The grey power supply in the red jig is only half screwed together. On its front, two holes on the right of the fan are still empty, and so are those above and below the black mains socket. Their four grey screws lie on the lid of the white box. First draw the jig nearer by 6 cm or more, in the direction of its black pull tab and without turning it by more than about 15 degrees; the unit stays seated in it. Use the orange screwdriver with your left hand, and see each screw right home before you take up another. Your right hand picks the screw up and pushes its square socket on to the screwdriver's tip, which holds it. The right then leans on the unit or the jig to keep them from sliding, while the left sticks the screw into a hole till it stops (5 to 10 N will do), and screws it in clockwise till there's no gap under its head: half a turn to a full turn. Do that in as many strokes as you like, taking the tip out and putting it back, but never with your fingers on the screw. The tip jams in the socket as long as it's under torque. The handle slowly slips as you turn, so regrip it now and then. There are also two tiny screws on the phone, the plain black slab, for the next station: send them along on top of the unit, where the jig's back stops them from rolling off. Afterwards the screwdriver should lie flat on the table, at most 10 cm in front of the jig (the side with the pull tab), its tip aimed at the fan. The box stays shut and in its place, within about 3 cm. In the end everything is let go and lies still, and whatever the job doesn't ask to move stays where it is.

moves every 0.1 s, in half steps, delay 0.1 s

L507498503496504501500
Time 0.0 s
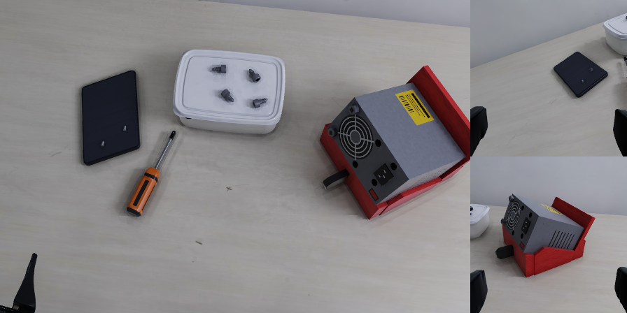C569 R566680267508522597599491494100 L423683287517528595591533474100

L515498505490508500500
L534496516480518502485
L547488524476524503485
L563486533474528503481
L574490537474530503488
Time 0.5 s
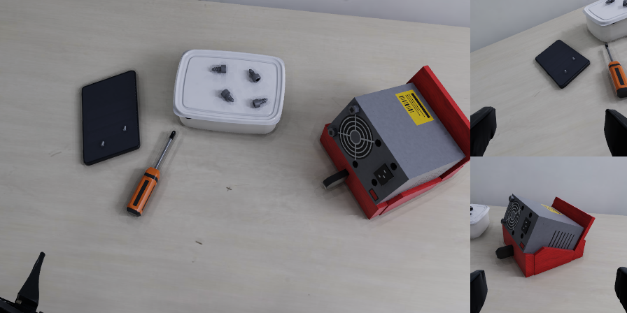C569 R566680267508522597599491494100 L428685289525541588587531461083

L580500536474530505483
L584508535477528506488
L564506527482520503495
L563512523485518505488
L571518521485520507489
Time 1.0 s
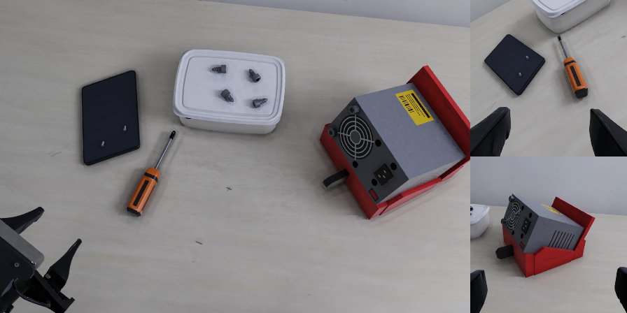C569 R566680267508522597599491494100 L442687294539558572575525439060

L569518520487518507494
L574514523491516504493
L580514525492516501494
L582512527492516500500
L585506531495514497500
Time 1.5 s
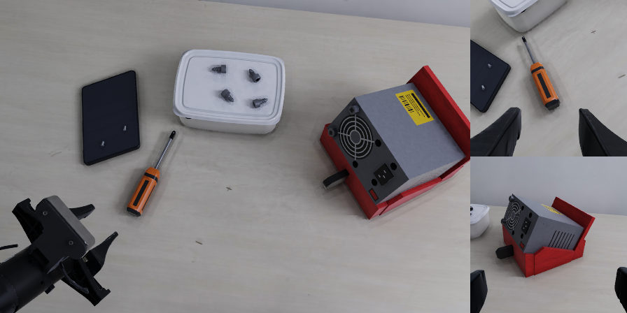C569 R566680267508522597599491494100 L456692298544568559564522427046

L586502535497512494500
L589496538500510492500
L562494529500504492500
L564500527499504492500
L572508527498504490500
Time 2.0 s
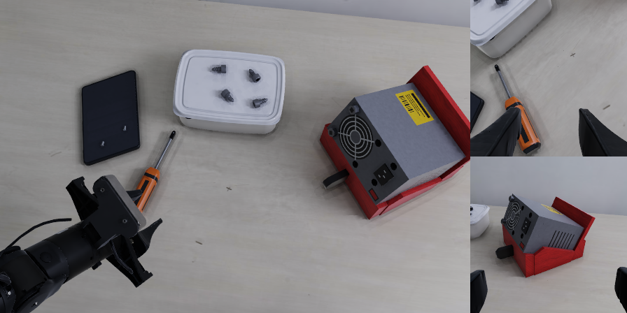C569 R566680267508522597599491494100 L471694303549569554557521421046

L585510531498506490500
L563504523500504492500
L565508518499504492500
L572516517499504492500
L585522518499508492500
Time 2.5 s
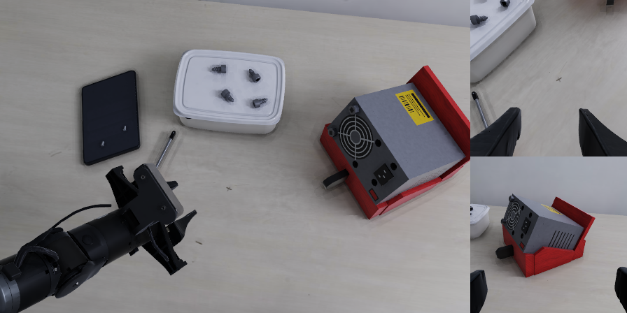C569 R566680267508522597599491494100 L483698308553568550554518418046

L562514515500506492500
L561514513500506492500
L571520511500508490500
L588526512498508490500
L565516508499506492500
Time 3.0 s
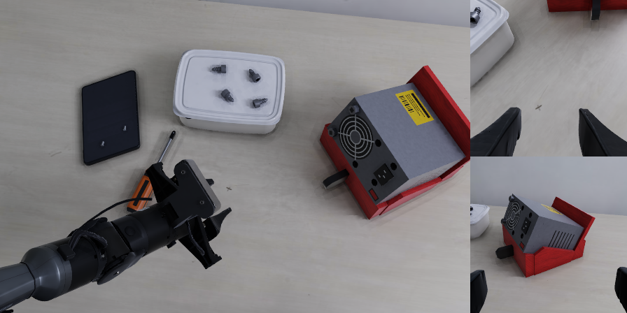C569 R566680267508522597599491494100 L496703310558567547551515415046

L566508514502506487500
L573506521503506485500
L588508526503506481500
L592508525502506479500
L592508525502506479500
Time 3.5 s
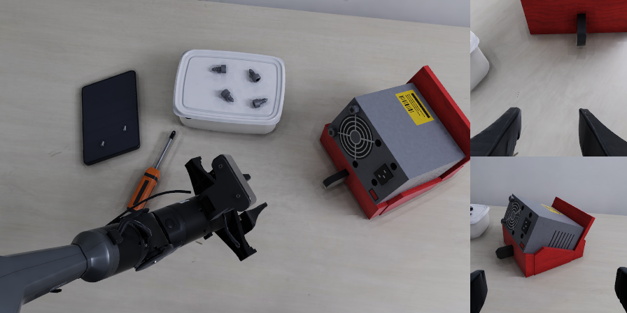C569 R566680267508522597599491494100 L510707314564562544549512413046

L592508525502506479500
L587510520502508479500
L578510514500508480500
L565510508499506482500
L554506506499506486500
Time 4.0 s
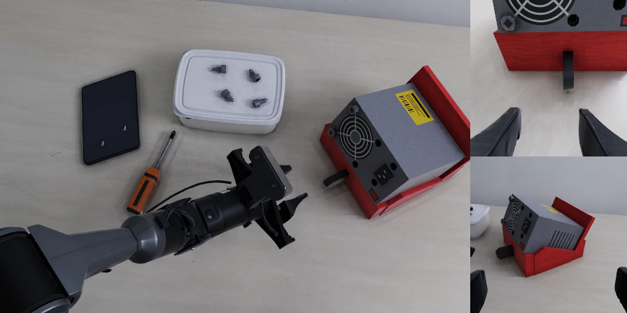C569 R566680267508522597599491494100 L526711319573554542546507411046

L545504504500504488500
L537500503500504490500
L531500500500504490500
L529500501500504492500
L528500499500504492500
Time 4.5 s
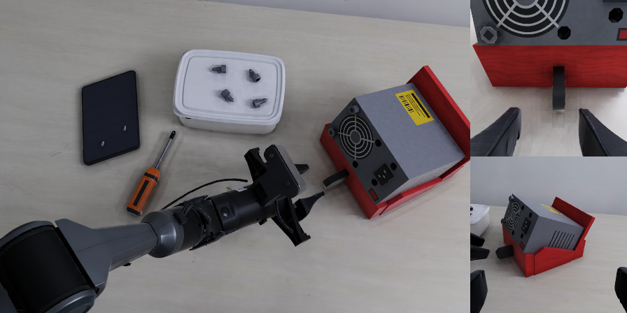C569 R566680267508522597599491494100 L533713320577550540544504410046

L528500499500502492500
L528500499500502492500
L524500499499502492500
L518496499499502494500
L514496499
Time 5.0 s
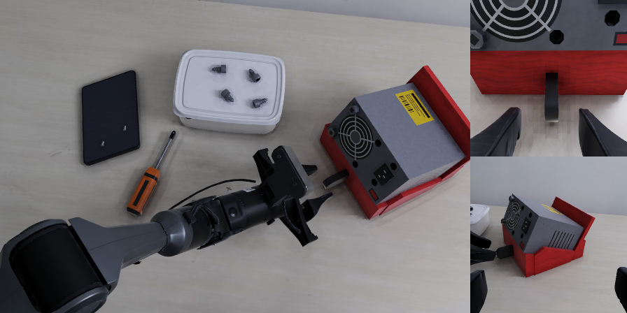C569 R566680267508522597599491494100 L536714320578548539543503410046

L512494498
L510494498
L508496499
L508496499
L508496499
L506496499
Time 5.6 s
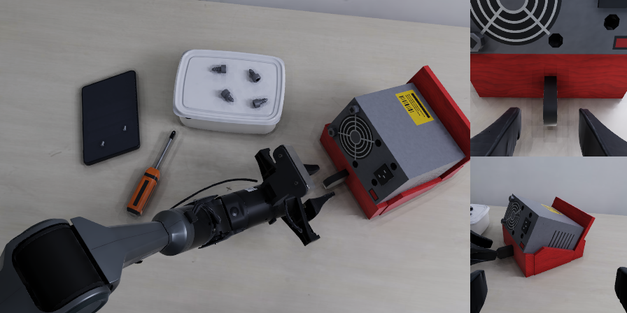C569 R566680267508522597599491494100 L537714320579548539543502410046

L504498499
hold
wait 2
L505504503
L512508508
L516514511500500500487
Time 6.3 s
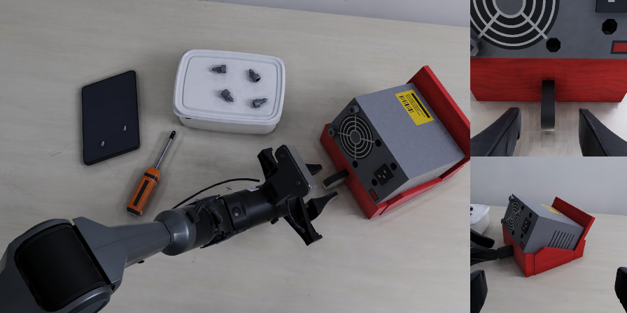C569 R566680267508522597599491494100 L538714320580547539543502410046

L518516511500498500487
L516516509500498502494
L514516508
L510514510
L508514511
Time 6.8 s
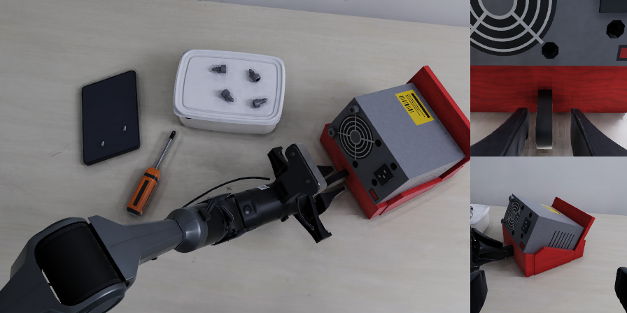C569 R566680267508522597599491494100 L542716322580545539542502409034

L508514511
L506514509
L501510508
L499508504
L496506503498498502466
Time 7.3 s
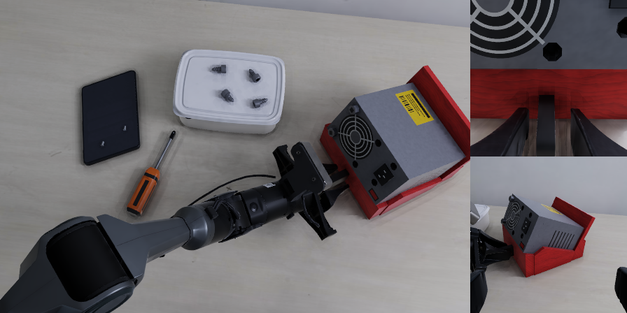C569 R566680267508522597599491494100 L544718323580545539543502410034

L496504503498498502466
L496504503498498502482
L498506498498500502489
L498506498498500502489
L498506498498500502489
L498506498
L498504498
L498504498
L498504498
L498504498
L498504498
L498504498
L498504498
L500504498
L498504500
hold
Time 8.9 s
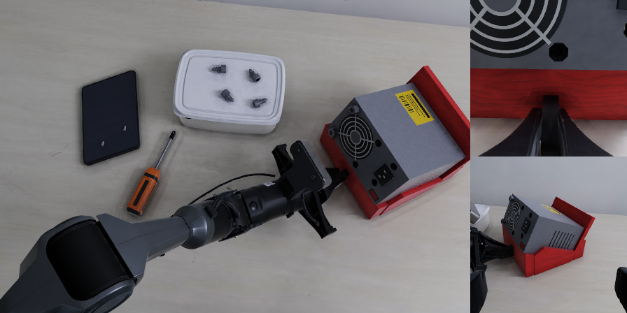C569 R566680267508522597599491494100 L544718324580546539543501410012

hold
hold
L491504496
L484504491500498502490
L468506480500496502490
L453508468
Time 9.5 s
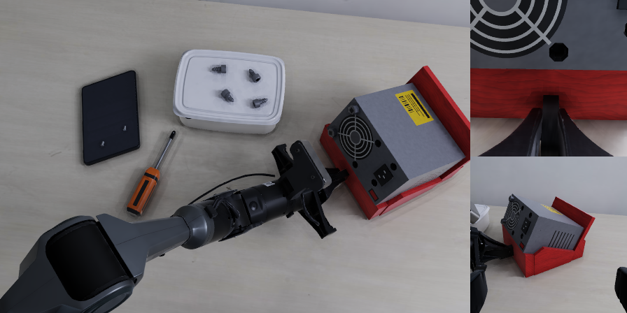C569 R566680267508522597599491494100 L544718324580546539544501410012

L444506464500494500490
L438508463500494502490
L436508463500492502490
L436510463500492502490
L439510467500492502490
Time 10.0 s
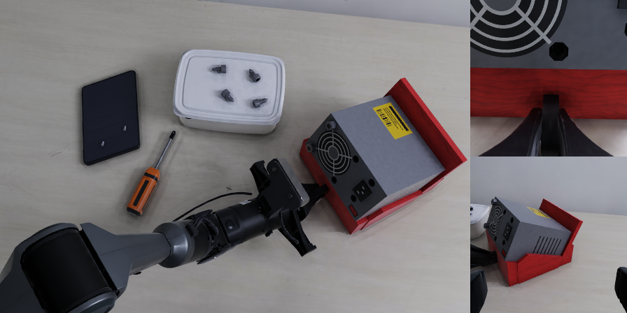C569 R566680267508522597599491494100 L534718316578546542546501411012

L444508472500494500490
L458504482
L468504490
L477504496500496502514
L479504498
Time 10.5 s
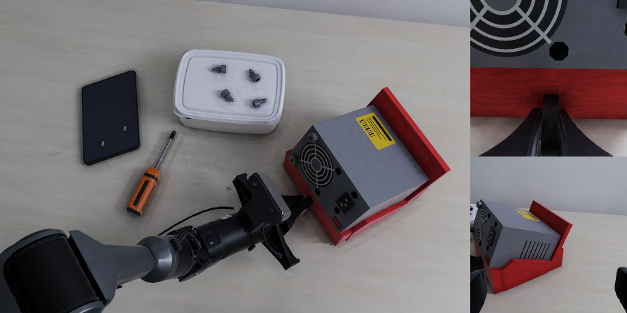C569 R566680267508522597599491494100 L528718312578546543548501412013

L477498498502496500521
L486478503505496495512
L472458501507494493510
L459440500507492493505
L439440510506486491505
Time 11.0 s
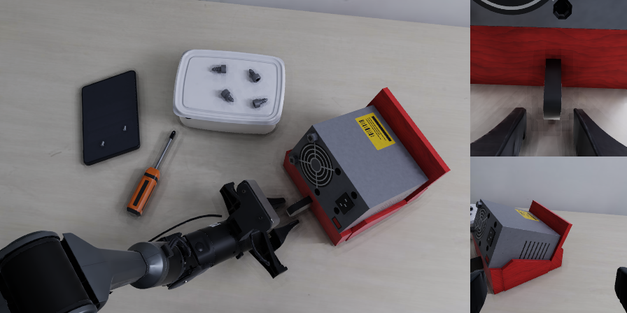C569 R566680267508522597599491494100 L522720309575552542549500413039

L425446522506478491500
L426456530506476491500
L421460535507472493505
L418460538507472493500
L412462539507470493500
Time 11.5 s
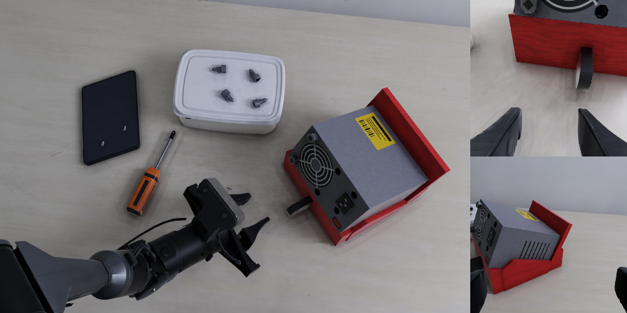C569 R566680267508522597599491494100 L508715309569552550560498420046

L437466532509478494500
L436468528509476494500
L426468528509474496500
L412468529509470496500
L434470527509478496500
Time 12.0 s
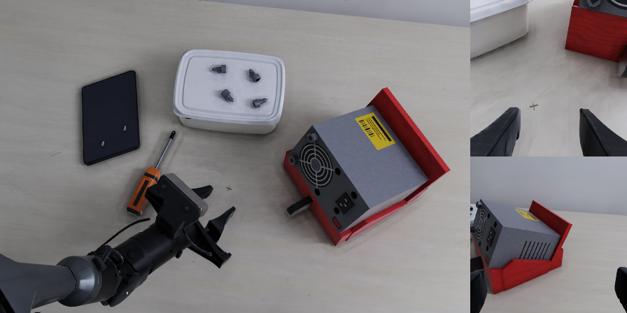C569 R566680267508522597599491494100 L494713312560553560572496431047

L431474523509478496507
L423476521510476498507
L408478519508470500500
L432478519510476500500
L438486518508480500500
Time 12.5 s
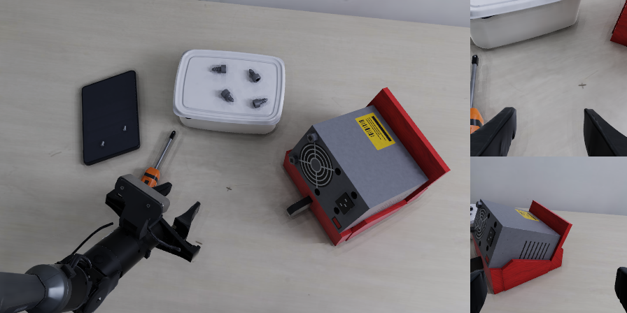C569 R566680267508522597599491494100 L479712314550555567582496443054

L440494515509482502500
L437498514507482505500
L446496514507482505500
L452492515509484504500
L464488515511488502500
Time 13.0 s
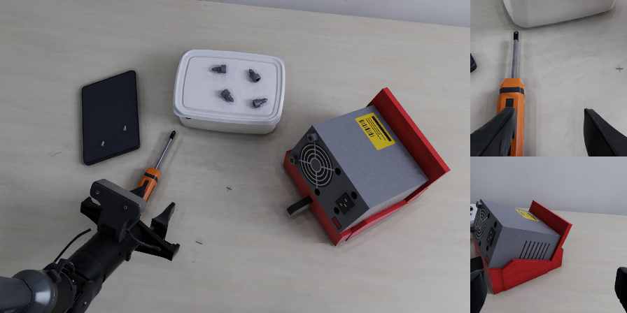C569 R566680267508522597599491494100 L470715313541558570588497452054

L468488514511490502500
L472488515509492502500
L472490513509492502500
L472492513509492502500
L472492511509492502500
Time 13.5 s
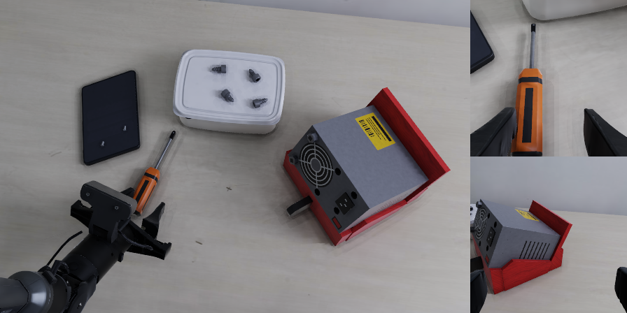C569 R566680267508522597599491494100 L466716313537559571589498455054

L472492511509490504500
L476492513509492502500
L480490514509494502500
L486488513509496502500
L488488512509496502500
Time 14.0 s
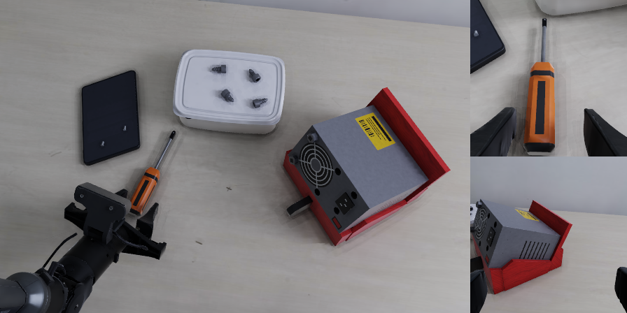C569 R566680267508522597599491494100 L463717313534560572591499458054

L488488512509498502500
L488488512509498502500
L492490510509498502500
L495492507506498501500
L497494505
hold
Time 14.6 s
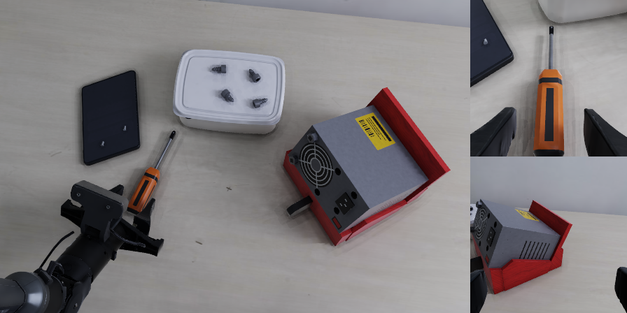C569 R566680267508522597599491494100 L462715315533558575591501459054

hold
hold
L502508502
L505516505
L506524509500502500491
L508528511500502498491
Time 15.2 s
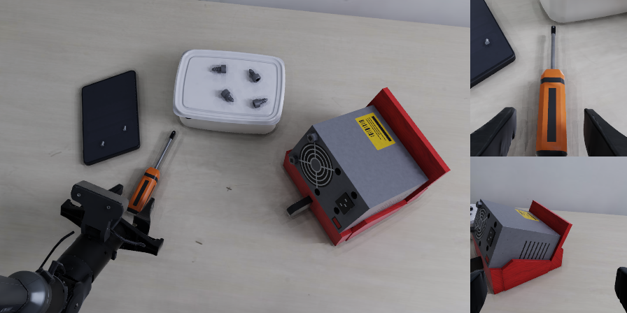C569 R566680267508522597599491494100 L461717315532558575591502460052

L510524512
L512518512
L512514512
L512514512
L512516512
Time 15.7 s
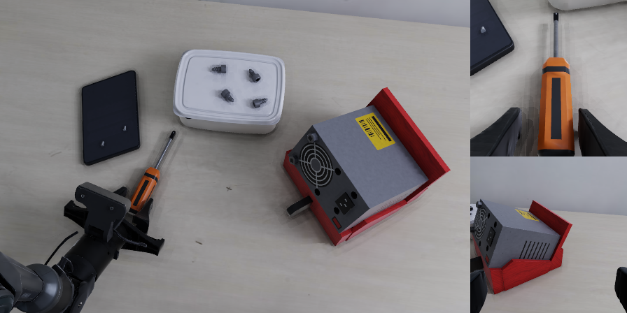C569 R566680267508522597599491494100 L461722316532558575591503459045

L512514512
L512508510
L512504508
L511502506500502498460
L511500506500502498460
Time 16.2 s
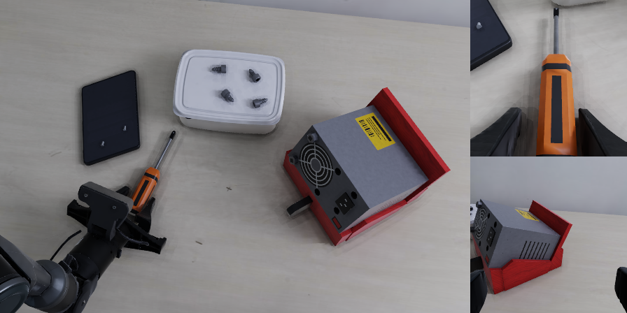C569 R566680267508522597599491494100 L462724317532558575591503459038

L509500504500502498470
L509502504500502498477
L509502502500500498477
L507500503500500498477
hold
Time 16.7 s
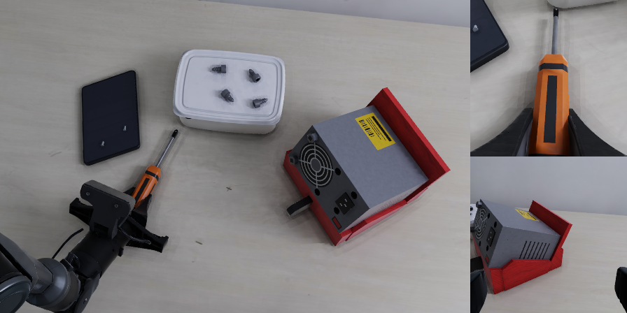C569 R566680267508522597599491494100 L463724318533557575591502459024

hold
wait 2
R498490502497500507500 L499486496
R497482505494500511500 L497470493
R494460511488504525494 L506442491499506496490
R491444516484504536494 L516420489499510494490
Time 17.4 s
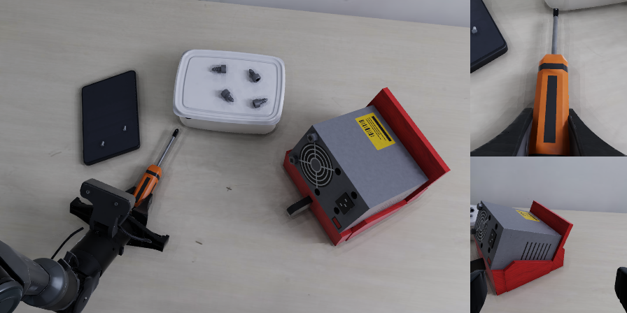C569 R566678268507524597600494494099 L463721318534558574591500459024

R486434523482506542493 L539412489498522490490
R485434527478508547495 L560414493498534488490
R480440536476508545493 L569408497501542494490
R475444541476508545495 L567402499504546499490
R470448546474510544493 L565408500509542513490
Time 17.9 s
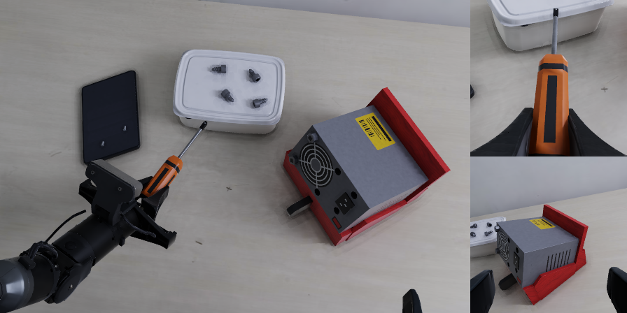C569 R563665273501537593597522490087 L473705316551557565581493442024

R465450549474510544495 L565418498514540520490
R465456553473512540494 L558422503519532527490
R468460557475512537500 L554420506524528528490
R477474541481508526500 L537438503520518521490
R469480542481506528495 L533436502522518520490
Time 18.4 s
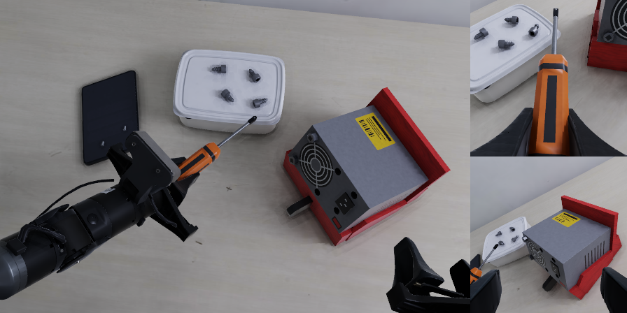C569 R555655284493552585586546479078 L485690318557560556565510424024

R464480548477508531495 L535428502524518522490
R471484542480506524500 L529434501519514517490
R464486546479506526495 L536436495522516518490
R455488553475506529495 L543440490521518525490
R462490544478506524500 L537450491518514519490
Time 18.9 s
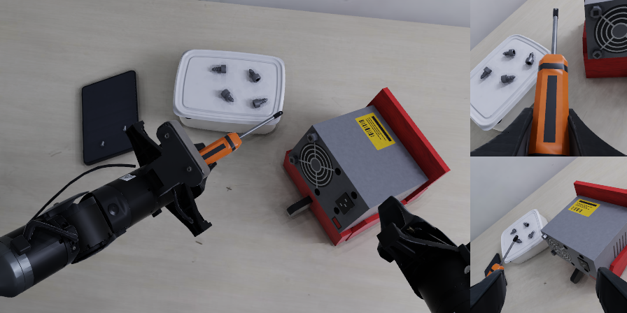C569 R549651293486561578575558469070 L492680318554561557552529420024

R456494545479506526500 L537450493520512521490
R449500550475506527500 L538454495523510524490
R456498545478504523500 L534460498520508521490
R450502546476504525491 L531452502523504516490
R445506551474504525491 L528446507525500514490
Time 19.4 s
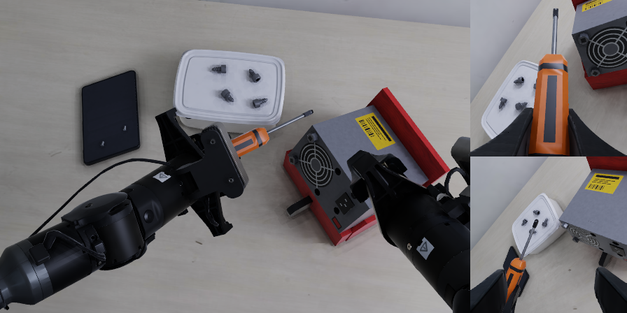C569 R540651304478569569563564456066 L500671317550561562539548421024

R449506544476504523500 L524448508525498512490
R445512545476506523500 L516458507520498506490
R440516546472506524500 L509470504513498504490
R445514543475504521500 L507478503509498502490
R448518536475504519492 L504484501
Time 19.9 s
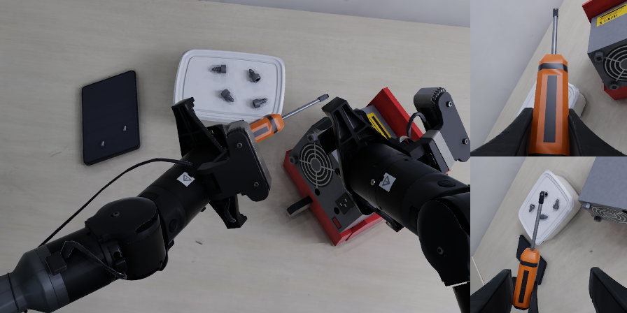C569 R529653314469575558550565443060 L504663319546555570536560429024

R455518529479504516492 L504490499
R458516524481502516500 L502492498
R465514519484502513500 L502494498
R470510516486502511500 L502492498
R478508510489500506500 L502492498
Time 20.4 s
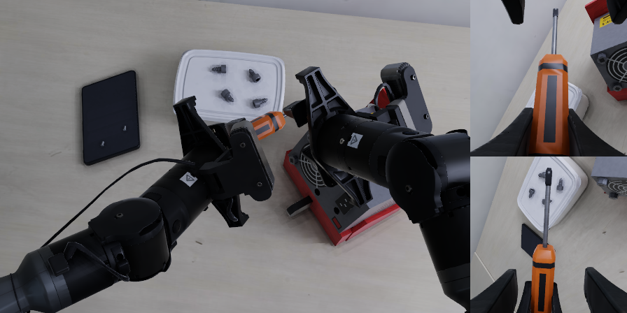C569 R521656320462578550542562434052 L504663319545555571536561430024

R481508508491500506500 L502494500
R483508505491500506500 L502494500
R481508506491500506500 L500496500
R481508506491500506500
R481508506491500506500
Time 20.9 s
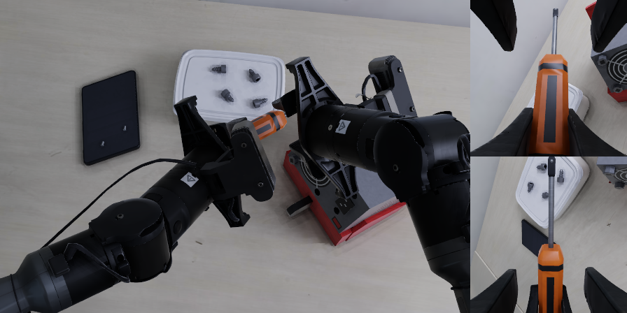C569 R517658323460579546539560430052 L505662319545554571536562430024

R486506503493500503500
R490504500
R494502499
R496500499
R495502497
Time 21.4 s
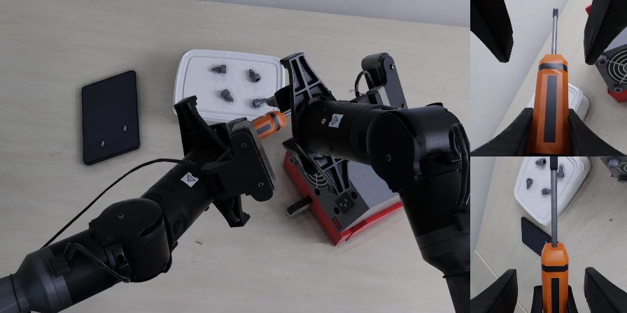C569 R516658324459580544538559429052 L505662319545554571536562430024

R495502497
R496502499
hold
hold
hold
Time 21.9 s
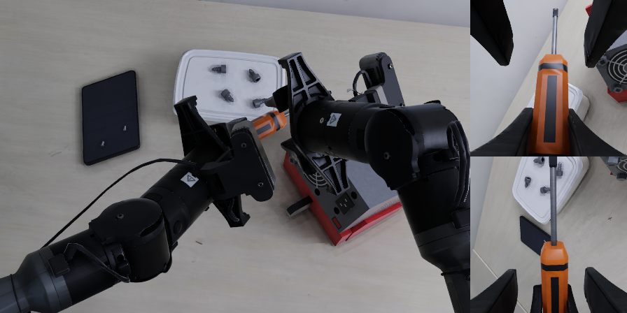C569 R515658323459580543538558428052 L505662319545554571536562430024

hold
R498506502
R497514507
R494522511502500500492
R492526514502500500492
R492526514
R494524513
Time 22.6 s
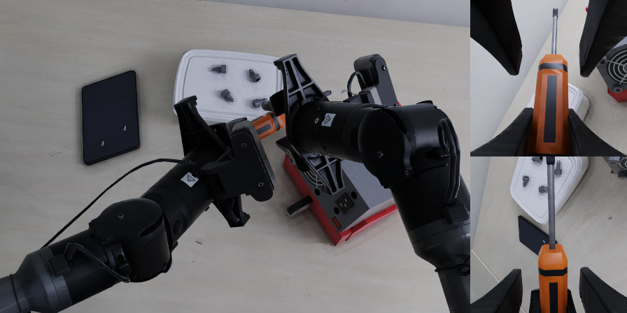C569 R514661324458580543538558428045 L505662319545554571536562430024

R494520513
R494520513
R496520511
R496520511
R498514509
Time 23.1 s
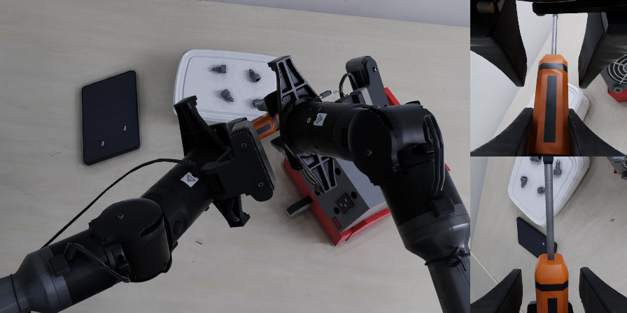C569 R513664326458580543537558428045 L505662319545554571536562430024

R499508506
R501506504
R501506504
R501506504504500499460
R501504504504500499460
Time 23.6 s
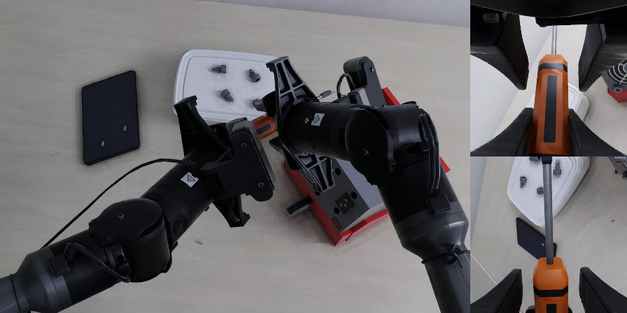C569 R512665326458580543538558428037 L505662319545554571536562430024

R503502504502500500471
R502500502502500500477
R502500502502500500477
R502500502502500500477
hold
hold
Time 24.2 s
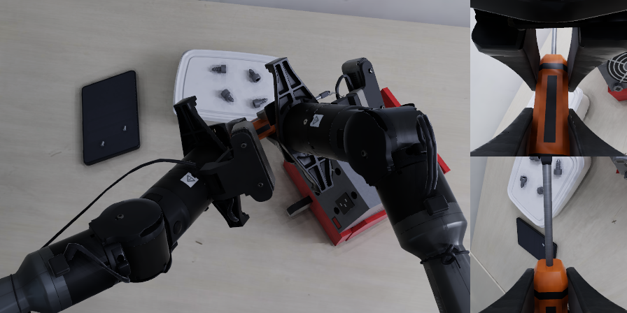C569 R512666326458580543537558428024 L504662319545554571536562430024

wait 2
L502498498
L502496498
L500496498500500500519
L499496496500500500519
L496492491500500500517
L493494485
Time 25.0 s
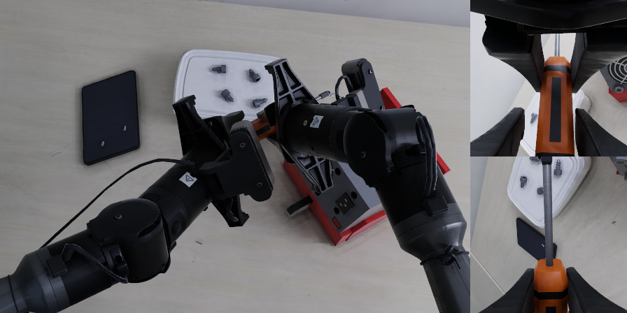C569 R512666326458580543538559428024 L504661318545554571536562430042

L481486467
L469480453
L462482448496502503500
L460488449496506503500
L460500459497516496500
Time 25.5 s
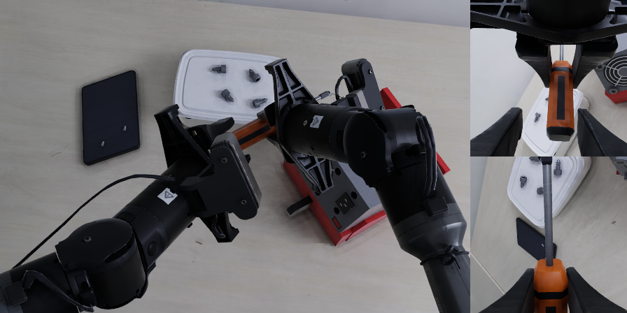C569 R512666326458580543538559428024 L501653311549551571538561431044

L461508469500524490500
L472516481505532481500
L480518490510532476500
L487526498513532473500
L493532503515530471500
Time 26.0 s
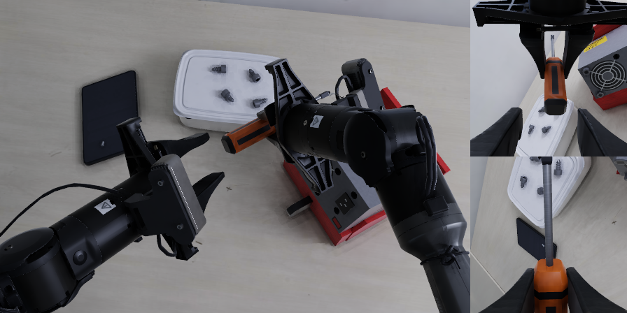C569 R512666327458580543538559428024 L493652306566541563533559427044

L502532510515524473500
L508528511512518477500
L511528514511512484500
L511532516506508487500
L507532515503506493500
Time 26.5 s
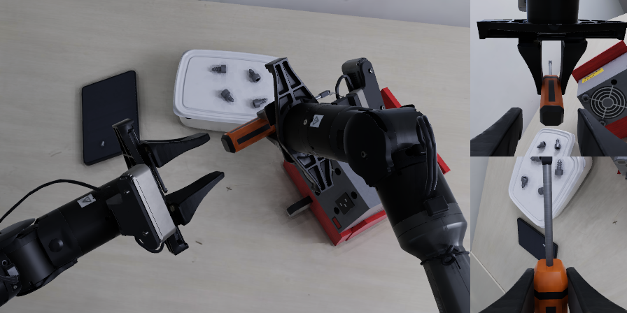C569 R512666327458580544538559428024 L494655308581520554533561428044

L505530515501504494500
L503530518501502494500
L505532517501502496500
L503530514
L500528510
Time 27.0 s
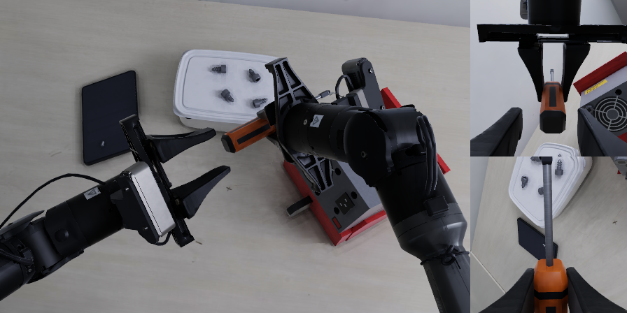C569 R512666327458580544538559428024 L496656310585512552534561429044

L498526509
L495528507
L495528507496496503500
L495528507496496503500
L497522507
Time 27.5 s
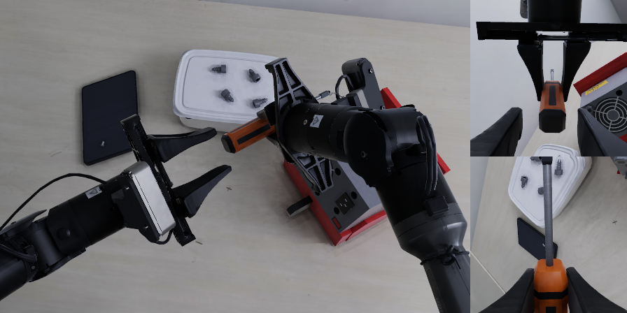C569 R512666327458580543538559428024 L496658311585512552535561429044

L499512504
L500504500
hold
hold
hold
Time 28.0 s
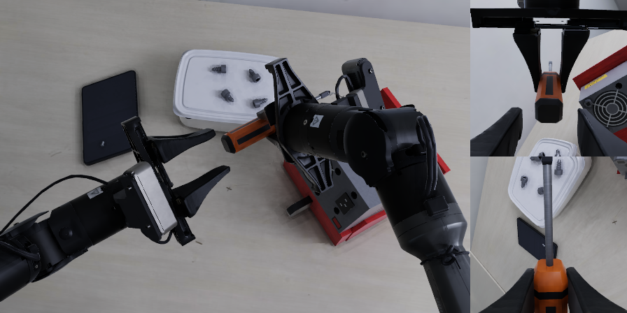C569 R512666327458580543538559428024 L495660311584513553535561429044

hold
L509500504
L518502509
L532502520
L542498527502502500500
L539494525
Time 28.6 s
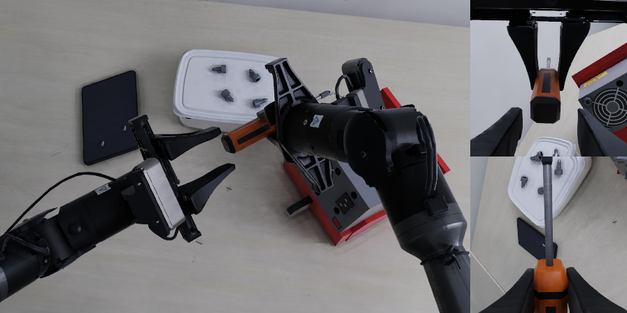C569 R512666327458580543538559428024 L498662313583515553535560428044

L537492522
L532492516
L529492515
L525494512
L522494510
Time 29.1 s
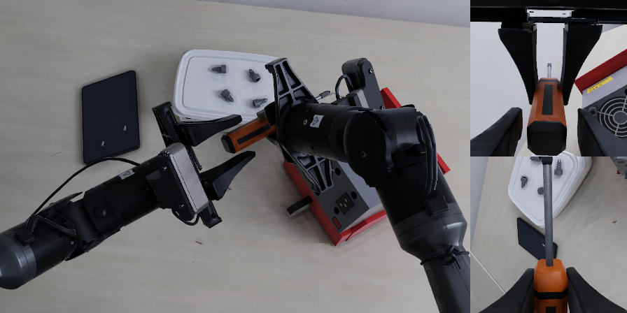C569 R512666327458580543538559428024 L504662318584514553535561428044

L518494507
L516494507502502500496
L518494509
L518492507
L515492503
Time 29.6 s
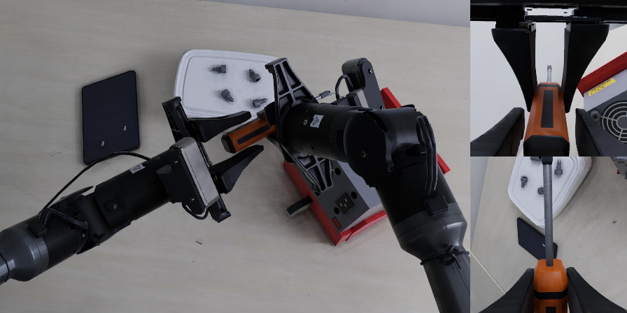C569 R512666327458580543538559428024 L506663319584514553535561428041

L510492500
L508492500
L506492501
L506492499
L506494499
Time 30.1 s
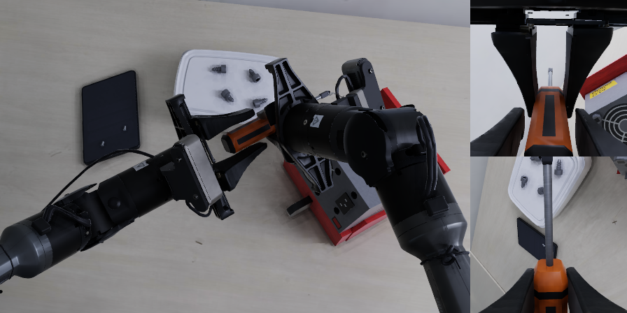C569 R512666327458580543538559428024 L507662320584513552535561429041

L504498499500500500460
L502500500500500500460
L500502500500500500475
L500500500500500500477
L500500500500500500477
L500502500500500500477
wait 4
R500500500500500500505
hold
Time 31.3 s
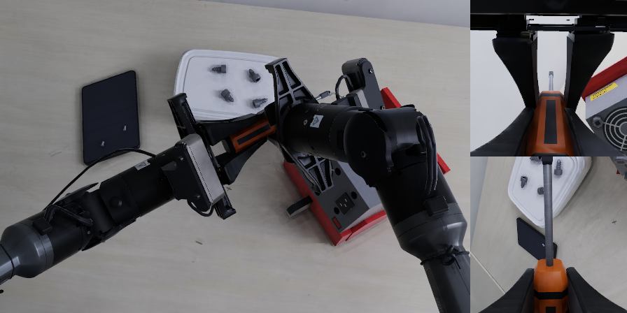C569 R512666326458580543538559428024 L508662320584513552535561429024

R502498500500500500520
R502498500500500500520
R507490495500500500512
R513486491 L498494498
R518470486502498498500 L496492499
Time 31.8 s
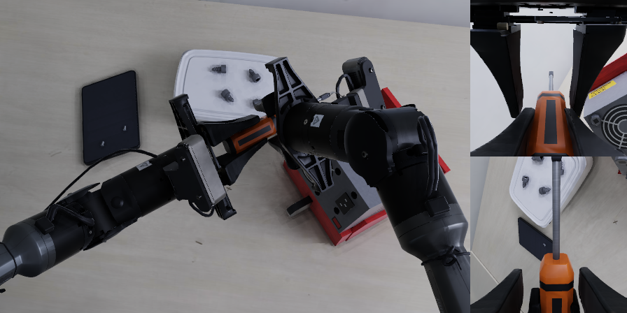C569 R512665326458580544538559429044 L508663320584514552534561429024

R523458483504496497500 L493492497
R514452499515486493495 L472492483
R503450514524478489495 L452490470
R493452526532474486491 L442498452493510495490
R490454530534472485494 L442506442484518493490
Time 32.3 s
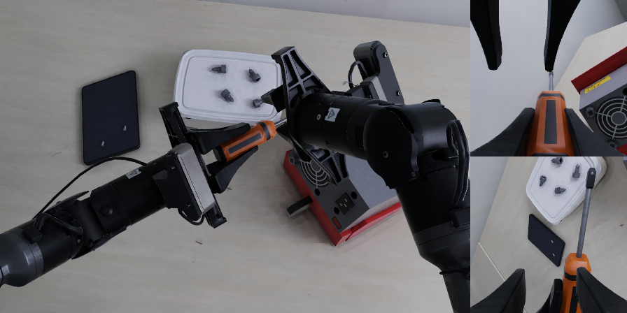C569 R514655326457576548544564438038 L504663317584515552534560428024

R490472524524480487500 L462506452486516492490
R488480531524478487495 L473518446480520494490
R485484538528476485495 L475526442475524495490
R488492533522482488500 L479520453477520494490
R484512536519480484500 L480526447473522497490
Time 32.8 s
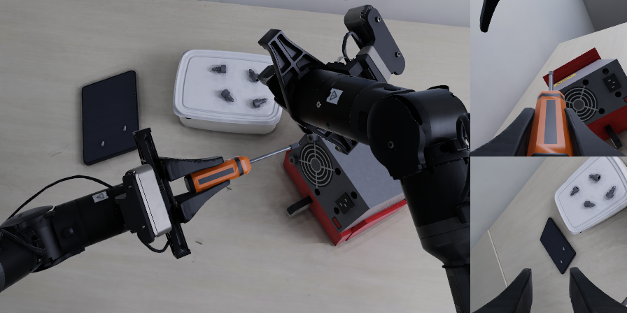C569 R512647332455570555559570459029 L496668306590519539525549416024

R480530543519474480500 L476532439469522500490
R481532538515478483500 L480524449474518501490
R479544541514476479500 L479530443472518503490
R478552545516472477500 L474534438468520504490
R482542536513476481500 L479526451474516503490
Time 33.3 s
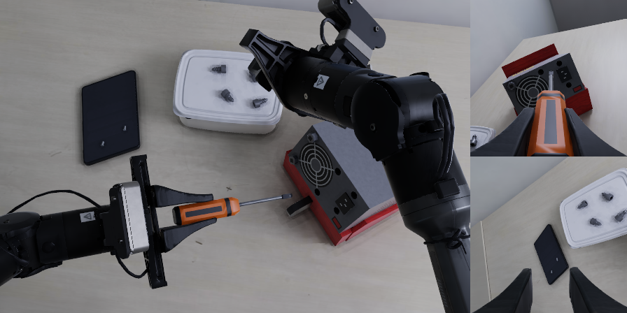C569 R510651338455570556572565477029 L492674296594526522513531406024

R481552538514474479500 L482520459478512502490
R478556543516472477500 L483514466482510501490
R475566550519466474500 L487508476488506500490
R473574550521464472500 L493504485494504499490
R474578548521462470500 L495498493
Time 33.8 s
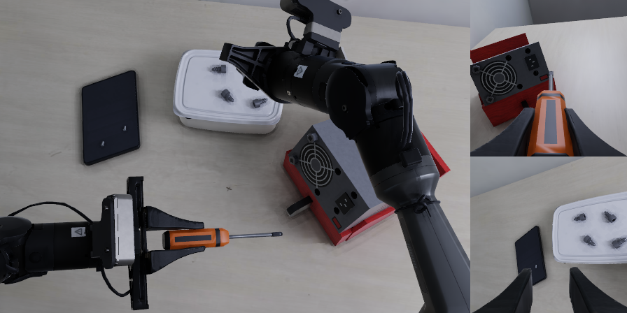C569 R506662346456572554585553499029 L489678289595530511505519402024

R474578546521462470500 L495498497
R476578543521462472500 L495498497
R475580541521462472500 L495498497
R477582539521462472500 L497498496
R476582537521462472500
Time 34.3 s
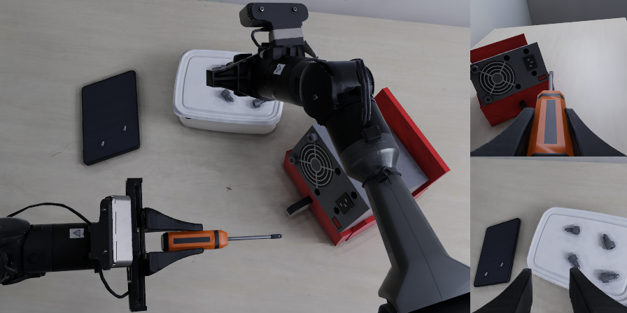C569 R502678354457574551590532529029 L488678288595530511505518402024

R478584535521462472500
R479578530519466474500
R484558523515474481500
R487548517512478486500
R489542516510482488500
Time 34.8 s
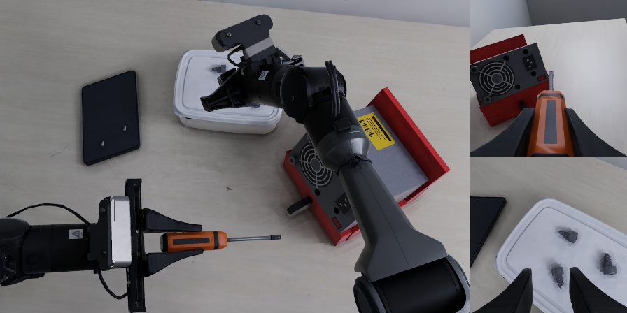C569 R499693358459577549584512552029 L488678288595529510505518402024

R488540514510484490500
R490538512508486490500
R490532510507488493500
R491524508505492495500
R493522507505492495500
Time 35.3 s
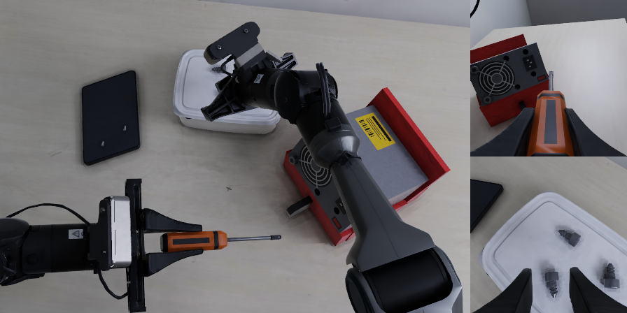C569 R498699360459577549579503561029 L488678288595529510505518402024

R494522509505492495500
R494524509505492495500
R493526507505492495500
R493522505504496497500
R495514505
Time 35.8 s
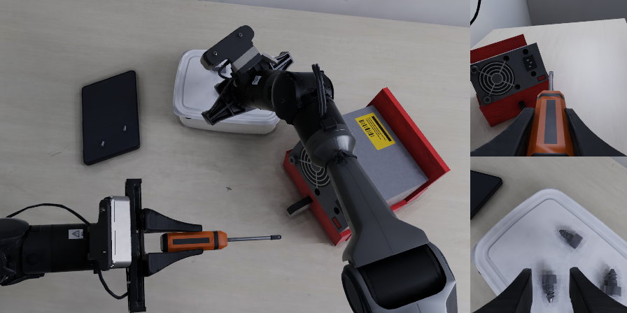C569 R497702361459577548576499565029 L488678288595529510505518402024

R494512503
R496510503
R496510503
R496510503
R496510503
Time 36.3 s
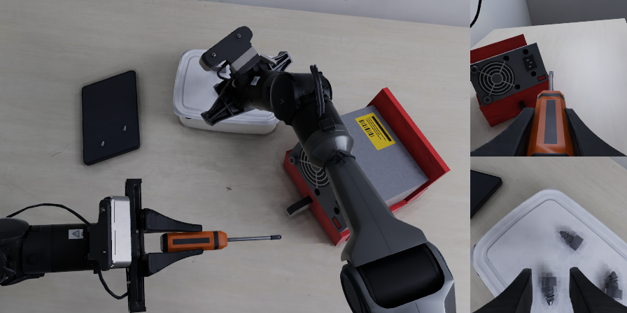C569 R497703361459577549575498566029 L488678288595529510505518402024

R498508500
hold
hold
hold
hold
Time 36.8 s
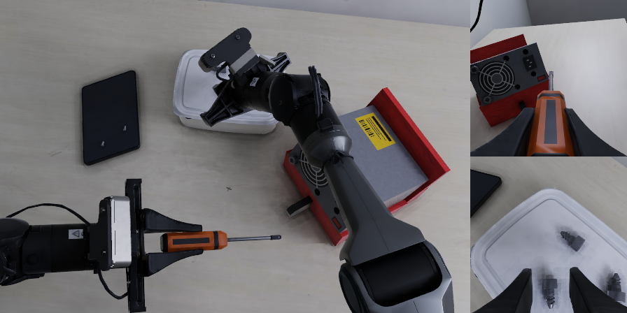C569 R496704362459577549575498566029 L488678288595529510505518402024

R500508500
R500516500500498500500
R500524502
R502530502498496498500
R502530502
R502526502
R502518502
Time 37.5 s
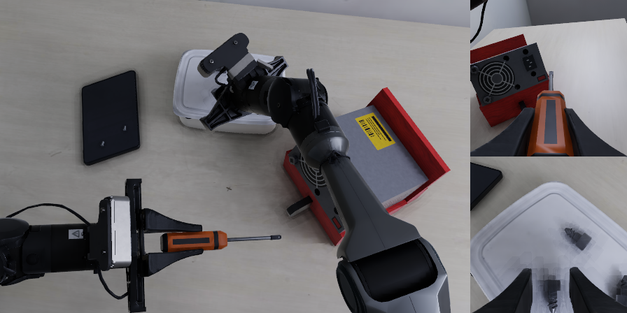C569 R495708362458577548574498567029 L488678288595529510505518402024

R501514504500498500500
R501516504
R502514502
R503508504
R505502503
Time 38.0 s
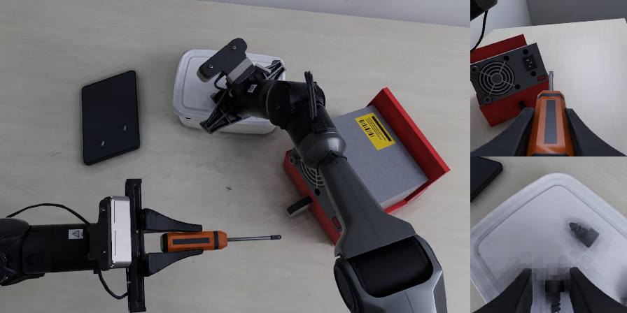C569 R495711362458577547573498569029 L488678288595529510505518402024

R505500503500500500492
R505502503500500500492
R505502503500500500485
R505500503500500500487
R505498503500500500490
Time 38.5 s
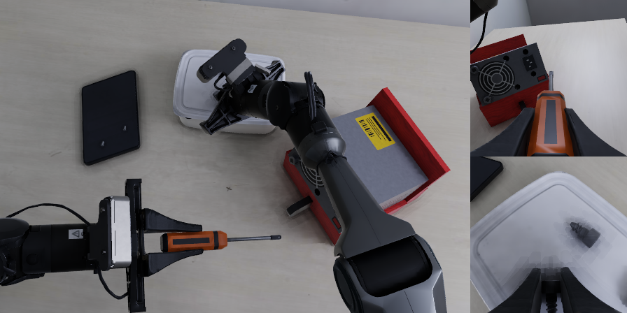C569 R495712362457577547573498569015 L488678288595529510505518402024

R504498501500500500491
R502498502500500500495
R502498500500500500495
R500498498500500500495
hold
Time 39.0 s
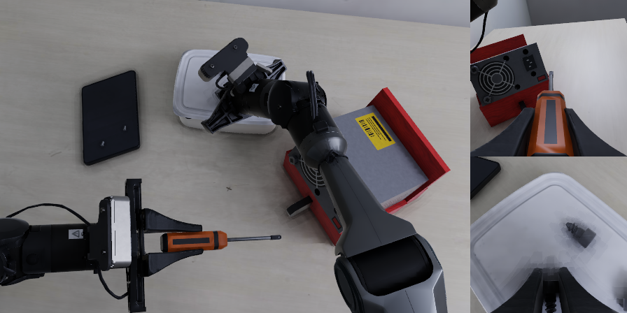C569 R495711362458577547573498569013 L488678288595529510505518402024

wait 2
R502490498
R503480495
R506462489504502497490
R511446484505502493490
R521442474515502481490
R528446464523504471490
R526448452532500467490
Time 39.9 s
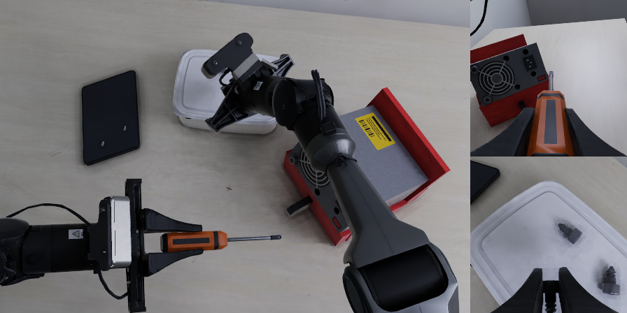C569 R499704360462577551573491567013 L488678288595529510505518402024

R519444448537496469490
R509440441540488474490
R500438437539482478490
R495452452530484486490
R493456452531480490490
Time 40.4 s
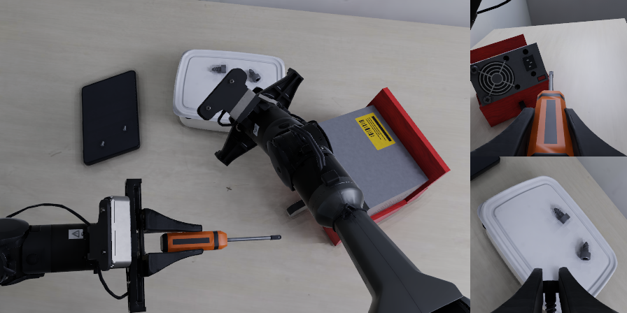C569 R503693348474570566564462566013 L488678288595529510505518402024

R494456446533476492490
R510456457541474490490
R524454475545474489490
R529456482547474491490
R535458483548474493490
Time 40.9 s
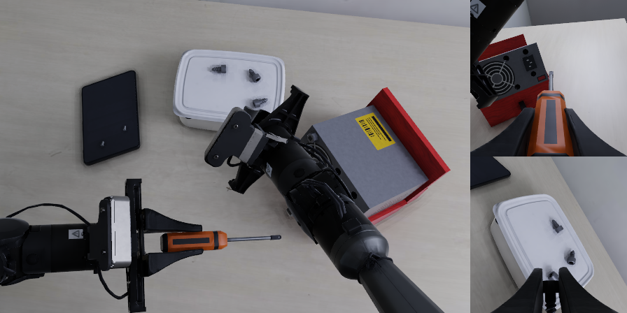C569 R505686339467556576551442564013 L488678288595529510505518402024

R522464465542468498490 L492496491504500499490
R504470448537464501490 L484490483508500500490
R485474444527460503490 L468482461520500498490
R475476446521460504490 L457478447528500497490
R475480456515466505490 L460482449530500496490
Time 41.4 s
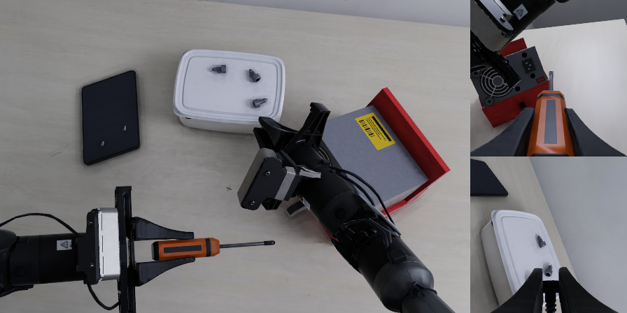C569 R509680332451537579536426557013 L485676284595528513506523403024

R469470475518464507490 L464478472536502499490
R464458495520462508490 L467474498543500502490
R462456503520458508490 L476470533544498506490
R463462507518456507490 L483470558544498508490
R472476503511464504490 L491472559536498507490
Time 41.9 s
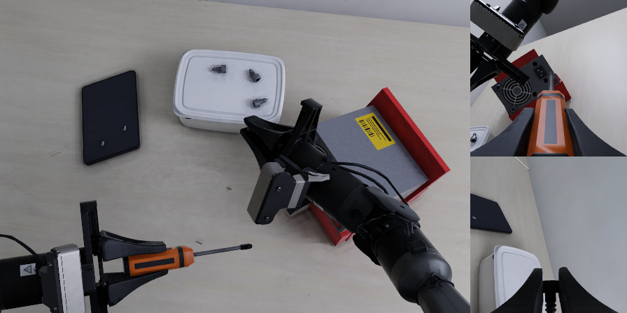C569 R503672330431524569525419553013 L478671282595524520507548413024

R479486496506464501490 L488472567534498510490
R482492491504462499490 L484474574535498512490
R486496490502466500490 L486478568530498510490
R489504486500468498490 L484480566530498510490
R493510483497470496490 L481482563529498511490
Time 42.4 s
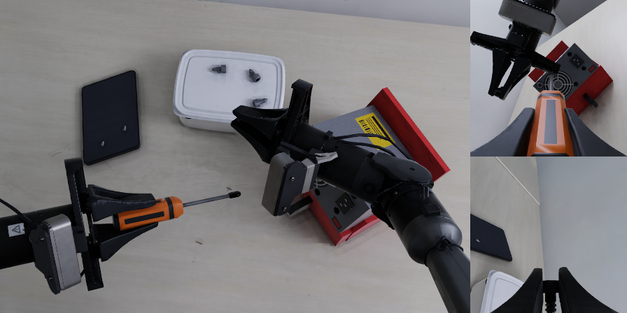C569 R500668330417519552513415552013 L475665295593524528504568427024

R495512483495472495490 L479484561527498511490
R495512485495478497490 L485488548520498508490
R491510485495484497490 L487492539516498507490
R487508486496488499490 L488492535514498508490
R485506487494490499490 L490494532514498508490
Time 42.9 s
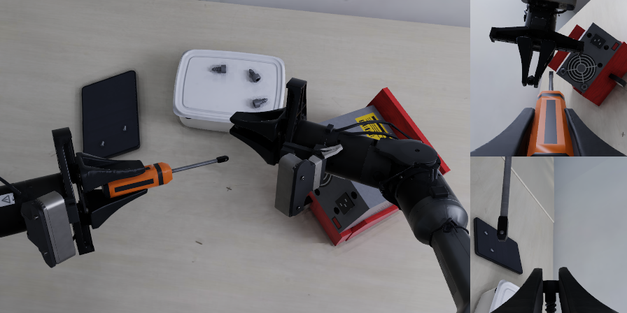C569 R499669327411522540503415553013 L471662304591524533501579438024

R484506489494492499490 L491494530511500506490
R484506489494492499490 L491496528509498504490
R484506489496492499490 L491498526509498504490
R481504487496494501490 L494498522507498503490
R479502488496494501490 L495498519
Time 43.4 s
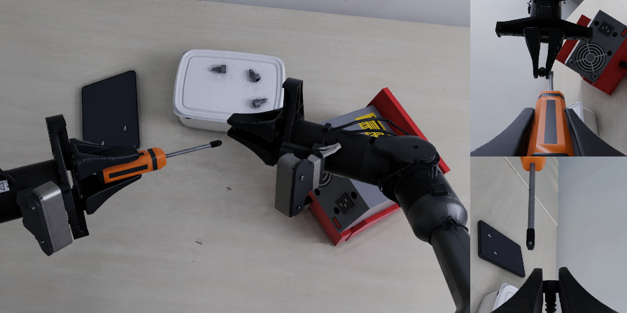C569 R498669326410523537500415553013 L469661308590525535499583444024

R482502489494496501490 L497500515
R484502491 L498500513
R489502494 L498500511
R491502496 L500500510
R493502495 L500500510
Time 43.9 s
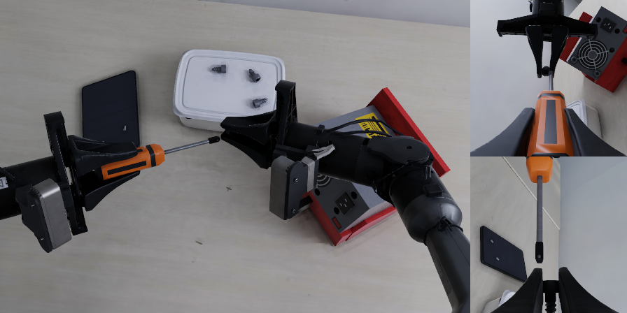C569 R496669325409523536500416554013 L469661309590525536499583445024

R493502497 L500500508
R495502497 L499500504
R495502497
R495502497
R498502498
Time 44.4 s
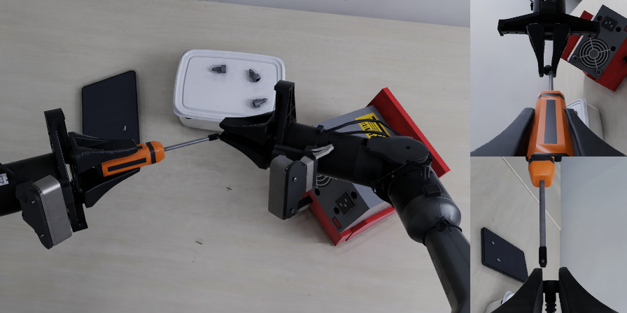C569 R496669325409523535500417555013 L469661310590525536499584445024

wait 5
R497502496500496502490
R499504494500492502490
R497504493501490504490
R494504489501490504490
R492500491501494504490
R495496497
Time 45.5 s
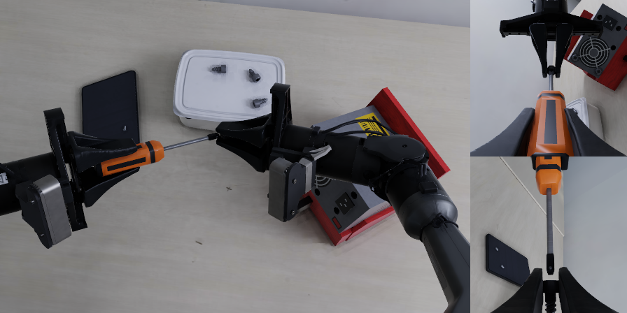C569 R494669323408522531499417556013 L469661310590525536498584445024

R498496500
R498496502
R500496500
R500494498
R500498498
R498502498
R496502501
R496502503
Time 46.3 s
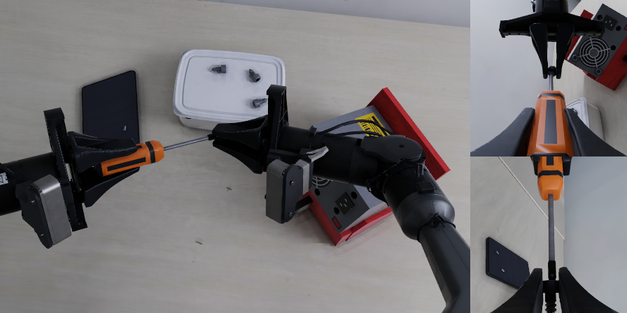C569 R493669323407522530499417555013 L469661310590525536498584445024

R499500504
R499500504
R500498502
R502496500
R502498500
R500500500
R496498499
R491496496
R487496494
R487496494
R491496496
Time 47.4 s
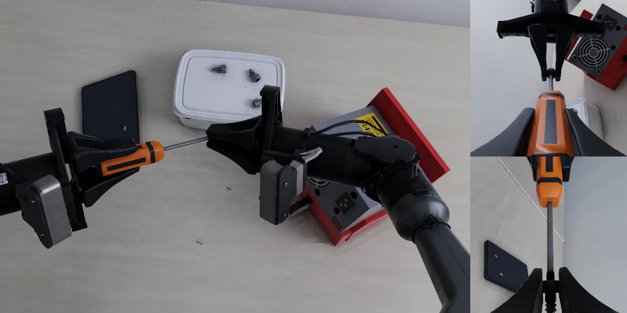C569 R491669322407521530499416555013 L469661311590525536498584445024

R491496494
R486494490
R488494490
R490494490
R490494488 L504500497
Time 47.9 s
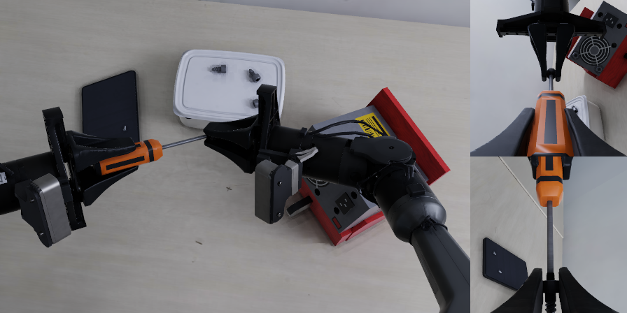C569 R491669323408522532499416555013 L468661311589526537499584445024

R490492488 L504500497
R490492488 L504500497
R491494487
R500500500500500500490
hold
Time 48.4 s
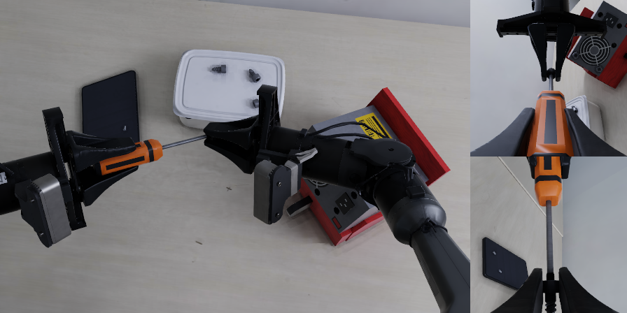C569 R491669323408522533500417555013 L468661311589526537499584445024

R502500500
R502500502
R504500501
R507500503
R509500502
R509500502
R507500503500500500514
R507500503500500500505
R507500503500500500513
R516504511500504498509 L494502503
R517504513502504498506 L493502505
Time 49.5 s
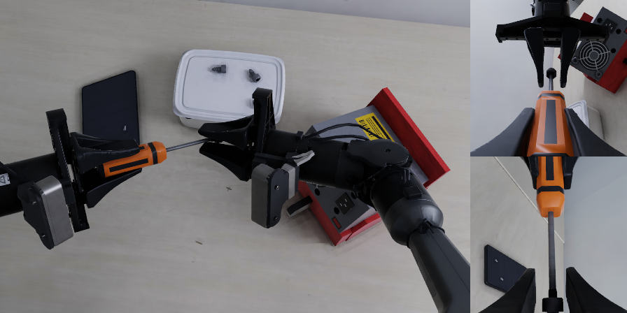C569 R489668321407521530499417556026 L470661310590525535499584445024

R515504513 L493502505
R510502512 L494502503
R506502509 L494502503
R511500504 L496502503
R519500503
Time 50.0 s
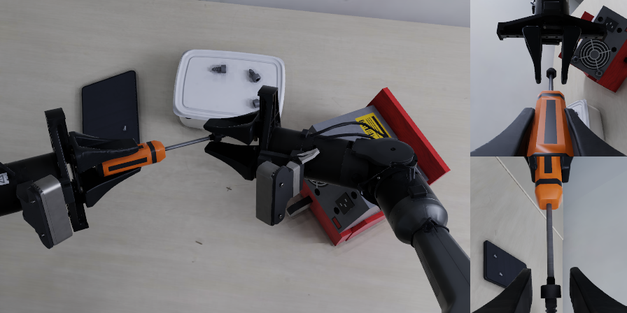C569 R491668322408522531499417555030 L469661310590525536499584445024

R530494498502506500500
R539488491504508499500 L502500500
R538478485510518500493 L506502497489496494490
R534472483514528499493 L509502494481494487490
R538476485516538499490 L512504490470490479490
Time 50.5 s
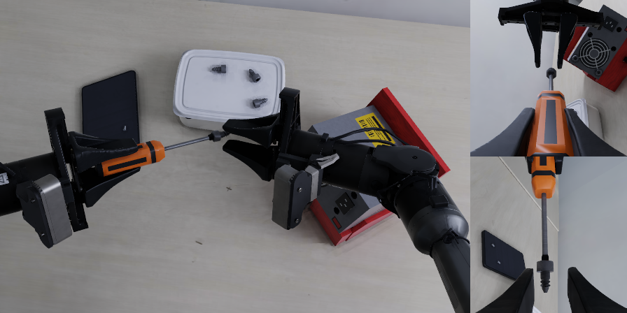C569 R497666321410521538502415553025 L469661310590525536500582443024

R546482485515546495493 L516504487463486475490
R555496477511548492490 L516504487460484473490
R561508470508550488493 L514502487460484473490
R566524463501546485493 L510500488463484475490
R569534458497542484500 L510500488465486474490
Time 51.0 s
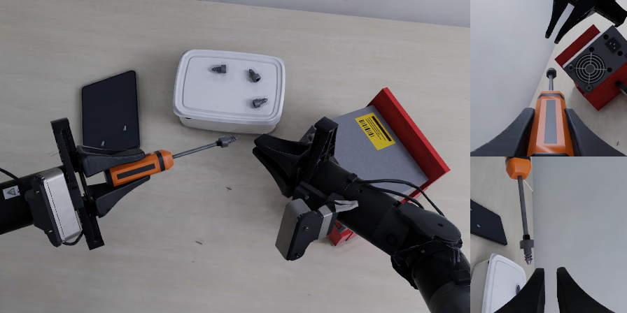C569 R509664317427521565512410542008 L472664308590521539517564425024

R556532465495534487500 L508498490472490481490
R558530473495534485496 L506500489472488479490
R563528480495538483500 L506504487467488478490
R568518495494540477500 L505508485463486475490
R569510507491542475500 L503508485461484475490
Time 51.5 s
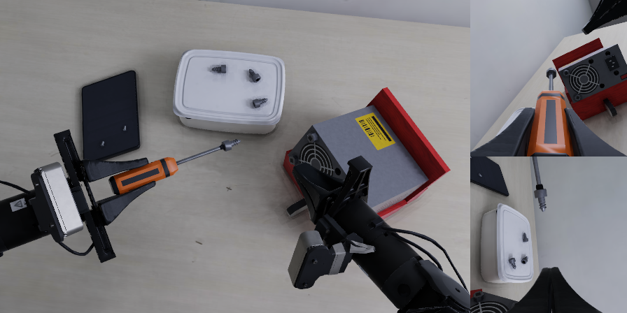C569 R522668312449529581512409540000 L473666306589518542532541415024

R562508503483538473500 L503510485459484475490
R556508493477534474500 L501510485459484475490
R549510480469528477500 L506510487458486473490
R544516473465526478500 L510508490458488473490
R551528488460524483500 L517504491458488473490
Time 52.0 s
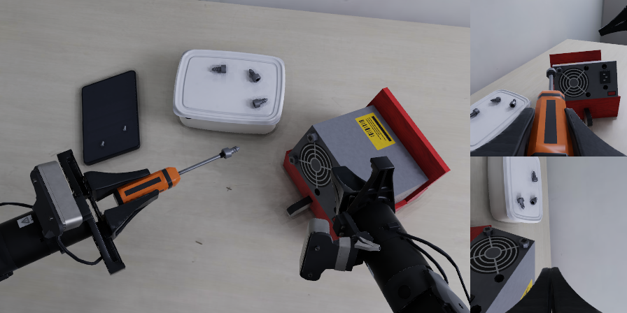C569 R535671312478547586507413549000 L474669304587517547546509411024

R555536502457524490500 L519502494458490473490
R556544514455522496500 L521504494458490473490
R561552521453522499500 L521506494456490474490
R552556519452518505500 L521512492455490476490
R541556515451516509500 L521514492455490476490
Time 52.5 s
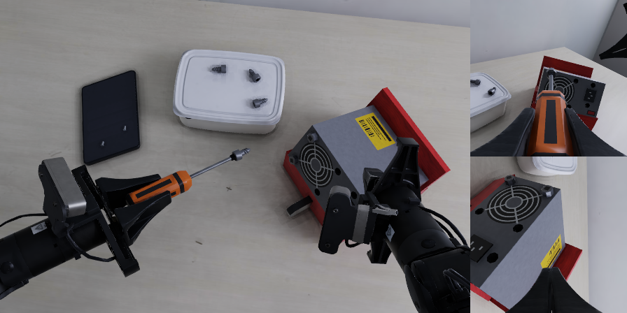C569 R547678314495570571512430570000 L478669303586516548551475418024

R529552511452508515500 L520516490455490476490
R520548508453504521500 L520518490455490476490
R504548501465500519500 L520520490455490478490
R491550496473498517500 L520520488455492478490
R480554490484496511500 L520522486455492480490
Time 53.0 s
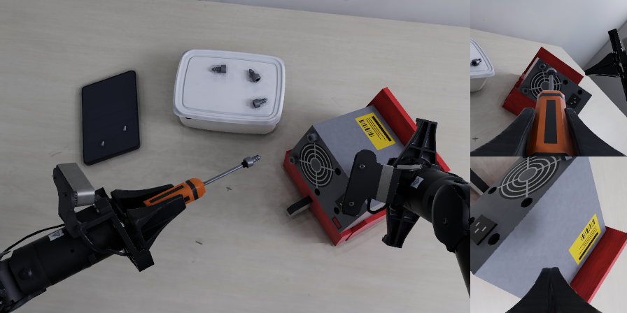C569 R553687316491587549524454585000 L482672301585518550550443435024

R475554486491496506500 L519522484455490480490
R477546488494496503500 L519524482454490480490
R480540492 L517524483454490480490
R485526495 L517524483454490482490
R486522492 L519524482456488482490
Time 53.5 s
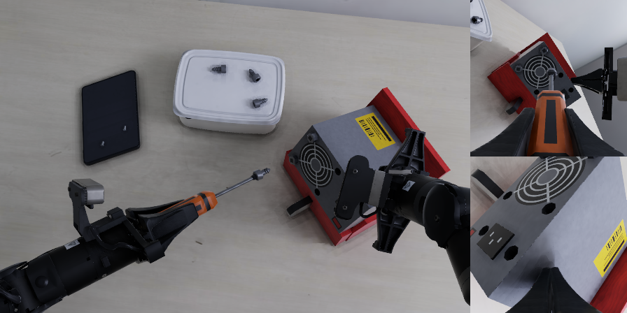C569 R551694316488588546525458587000 L486676299584522550544419461024

R488522488494498501500 L522522490456488482490
R488522488494498501500 L524518497458486482490
R488522488494496501500 L527512501457486480490
R487522486494496499500 L533506502459484479490
R489520486492496500500 L535506502459484479490
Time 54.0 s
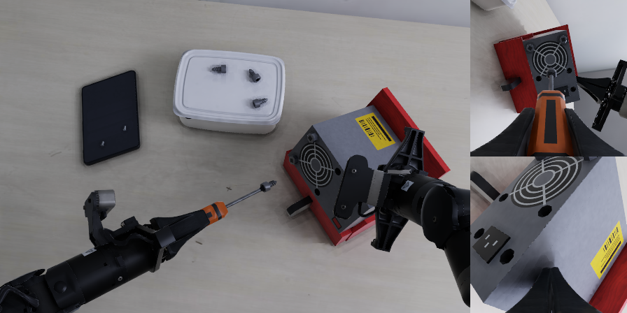C569 R551694316488587548525456586000 L490682298582528550536407494024

R489520486492498501500 L535508502459484479490
R491518485492498500500 L535510500459484479490
R491518485492496500500 L536510495459484479490
R491518483492498500500 L535510493459484479490
R491518483492496500500 L535512491460484481490
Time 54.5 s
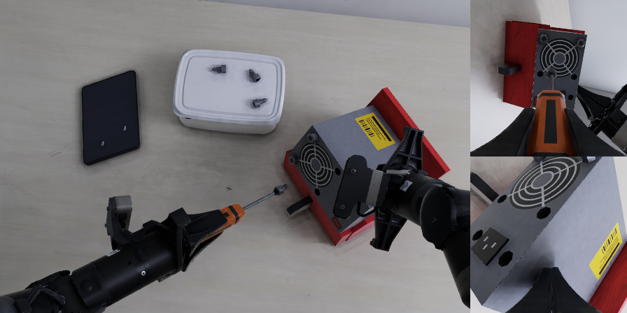C569 R551694317488587548525456586000 L495685298579534552523406526024

R491520483492498500500 L537514491460484481490
R493520483490496500500 L537514489464486484490
R493518483490498500500 L527508491475490488490
R493518483490496500500 L524504497486494492490
R493518485492498500500 L525502501493498495490
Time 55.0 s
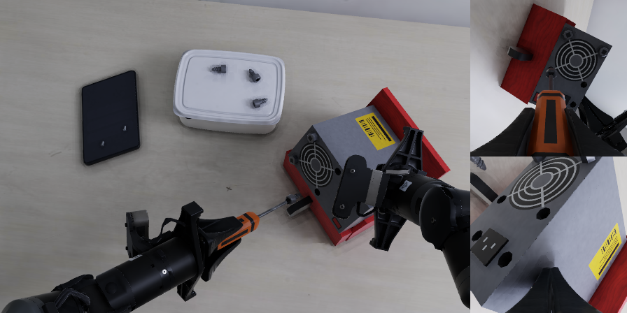C569 R551694317488587549525455586000 L501690297576539551510415551024

R493518485492498500500 L525500501
R493518485492498500500 L525498501497500494490
R493518485492498501500 L520496500
R493518485492498501500 L520496500
R493518485492496500500 L521494502
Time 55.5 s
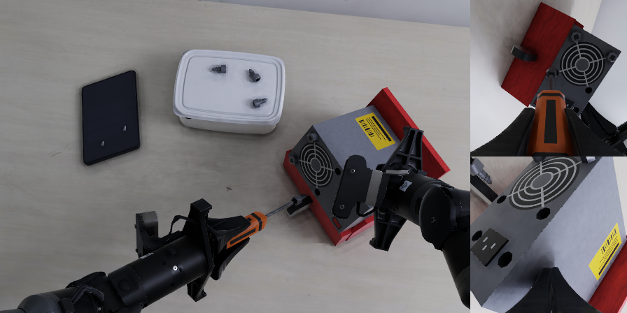C569 R551694317488587549525455586000 L503692298576541551508417555024

R493518485492498501500 L519490503506502497490
R493518485492498501500 L516486501506502497490
R493518485492498500500 L514484499506504497490
R493518485492498500500 L512486500506504497490
R493518485492498501500 L512488498506504497490
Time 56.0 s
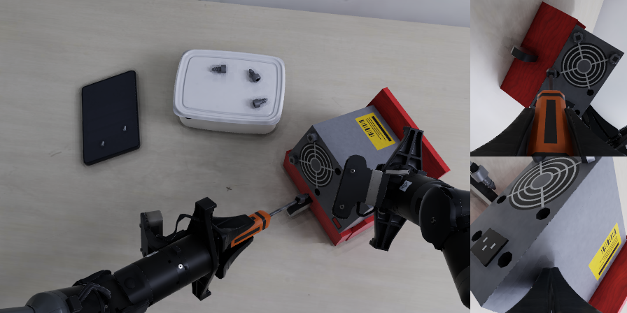C569 R551694317488587549525455586000 L505693298576541551507417556024

R493518485492498501500 L510488498506504497490
R493518485492498500500 L510488498506504497490
R493516485492498500500 L508490499
R493516485492498501500 L506494497
R493518485492498500500
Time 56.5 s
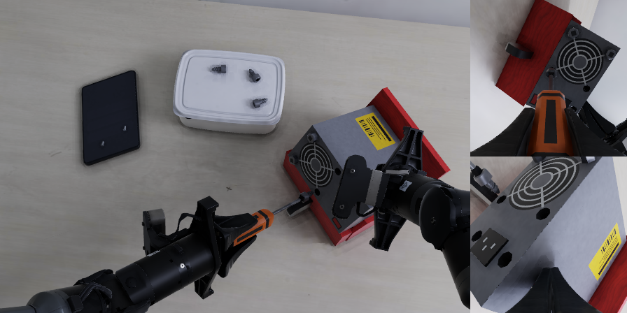C569 R551694317488587549525455586000 L506691298577539551506416554024

R493518485492496500500
R493518485492498501500
R493518485492498500500
R493516485492498500500 L500502502491494496490
R493518485492498501500 L502502502482490489490
R493518485492498501500 L503502504484490489490
R493518485492496500500 L503502504486492492490
R493518485492498500500 L501502504493496497490
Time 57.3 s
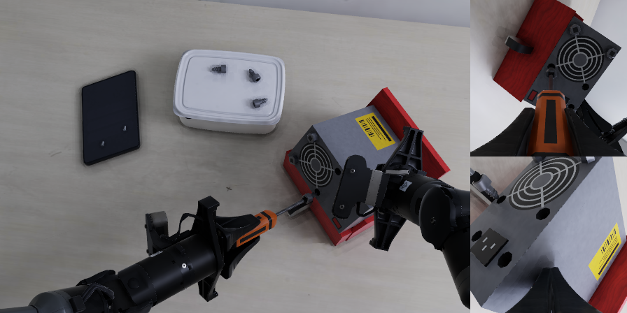C569 R551694317488587549525455586000 L507691298577539551503419558024

R493518485492498501500 L501502504
R493518485492498501500 L501504504
R493518485492498500500 L499504504
R493518485492498500500 L499504504
R493516485492498501500 L499504504
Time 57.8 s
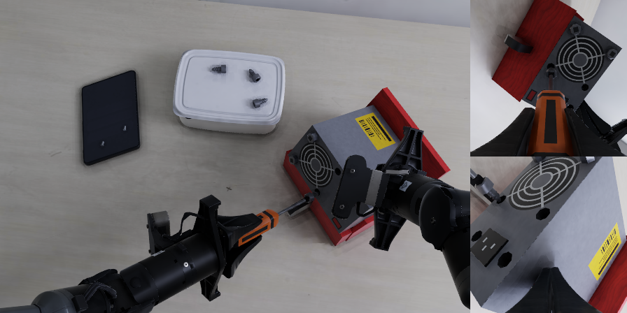C569 R551694317488587549525455586000 L507691298577538551502419559024

R493518485492498500500 L499504504
R493518485492496500500 L499502504
R493518485492498500500 L501502504
R493518485492498500500 L501504504
R493518485492498500500 L501506504
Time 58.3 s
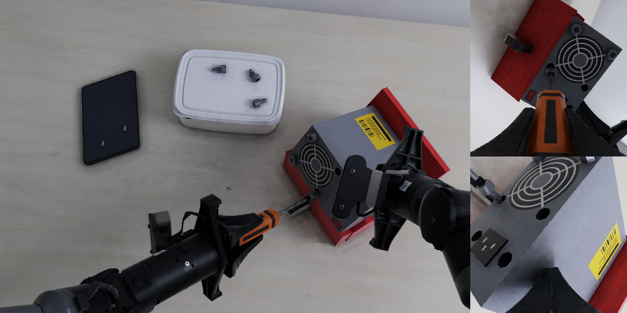C569 R551694317488587549525455586000 L508691299577538551501420559024

R493516485492498501500 L503504504
R493518485492498501500 L505504503
R493518485492496500500 L507504505
R493518485492498500500 L509506506
R493518485492498501500 L512506508
R493518485492498501500 L500500500
R493518485492496500500
R493518485492498500500 L500500500
R493516485492498501500 L498500500
R493518485492498501500
R493518485492496500500 L501502504
R493518485492498500500 L504504509
R493518485492498501500 L505504507
R493518485492498501500 L507506507
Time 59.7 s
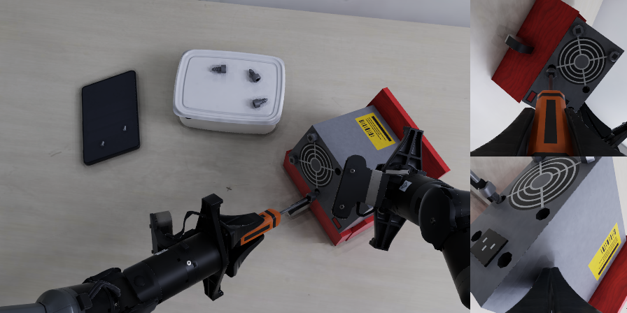C569 R551694317488586549525455586000 L508692299577539551501420560024

R493518485492496500500 L510506508
R493518485490498500500 L507504507
R493518485490498502500 L507504505
R493516485492498501500 L507504505
R493518485492496500500 L509504506
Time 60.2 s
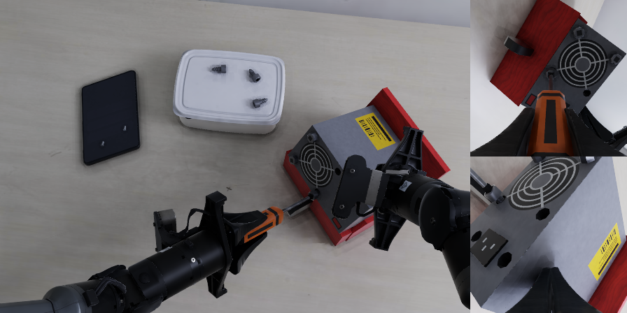C569 R551694317488586549525455586000 L509693300577539551501420560024

R493518485492498500500 L509504506
R493516485492498501500 L509504506
R493518485490498502500 L509504504
R493518485492496500500 L509504504
R493516485492498500500 L509504504
R493518485490498502500 L509504504
R493518485490498502500 L509504504
R493516485492496500500 L509504504
R493518485492498500500 L509504504
R493518485490498502500 L509504504
R493518485492498501500 L505502503
R493518485492496500500 L502502502
R493518485490498500500 L503502504539518525490
R493518485490498502500 L503502504574536549490
R493518485492498501500 L505502503600550566490
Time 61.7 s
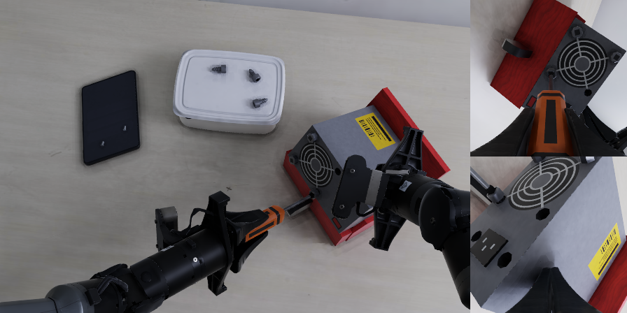C569 R551694317488586549525455586000 L510693300577539551509415552024

R493518485492496500500 L505502503610554573490
R493516485492498500500 L505502503612554574490
R493516485492498501500 L505502503614556574490
R493518485492498501500 L505502503612556574490
R493518485492496500500 L504502501614556576490
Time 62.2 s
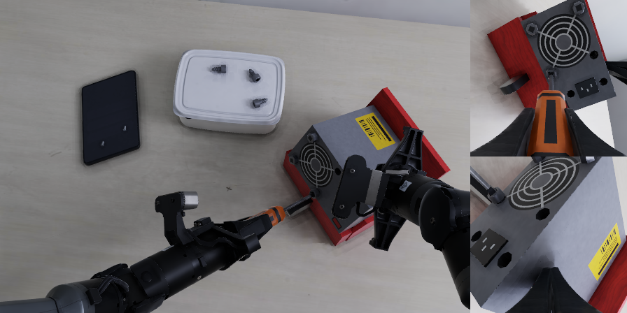C569 R551694317488586549525455586000 L511693300577540550557422474024

R493516485492498500500 L505502503614556576490
R493518485490498502500 L504502501614556576490
R493518485490498502500 L504504501612556574490
R493518485492496500500 L504502501612556574490
R493518485492498500500 L504504501612556574490
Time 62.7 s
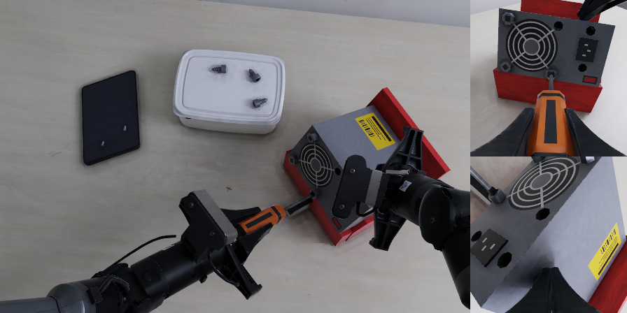C569 R551694317488586549525455586000 L511694299577541550554501416024

R493518485490498502500 L504502501612556574490
R493516485492498501500 L504502501612556574490
R493516485492496500500 L504504501612556574490
R493518485490498500500 L504504501612554574490
R493518485492498501500 L504504501610554575490
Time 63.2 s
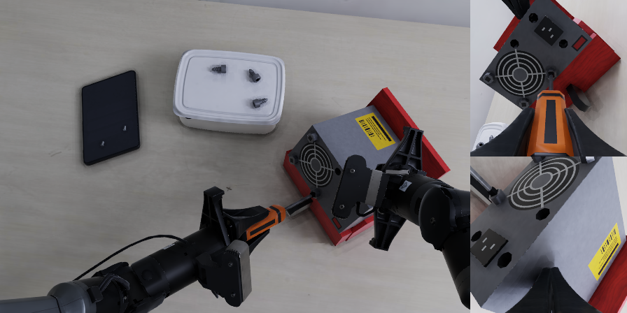C569 R551694317488586549525455586000 L511695299576541550498579438024

R493518485492498501500 L503502504584542555490
R493518485492496500500 L501502506556532538490
R493518485490498500500 L501502506537524525490
R493518485490498502500 L501502506532520520490
R493516485492498501500 L501502506530520521490
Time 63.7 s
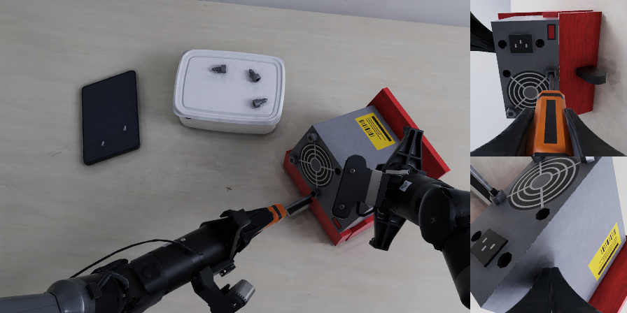C569 R551694317488586549525455586000 L510695300576541550460591487024

R493518485492496500500 L501502506530520521490
R493518485490498500500 L501502506530520521490
R493518485490498502500 L501502506530520521490
R493518485492498501500 L501502506532522520490
R493518485492496500500 L500500500500500500490
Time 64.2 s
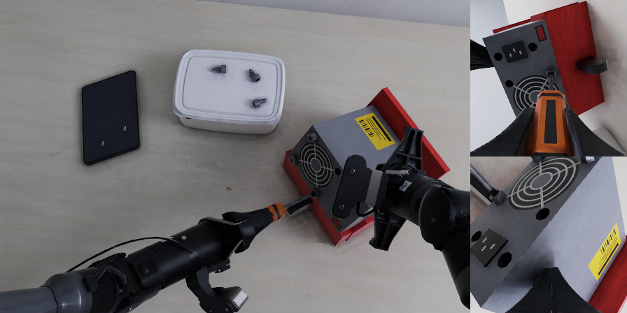C569 R551694317488586549525455586000 L509695301578541548450586508024

R493518485490498500500 L500500500500500500490
R493516485490498502500
R493518485492498501500
R493518485492496500500
R493518485490498500500 L500500500498498498490
R493518485490498502500 L500500500493496495490
R493518485490498502500 L498500498484492491490
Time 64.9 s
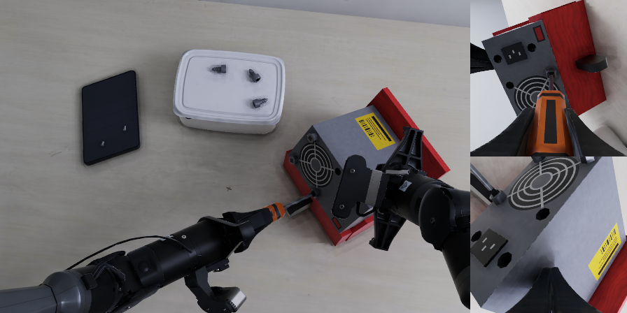C569 R551694317488586549525455586000 L509695301578541547449585510024

R493518485492496500500 L494498499477490488490
R495510487490498500500 L487494494482490489490
R499504486490498500500 L479490488486494492490
R506486491490496500500 L472488483491496496490
R513470493492496500500 L470486481493496495490
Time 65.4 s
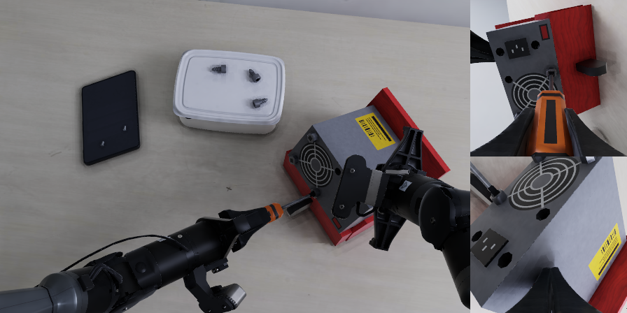C569 R550694317488587548525456586000 L508694300578541547454589499024

R506452511496502503514 L478484482486494488490
R500436533505506507508 L484484483476490482490
R486426558514514512514 L491484487474486479490
R474424568517518517510 L495486487474486479490
R465424572520520521506 L498486488476488478490
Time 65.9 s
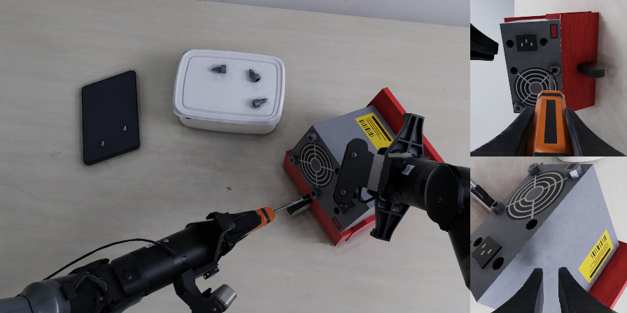C569 R548687319485588545527460587015 L506692298578540547462591486024

R475440552515516515500 L497488493480490481490
R472446556514516518509 L497486493480490481490
R466448566514520520509 L498486490480490479490
R455446576515522524500 L498484490476488478490
R452456580513524526500 L498482490475488476490
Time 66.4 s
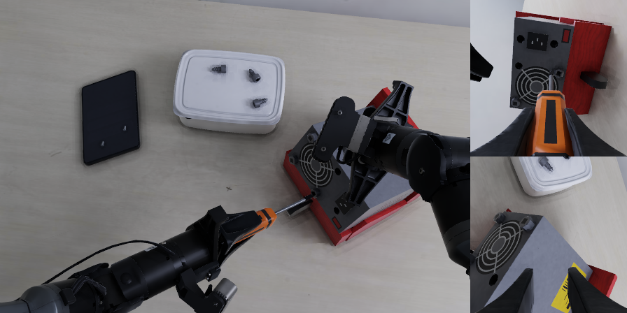C569 R540681330481584551541460582027 L506691297579538548474592471024

R455468586511526526500 L498482490475488476490
R456476588509526527500 L498484490475488476490
R470474569510520520500 L497486493482492481490
R470478567510520520500 L497488493480492481490
R465482572510522522500 L496486491478490482490
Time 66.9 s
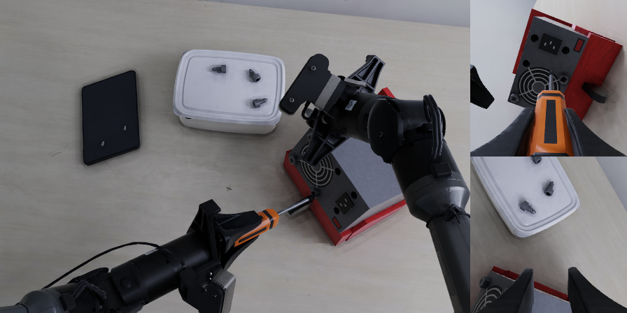C569 R530683342476582552557468576027 L507689296580535548488589455024

R456488580509524525500 L496486491476490478490
R469482563510518520500 L496488491483492483490
R475488562508518519500 L495492493481492483490
R474496566508520519500 L497494493478490482490
R469506575506522521500 L497496493474490481490
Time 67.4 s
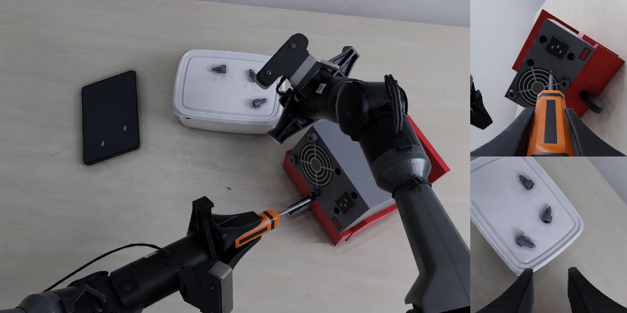C569 R521689352473580553568477570027 L507687295581533549500583444024

R479498559507516515500 L497496493481492485490
R480502555507516515500 L495500493481492485490
R478506557507518517500 L497502493479490484490
R474516566506520519500 L497502493474490481490
R482502554507516515500 L497504493479492486490
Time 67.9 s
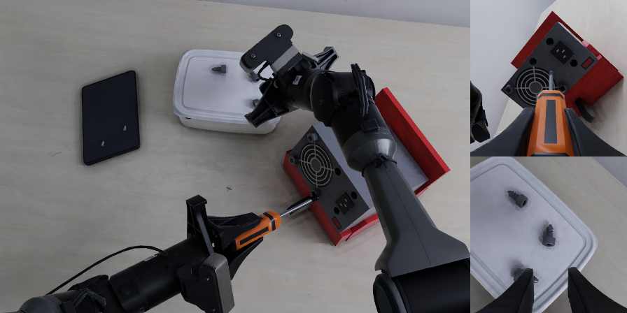C569 R515700360471581552577487563027 L508687294581531549513573433024

R483500550509514515500 L495508493475490484490
R485496548509514515500 L496512491470488481490
R488484545510512512500 L495510493472490483490
R497472535512510508500 L495510493470488481490
R503460528513506506500 L495510493465488478490
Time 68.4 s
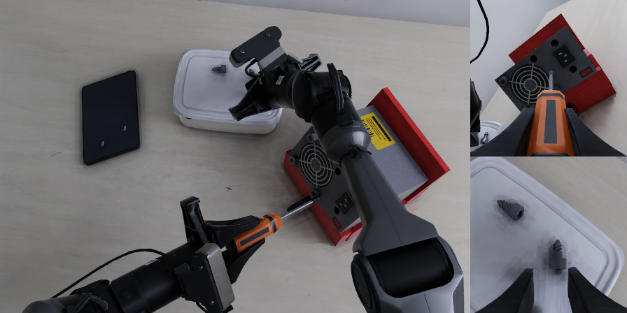C569 R510709365470581551582494557027 L508687293581530550525559423024

R507454527515504505500 L496512491461484475490
R509452527515504503500 L496512491458484473490
R509454527515504503500 L494512491458484473490
R509454525513504504500 L495512493458484471490
R506460521513504502500 L495512493458482471490
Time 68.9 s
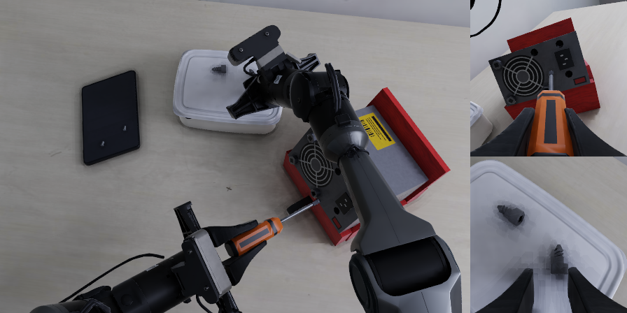C569 R509709366470580552582495557027 L509687292581529551542532415024

R507470515509502502500 L495510493458482471490
R506480509 L493510493458482471490
R505486505 L493512493460484471490
R505492503 L493512493460484473490
R504496501 L492512491460484473490
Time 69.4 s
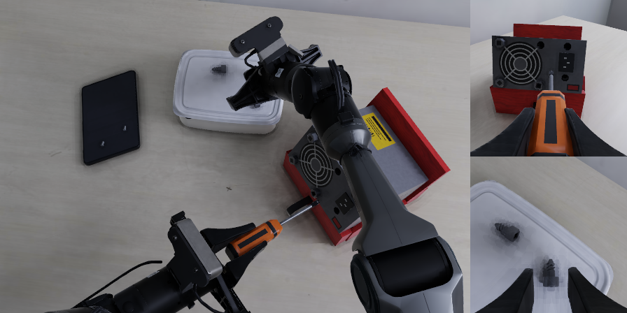C569 R510705369469577556583493555027 L509688291580528553555498417024

L492510491460484471490
L491512494460484471490
L491512494460484471490
L491512494460484471490
L491512494460484471490
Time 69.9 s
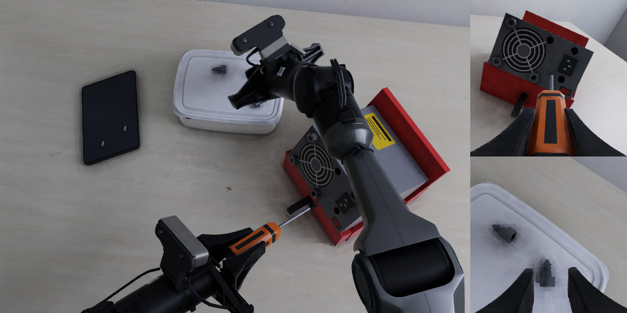C569 R510704369469577556583493555027 L508689291580526554560464429024

L491512494460482473490
L489512494462482473490
L489510494462484471490
L489510494462484471490
L489510494462484471490
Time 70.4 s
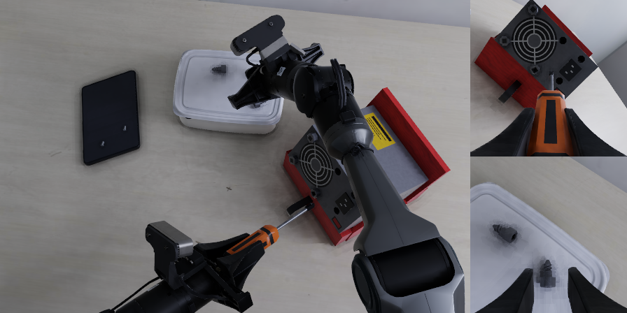C569 R510704369469577556583493555027 L508690290578525557557435450024

L489512494462484471490
L487512494464484470490
L487512494464484470490
L487512494464484470490
L485512497464482470490
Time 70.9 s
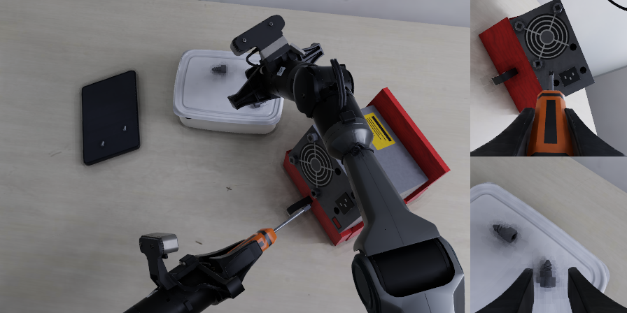C569 R510704369469577556583493555027 L507691290577524560544413477024

L485512497464482470490
L485510497464484470490
L485510495466484470490
L487510494473488477490
L487510496479490484490
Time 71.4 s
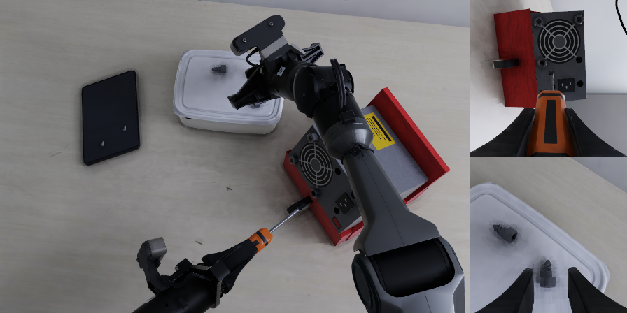C569 R510704369469577556583493555027 L505692290575522563525403505024

L489508498488494492490
L489508498
L491506496
L491506496
L491506498
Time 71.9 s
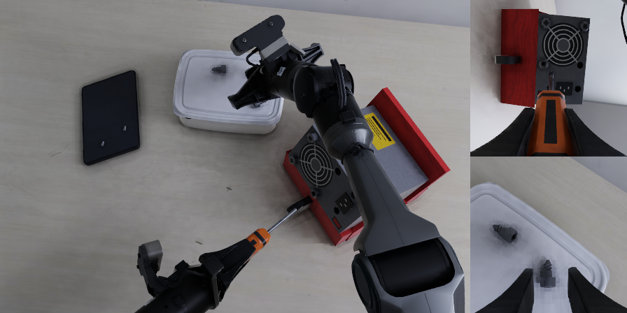C569 R510704369469577556583493555027 L505692290574522564519403513024

L491506498
L493504497
L498502498
hold
hold
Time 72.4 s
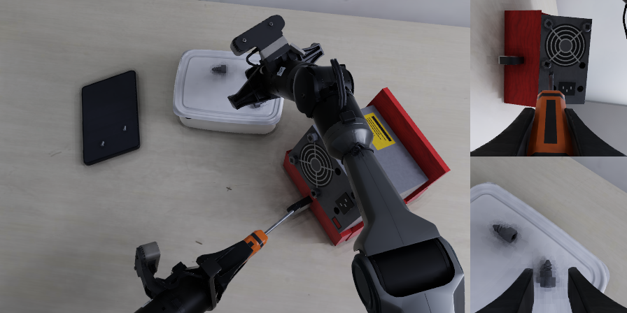C569 R510704369469577556583493555027 L504693289573523564519403513024

hold
R498508500
R498514500
R496522503
R497528505
R495530507
R495536505
R495536505
R495534505
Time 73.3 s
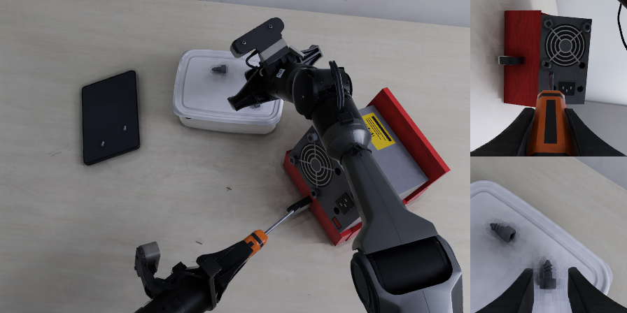C569 R510706369469577556583493555027 L504693289573523564519403513024

R495534505
R494528503
R494522503
R494518501
R496516501500502498492
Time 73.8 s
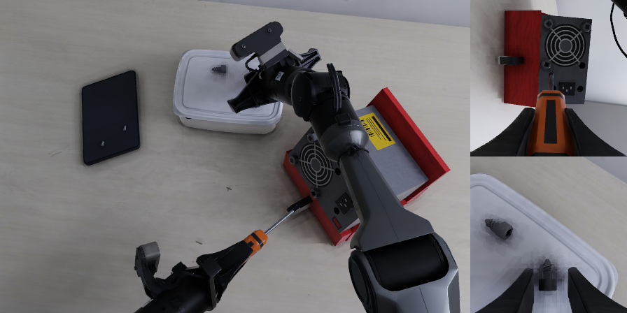C569 R510709370469577556583493555027 L504693289573523564519403513024

R496516501500502498492
R496518501498500498486
R498516500498500498488
R498510500500500500491
R498508500500500500491
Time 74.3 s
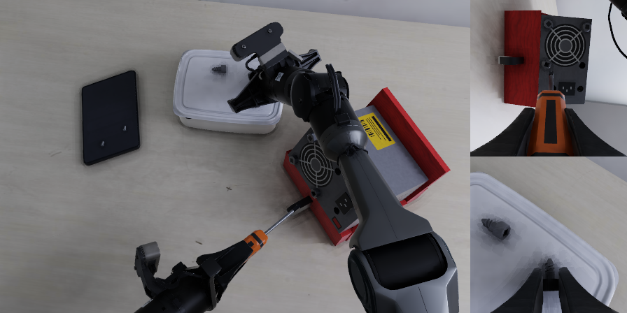C569 R510710370469577556584493555013 L504693289573523564520403513024

R498508498498500498495
R499508496498500498495
R499508496498500500495
R499508496
R499506496
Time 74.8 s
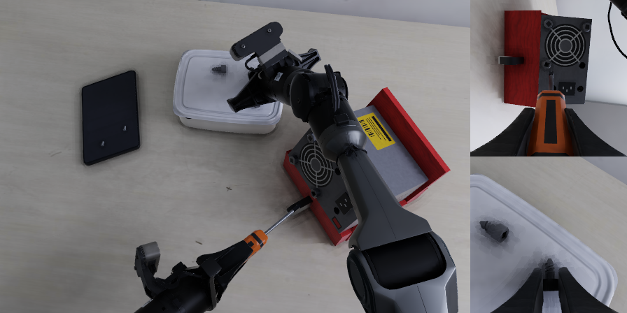C569 R510710371470576557584493554013 L504693289573523564520403513024

R499508496
R500506498
R500506498
R500506498
R500506498
R500506498
R500506498
R500506498
R500504498
R500504498
R500504498
R502504498
R500504498
R502504498
R502504498
R500504498
R501494496 L496498503505500503490
R503484495 L493494505510500508490
R502464487498504500490 L483490509519498517490
R500442480496506503490 L478484514529496525490
R500418469494518509490 L473480517534494530490
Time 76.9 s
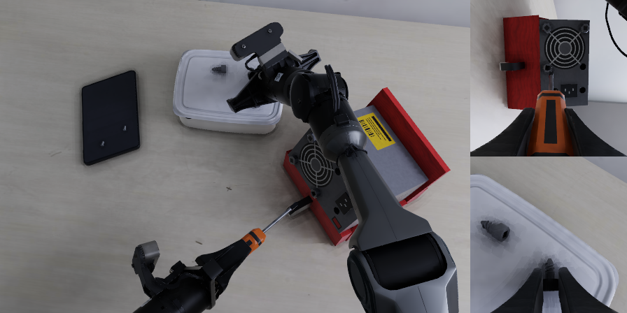C569 R510710370470577556584494553013 L503693290572523566526404506024

R500394467495528515490 L470476516535494532490
R501384471500538520490 L470478514533494532490
R503382473502542522490 L468478514533494534490
R507398472500544522490 L468480512531494537490
R509414470498544523490 L468482512529494537490
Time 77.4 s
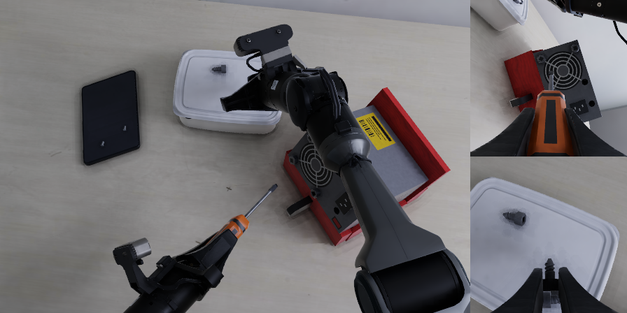C569 R510702360474581552594508534013 L497690293563523574548414485024

R510422470498544521490 L474478511529496537490
R510424470498544521490 L480476512527496538490
R510424470500544520490 L499464515529496537490
R512424467500544520490 L516452517529494535490
R514424467502546522490 L530442517529494535490
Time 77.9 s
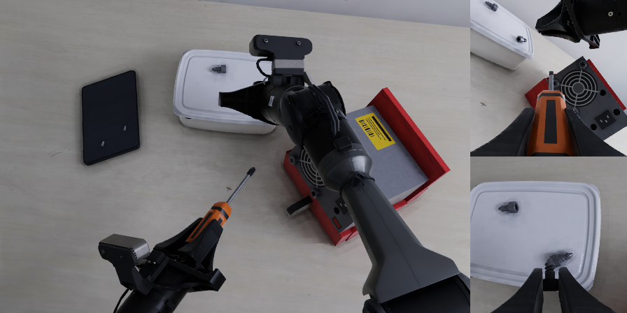C569 R512697352481584551598521502013 L493686297554523581571436471024

R516426466504546522490 L534440516527496536490
R516426468506546521490 L533442514524496538490
R517428470506546521490 L532442510521496537490
R511434484509532515490 L523458504513498524490
R511434484511528514490 L516468501509500517490
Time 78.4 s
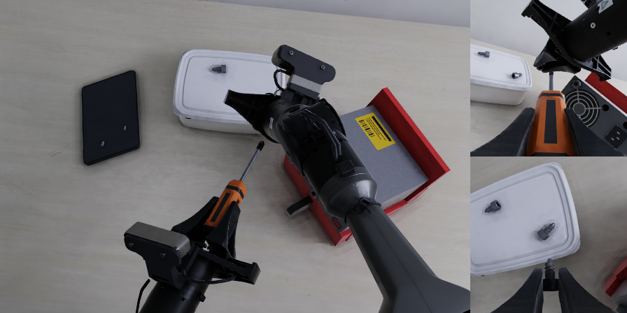C569 R515693343488585551590531470013 L499676300544520587586464465024

R511436482510526512490 L515472501506500511490
R511436484510524512490 L515474501504502509490
R505438485512518510490 L512480498
R502440487514512508490 L509486496
R498444490513508506490 L507486497
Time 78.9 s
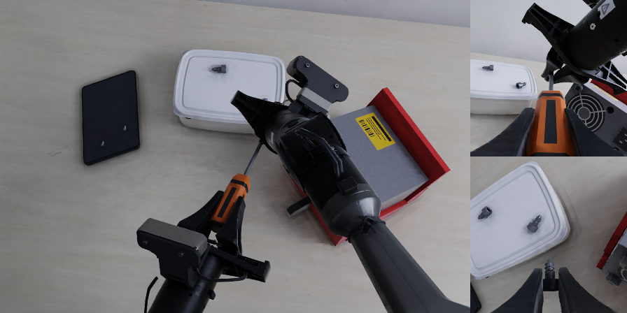C569 R517690337492585551582535455013 L501674301541521589590475464024

R497444493513506506490 L509484496499504494490
R495444495513504506490 L509484496499504494490
R493446495513502504490 L507484497501502494490
R491450494511500504490 L506486499
R491454494511500504490 L504490499
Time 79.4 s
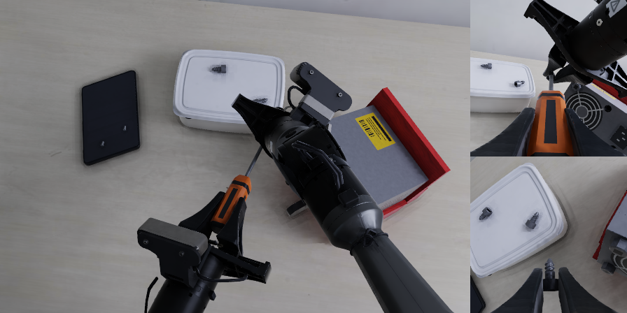C569 R517688335493585553580537452013 L501674300542522588590474464024

R491456496511498502490 L502492502
R492458500511498502490 L500492502
R492458500511498502490 L500494502
R492458500509498504490 L500494502
R492460501509498504490 L500494502
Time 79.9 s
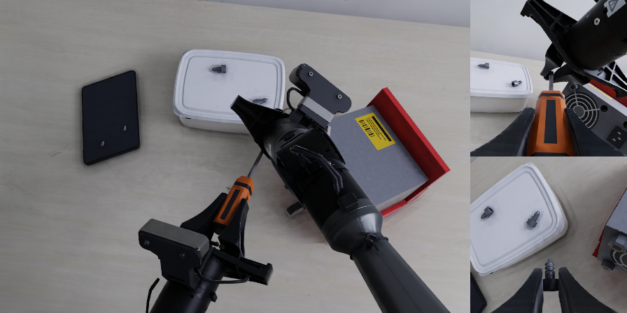C569 R517687334493584553580537452013 L502673300543521588589473463024

R496464503509500502490
R501472506507500503490 L496508501
R501480506 L496510501
R501486508 L496510501
R501490506 L496510501
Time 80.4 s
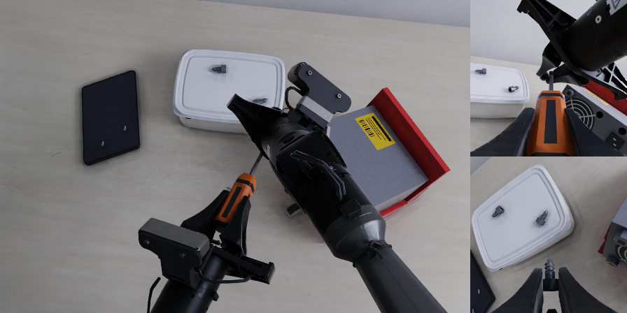C569 R515683334491583555580539454013 L502671300543519588589473463024

R501494504 L498508500
R500496502 L498508498
R500496502 L498508500
L498508500
L498508498
L500506498
L500504500
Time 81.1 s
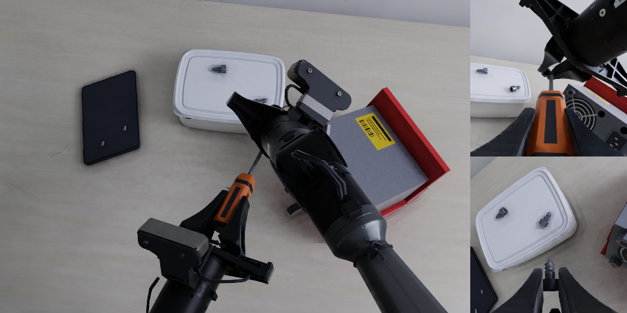C569 R515682334491582556580540455013 L502671300543520588589473463024

hold
hold
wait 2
R506500501
R513498502
R516498501
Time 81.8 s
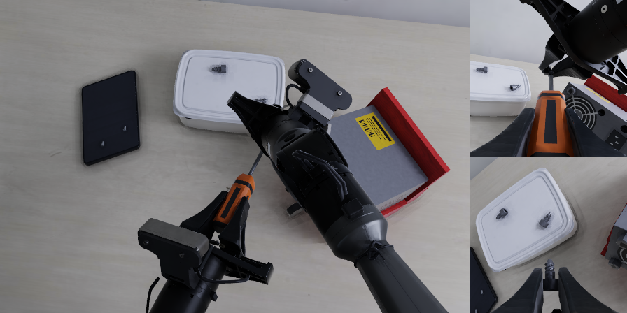C569 R516682334491582556580540455013 L502672300543520588589473463024

R512498500
R503502495
R496504491
R496506489
R494506489
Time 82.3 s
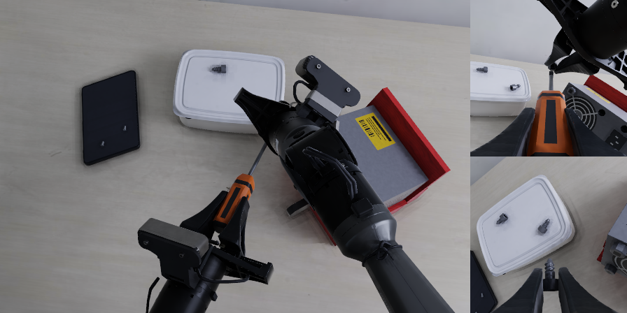C569 R518681335491582557580540455013 L502672300543520588589473463024

R494508489
R494508491
R497510493
R497508493
R497508493
R495506495
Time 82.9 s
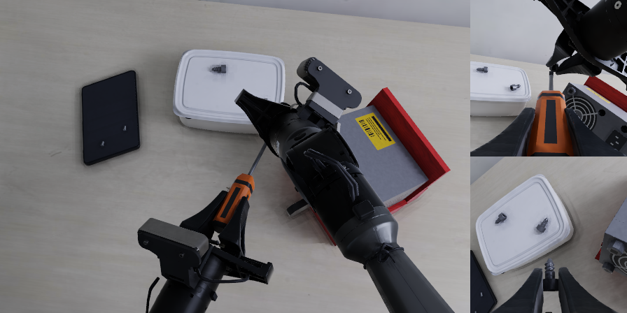C569 R518681334491582557580540455013 L502672300543520588589473463024

R495504497
hold
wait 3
R498500498
R497498494
R494498491
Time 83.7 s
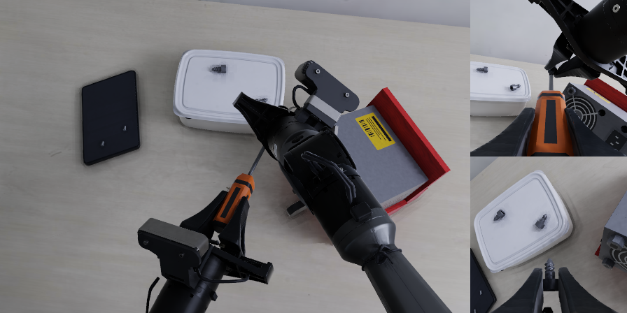C569 R517682333491582556579540454013 L502672300543520588589473463024

R492496489
R494496491
R497496493
R501494496
R502494498
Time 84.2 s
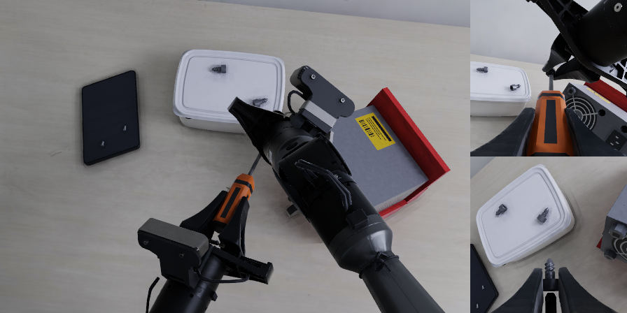C569 R515681331490582556579540454013 L502672300543520588589473463024

R506496499
R510498498
R507502497
R503506495
R500506498
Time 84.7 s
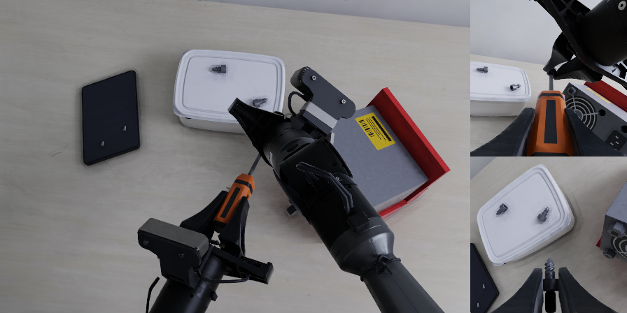C569 R516681331490582556579540454013 L502672300543520588589473463024

R496502501
R496498503
R496496503
R500496502
R502496500
R499496496
R499496492
R496494489
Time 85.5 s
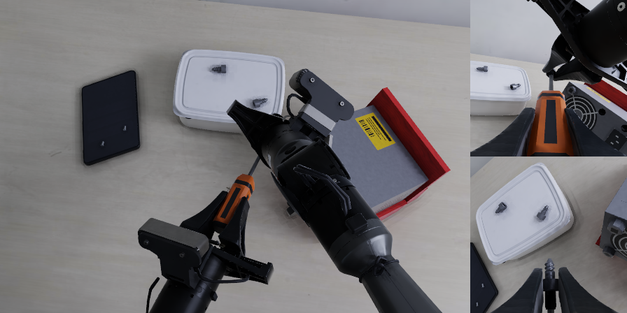C569 R515681330491582556579540454013 L502672300543520588589473463024

R495496485
R495496483
R495494483
R495496487
R496496489
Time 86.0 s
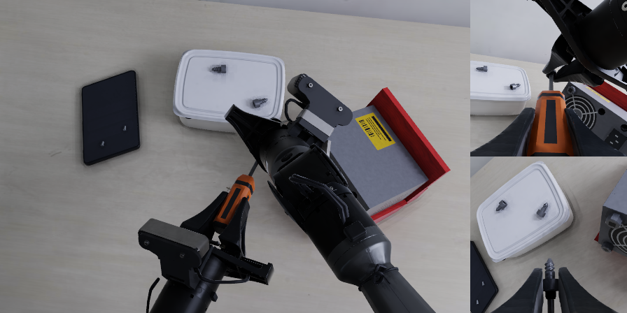C569 R515681329491582557579540454013 L502672300543520588589473463024

R500500500
R500500500500500500490
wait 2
R500500498500500500514
R500500498500500500505
R500500498500500500513
R500500500500500500509 L503500495
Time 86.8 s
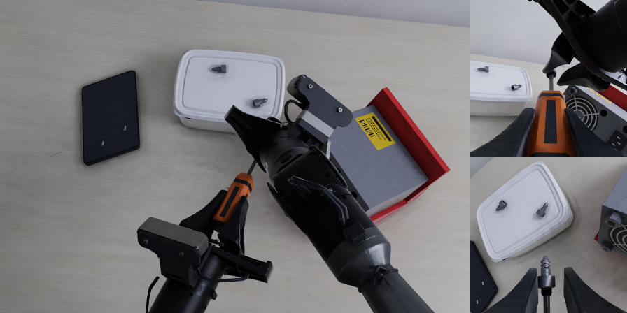C569 R515680328491582557579540454022 L502672300542520588589473463024

R502500500500500500506 L503500495
L502500498
L502500498
hold
R502494498
R503488493
R514478489499494496494 L500500498
R526472487498490490494 L498500500498502498490
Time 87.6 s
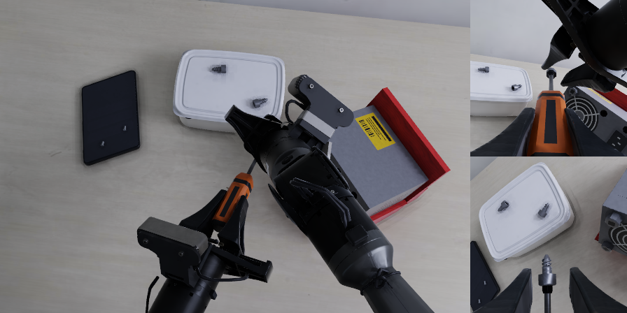C569 R515679328491581558579541455028 L502672300542520588589473463024

R538476487498478478485 L487510496491504487490
R551478490498472470486 L478520494486506478490
R554486494498466466489 L469528488476510470490
R554492494496464466494 L465532486471512465490
R551506492492464467494 L479524486470512461490
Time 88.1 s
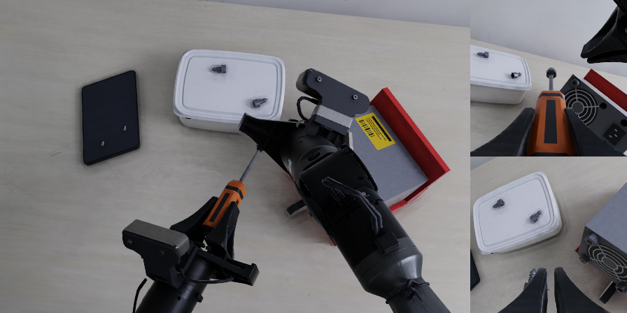C569 R522674326493582557591528471005 L498676299547523585585460464024

R551516492487464466500 L493518485470512459490
R549524489485462466500 L512506486469510457490
R548528487484462468500 L522498488469510457490
R546528487484460470500 L526496487468510459490
R546530485484460470500 L524496487466510462490
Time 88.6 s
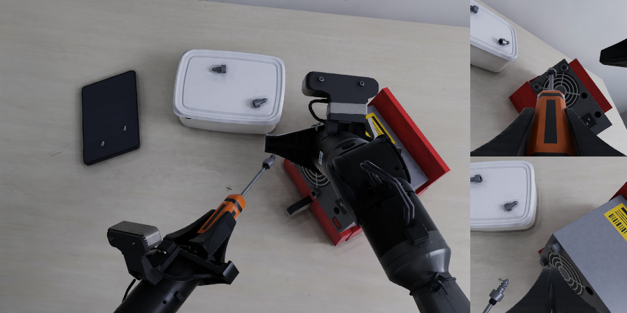C569 R531676325497586551600506496000 L498679297559525577567431471024

R544532484482458471500 L524498487467508464490
R544532484483458473500 L522498488465508464490
R541530482481458475500 L522500488463506464490
R541532480481458475500 L522500488463506466490
R541532478479458477500 L520500486461506467490
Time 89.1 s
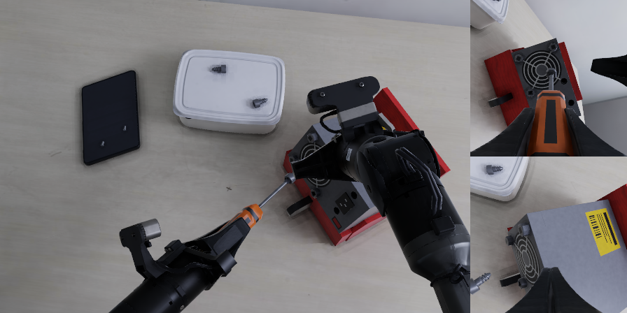C569 R540680323500590543596488526000 L502680294568527568546412489024

R539534478480456479500 L520500486460506469490
R539534478480456481500 L518502486458504471490
R536534477480454481500 L518504486458504473490
R534534477479454484500 L516502489458502473490
R534534475479454486500 L514500489456500474490
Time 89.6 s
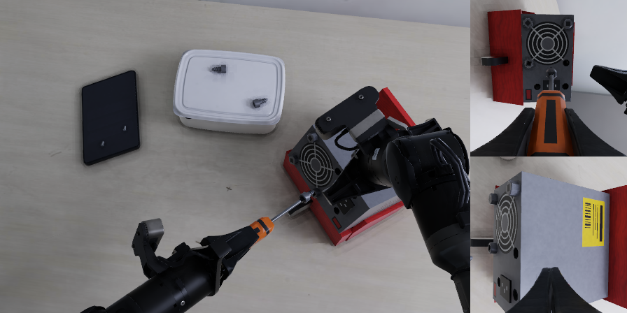C569 R547683319501594535580478555000 L505683292575531558527405516024

R528536476481456487500 L512504490455498476490
R524536475482460489500 L510506490455498478490
R508546478485472495500 L509506492458498482490
R496550480487484498500 L507506497462496485490
R491546485492492500500 L506504499471496489490
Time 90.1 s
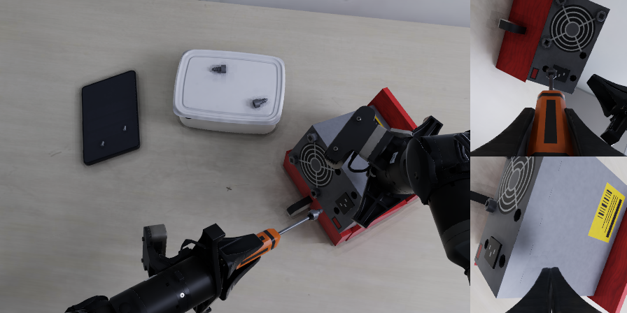C569 R552688315500596527560478577000 L507686290579536549512412545024

R489538494 L509504502480498494490
R489532498 L512504508489500496490
R489530498 L514504510494500499490
R489530498 L514504510
R492526500 L510502508498500500490
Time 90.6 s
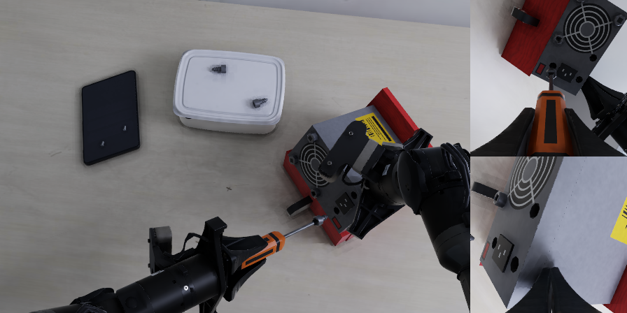C569 R551693314500596527559479578000 L509687290580539546508417556024

R493526495 L510504510
R492526491492500501500 L512502512
R492526491492500500500 L510500510
R492526491492500500500 L508498509
R492526489492500500500 L503496507
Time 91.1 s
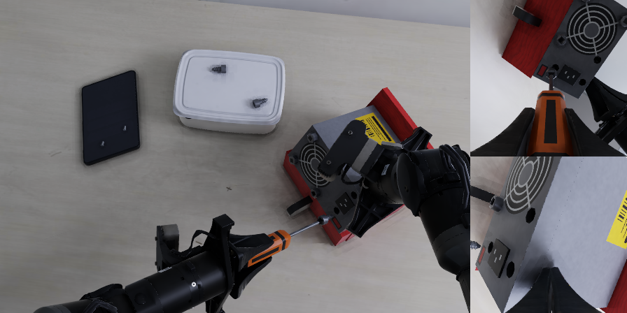C569 R550694314500596528559477578000 L511689291580540545508418557024

R492526489492500501500 L503494507
R494524489492500501500 L501494508
R494524489490500502500 L501494506
R494524489490500502500 L501496504
R494524489490500502500
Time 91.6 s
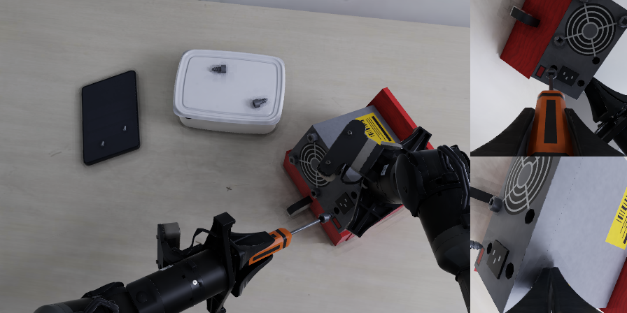C569 R550694315500596529559476577000 L511689291580539545508418557024

R494524489490500502500
R494524489492500500500
R494524489492500500500
R494524489490500502500
R494524489490500502500
R494524489492500501500
R494524489492500501500 L502500500491496496490
R494524489490500502500 L504500499484492489490
R494524489490500502500 L504500501484492491490
R494524489490500500500 L506502501491494494490
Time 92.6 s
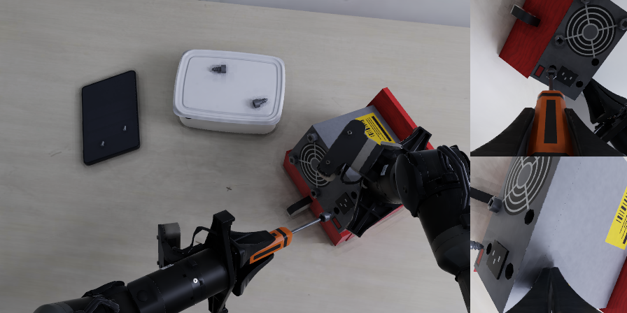C569 R550694315500596529559476577000 L511688291580539545505420560024

R494524489490500502500 L506502501
R494524489490500502500 L504502501
R494524489490500502500
R494524489490500502500
R494524489490500502500 L502500502
R494522489490500500500 L502502502
R494524489490500500500 L504502501
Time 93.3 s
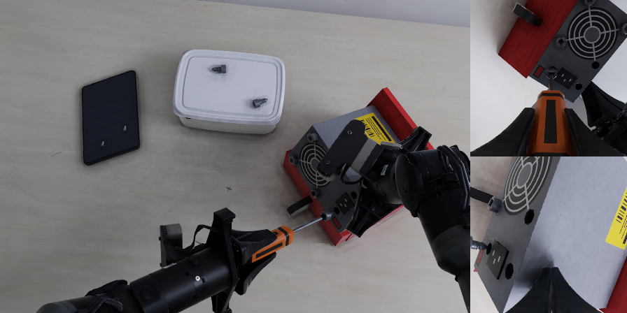C569 R550694315500596529559476577000 L512689292580540546503422562024

R494524489490500502500
R494524489490500502500 L504498501
R494524489490500502500 L504498501
R494524489490500500500 L504500501
R494524489490500500500 L504500501
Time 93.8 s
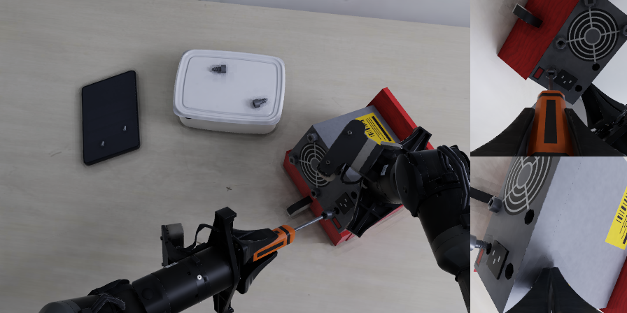C569 R550694315500596529559476577000 L513689292579539546503422562024

R494524489490500502500 L507502503500502500490
R494522489490500502500 L509502504
R494524489490500502500 L509504504
R494524489490500500500 L509506504
R494522489490500502500 L507506505
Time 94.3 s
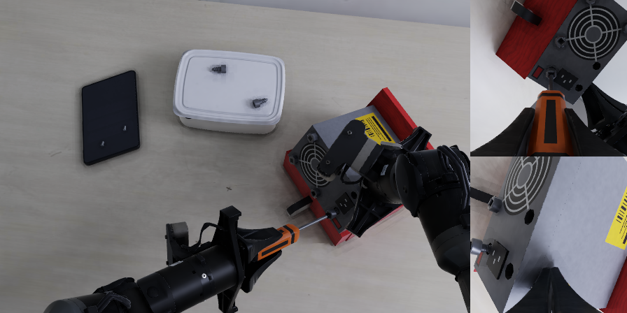C569 R550694315500596529559476577000 L514689293580539546503422562024

R494524489490500502500 L507506505502502502490
R494524489490500500500 L507504505
R494524489490500502500 L507506505
R494522489490500502500 L507506503
R494524489490500500500 L509506504
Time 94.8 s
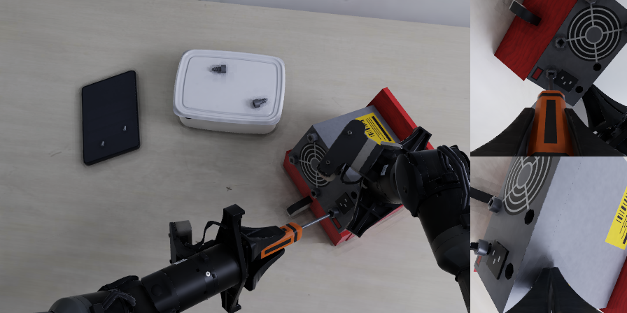C569 R550694315500596529559476577000 L515690293580539546503422562024

R494524489490500502500 L500500500500500500490
R494524489490500502500
R494524489490500500500
R494524489490500502500
R494524489490500502500 L502504502
R494524489490500500500 L503506504
R494524489490500502500 L503506506539518521490
R494524489490500502500 L503504506575536543490
R494524489490500500500 L503504506603550560490
R494524489490500502500 L503504506614554566490
R494522489490500502500 L503504506617556567490
R494524489490500500500 L503504506619556567490
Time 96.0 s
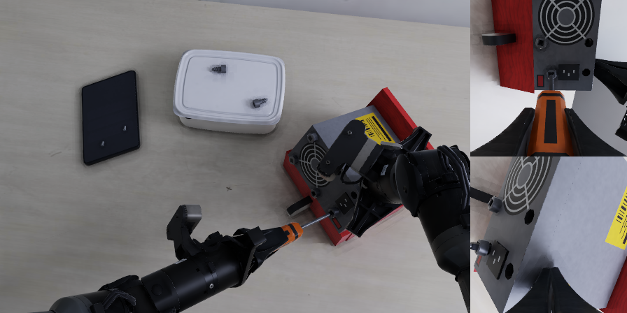C569 R550694315500596529559476577000 L516690293580539545540409508024

R494524489490500502500 L503504506619556567490
R494524489490500502500 L505502505619556567490
R494524489490500500500 L505502505617556567490
R494524489490500502500 L505502505617556567490
R494524489490500502500 L505502505617556567490
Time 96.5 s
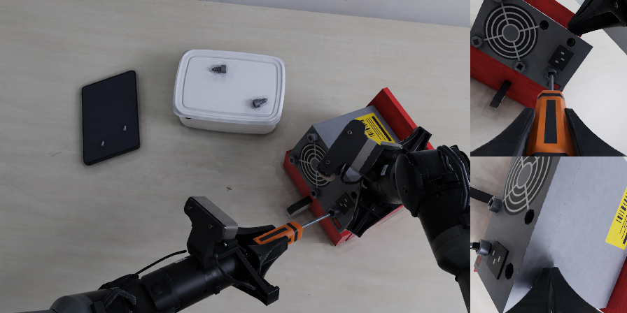C569 R550694315500596529559476577000 L516690292580540544558462428024

R494524489490500500500 L505502503617556567490
R494524489490500500500 L507502503617556567490
R494522489490500502500 L507502503617556567490
R494522489490500502500 L507502503617556567490
R494524489490500502500 L507500503616554565490
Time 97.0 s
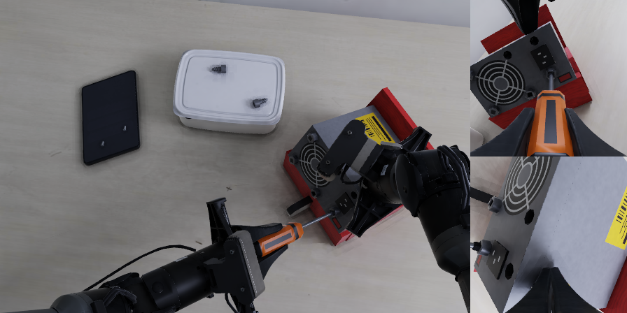C569 R550694315500596529559476577000 L516691292579541544519552417024

R494524489490500500500 L507502503614554566490
R494524489490500500500 L506502501614554566490
R494524489490500502500 L507502503589542550490
R494522489490500502500 L505502503562530535490
R494524489490500502500 L505502503543520524490
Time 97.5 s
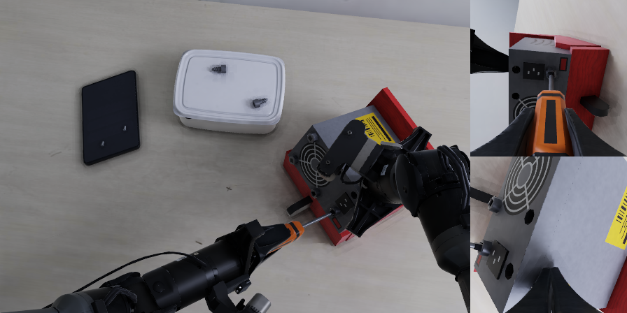C569 R550694315500596529559476577000 L516692292579541545465591479024

R494524489490500502500 L507500503537518522490
R494522489490500502500 L507502503537518522490
R494524489490500500500 L505502503537518522490
R494524489490500502500 L505500503525512514490
R494524489490500502500 L507500503514506508490
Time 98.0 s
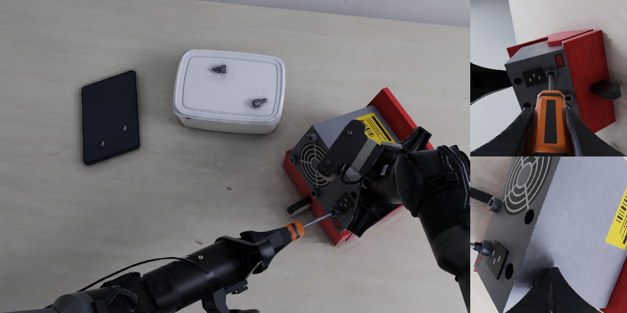C569 R550694315500596529559476577000 L516692293579541546451587507024

R494524489490500500500 L500500500500500500490
R494524489490500502500 L500500500500500500490
R494522489490500502500
R494524489490500500500
R494524489490500502500 L500500500496498499490
R493524487490500502500 L500500500491496496490
R493524487490500502500 L498500498484492491490
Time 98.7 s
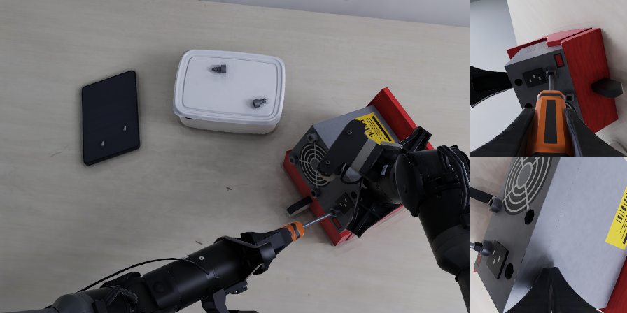C569 R550694315500596529559476577000 L516692293579541546450586509024

R494524489490500502500 L495498497477490486490
R496516489490500502500 L488494492480492490490
R500508490490500502500 L481490485486494492490
R507492493490500502500 L472488481491496496490
R512474500492500501500 L468486480491496496490
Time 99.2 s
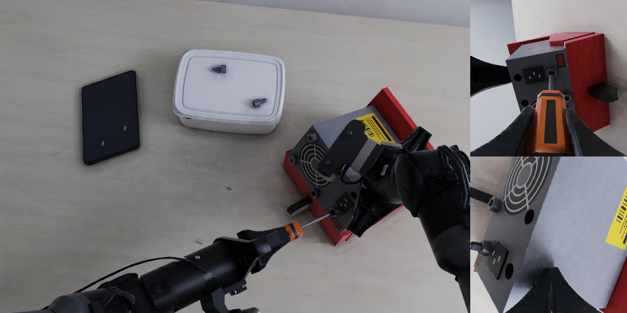C569 R550694315500596529559477578000 L515691292579541546454589499024

R507458513497504505514 L474486481482492489490
R502442532507508507507 L479492484472488483490
R488436553520512510511 L483498485466484480490
R473436562525516514508 L486498488466484480490
R467442563525516514506 L488494490470484479490
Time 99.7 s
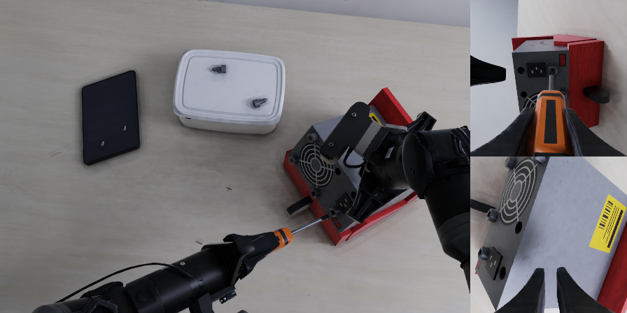C569 R549687318498595530562478576013 L511689289579541546462591485024

R460440569530516517513 L488494492470484479490
R456434569532516518512 L488494492470484479490
R460434567532516520506 L488494492472486479490
R456432567531518523512 L488494492470486479490
R452432568531518525511 L486494490469484477490
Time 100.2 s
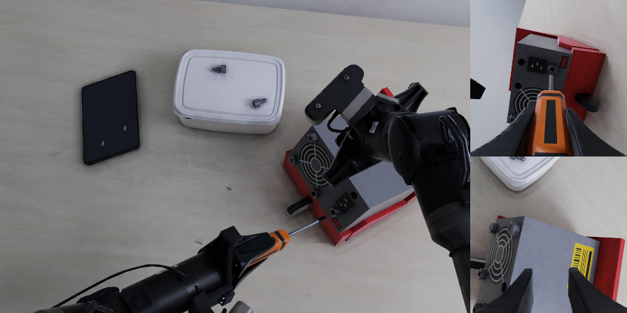C569 R541678330492589546572473565031 L510689288579540546476590464024

R456438559526516521505 L488494492472486479490
R456468559520514521500 L488494492470486479490
R453496562512514520500 L488492492469484477490
R458510557510514519500 L488492492472486479490
R459522553505512517500 L488494492472486481490
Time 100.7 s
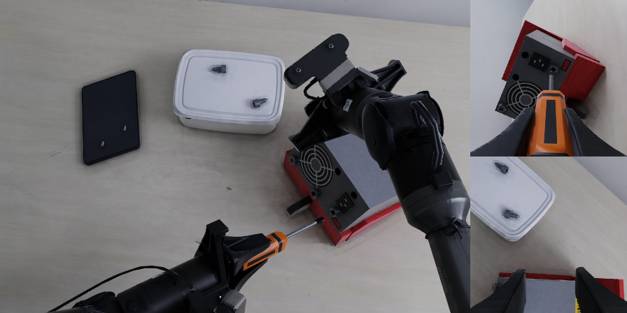C569 R532675341486582555581477554038 L510688287580538547492584446024

R459530551503512518500 L487494494474488481490
R457536553503512518500 L486494492472488481490
R467520541505510513500 L489494494479490484490
R469522539505510513500 L491494494479490484490
R465526539505512513500 L489496494478488482490
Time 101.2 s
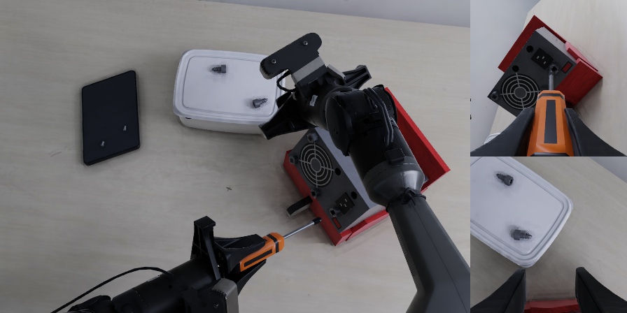C569 R524687348483583554586486549038 L509687287580537548505575434024

R460536544503512516500 L489496494474488481490
R468524537503510514500 L489496494479490486490
R468524535502510512500 L489494494477490484490
R464528535505510513500 L486494492474488481490
R462532536505510513500 L486496492472488481490
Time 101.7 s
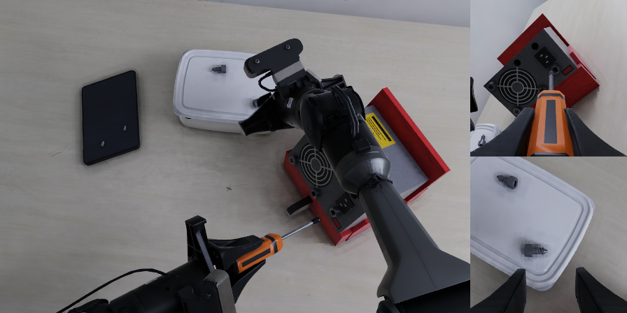C569 R517699352481584552590493543038 L508687286580536548517564425024

R471522532504508511500 L486496492467486476490
R481506528504508509500 L484494493464482472490
R488486523507506507500 L484494493460480471490
R494476520509504506500 L482492493460480469490
R495472519509502504500 L482492493458482469490
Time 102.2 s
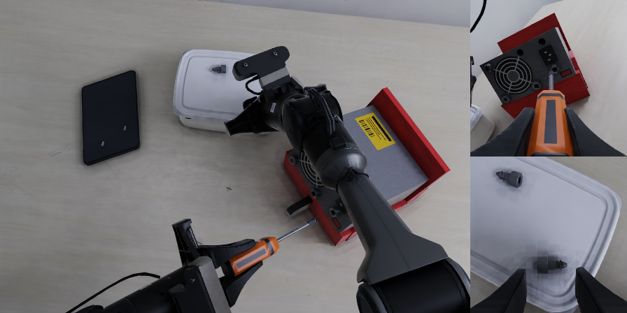C569 R512708355480584551592498539038 L507686285580534549534542416024

R499474516509500502500 L482494493459482467490
R499474516509500502500 L482494493459482467490
R499474516507502503500 L482494493460482469490
R499476515507502503500 L483494495458482469490
R500484508 L483494495458482469490
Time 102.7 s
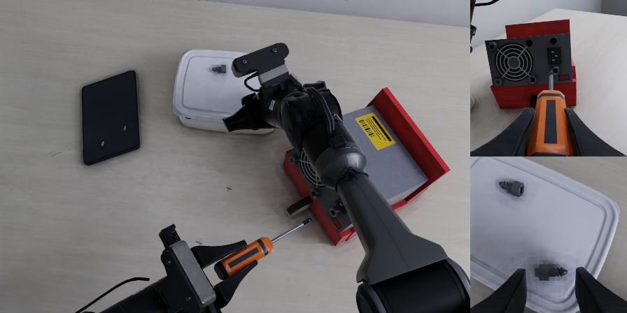C569 R512706356479582553592498539038 L505685285580532551551510414024

R501494504 L482494493459482467490
R502496502 L480494494459482467490
R502496500 L481494495459482467490
L481494495459482467490
L481494495460482469490
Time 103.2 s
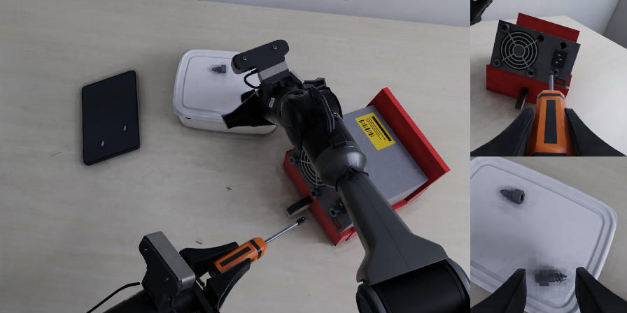C569 R511705357479582554592498539038 L503684284580529553560475424024

L481494495461482469490
L481496495461484467490
L479496496461484467490
L479496496459484467490
L481494495461484467490
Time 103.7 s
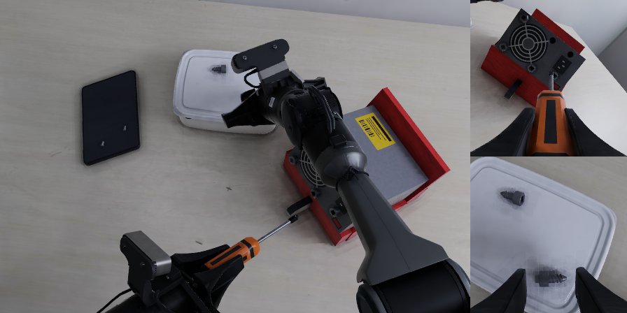C569 R511704357479581554592498539038 L500683284579527555559444443024

L481496495461484467490
L479496496461484467490
L479496496461484467490
L479496496461484467490
L479496498461484467490
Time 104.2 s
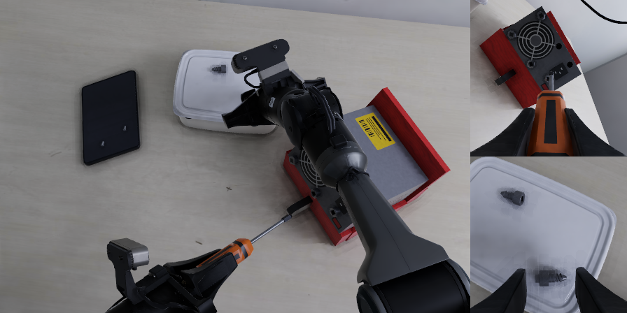C569 R511704357479582554592498539038 L498682284578525557549419468024

L479496498461484467490
L477496498463486466490
L477498496463486468490
L481498495470488473490
L485498497478492480490
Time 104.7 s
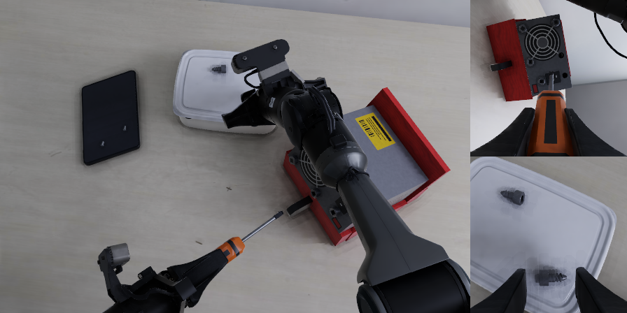C569 R512704357479582554592498539038 L495682284577523560532405495024

L487498498488494488490
L489500498495498493490
L489500498
L491500498
L493502495
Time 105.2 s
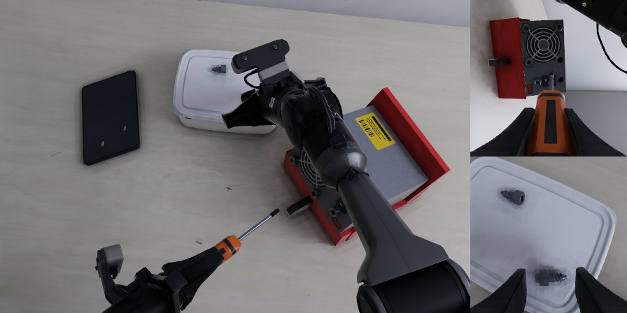C569 R512704357479582554592498539038 L494681285576522561525403504024

L493500495
L495500497
L497498496
hold
hold
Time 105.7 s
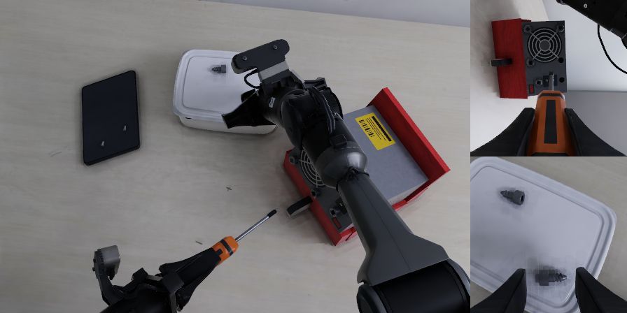C569 R512704357479582554592498539038 L493682284576522561525403504024

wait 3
R498508502
R499516504
R500530508
R502546512
R502550510
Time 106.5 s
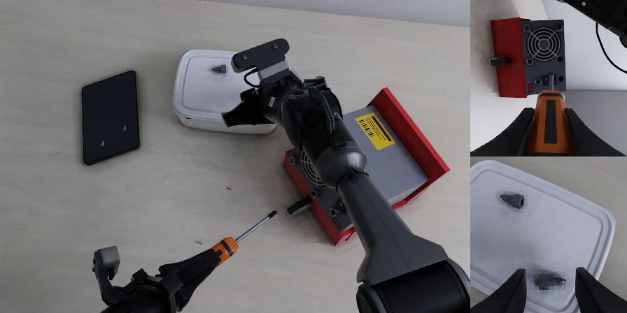C569 R511705358479581555592498538038 L493681284576522561525403504024

R503546507
R505532505
R505520503
R505516503498500498492
R505516503498500498492
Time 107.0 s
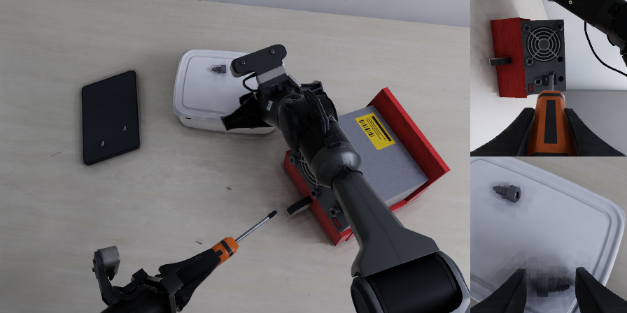C569 R511710359479581555592498538037 L493681284576522561525403504024

R507514503498500498485
R505514503498500498485
R505510503500500498485
R504508501500500500487
R504508501500500500487
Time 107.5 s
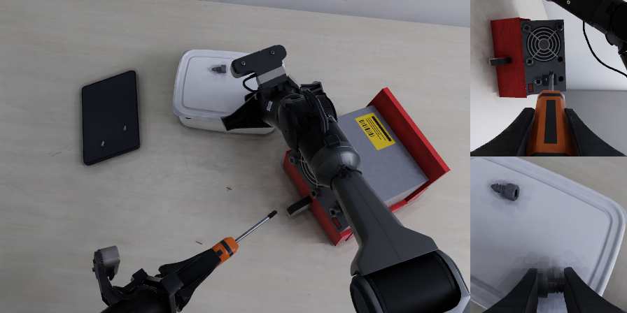C569 R511711359479581554592498538021 L493681284576522561525403504024

R504506499498500498492
R502506498498500498492
R502500498498498500492
R501492496498496500490
R501486496498486498490
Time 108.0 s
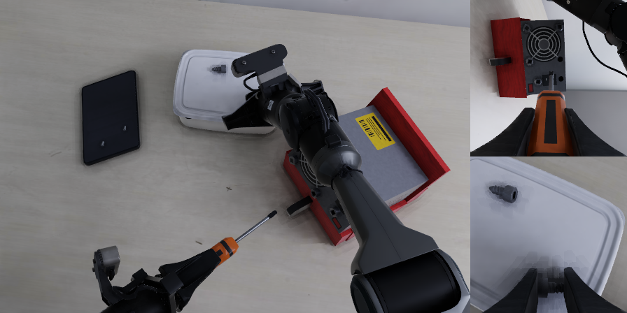C569 R511710359478581555592498539021 L493681284576522561525403504024

R501482496498476498490
R499484494500464498490
R495486497500456500490
R491486498502452500490
R489486496502450500490
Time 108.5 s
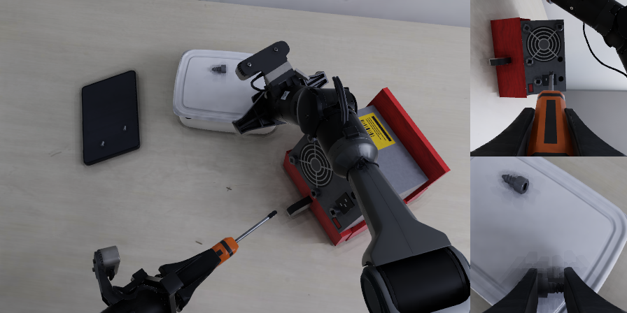C569 R512710359469582548583498556021 L493681284576522561525403504024

R489486494502448500490
R489486494500448500490
R491492494500454500490
R490498492500462502490
R490502492500474502490
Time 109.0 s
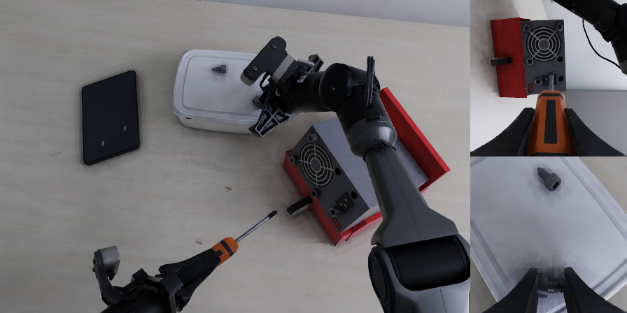C569 R511711359455582536560497580021 L493681284576522561525403504024

R490506492500484502490
R492504491498492500514
R492504491496494501506
R492504491
R495496493
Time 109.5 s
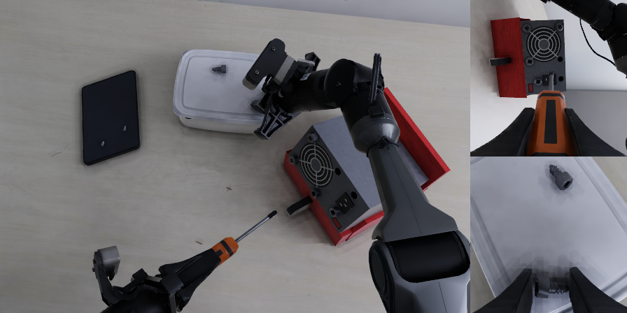C569 R511712358452582533553498585028 L493681284576522561525403503024

R495496493
R495496493
R495496495
R497492496500498500511
R497490496500500500511
R501476496502500500505
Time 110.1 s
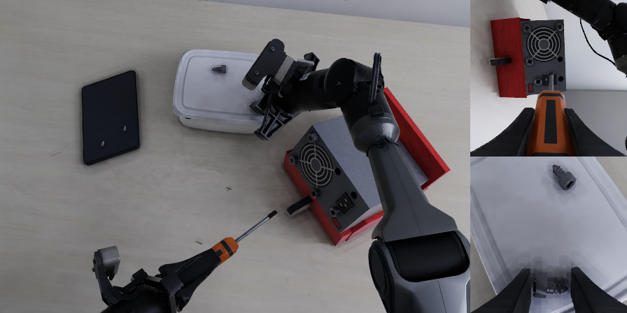C569 R511712358452582532553498585034 L493681284576522561525403503024

R505464493
R504460489495506497500
R503460485491512496500
R503482483484524491500
R499498484481532487500
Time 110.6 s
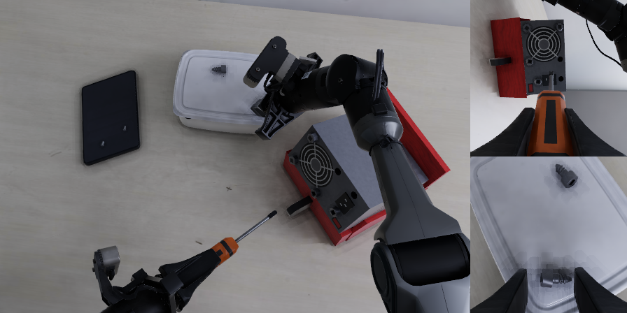C569 R512709356454584529555502583036 L493681284576522561525403503024

R497508484481538485500
R495510485483542485500
R500508488487544484500
R502508487487546484500
R504512489489546484500
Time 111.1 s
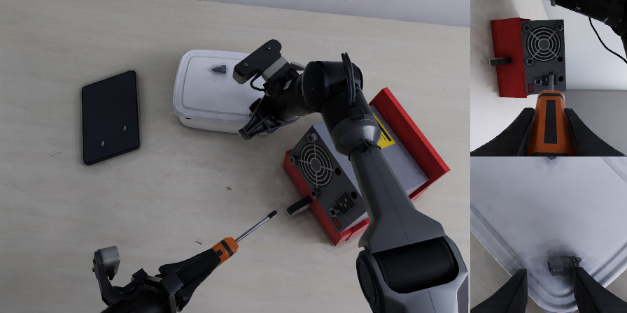C569 R512712353470591527576505565036 L493681284576522561525403503024

R508516488491548483500
R510518488493548483500
R510520488495548483500
R510522488497548484500
R510522488499548484500
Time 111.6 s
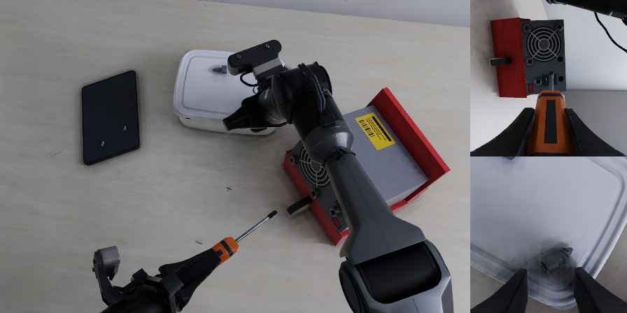C569 R513712353488594532593499537036 L493681284576522561525403503024

R510520490503548485495
R510518490505548485495
R511516492508548486500
R511512494510548488500
R510508498515546491500
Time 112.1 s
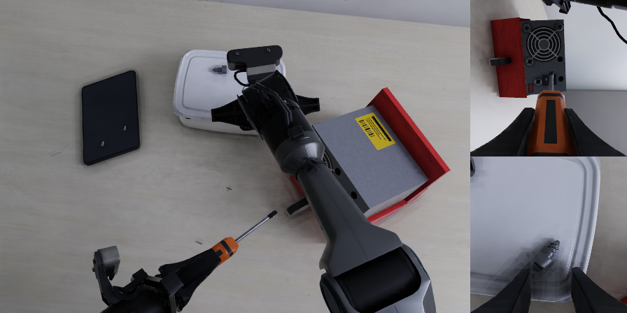C569 R514712352507592538600491504032 L493681284576522561525403503024

R506502501519546492500
R503496504524544496500
R499488504526542497500
R495482505531540500500
R491478504533540502500
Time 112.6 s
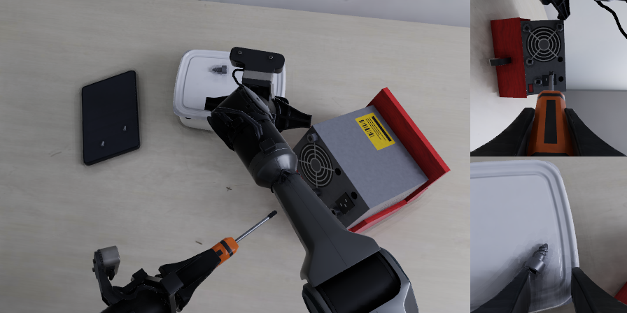C569 R515710353522586546596490473032 L493681284576522561525403503024

R489472508535536503500
R487466509535532503500
R489472508529524505500
R491478506525518503500
R494484503515510501500
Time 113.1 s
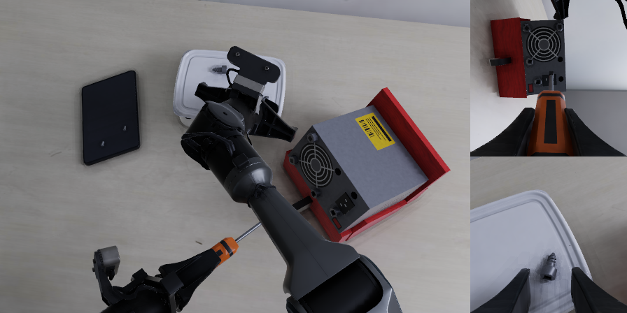C569 R513705355531576558587502451032 L493681284576522561525403503024

R498492502508506499500
R498496500
R498494500
R496490503
R494486503506498499500
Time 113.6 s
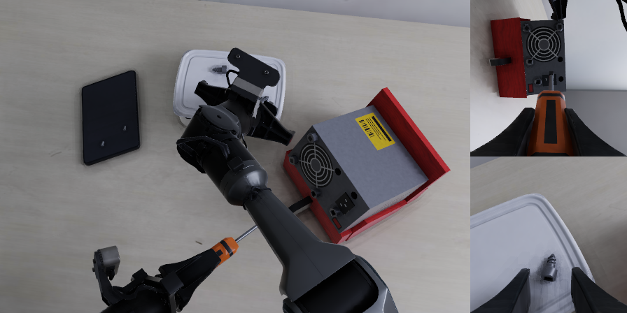C569 R513705355533574558585503448032 L493681284576522561525403503024

R496488503
R498492502
R498494500
R500496500
hold
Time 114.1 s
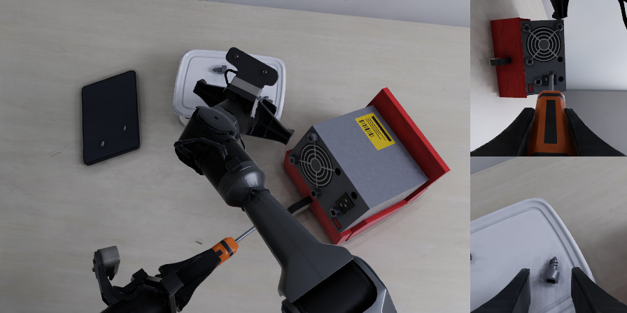C569 R513704355534573560585503448032 L493681284576522561525403503024

hold
hold
hold
hold
hold
R498500502502504502500
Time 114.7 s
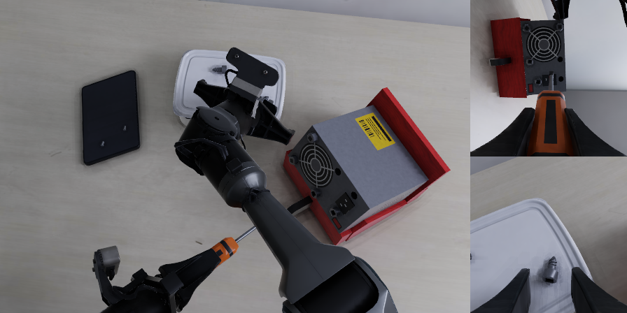C569 R513704355534573560585503448032 L493681284576522561525403503024

R500502502503508504500
R501506504508516511500
R503510506511524514500
R503520507511528516500
R506526509509528515500
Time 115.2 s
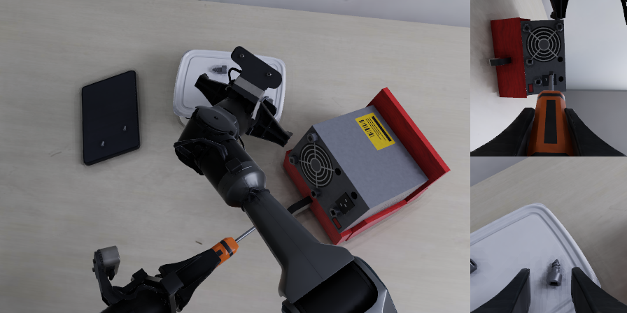C569 R513704356534572561580512441032 L493681284576522561525403503024

R509530506506520509494
R511528504503514504494
R511526504500510500500
R509528504500506500500
R509526504
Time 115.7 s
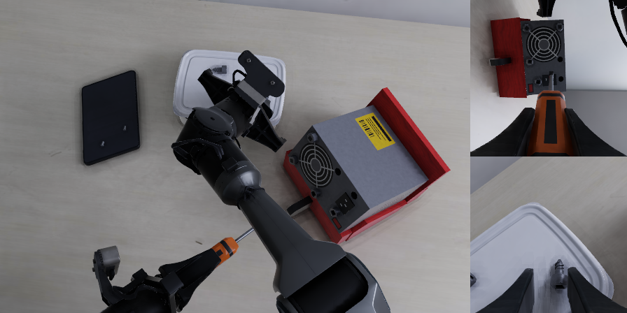C569 R513707357535571561573520434026 L493681284576522561525403503024

R509526504
R511524502
R509524502
R508520500495502497492
R508518500495502497492
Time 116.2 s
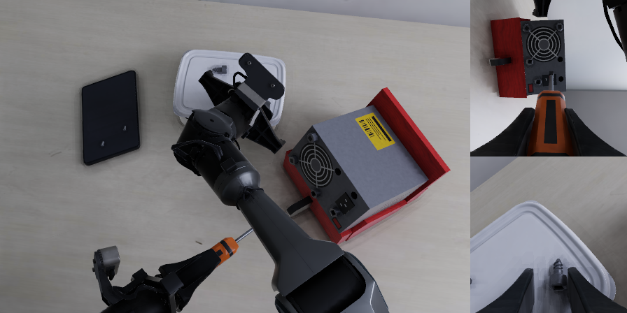C569 R513709358536571561572521434024 L493681284576522561525403503024

R509514502498502498486
R509512502498502498488
R507510503498502500491
R506508501498502498495
R504508499498502498495
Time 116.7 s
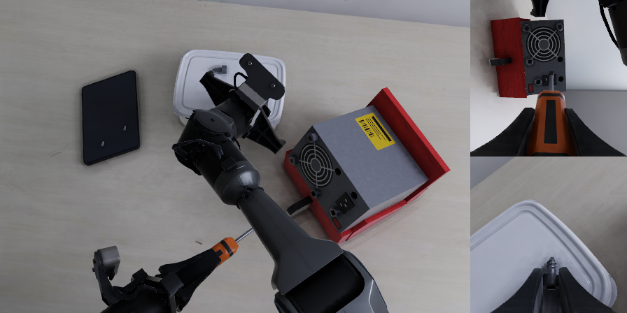C569 R514710358536571561571521433013 L493681284576522561525403503024

R504508497498500498495
R503508495
R503508495
R503508495
R503506495
R503506495
R503506495
R502506498
R502506498
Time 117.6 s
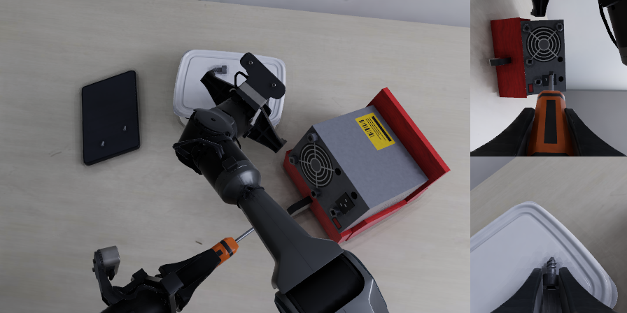C569 R514710358537570561572521433013 L493681284576522561525403503024

R500506498
R500504498
R502504498
R500504498
R500504500
R500504500
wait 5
R497494496 L501496508495496497490
R495488495 L505492513493494493490
R499462492501502504490 L511482526483488485490
R502438491501502508490 L517472535474482479490
R509412492507502517490 L518468539471480475490
R514386497515500524490 L513470538471480475490
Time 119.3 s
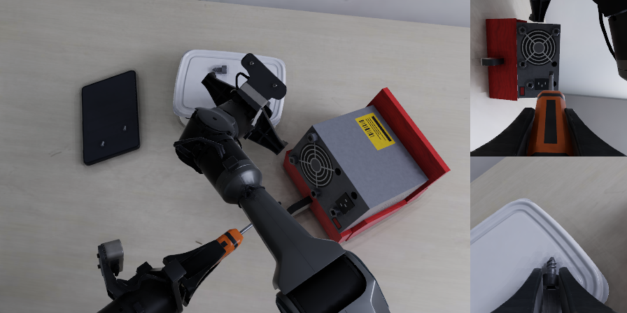C569 R515709356537573558571518432013 L495679287575521563518402512024

R513372504521498526490 L510474533475482476490
R509366506524496530490 L512474530476484478490
R507366505526496532490 L512472530475486476490
R508368500526496532490 L512472530475486476490
R511368496528496531490 L510470531475486476490
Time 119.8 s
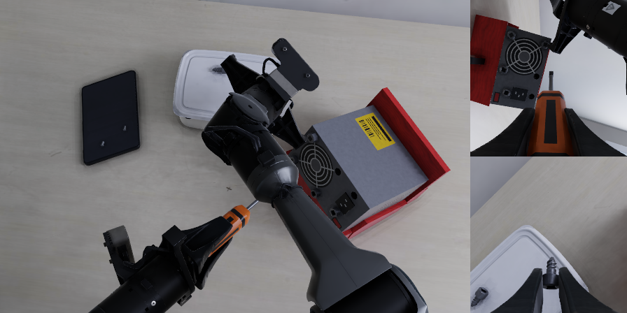C569 R520694354527575560566531431013 L497674293571521568501404528024

R514368489528496531490 L510470531477486476490
R514370487530496531490 L510470531477486476490
R517372483531496533490 L510468529477488474490
R518372476531498533490 L511466528475488474490
R519378474530498531490 L510468529477488474490
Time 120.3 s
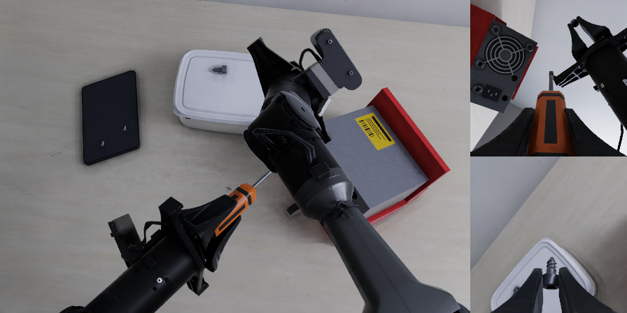C569 R525678350514572568559549435013 L499668299568520571485410540024

R517388460528498531490 L510460531474488470490
R515400452526498532490 L510456533471488467490
R507418464523498526490 L509466525477490474490
R493430473520498519490 L509462525476490472490
R482438479519496513490 L507460527476490472490
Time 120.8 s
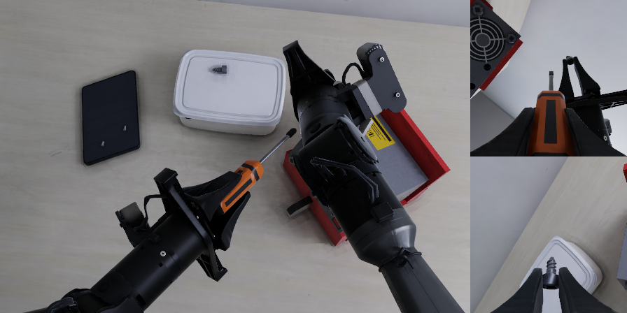C569 R530667342504568573549562439013 L501662304565519573466420550024

R479442484516496509490 L506464523479492475490
R480444490516494507490 L506466521481494477490
R481444495517494505490 L505470517484496479490
R485446497517496505490 L505470515486496478490
R485446497517496505490 L505472513486496480490
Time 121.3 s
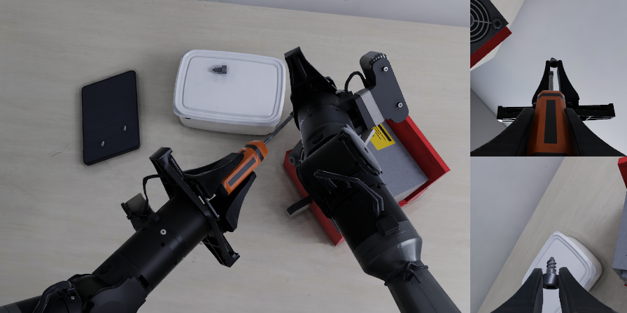C569 R529666339503568573546564439013 L502656308564518574453432556024

R485444499517496505490 L504474511487496484490
R488444500517494505490 L504480509490498488490
R488444500517494503490 L504482509491498487490
R488444500517494503490 L504480509491498487490
R488444500515494503490 L504476511491498485490
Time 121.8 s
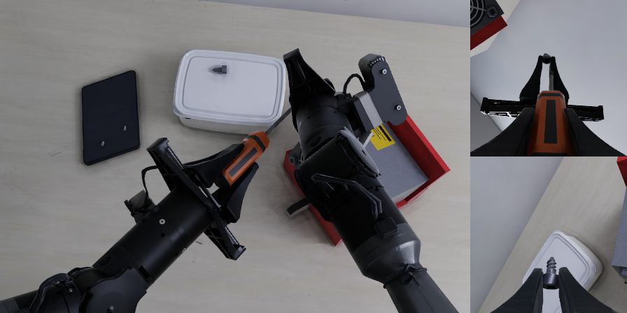C569 R529666339503567574546565439013 L502654310564517575447439559024

R490454500513496504490 L503480507494498489490
R492468501509498502490 L503488506495500493490
R494480503506498501490 L503492504495500495490
R496488503 L503492504495500495490
R498494502 L503490504495500495490
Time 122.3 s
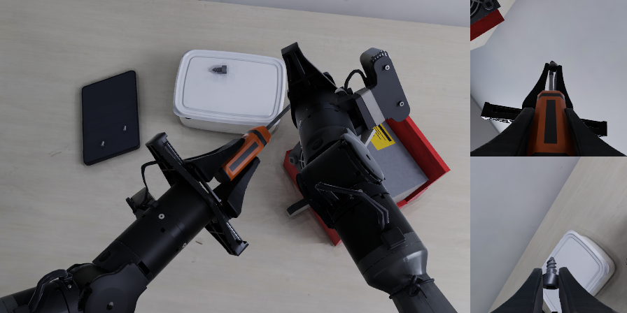C569 R527660339501563578547568444013 L502652310564516575445441560024

L503490504495500495490
L500492502
L500496502
hold
hold
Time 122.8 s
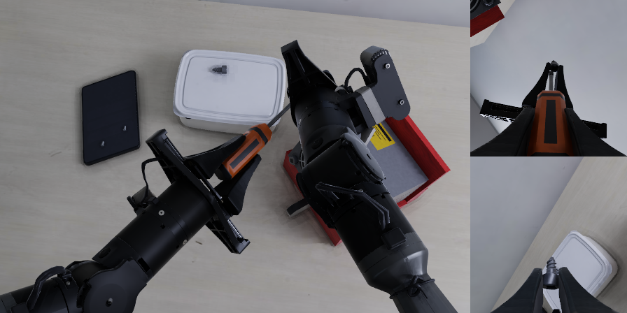C569 R527659339500563578547569445013 L503651311564517575444444561024

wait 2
R501502496
R500502490
R497500486
R497502484
R497506484
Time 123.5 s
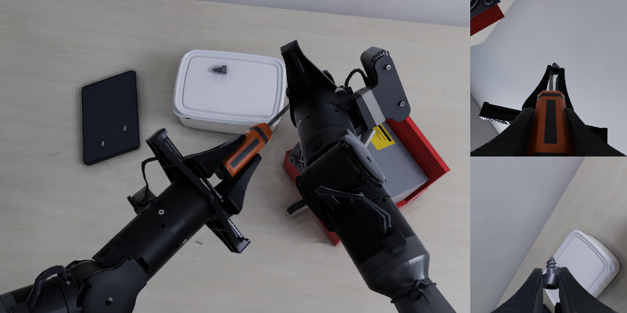C569 R526658338500562579546570445013 L503651311564517575444444561024

R497510484
R499512486
R502514487
R504518489495502497490
R502520491495502497490
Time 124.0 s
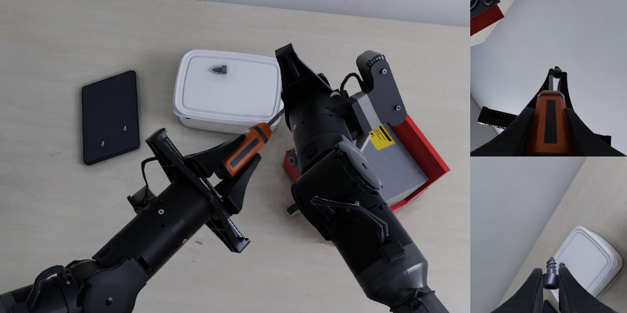C569 R525656337499561580546571447013 L503651311564517575444444561024

R502518491493502497490
R500516492493500497490
R504512491493500497490
R506510491493502497490
R508512488495502497490
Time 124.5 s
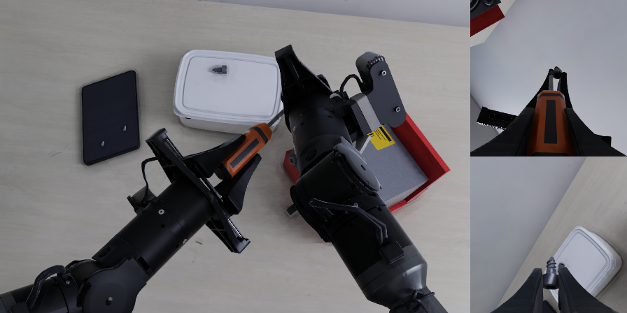C569 R525657337499561579546571446013 L503651311564517575444444561024

R508514488
R504516489
R502520491495500497490
R501520494493500497490
R499518492493500497490
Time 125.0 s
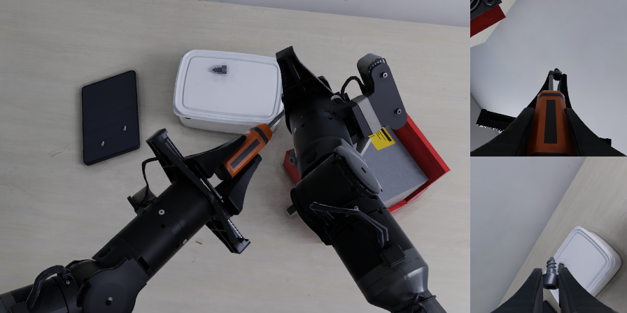C569 R525656336499560580546571446013 L503651311564517574444444561024

R498516488493500497490
R495514487493500497490
R490514481493500497490
R488514478493500497490
R490514480493502497490
R494516481493502497490
R501516485495502497490
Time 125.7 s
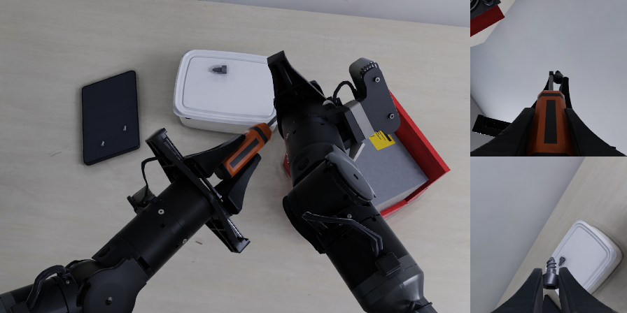C569 R522655334498560580546571447013 L503651311564517575444444561024

R504518489495502497490
R506518491495502495490
R509518492493502495490
R509518492493502495490
R509518492493502495490
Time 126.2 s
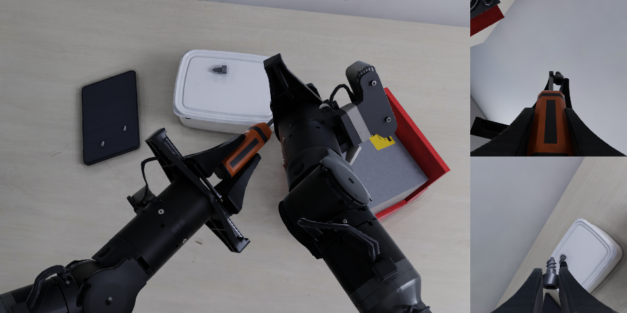C569 R521655333498560580546571447013 L502651311564517575444444561024

R509518492493502497490
R507516495495502497490
R505514495
R504512497
R502510498
R502510500 L498496502
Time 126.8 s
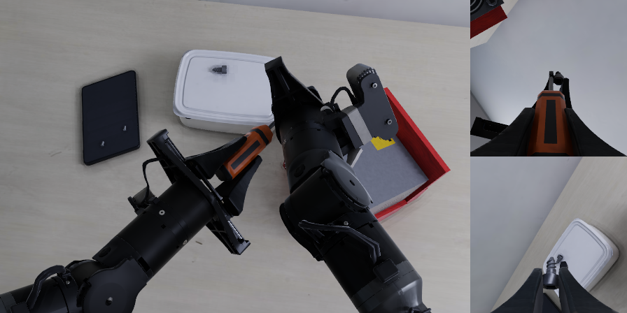C569 R522656333499561579546571447013 L503652311565518574445444562024

R502508500 L498496502
R500500500500500500490 L498496502
L498496502
L498496502
L498496500
R505502505 L498496502
R510504510 L498496502
R516506519 L498496502
R524508530
R531512535 L498496502
R531514537 L496498503
R526514532 L496498503
R521510526500502500490 L496498503
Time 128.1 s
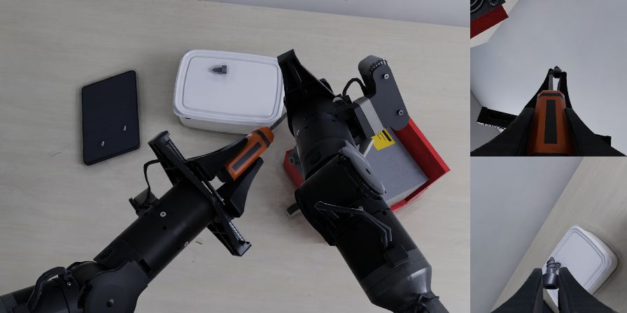C569 R526659336499562578547569445013 L503651311564516575443444561024

R511498524 L503508495
R502488522505498503490 L510520488495506505490
R495482515507496503490 L510520488495506505490
R485474509509496502490 L508518490495506505490
R485470507511496504490 L507516493497504505490
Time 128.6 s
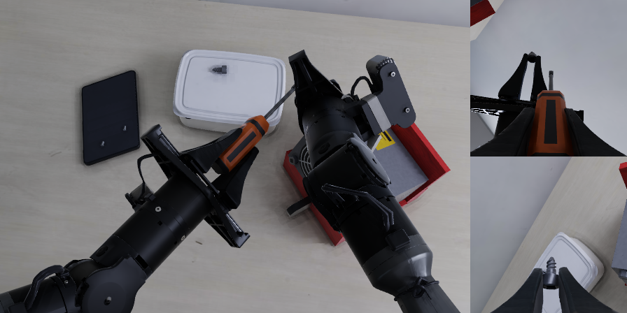C569 R530663338502565576547566441013 L502649312563514576442444559024

R485470505509496504490 L503512495
R485470505511496504490 L500510498
R487470505511496504490 L500508498
R489468506511496504490 L502508500
R489466508511496504490 L502506500
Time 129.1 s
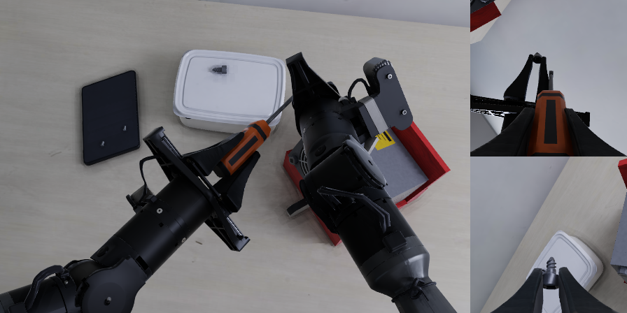C569 R529664337502566575547566441013 L502650311564516575443444560024

R489466508511496504490 L502504500
R489466508511496504490 L502504500
R489468508511496504490 L502504500
R491472508509498504490
R491478508507498503490 L502504500
R493486505
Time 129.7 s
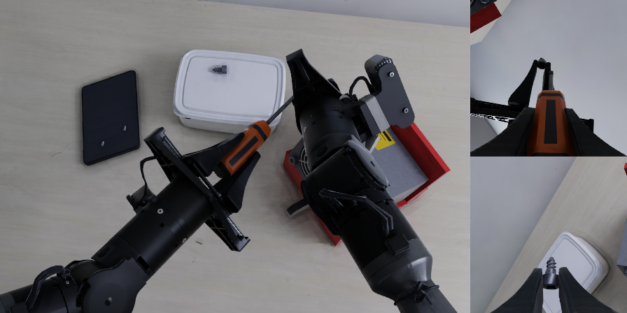C569 R528661337501563577547568444013 L502650311564516575443444560024

R498496502
hold
R502504500
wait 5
R497500496
R493498493
R490498490
R490496488
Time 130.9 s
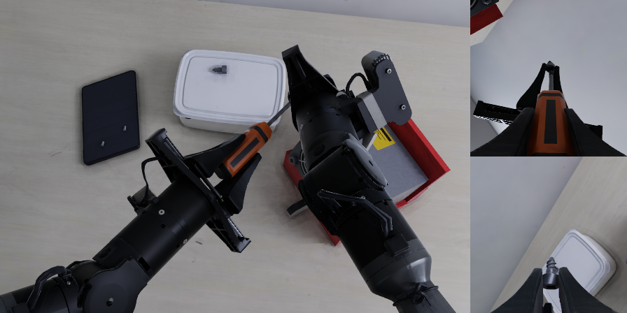C569 R527659338500562578547569445013 L503651311564516575443444560024

R496496491
R500496492
R502496491
R501498494
R501500494
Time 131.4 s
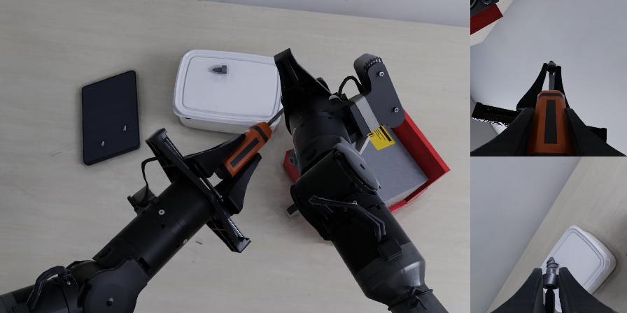C569 R525659337499562578548569446013 L503651311564516575443444560024

R501500496
R501498496
R505496495
R509494494
R511496494
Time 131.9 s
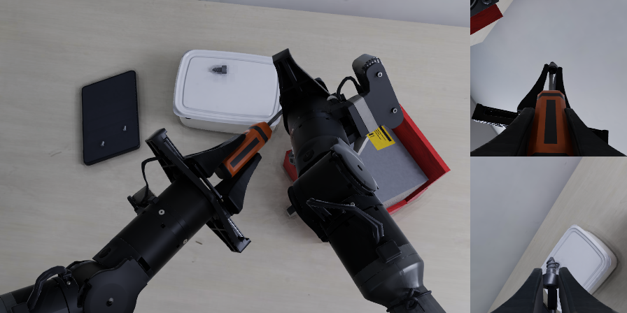C569 R524658336500562578547569446013 L503651311564516575443444560024

R511500492
R504504491
R499508492
R497508496
R498506498
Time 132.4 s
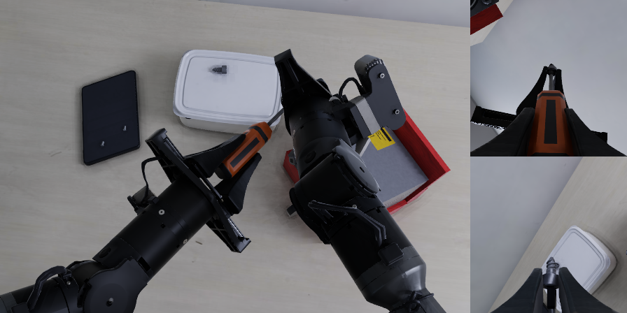C569 R525658336500562579547569446013 L503651311564516575443444560024

R499506496
R501504496
R497502493
R494502489
R491500485
R489498484
R488498482
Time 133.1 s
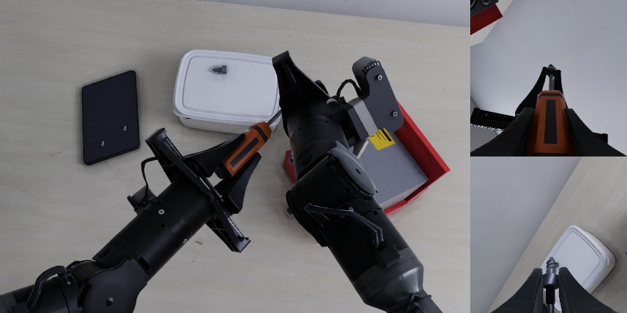C569 R524658335501562578547569445013 L502651311564516575443444560024

R486498480
R489500484
R489500484
R500500500500500500490
hold
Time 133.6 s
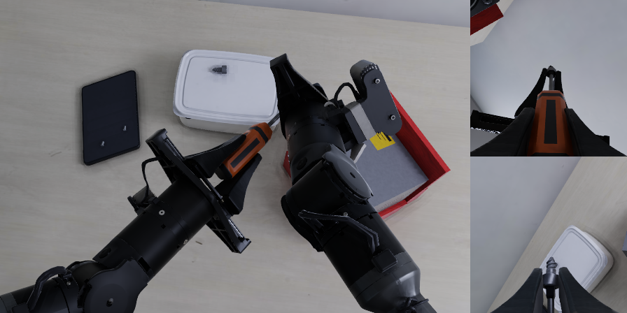C569 R524658334502562578548568445013 L503651311564516575444444560024

hold
hold
R498500498500500500514
hold
R500500498500500500513
R500500500500500500505
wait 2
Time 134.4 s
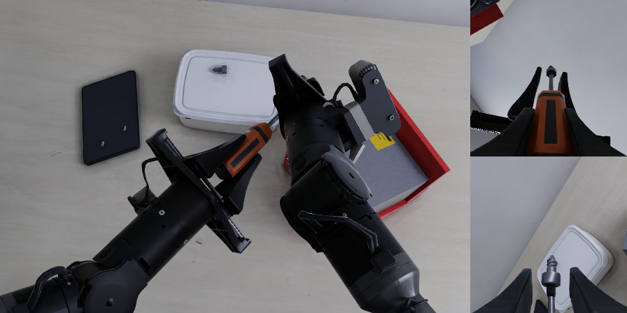C569 R524658334502562578548568445030 L503651311564516575444444560024

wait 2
R501496494
R502492489
R510488480497496496500 L500500500
R519486470494492491500 L500502498500502502490
R526494465490484481492 L507510493505508507490
R531504461487476474492 L514518489511514514490
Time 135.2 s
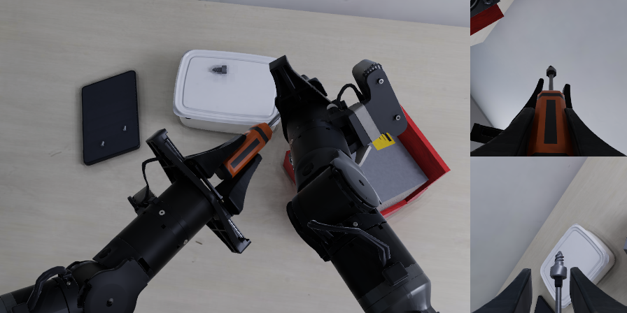C569 R524654332499561579552568448028 L503651311564516575444443561024

R534512463486470468489 L519530482517522523490
R534512463486468468493 L524542477518528529490
R532512463488466468491 L523554473519530533490
R529510462490464469494 L521560470519530535490
R525508463492462469494 L515566471517530537490
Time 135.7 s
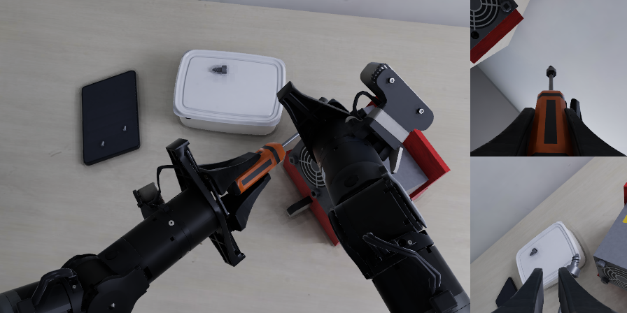C569 R529652325495566575575552460011 L507656307573520565465429561024

R522506463492462471500 L509568472515530538490
R522512467494462471494 L503574473515528538490
R523520471492462471500 L499576476515526538490
R528532476490462471500 L503570485513522534490
R531538482490462471500 L509560494511516528490
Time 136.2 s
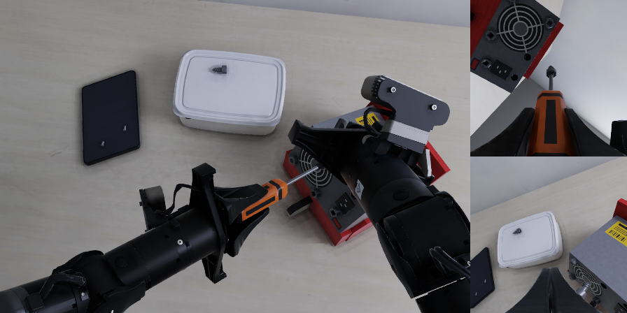C569 R533652319488569572592534482000 L508669301579533552497418557024

R534542483490462471500 L515542503507510517490
R532544484490462471500 L518524509505506507490
R530540486493460473500 L516508509
R530538486495460474500 L514498508
R528534485500460478500 L511492506
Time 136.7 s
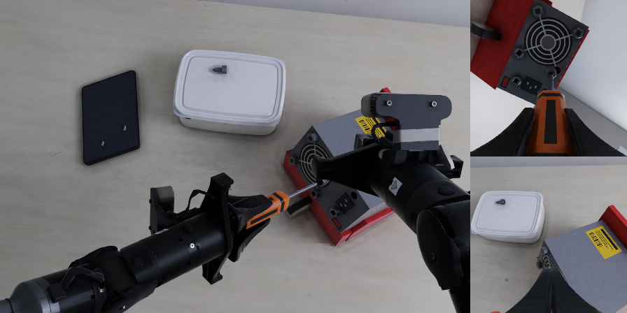C569 R540659317485574565599513509000 L510678301578541548510417554024

R528532485500458480500 L509490506
R526526487504458479500 L507490505
R527524491506458478500 L507490505
R521534492505458481500 L507490505
R517546495503458483500 L505490505
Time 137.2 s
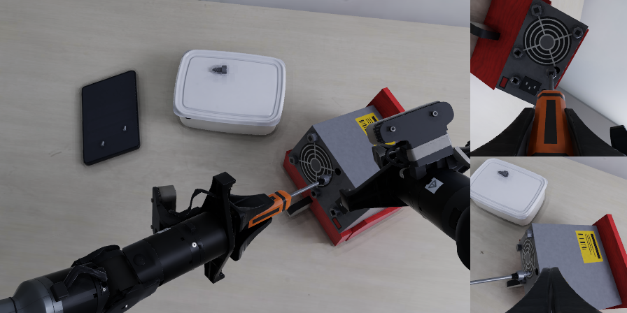C569 R546663315478575563592495538000 L511678301578540549509416554024

R510562498499456486500 L503494504
R506576501497456486500
R506584501497454486500
R508584500500454488500
R511582502504456491500
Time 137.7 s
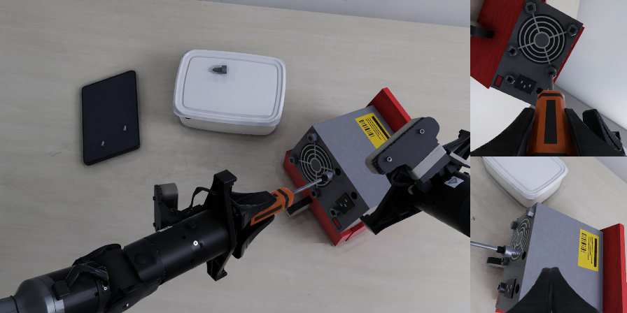C569 R549674316469576557574482564000 L511677302578538549508416553024

R511578502507456493500
R504574497506466497500
R497566494504476499500
R495550493500488502500
R493540495
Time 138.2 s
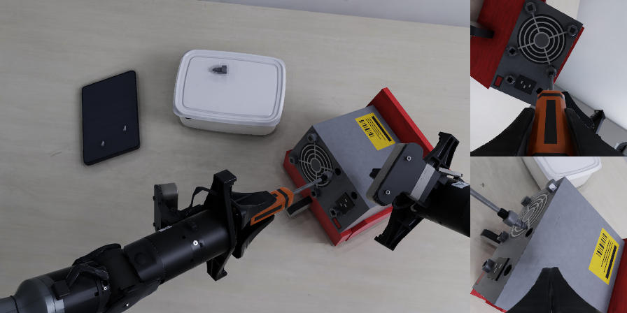C569 R550687315460576552553473581000 L511677302578538549508416553024

R493534495
R491534496497502505500
R491532496497502505500
R489530494495502505500
R491524496495502505500
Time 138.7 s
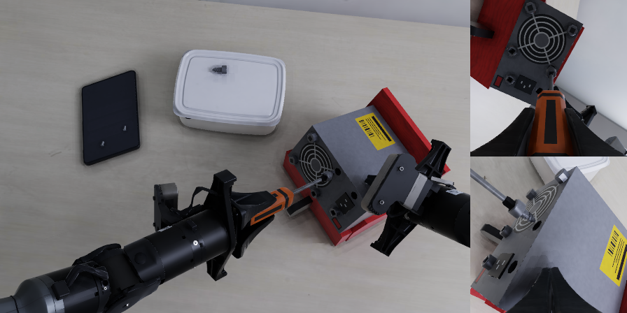C569 R549691315460575552551471581000 L511677302578538549508416553024

R491524494495502505500
R491526494495502505500
R488528492495502505500
R490528490493502505500
R490526490493502505500
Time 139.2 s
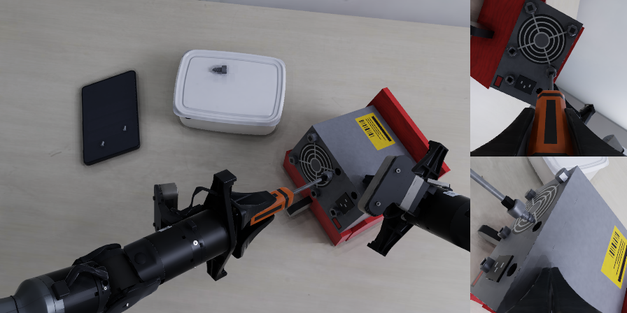C569 R549692316460574554552470580000 L511677302578538549508416553024

R490526488491500506500
R490526488491500506500
R490526488491500506500
R490524488491500506500
R491524487491498504500
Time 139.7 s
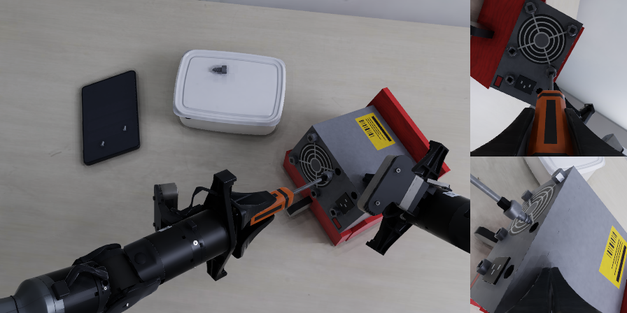C569 R549692316461573555553469579000 L511677302578538549508416553024

R491524485491498504500
R491524485491498504500
R491524485491498504500 L504500497489494494490
R491524485491498504500 L507498495477490488490
R491524485491498504500 L506500497480492490490
R491524485491498504500 L505504495487494494490
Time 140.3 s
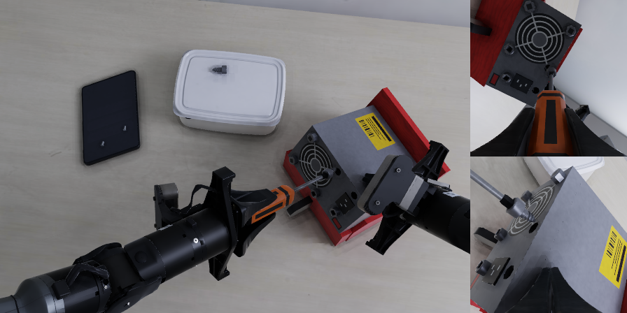C569 R549692316461573555554469579000 L511676303578538550503418557024

R491524485491498504500 L503508493494498499490
R491524485491498504500 L503508493
R491524485491498504500 L503506495
R491524485491498504500 L503506495
R491524485491498504500 L504504497
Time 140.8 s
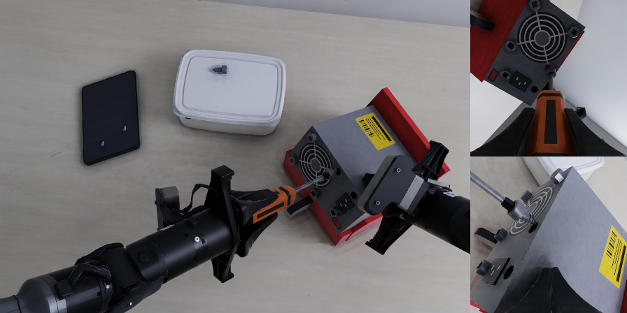C569 R549692316461573556554470578000 L512676302578538550501420560024

R491524485491498504500 L504504499
R491524485491498504500 L504504499
R491524485491498504500 L504504501
R491524485491498504500 L507504503
R491524485491496504500 L509502504502502502490
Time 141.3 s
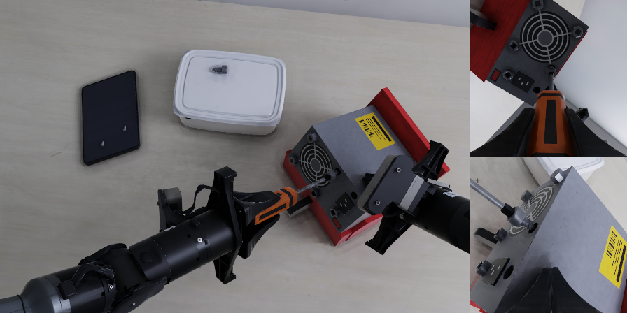C569 R549692316461573556554470578000 L513677302578539549501421561024

R491524485490496502500 L509502504
R491524485490496502500 L509504504
R491524485491498504500 L507504505
R491524485491496504500 L507502505
R491524485490496502500 L507502505
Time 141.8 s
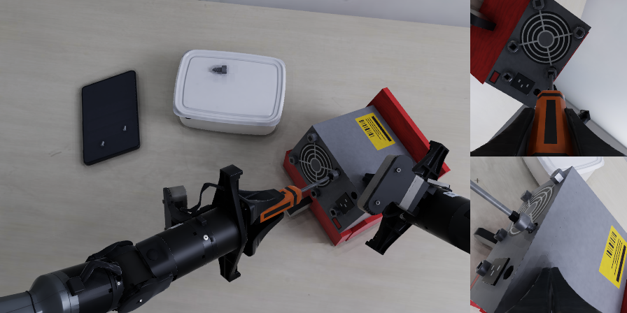C569 R549692316461573556554470578000 L514678303578539549501421561024

R491524485491498504500 L507502505
R491524485491498504500 L507502505
R491524485490496502500 L509504506
R491524485490496502500 L500500500500500500490
R491524485491496504500
R491524485490496502500
R491524485490496502500
R491524485491496504500 L502502502
R491524485490496502500 L505504503
R491524485490496502500 L505504503537518522490
R491524485491496504500 L505504503574536545490
R491524485490496502500 L505502505601550562490
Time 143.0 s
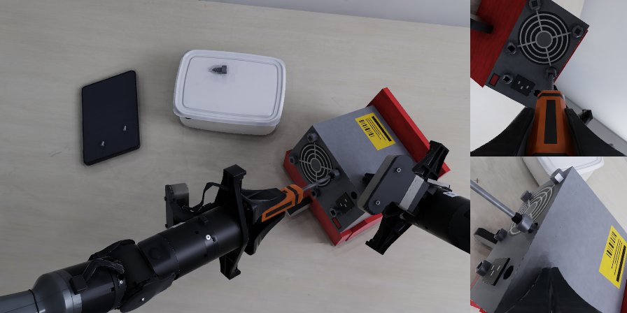C569 R549692316461573556554470578000 L515678303578539549508416553024

R491524485490496502500 L505502503613554568490
R491524485491496504500 L507502503615556572490
R491522485491496504500 L507502503617556571490
R491524485490496502500 L507502503615556572490
R491524485490496502500 L507502503615556572490
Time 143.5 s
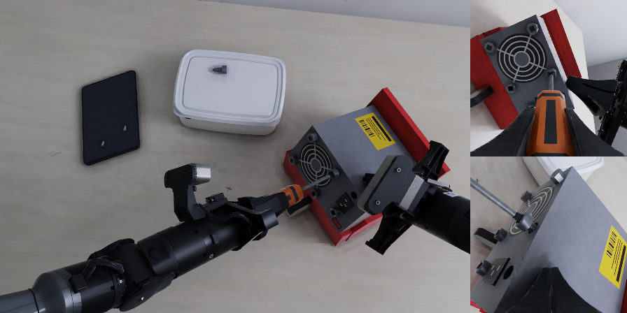C569 R549692316461573556554470578000 L515678303578540548556421474024

R491524485491496504500 L507502503615556570490
R491524485490496502500 L507502503615556570490
R491524485490496502500 L509500502615556570490
R491524485491496504500 L509500502615556570490
R491524485490496502500 L509500502615556570490
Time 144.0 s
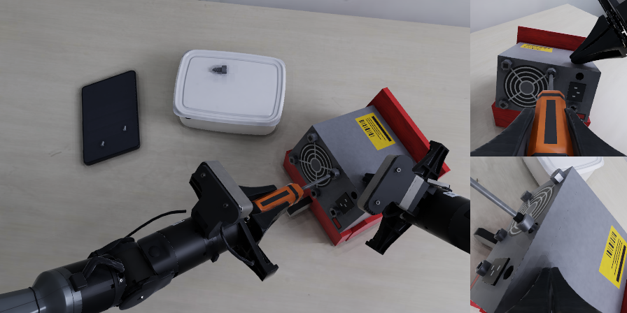C569 R549692316461573556554470578000 L516679302578541548553499415024

R491524485490496502500 L509500502613554570490
R491524485491496504500 L508500500613554570490
R491524485490496502500 L510500500613554570490
R491524485490496502500 L510500500611554569490
R491524485491496504500 L510502500611554569490
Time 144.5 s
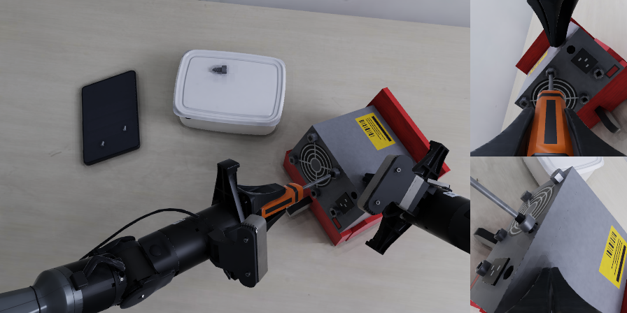C569 R549692316461573556554470578000 L515680302577542549497578438024

R491524485490496502500 L507502503585546549490
R491524485490496502500 L503502507559538534490
R491524485491496504500 L503502507530524517540
R491524485490496502500 L507500505513512506540
R491524485490496502500 L505500503502504500540
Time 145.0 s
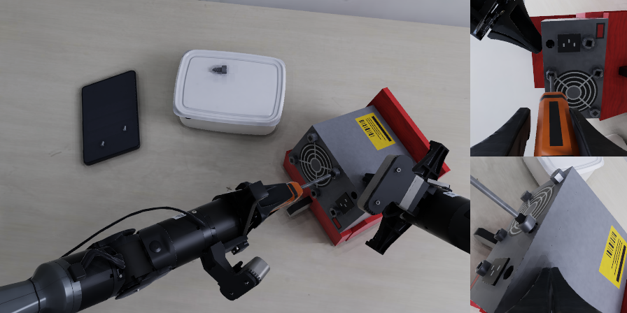C569 R549692316461573556554470578000 L515680303579541546460591487041

R491524485491496504500 L501498504498500498540
R491524485490496502500 L498500502498498498533
R491524485490496502500 L498502502498498498518
R491524485491496504500 L496504503498498498505
R491524485490496502500 L496504503
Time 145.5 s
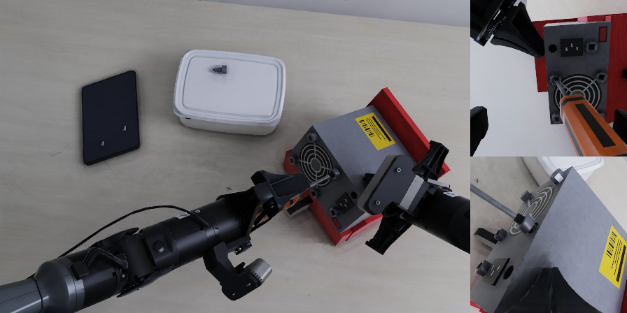C569 R549692316461573556554470578000 L516680303580541545460591489099

R491524485490496502500 L496504503
R491524485491496504500 L496506501
R491524485490496502500 L498506500462482481500
R491524485490496502500 L498508500425466459500
R491524485491496504500 L498506500398454444500
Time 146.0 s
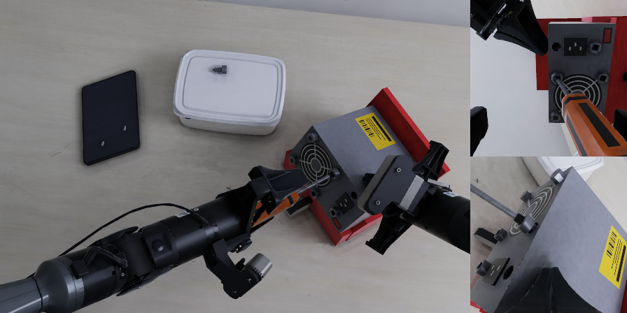C569 R549692316461573556554470578000 L516679303580540545467592477099

R491524485490496502500 L496506501388448438500
R491524485490496502500 L498506500386448438500
R491524485491496504500 L498506498388450438500
R491524485490496502500 L498506498386448436500
R491524485490496502500 L498504498388448436500
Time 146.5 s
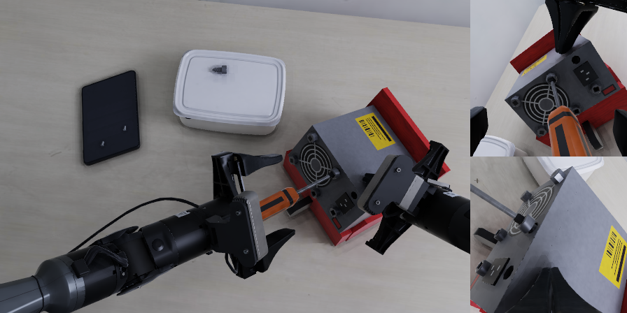C569 R549692316461573556554470578000 L517679303580540544522549415099

R491524485491496504500 L498504498388448436500
R491524485490496502500 L500504498386448436500
R491524485490496502500 L500504498386448436500
R491524485491496504500 L500504498386448436500
R491524485490496502500 L500502498386448436500
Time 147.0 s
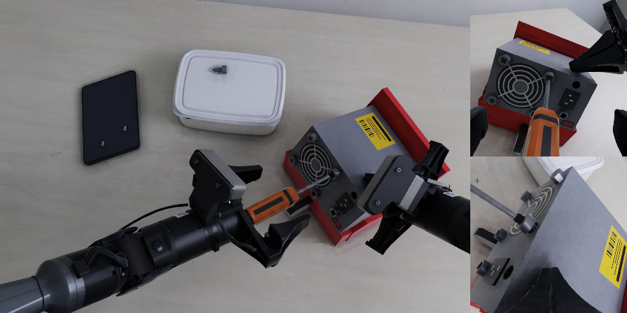C569 R549692316461573556554470578000 L517678304581539544558461429099

R491524485490496502500 L499502496386448436500
R491524485491496504500 L499502496386448436500
R491524485490496502500 L501502496388450438500
R491524485490496502500 L501502496425466459460
R491524485491496504500 L501502494462484481460
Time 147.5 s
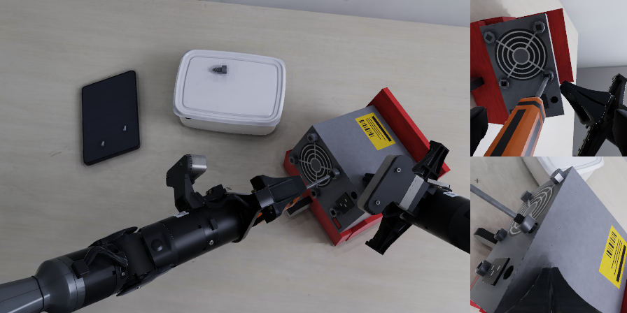C569 R549692316461573556554470578000 L516678305581538545540409505092

R491524485490496502500 L501502494489496496460
R491524485490496502500 L503500495498500500460
R491524485491496504500 L503500495500502502460
R491524485490496502500 L503498493502502502465
R491524485490496502500 L503498495502502500477
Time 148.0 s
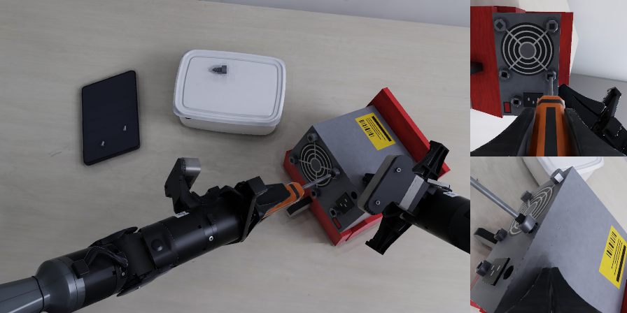C569 R549692316461573556554470578000 L516679306580539545534408518024

R491524485491496504500 L503498495502502500477
R491522485490496502500 L503498495502502500477
R491524485490496502500 L503498495
R491524485491496504500 L503498495
R491522485491496504500 L503498495
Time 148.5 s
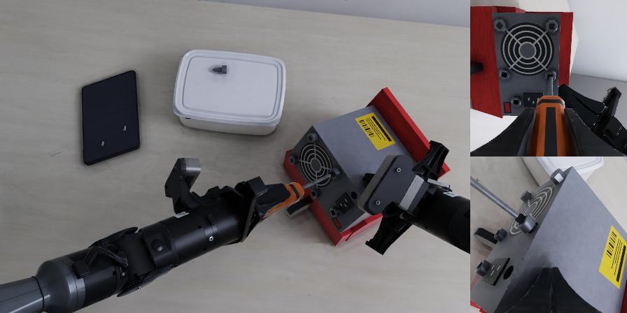C569 R549692316461573556554470578000 L516679305580539546535408518024

R491524485490496502500 L501498496
R491524485490496502500 L501498496
R491524485491496504500 L502498498
R491524485490496502500
R491524485490496502500
R491524485491496504500 L504502501
R491524485490496502500 L509504506
R491524485490496502500 L509504506
R491524485491496504500 L507504507
R491524485490496502500 L507504507
R491524485490496502500 L509502506536518520490
R491524485491496504500 L510502508571534541490
R491524485490496502500 L510502508600548556490
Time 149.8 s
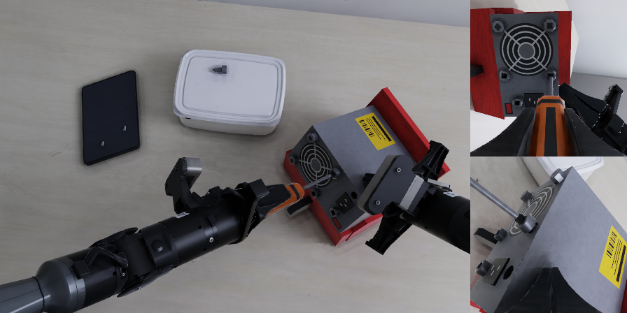C569 R549692316461573556554470578000 L516679305580539545540409508024

R491524485490496502500 L509502506610552563490
R491524485491496504500 L511502506612552564490
R491524485490496502500 L511502506612552564490
R491524485490496502500 L511502506612552562490
R491524485491496504500 L511500506610552563490
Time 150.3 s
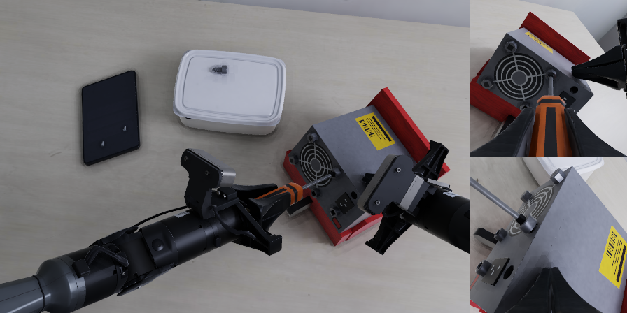C569 R549692316461573556554470578000 L517679304580540544559455433024

R491522485490496502500 L511500506610552563490
R491524485490496502500 L511502506612552562490
R491524485491496504500 L511502504612552562490
R491522485491496504500 L511502504612552562490
R491524485490496502500 L511502504610552563490
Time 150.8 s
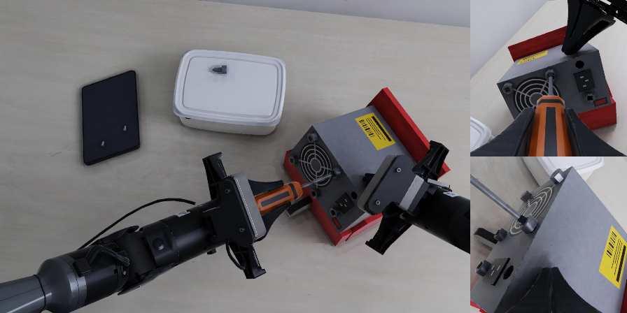C569 R549692316461573556554470578000 L517680304580541545528541413024

R491524485490496502500 L511502504609552561490
R491524485491496504500 L511502504609552561490
R491524485490496502500 L511502504609552561490
R491524485490496502500 L511502504584540547490
R491524485491496504500 L511502504559528534490
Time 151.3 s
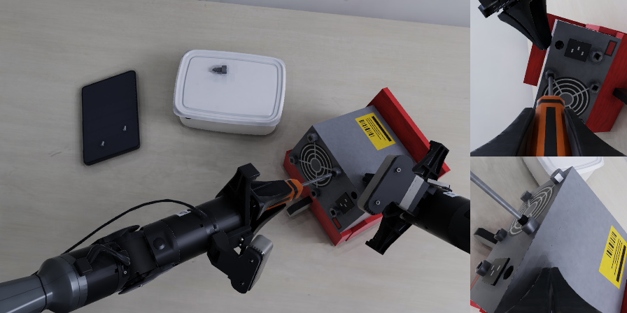C569 R549692316461573556554470578000 L516681304579541546472590466024

R491524485490496502500 L511502504541520523490
R491524485490496502500 L511502504534516518490
R491524485491496504500 L511502504532516516490
R491524485490496502500 L511502504532514516490
R491524485490496502500 L511502504532514516490
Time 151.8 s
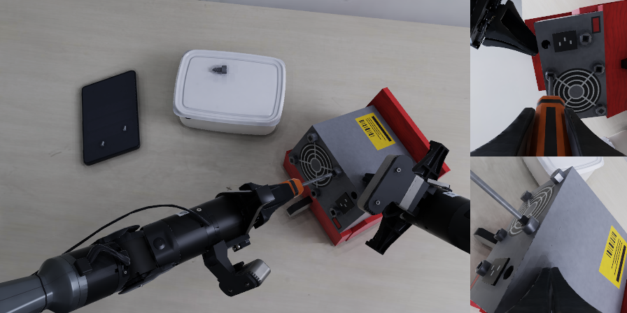C569 R549692316461573556554470578000 L516681305579541546454589499024

R491524485491496504500 L511502504532516518490
R491524485490496502500 L500500500500500500490
R491524485490496502500 L500500500500500500490
R491524485491496504500
R491524485490496502500
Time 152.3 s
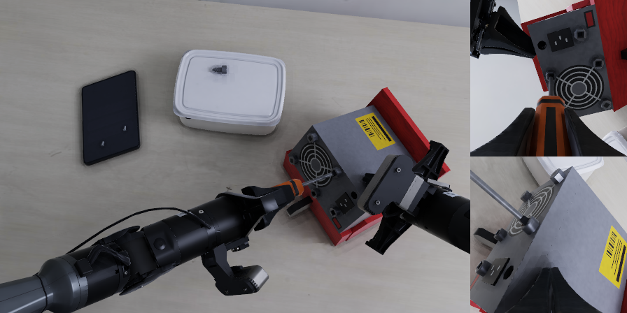C569 R549692316461573556554470578000 L516681305579541546450586508024

R491524485490496502500
R491524485491496504500 L500500500496498499490
R491524485490496502500 L500500500493496495490
R491524485490496502500 L498500500486494492490
R491524485491496504500 L497498496479490488490
R495516487490496502500 L489494494480492490490
R500508488490496502500 L480490490486494492490
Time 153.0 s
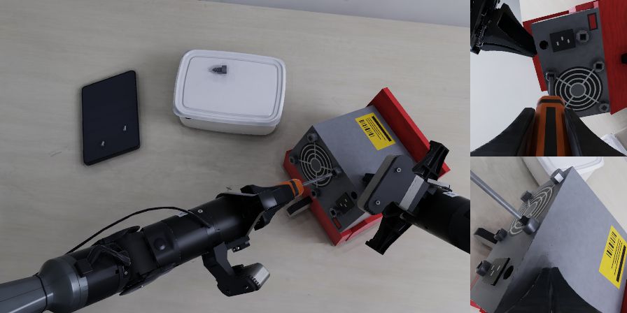C569 R549692316461573556554470578000 L516681304579541546453588501024

R507492493492498501500 L473488485489496494490
R511474496492496501500 L470488483491496496490
R510450512499498504514 L476492482482492491490
R512430530509502504507 L482496489473486485490
R505418546519506505508 L485498495468482482490
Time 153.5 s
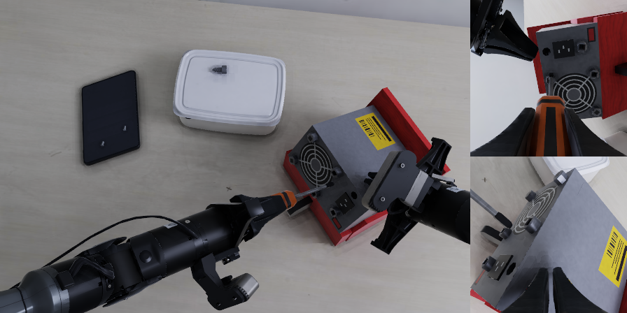C569 R549689316459575552552472581006 L513680299580541544457590495024

R496414554525506505505 L487500498468482480490
R488410557527506505500 L490496502468482480490
R490426545523506506500 L493492505476486482490
R490422545525508505510 L493492505476484482490
R491414549528510507510 L491494504476484482490
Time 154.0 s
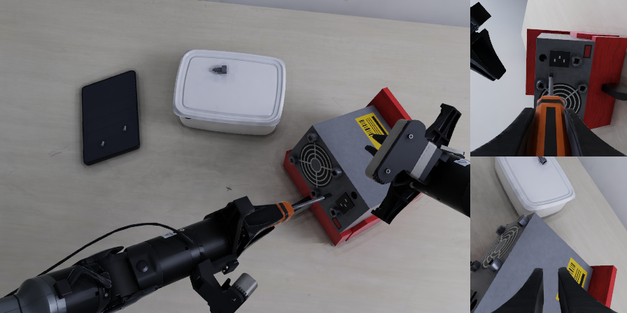C569 R548678325458567561554464576015 L513681296581541542466591476024

R490400555532510508505 L490496502472482481490
R494414544528508507500 L491494506477486484490
R493414540528508507510 L491492506476486482490
R491406538528508507510 L491492506474484481490
R488394543532508508500 L491494504472484481490
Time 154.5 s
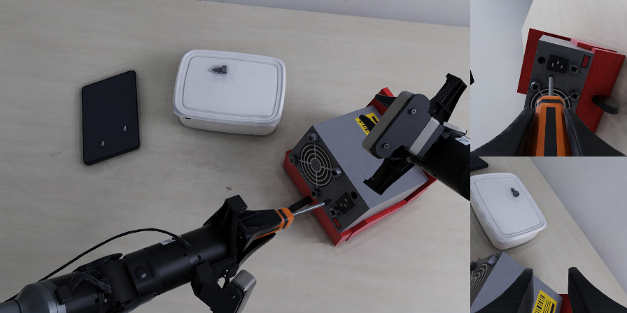C569 R545665333459556572559456568029 L512682294581541542476589461024

R492410534525506505500 L491494506477486484490
R490410532526508507508 L491494506474484482490
R488406533524508510508 L491494504470482479490
R488412533522508510500 L491494504470482479490
R482454534507510513500 L489496504465480478490
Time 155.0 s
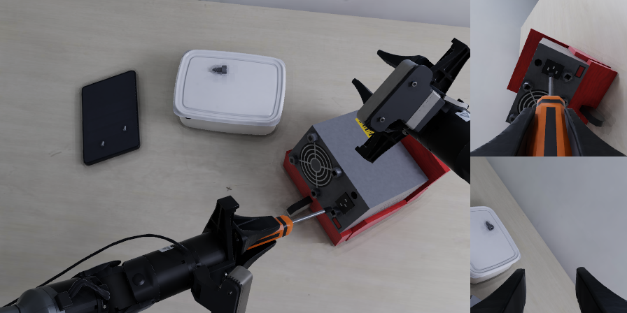C569 R542651340459543581562448559039 L512683292582540541487583446024

R476498537488512514500 L488496502461478475490
R475536539476516513500 L488498502458476473490
R478554537469518510500 L488496502458476473490
R486546531475516507500 L489494504467480478490
R488544531477518506500 L489496506468482480490
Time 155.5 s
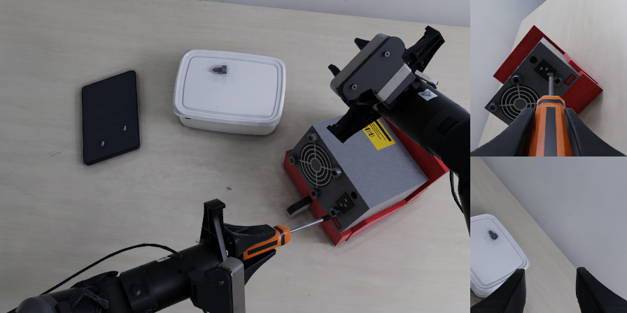C569 R535657346461551577570461560039 L512684289583539540504568427024

R486546533477522506500 L489496506467480478490
R488538533481522506500 L489494506470482479490
R486542535483526505500 L487496507468482480490
R485544539485528505500 L487496507466480480490
R485538539487528505500 L487496507468480480490
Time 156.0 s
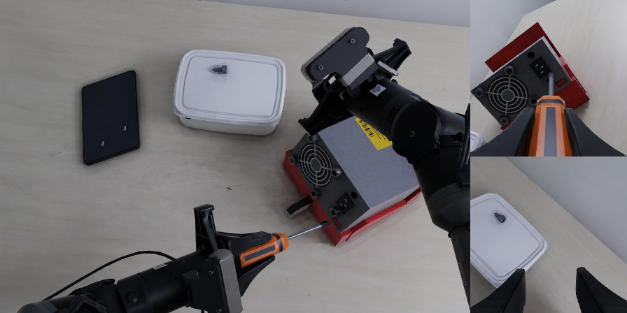C569 R531672350469565570578475558039 L511685287584538540517552416024

R482538542491530504500 L487496507470480479490
R478538547494534503500 L487496507468480480490
R478534547496534503500 L487496507470482479490
R473532550503534506500 L487496509468482480490
R465528551507536507500 L487496509468480480490
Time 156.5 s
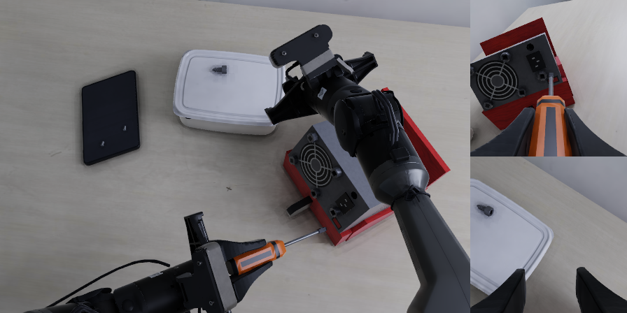C569 R526686357483573566588481543039 L510686285584537540529532410024

R461524552512534508500 L487496509468480480490
R451518552516532511500 L485496507470480479490
R445514551521530512500 L485496509470482479490
R439512552523528516500 L485496509470482479490
R429508546528524517500 L485496509470482479490
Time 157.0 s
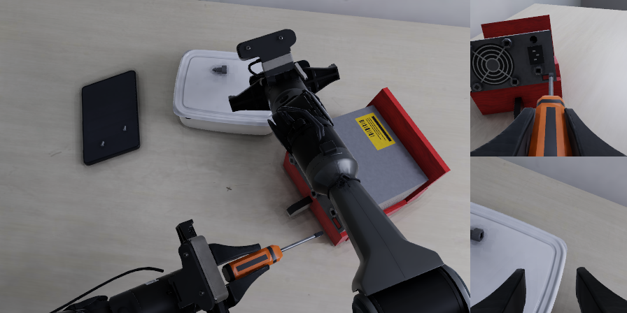C569 R517698364497571571596482522039 L509687284584535541540511409024

R424502541528520521500 L485498507470482481490
R422500537531516523500 L485498509470480481490
R443488531524510518500 L488496510477484486490
R442486525524508520500 L486496511472482483490
R433488523524506522500 L483498509467480478490
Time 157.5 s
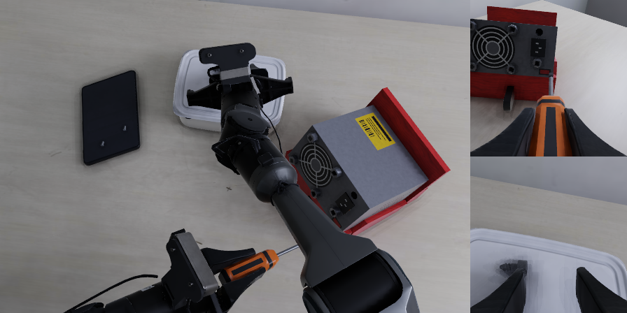C569 R502705370500560580599490508039 L508688282584535542547491412024

R449484522520506519500 L483496509472482481490
R466480515514502512500 L483496509470480479490
R484474511511500506500 L481498510465478478490
R494470513509502506500 L479500508458476473490
R501470514507502505500 L477500508456474472490
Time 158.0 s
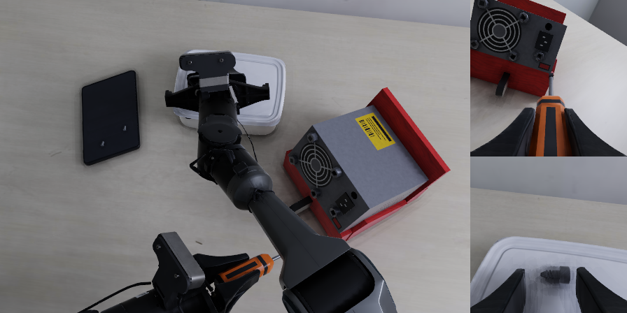C569 R494707371498554584600496505039 L506689281584534543553468421024

R500472512507500505500 L477500508456474472490
R502474510507500505500 L477500508456474472490
R502474510505502505500 L478500510458474469490
R501476508 L476500511458474469490
R503480507 L476500511458474471490
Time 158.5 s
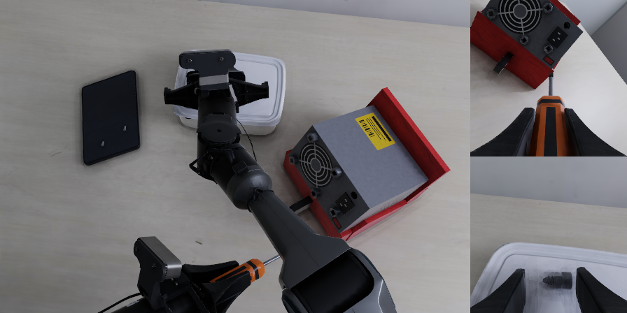C569 R493705372497552585600498505039 L503690280583532545555439443024

R505488505 L475502509458474471490
R505490503 L473502509458474471490
R502492502 L474502511458474471490
R500494500 L472502513458474471490
R500496500 L474500513460474473490
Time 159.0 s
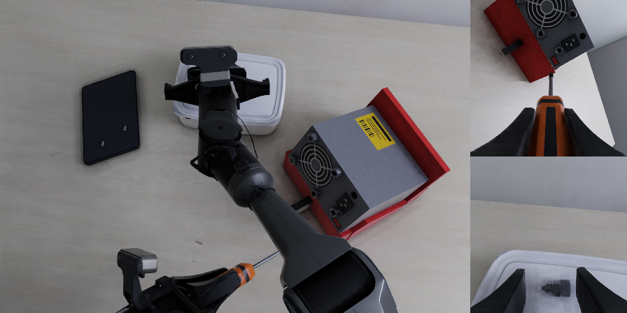C569 R494704373497551586600499505039 L499691280582531548548417471024

L478498512472480479490
L478498512474480479490
L478498512474480479490
L480498512476480480490
L480498514479482484490
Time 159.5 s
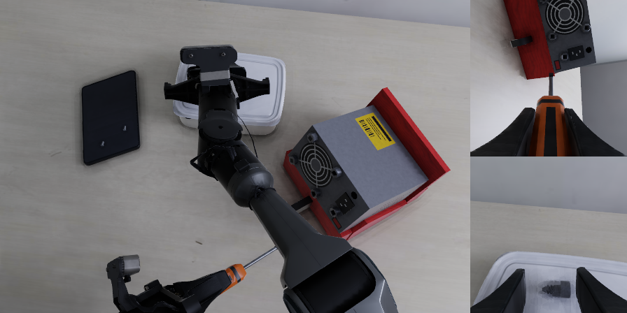C569 R494703373497551586600499505039 L496691279581530551538408494024

L482498514481484485490
L484498513486488490490
L488496512493492493490
L490496514497494496490
L490498514497494496490
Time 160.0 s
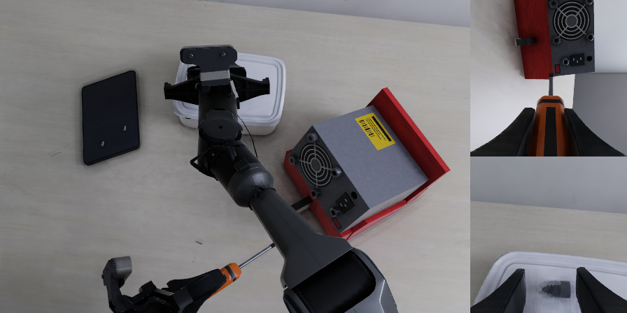C569 R494703373497551586600499505039 L494692280580529553532405504024

L490498514497494496490
L490498514498494498490
L494498511
L497498507
L499500504
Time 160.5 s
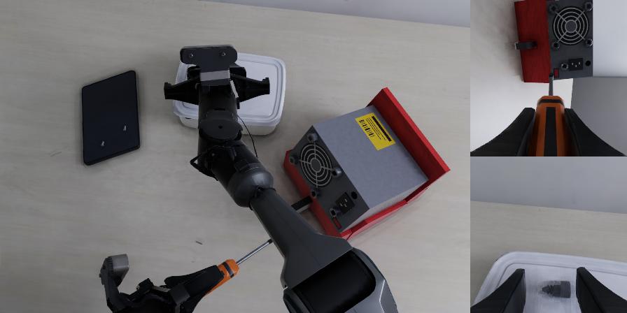C569 R494703373497551586600499505039 L493691281579529554531405505024

hold
hold
hold
hold
hold
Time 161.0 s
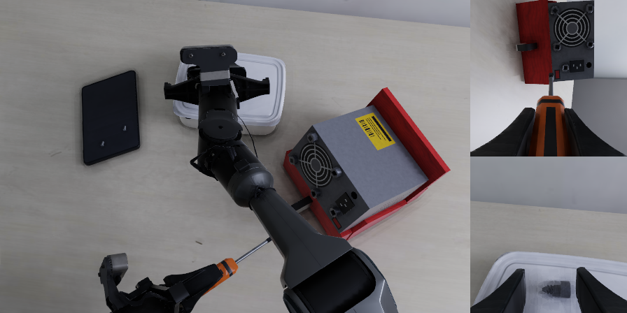C569 R494703373497551586600499505039 L493691281579529554531405506024

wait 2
R503506504
R505512505502500498500
R509526513502504498500
R514542518500506498500
R514548518498506498500
R515548513498506498500
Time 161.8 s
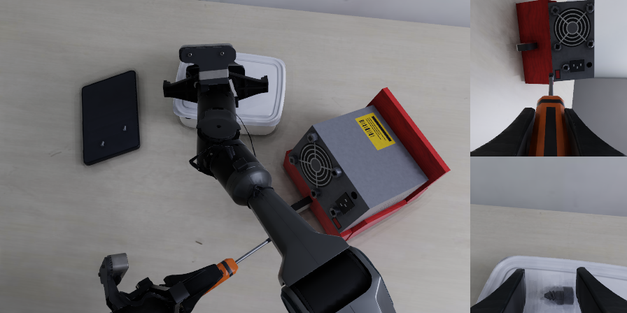C569 R493705375497550587600499504039 L493691281579529554532405506024

R514534508
R513522504
R513516504499504496492
R513516504499504496492
R513516502499502496485
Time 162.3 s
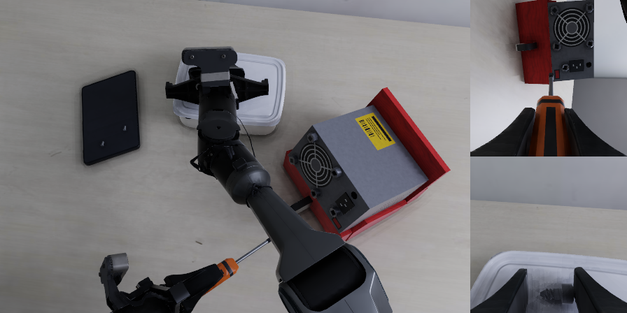C569 R494708376498550587600499503034 L493691281579529554531405506024

R511518502497502496485
R510518500498502498485
R508516500498502498488
R504516497498502498490
R499516496498500498493
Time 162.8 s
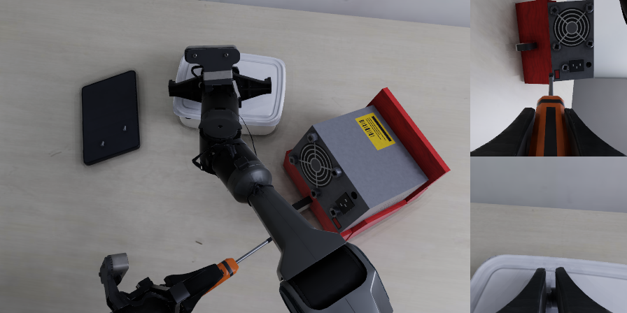C569 R496708376499549587600498502005 L493691281579529554531405506024

R497514496
R497514496
R497514496
R497512496
R495506493
R494500491498502500500
R501494482498510500500
R507488474498516500500
R515490462498526500500
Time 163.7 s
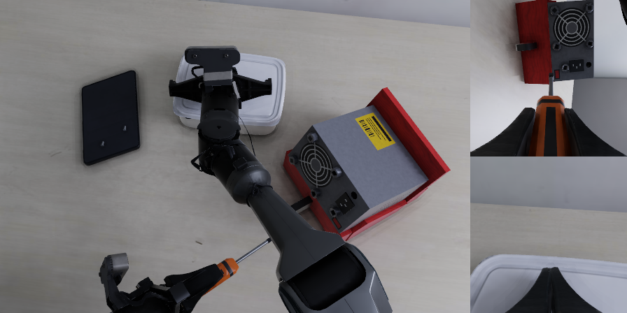C569 R496708376502549587600498499000 L493691281579529554531405506024

R520490455498532502500
R524492453498536502500
R526492452498538502500
R526496452498538502500
R528498452498538502500
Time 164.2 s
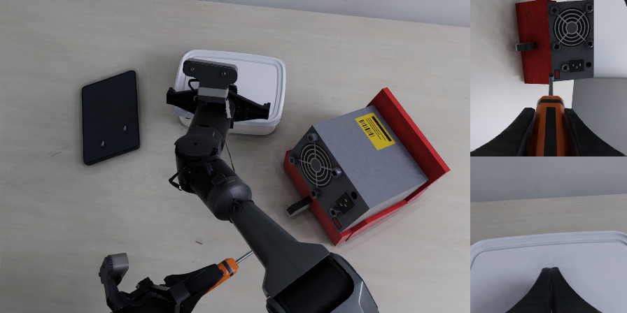C569 R499707367520550584598497479000 L493691281579529554531405506024

R523504459498532502500
R518512468498526502500
R512512479498516502509
R508512488498510502509
R505512493498506502529
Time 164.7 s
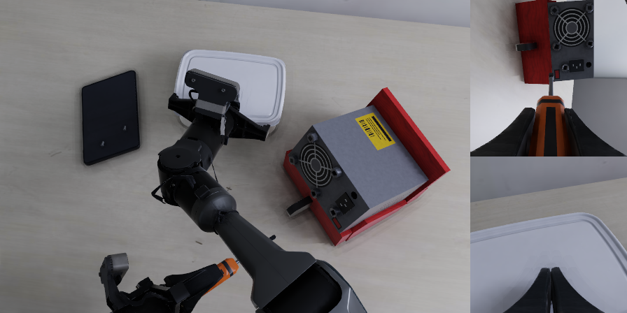C569 R503707361533549581593498463004 L493691281579529554531405506024

R505512493498504502524
R507512493496504501511
R507512495496504501500
R507512495
R505512495
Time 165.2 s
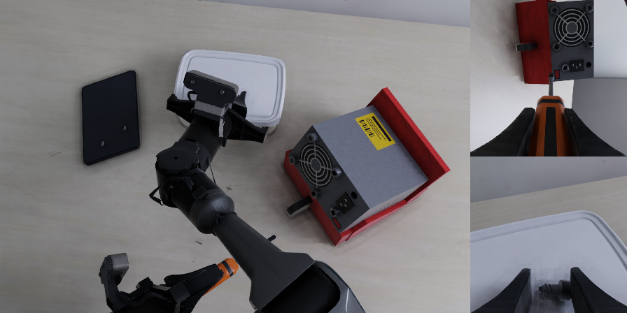C569 R502708361533549581593499463031 L493691281579529554531405506024

R503506493496502501506
R501500494496502501506
R500484488
R496450489
R508456486491496496500
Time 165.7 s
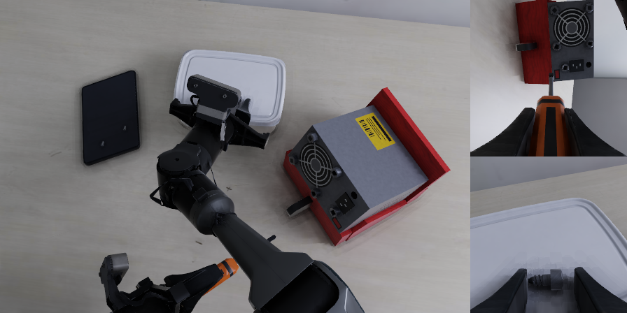C569 R503711359535552578592498460036 L493691281579529554531405506024

R516462489482494491500
R523478492473490489500
R531492494467488486500
R535506493463484487500
R537518491459482487500
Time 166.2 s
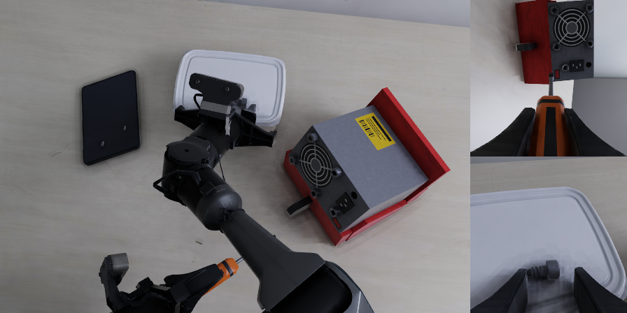C569 R506710356534563570593485467036 L493691281579529554531405506024

R537530489457478490500
R534542485453476491500
R533550480453472491500
R534560473451472491500
R531568468451470491500
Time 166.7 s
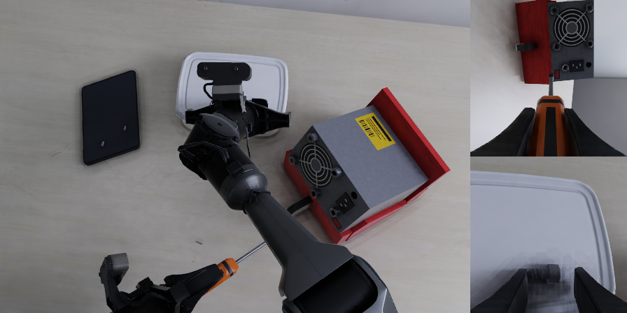C569 R509710356525576560597478488036 L493691281579529554531405506024

R530574464449466491500
R527576460450464493500
R524578457450460495500
R520580454453458497496
R517582450455456496500
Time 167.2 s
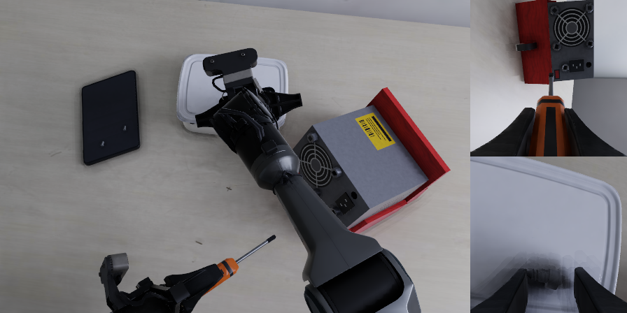C569 R509711356508586550597482516036 L493691281579529554531405506024

R513578449457454498500
R509576449459452500500
R505572450465450500500
R503566451468450502500
R500558455474448505500
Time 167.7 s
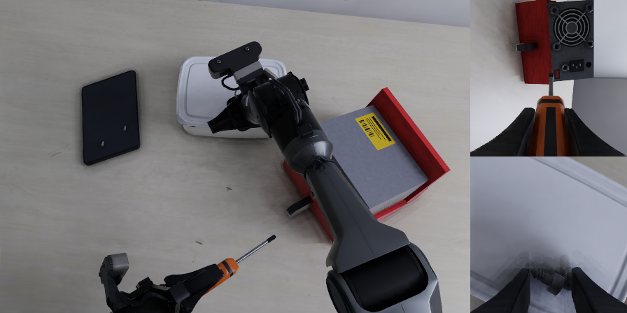C569 R507712355487590541589493545033 L493691281579529554531405506024

R496550460479448506500
R493540465487448507500
R492532469492448510500
R491520475498450511500
R491508483504450511500
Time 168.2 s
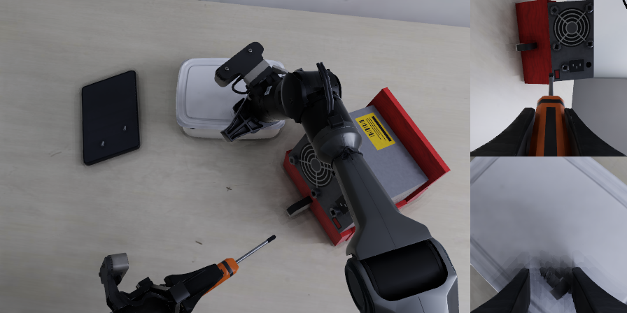C569 R505712354466588533572501570033 L493691281579529554531405506024

R492492491512454512500
R492478501519456515500
R494464511527460515495
R495448519532464516500
R499450518527476511500
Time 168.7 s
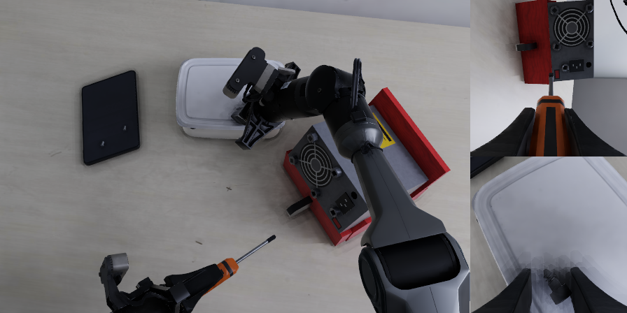C569 R502712353447580527549502587029 L493691281579529554531405506024

R503454516520488506500
R503456514515494501500
R502460512512498500500
R503462514512498500500
R503460514512498500500
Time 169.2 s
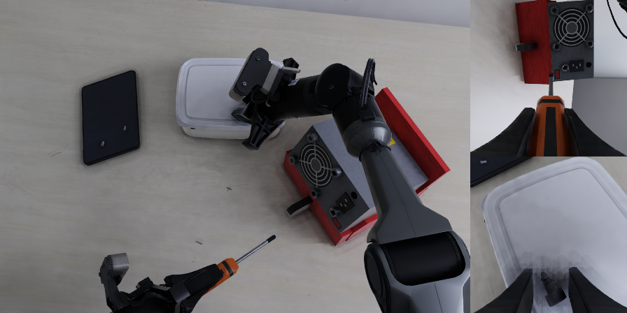C569 R502710354442577527542500591028 L493691281579529554531405506024

R503462514512500500500
R504466511510500500500
R504474509508500500500
R503486506
R500496502
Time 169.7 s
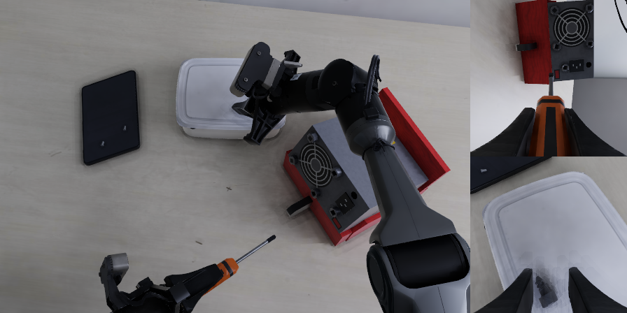C569 R502706355442575530541496591028 L493691281579529554531405506024

hold
hold
R499494504504498501500
R500486508509494504500
R500488508507494505500
R501490506505498505500
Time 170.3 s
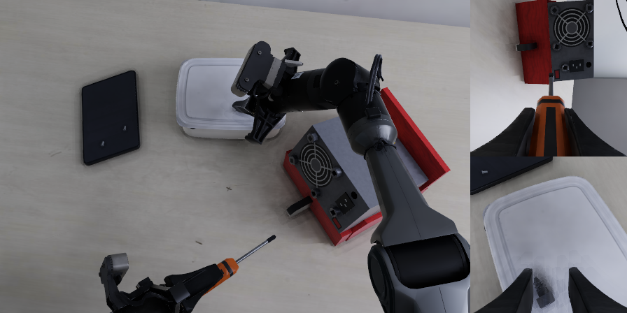C569 R502705356440574531540494592028 L493691281579529554531405506024

hold
hold
R500506498
R500506498
R500506498
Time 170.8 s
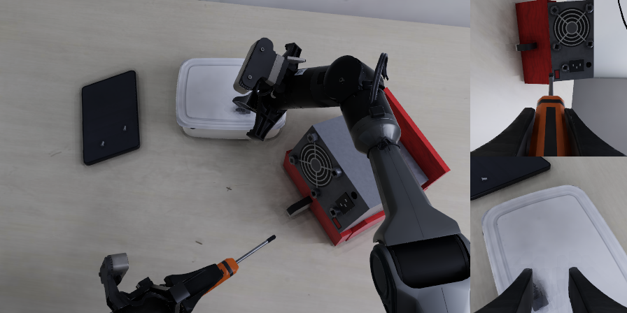C569 R502703356439572532539492592028 L493691281579529554531405506024

R500506498
hold
hold
hold
hold
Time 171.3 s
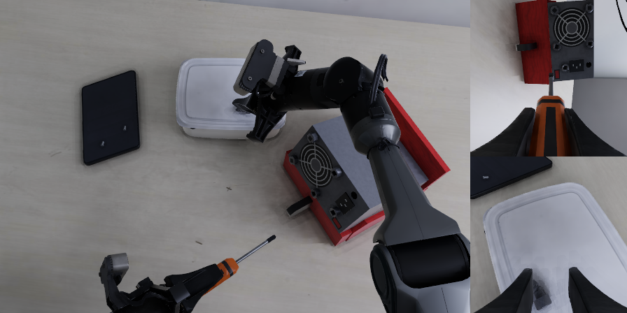C569 R502704356439573531539493592028 L493691281579529554531405506024

R502500500503496495500 L509500502497496496490
R504502497505490493500 L520500506495492493490
R505502495508482490500 L539502513488486488490
R507500493512476486500 L549506513485484487490
R506502491510476486500 L549506511485484487490
R508508488508476486500 L540510509486484488490
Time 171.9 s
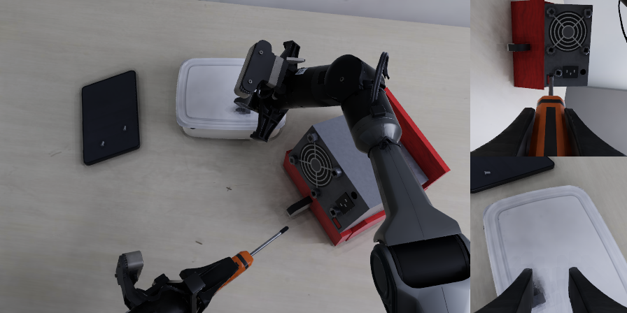C569 R503703356439573532532486594028 L500691283576527558525404513024

R508510488506478487500 L532510506488486490490
R508512490504480489500 L527512503490490492490
R508514490502482489500 L523510502493492493490
R507514493502484491500 L520510500493494493490
R507512493500488492500 L516508501495494495490
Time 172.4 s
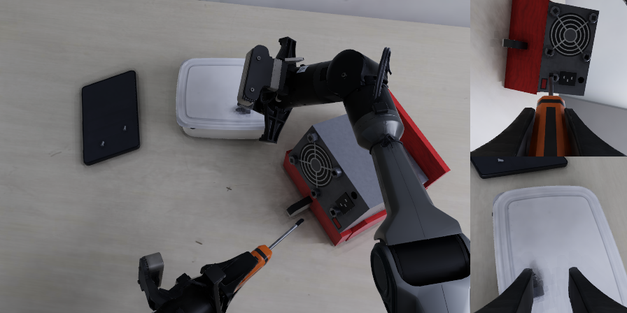C569 R504702355440575528519479596028 L506692285573527563517404522024

R508512490504480489500 L514508499495494495490
R512512488509472484500 L514508499495494497490
R513514485509472484500 L510508498
R512514488506476487500 L506508497
R508512490502486491500 L502510498
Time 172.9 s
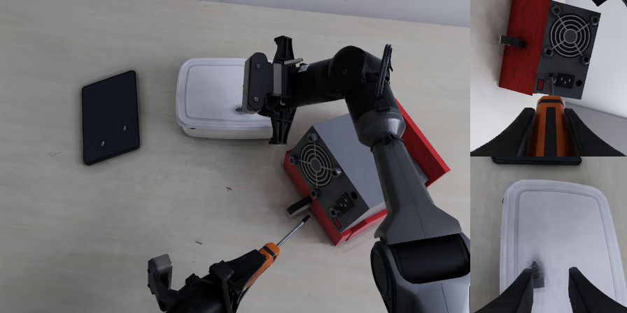C569 R505703354441577525505472596028 L508692286571527565513404525024

R507510493499492494500 L503508495
R505512493497494494500 L503508495
R505510493495496497500 L501508496
R505510495495496497500 L502506498
R503510495
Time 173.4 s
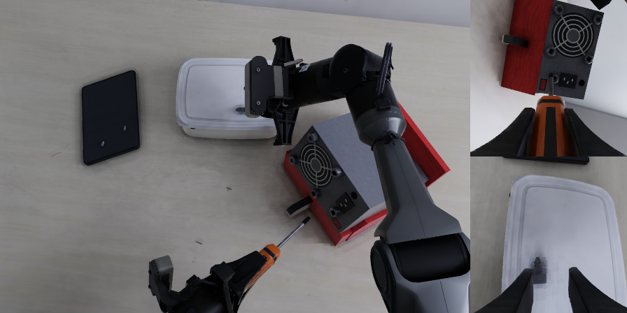C569 R506703353442578524500471596028 L508693285571527565513404526024

R502508498
R500504498
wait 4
R496508499502500498500
R492514500503498495500
R490522500505496495500
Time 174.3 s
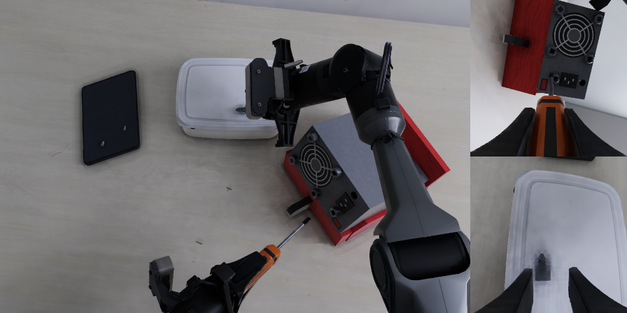C569 R506704352443579522498472596028 L508693285571527565513404526024

R490526500505496495500
R488528502507496495500
R490528502507498493500
R492524501505498495500
R492522501505498495500
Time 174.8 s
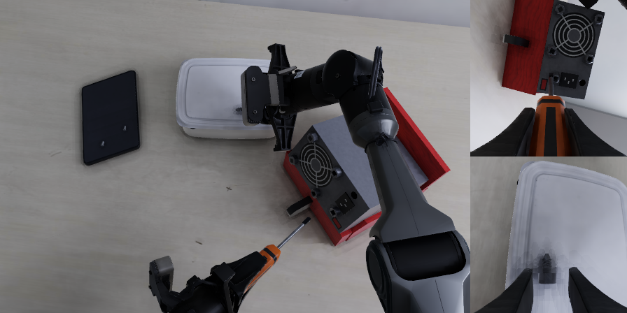C569 R505708352445580522495470595028 L508693285571527565513404526024

R493522503505496495500
R493520503505498495500
R492516501
R494510501
R496510499502500498492
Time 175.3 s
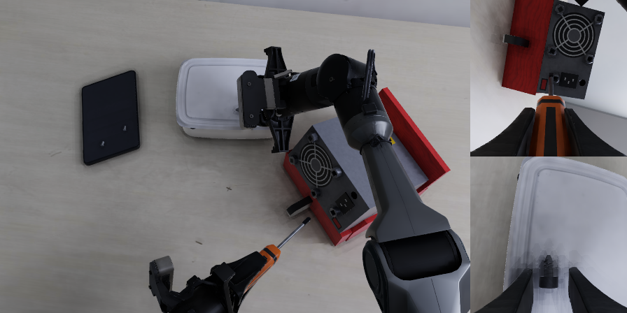C569 R505710353446581524493468595028 L508693285571527565513404526024

R496510499502498498492
R496510499502498498486
R498508500502500500487
R498506500500500500490
R500506500500500500491
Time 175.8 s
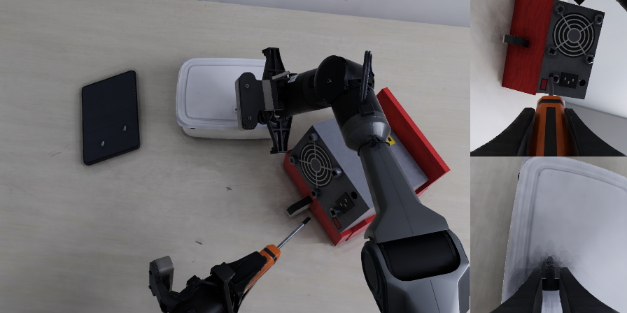C569 R504711353447581524492467594014 L508693285571527565513404526024

R500504498498500500495
R500504498498500500495
R500504498498500500494
R500504498
R500504498
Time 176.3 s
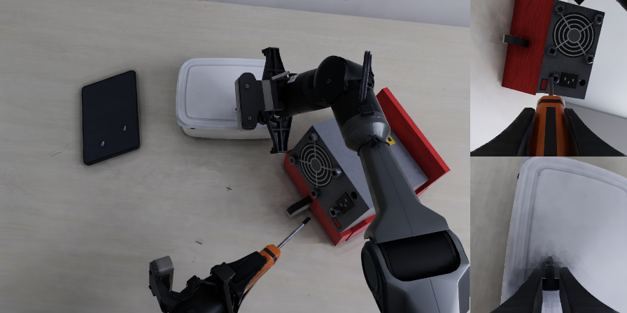C569 R504711353447581524492467594014 L508693285571527565513404526024

R500504498
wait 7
R502492500
R504482499
R510464500498506502490 L503490504499498494490
R514446499498510502490 L507482507496496489490
R518436501493522505490 L513460514492488477490
R523424504491534508490 L518442521488482468490
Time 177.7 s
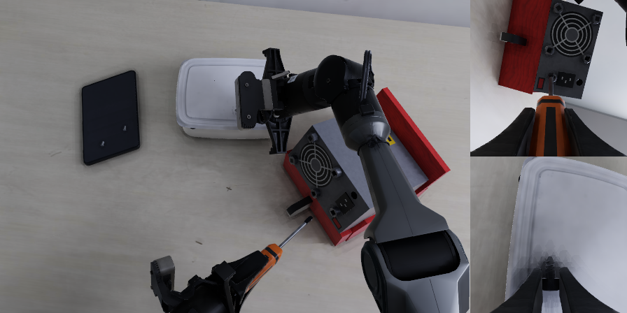C569 R504710352447582523495470595014 L509692286571526565510404527024

R528418507492544510490 L519430527484478460490
R530418509490546512490 L519424527484478456490
R530422510492548512490 L516430530482478457490
R531422514492550514490 L512440532480476459490
R531422514494550513490 L509452535478476461490
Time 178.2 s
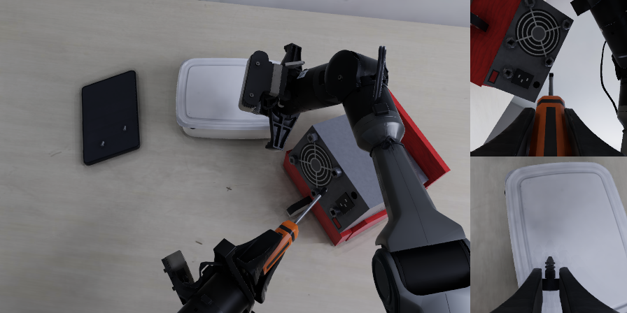C569 R508702351449582526523484596014 L514681291566516573481409537024

R531422512495550515490 L507460537478474461490
R531420512495550515490 L505468538478474461490
R533420512495550517490 L505476538477474464490
R532420510497550517490 L505480536477476464490
R532422510497548517490 L504480534477476464490
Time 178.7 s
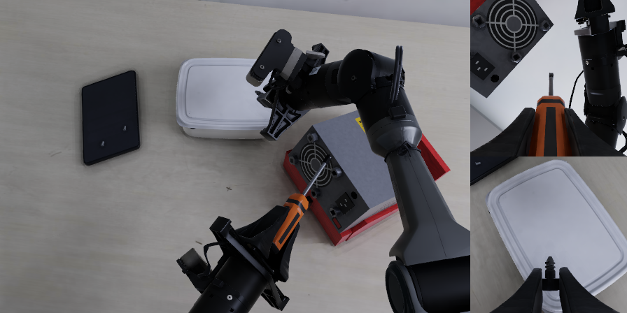C569 R512695351452582532553498585014 L516673297556511582451425544024

R532422508497548519490 L502482534476476462490
R534422508497548519490 L502482532476476462490
R534422506497550519490 L502484530476476462490
R534420506498548521490 L502486530476478462490
R533420504498548521490 L501488528476478462490
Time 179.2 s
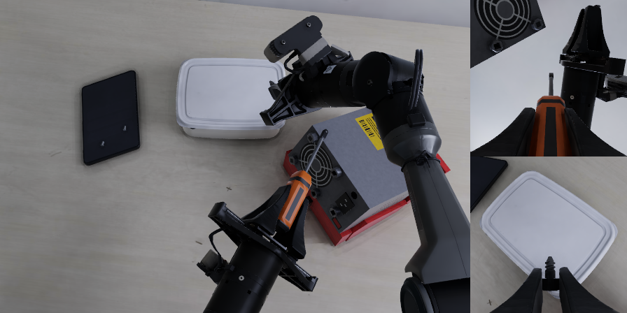C569 R517688351454580539576513563014 L518670302545512589426449544024

R535422502500548520490 L501488528478478461490
R535422502500548522490 L503490524479478463490
R535422500500548522490 L502492522479480465490
R535424500500548522490 L499494518485486474490
R535424500501548524490 L499496515490490481490
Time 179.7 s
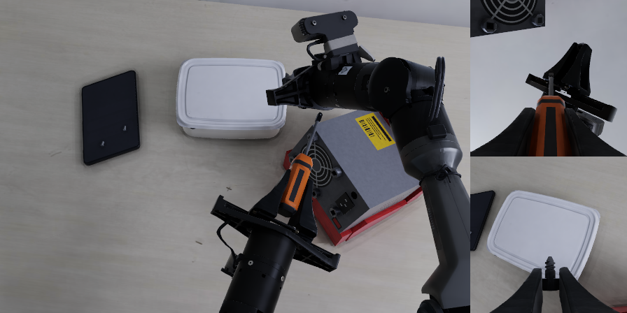C569 R521680349457578545589529535014 L519668307534515593410476537024

R534428498501546524490 L498498509496494491490
R534432498501546524490 L499498506
R534450498496544523490 L499498504
R532464498494544522490 L501496504
R532478496492544522490 L501496504
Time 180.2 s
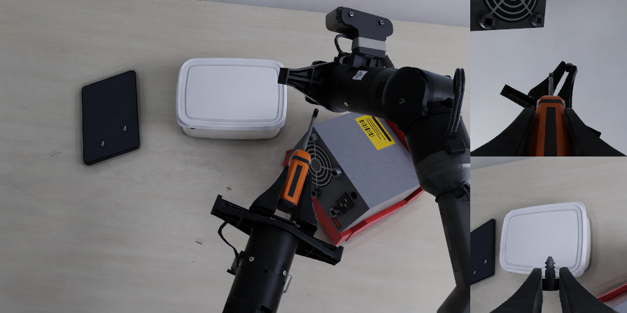C569 R526676347460577550589545503014 L519668307532516593408482534024

R532484496492544520490 L501498504
R532484496492542520490
R531480494494540520490
R526472497500528512490
R518464497505518507490
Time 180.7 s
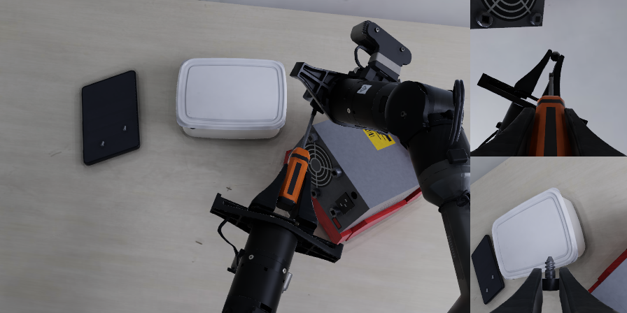C569 R530681344463579549579554472014 L519668308531516594408482534024

R509458494511512504490
R506458491511510502490
R504460489509508502490
R503462493508504500490
R500462492510502500490
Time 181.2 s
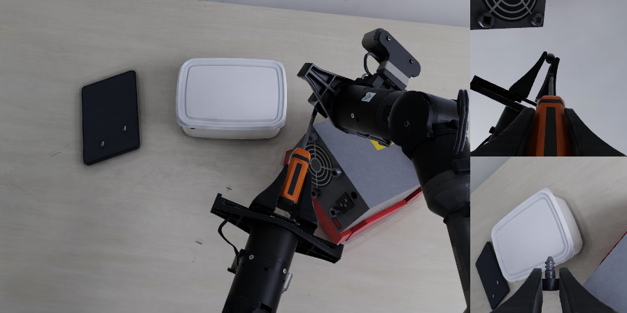C569 R531680342465579550575556465014 L519668308532516593408482534024

R498464488510502500490
R498464488510500498490
R494466491508500499490
R495468495508498499490
R497470494508498499490
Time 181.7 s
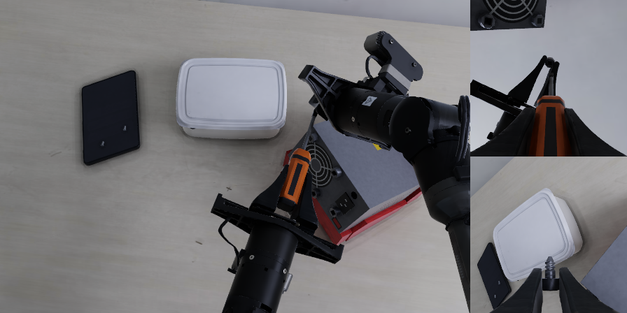C569 R531679341465578551575556465014 L519668308532517593408482534024

R497470494508498499490
R497470496508498499490
R498474498506500499490
R502482502
R504488501
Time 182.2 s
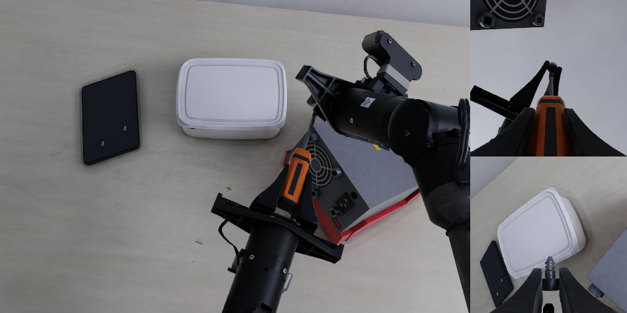C569 R530677340465578553575556466014 L519668308532516593408482535024

R503490504
R503494504
R503496504
R500496502
R500496502
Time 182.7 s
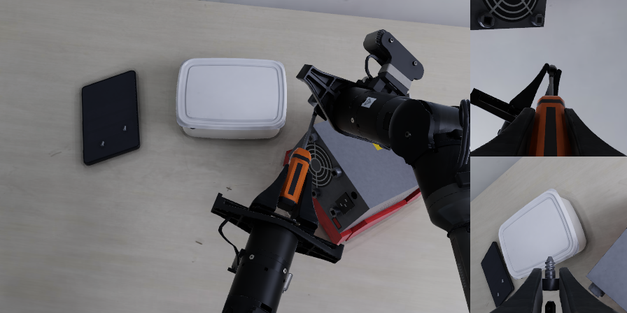C569 R531676340466577553575557466014 L519668308532516593408482534024

hold
hold
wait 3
R502502502 L500500500514508542490
R503502504 L498500500528514584490
R505502505502500500490 L498500500540520617490
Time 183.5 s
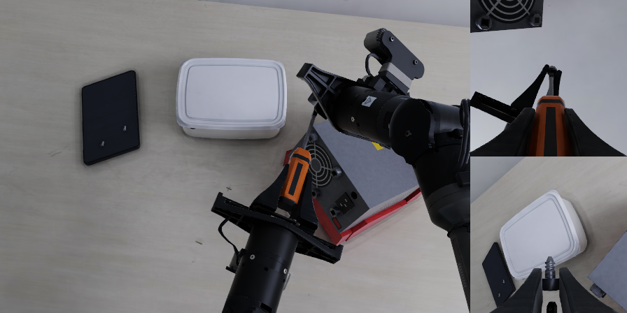C569 R531676341466577554575557467014 L519668308532516593411472535024

R505504505 L498500500545522628490
R507504507 L498500500545522630490
R507506507 L496500501545522632490
R505504505 L496498501545522632490
R502504502502500500490 L496500501545522632490
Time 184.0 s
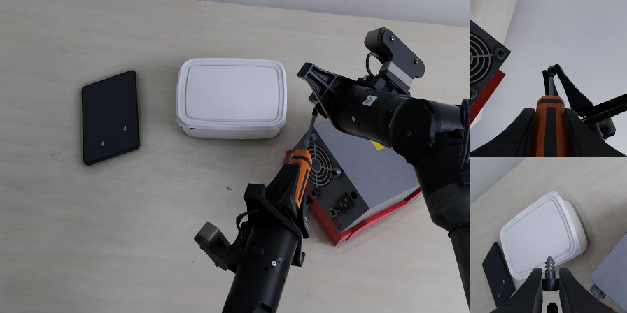C569 R531675341466577554575557467014 L519667308533516593473407525024

R502502500 L496500501531516590490
R502502498 L496500501515508548490
L496500501505504517490
R500506500 L498502498501502508490
R500506500 L498502498
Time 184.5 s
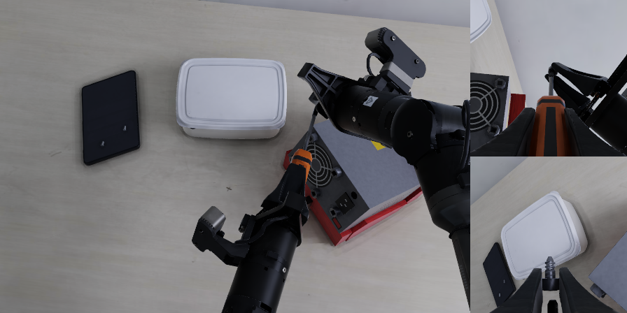C569 R531675341466577554575557467014 L520666308533516593519402510024

R500506500
R500506502
hold
hold
hold
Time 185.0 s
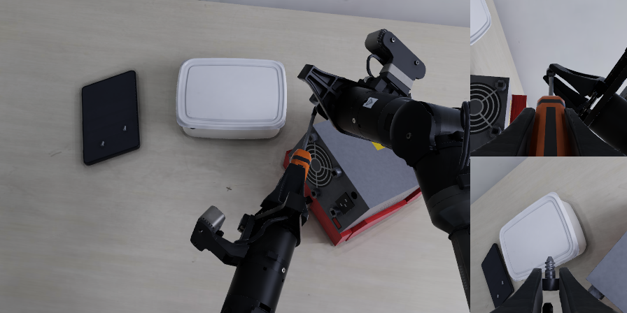C569 R531676341466577555576557468014 L519666308533516593521403509024

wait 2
R497500496502500500490
R497500494
R497498493504502499490
R494494491
R494494491
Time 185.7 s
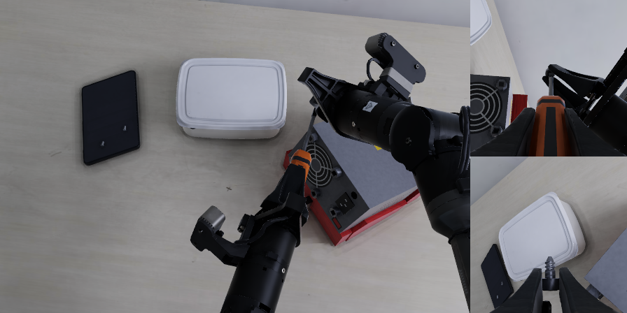C569 R531676340466576556576557468014 L519667308534516593522403509024

R497494493
R497496494
R495496497
R500496498
R506494499502502500490
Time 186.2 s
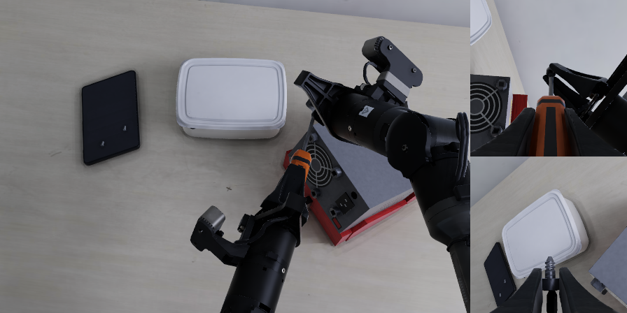C569 R530675339466575556575558468014 L519667308534516593522403509024

R510496498
R509498496
R504502497
R502504498
R498502500
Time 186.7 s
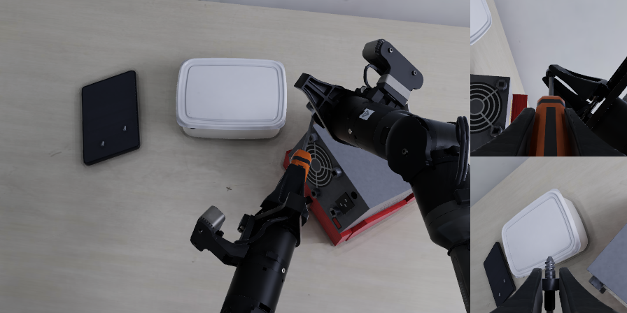C569 R530675338466575557575558468014 L519667308534516593522403509024

R496500501
R498498500
R502496500
R499494494
R498494490
R495494485
R495496483
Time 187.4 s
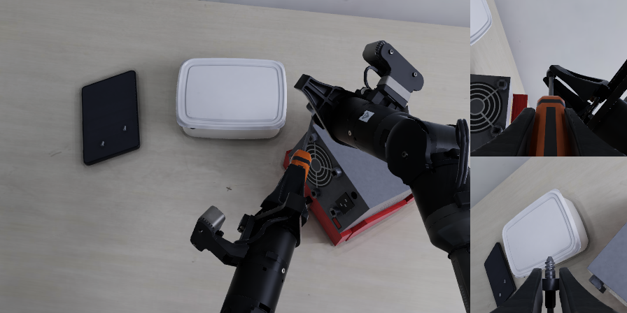C569 R530675338466575557575558468014 L519667308534516593522403509024

R492496481
R490498480
R490498481 L497502505
R500500500500500500490 L497502505
L497502507
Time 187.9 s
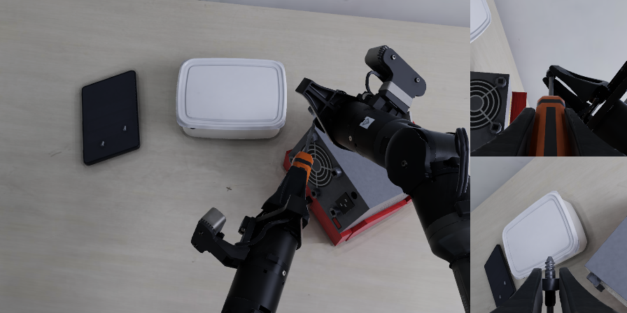C569 R530675337468574559575558468014 L520666307534516592521403509024

L497502507
L497502505
R497500496 L497502505501500504490
R497500493 L497502505503500507490
R496500491 L497502505505502515490
R496498491 L496502503508502523490
R496498491 L496500503511504528490
R499498492 L498500500512504530490
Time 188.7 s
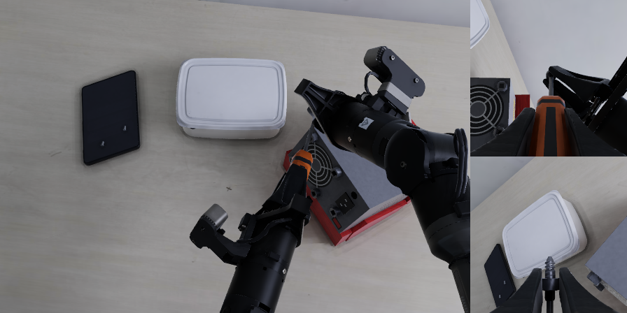C569 R530675336468574559575558469014 L520666308535516592529405506024

R500498492 L498500498503500506490
R500498490 L498500498495496485490
R500498490 L498500498490494467490
R498498490 L498500498486492458490
R498498490 L498500498486492458490
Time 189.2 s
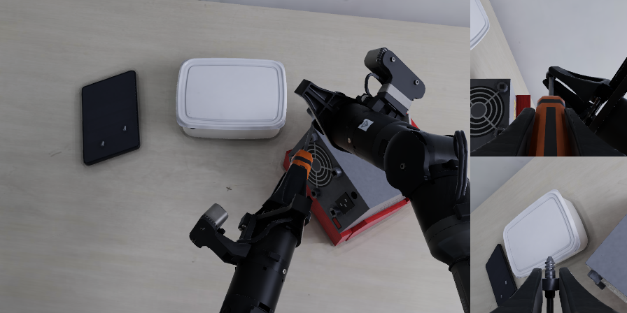C569 R530675336468574559574559468014 L520666308535516592527404507024

R498496490 L498500500486490456490
R495496487 L498498500492494477490
R495496485 L498498500500498498490
R493494483 L496498503505500513490
R490494481 L494498503508500519490
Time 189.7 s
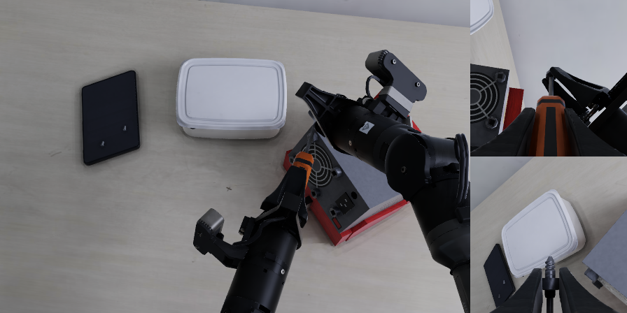C569 R531675335468574560575558468014 L520667307535516592515402512024

R488494482 L495498505505500513490
R489498484 L495502505503498507490
R487498484 L495502507
R487500484 L495504507
R487500486 L493504507
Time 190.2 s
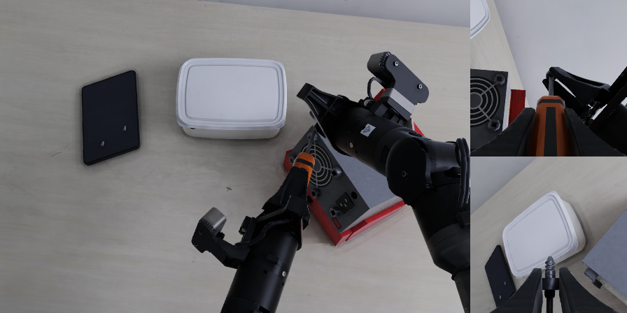C569 R531674335469573561575558468014 L520666307536516592521403509024

R487500486 L495504507
R487500484 L495504507
R487500484 L495502507
R487500486496498501514 L495504507
R487500486 L493504507
R487500486496496501512 L495504505
R499504496 L503502493
R505506503 L508500488
R507504505 L508500488
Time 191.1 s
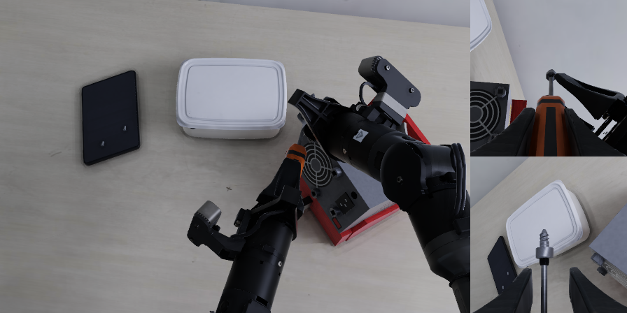C569 R528673332467574559575559469029 L518666310532516593521403509024

R507504505 L506498491
R507504505 L505498493
R509498502 L501498496
R510494498 L502498498
R515482491504498497500 L500498500
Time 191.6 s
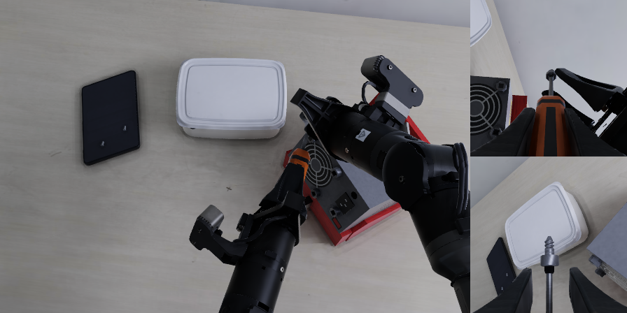C569 R529673332467574559575558469029 L519667308534516593521403509024

R517470484505494495500
R521460482514484487492 L497498496503508506490
R523456483519476480492 L493496493504516509490
R521458484522470477485 L490494481507528517490
R521462484522468476487 L491490473510536520490
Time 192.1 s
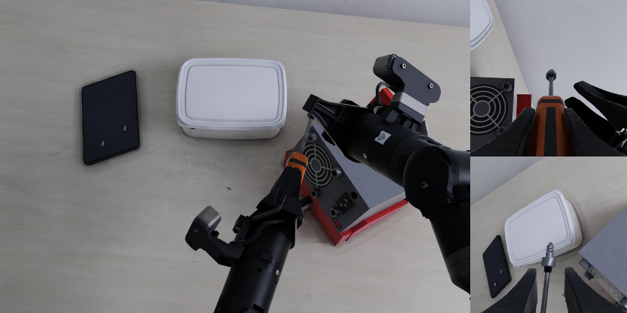C569 R533668330468572561582554480019 L518668307537517591526404507024

R519478484519466474490 L486494468512540522490
R519492484517466472493 L483500465511540524490
R519512484513464471495 L483502465511540524490
R519526482511464471500 L485502466511540524490
R519532482509464472500 L489500474513540526490
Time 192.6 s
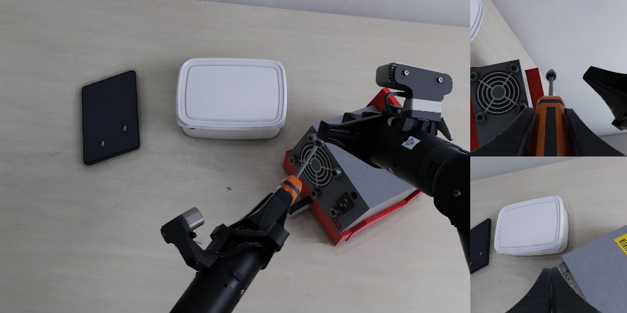C569 R538666327467572561593537507000 L515669300557519580542410492024

R519532482509462474500 L492498479515540526490
R517530483509462474500 L490500480515538526490
R517530483511462473500 L486504478515536528490
R515530483512460475500 L486510478516536530490
R515530481512460475500 L488512480516534532490
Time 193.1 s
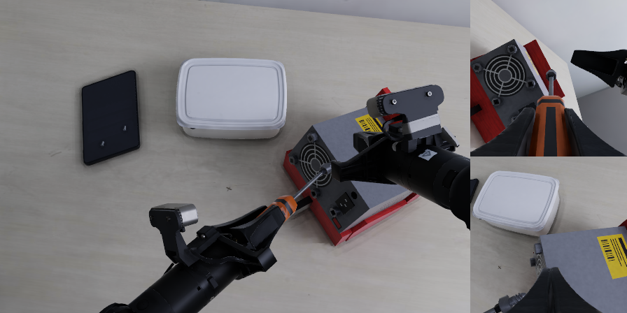C569 R542674324466575557593517534000 L512670295572525564553421471024

R515530481512460477500 L499514484516534532490
R515532481510460478500 L506514487518532531490
R515530481512460479500 L509514494518530531490
R513530481512460479500 L510512498518528529490
R512532479512460479500 L518508509514520522490
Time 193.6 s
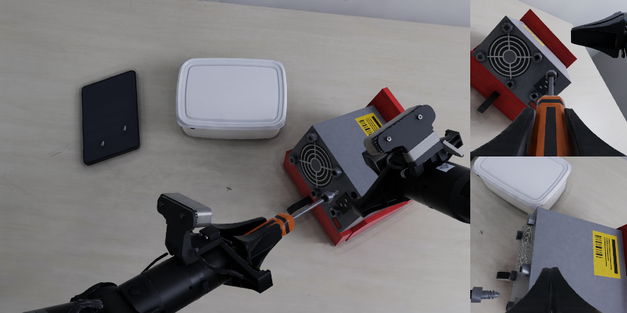C569 R546679320463576554580497560000 L513675292579536550560439449024

R510532480513460481500 L523510516511514514490
R510534480513460481500 L521510516505506507490
R508534480513462483500 L517506515
R501538482510470488500 L510500512
R493540483507478493500 L508496511
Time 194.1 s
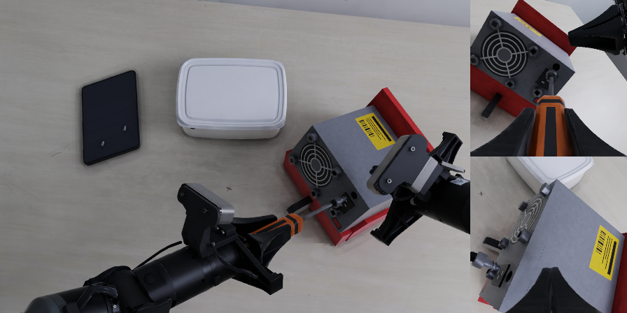C569 R550685316461576551559478578000 L516678293580540545561448440024

R492530489504488497500 L504494509
R491526496 L504494509
R492524500 L501494508
R490524500 L501494508
R490522500 L501494506
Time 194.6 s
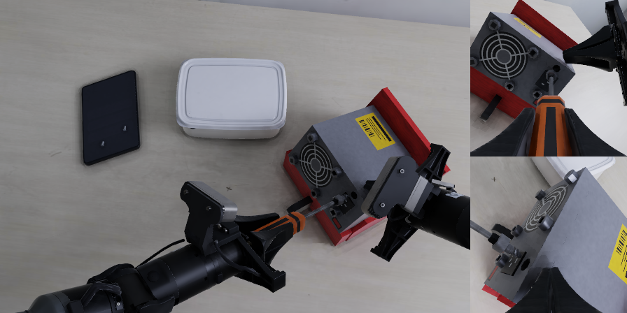C569 R548691312458576550551475582000 L517678294580540545561448440024

R488520502 L501496504
R487524498
R485528495
R484530493494498503500
R486528490493498503500
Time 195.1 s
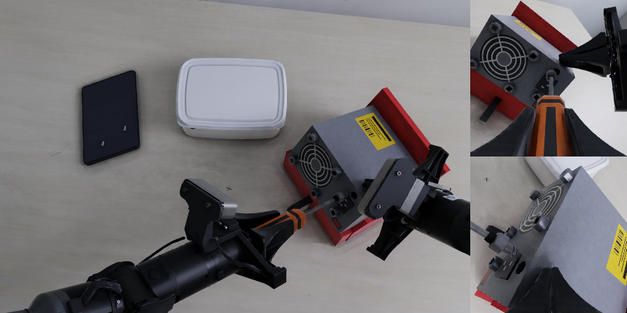C569 R548692314460575553553472580000 L517677295579540546561447441024

R486528488493496503500
R488528488491498504500
R488528488491498504500
R488528488491498504500
R488526488490498502500
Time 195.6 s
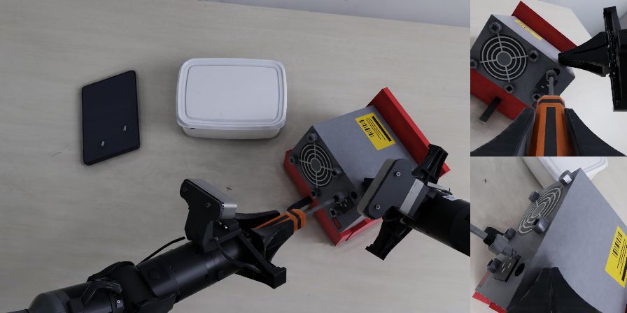C569 R548692314460574554553471580000 L517677295579540546561447441024

R487526486490498502500
R487526486490498502500
R487526486490496502500 L504500497
R487526486490496502500 L505500495
R487526486490496502500 L506500497
R487526486490496502500 L504502497
R487526486490496502500 L506502497
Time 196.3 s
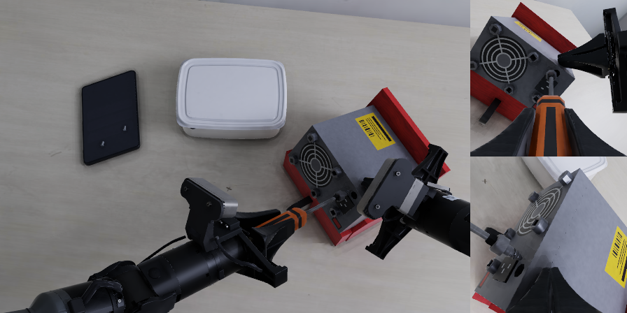C569 R548692314460574554553471579000 L517677295579540546561447441024

R487526486490496502500 L506502497
R487526486490496502500 L506500497
R487526486490496502500 L503500495
R487526486490496502500 L503502495
R487526486490496502500 L504502497
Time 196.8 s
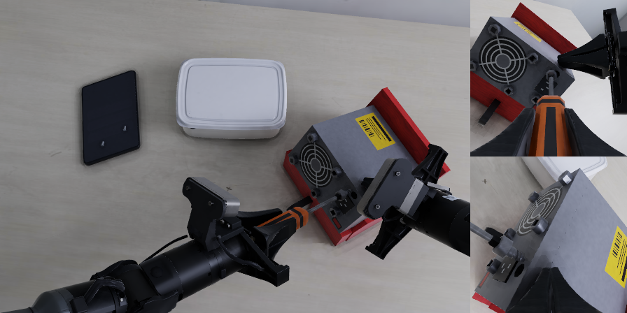C569 R548692314460574554553471579000 L518677295579540546561447441024

R487526486490496502500 L504502497
R487526486490496502500 L504502497
R487526486490496502500 L504502497
R487526486490496502500 L504502499
R487526486490496502500 L506502499
R487526486490496502500 L506504501
R487526486490496502500 L509504504
R487526486490496502500 L500500500
R487526486490496502500
R487526486490496502500 L500500500
R487526486490496502500
R487526486490496502500 L495498497
R487526486490496502500 L491496496
R487526486490496502500 L492494489
R487526486490496502500 L491494483
R487526486490496502500 L490492480
R487526486490496502500 L489494486
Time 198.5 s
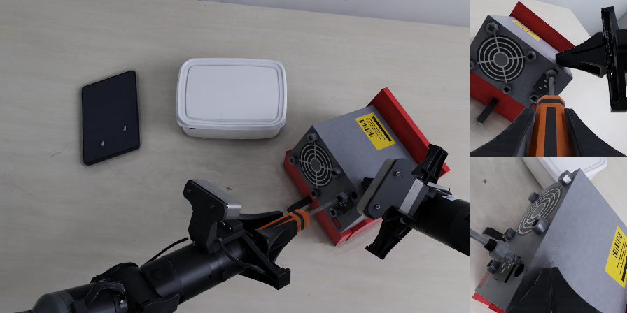C569 R548692314460574554553471579000 L518677294579540546561447441024

R487526486490496502500 L494498491
R487526486490496502500 L499502496
R487526486490496502500 L499502496
R487526486490496502500
R487526486490496502500
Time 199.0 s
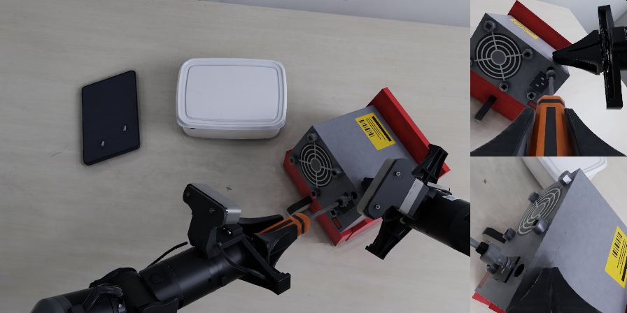C569 R548692314460574554553471579000 L518676293579540546561447441024

R487526486490496502500
R487526486490496502500
R487526486490496502500
R487526486490496502500
R487526486490496502500
R487526486490496502500 L500502500
R487526486490496502500 L502502502
R487526486490496502500 L503502504
R487526486490496502500 L503502504
R487526486490496502500 L505504505
R487526486490496502500 L505502505
R487526486490496502500 L505502505
R487526486490496502500 L505498505
R487526486490496502500 L505498507
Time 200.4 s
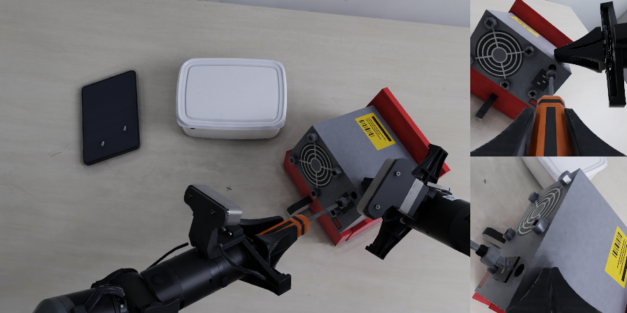C569 R548692314460574554553471579000 L518678293579541546561447441024

R487526486490496502500 L505498507
R487526486490496502500 L505496507
R487526486490496502500 L507496507
R487526486490496502500 L507494507
R487526486490496502500 L507496507
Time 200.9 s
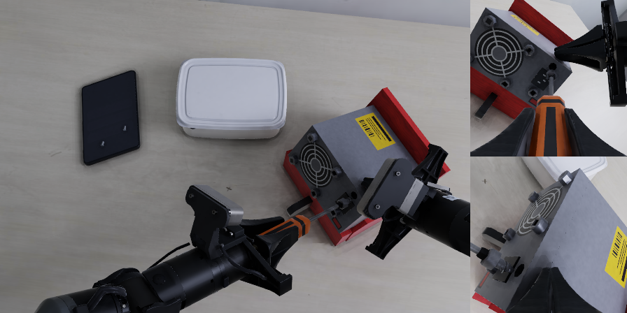C569 R548692314460574554553471579000 L519678293579541545561447441024

R487526486490496502500 L505496507
R487526486490496502500 L505498507
R487526486490496502500 L500500500
R487526486490496502500
R487526486490496502500 L498500500
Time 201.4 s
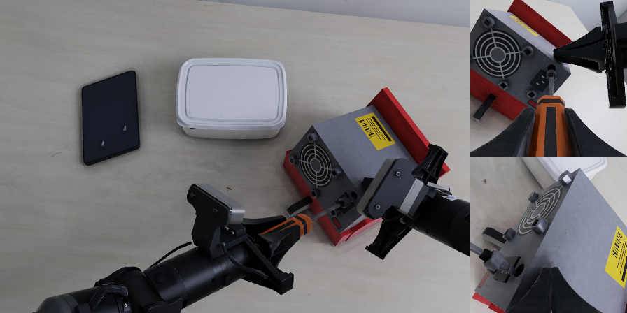C569 R548692314460574554553471579000 L519678293579540545561447441024

R487526486490496502500
R487526486490496502500 L494498499
R487526486490496502500 L491496496
R487526486490496502500 L485492495
R487526486490496502500 L481488495
R487526486490496502500 L487490498
R487526486490496502500 L496498503
R487526486490496502500 L498504500
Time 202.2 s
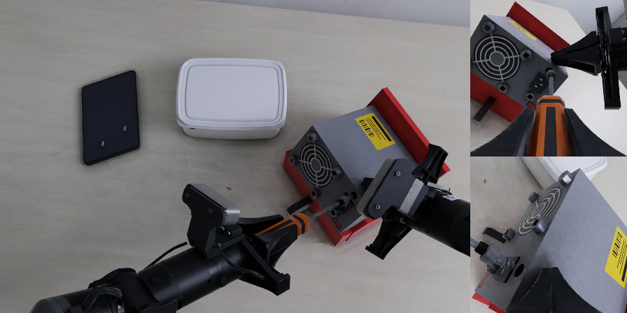C569 R548692314460574554553471579000 L518676293580539546560447440024

R487526486490496502500 L496504501
R487526486490496502500 L496504501
R487526486490496502500 L496504501
R487526486490496502500 L498504500
R487526486490496502500 L498504500
R487526486490496502500
R487526486490496502500
R487526486490496502500
R487526486490496502500
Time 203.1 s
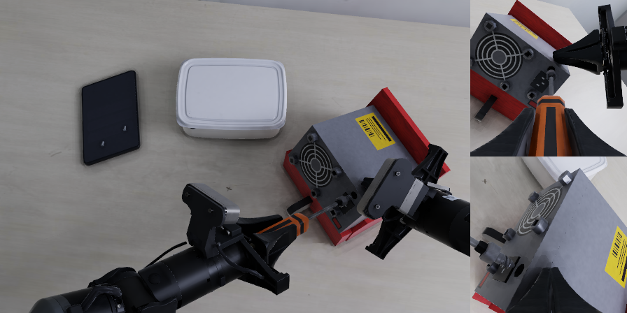C569 R548692314460574554553471579000 L518677293580540546561447441024

R487526486490496502500
R487526486490496502500
R487526486490496502500 L502500502
R487526486490496502500 L505502503
R487526486490496502500 L505502503
R487526486490496502500 L505504503
R489526486490496502500 L505502503
R487526486490496502500 L504502501
R487526486490496502500 L504502501
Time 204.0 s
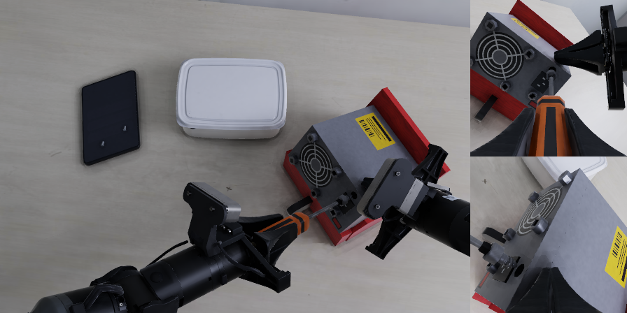C569 R548692314460574554553471579000 L518677293579540546561447441024

R487526486490496502500 L504502501
R487526486490496502500 L504502501
R487526486490496502500 L504500501
R487526486490496502500 L504500501
R487526486490496502500 L503498504
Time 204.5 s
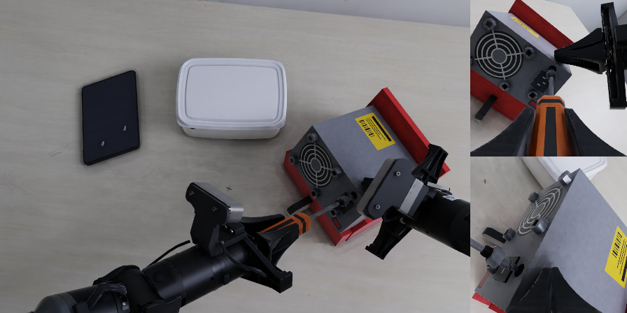C569 R548692314460574554553471579000 L519678293579541545561447441024

R487526486490496502500 L502498502
R487526486490496502500 L502498502
R487526486490496502500 L505500503
R487526486490496502500 L505502503
R487526486490496502500 L507502505
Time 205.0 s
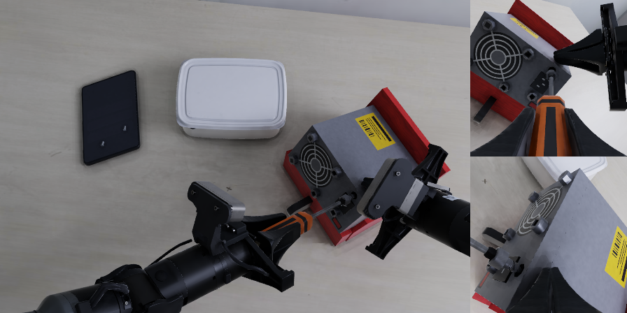C569 R548692314460574554553471579000 L519678294579540546561447441024

R487526486490496502500 L509502504
R487526486490496502500 L509502506
R487526486490496502500 L507504507
R487526486490496502500 L507504505
R487526486490496502500 L507504503
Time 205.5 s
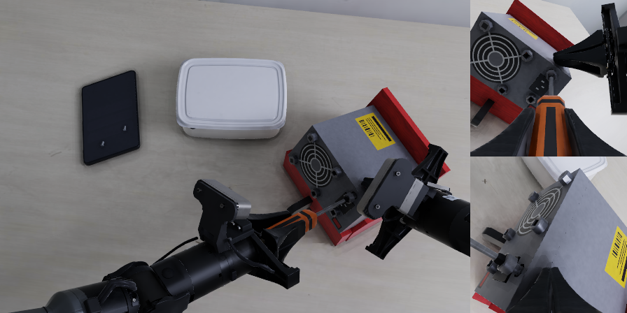C569 R548692314460574554553471579000 L521678295579540546561447441024

R487526486490496502500 L507504505
R487526486490496502500 L507504505
R487526486490496502500 L507504505
R487526486490496502500 L500500500
R487526486490496502500
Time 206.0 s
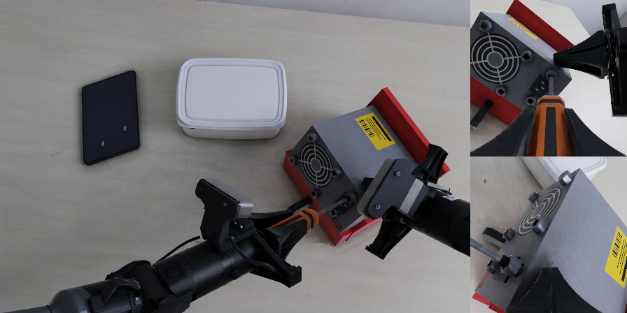C569 R548692314460574554553471579000 L521678295579540546561447441024

R489526486490496502500 L500500500
R489526486490496502500 L498500498
R487526486490496502500
R487526486490496502500 L500502500
R487526486490496502500 L502504500
R487526486490496502500 L502502500532516520490
R487526486490496502500 L502502500564532539490
R487526486490496502500 L504502499590544554490
R487526486490496502500 L504502499599548559490
R489526486490496502500 L504502499601548560490
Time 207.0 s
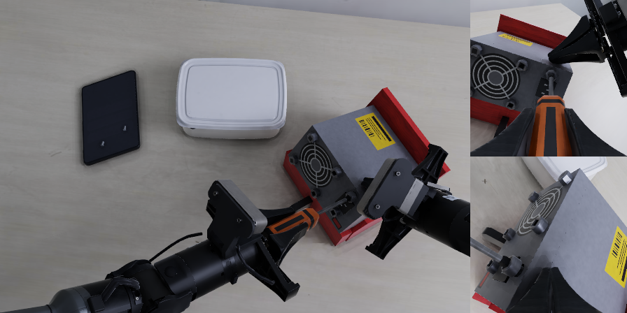C569 R548692314460574554553471579000 L522679295579541545555482419024

R487526486490496502500 L504502499601548560490
R487526486490496502500 L504504497601548562490
R487526486490496502500 L504504497601548560490
R487526486490496502500 L504504499599548561490
R487526486490496502500 L502504500597546559490
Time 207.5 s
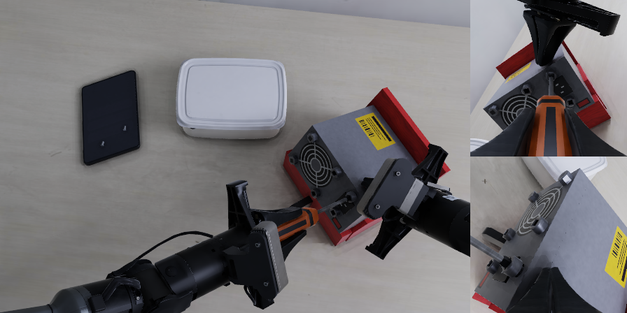C569 R548692314460574554553471579000 L522680294579541546514560421024

R487526486490496502500 L502504498599546559490
R487526486490496502500 L504504497599548559490
R487526486490496502500 L502504500578536546490
R487526486490496502500 L502504500557526534490
R487526486490496502500 L502504500530514519540
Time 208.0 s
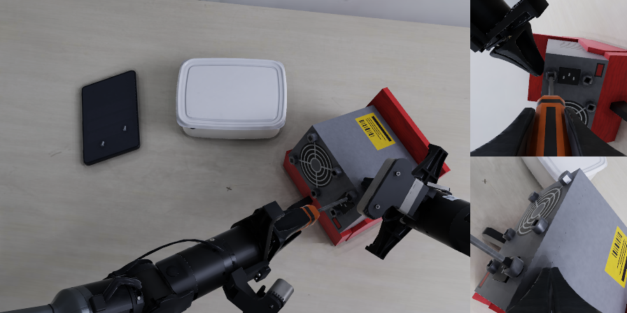C569 R548692314460574554553471579000 L521681295578541547466591476024

R487526486490496502500 L502502500512506510540
R487526486490496502500 L502502500503502504540
R487526486490496502500 L500506498498500502540
R487526486490496502500 L497510496496500503533
R487526486490496502500 L497508496496500503518
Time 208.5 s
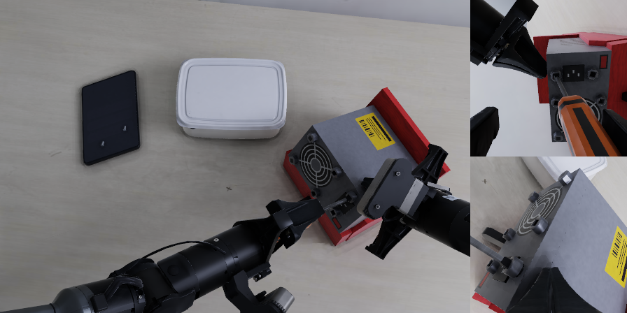C569 R548692314460574554553471579000 L522680295578540547461591488088

R487526486490496502500 L497510496496500503505
R487526486490496502500 L497508496
R487526486490496502500 L498508498
R487526486490496502500 L498506498
R487526486490496502500 L498504498463482478500
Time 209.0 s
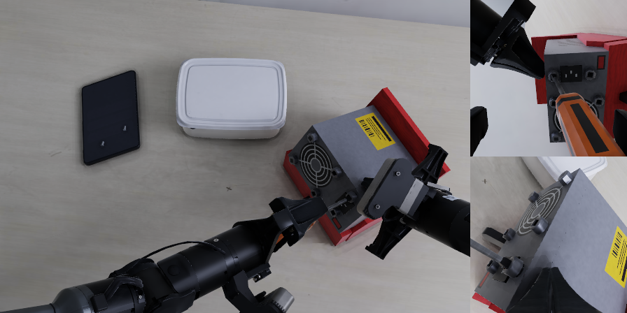C569 R548692314460574554553471579000 L522680295578541547460591487099

R487526486490496502500 L498502498427464457500
R487526486490496502500 L496502501399450440500
R487526486490496502500 L496502499390446435500
R487526486490496502500 L496502499388446434500
R487526486490496502500 L494502499388446434500
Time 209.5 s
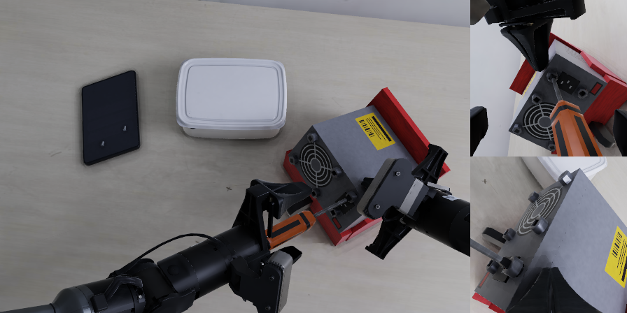C569 R548692314460574554553471579000 L522680295578542546499575434099

R487526486490496502500 L493502497388446434500
R487526486490496502500 L493502497390446433500
R487526486490496502500 L493500497390446433500
R489526486490496502500 L493498497392446433500
R487526486490496502500 L495496497391446431500
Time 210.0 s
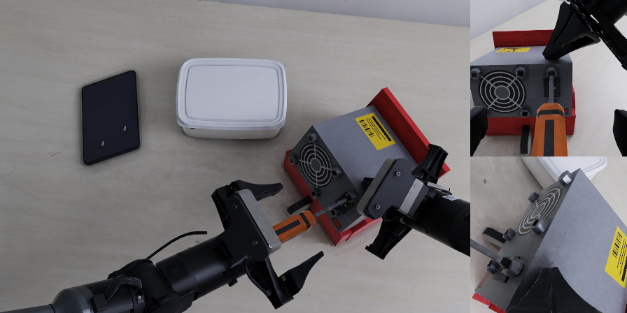C569 R548692314460574554553471579000 L522680295579542545551497414099

R487526486490496502500 L495494497391446431500
R487526486490496502500 L497492496391446431500
R487526486490496502500 L498492498391446431500
R487526486490496502500 L499492496391446431500
R487526486490496502500 L499492496391446431500
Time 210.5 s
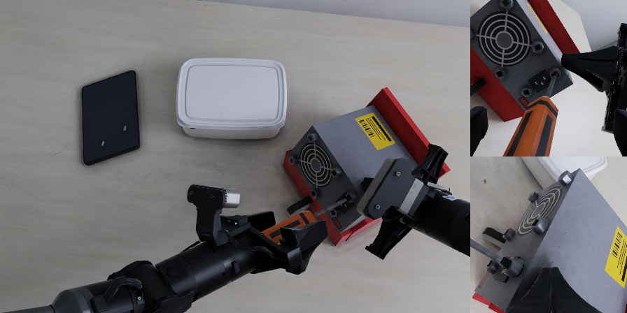C569 R548692314460574554553471579000 L521680296579541546556422474099

R487526486490496502500 L499492496428464453460
R487526486490496502500 L499490496465482474460
R487526486490496502500 L500490498492496491460
R487526486490496502500 L500490498501500496460
R487526486490496502500 L500490498504502497460
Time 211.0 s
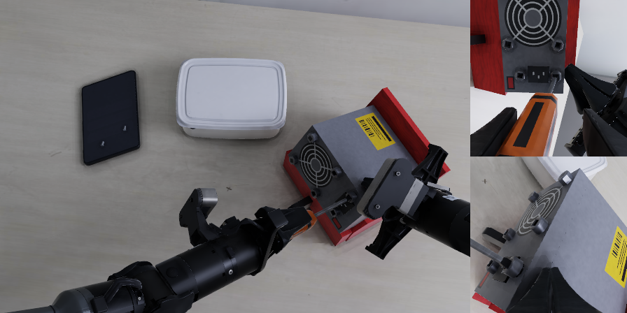C569 R548692314460574554553471579000 L521680296579541547536409519044

R487526486490496502500 L500490498504502497465
R487526486490496502500 L500490498504502499476
R487526486490496502500 L500490498504502499476
R489526486490496502500 L500490498504502499476
R487526486490496502500 L500492498
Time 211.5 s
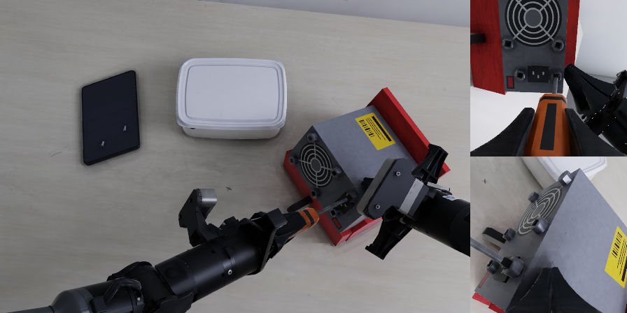C569 R548692314460574554553471579000 L521680296579540547536409519025

R487526486490496502500 L502494500
R487526486490496502500 L502494500
R487526486490496502500 L502494500
R487526486490496502500 L502494500
R487526486490496502500 L502496500
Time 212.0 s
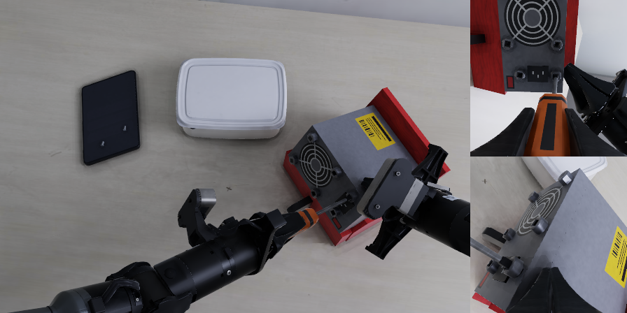C569 R548692314460574554553471579000 L520680296579540546536409519025

R487526486490496502500 L502496500
R487526486490496502500 L502496500
R487526486490496502500 L502496500
R487526486490496502500 L502496500
R487526486490496502500
R487526486490496502500
R487526486490496502500
R487526486490496502500 L501506504
R489526486490496502500 L499512506
R487526486490496502500 L499514506
R487526486490496502500 L497516507
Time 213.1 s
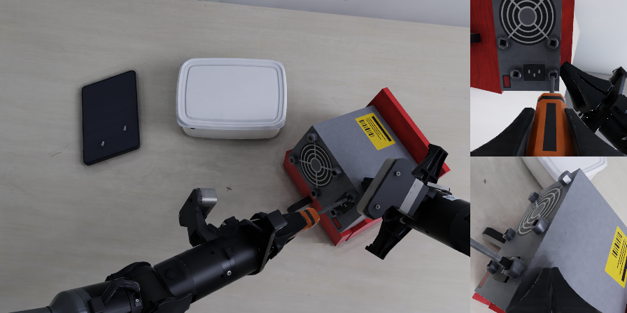C569 R548692314460574554553471579000 L521679296580539546535408517024

R487526486490496502500 L497516507
R487526486490496502500 L498516509533514522490
R487526486490496502500 L498516509567530542490
R489526486490496502500 L496512513572532547490
R487526486490496502500 L497510515560528539490
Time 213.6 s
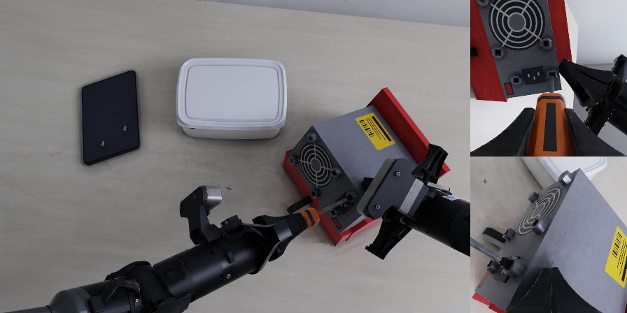C569 R548692314460574554553471579000 L521679296580539546546411494024

R487526486490496502500 L499510515556524536490
R487526486490496502500 L498510511558526538490
R487526486490496502500 L498510511576534549490
R487526486490496502500 L498510513590540556490
R487526486490496502500 L500506512578536548490
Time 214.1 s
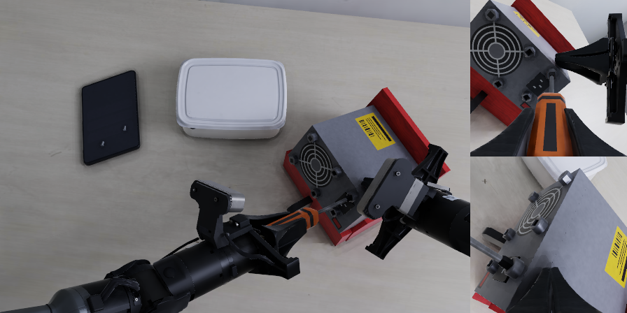C569 R548692314460574554553471579000 L521679295580539545560442445024

R487526486490496502500 L502502512560526537490
R487526486490496502500 L502502512553524535490
R487526486490496502500 L502504512556524536490
R487526486490496502500 L502504512549520531490
R487526486490496502500 L501502514539516525490
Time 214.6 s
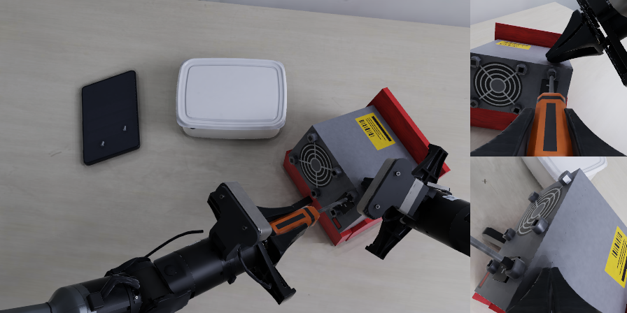C569 R548692314460574554553471579000 L521679295580541545552492415024

R487526486490496502500 L502502512530512521490
R487526486490496502500 L502502512528510517490
R487526486490496502500 L502502512528510517490
R487526486490496502500 L502502512528510517490
R487526486490496502500 L502500510528510517490
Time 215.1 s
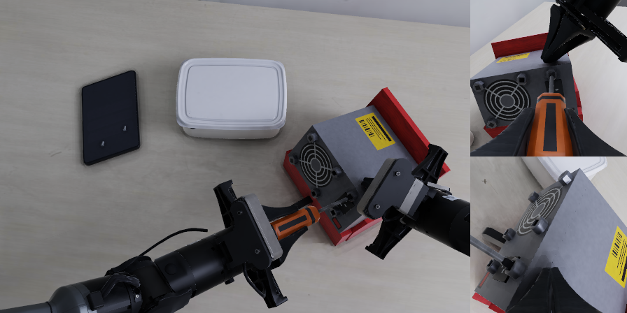C569 R548692314460574554553471579000 L522679295579541545539522411024

R487526486490496502500 L504500509527510515490
R487526486490496502500 L500500500500500500490
R487526486490496502500 L500500500500500500490
R487526486490496502500
R487526486490496502500
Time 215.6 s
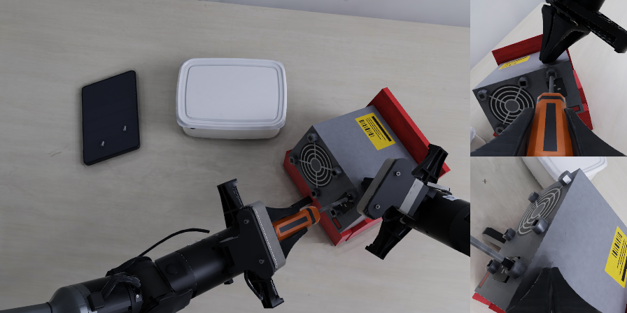C569 R548692314460574554553471579000 L522679295579542545534531411024

R487526486490496502500 L500502502496498499490
R487526486490496502500 L500500502493496497490
R487526486490496502500 L498500500489494494490
R487526486490496502500 L496500499484492491490
R491522487490496502500 L491496494484492491490
R496518489490498502500 L484492489486494492490
R500502492490498502500 L477490486491496496490
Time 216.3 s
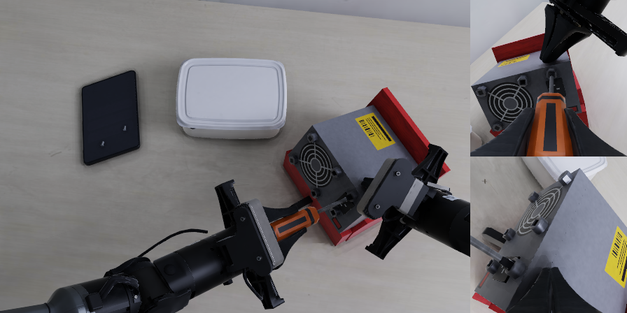C569 R548692314460574554553471579000 L521679294579542545537526411024

R505486495490498502500 L471490485493496495490
R517474493492498501514 L446502496493492497490
R525460493494502503506 L422518505494488499490
R522462500 L436522508494490501490
R536462485502510502507 L439536522494488501490
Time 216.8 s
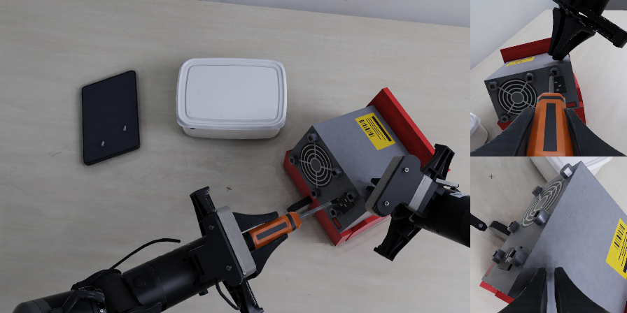C569 R550690313459577549553476581005 L513675292580538546540524411024

R553458470504516501511 L436546528494486501490
R556462465505518503506 L437550530492486501490
R551470458501520504512 L449566532488488500490
R548476452501520504512 L460578536486490501490
R550476450501520504506 L465590539482492501490
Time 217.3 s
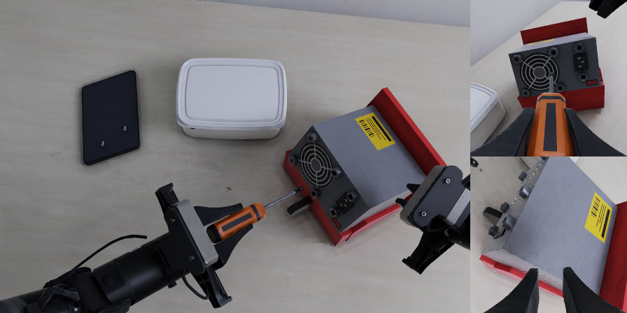C569 R560685307464576554562476575022 L503680296578537551545523414024

R537480460502516502500 L465606529476494503490
R523484473502510502500 L465610521470496502490
R513486483502506502500 L466606513467496500490
R506488491 L471608508469496500505
R503488495 L476608503471498499500
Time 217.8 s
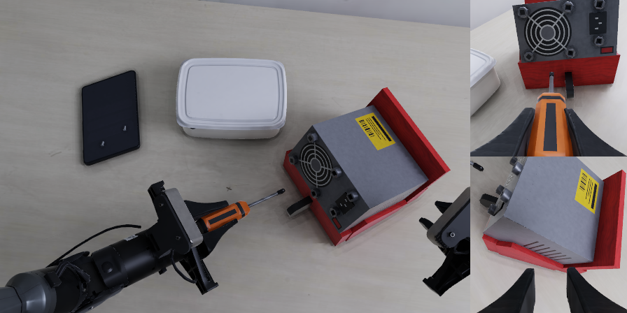C569 R567684301468575557569477569025 L498696301578542547546511412024

R500488498 L482600503478496500506
R500488498 L486588503484496503500
R500488498 L482576499489494504500
R500488498 L476570501491494504500
R500490498 L474554501493492505500
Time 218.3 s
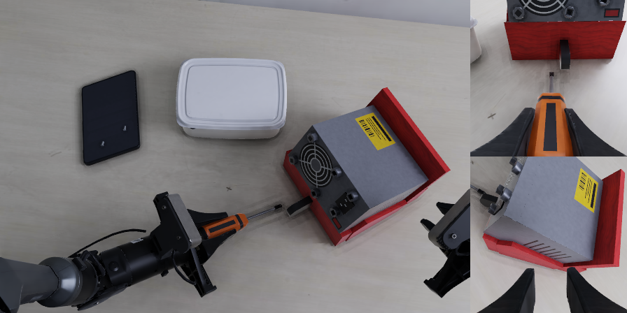C569 R567683300468575557569477569025 L498710301579544541545502411024

R500492500 L472550501493492505500
R500496500 L471552499493492507500
L469554500491492508500
L469556498492494510500
L467560498490492512500
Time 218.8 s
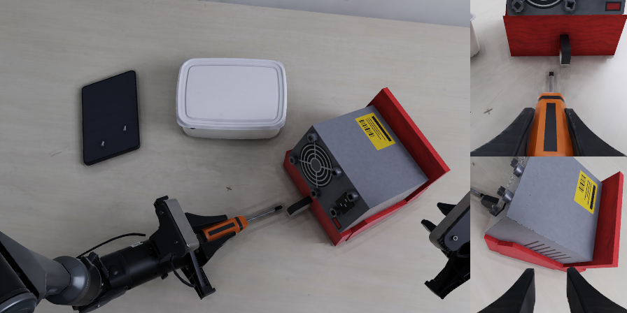C569 R567682300468575558569477569025 L498713301581541542545502411024

L467562496488492514500
L464564495488492514500
L464566495487492517500
L462568493485492517500
L462566493485494519500
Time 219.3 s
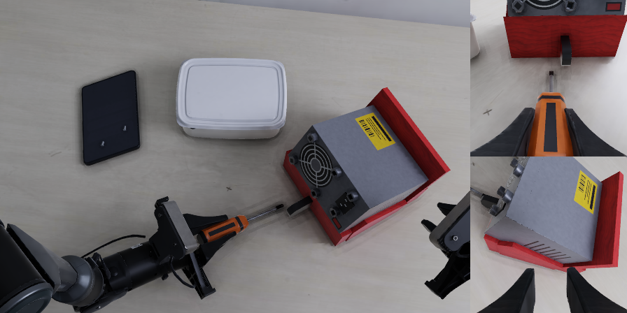C569 R567682300468575558569477569025 L498714301582537543545503411024

L462564493485494519500
L462562493485492519500
L464560493485492519500
L464560493485492519500
L464558495485492519500
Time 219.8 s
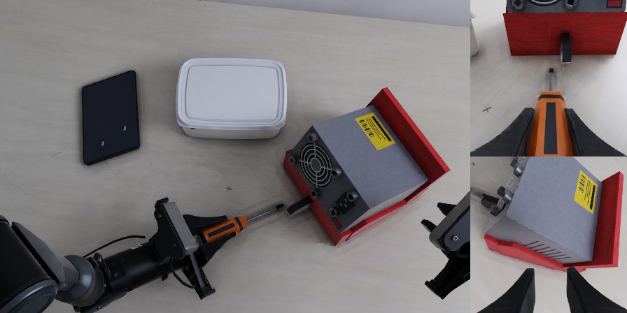C569 R567682300468575558569477569025 L498716301582538543545503411024

L469548496487494517500
L477532498492496512500
L490514500495498505500
L496504501
L496504501
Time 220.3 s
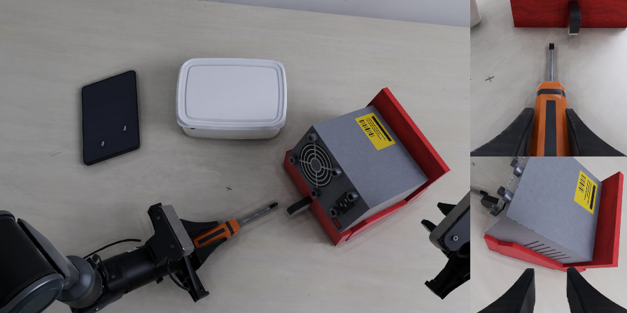C569 R567682300468575558569477569025 L495721301578545543547502412024

L496504501
L498504500498500500514
hold
L504492499502500498510
L508486500503500495500
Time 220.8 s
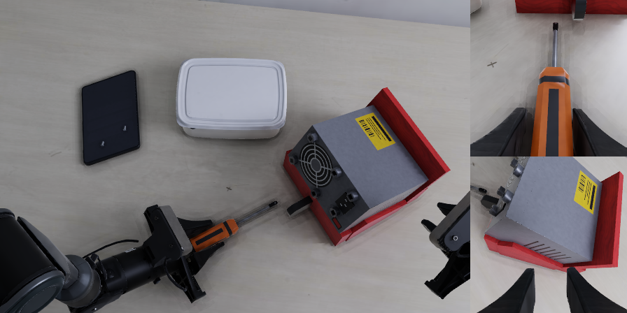C569 R567682300468575558569477569025 L493724301576549542548501412037

L510488500503500495500
L509488502503500495500
L506488501503500495500
L506490499
L504480497
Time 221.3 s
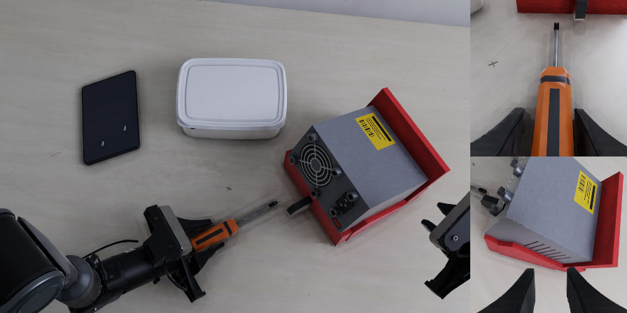C569 R567682300468575558569477569025 L492724301576549543549501413039

L499470496
L489452496
L478440494
L468444516495490507500
L461454542492482514500
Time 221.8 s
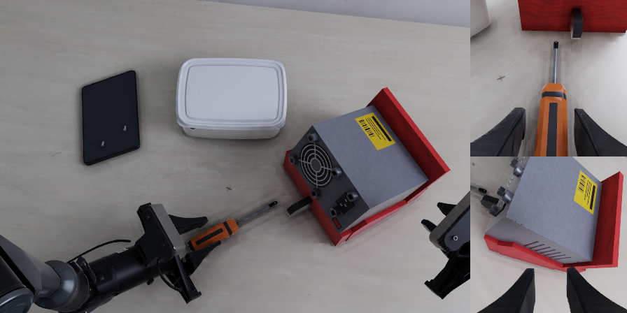C569 R567682300468575558569477569025 L491716300576547544550501413039

L454464560487472519492
L452466570486468521492
L466472557488474514500
L463478560487472515500
L459478565483468516500
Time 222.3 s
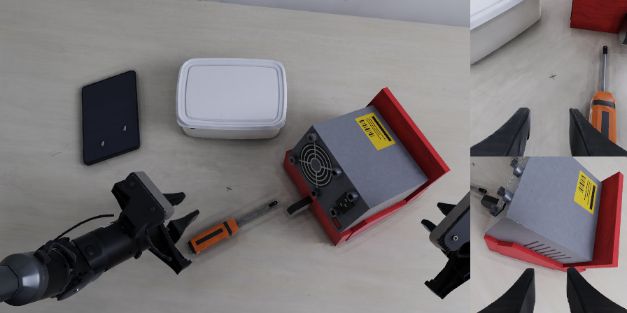C569 R567682300468575558569477569025 L482710310561560551564501423032

L456486578477464517500
L456494580475462517500
L457498575473462517500
L456504569471466518500
L452506560466466517500
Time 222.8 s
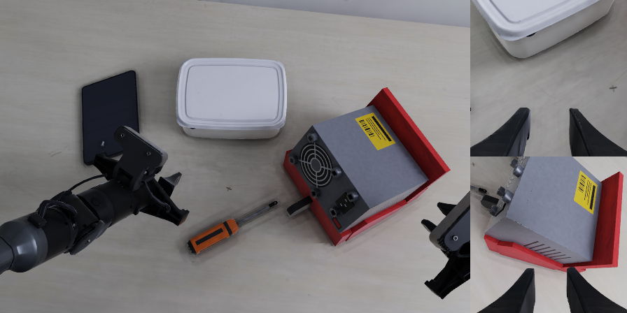C569 R567682300468575558569477569025 L475708324540575553581498442032

L451504552466466517500
L452502548466468515500
L452502548466466515500
L453508552466466515500
L456516557466466513500
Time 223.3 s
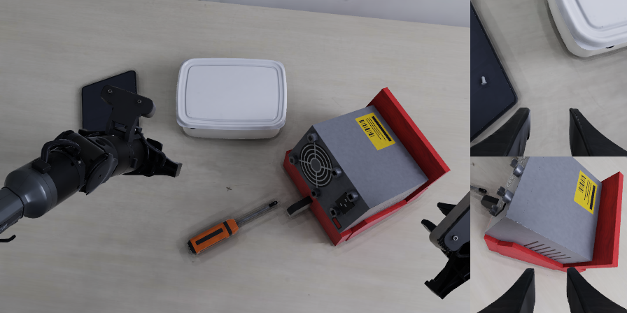C569 R567682300468575558569477569025 L466708335520589541593496464032

L457522555465468511500
L462522546467472510500
L470518534475478507500
L472514526479480506500
L475512521480482504500
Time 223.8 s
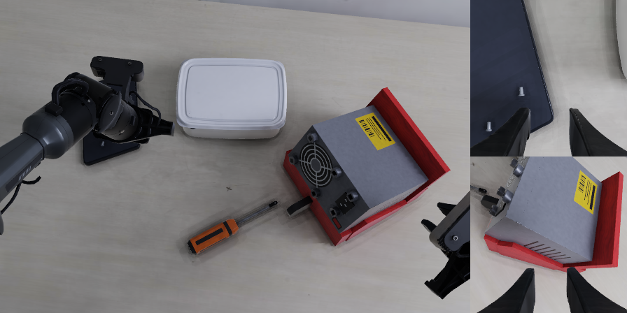C569 R567682300468575558569477569025 L460713345507597524599497484032

L477508519482484503500
L481508516484488503500
L483506516486490503500
L486502511490492502500
L484502511492492501500
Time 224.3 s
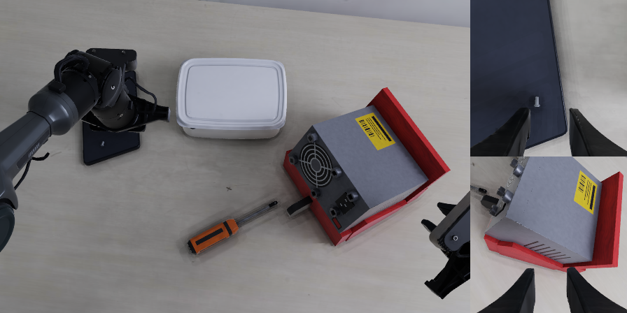C569 R567682300468575558569477569025 L457716349503599514600498493032

L484502511490492502500
L484504511490492502500
L487502509493494503500
L491498504496496503500
L493496503
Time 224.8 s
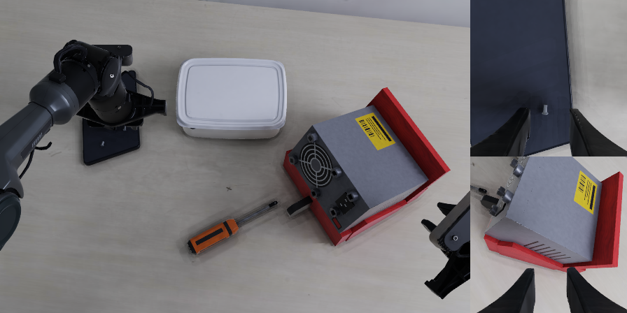C569 R567682300468575558569477569025 L455717350502600510600498498032

L493496505
L493496505
L493496505
L494496503
L494498503
hold
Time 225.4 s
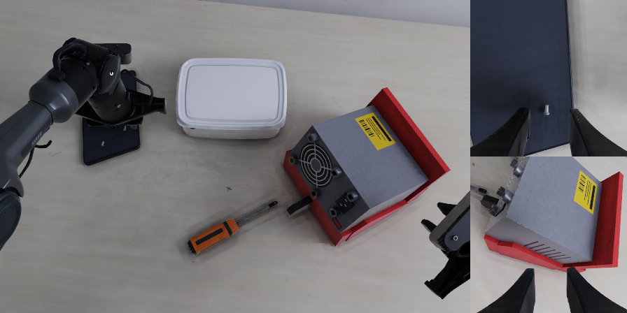C569 R567682300468575558569477569025 L455716350502600509600498499032

hold
hold
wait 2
L498508498500500500495
L498514498500500500495
L497522496500500500494
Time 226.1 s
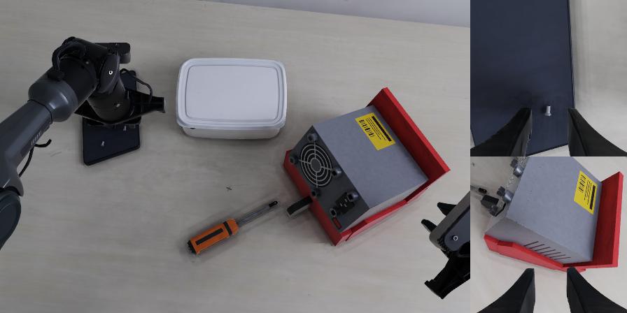C569 R567682300468575558569477569025 L454716351502600509600498499028

L497528494
L497528496
L497526496
L498522498500498500500
L497522496
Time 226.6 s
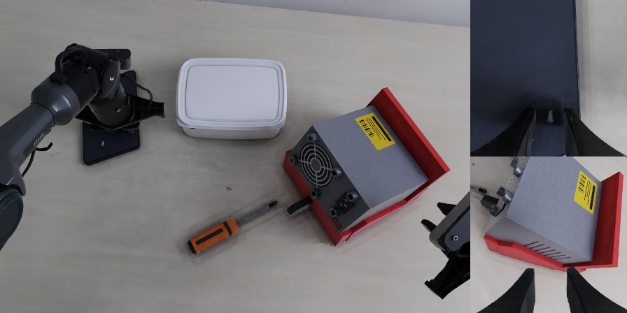C569 R567682300468575558569477569025 L454720350502600509600498499024

L497522496
L497518496
L498514498
L498510498
L498508498500498500495
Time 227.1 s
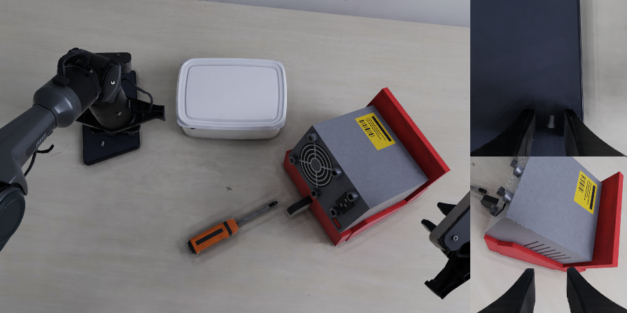C569 R567682300468575558569477569025 L454722350502600508600498500024

L498508498500498500495
L500508498500498500490
L499508496500500500490
L501508496500500500492
L501508496498500500495
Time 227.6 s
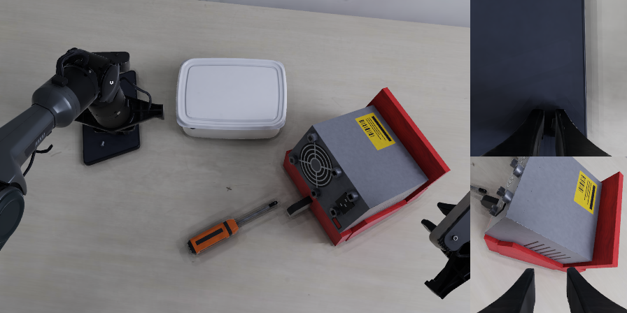C569 R567682300468575558569477569025 L453722350501600509600499500009

L503508495498500500495
L503508493
L503506495
L503506495
L503506495498500500505
L503506495
L503506495
L503506495
L503506495
L503506495
L503506495
L503506495
L503506495
L503494495
L503482493
L519454492502506498500
L533426492507510497500
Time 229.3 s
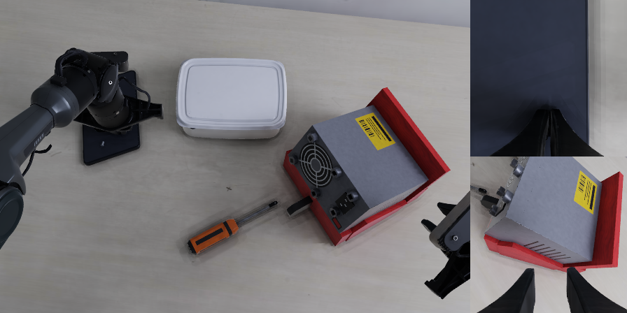C569 R567682300468575558569477569025 L453722350501600509600499501004

L564396496517520493500
L586374502526528489500
L600366499532534486500
L605364494534534483500
L604364488535534483500
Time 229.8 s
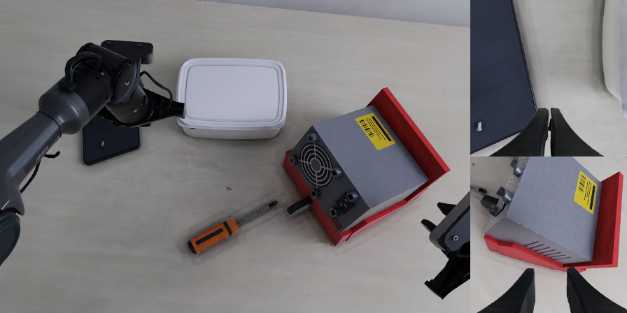C569 R567682300468575558569477569025 L466707348507598518599496486004

L603362485535534481500
L605366482535534481500
L608372481535536479500
L606394488531532482500
L600414493528530485500
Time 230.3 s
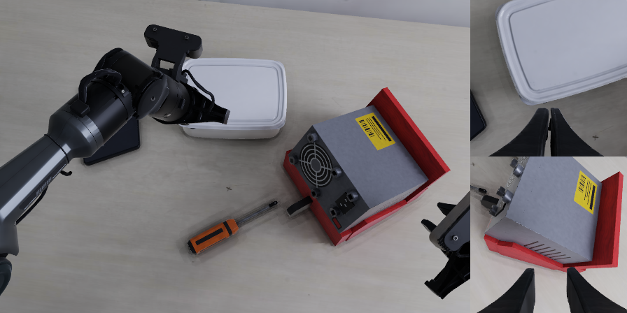C569 R567682300468575558569477569025 L487688343522592533592491462004

L595428496524526485500
L565446500516518489500
L565454498517518491500
L572454494516520489500
L588446489520524488500
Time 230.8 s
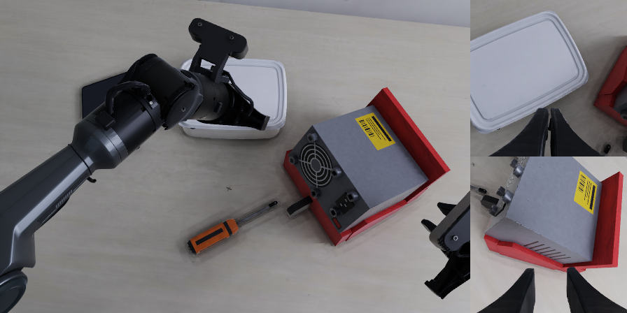C569 R567682300468575558569477569025 L502681341533586538585490448004

L568450491516520489500
L569450487516520489500
L572448484518520488500
L584444480520522486500
L566448483516518489500
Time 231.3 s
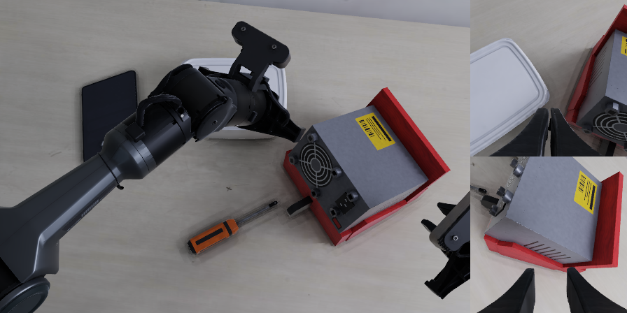C569 R567682300468575558569477569025 L516677338543581540577491436004

L568454485516518489500
L575460486516520489500
L586462484518522486500
L590474483516522489500
L591484487516520489500
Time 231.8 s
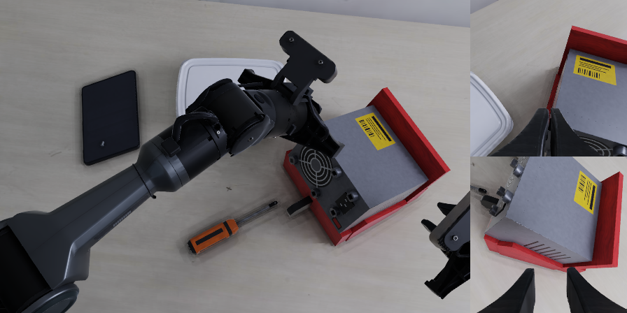C569 R567682300468575558569477569025 L531676335551576540567494426004

L590492489516518489500
L562484494512514490500
L559486491512514490500
L567488487514516489500
L579492485516516487500
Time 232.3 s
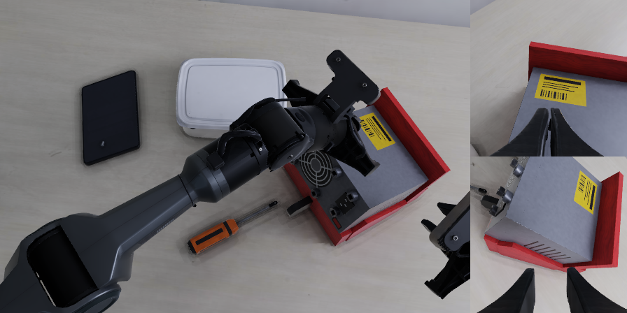C569 R567682300468575558569477569025 L545681333558572539559497419004

L562488484512514490500
L556492483510512490500
L552492486510512490500
L552492486512512490500
L542486486510510490500
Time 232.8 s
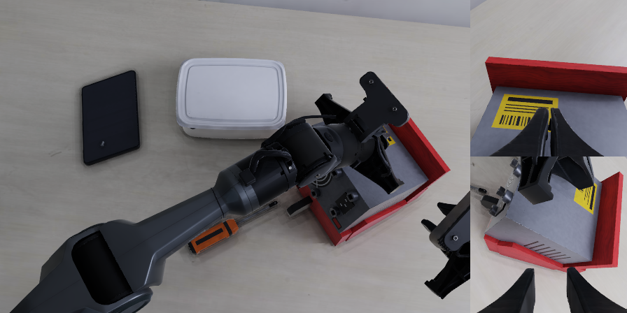C569 R567682300468575558569477569025 L557689330562569537552499415004

L531486492508506490500
L522484500506504491500
L517482503506504491500
L515480503507504493500
L515478501507502493500
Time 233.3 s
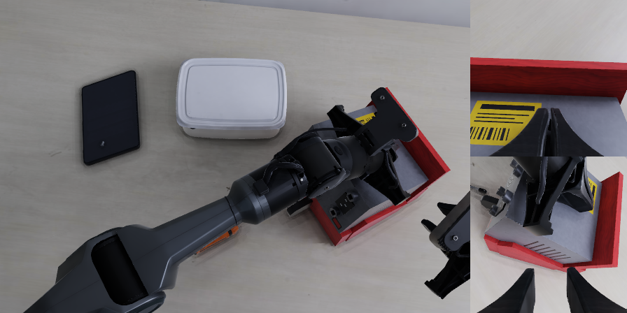C569 R567682300468575558569477569025 L561695328564567537549500413004

L513476502505502493500
L511474502505502493500
L511472502505502493500
L511478502505502493500
L509478502505502493500
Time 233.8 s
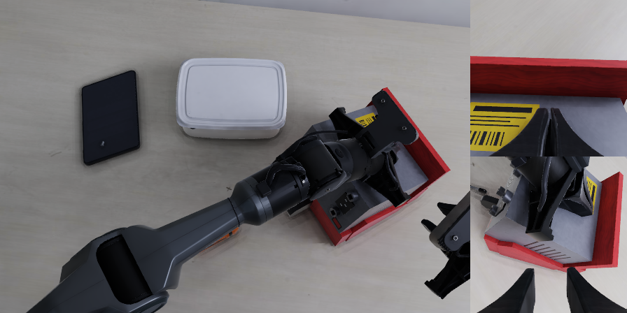C569 R567682300468575558569477569025 L562697328565567537549501413004

L508476500503502493500
L506478499
L504478499
L504478499
L504478499
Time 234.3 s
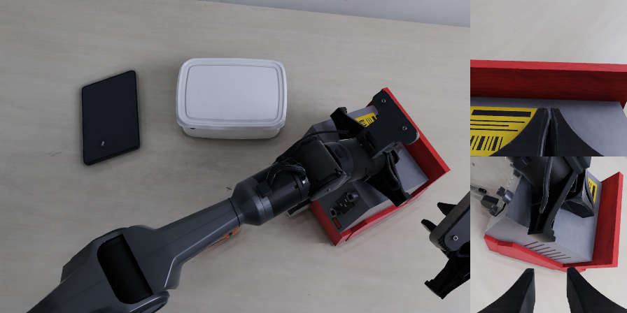C569 R567682300468575558569477569025 L563697329566566537549500413004

L502478500
L502480502
L502480502
L502482502
L500486502
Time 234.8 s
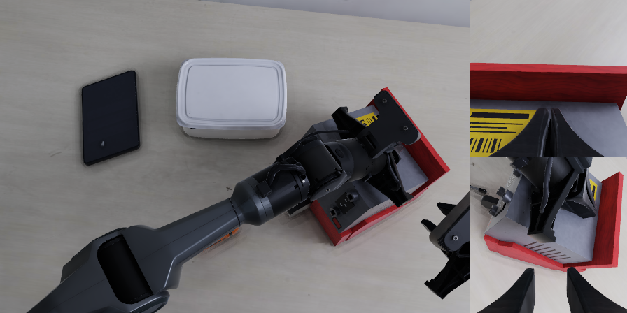C569 R567682300468575558569477569025 L563696328567565537548500412004

L498490500
L498492500
L498494500
hold
hold
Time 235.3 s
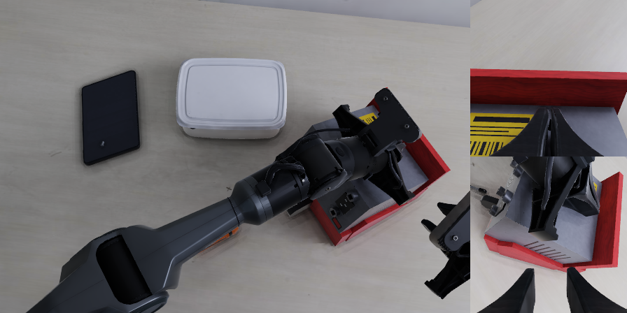C569 R567682300468575558569477569025 L564694328567564537548500412004

hold
hold
L500504500
hold
L500504500500500502514
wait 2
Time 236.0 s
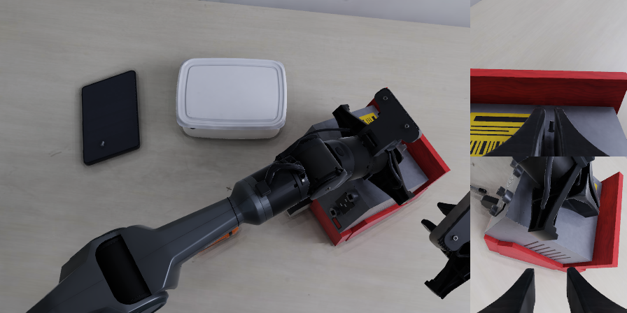C569 R567682300468575558569477569025 L563694328567564537548500412013

hold
hold
L500504500
L500506500
L498502500
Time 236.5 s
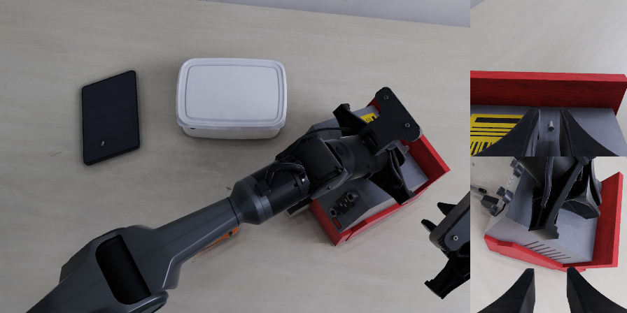C569 R567682300468575558569477569025 L564693328567564537548500412017

L498498500
L495476497
L491456496
L468436504500496502500
L449416512500492502500
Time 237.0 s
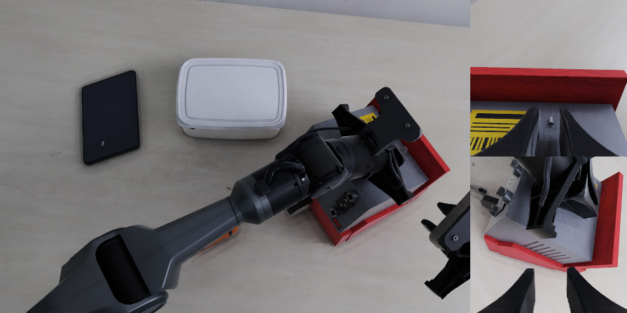C569 R567682300468575558569477569025 L563693328566566536548500412017

L432416517498490502500
L419432525495488505500
L413450527493488507500
L440472517495490507500
L439476510495492507507
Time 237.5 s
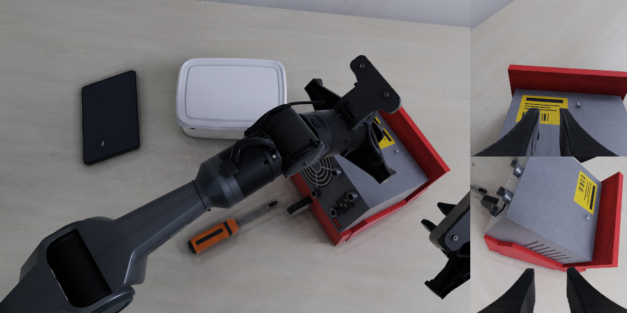C569 R567682300468575558569477569025 L550678331562568539553501415017

L430474505493490507507
L417468504493490507500
L438470508494490503500
L434474508495490505500
L425482504493488507500
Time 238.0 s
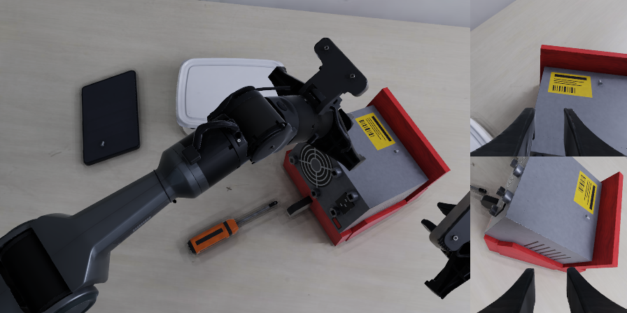C569 R567682300468575558569477569025 L538673333556572540558500418023

L413486502491488508500
L407494514489484508505
L406502520490484510505
L406512522490482510500
L435510512491488508500
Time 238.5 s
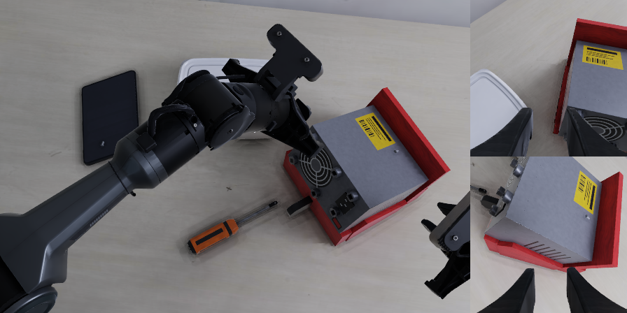C569 R567682300468575558569477569025 L521672335548578540564500424028

L437512510491488508500
L429516509489486508500
L414520510487484509500
L433514511491486506500
L432512507491486506500
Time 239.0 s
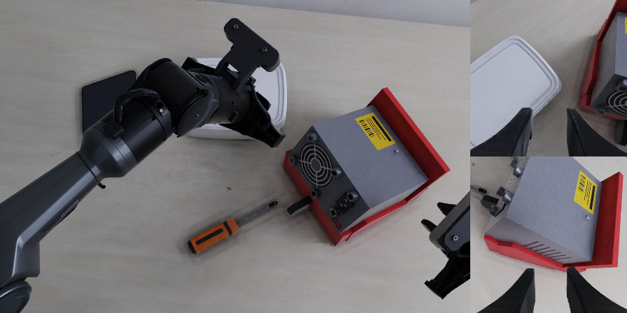C569 R567682300468575558569477569025 L507676339539584539571499430028

L425514502489486508500
L414518500488484510500
L433514501489486506500
L433518499489486506500
L426522496487484509500
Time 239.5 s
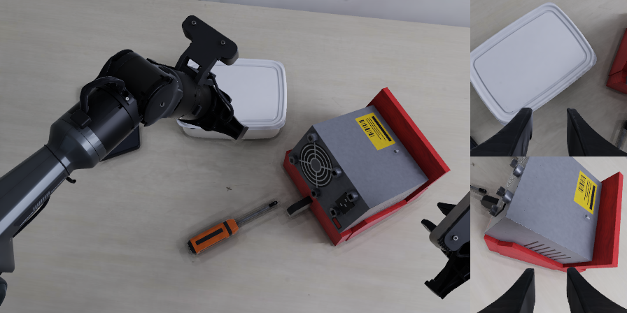C569 R567682300468575558569477569025 L494679340531588536577499436028

L414526496485482509500
L434518496489486506500
L439526501489486506500
L440540505487486509500
L434552506483484509500
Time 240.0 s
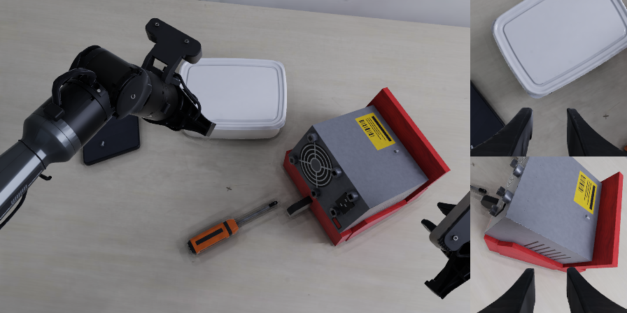C569 R567682300468575558569477569025 L481684341523592532583499444028

L448542504485486509500
L448552504483486509500
L442560505481484510500
L434572506478484510500
L448558504481486510500
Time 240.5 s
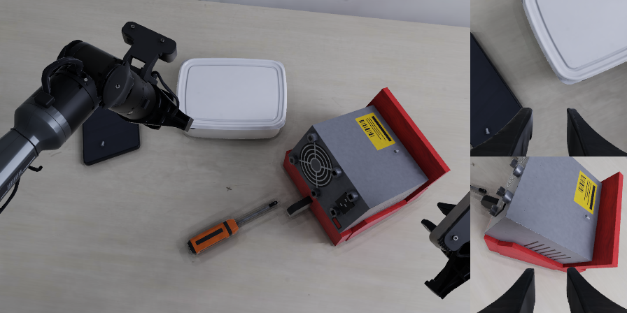C569 R567682300468575558569477569025 L471692343516595526588498452028

L447558498481486510500
L442560497481486508500
L434568496478484510500
L446556494481486508500
L449552489481488508500
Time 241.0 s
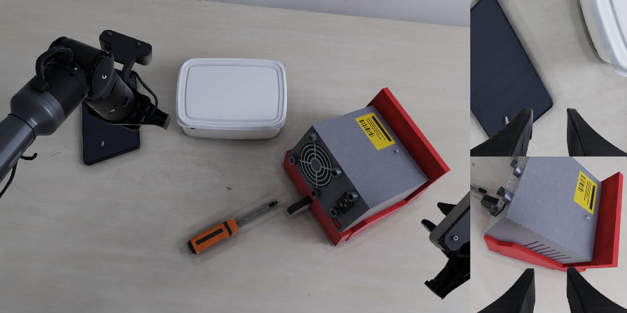C569 R567682300468575558569477569025 L460702345508598516592498461028

L451548489483488507500
L453548487483488505500
L453544487483488505500
L461538487485490505500
L471530487489492504500
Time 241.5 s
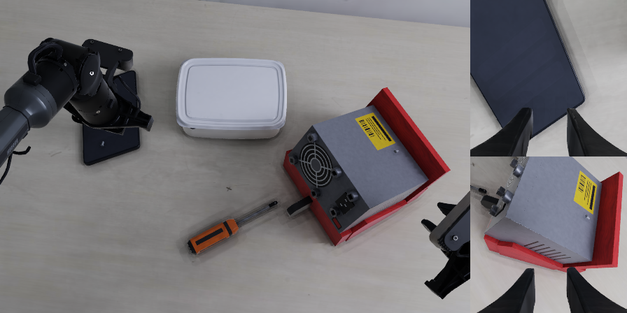C569 R567682300468575558569477569025 L451710346504600508595498468028

L477526486491494504500
L479522486491494504500
L479524486491494504500
L477524486491494504500
L477524486491494504500
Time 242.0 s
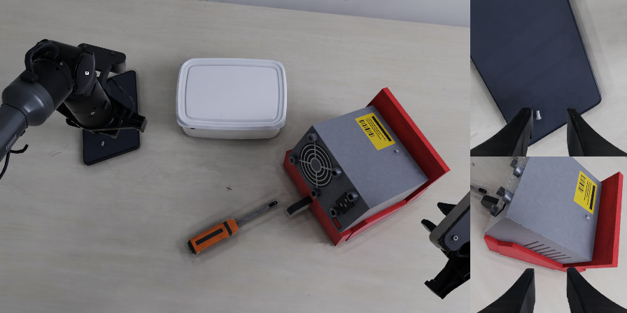C569 R567682300468575558569477569025 L448713345503600505596498471028

L477522486491494504500
L481518487491496504500
L485516487492496501500
L490512488494498501500
L492510489
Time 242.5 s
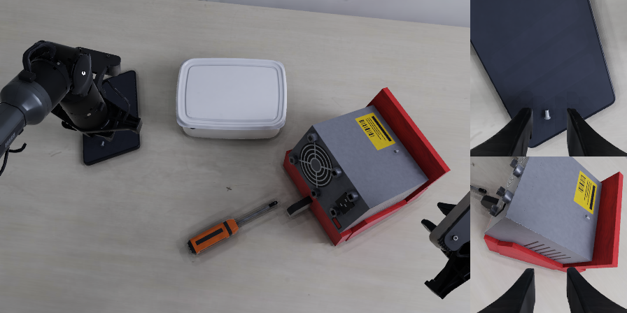C569 R567682300468575558569477569025 L446715345502600502596499473028

L494510489
L494508489
L494506491
L497504494
L497504496
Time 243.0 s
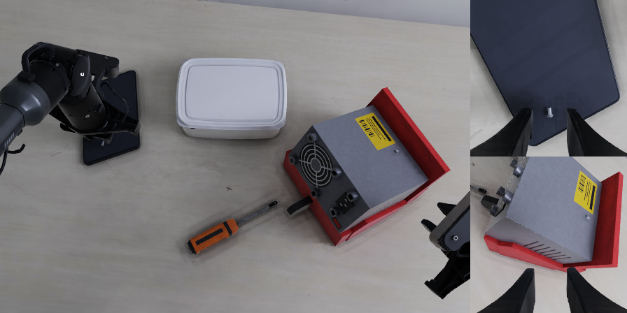C569 R567682300468575558569477569025 L445716344502600501596499473028

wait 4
L500502498500496500500
L499504496500490500500
L499512492500482500500
L500518492500476500500
L502514498502482500500
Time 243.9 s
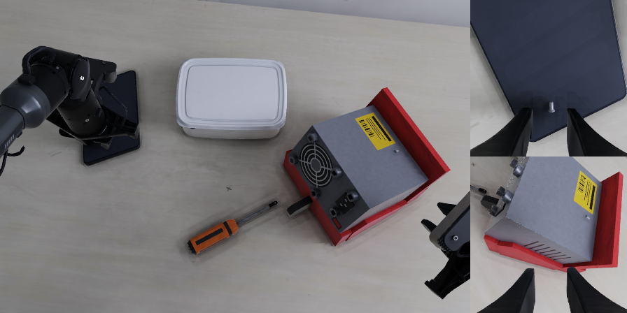C569 R567682300468575558569477569025 L444718342501600498598499479028

L505514503504488499495
L503514506504492499495
L503516506504494499500
L503518506504494499500
L505512505
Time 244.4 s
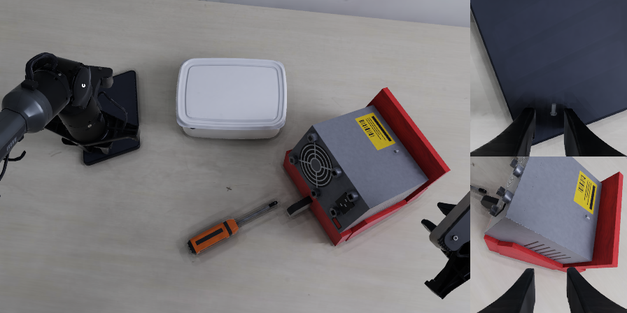C569 R567682300468575558569477569025 L444721341501600498599499486024

L503512506
L503512506
L505508507
L505508507
L503508507504500499495
L503508506504500499495
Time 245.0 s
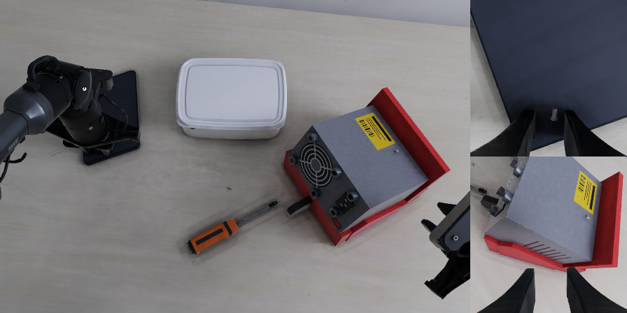C569 R567682300468575558569477569025 L444722341501600498599499488022

L505508505504500499490
L505508503502500500490
L505508503502500500492
L504508501500500500495
L506508501500500498495
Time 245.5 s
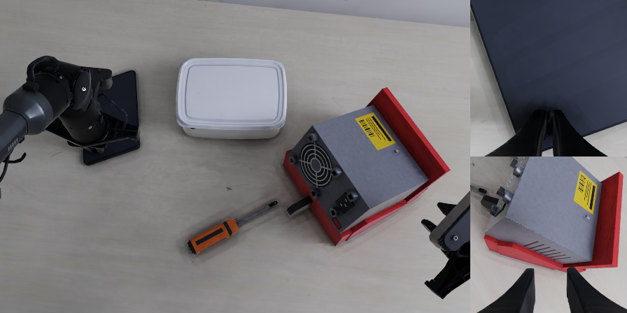C569 R567682300468575558569477569025 L444722342500600500599499488006

L504506501
L504506501
L506506499
L504506501500500500505
L504506499
L504506499
L504506499
L504506501
L504506499
L504506499
L504506499
L504506501
L504494499
L504482499
L521452502506504497500
L537424503509508496500
L569394509521518492500
L593374517532524488500
L604368513538528485500
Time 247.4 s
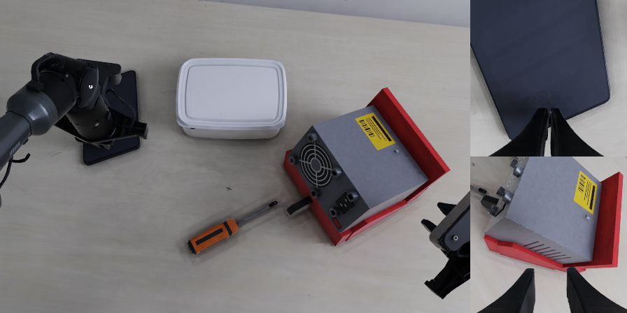C569 R567682300468575558569477569025 L450715342502600505598499482004

L607368506537530483500
L607368498537532483500
L607364494539532480500
L609370494537530481500
L613376493537530481500
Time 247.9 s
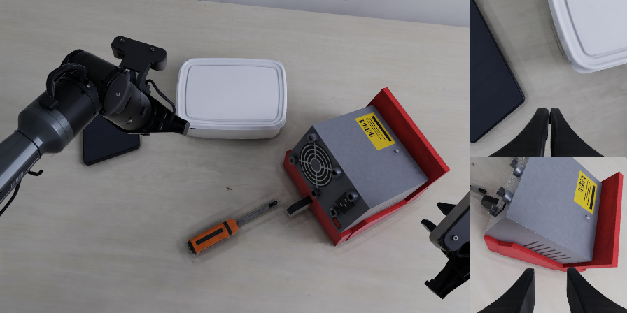C569 R567682300468575558569477569025 L471695341515596524592495461004

L606398498531526482500
L598418504528524485500
L591432509524522485500
L565450508519516490500
L566458504517516491500
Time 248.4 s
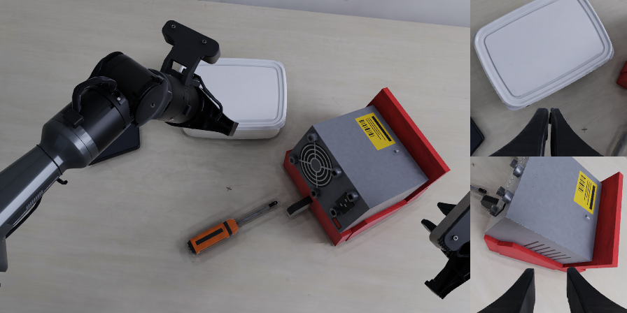C569 R567682300468575558569477569025 L491681340529589535584495446004

L573456500516516489500
L586450500520520488500
L569452499516516489500
L568450495516516489500
L574450492516516487500
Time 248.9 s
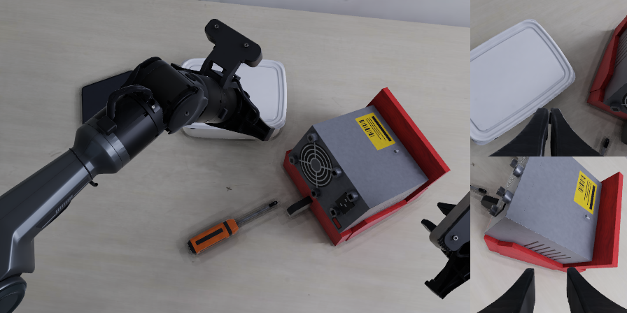C569 R567682300468575558569477569025 L505678339537585538577495436004

L585446488518518486500
L569452489516516489500
L570456491516516487500
L576460494516516487500
L588462491518516486500
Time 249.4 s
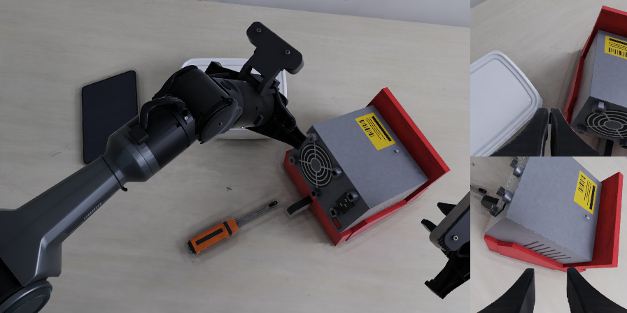C569 R567682300468575558569477569025 L519675337545580540570496428004

L564464492514512489500
L562474494512512490500
L567482501514512489500
L580490505514512489500
L563486500512510490500
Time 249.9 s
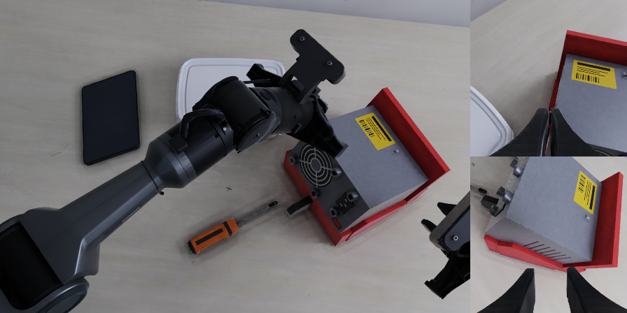C569 R567682300468575558569477569025 L533677337552575540563497423004

L564488496512512490500
L568490495514512489500
L580494493516514487500
L561488490512510488500
L559494489512510490500
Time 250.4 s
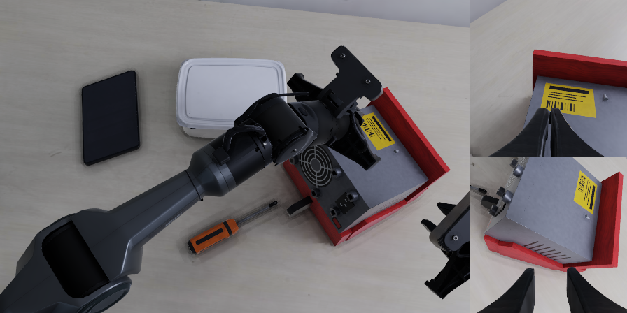C569 R567682300468575558569477569025 L547684336558571540557499418004

L555494492512510488500
L555494492512510488500
L543488492510508490500
L532488496509506492500
L522484500507504493500
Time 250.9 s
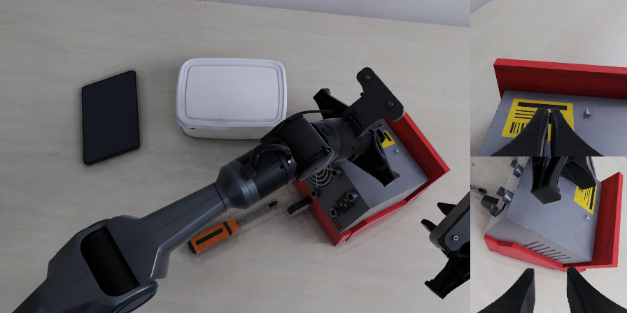C569 R567682300468575558569477569025 L557692334562568539553500415004

L516484501507502493500
L515482501507502493500
L515480501506502491500
L510478500505502493500
L508482500505502495500
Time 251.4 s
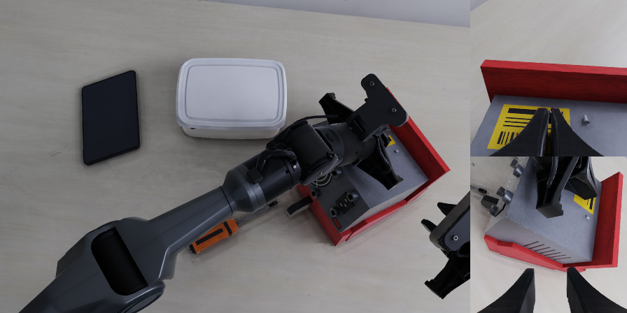C569 R567682300468575558569477569025 L559695334564566539552501415004

L508486499
L508486499503502495500
L508484499
L506478499
L506478499
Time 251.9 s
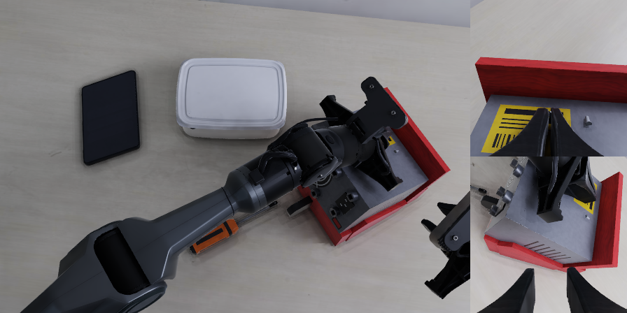C569 R567682300468575558569477569025 L560697334564566539552501415004

L506478499
L506476499
L504478497
L504478497
L504478497
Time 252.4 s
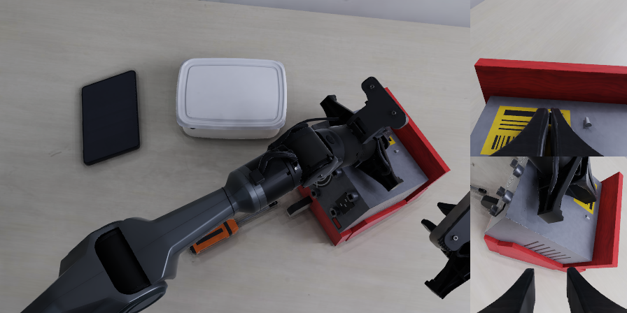C569 R567682300468575558569477569025 L560697334564566539552501414004

L504480497
L502480500
L502482500
L502484500
L500484500
L500488500
L500494500
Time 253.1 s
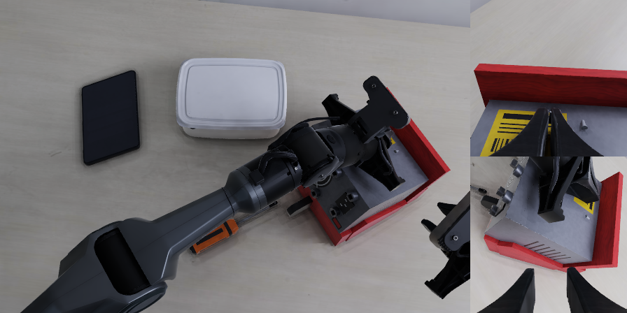C569 R567682300468575558569477569025 L560695334565565540551501414004

hold
hold
hold
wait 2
L498502500500500500514
hold
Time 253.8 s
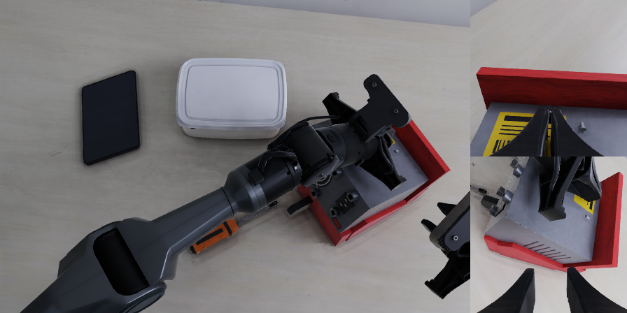C569 R567682300468575558569477569025 L560694334565564540551501414006

hold
hold
hold
hold
hold
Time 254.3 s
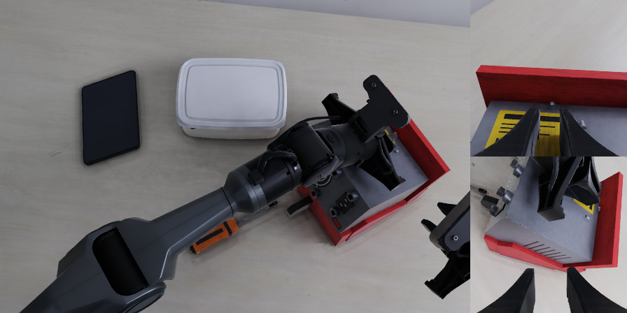C569 R567682300468575558569477569025 L560695334565565540551501414017

L500496500
L500492500
L495474497
L491454494
L475430484
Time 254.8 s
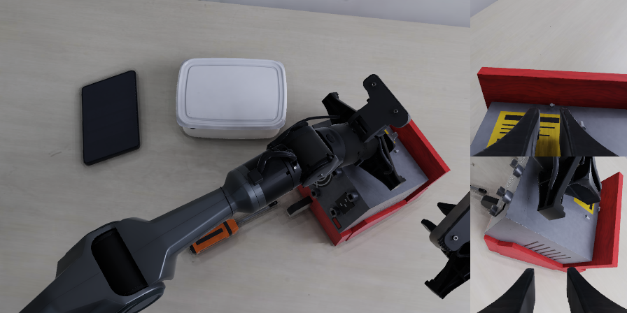C569 R567682300468575558569477569025 L560693334566564540551501414017

L463414475
L440416461500498500518
L424426451498498500518
L440452463500500500514
L463474478500500500506
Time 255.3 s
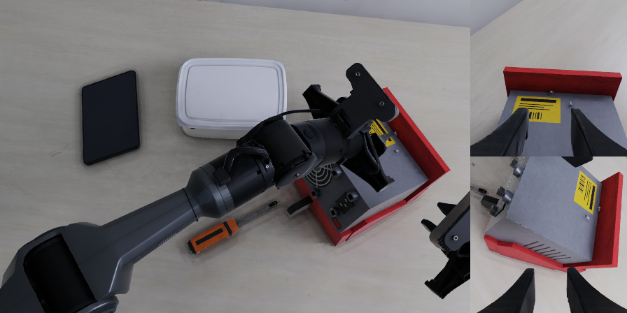C569 R567682300468575558569477569025 L549676327565564540551501414036

L481492487
L486502490
L486502490
L488498492
L493498495
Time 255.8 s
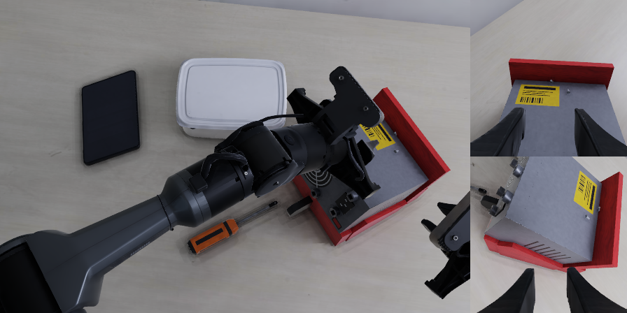C569 R567682300468575558569477569025 L545673324565564540551501414040

hold
hold
hold
hold
hold
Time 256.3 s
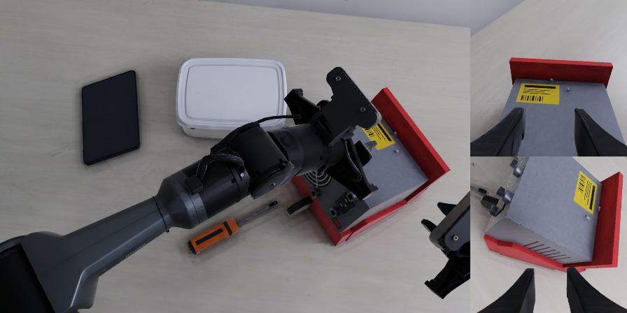C569 R567682300468575558569477569025 L544672324566564540551501414040

hold
hold
hold
hold
hold
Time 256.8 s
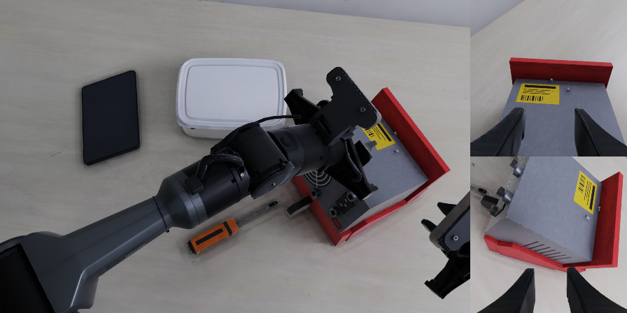C569 R567682300468575558569477569025 L544672324566564540551501414040

hold
hold
hold
hold
hold
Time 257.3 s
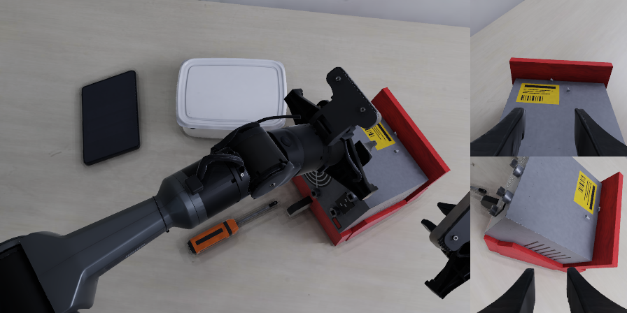C569 R567682300468575558569477569025 L544672324566564540551501414040

done
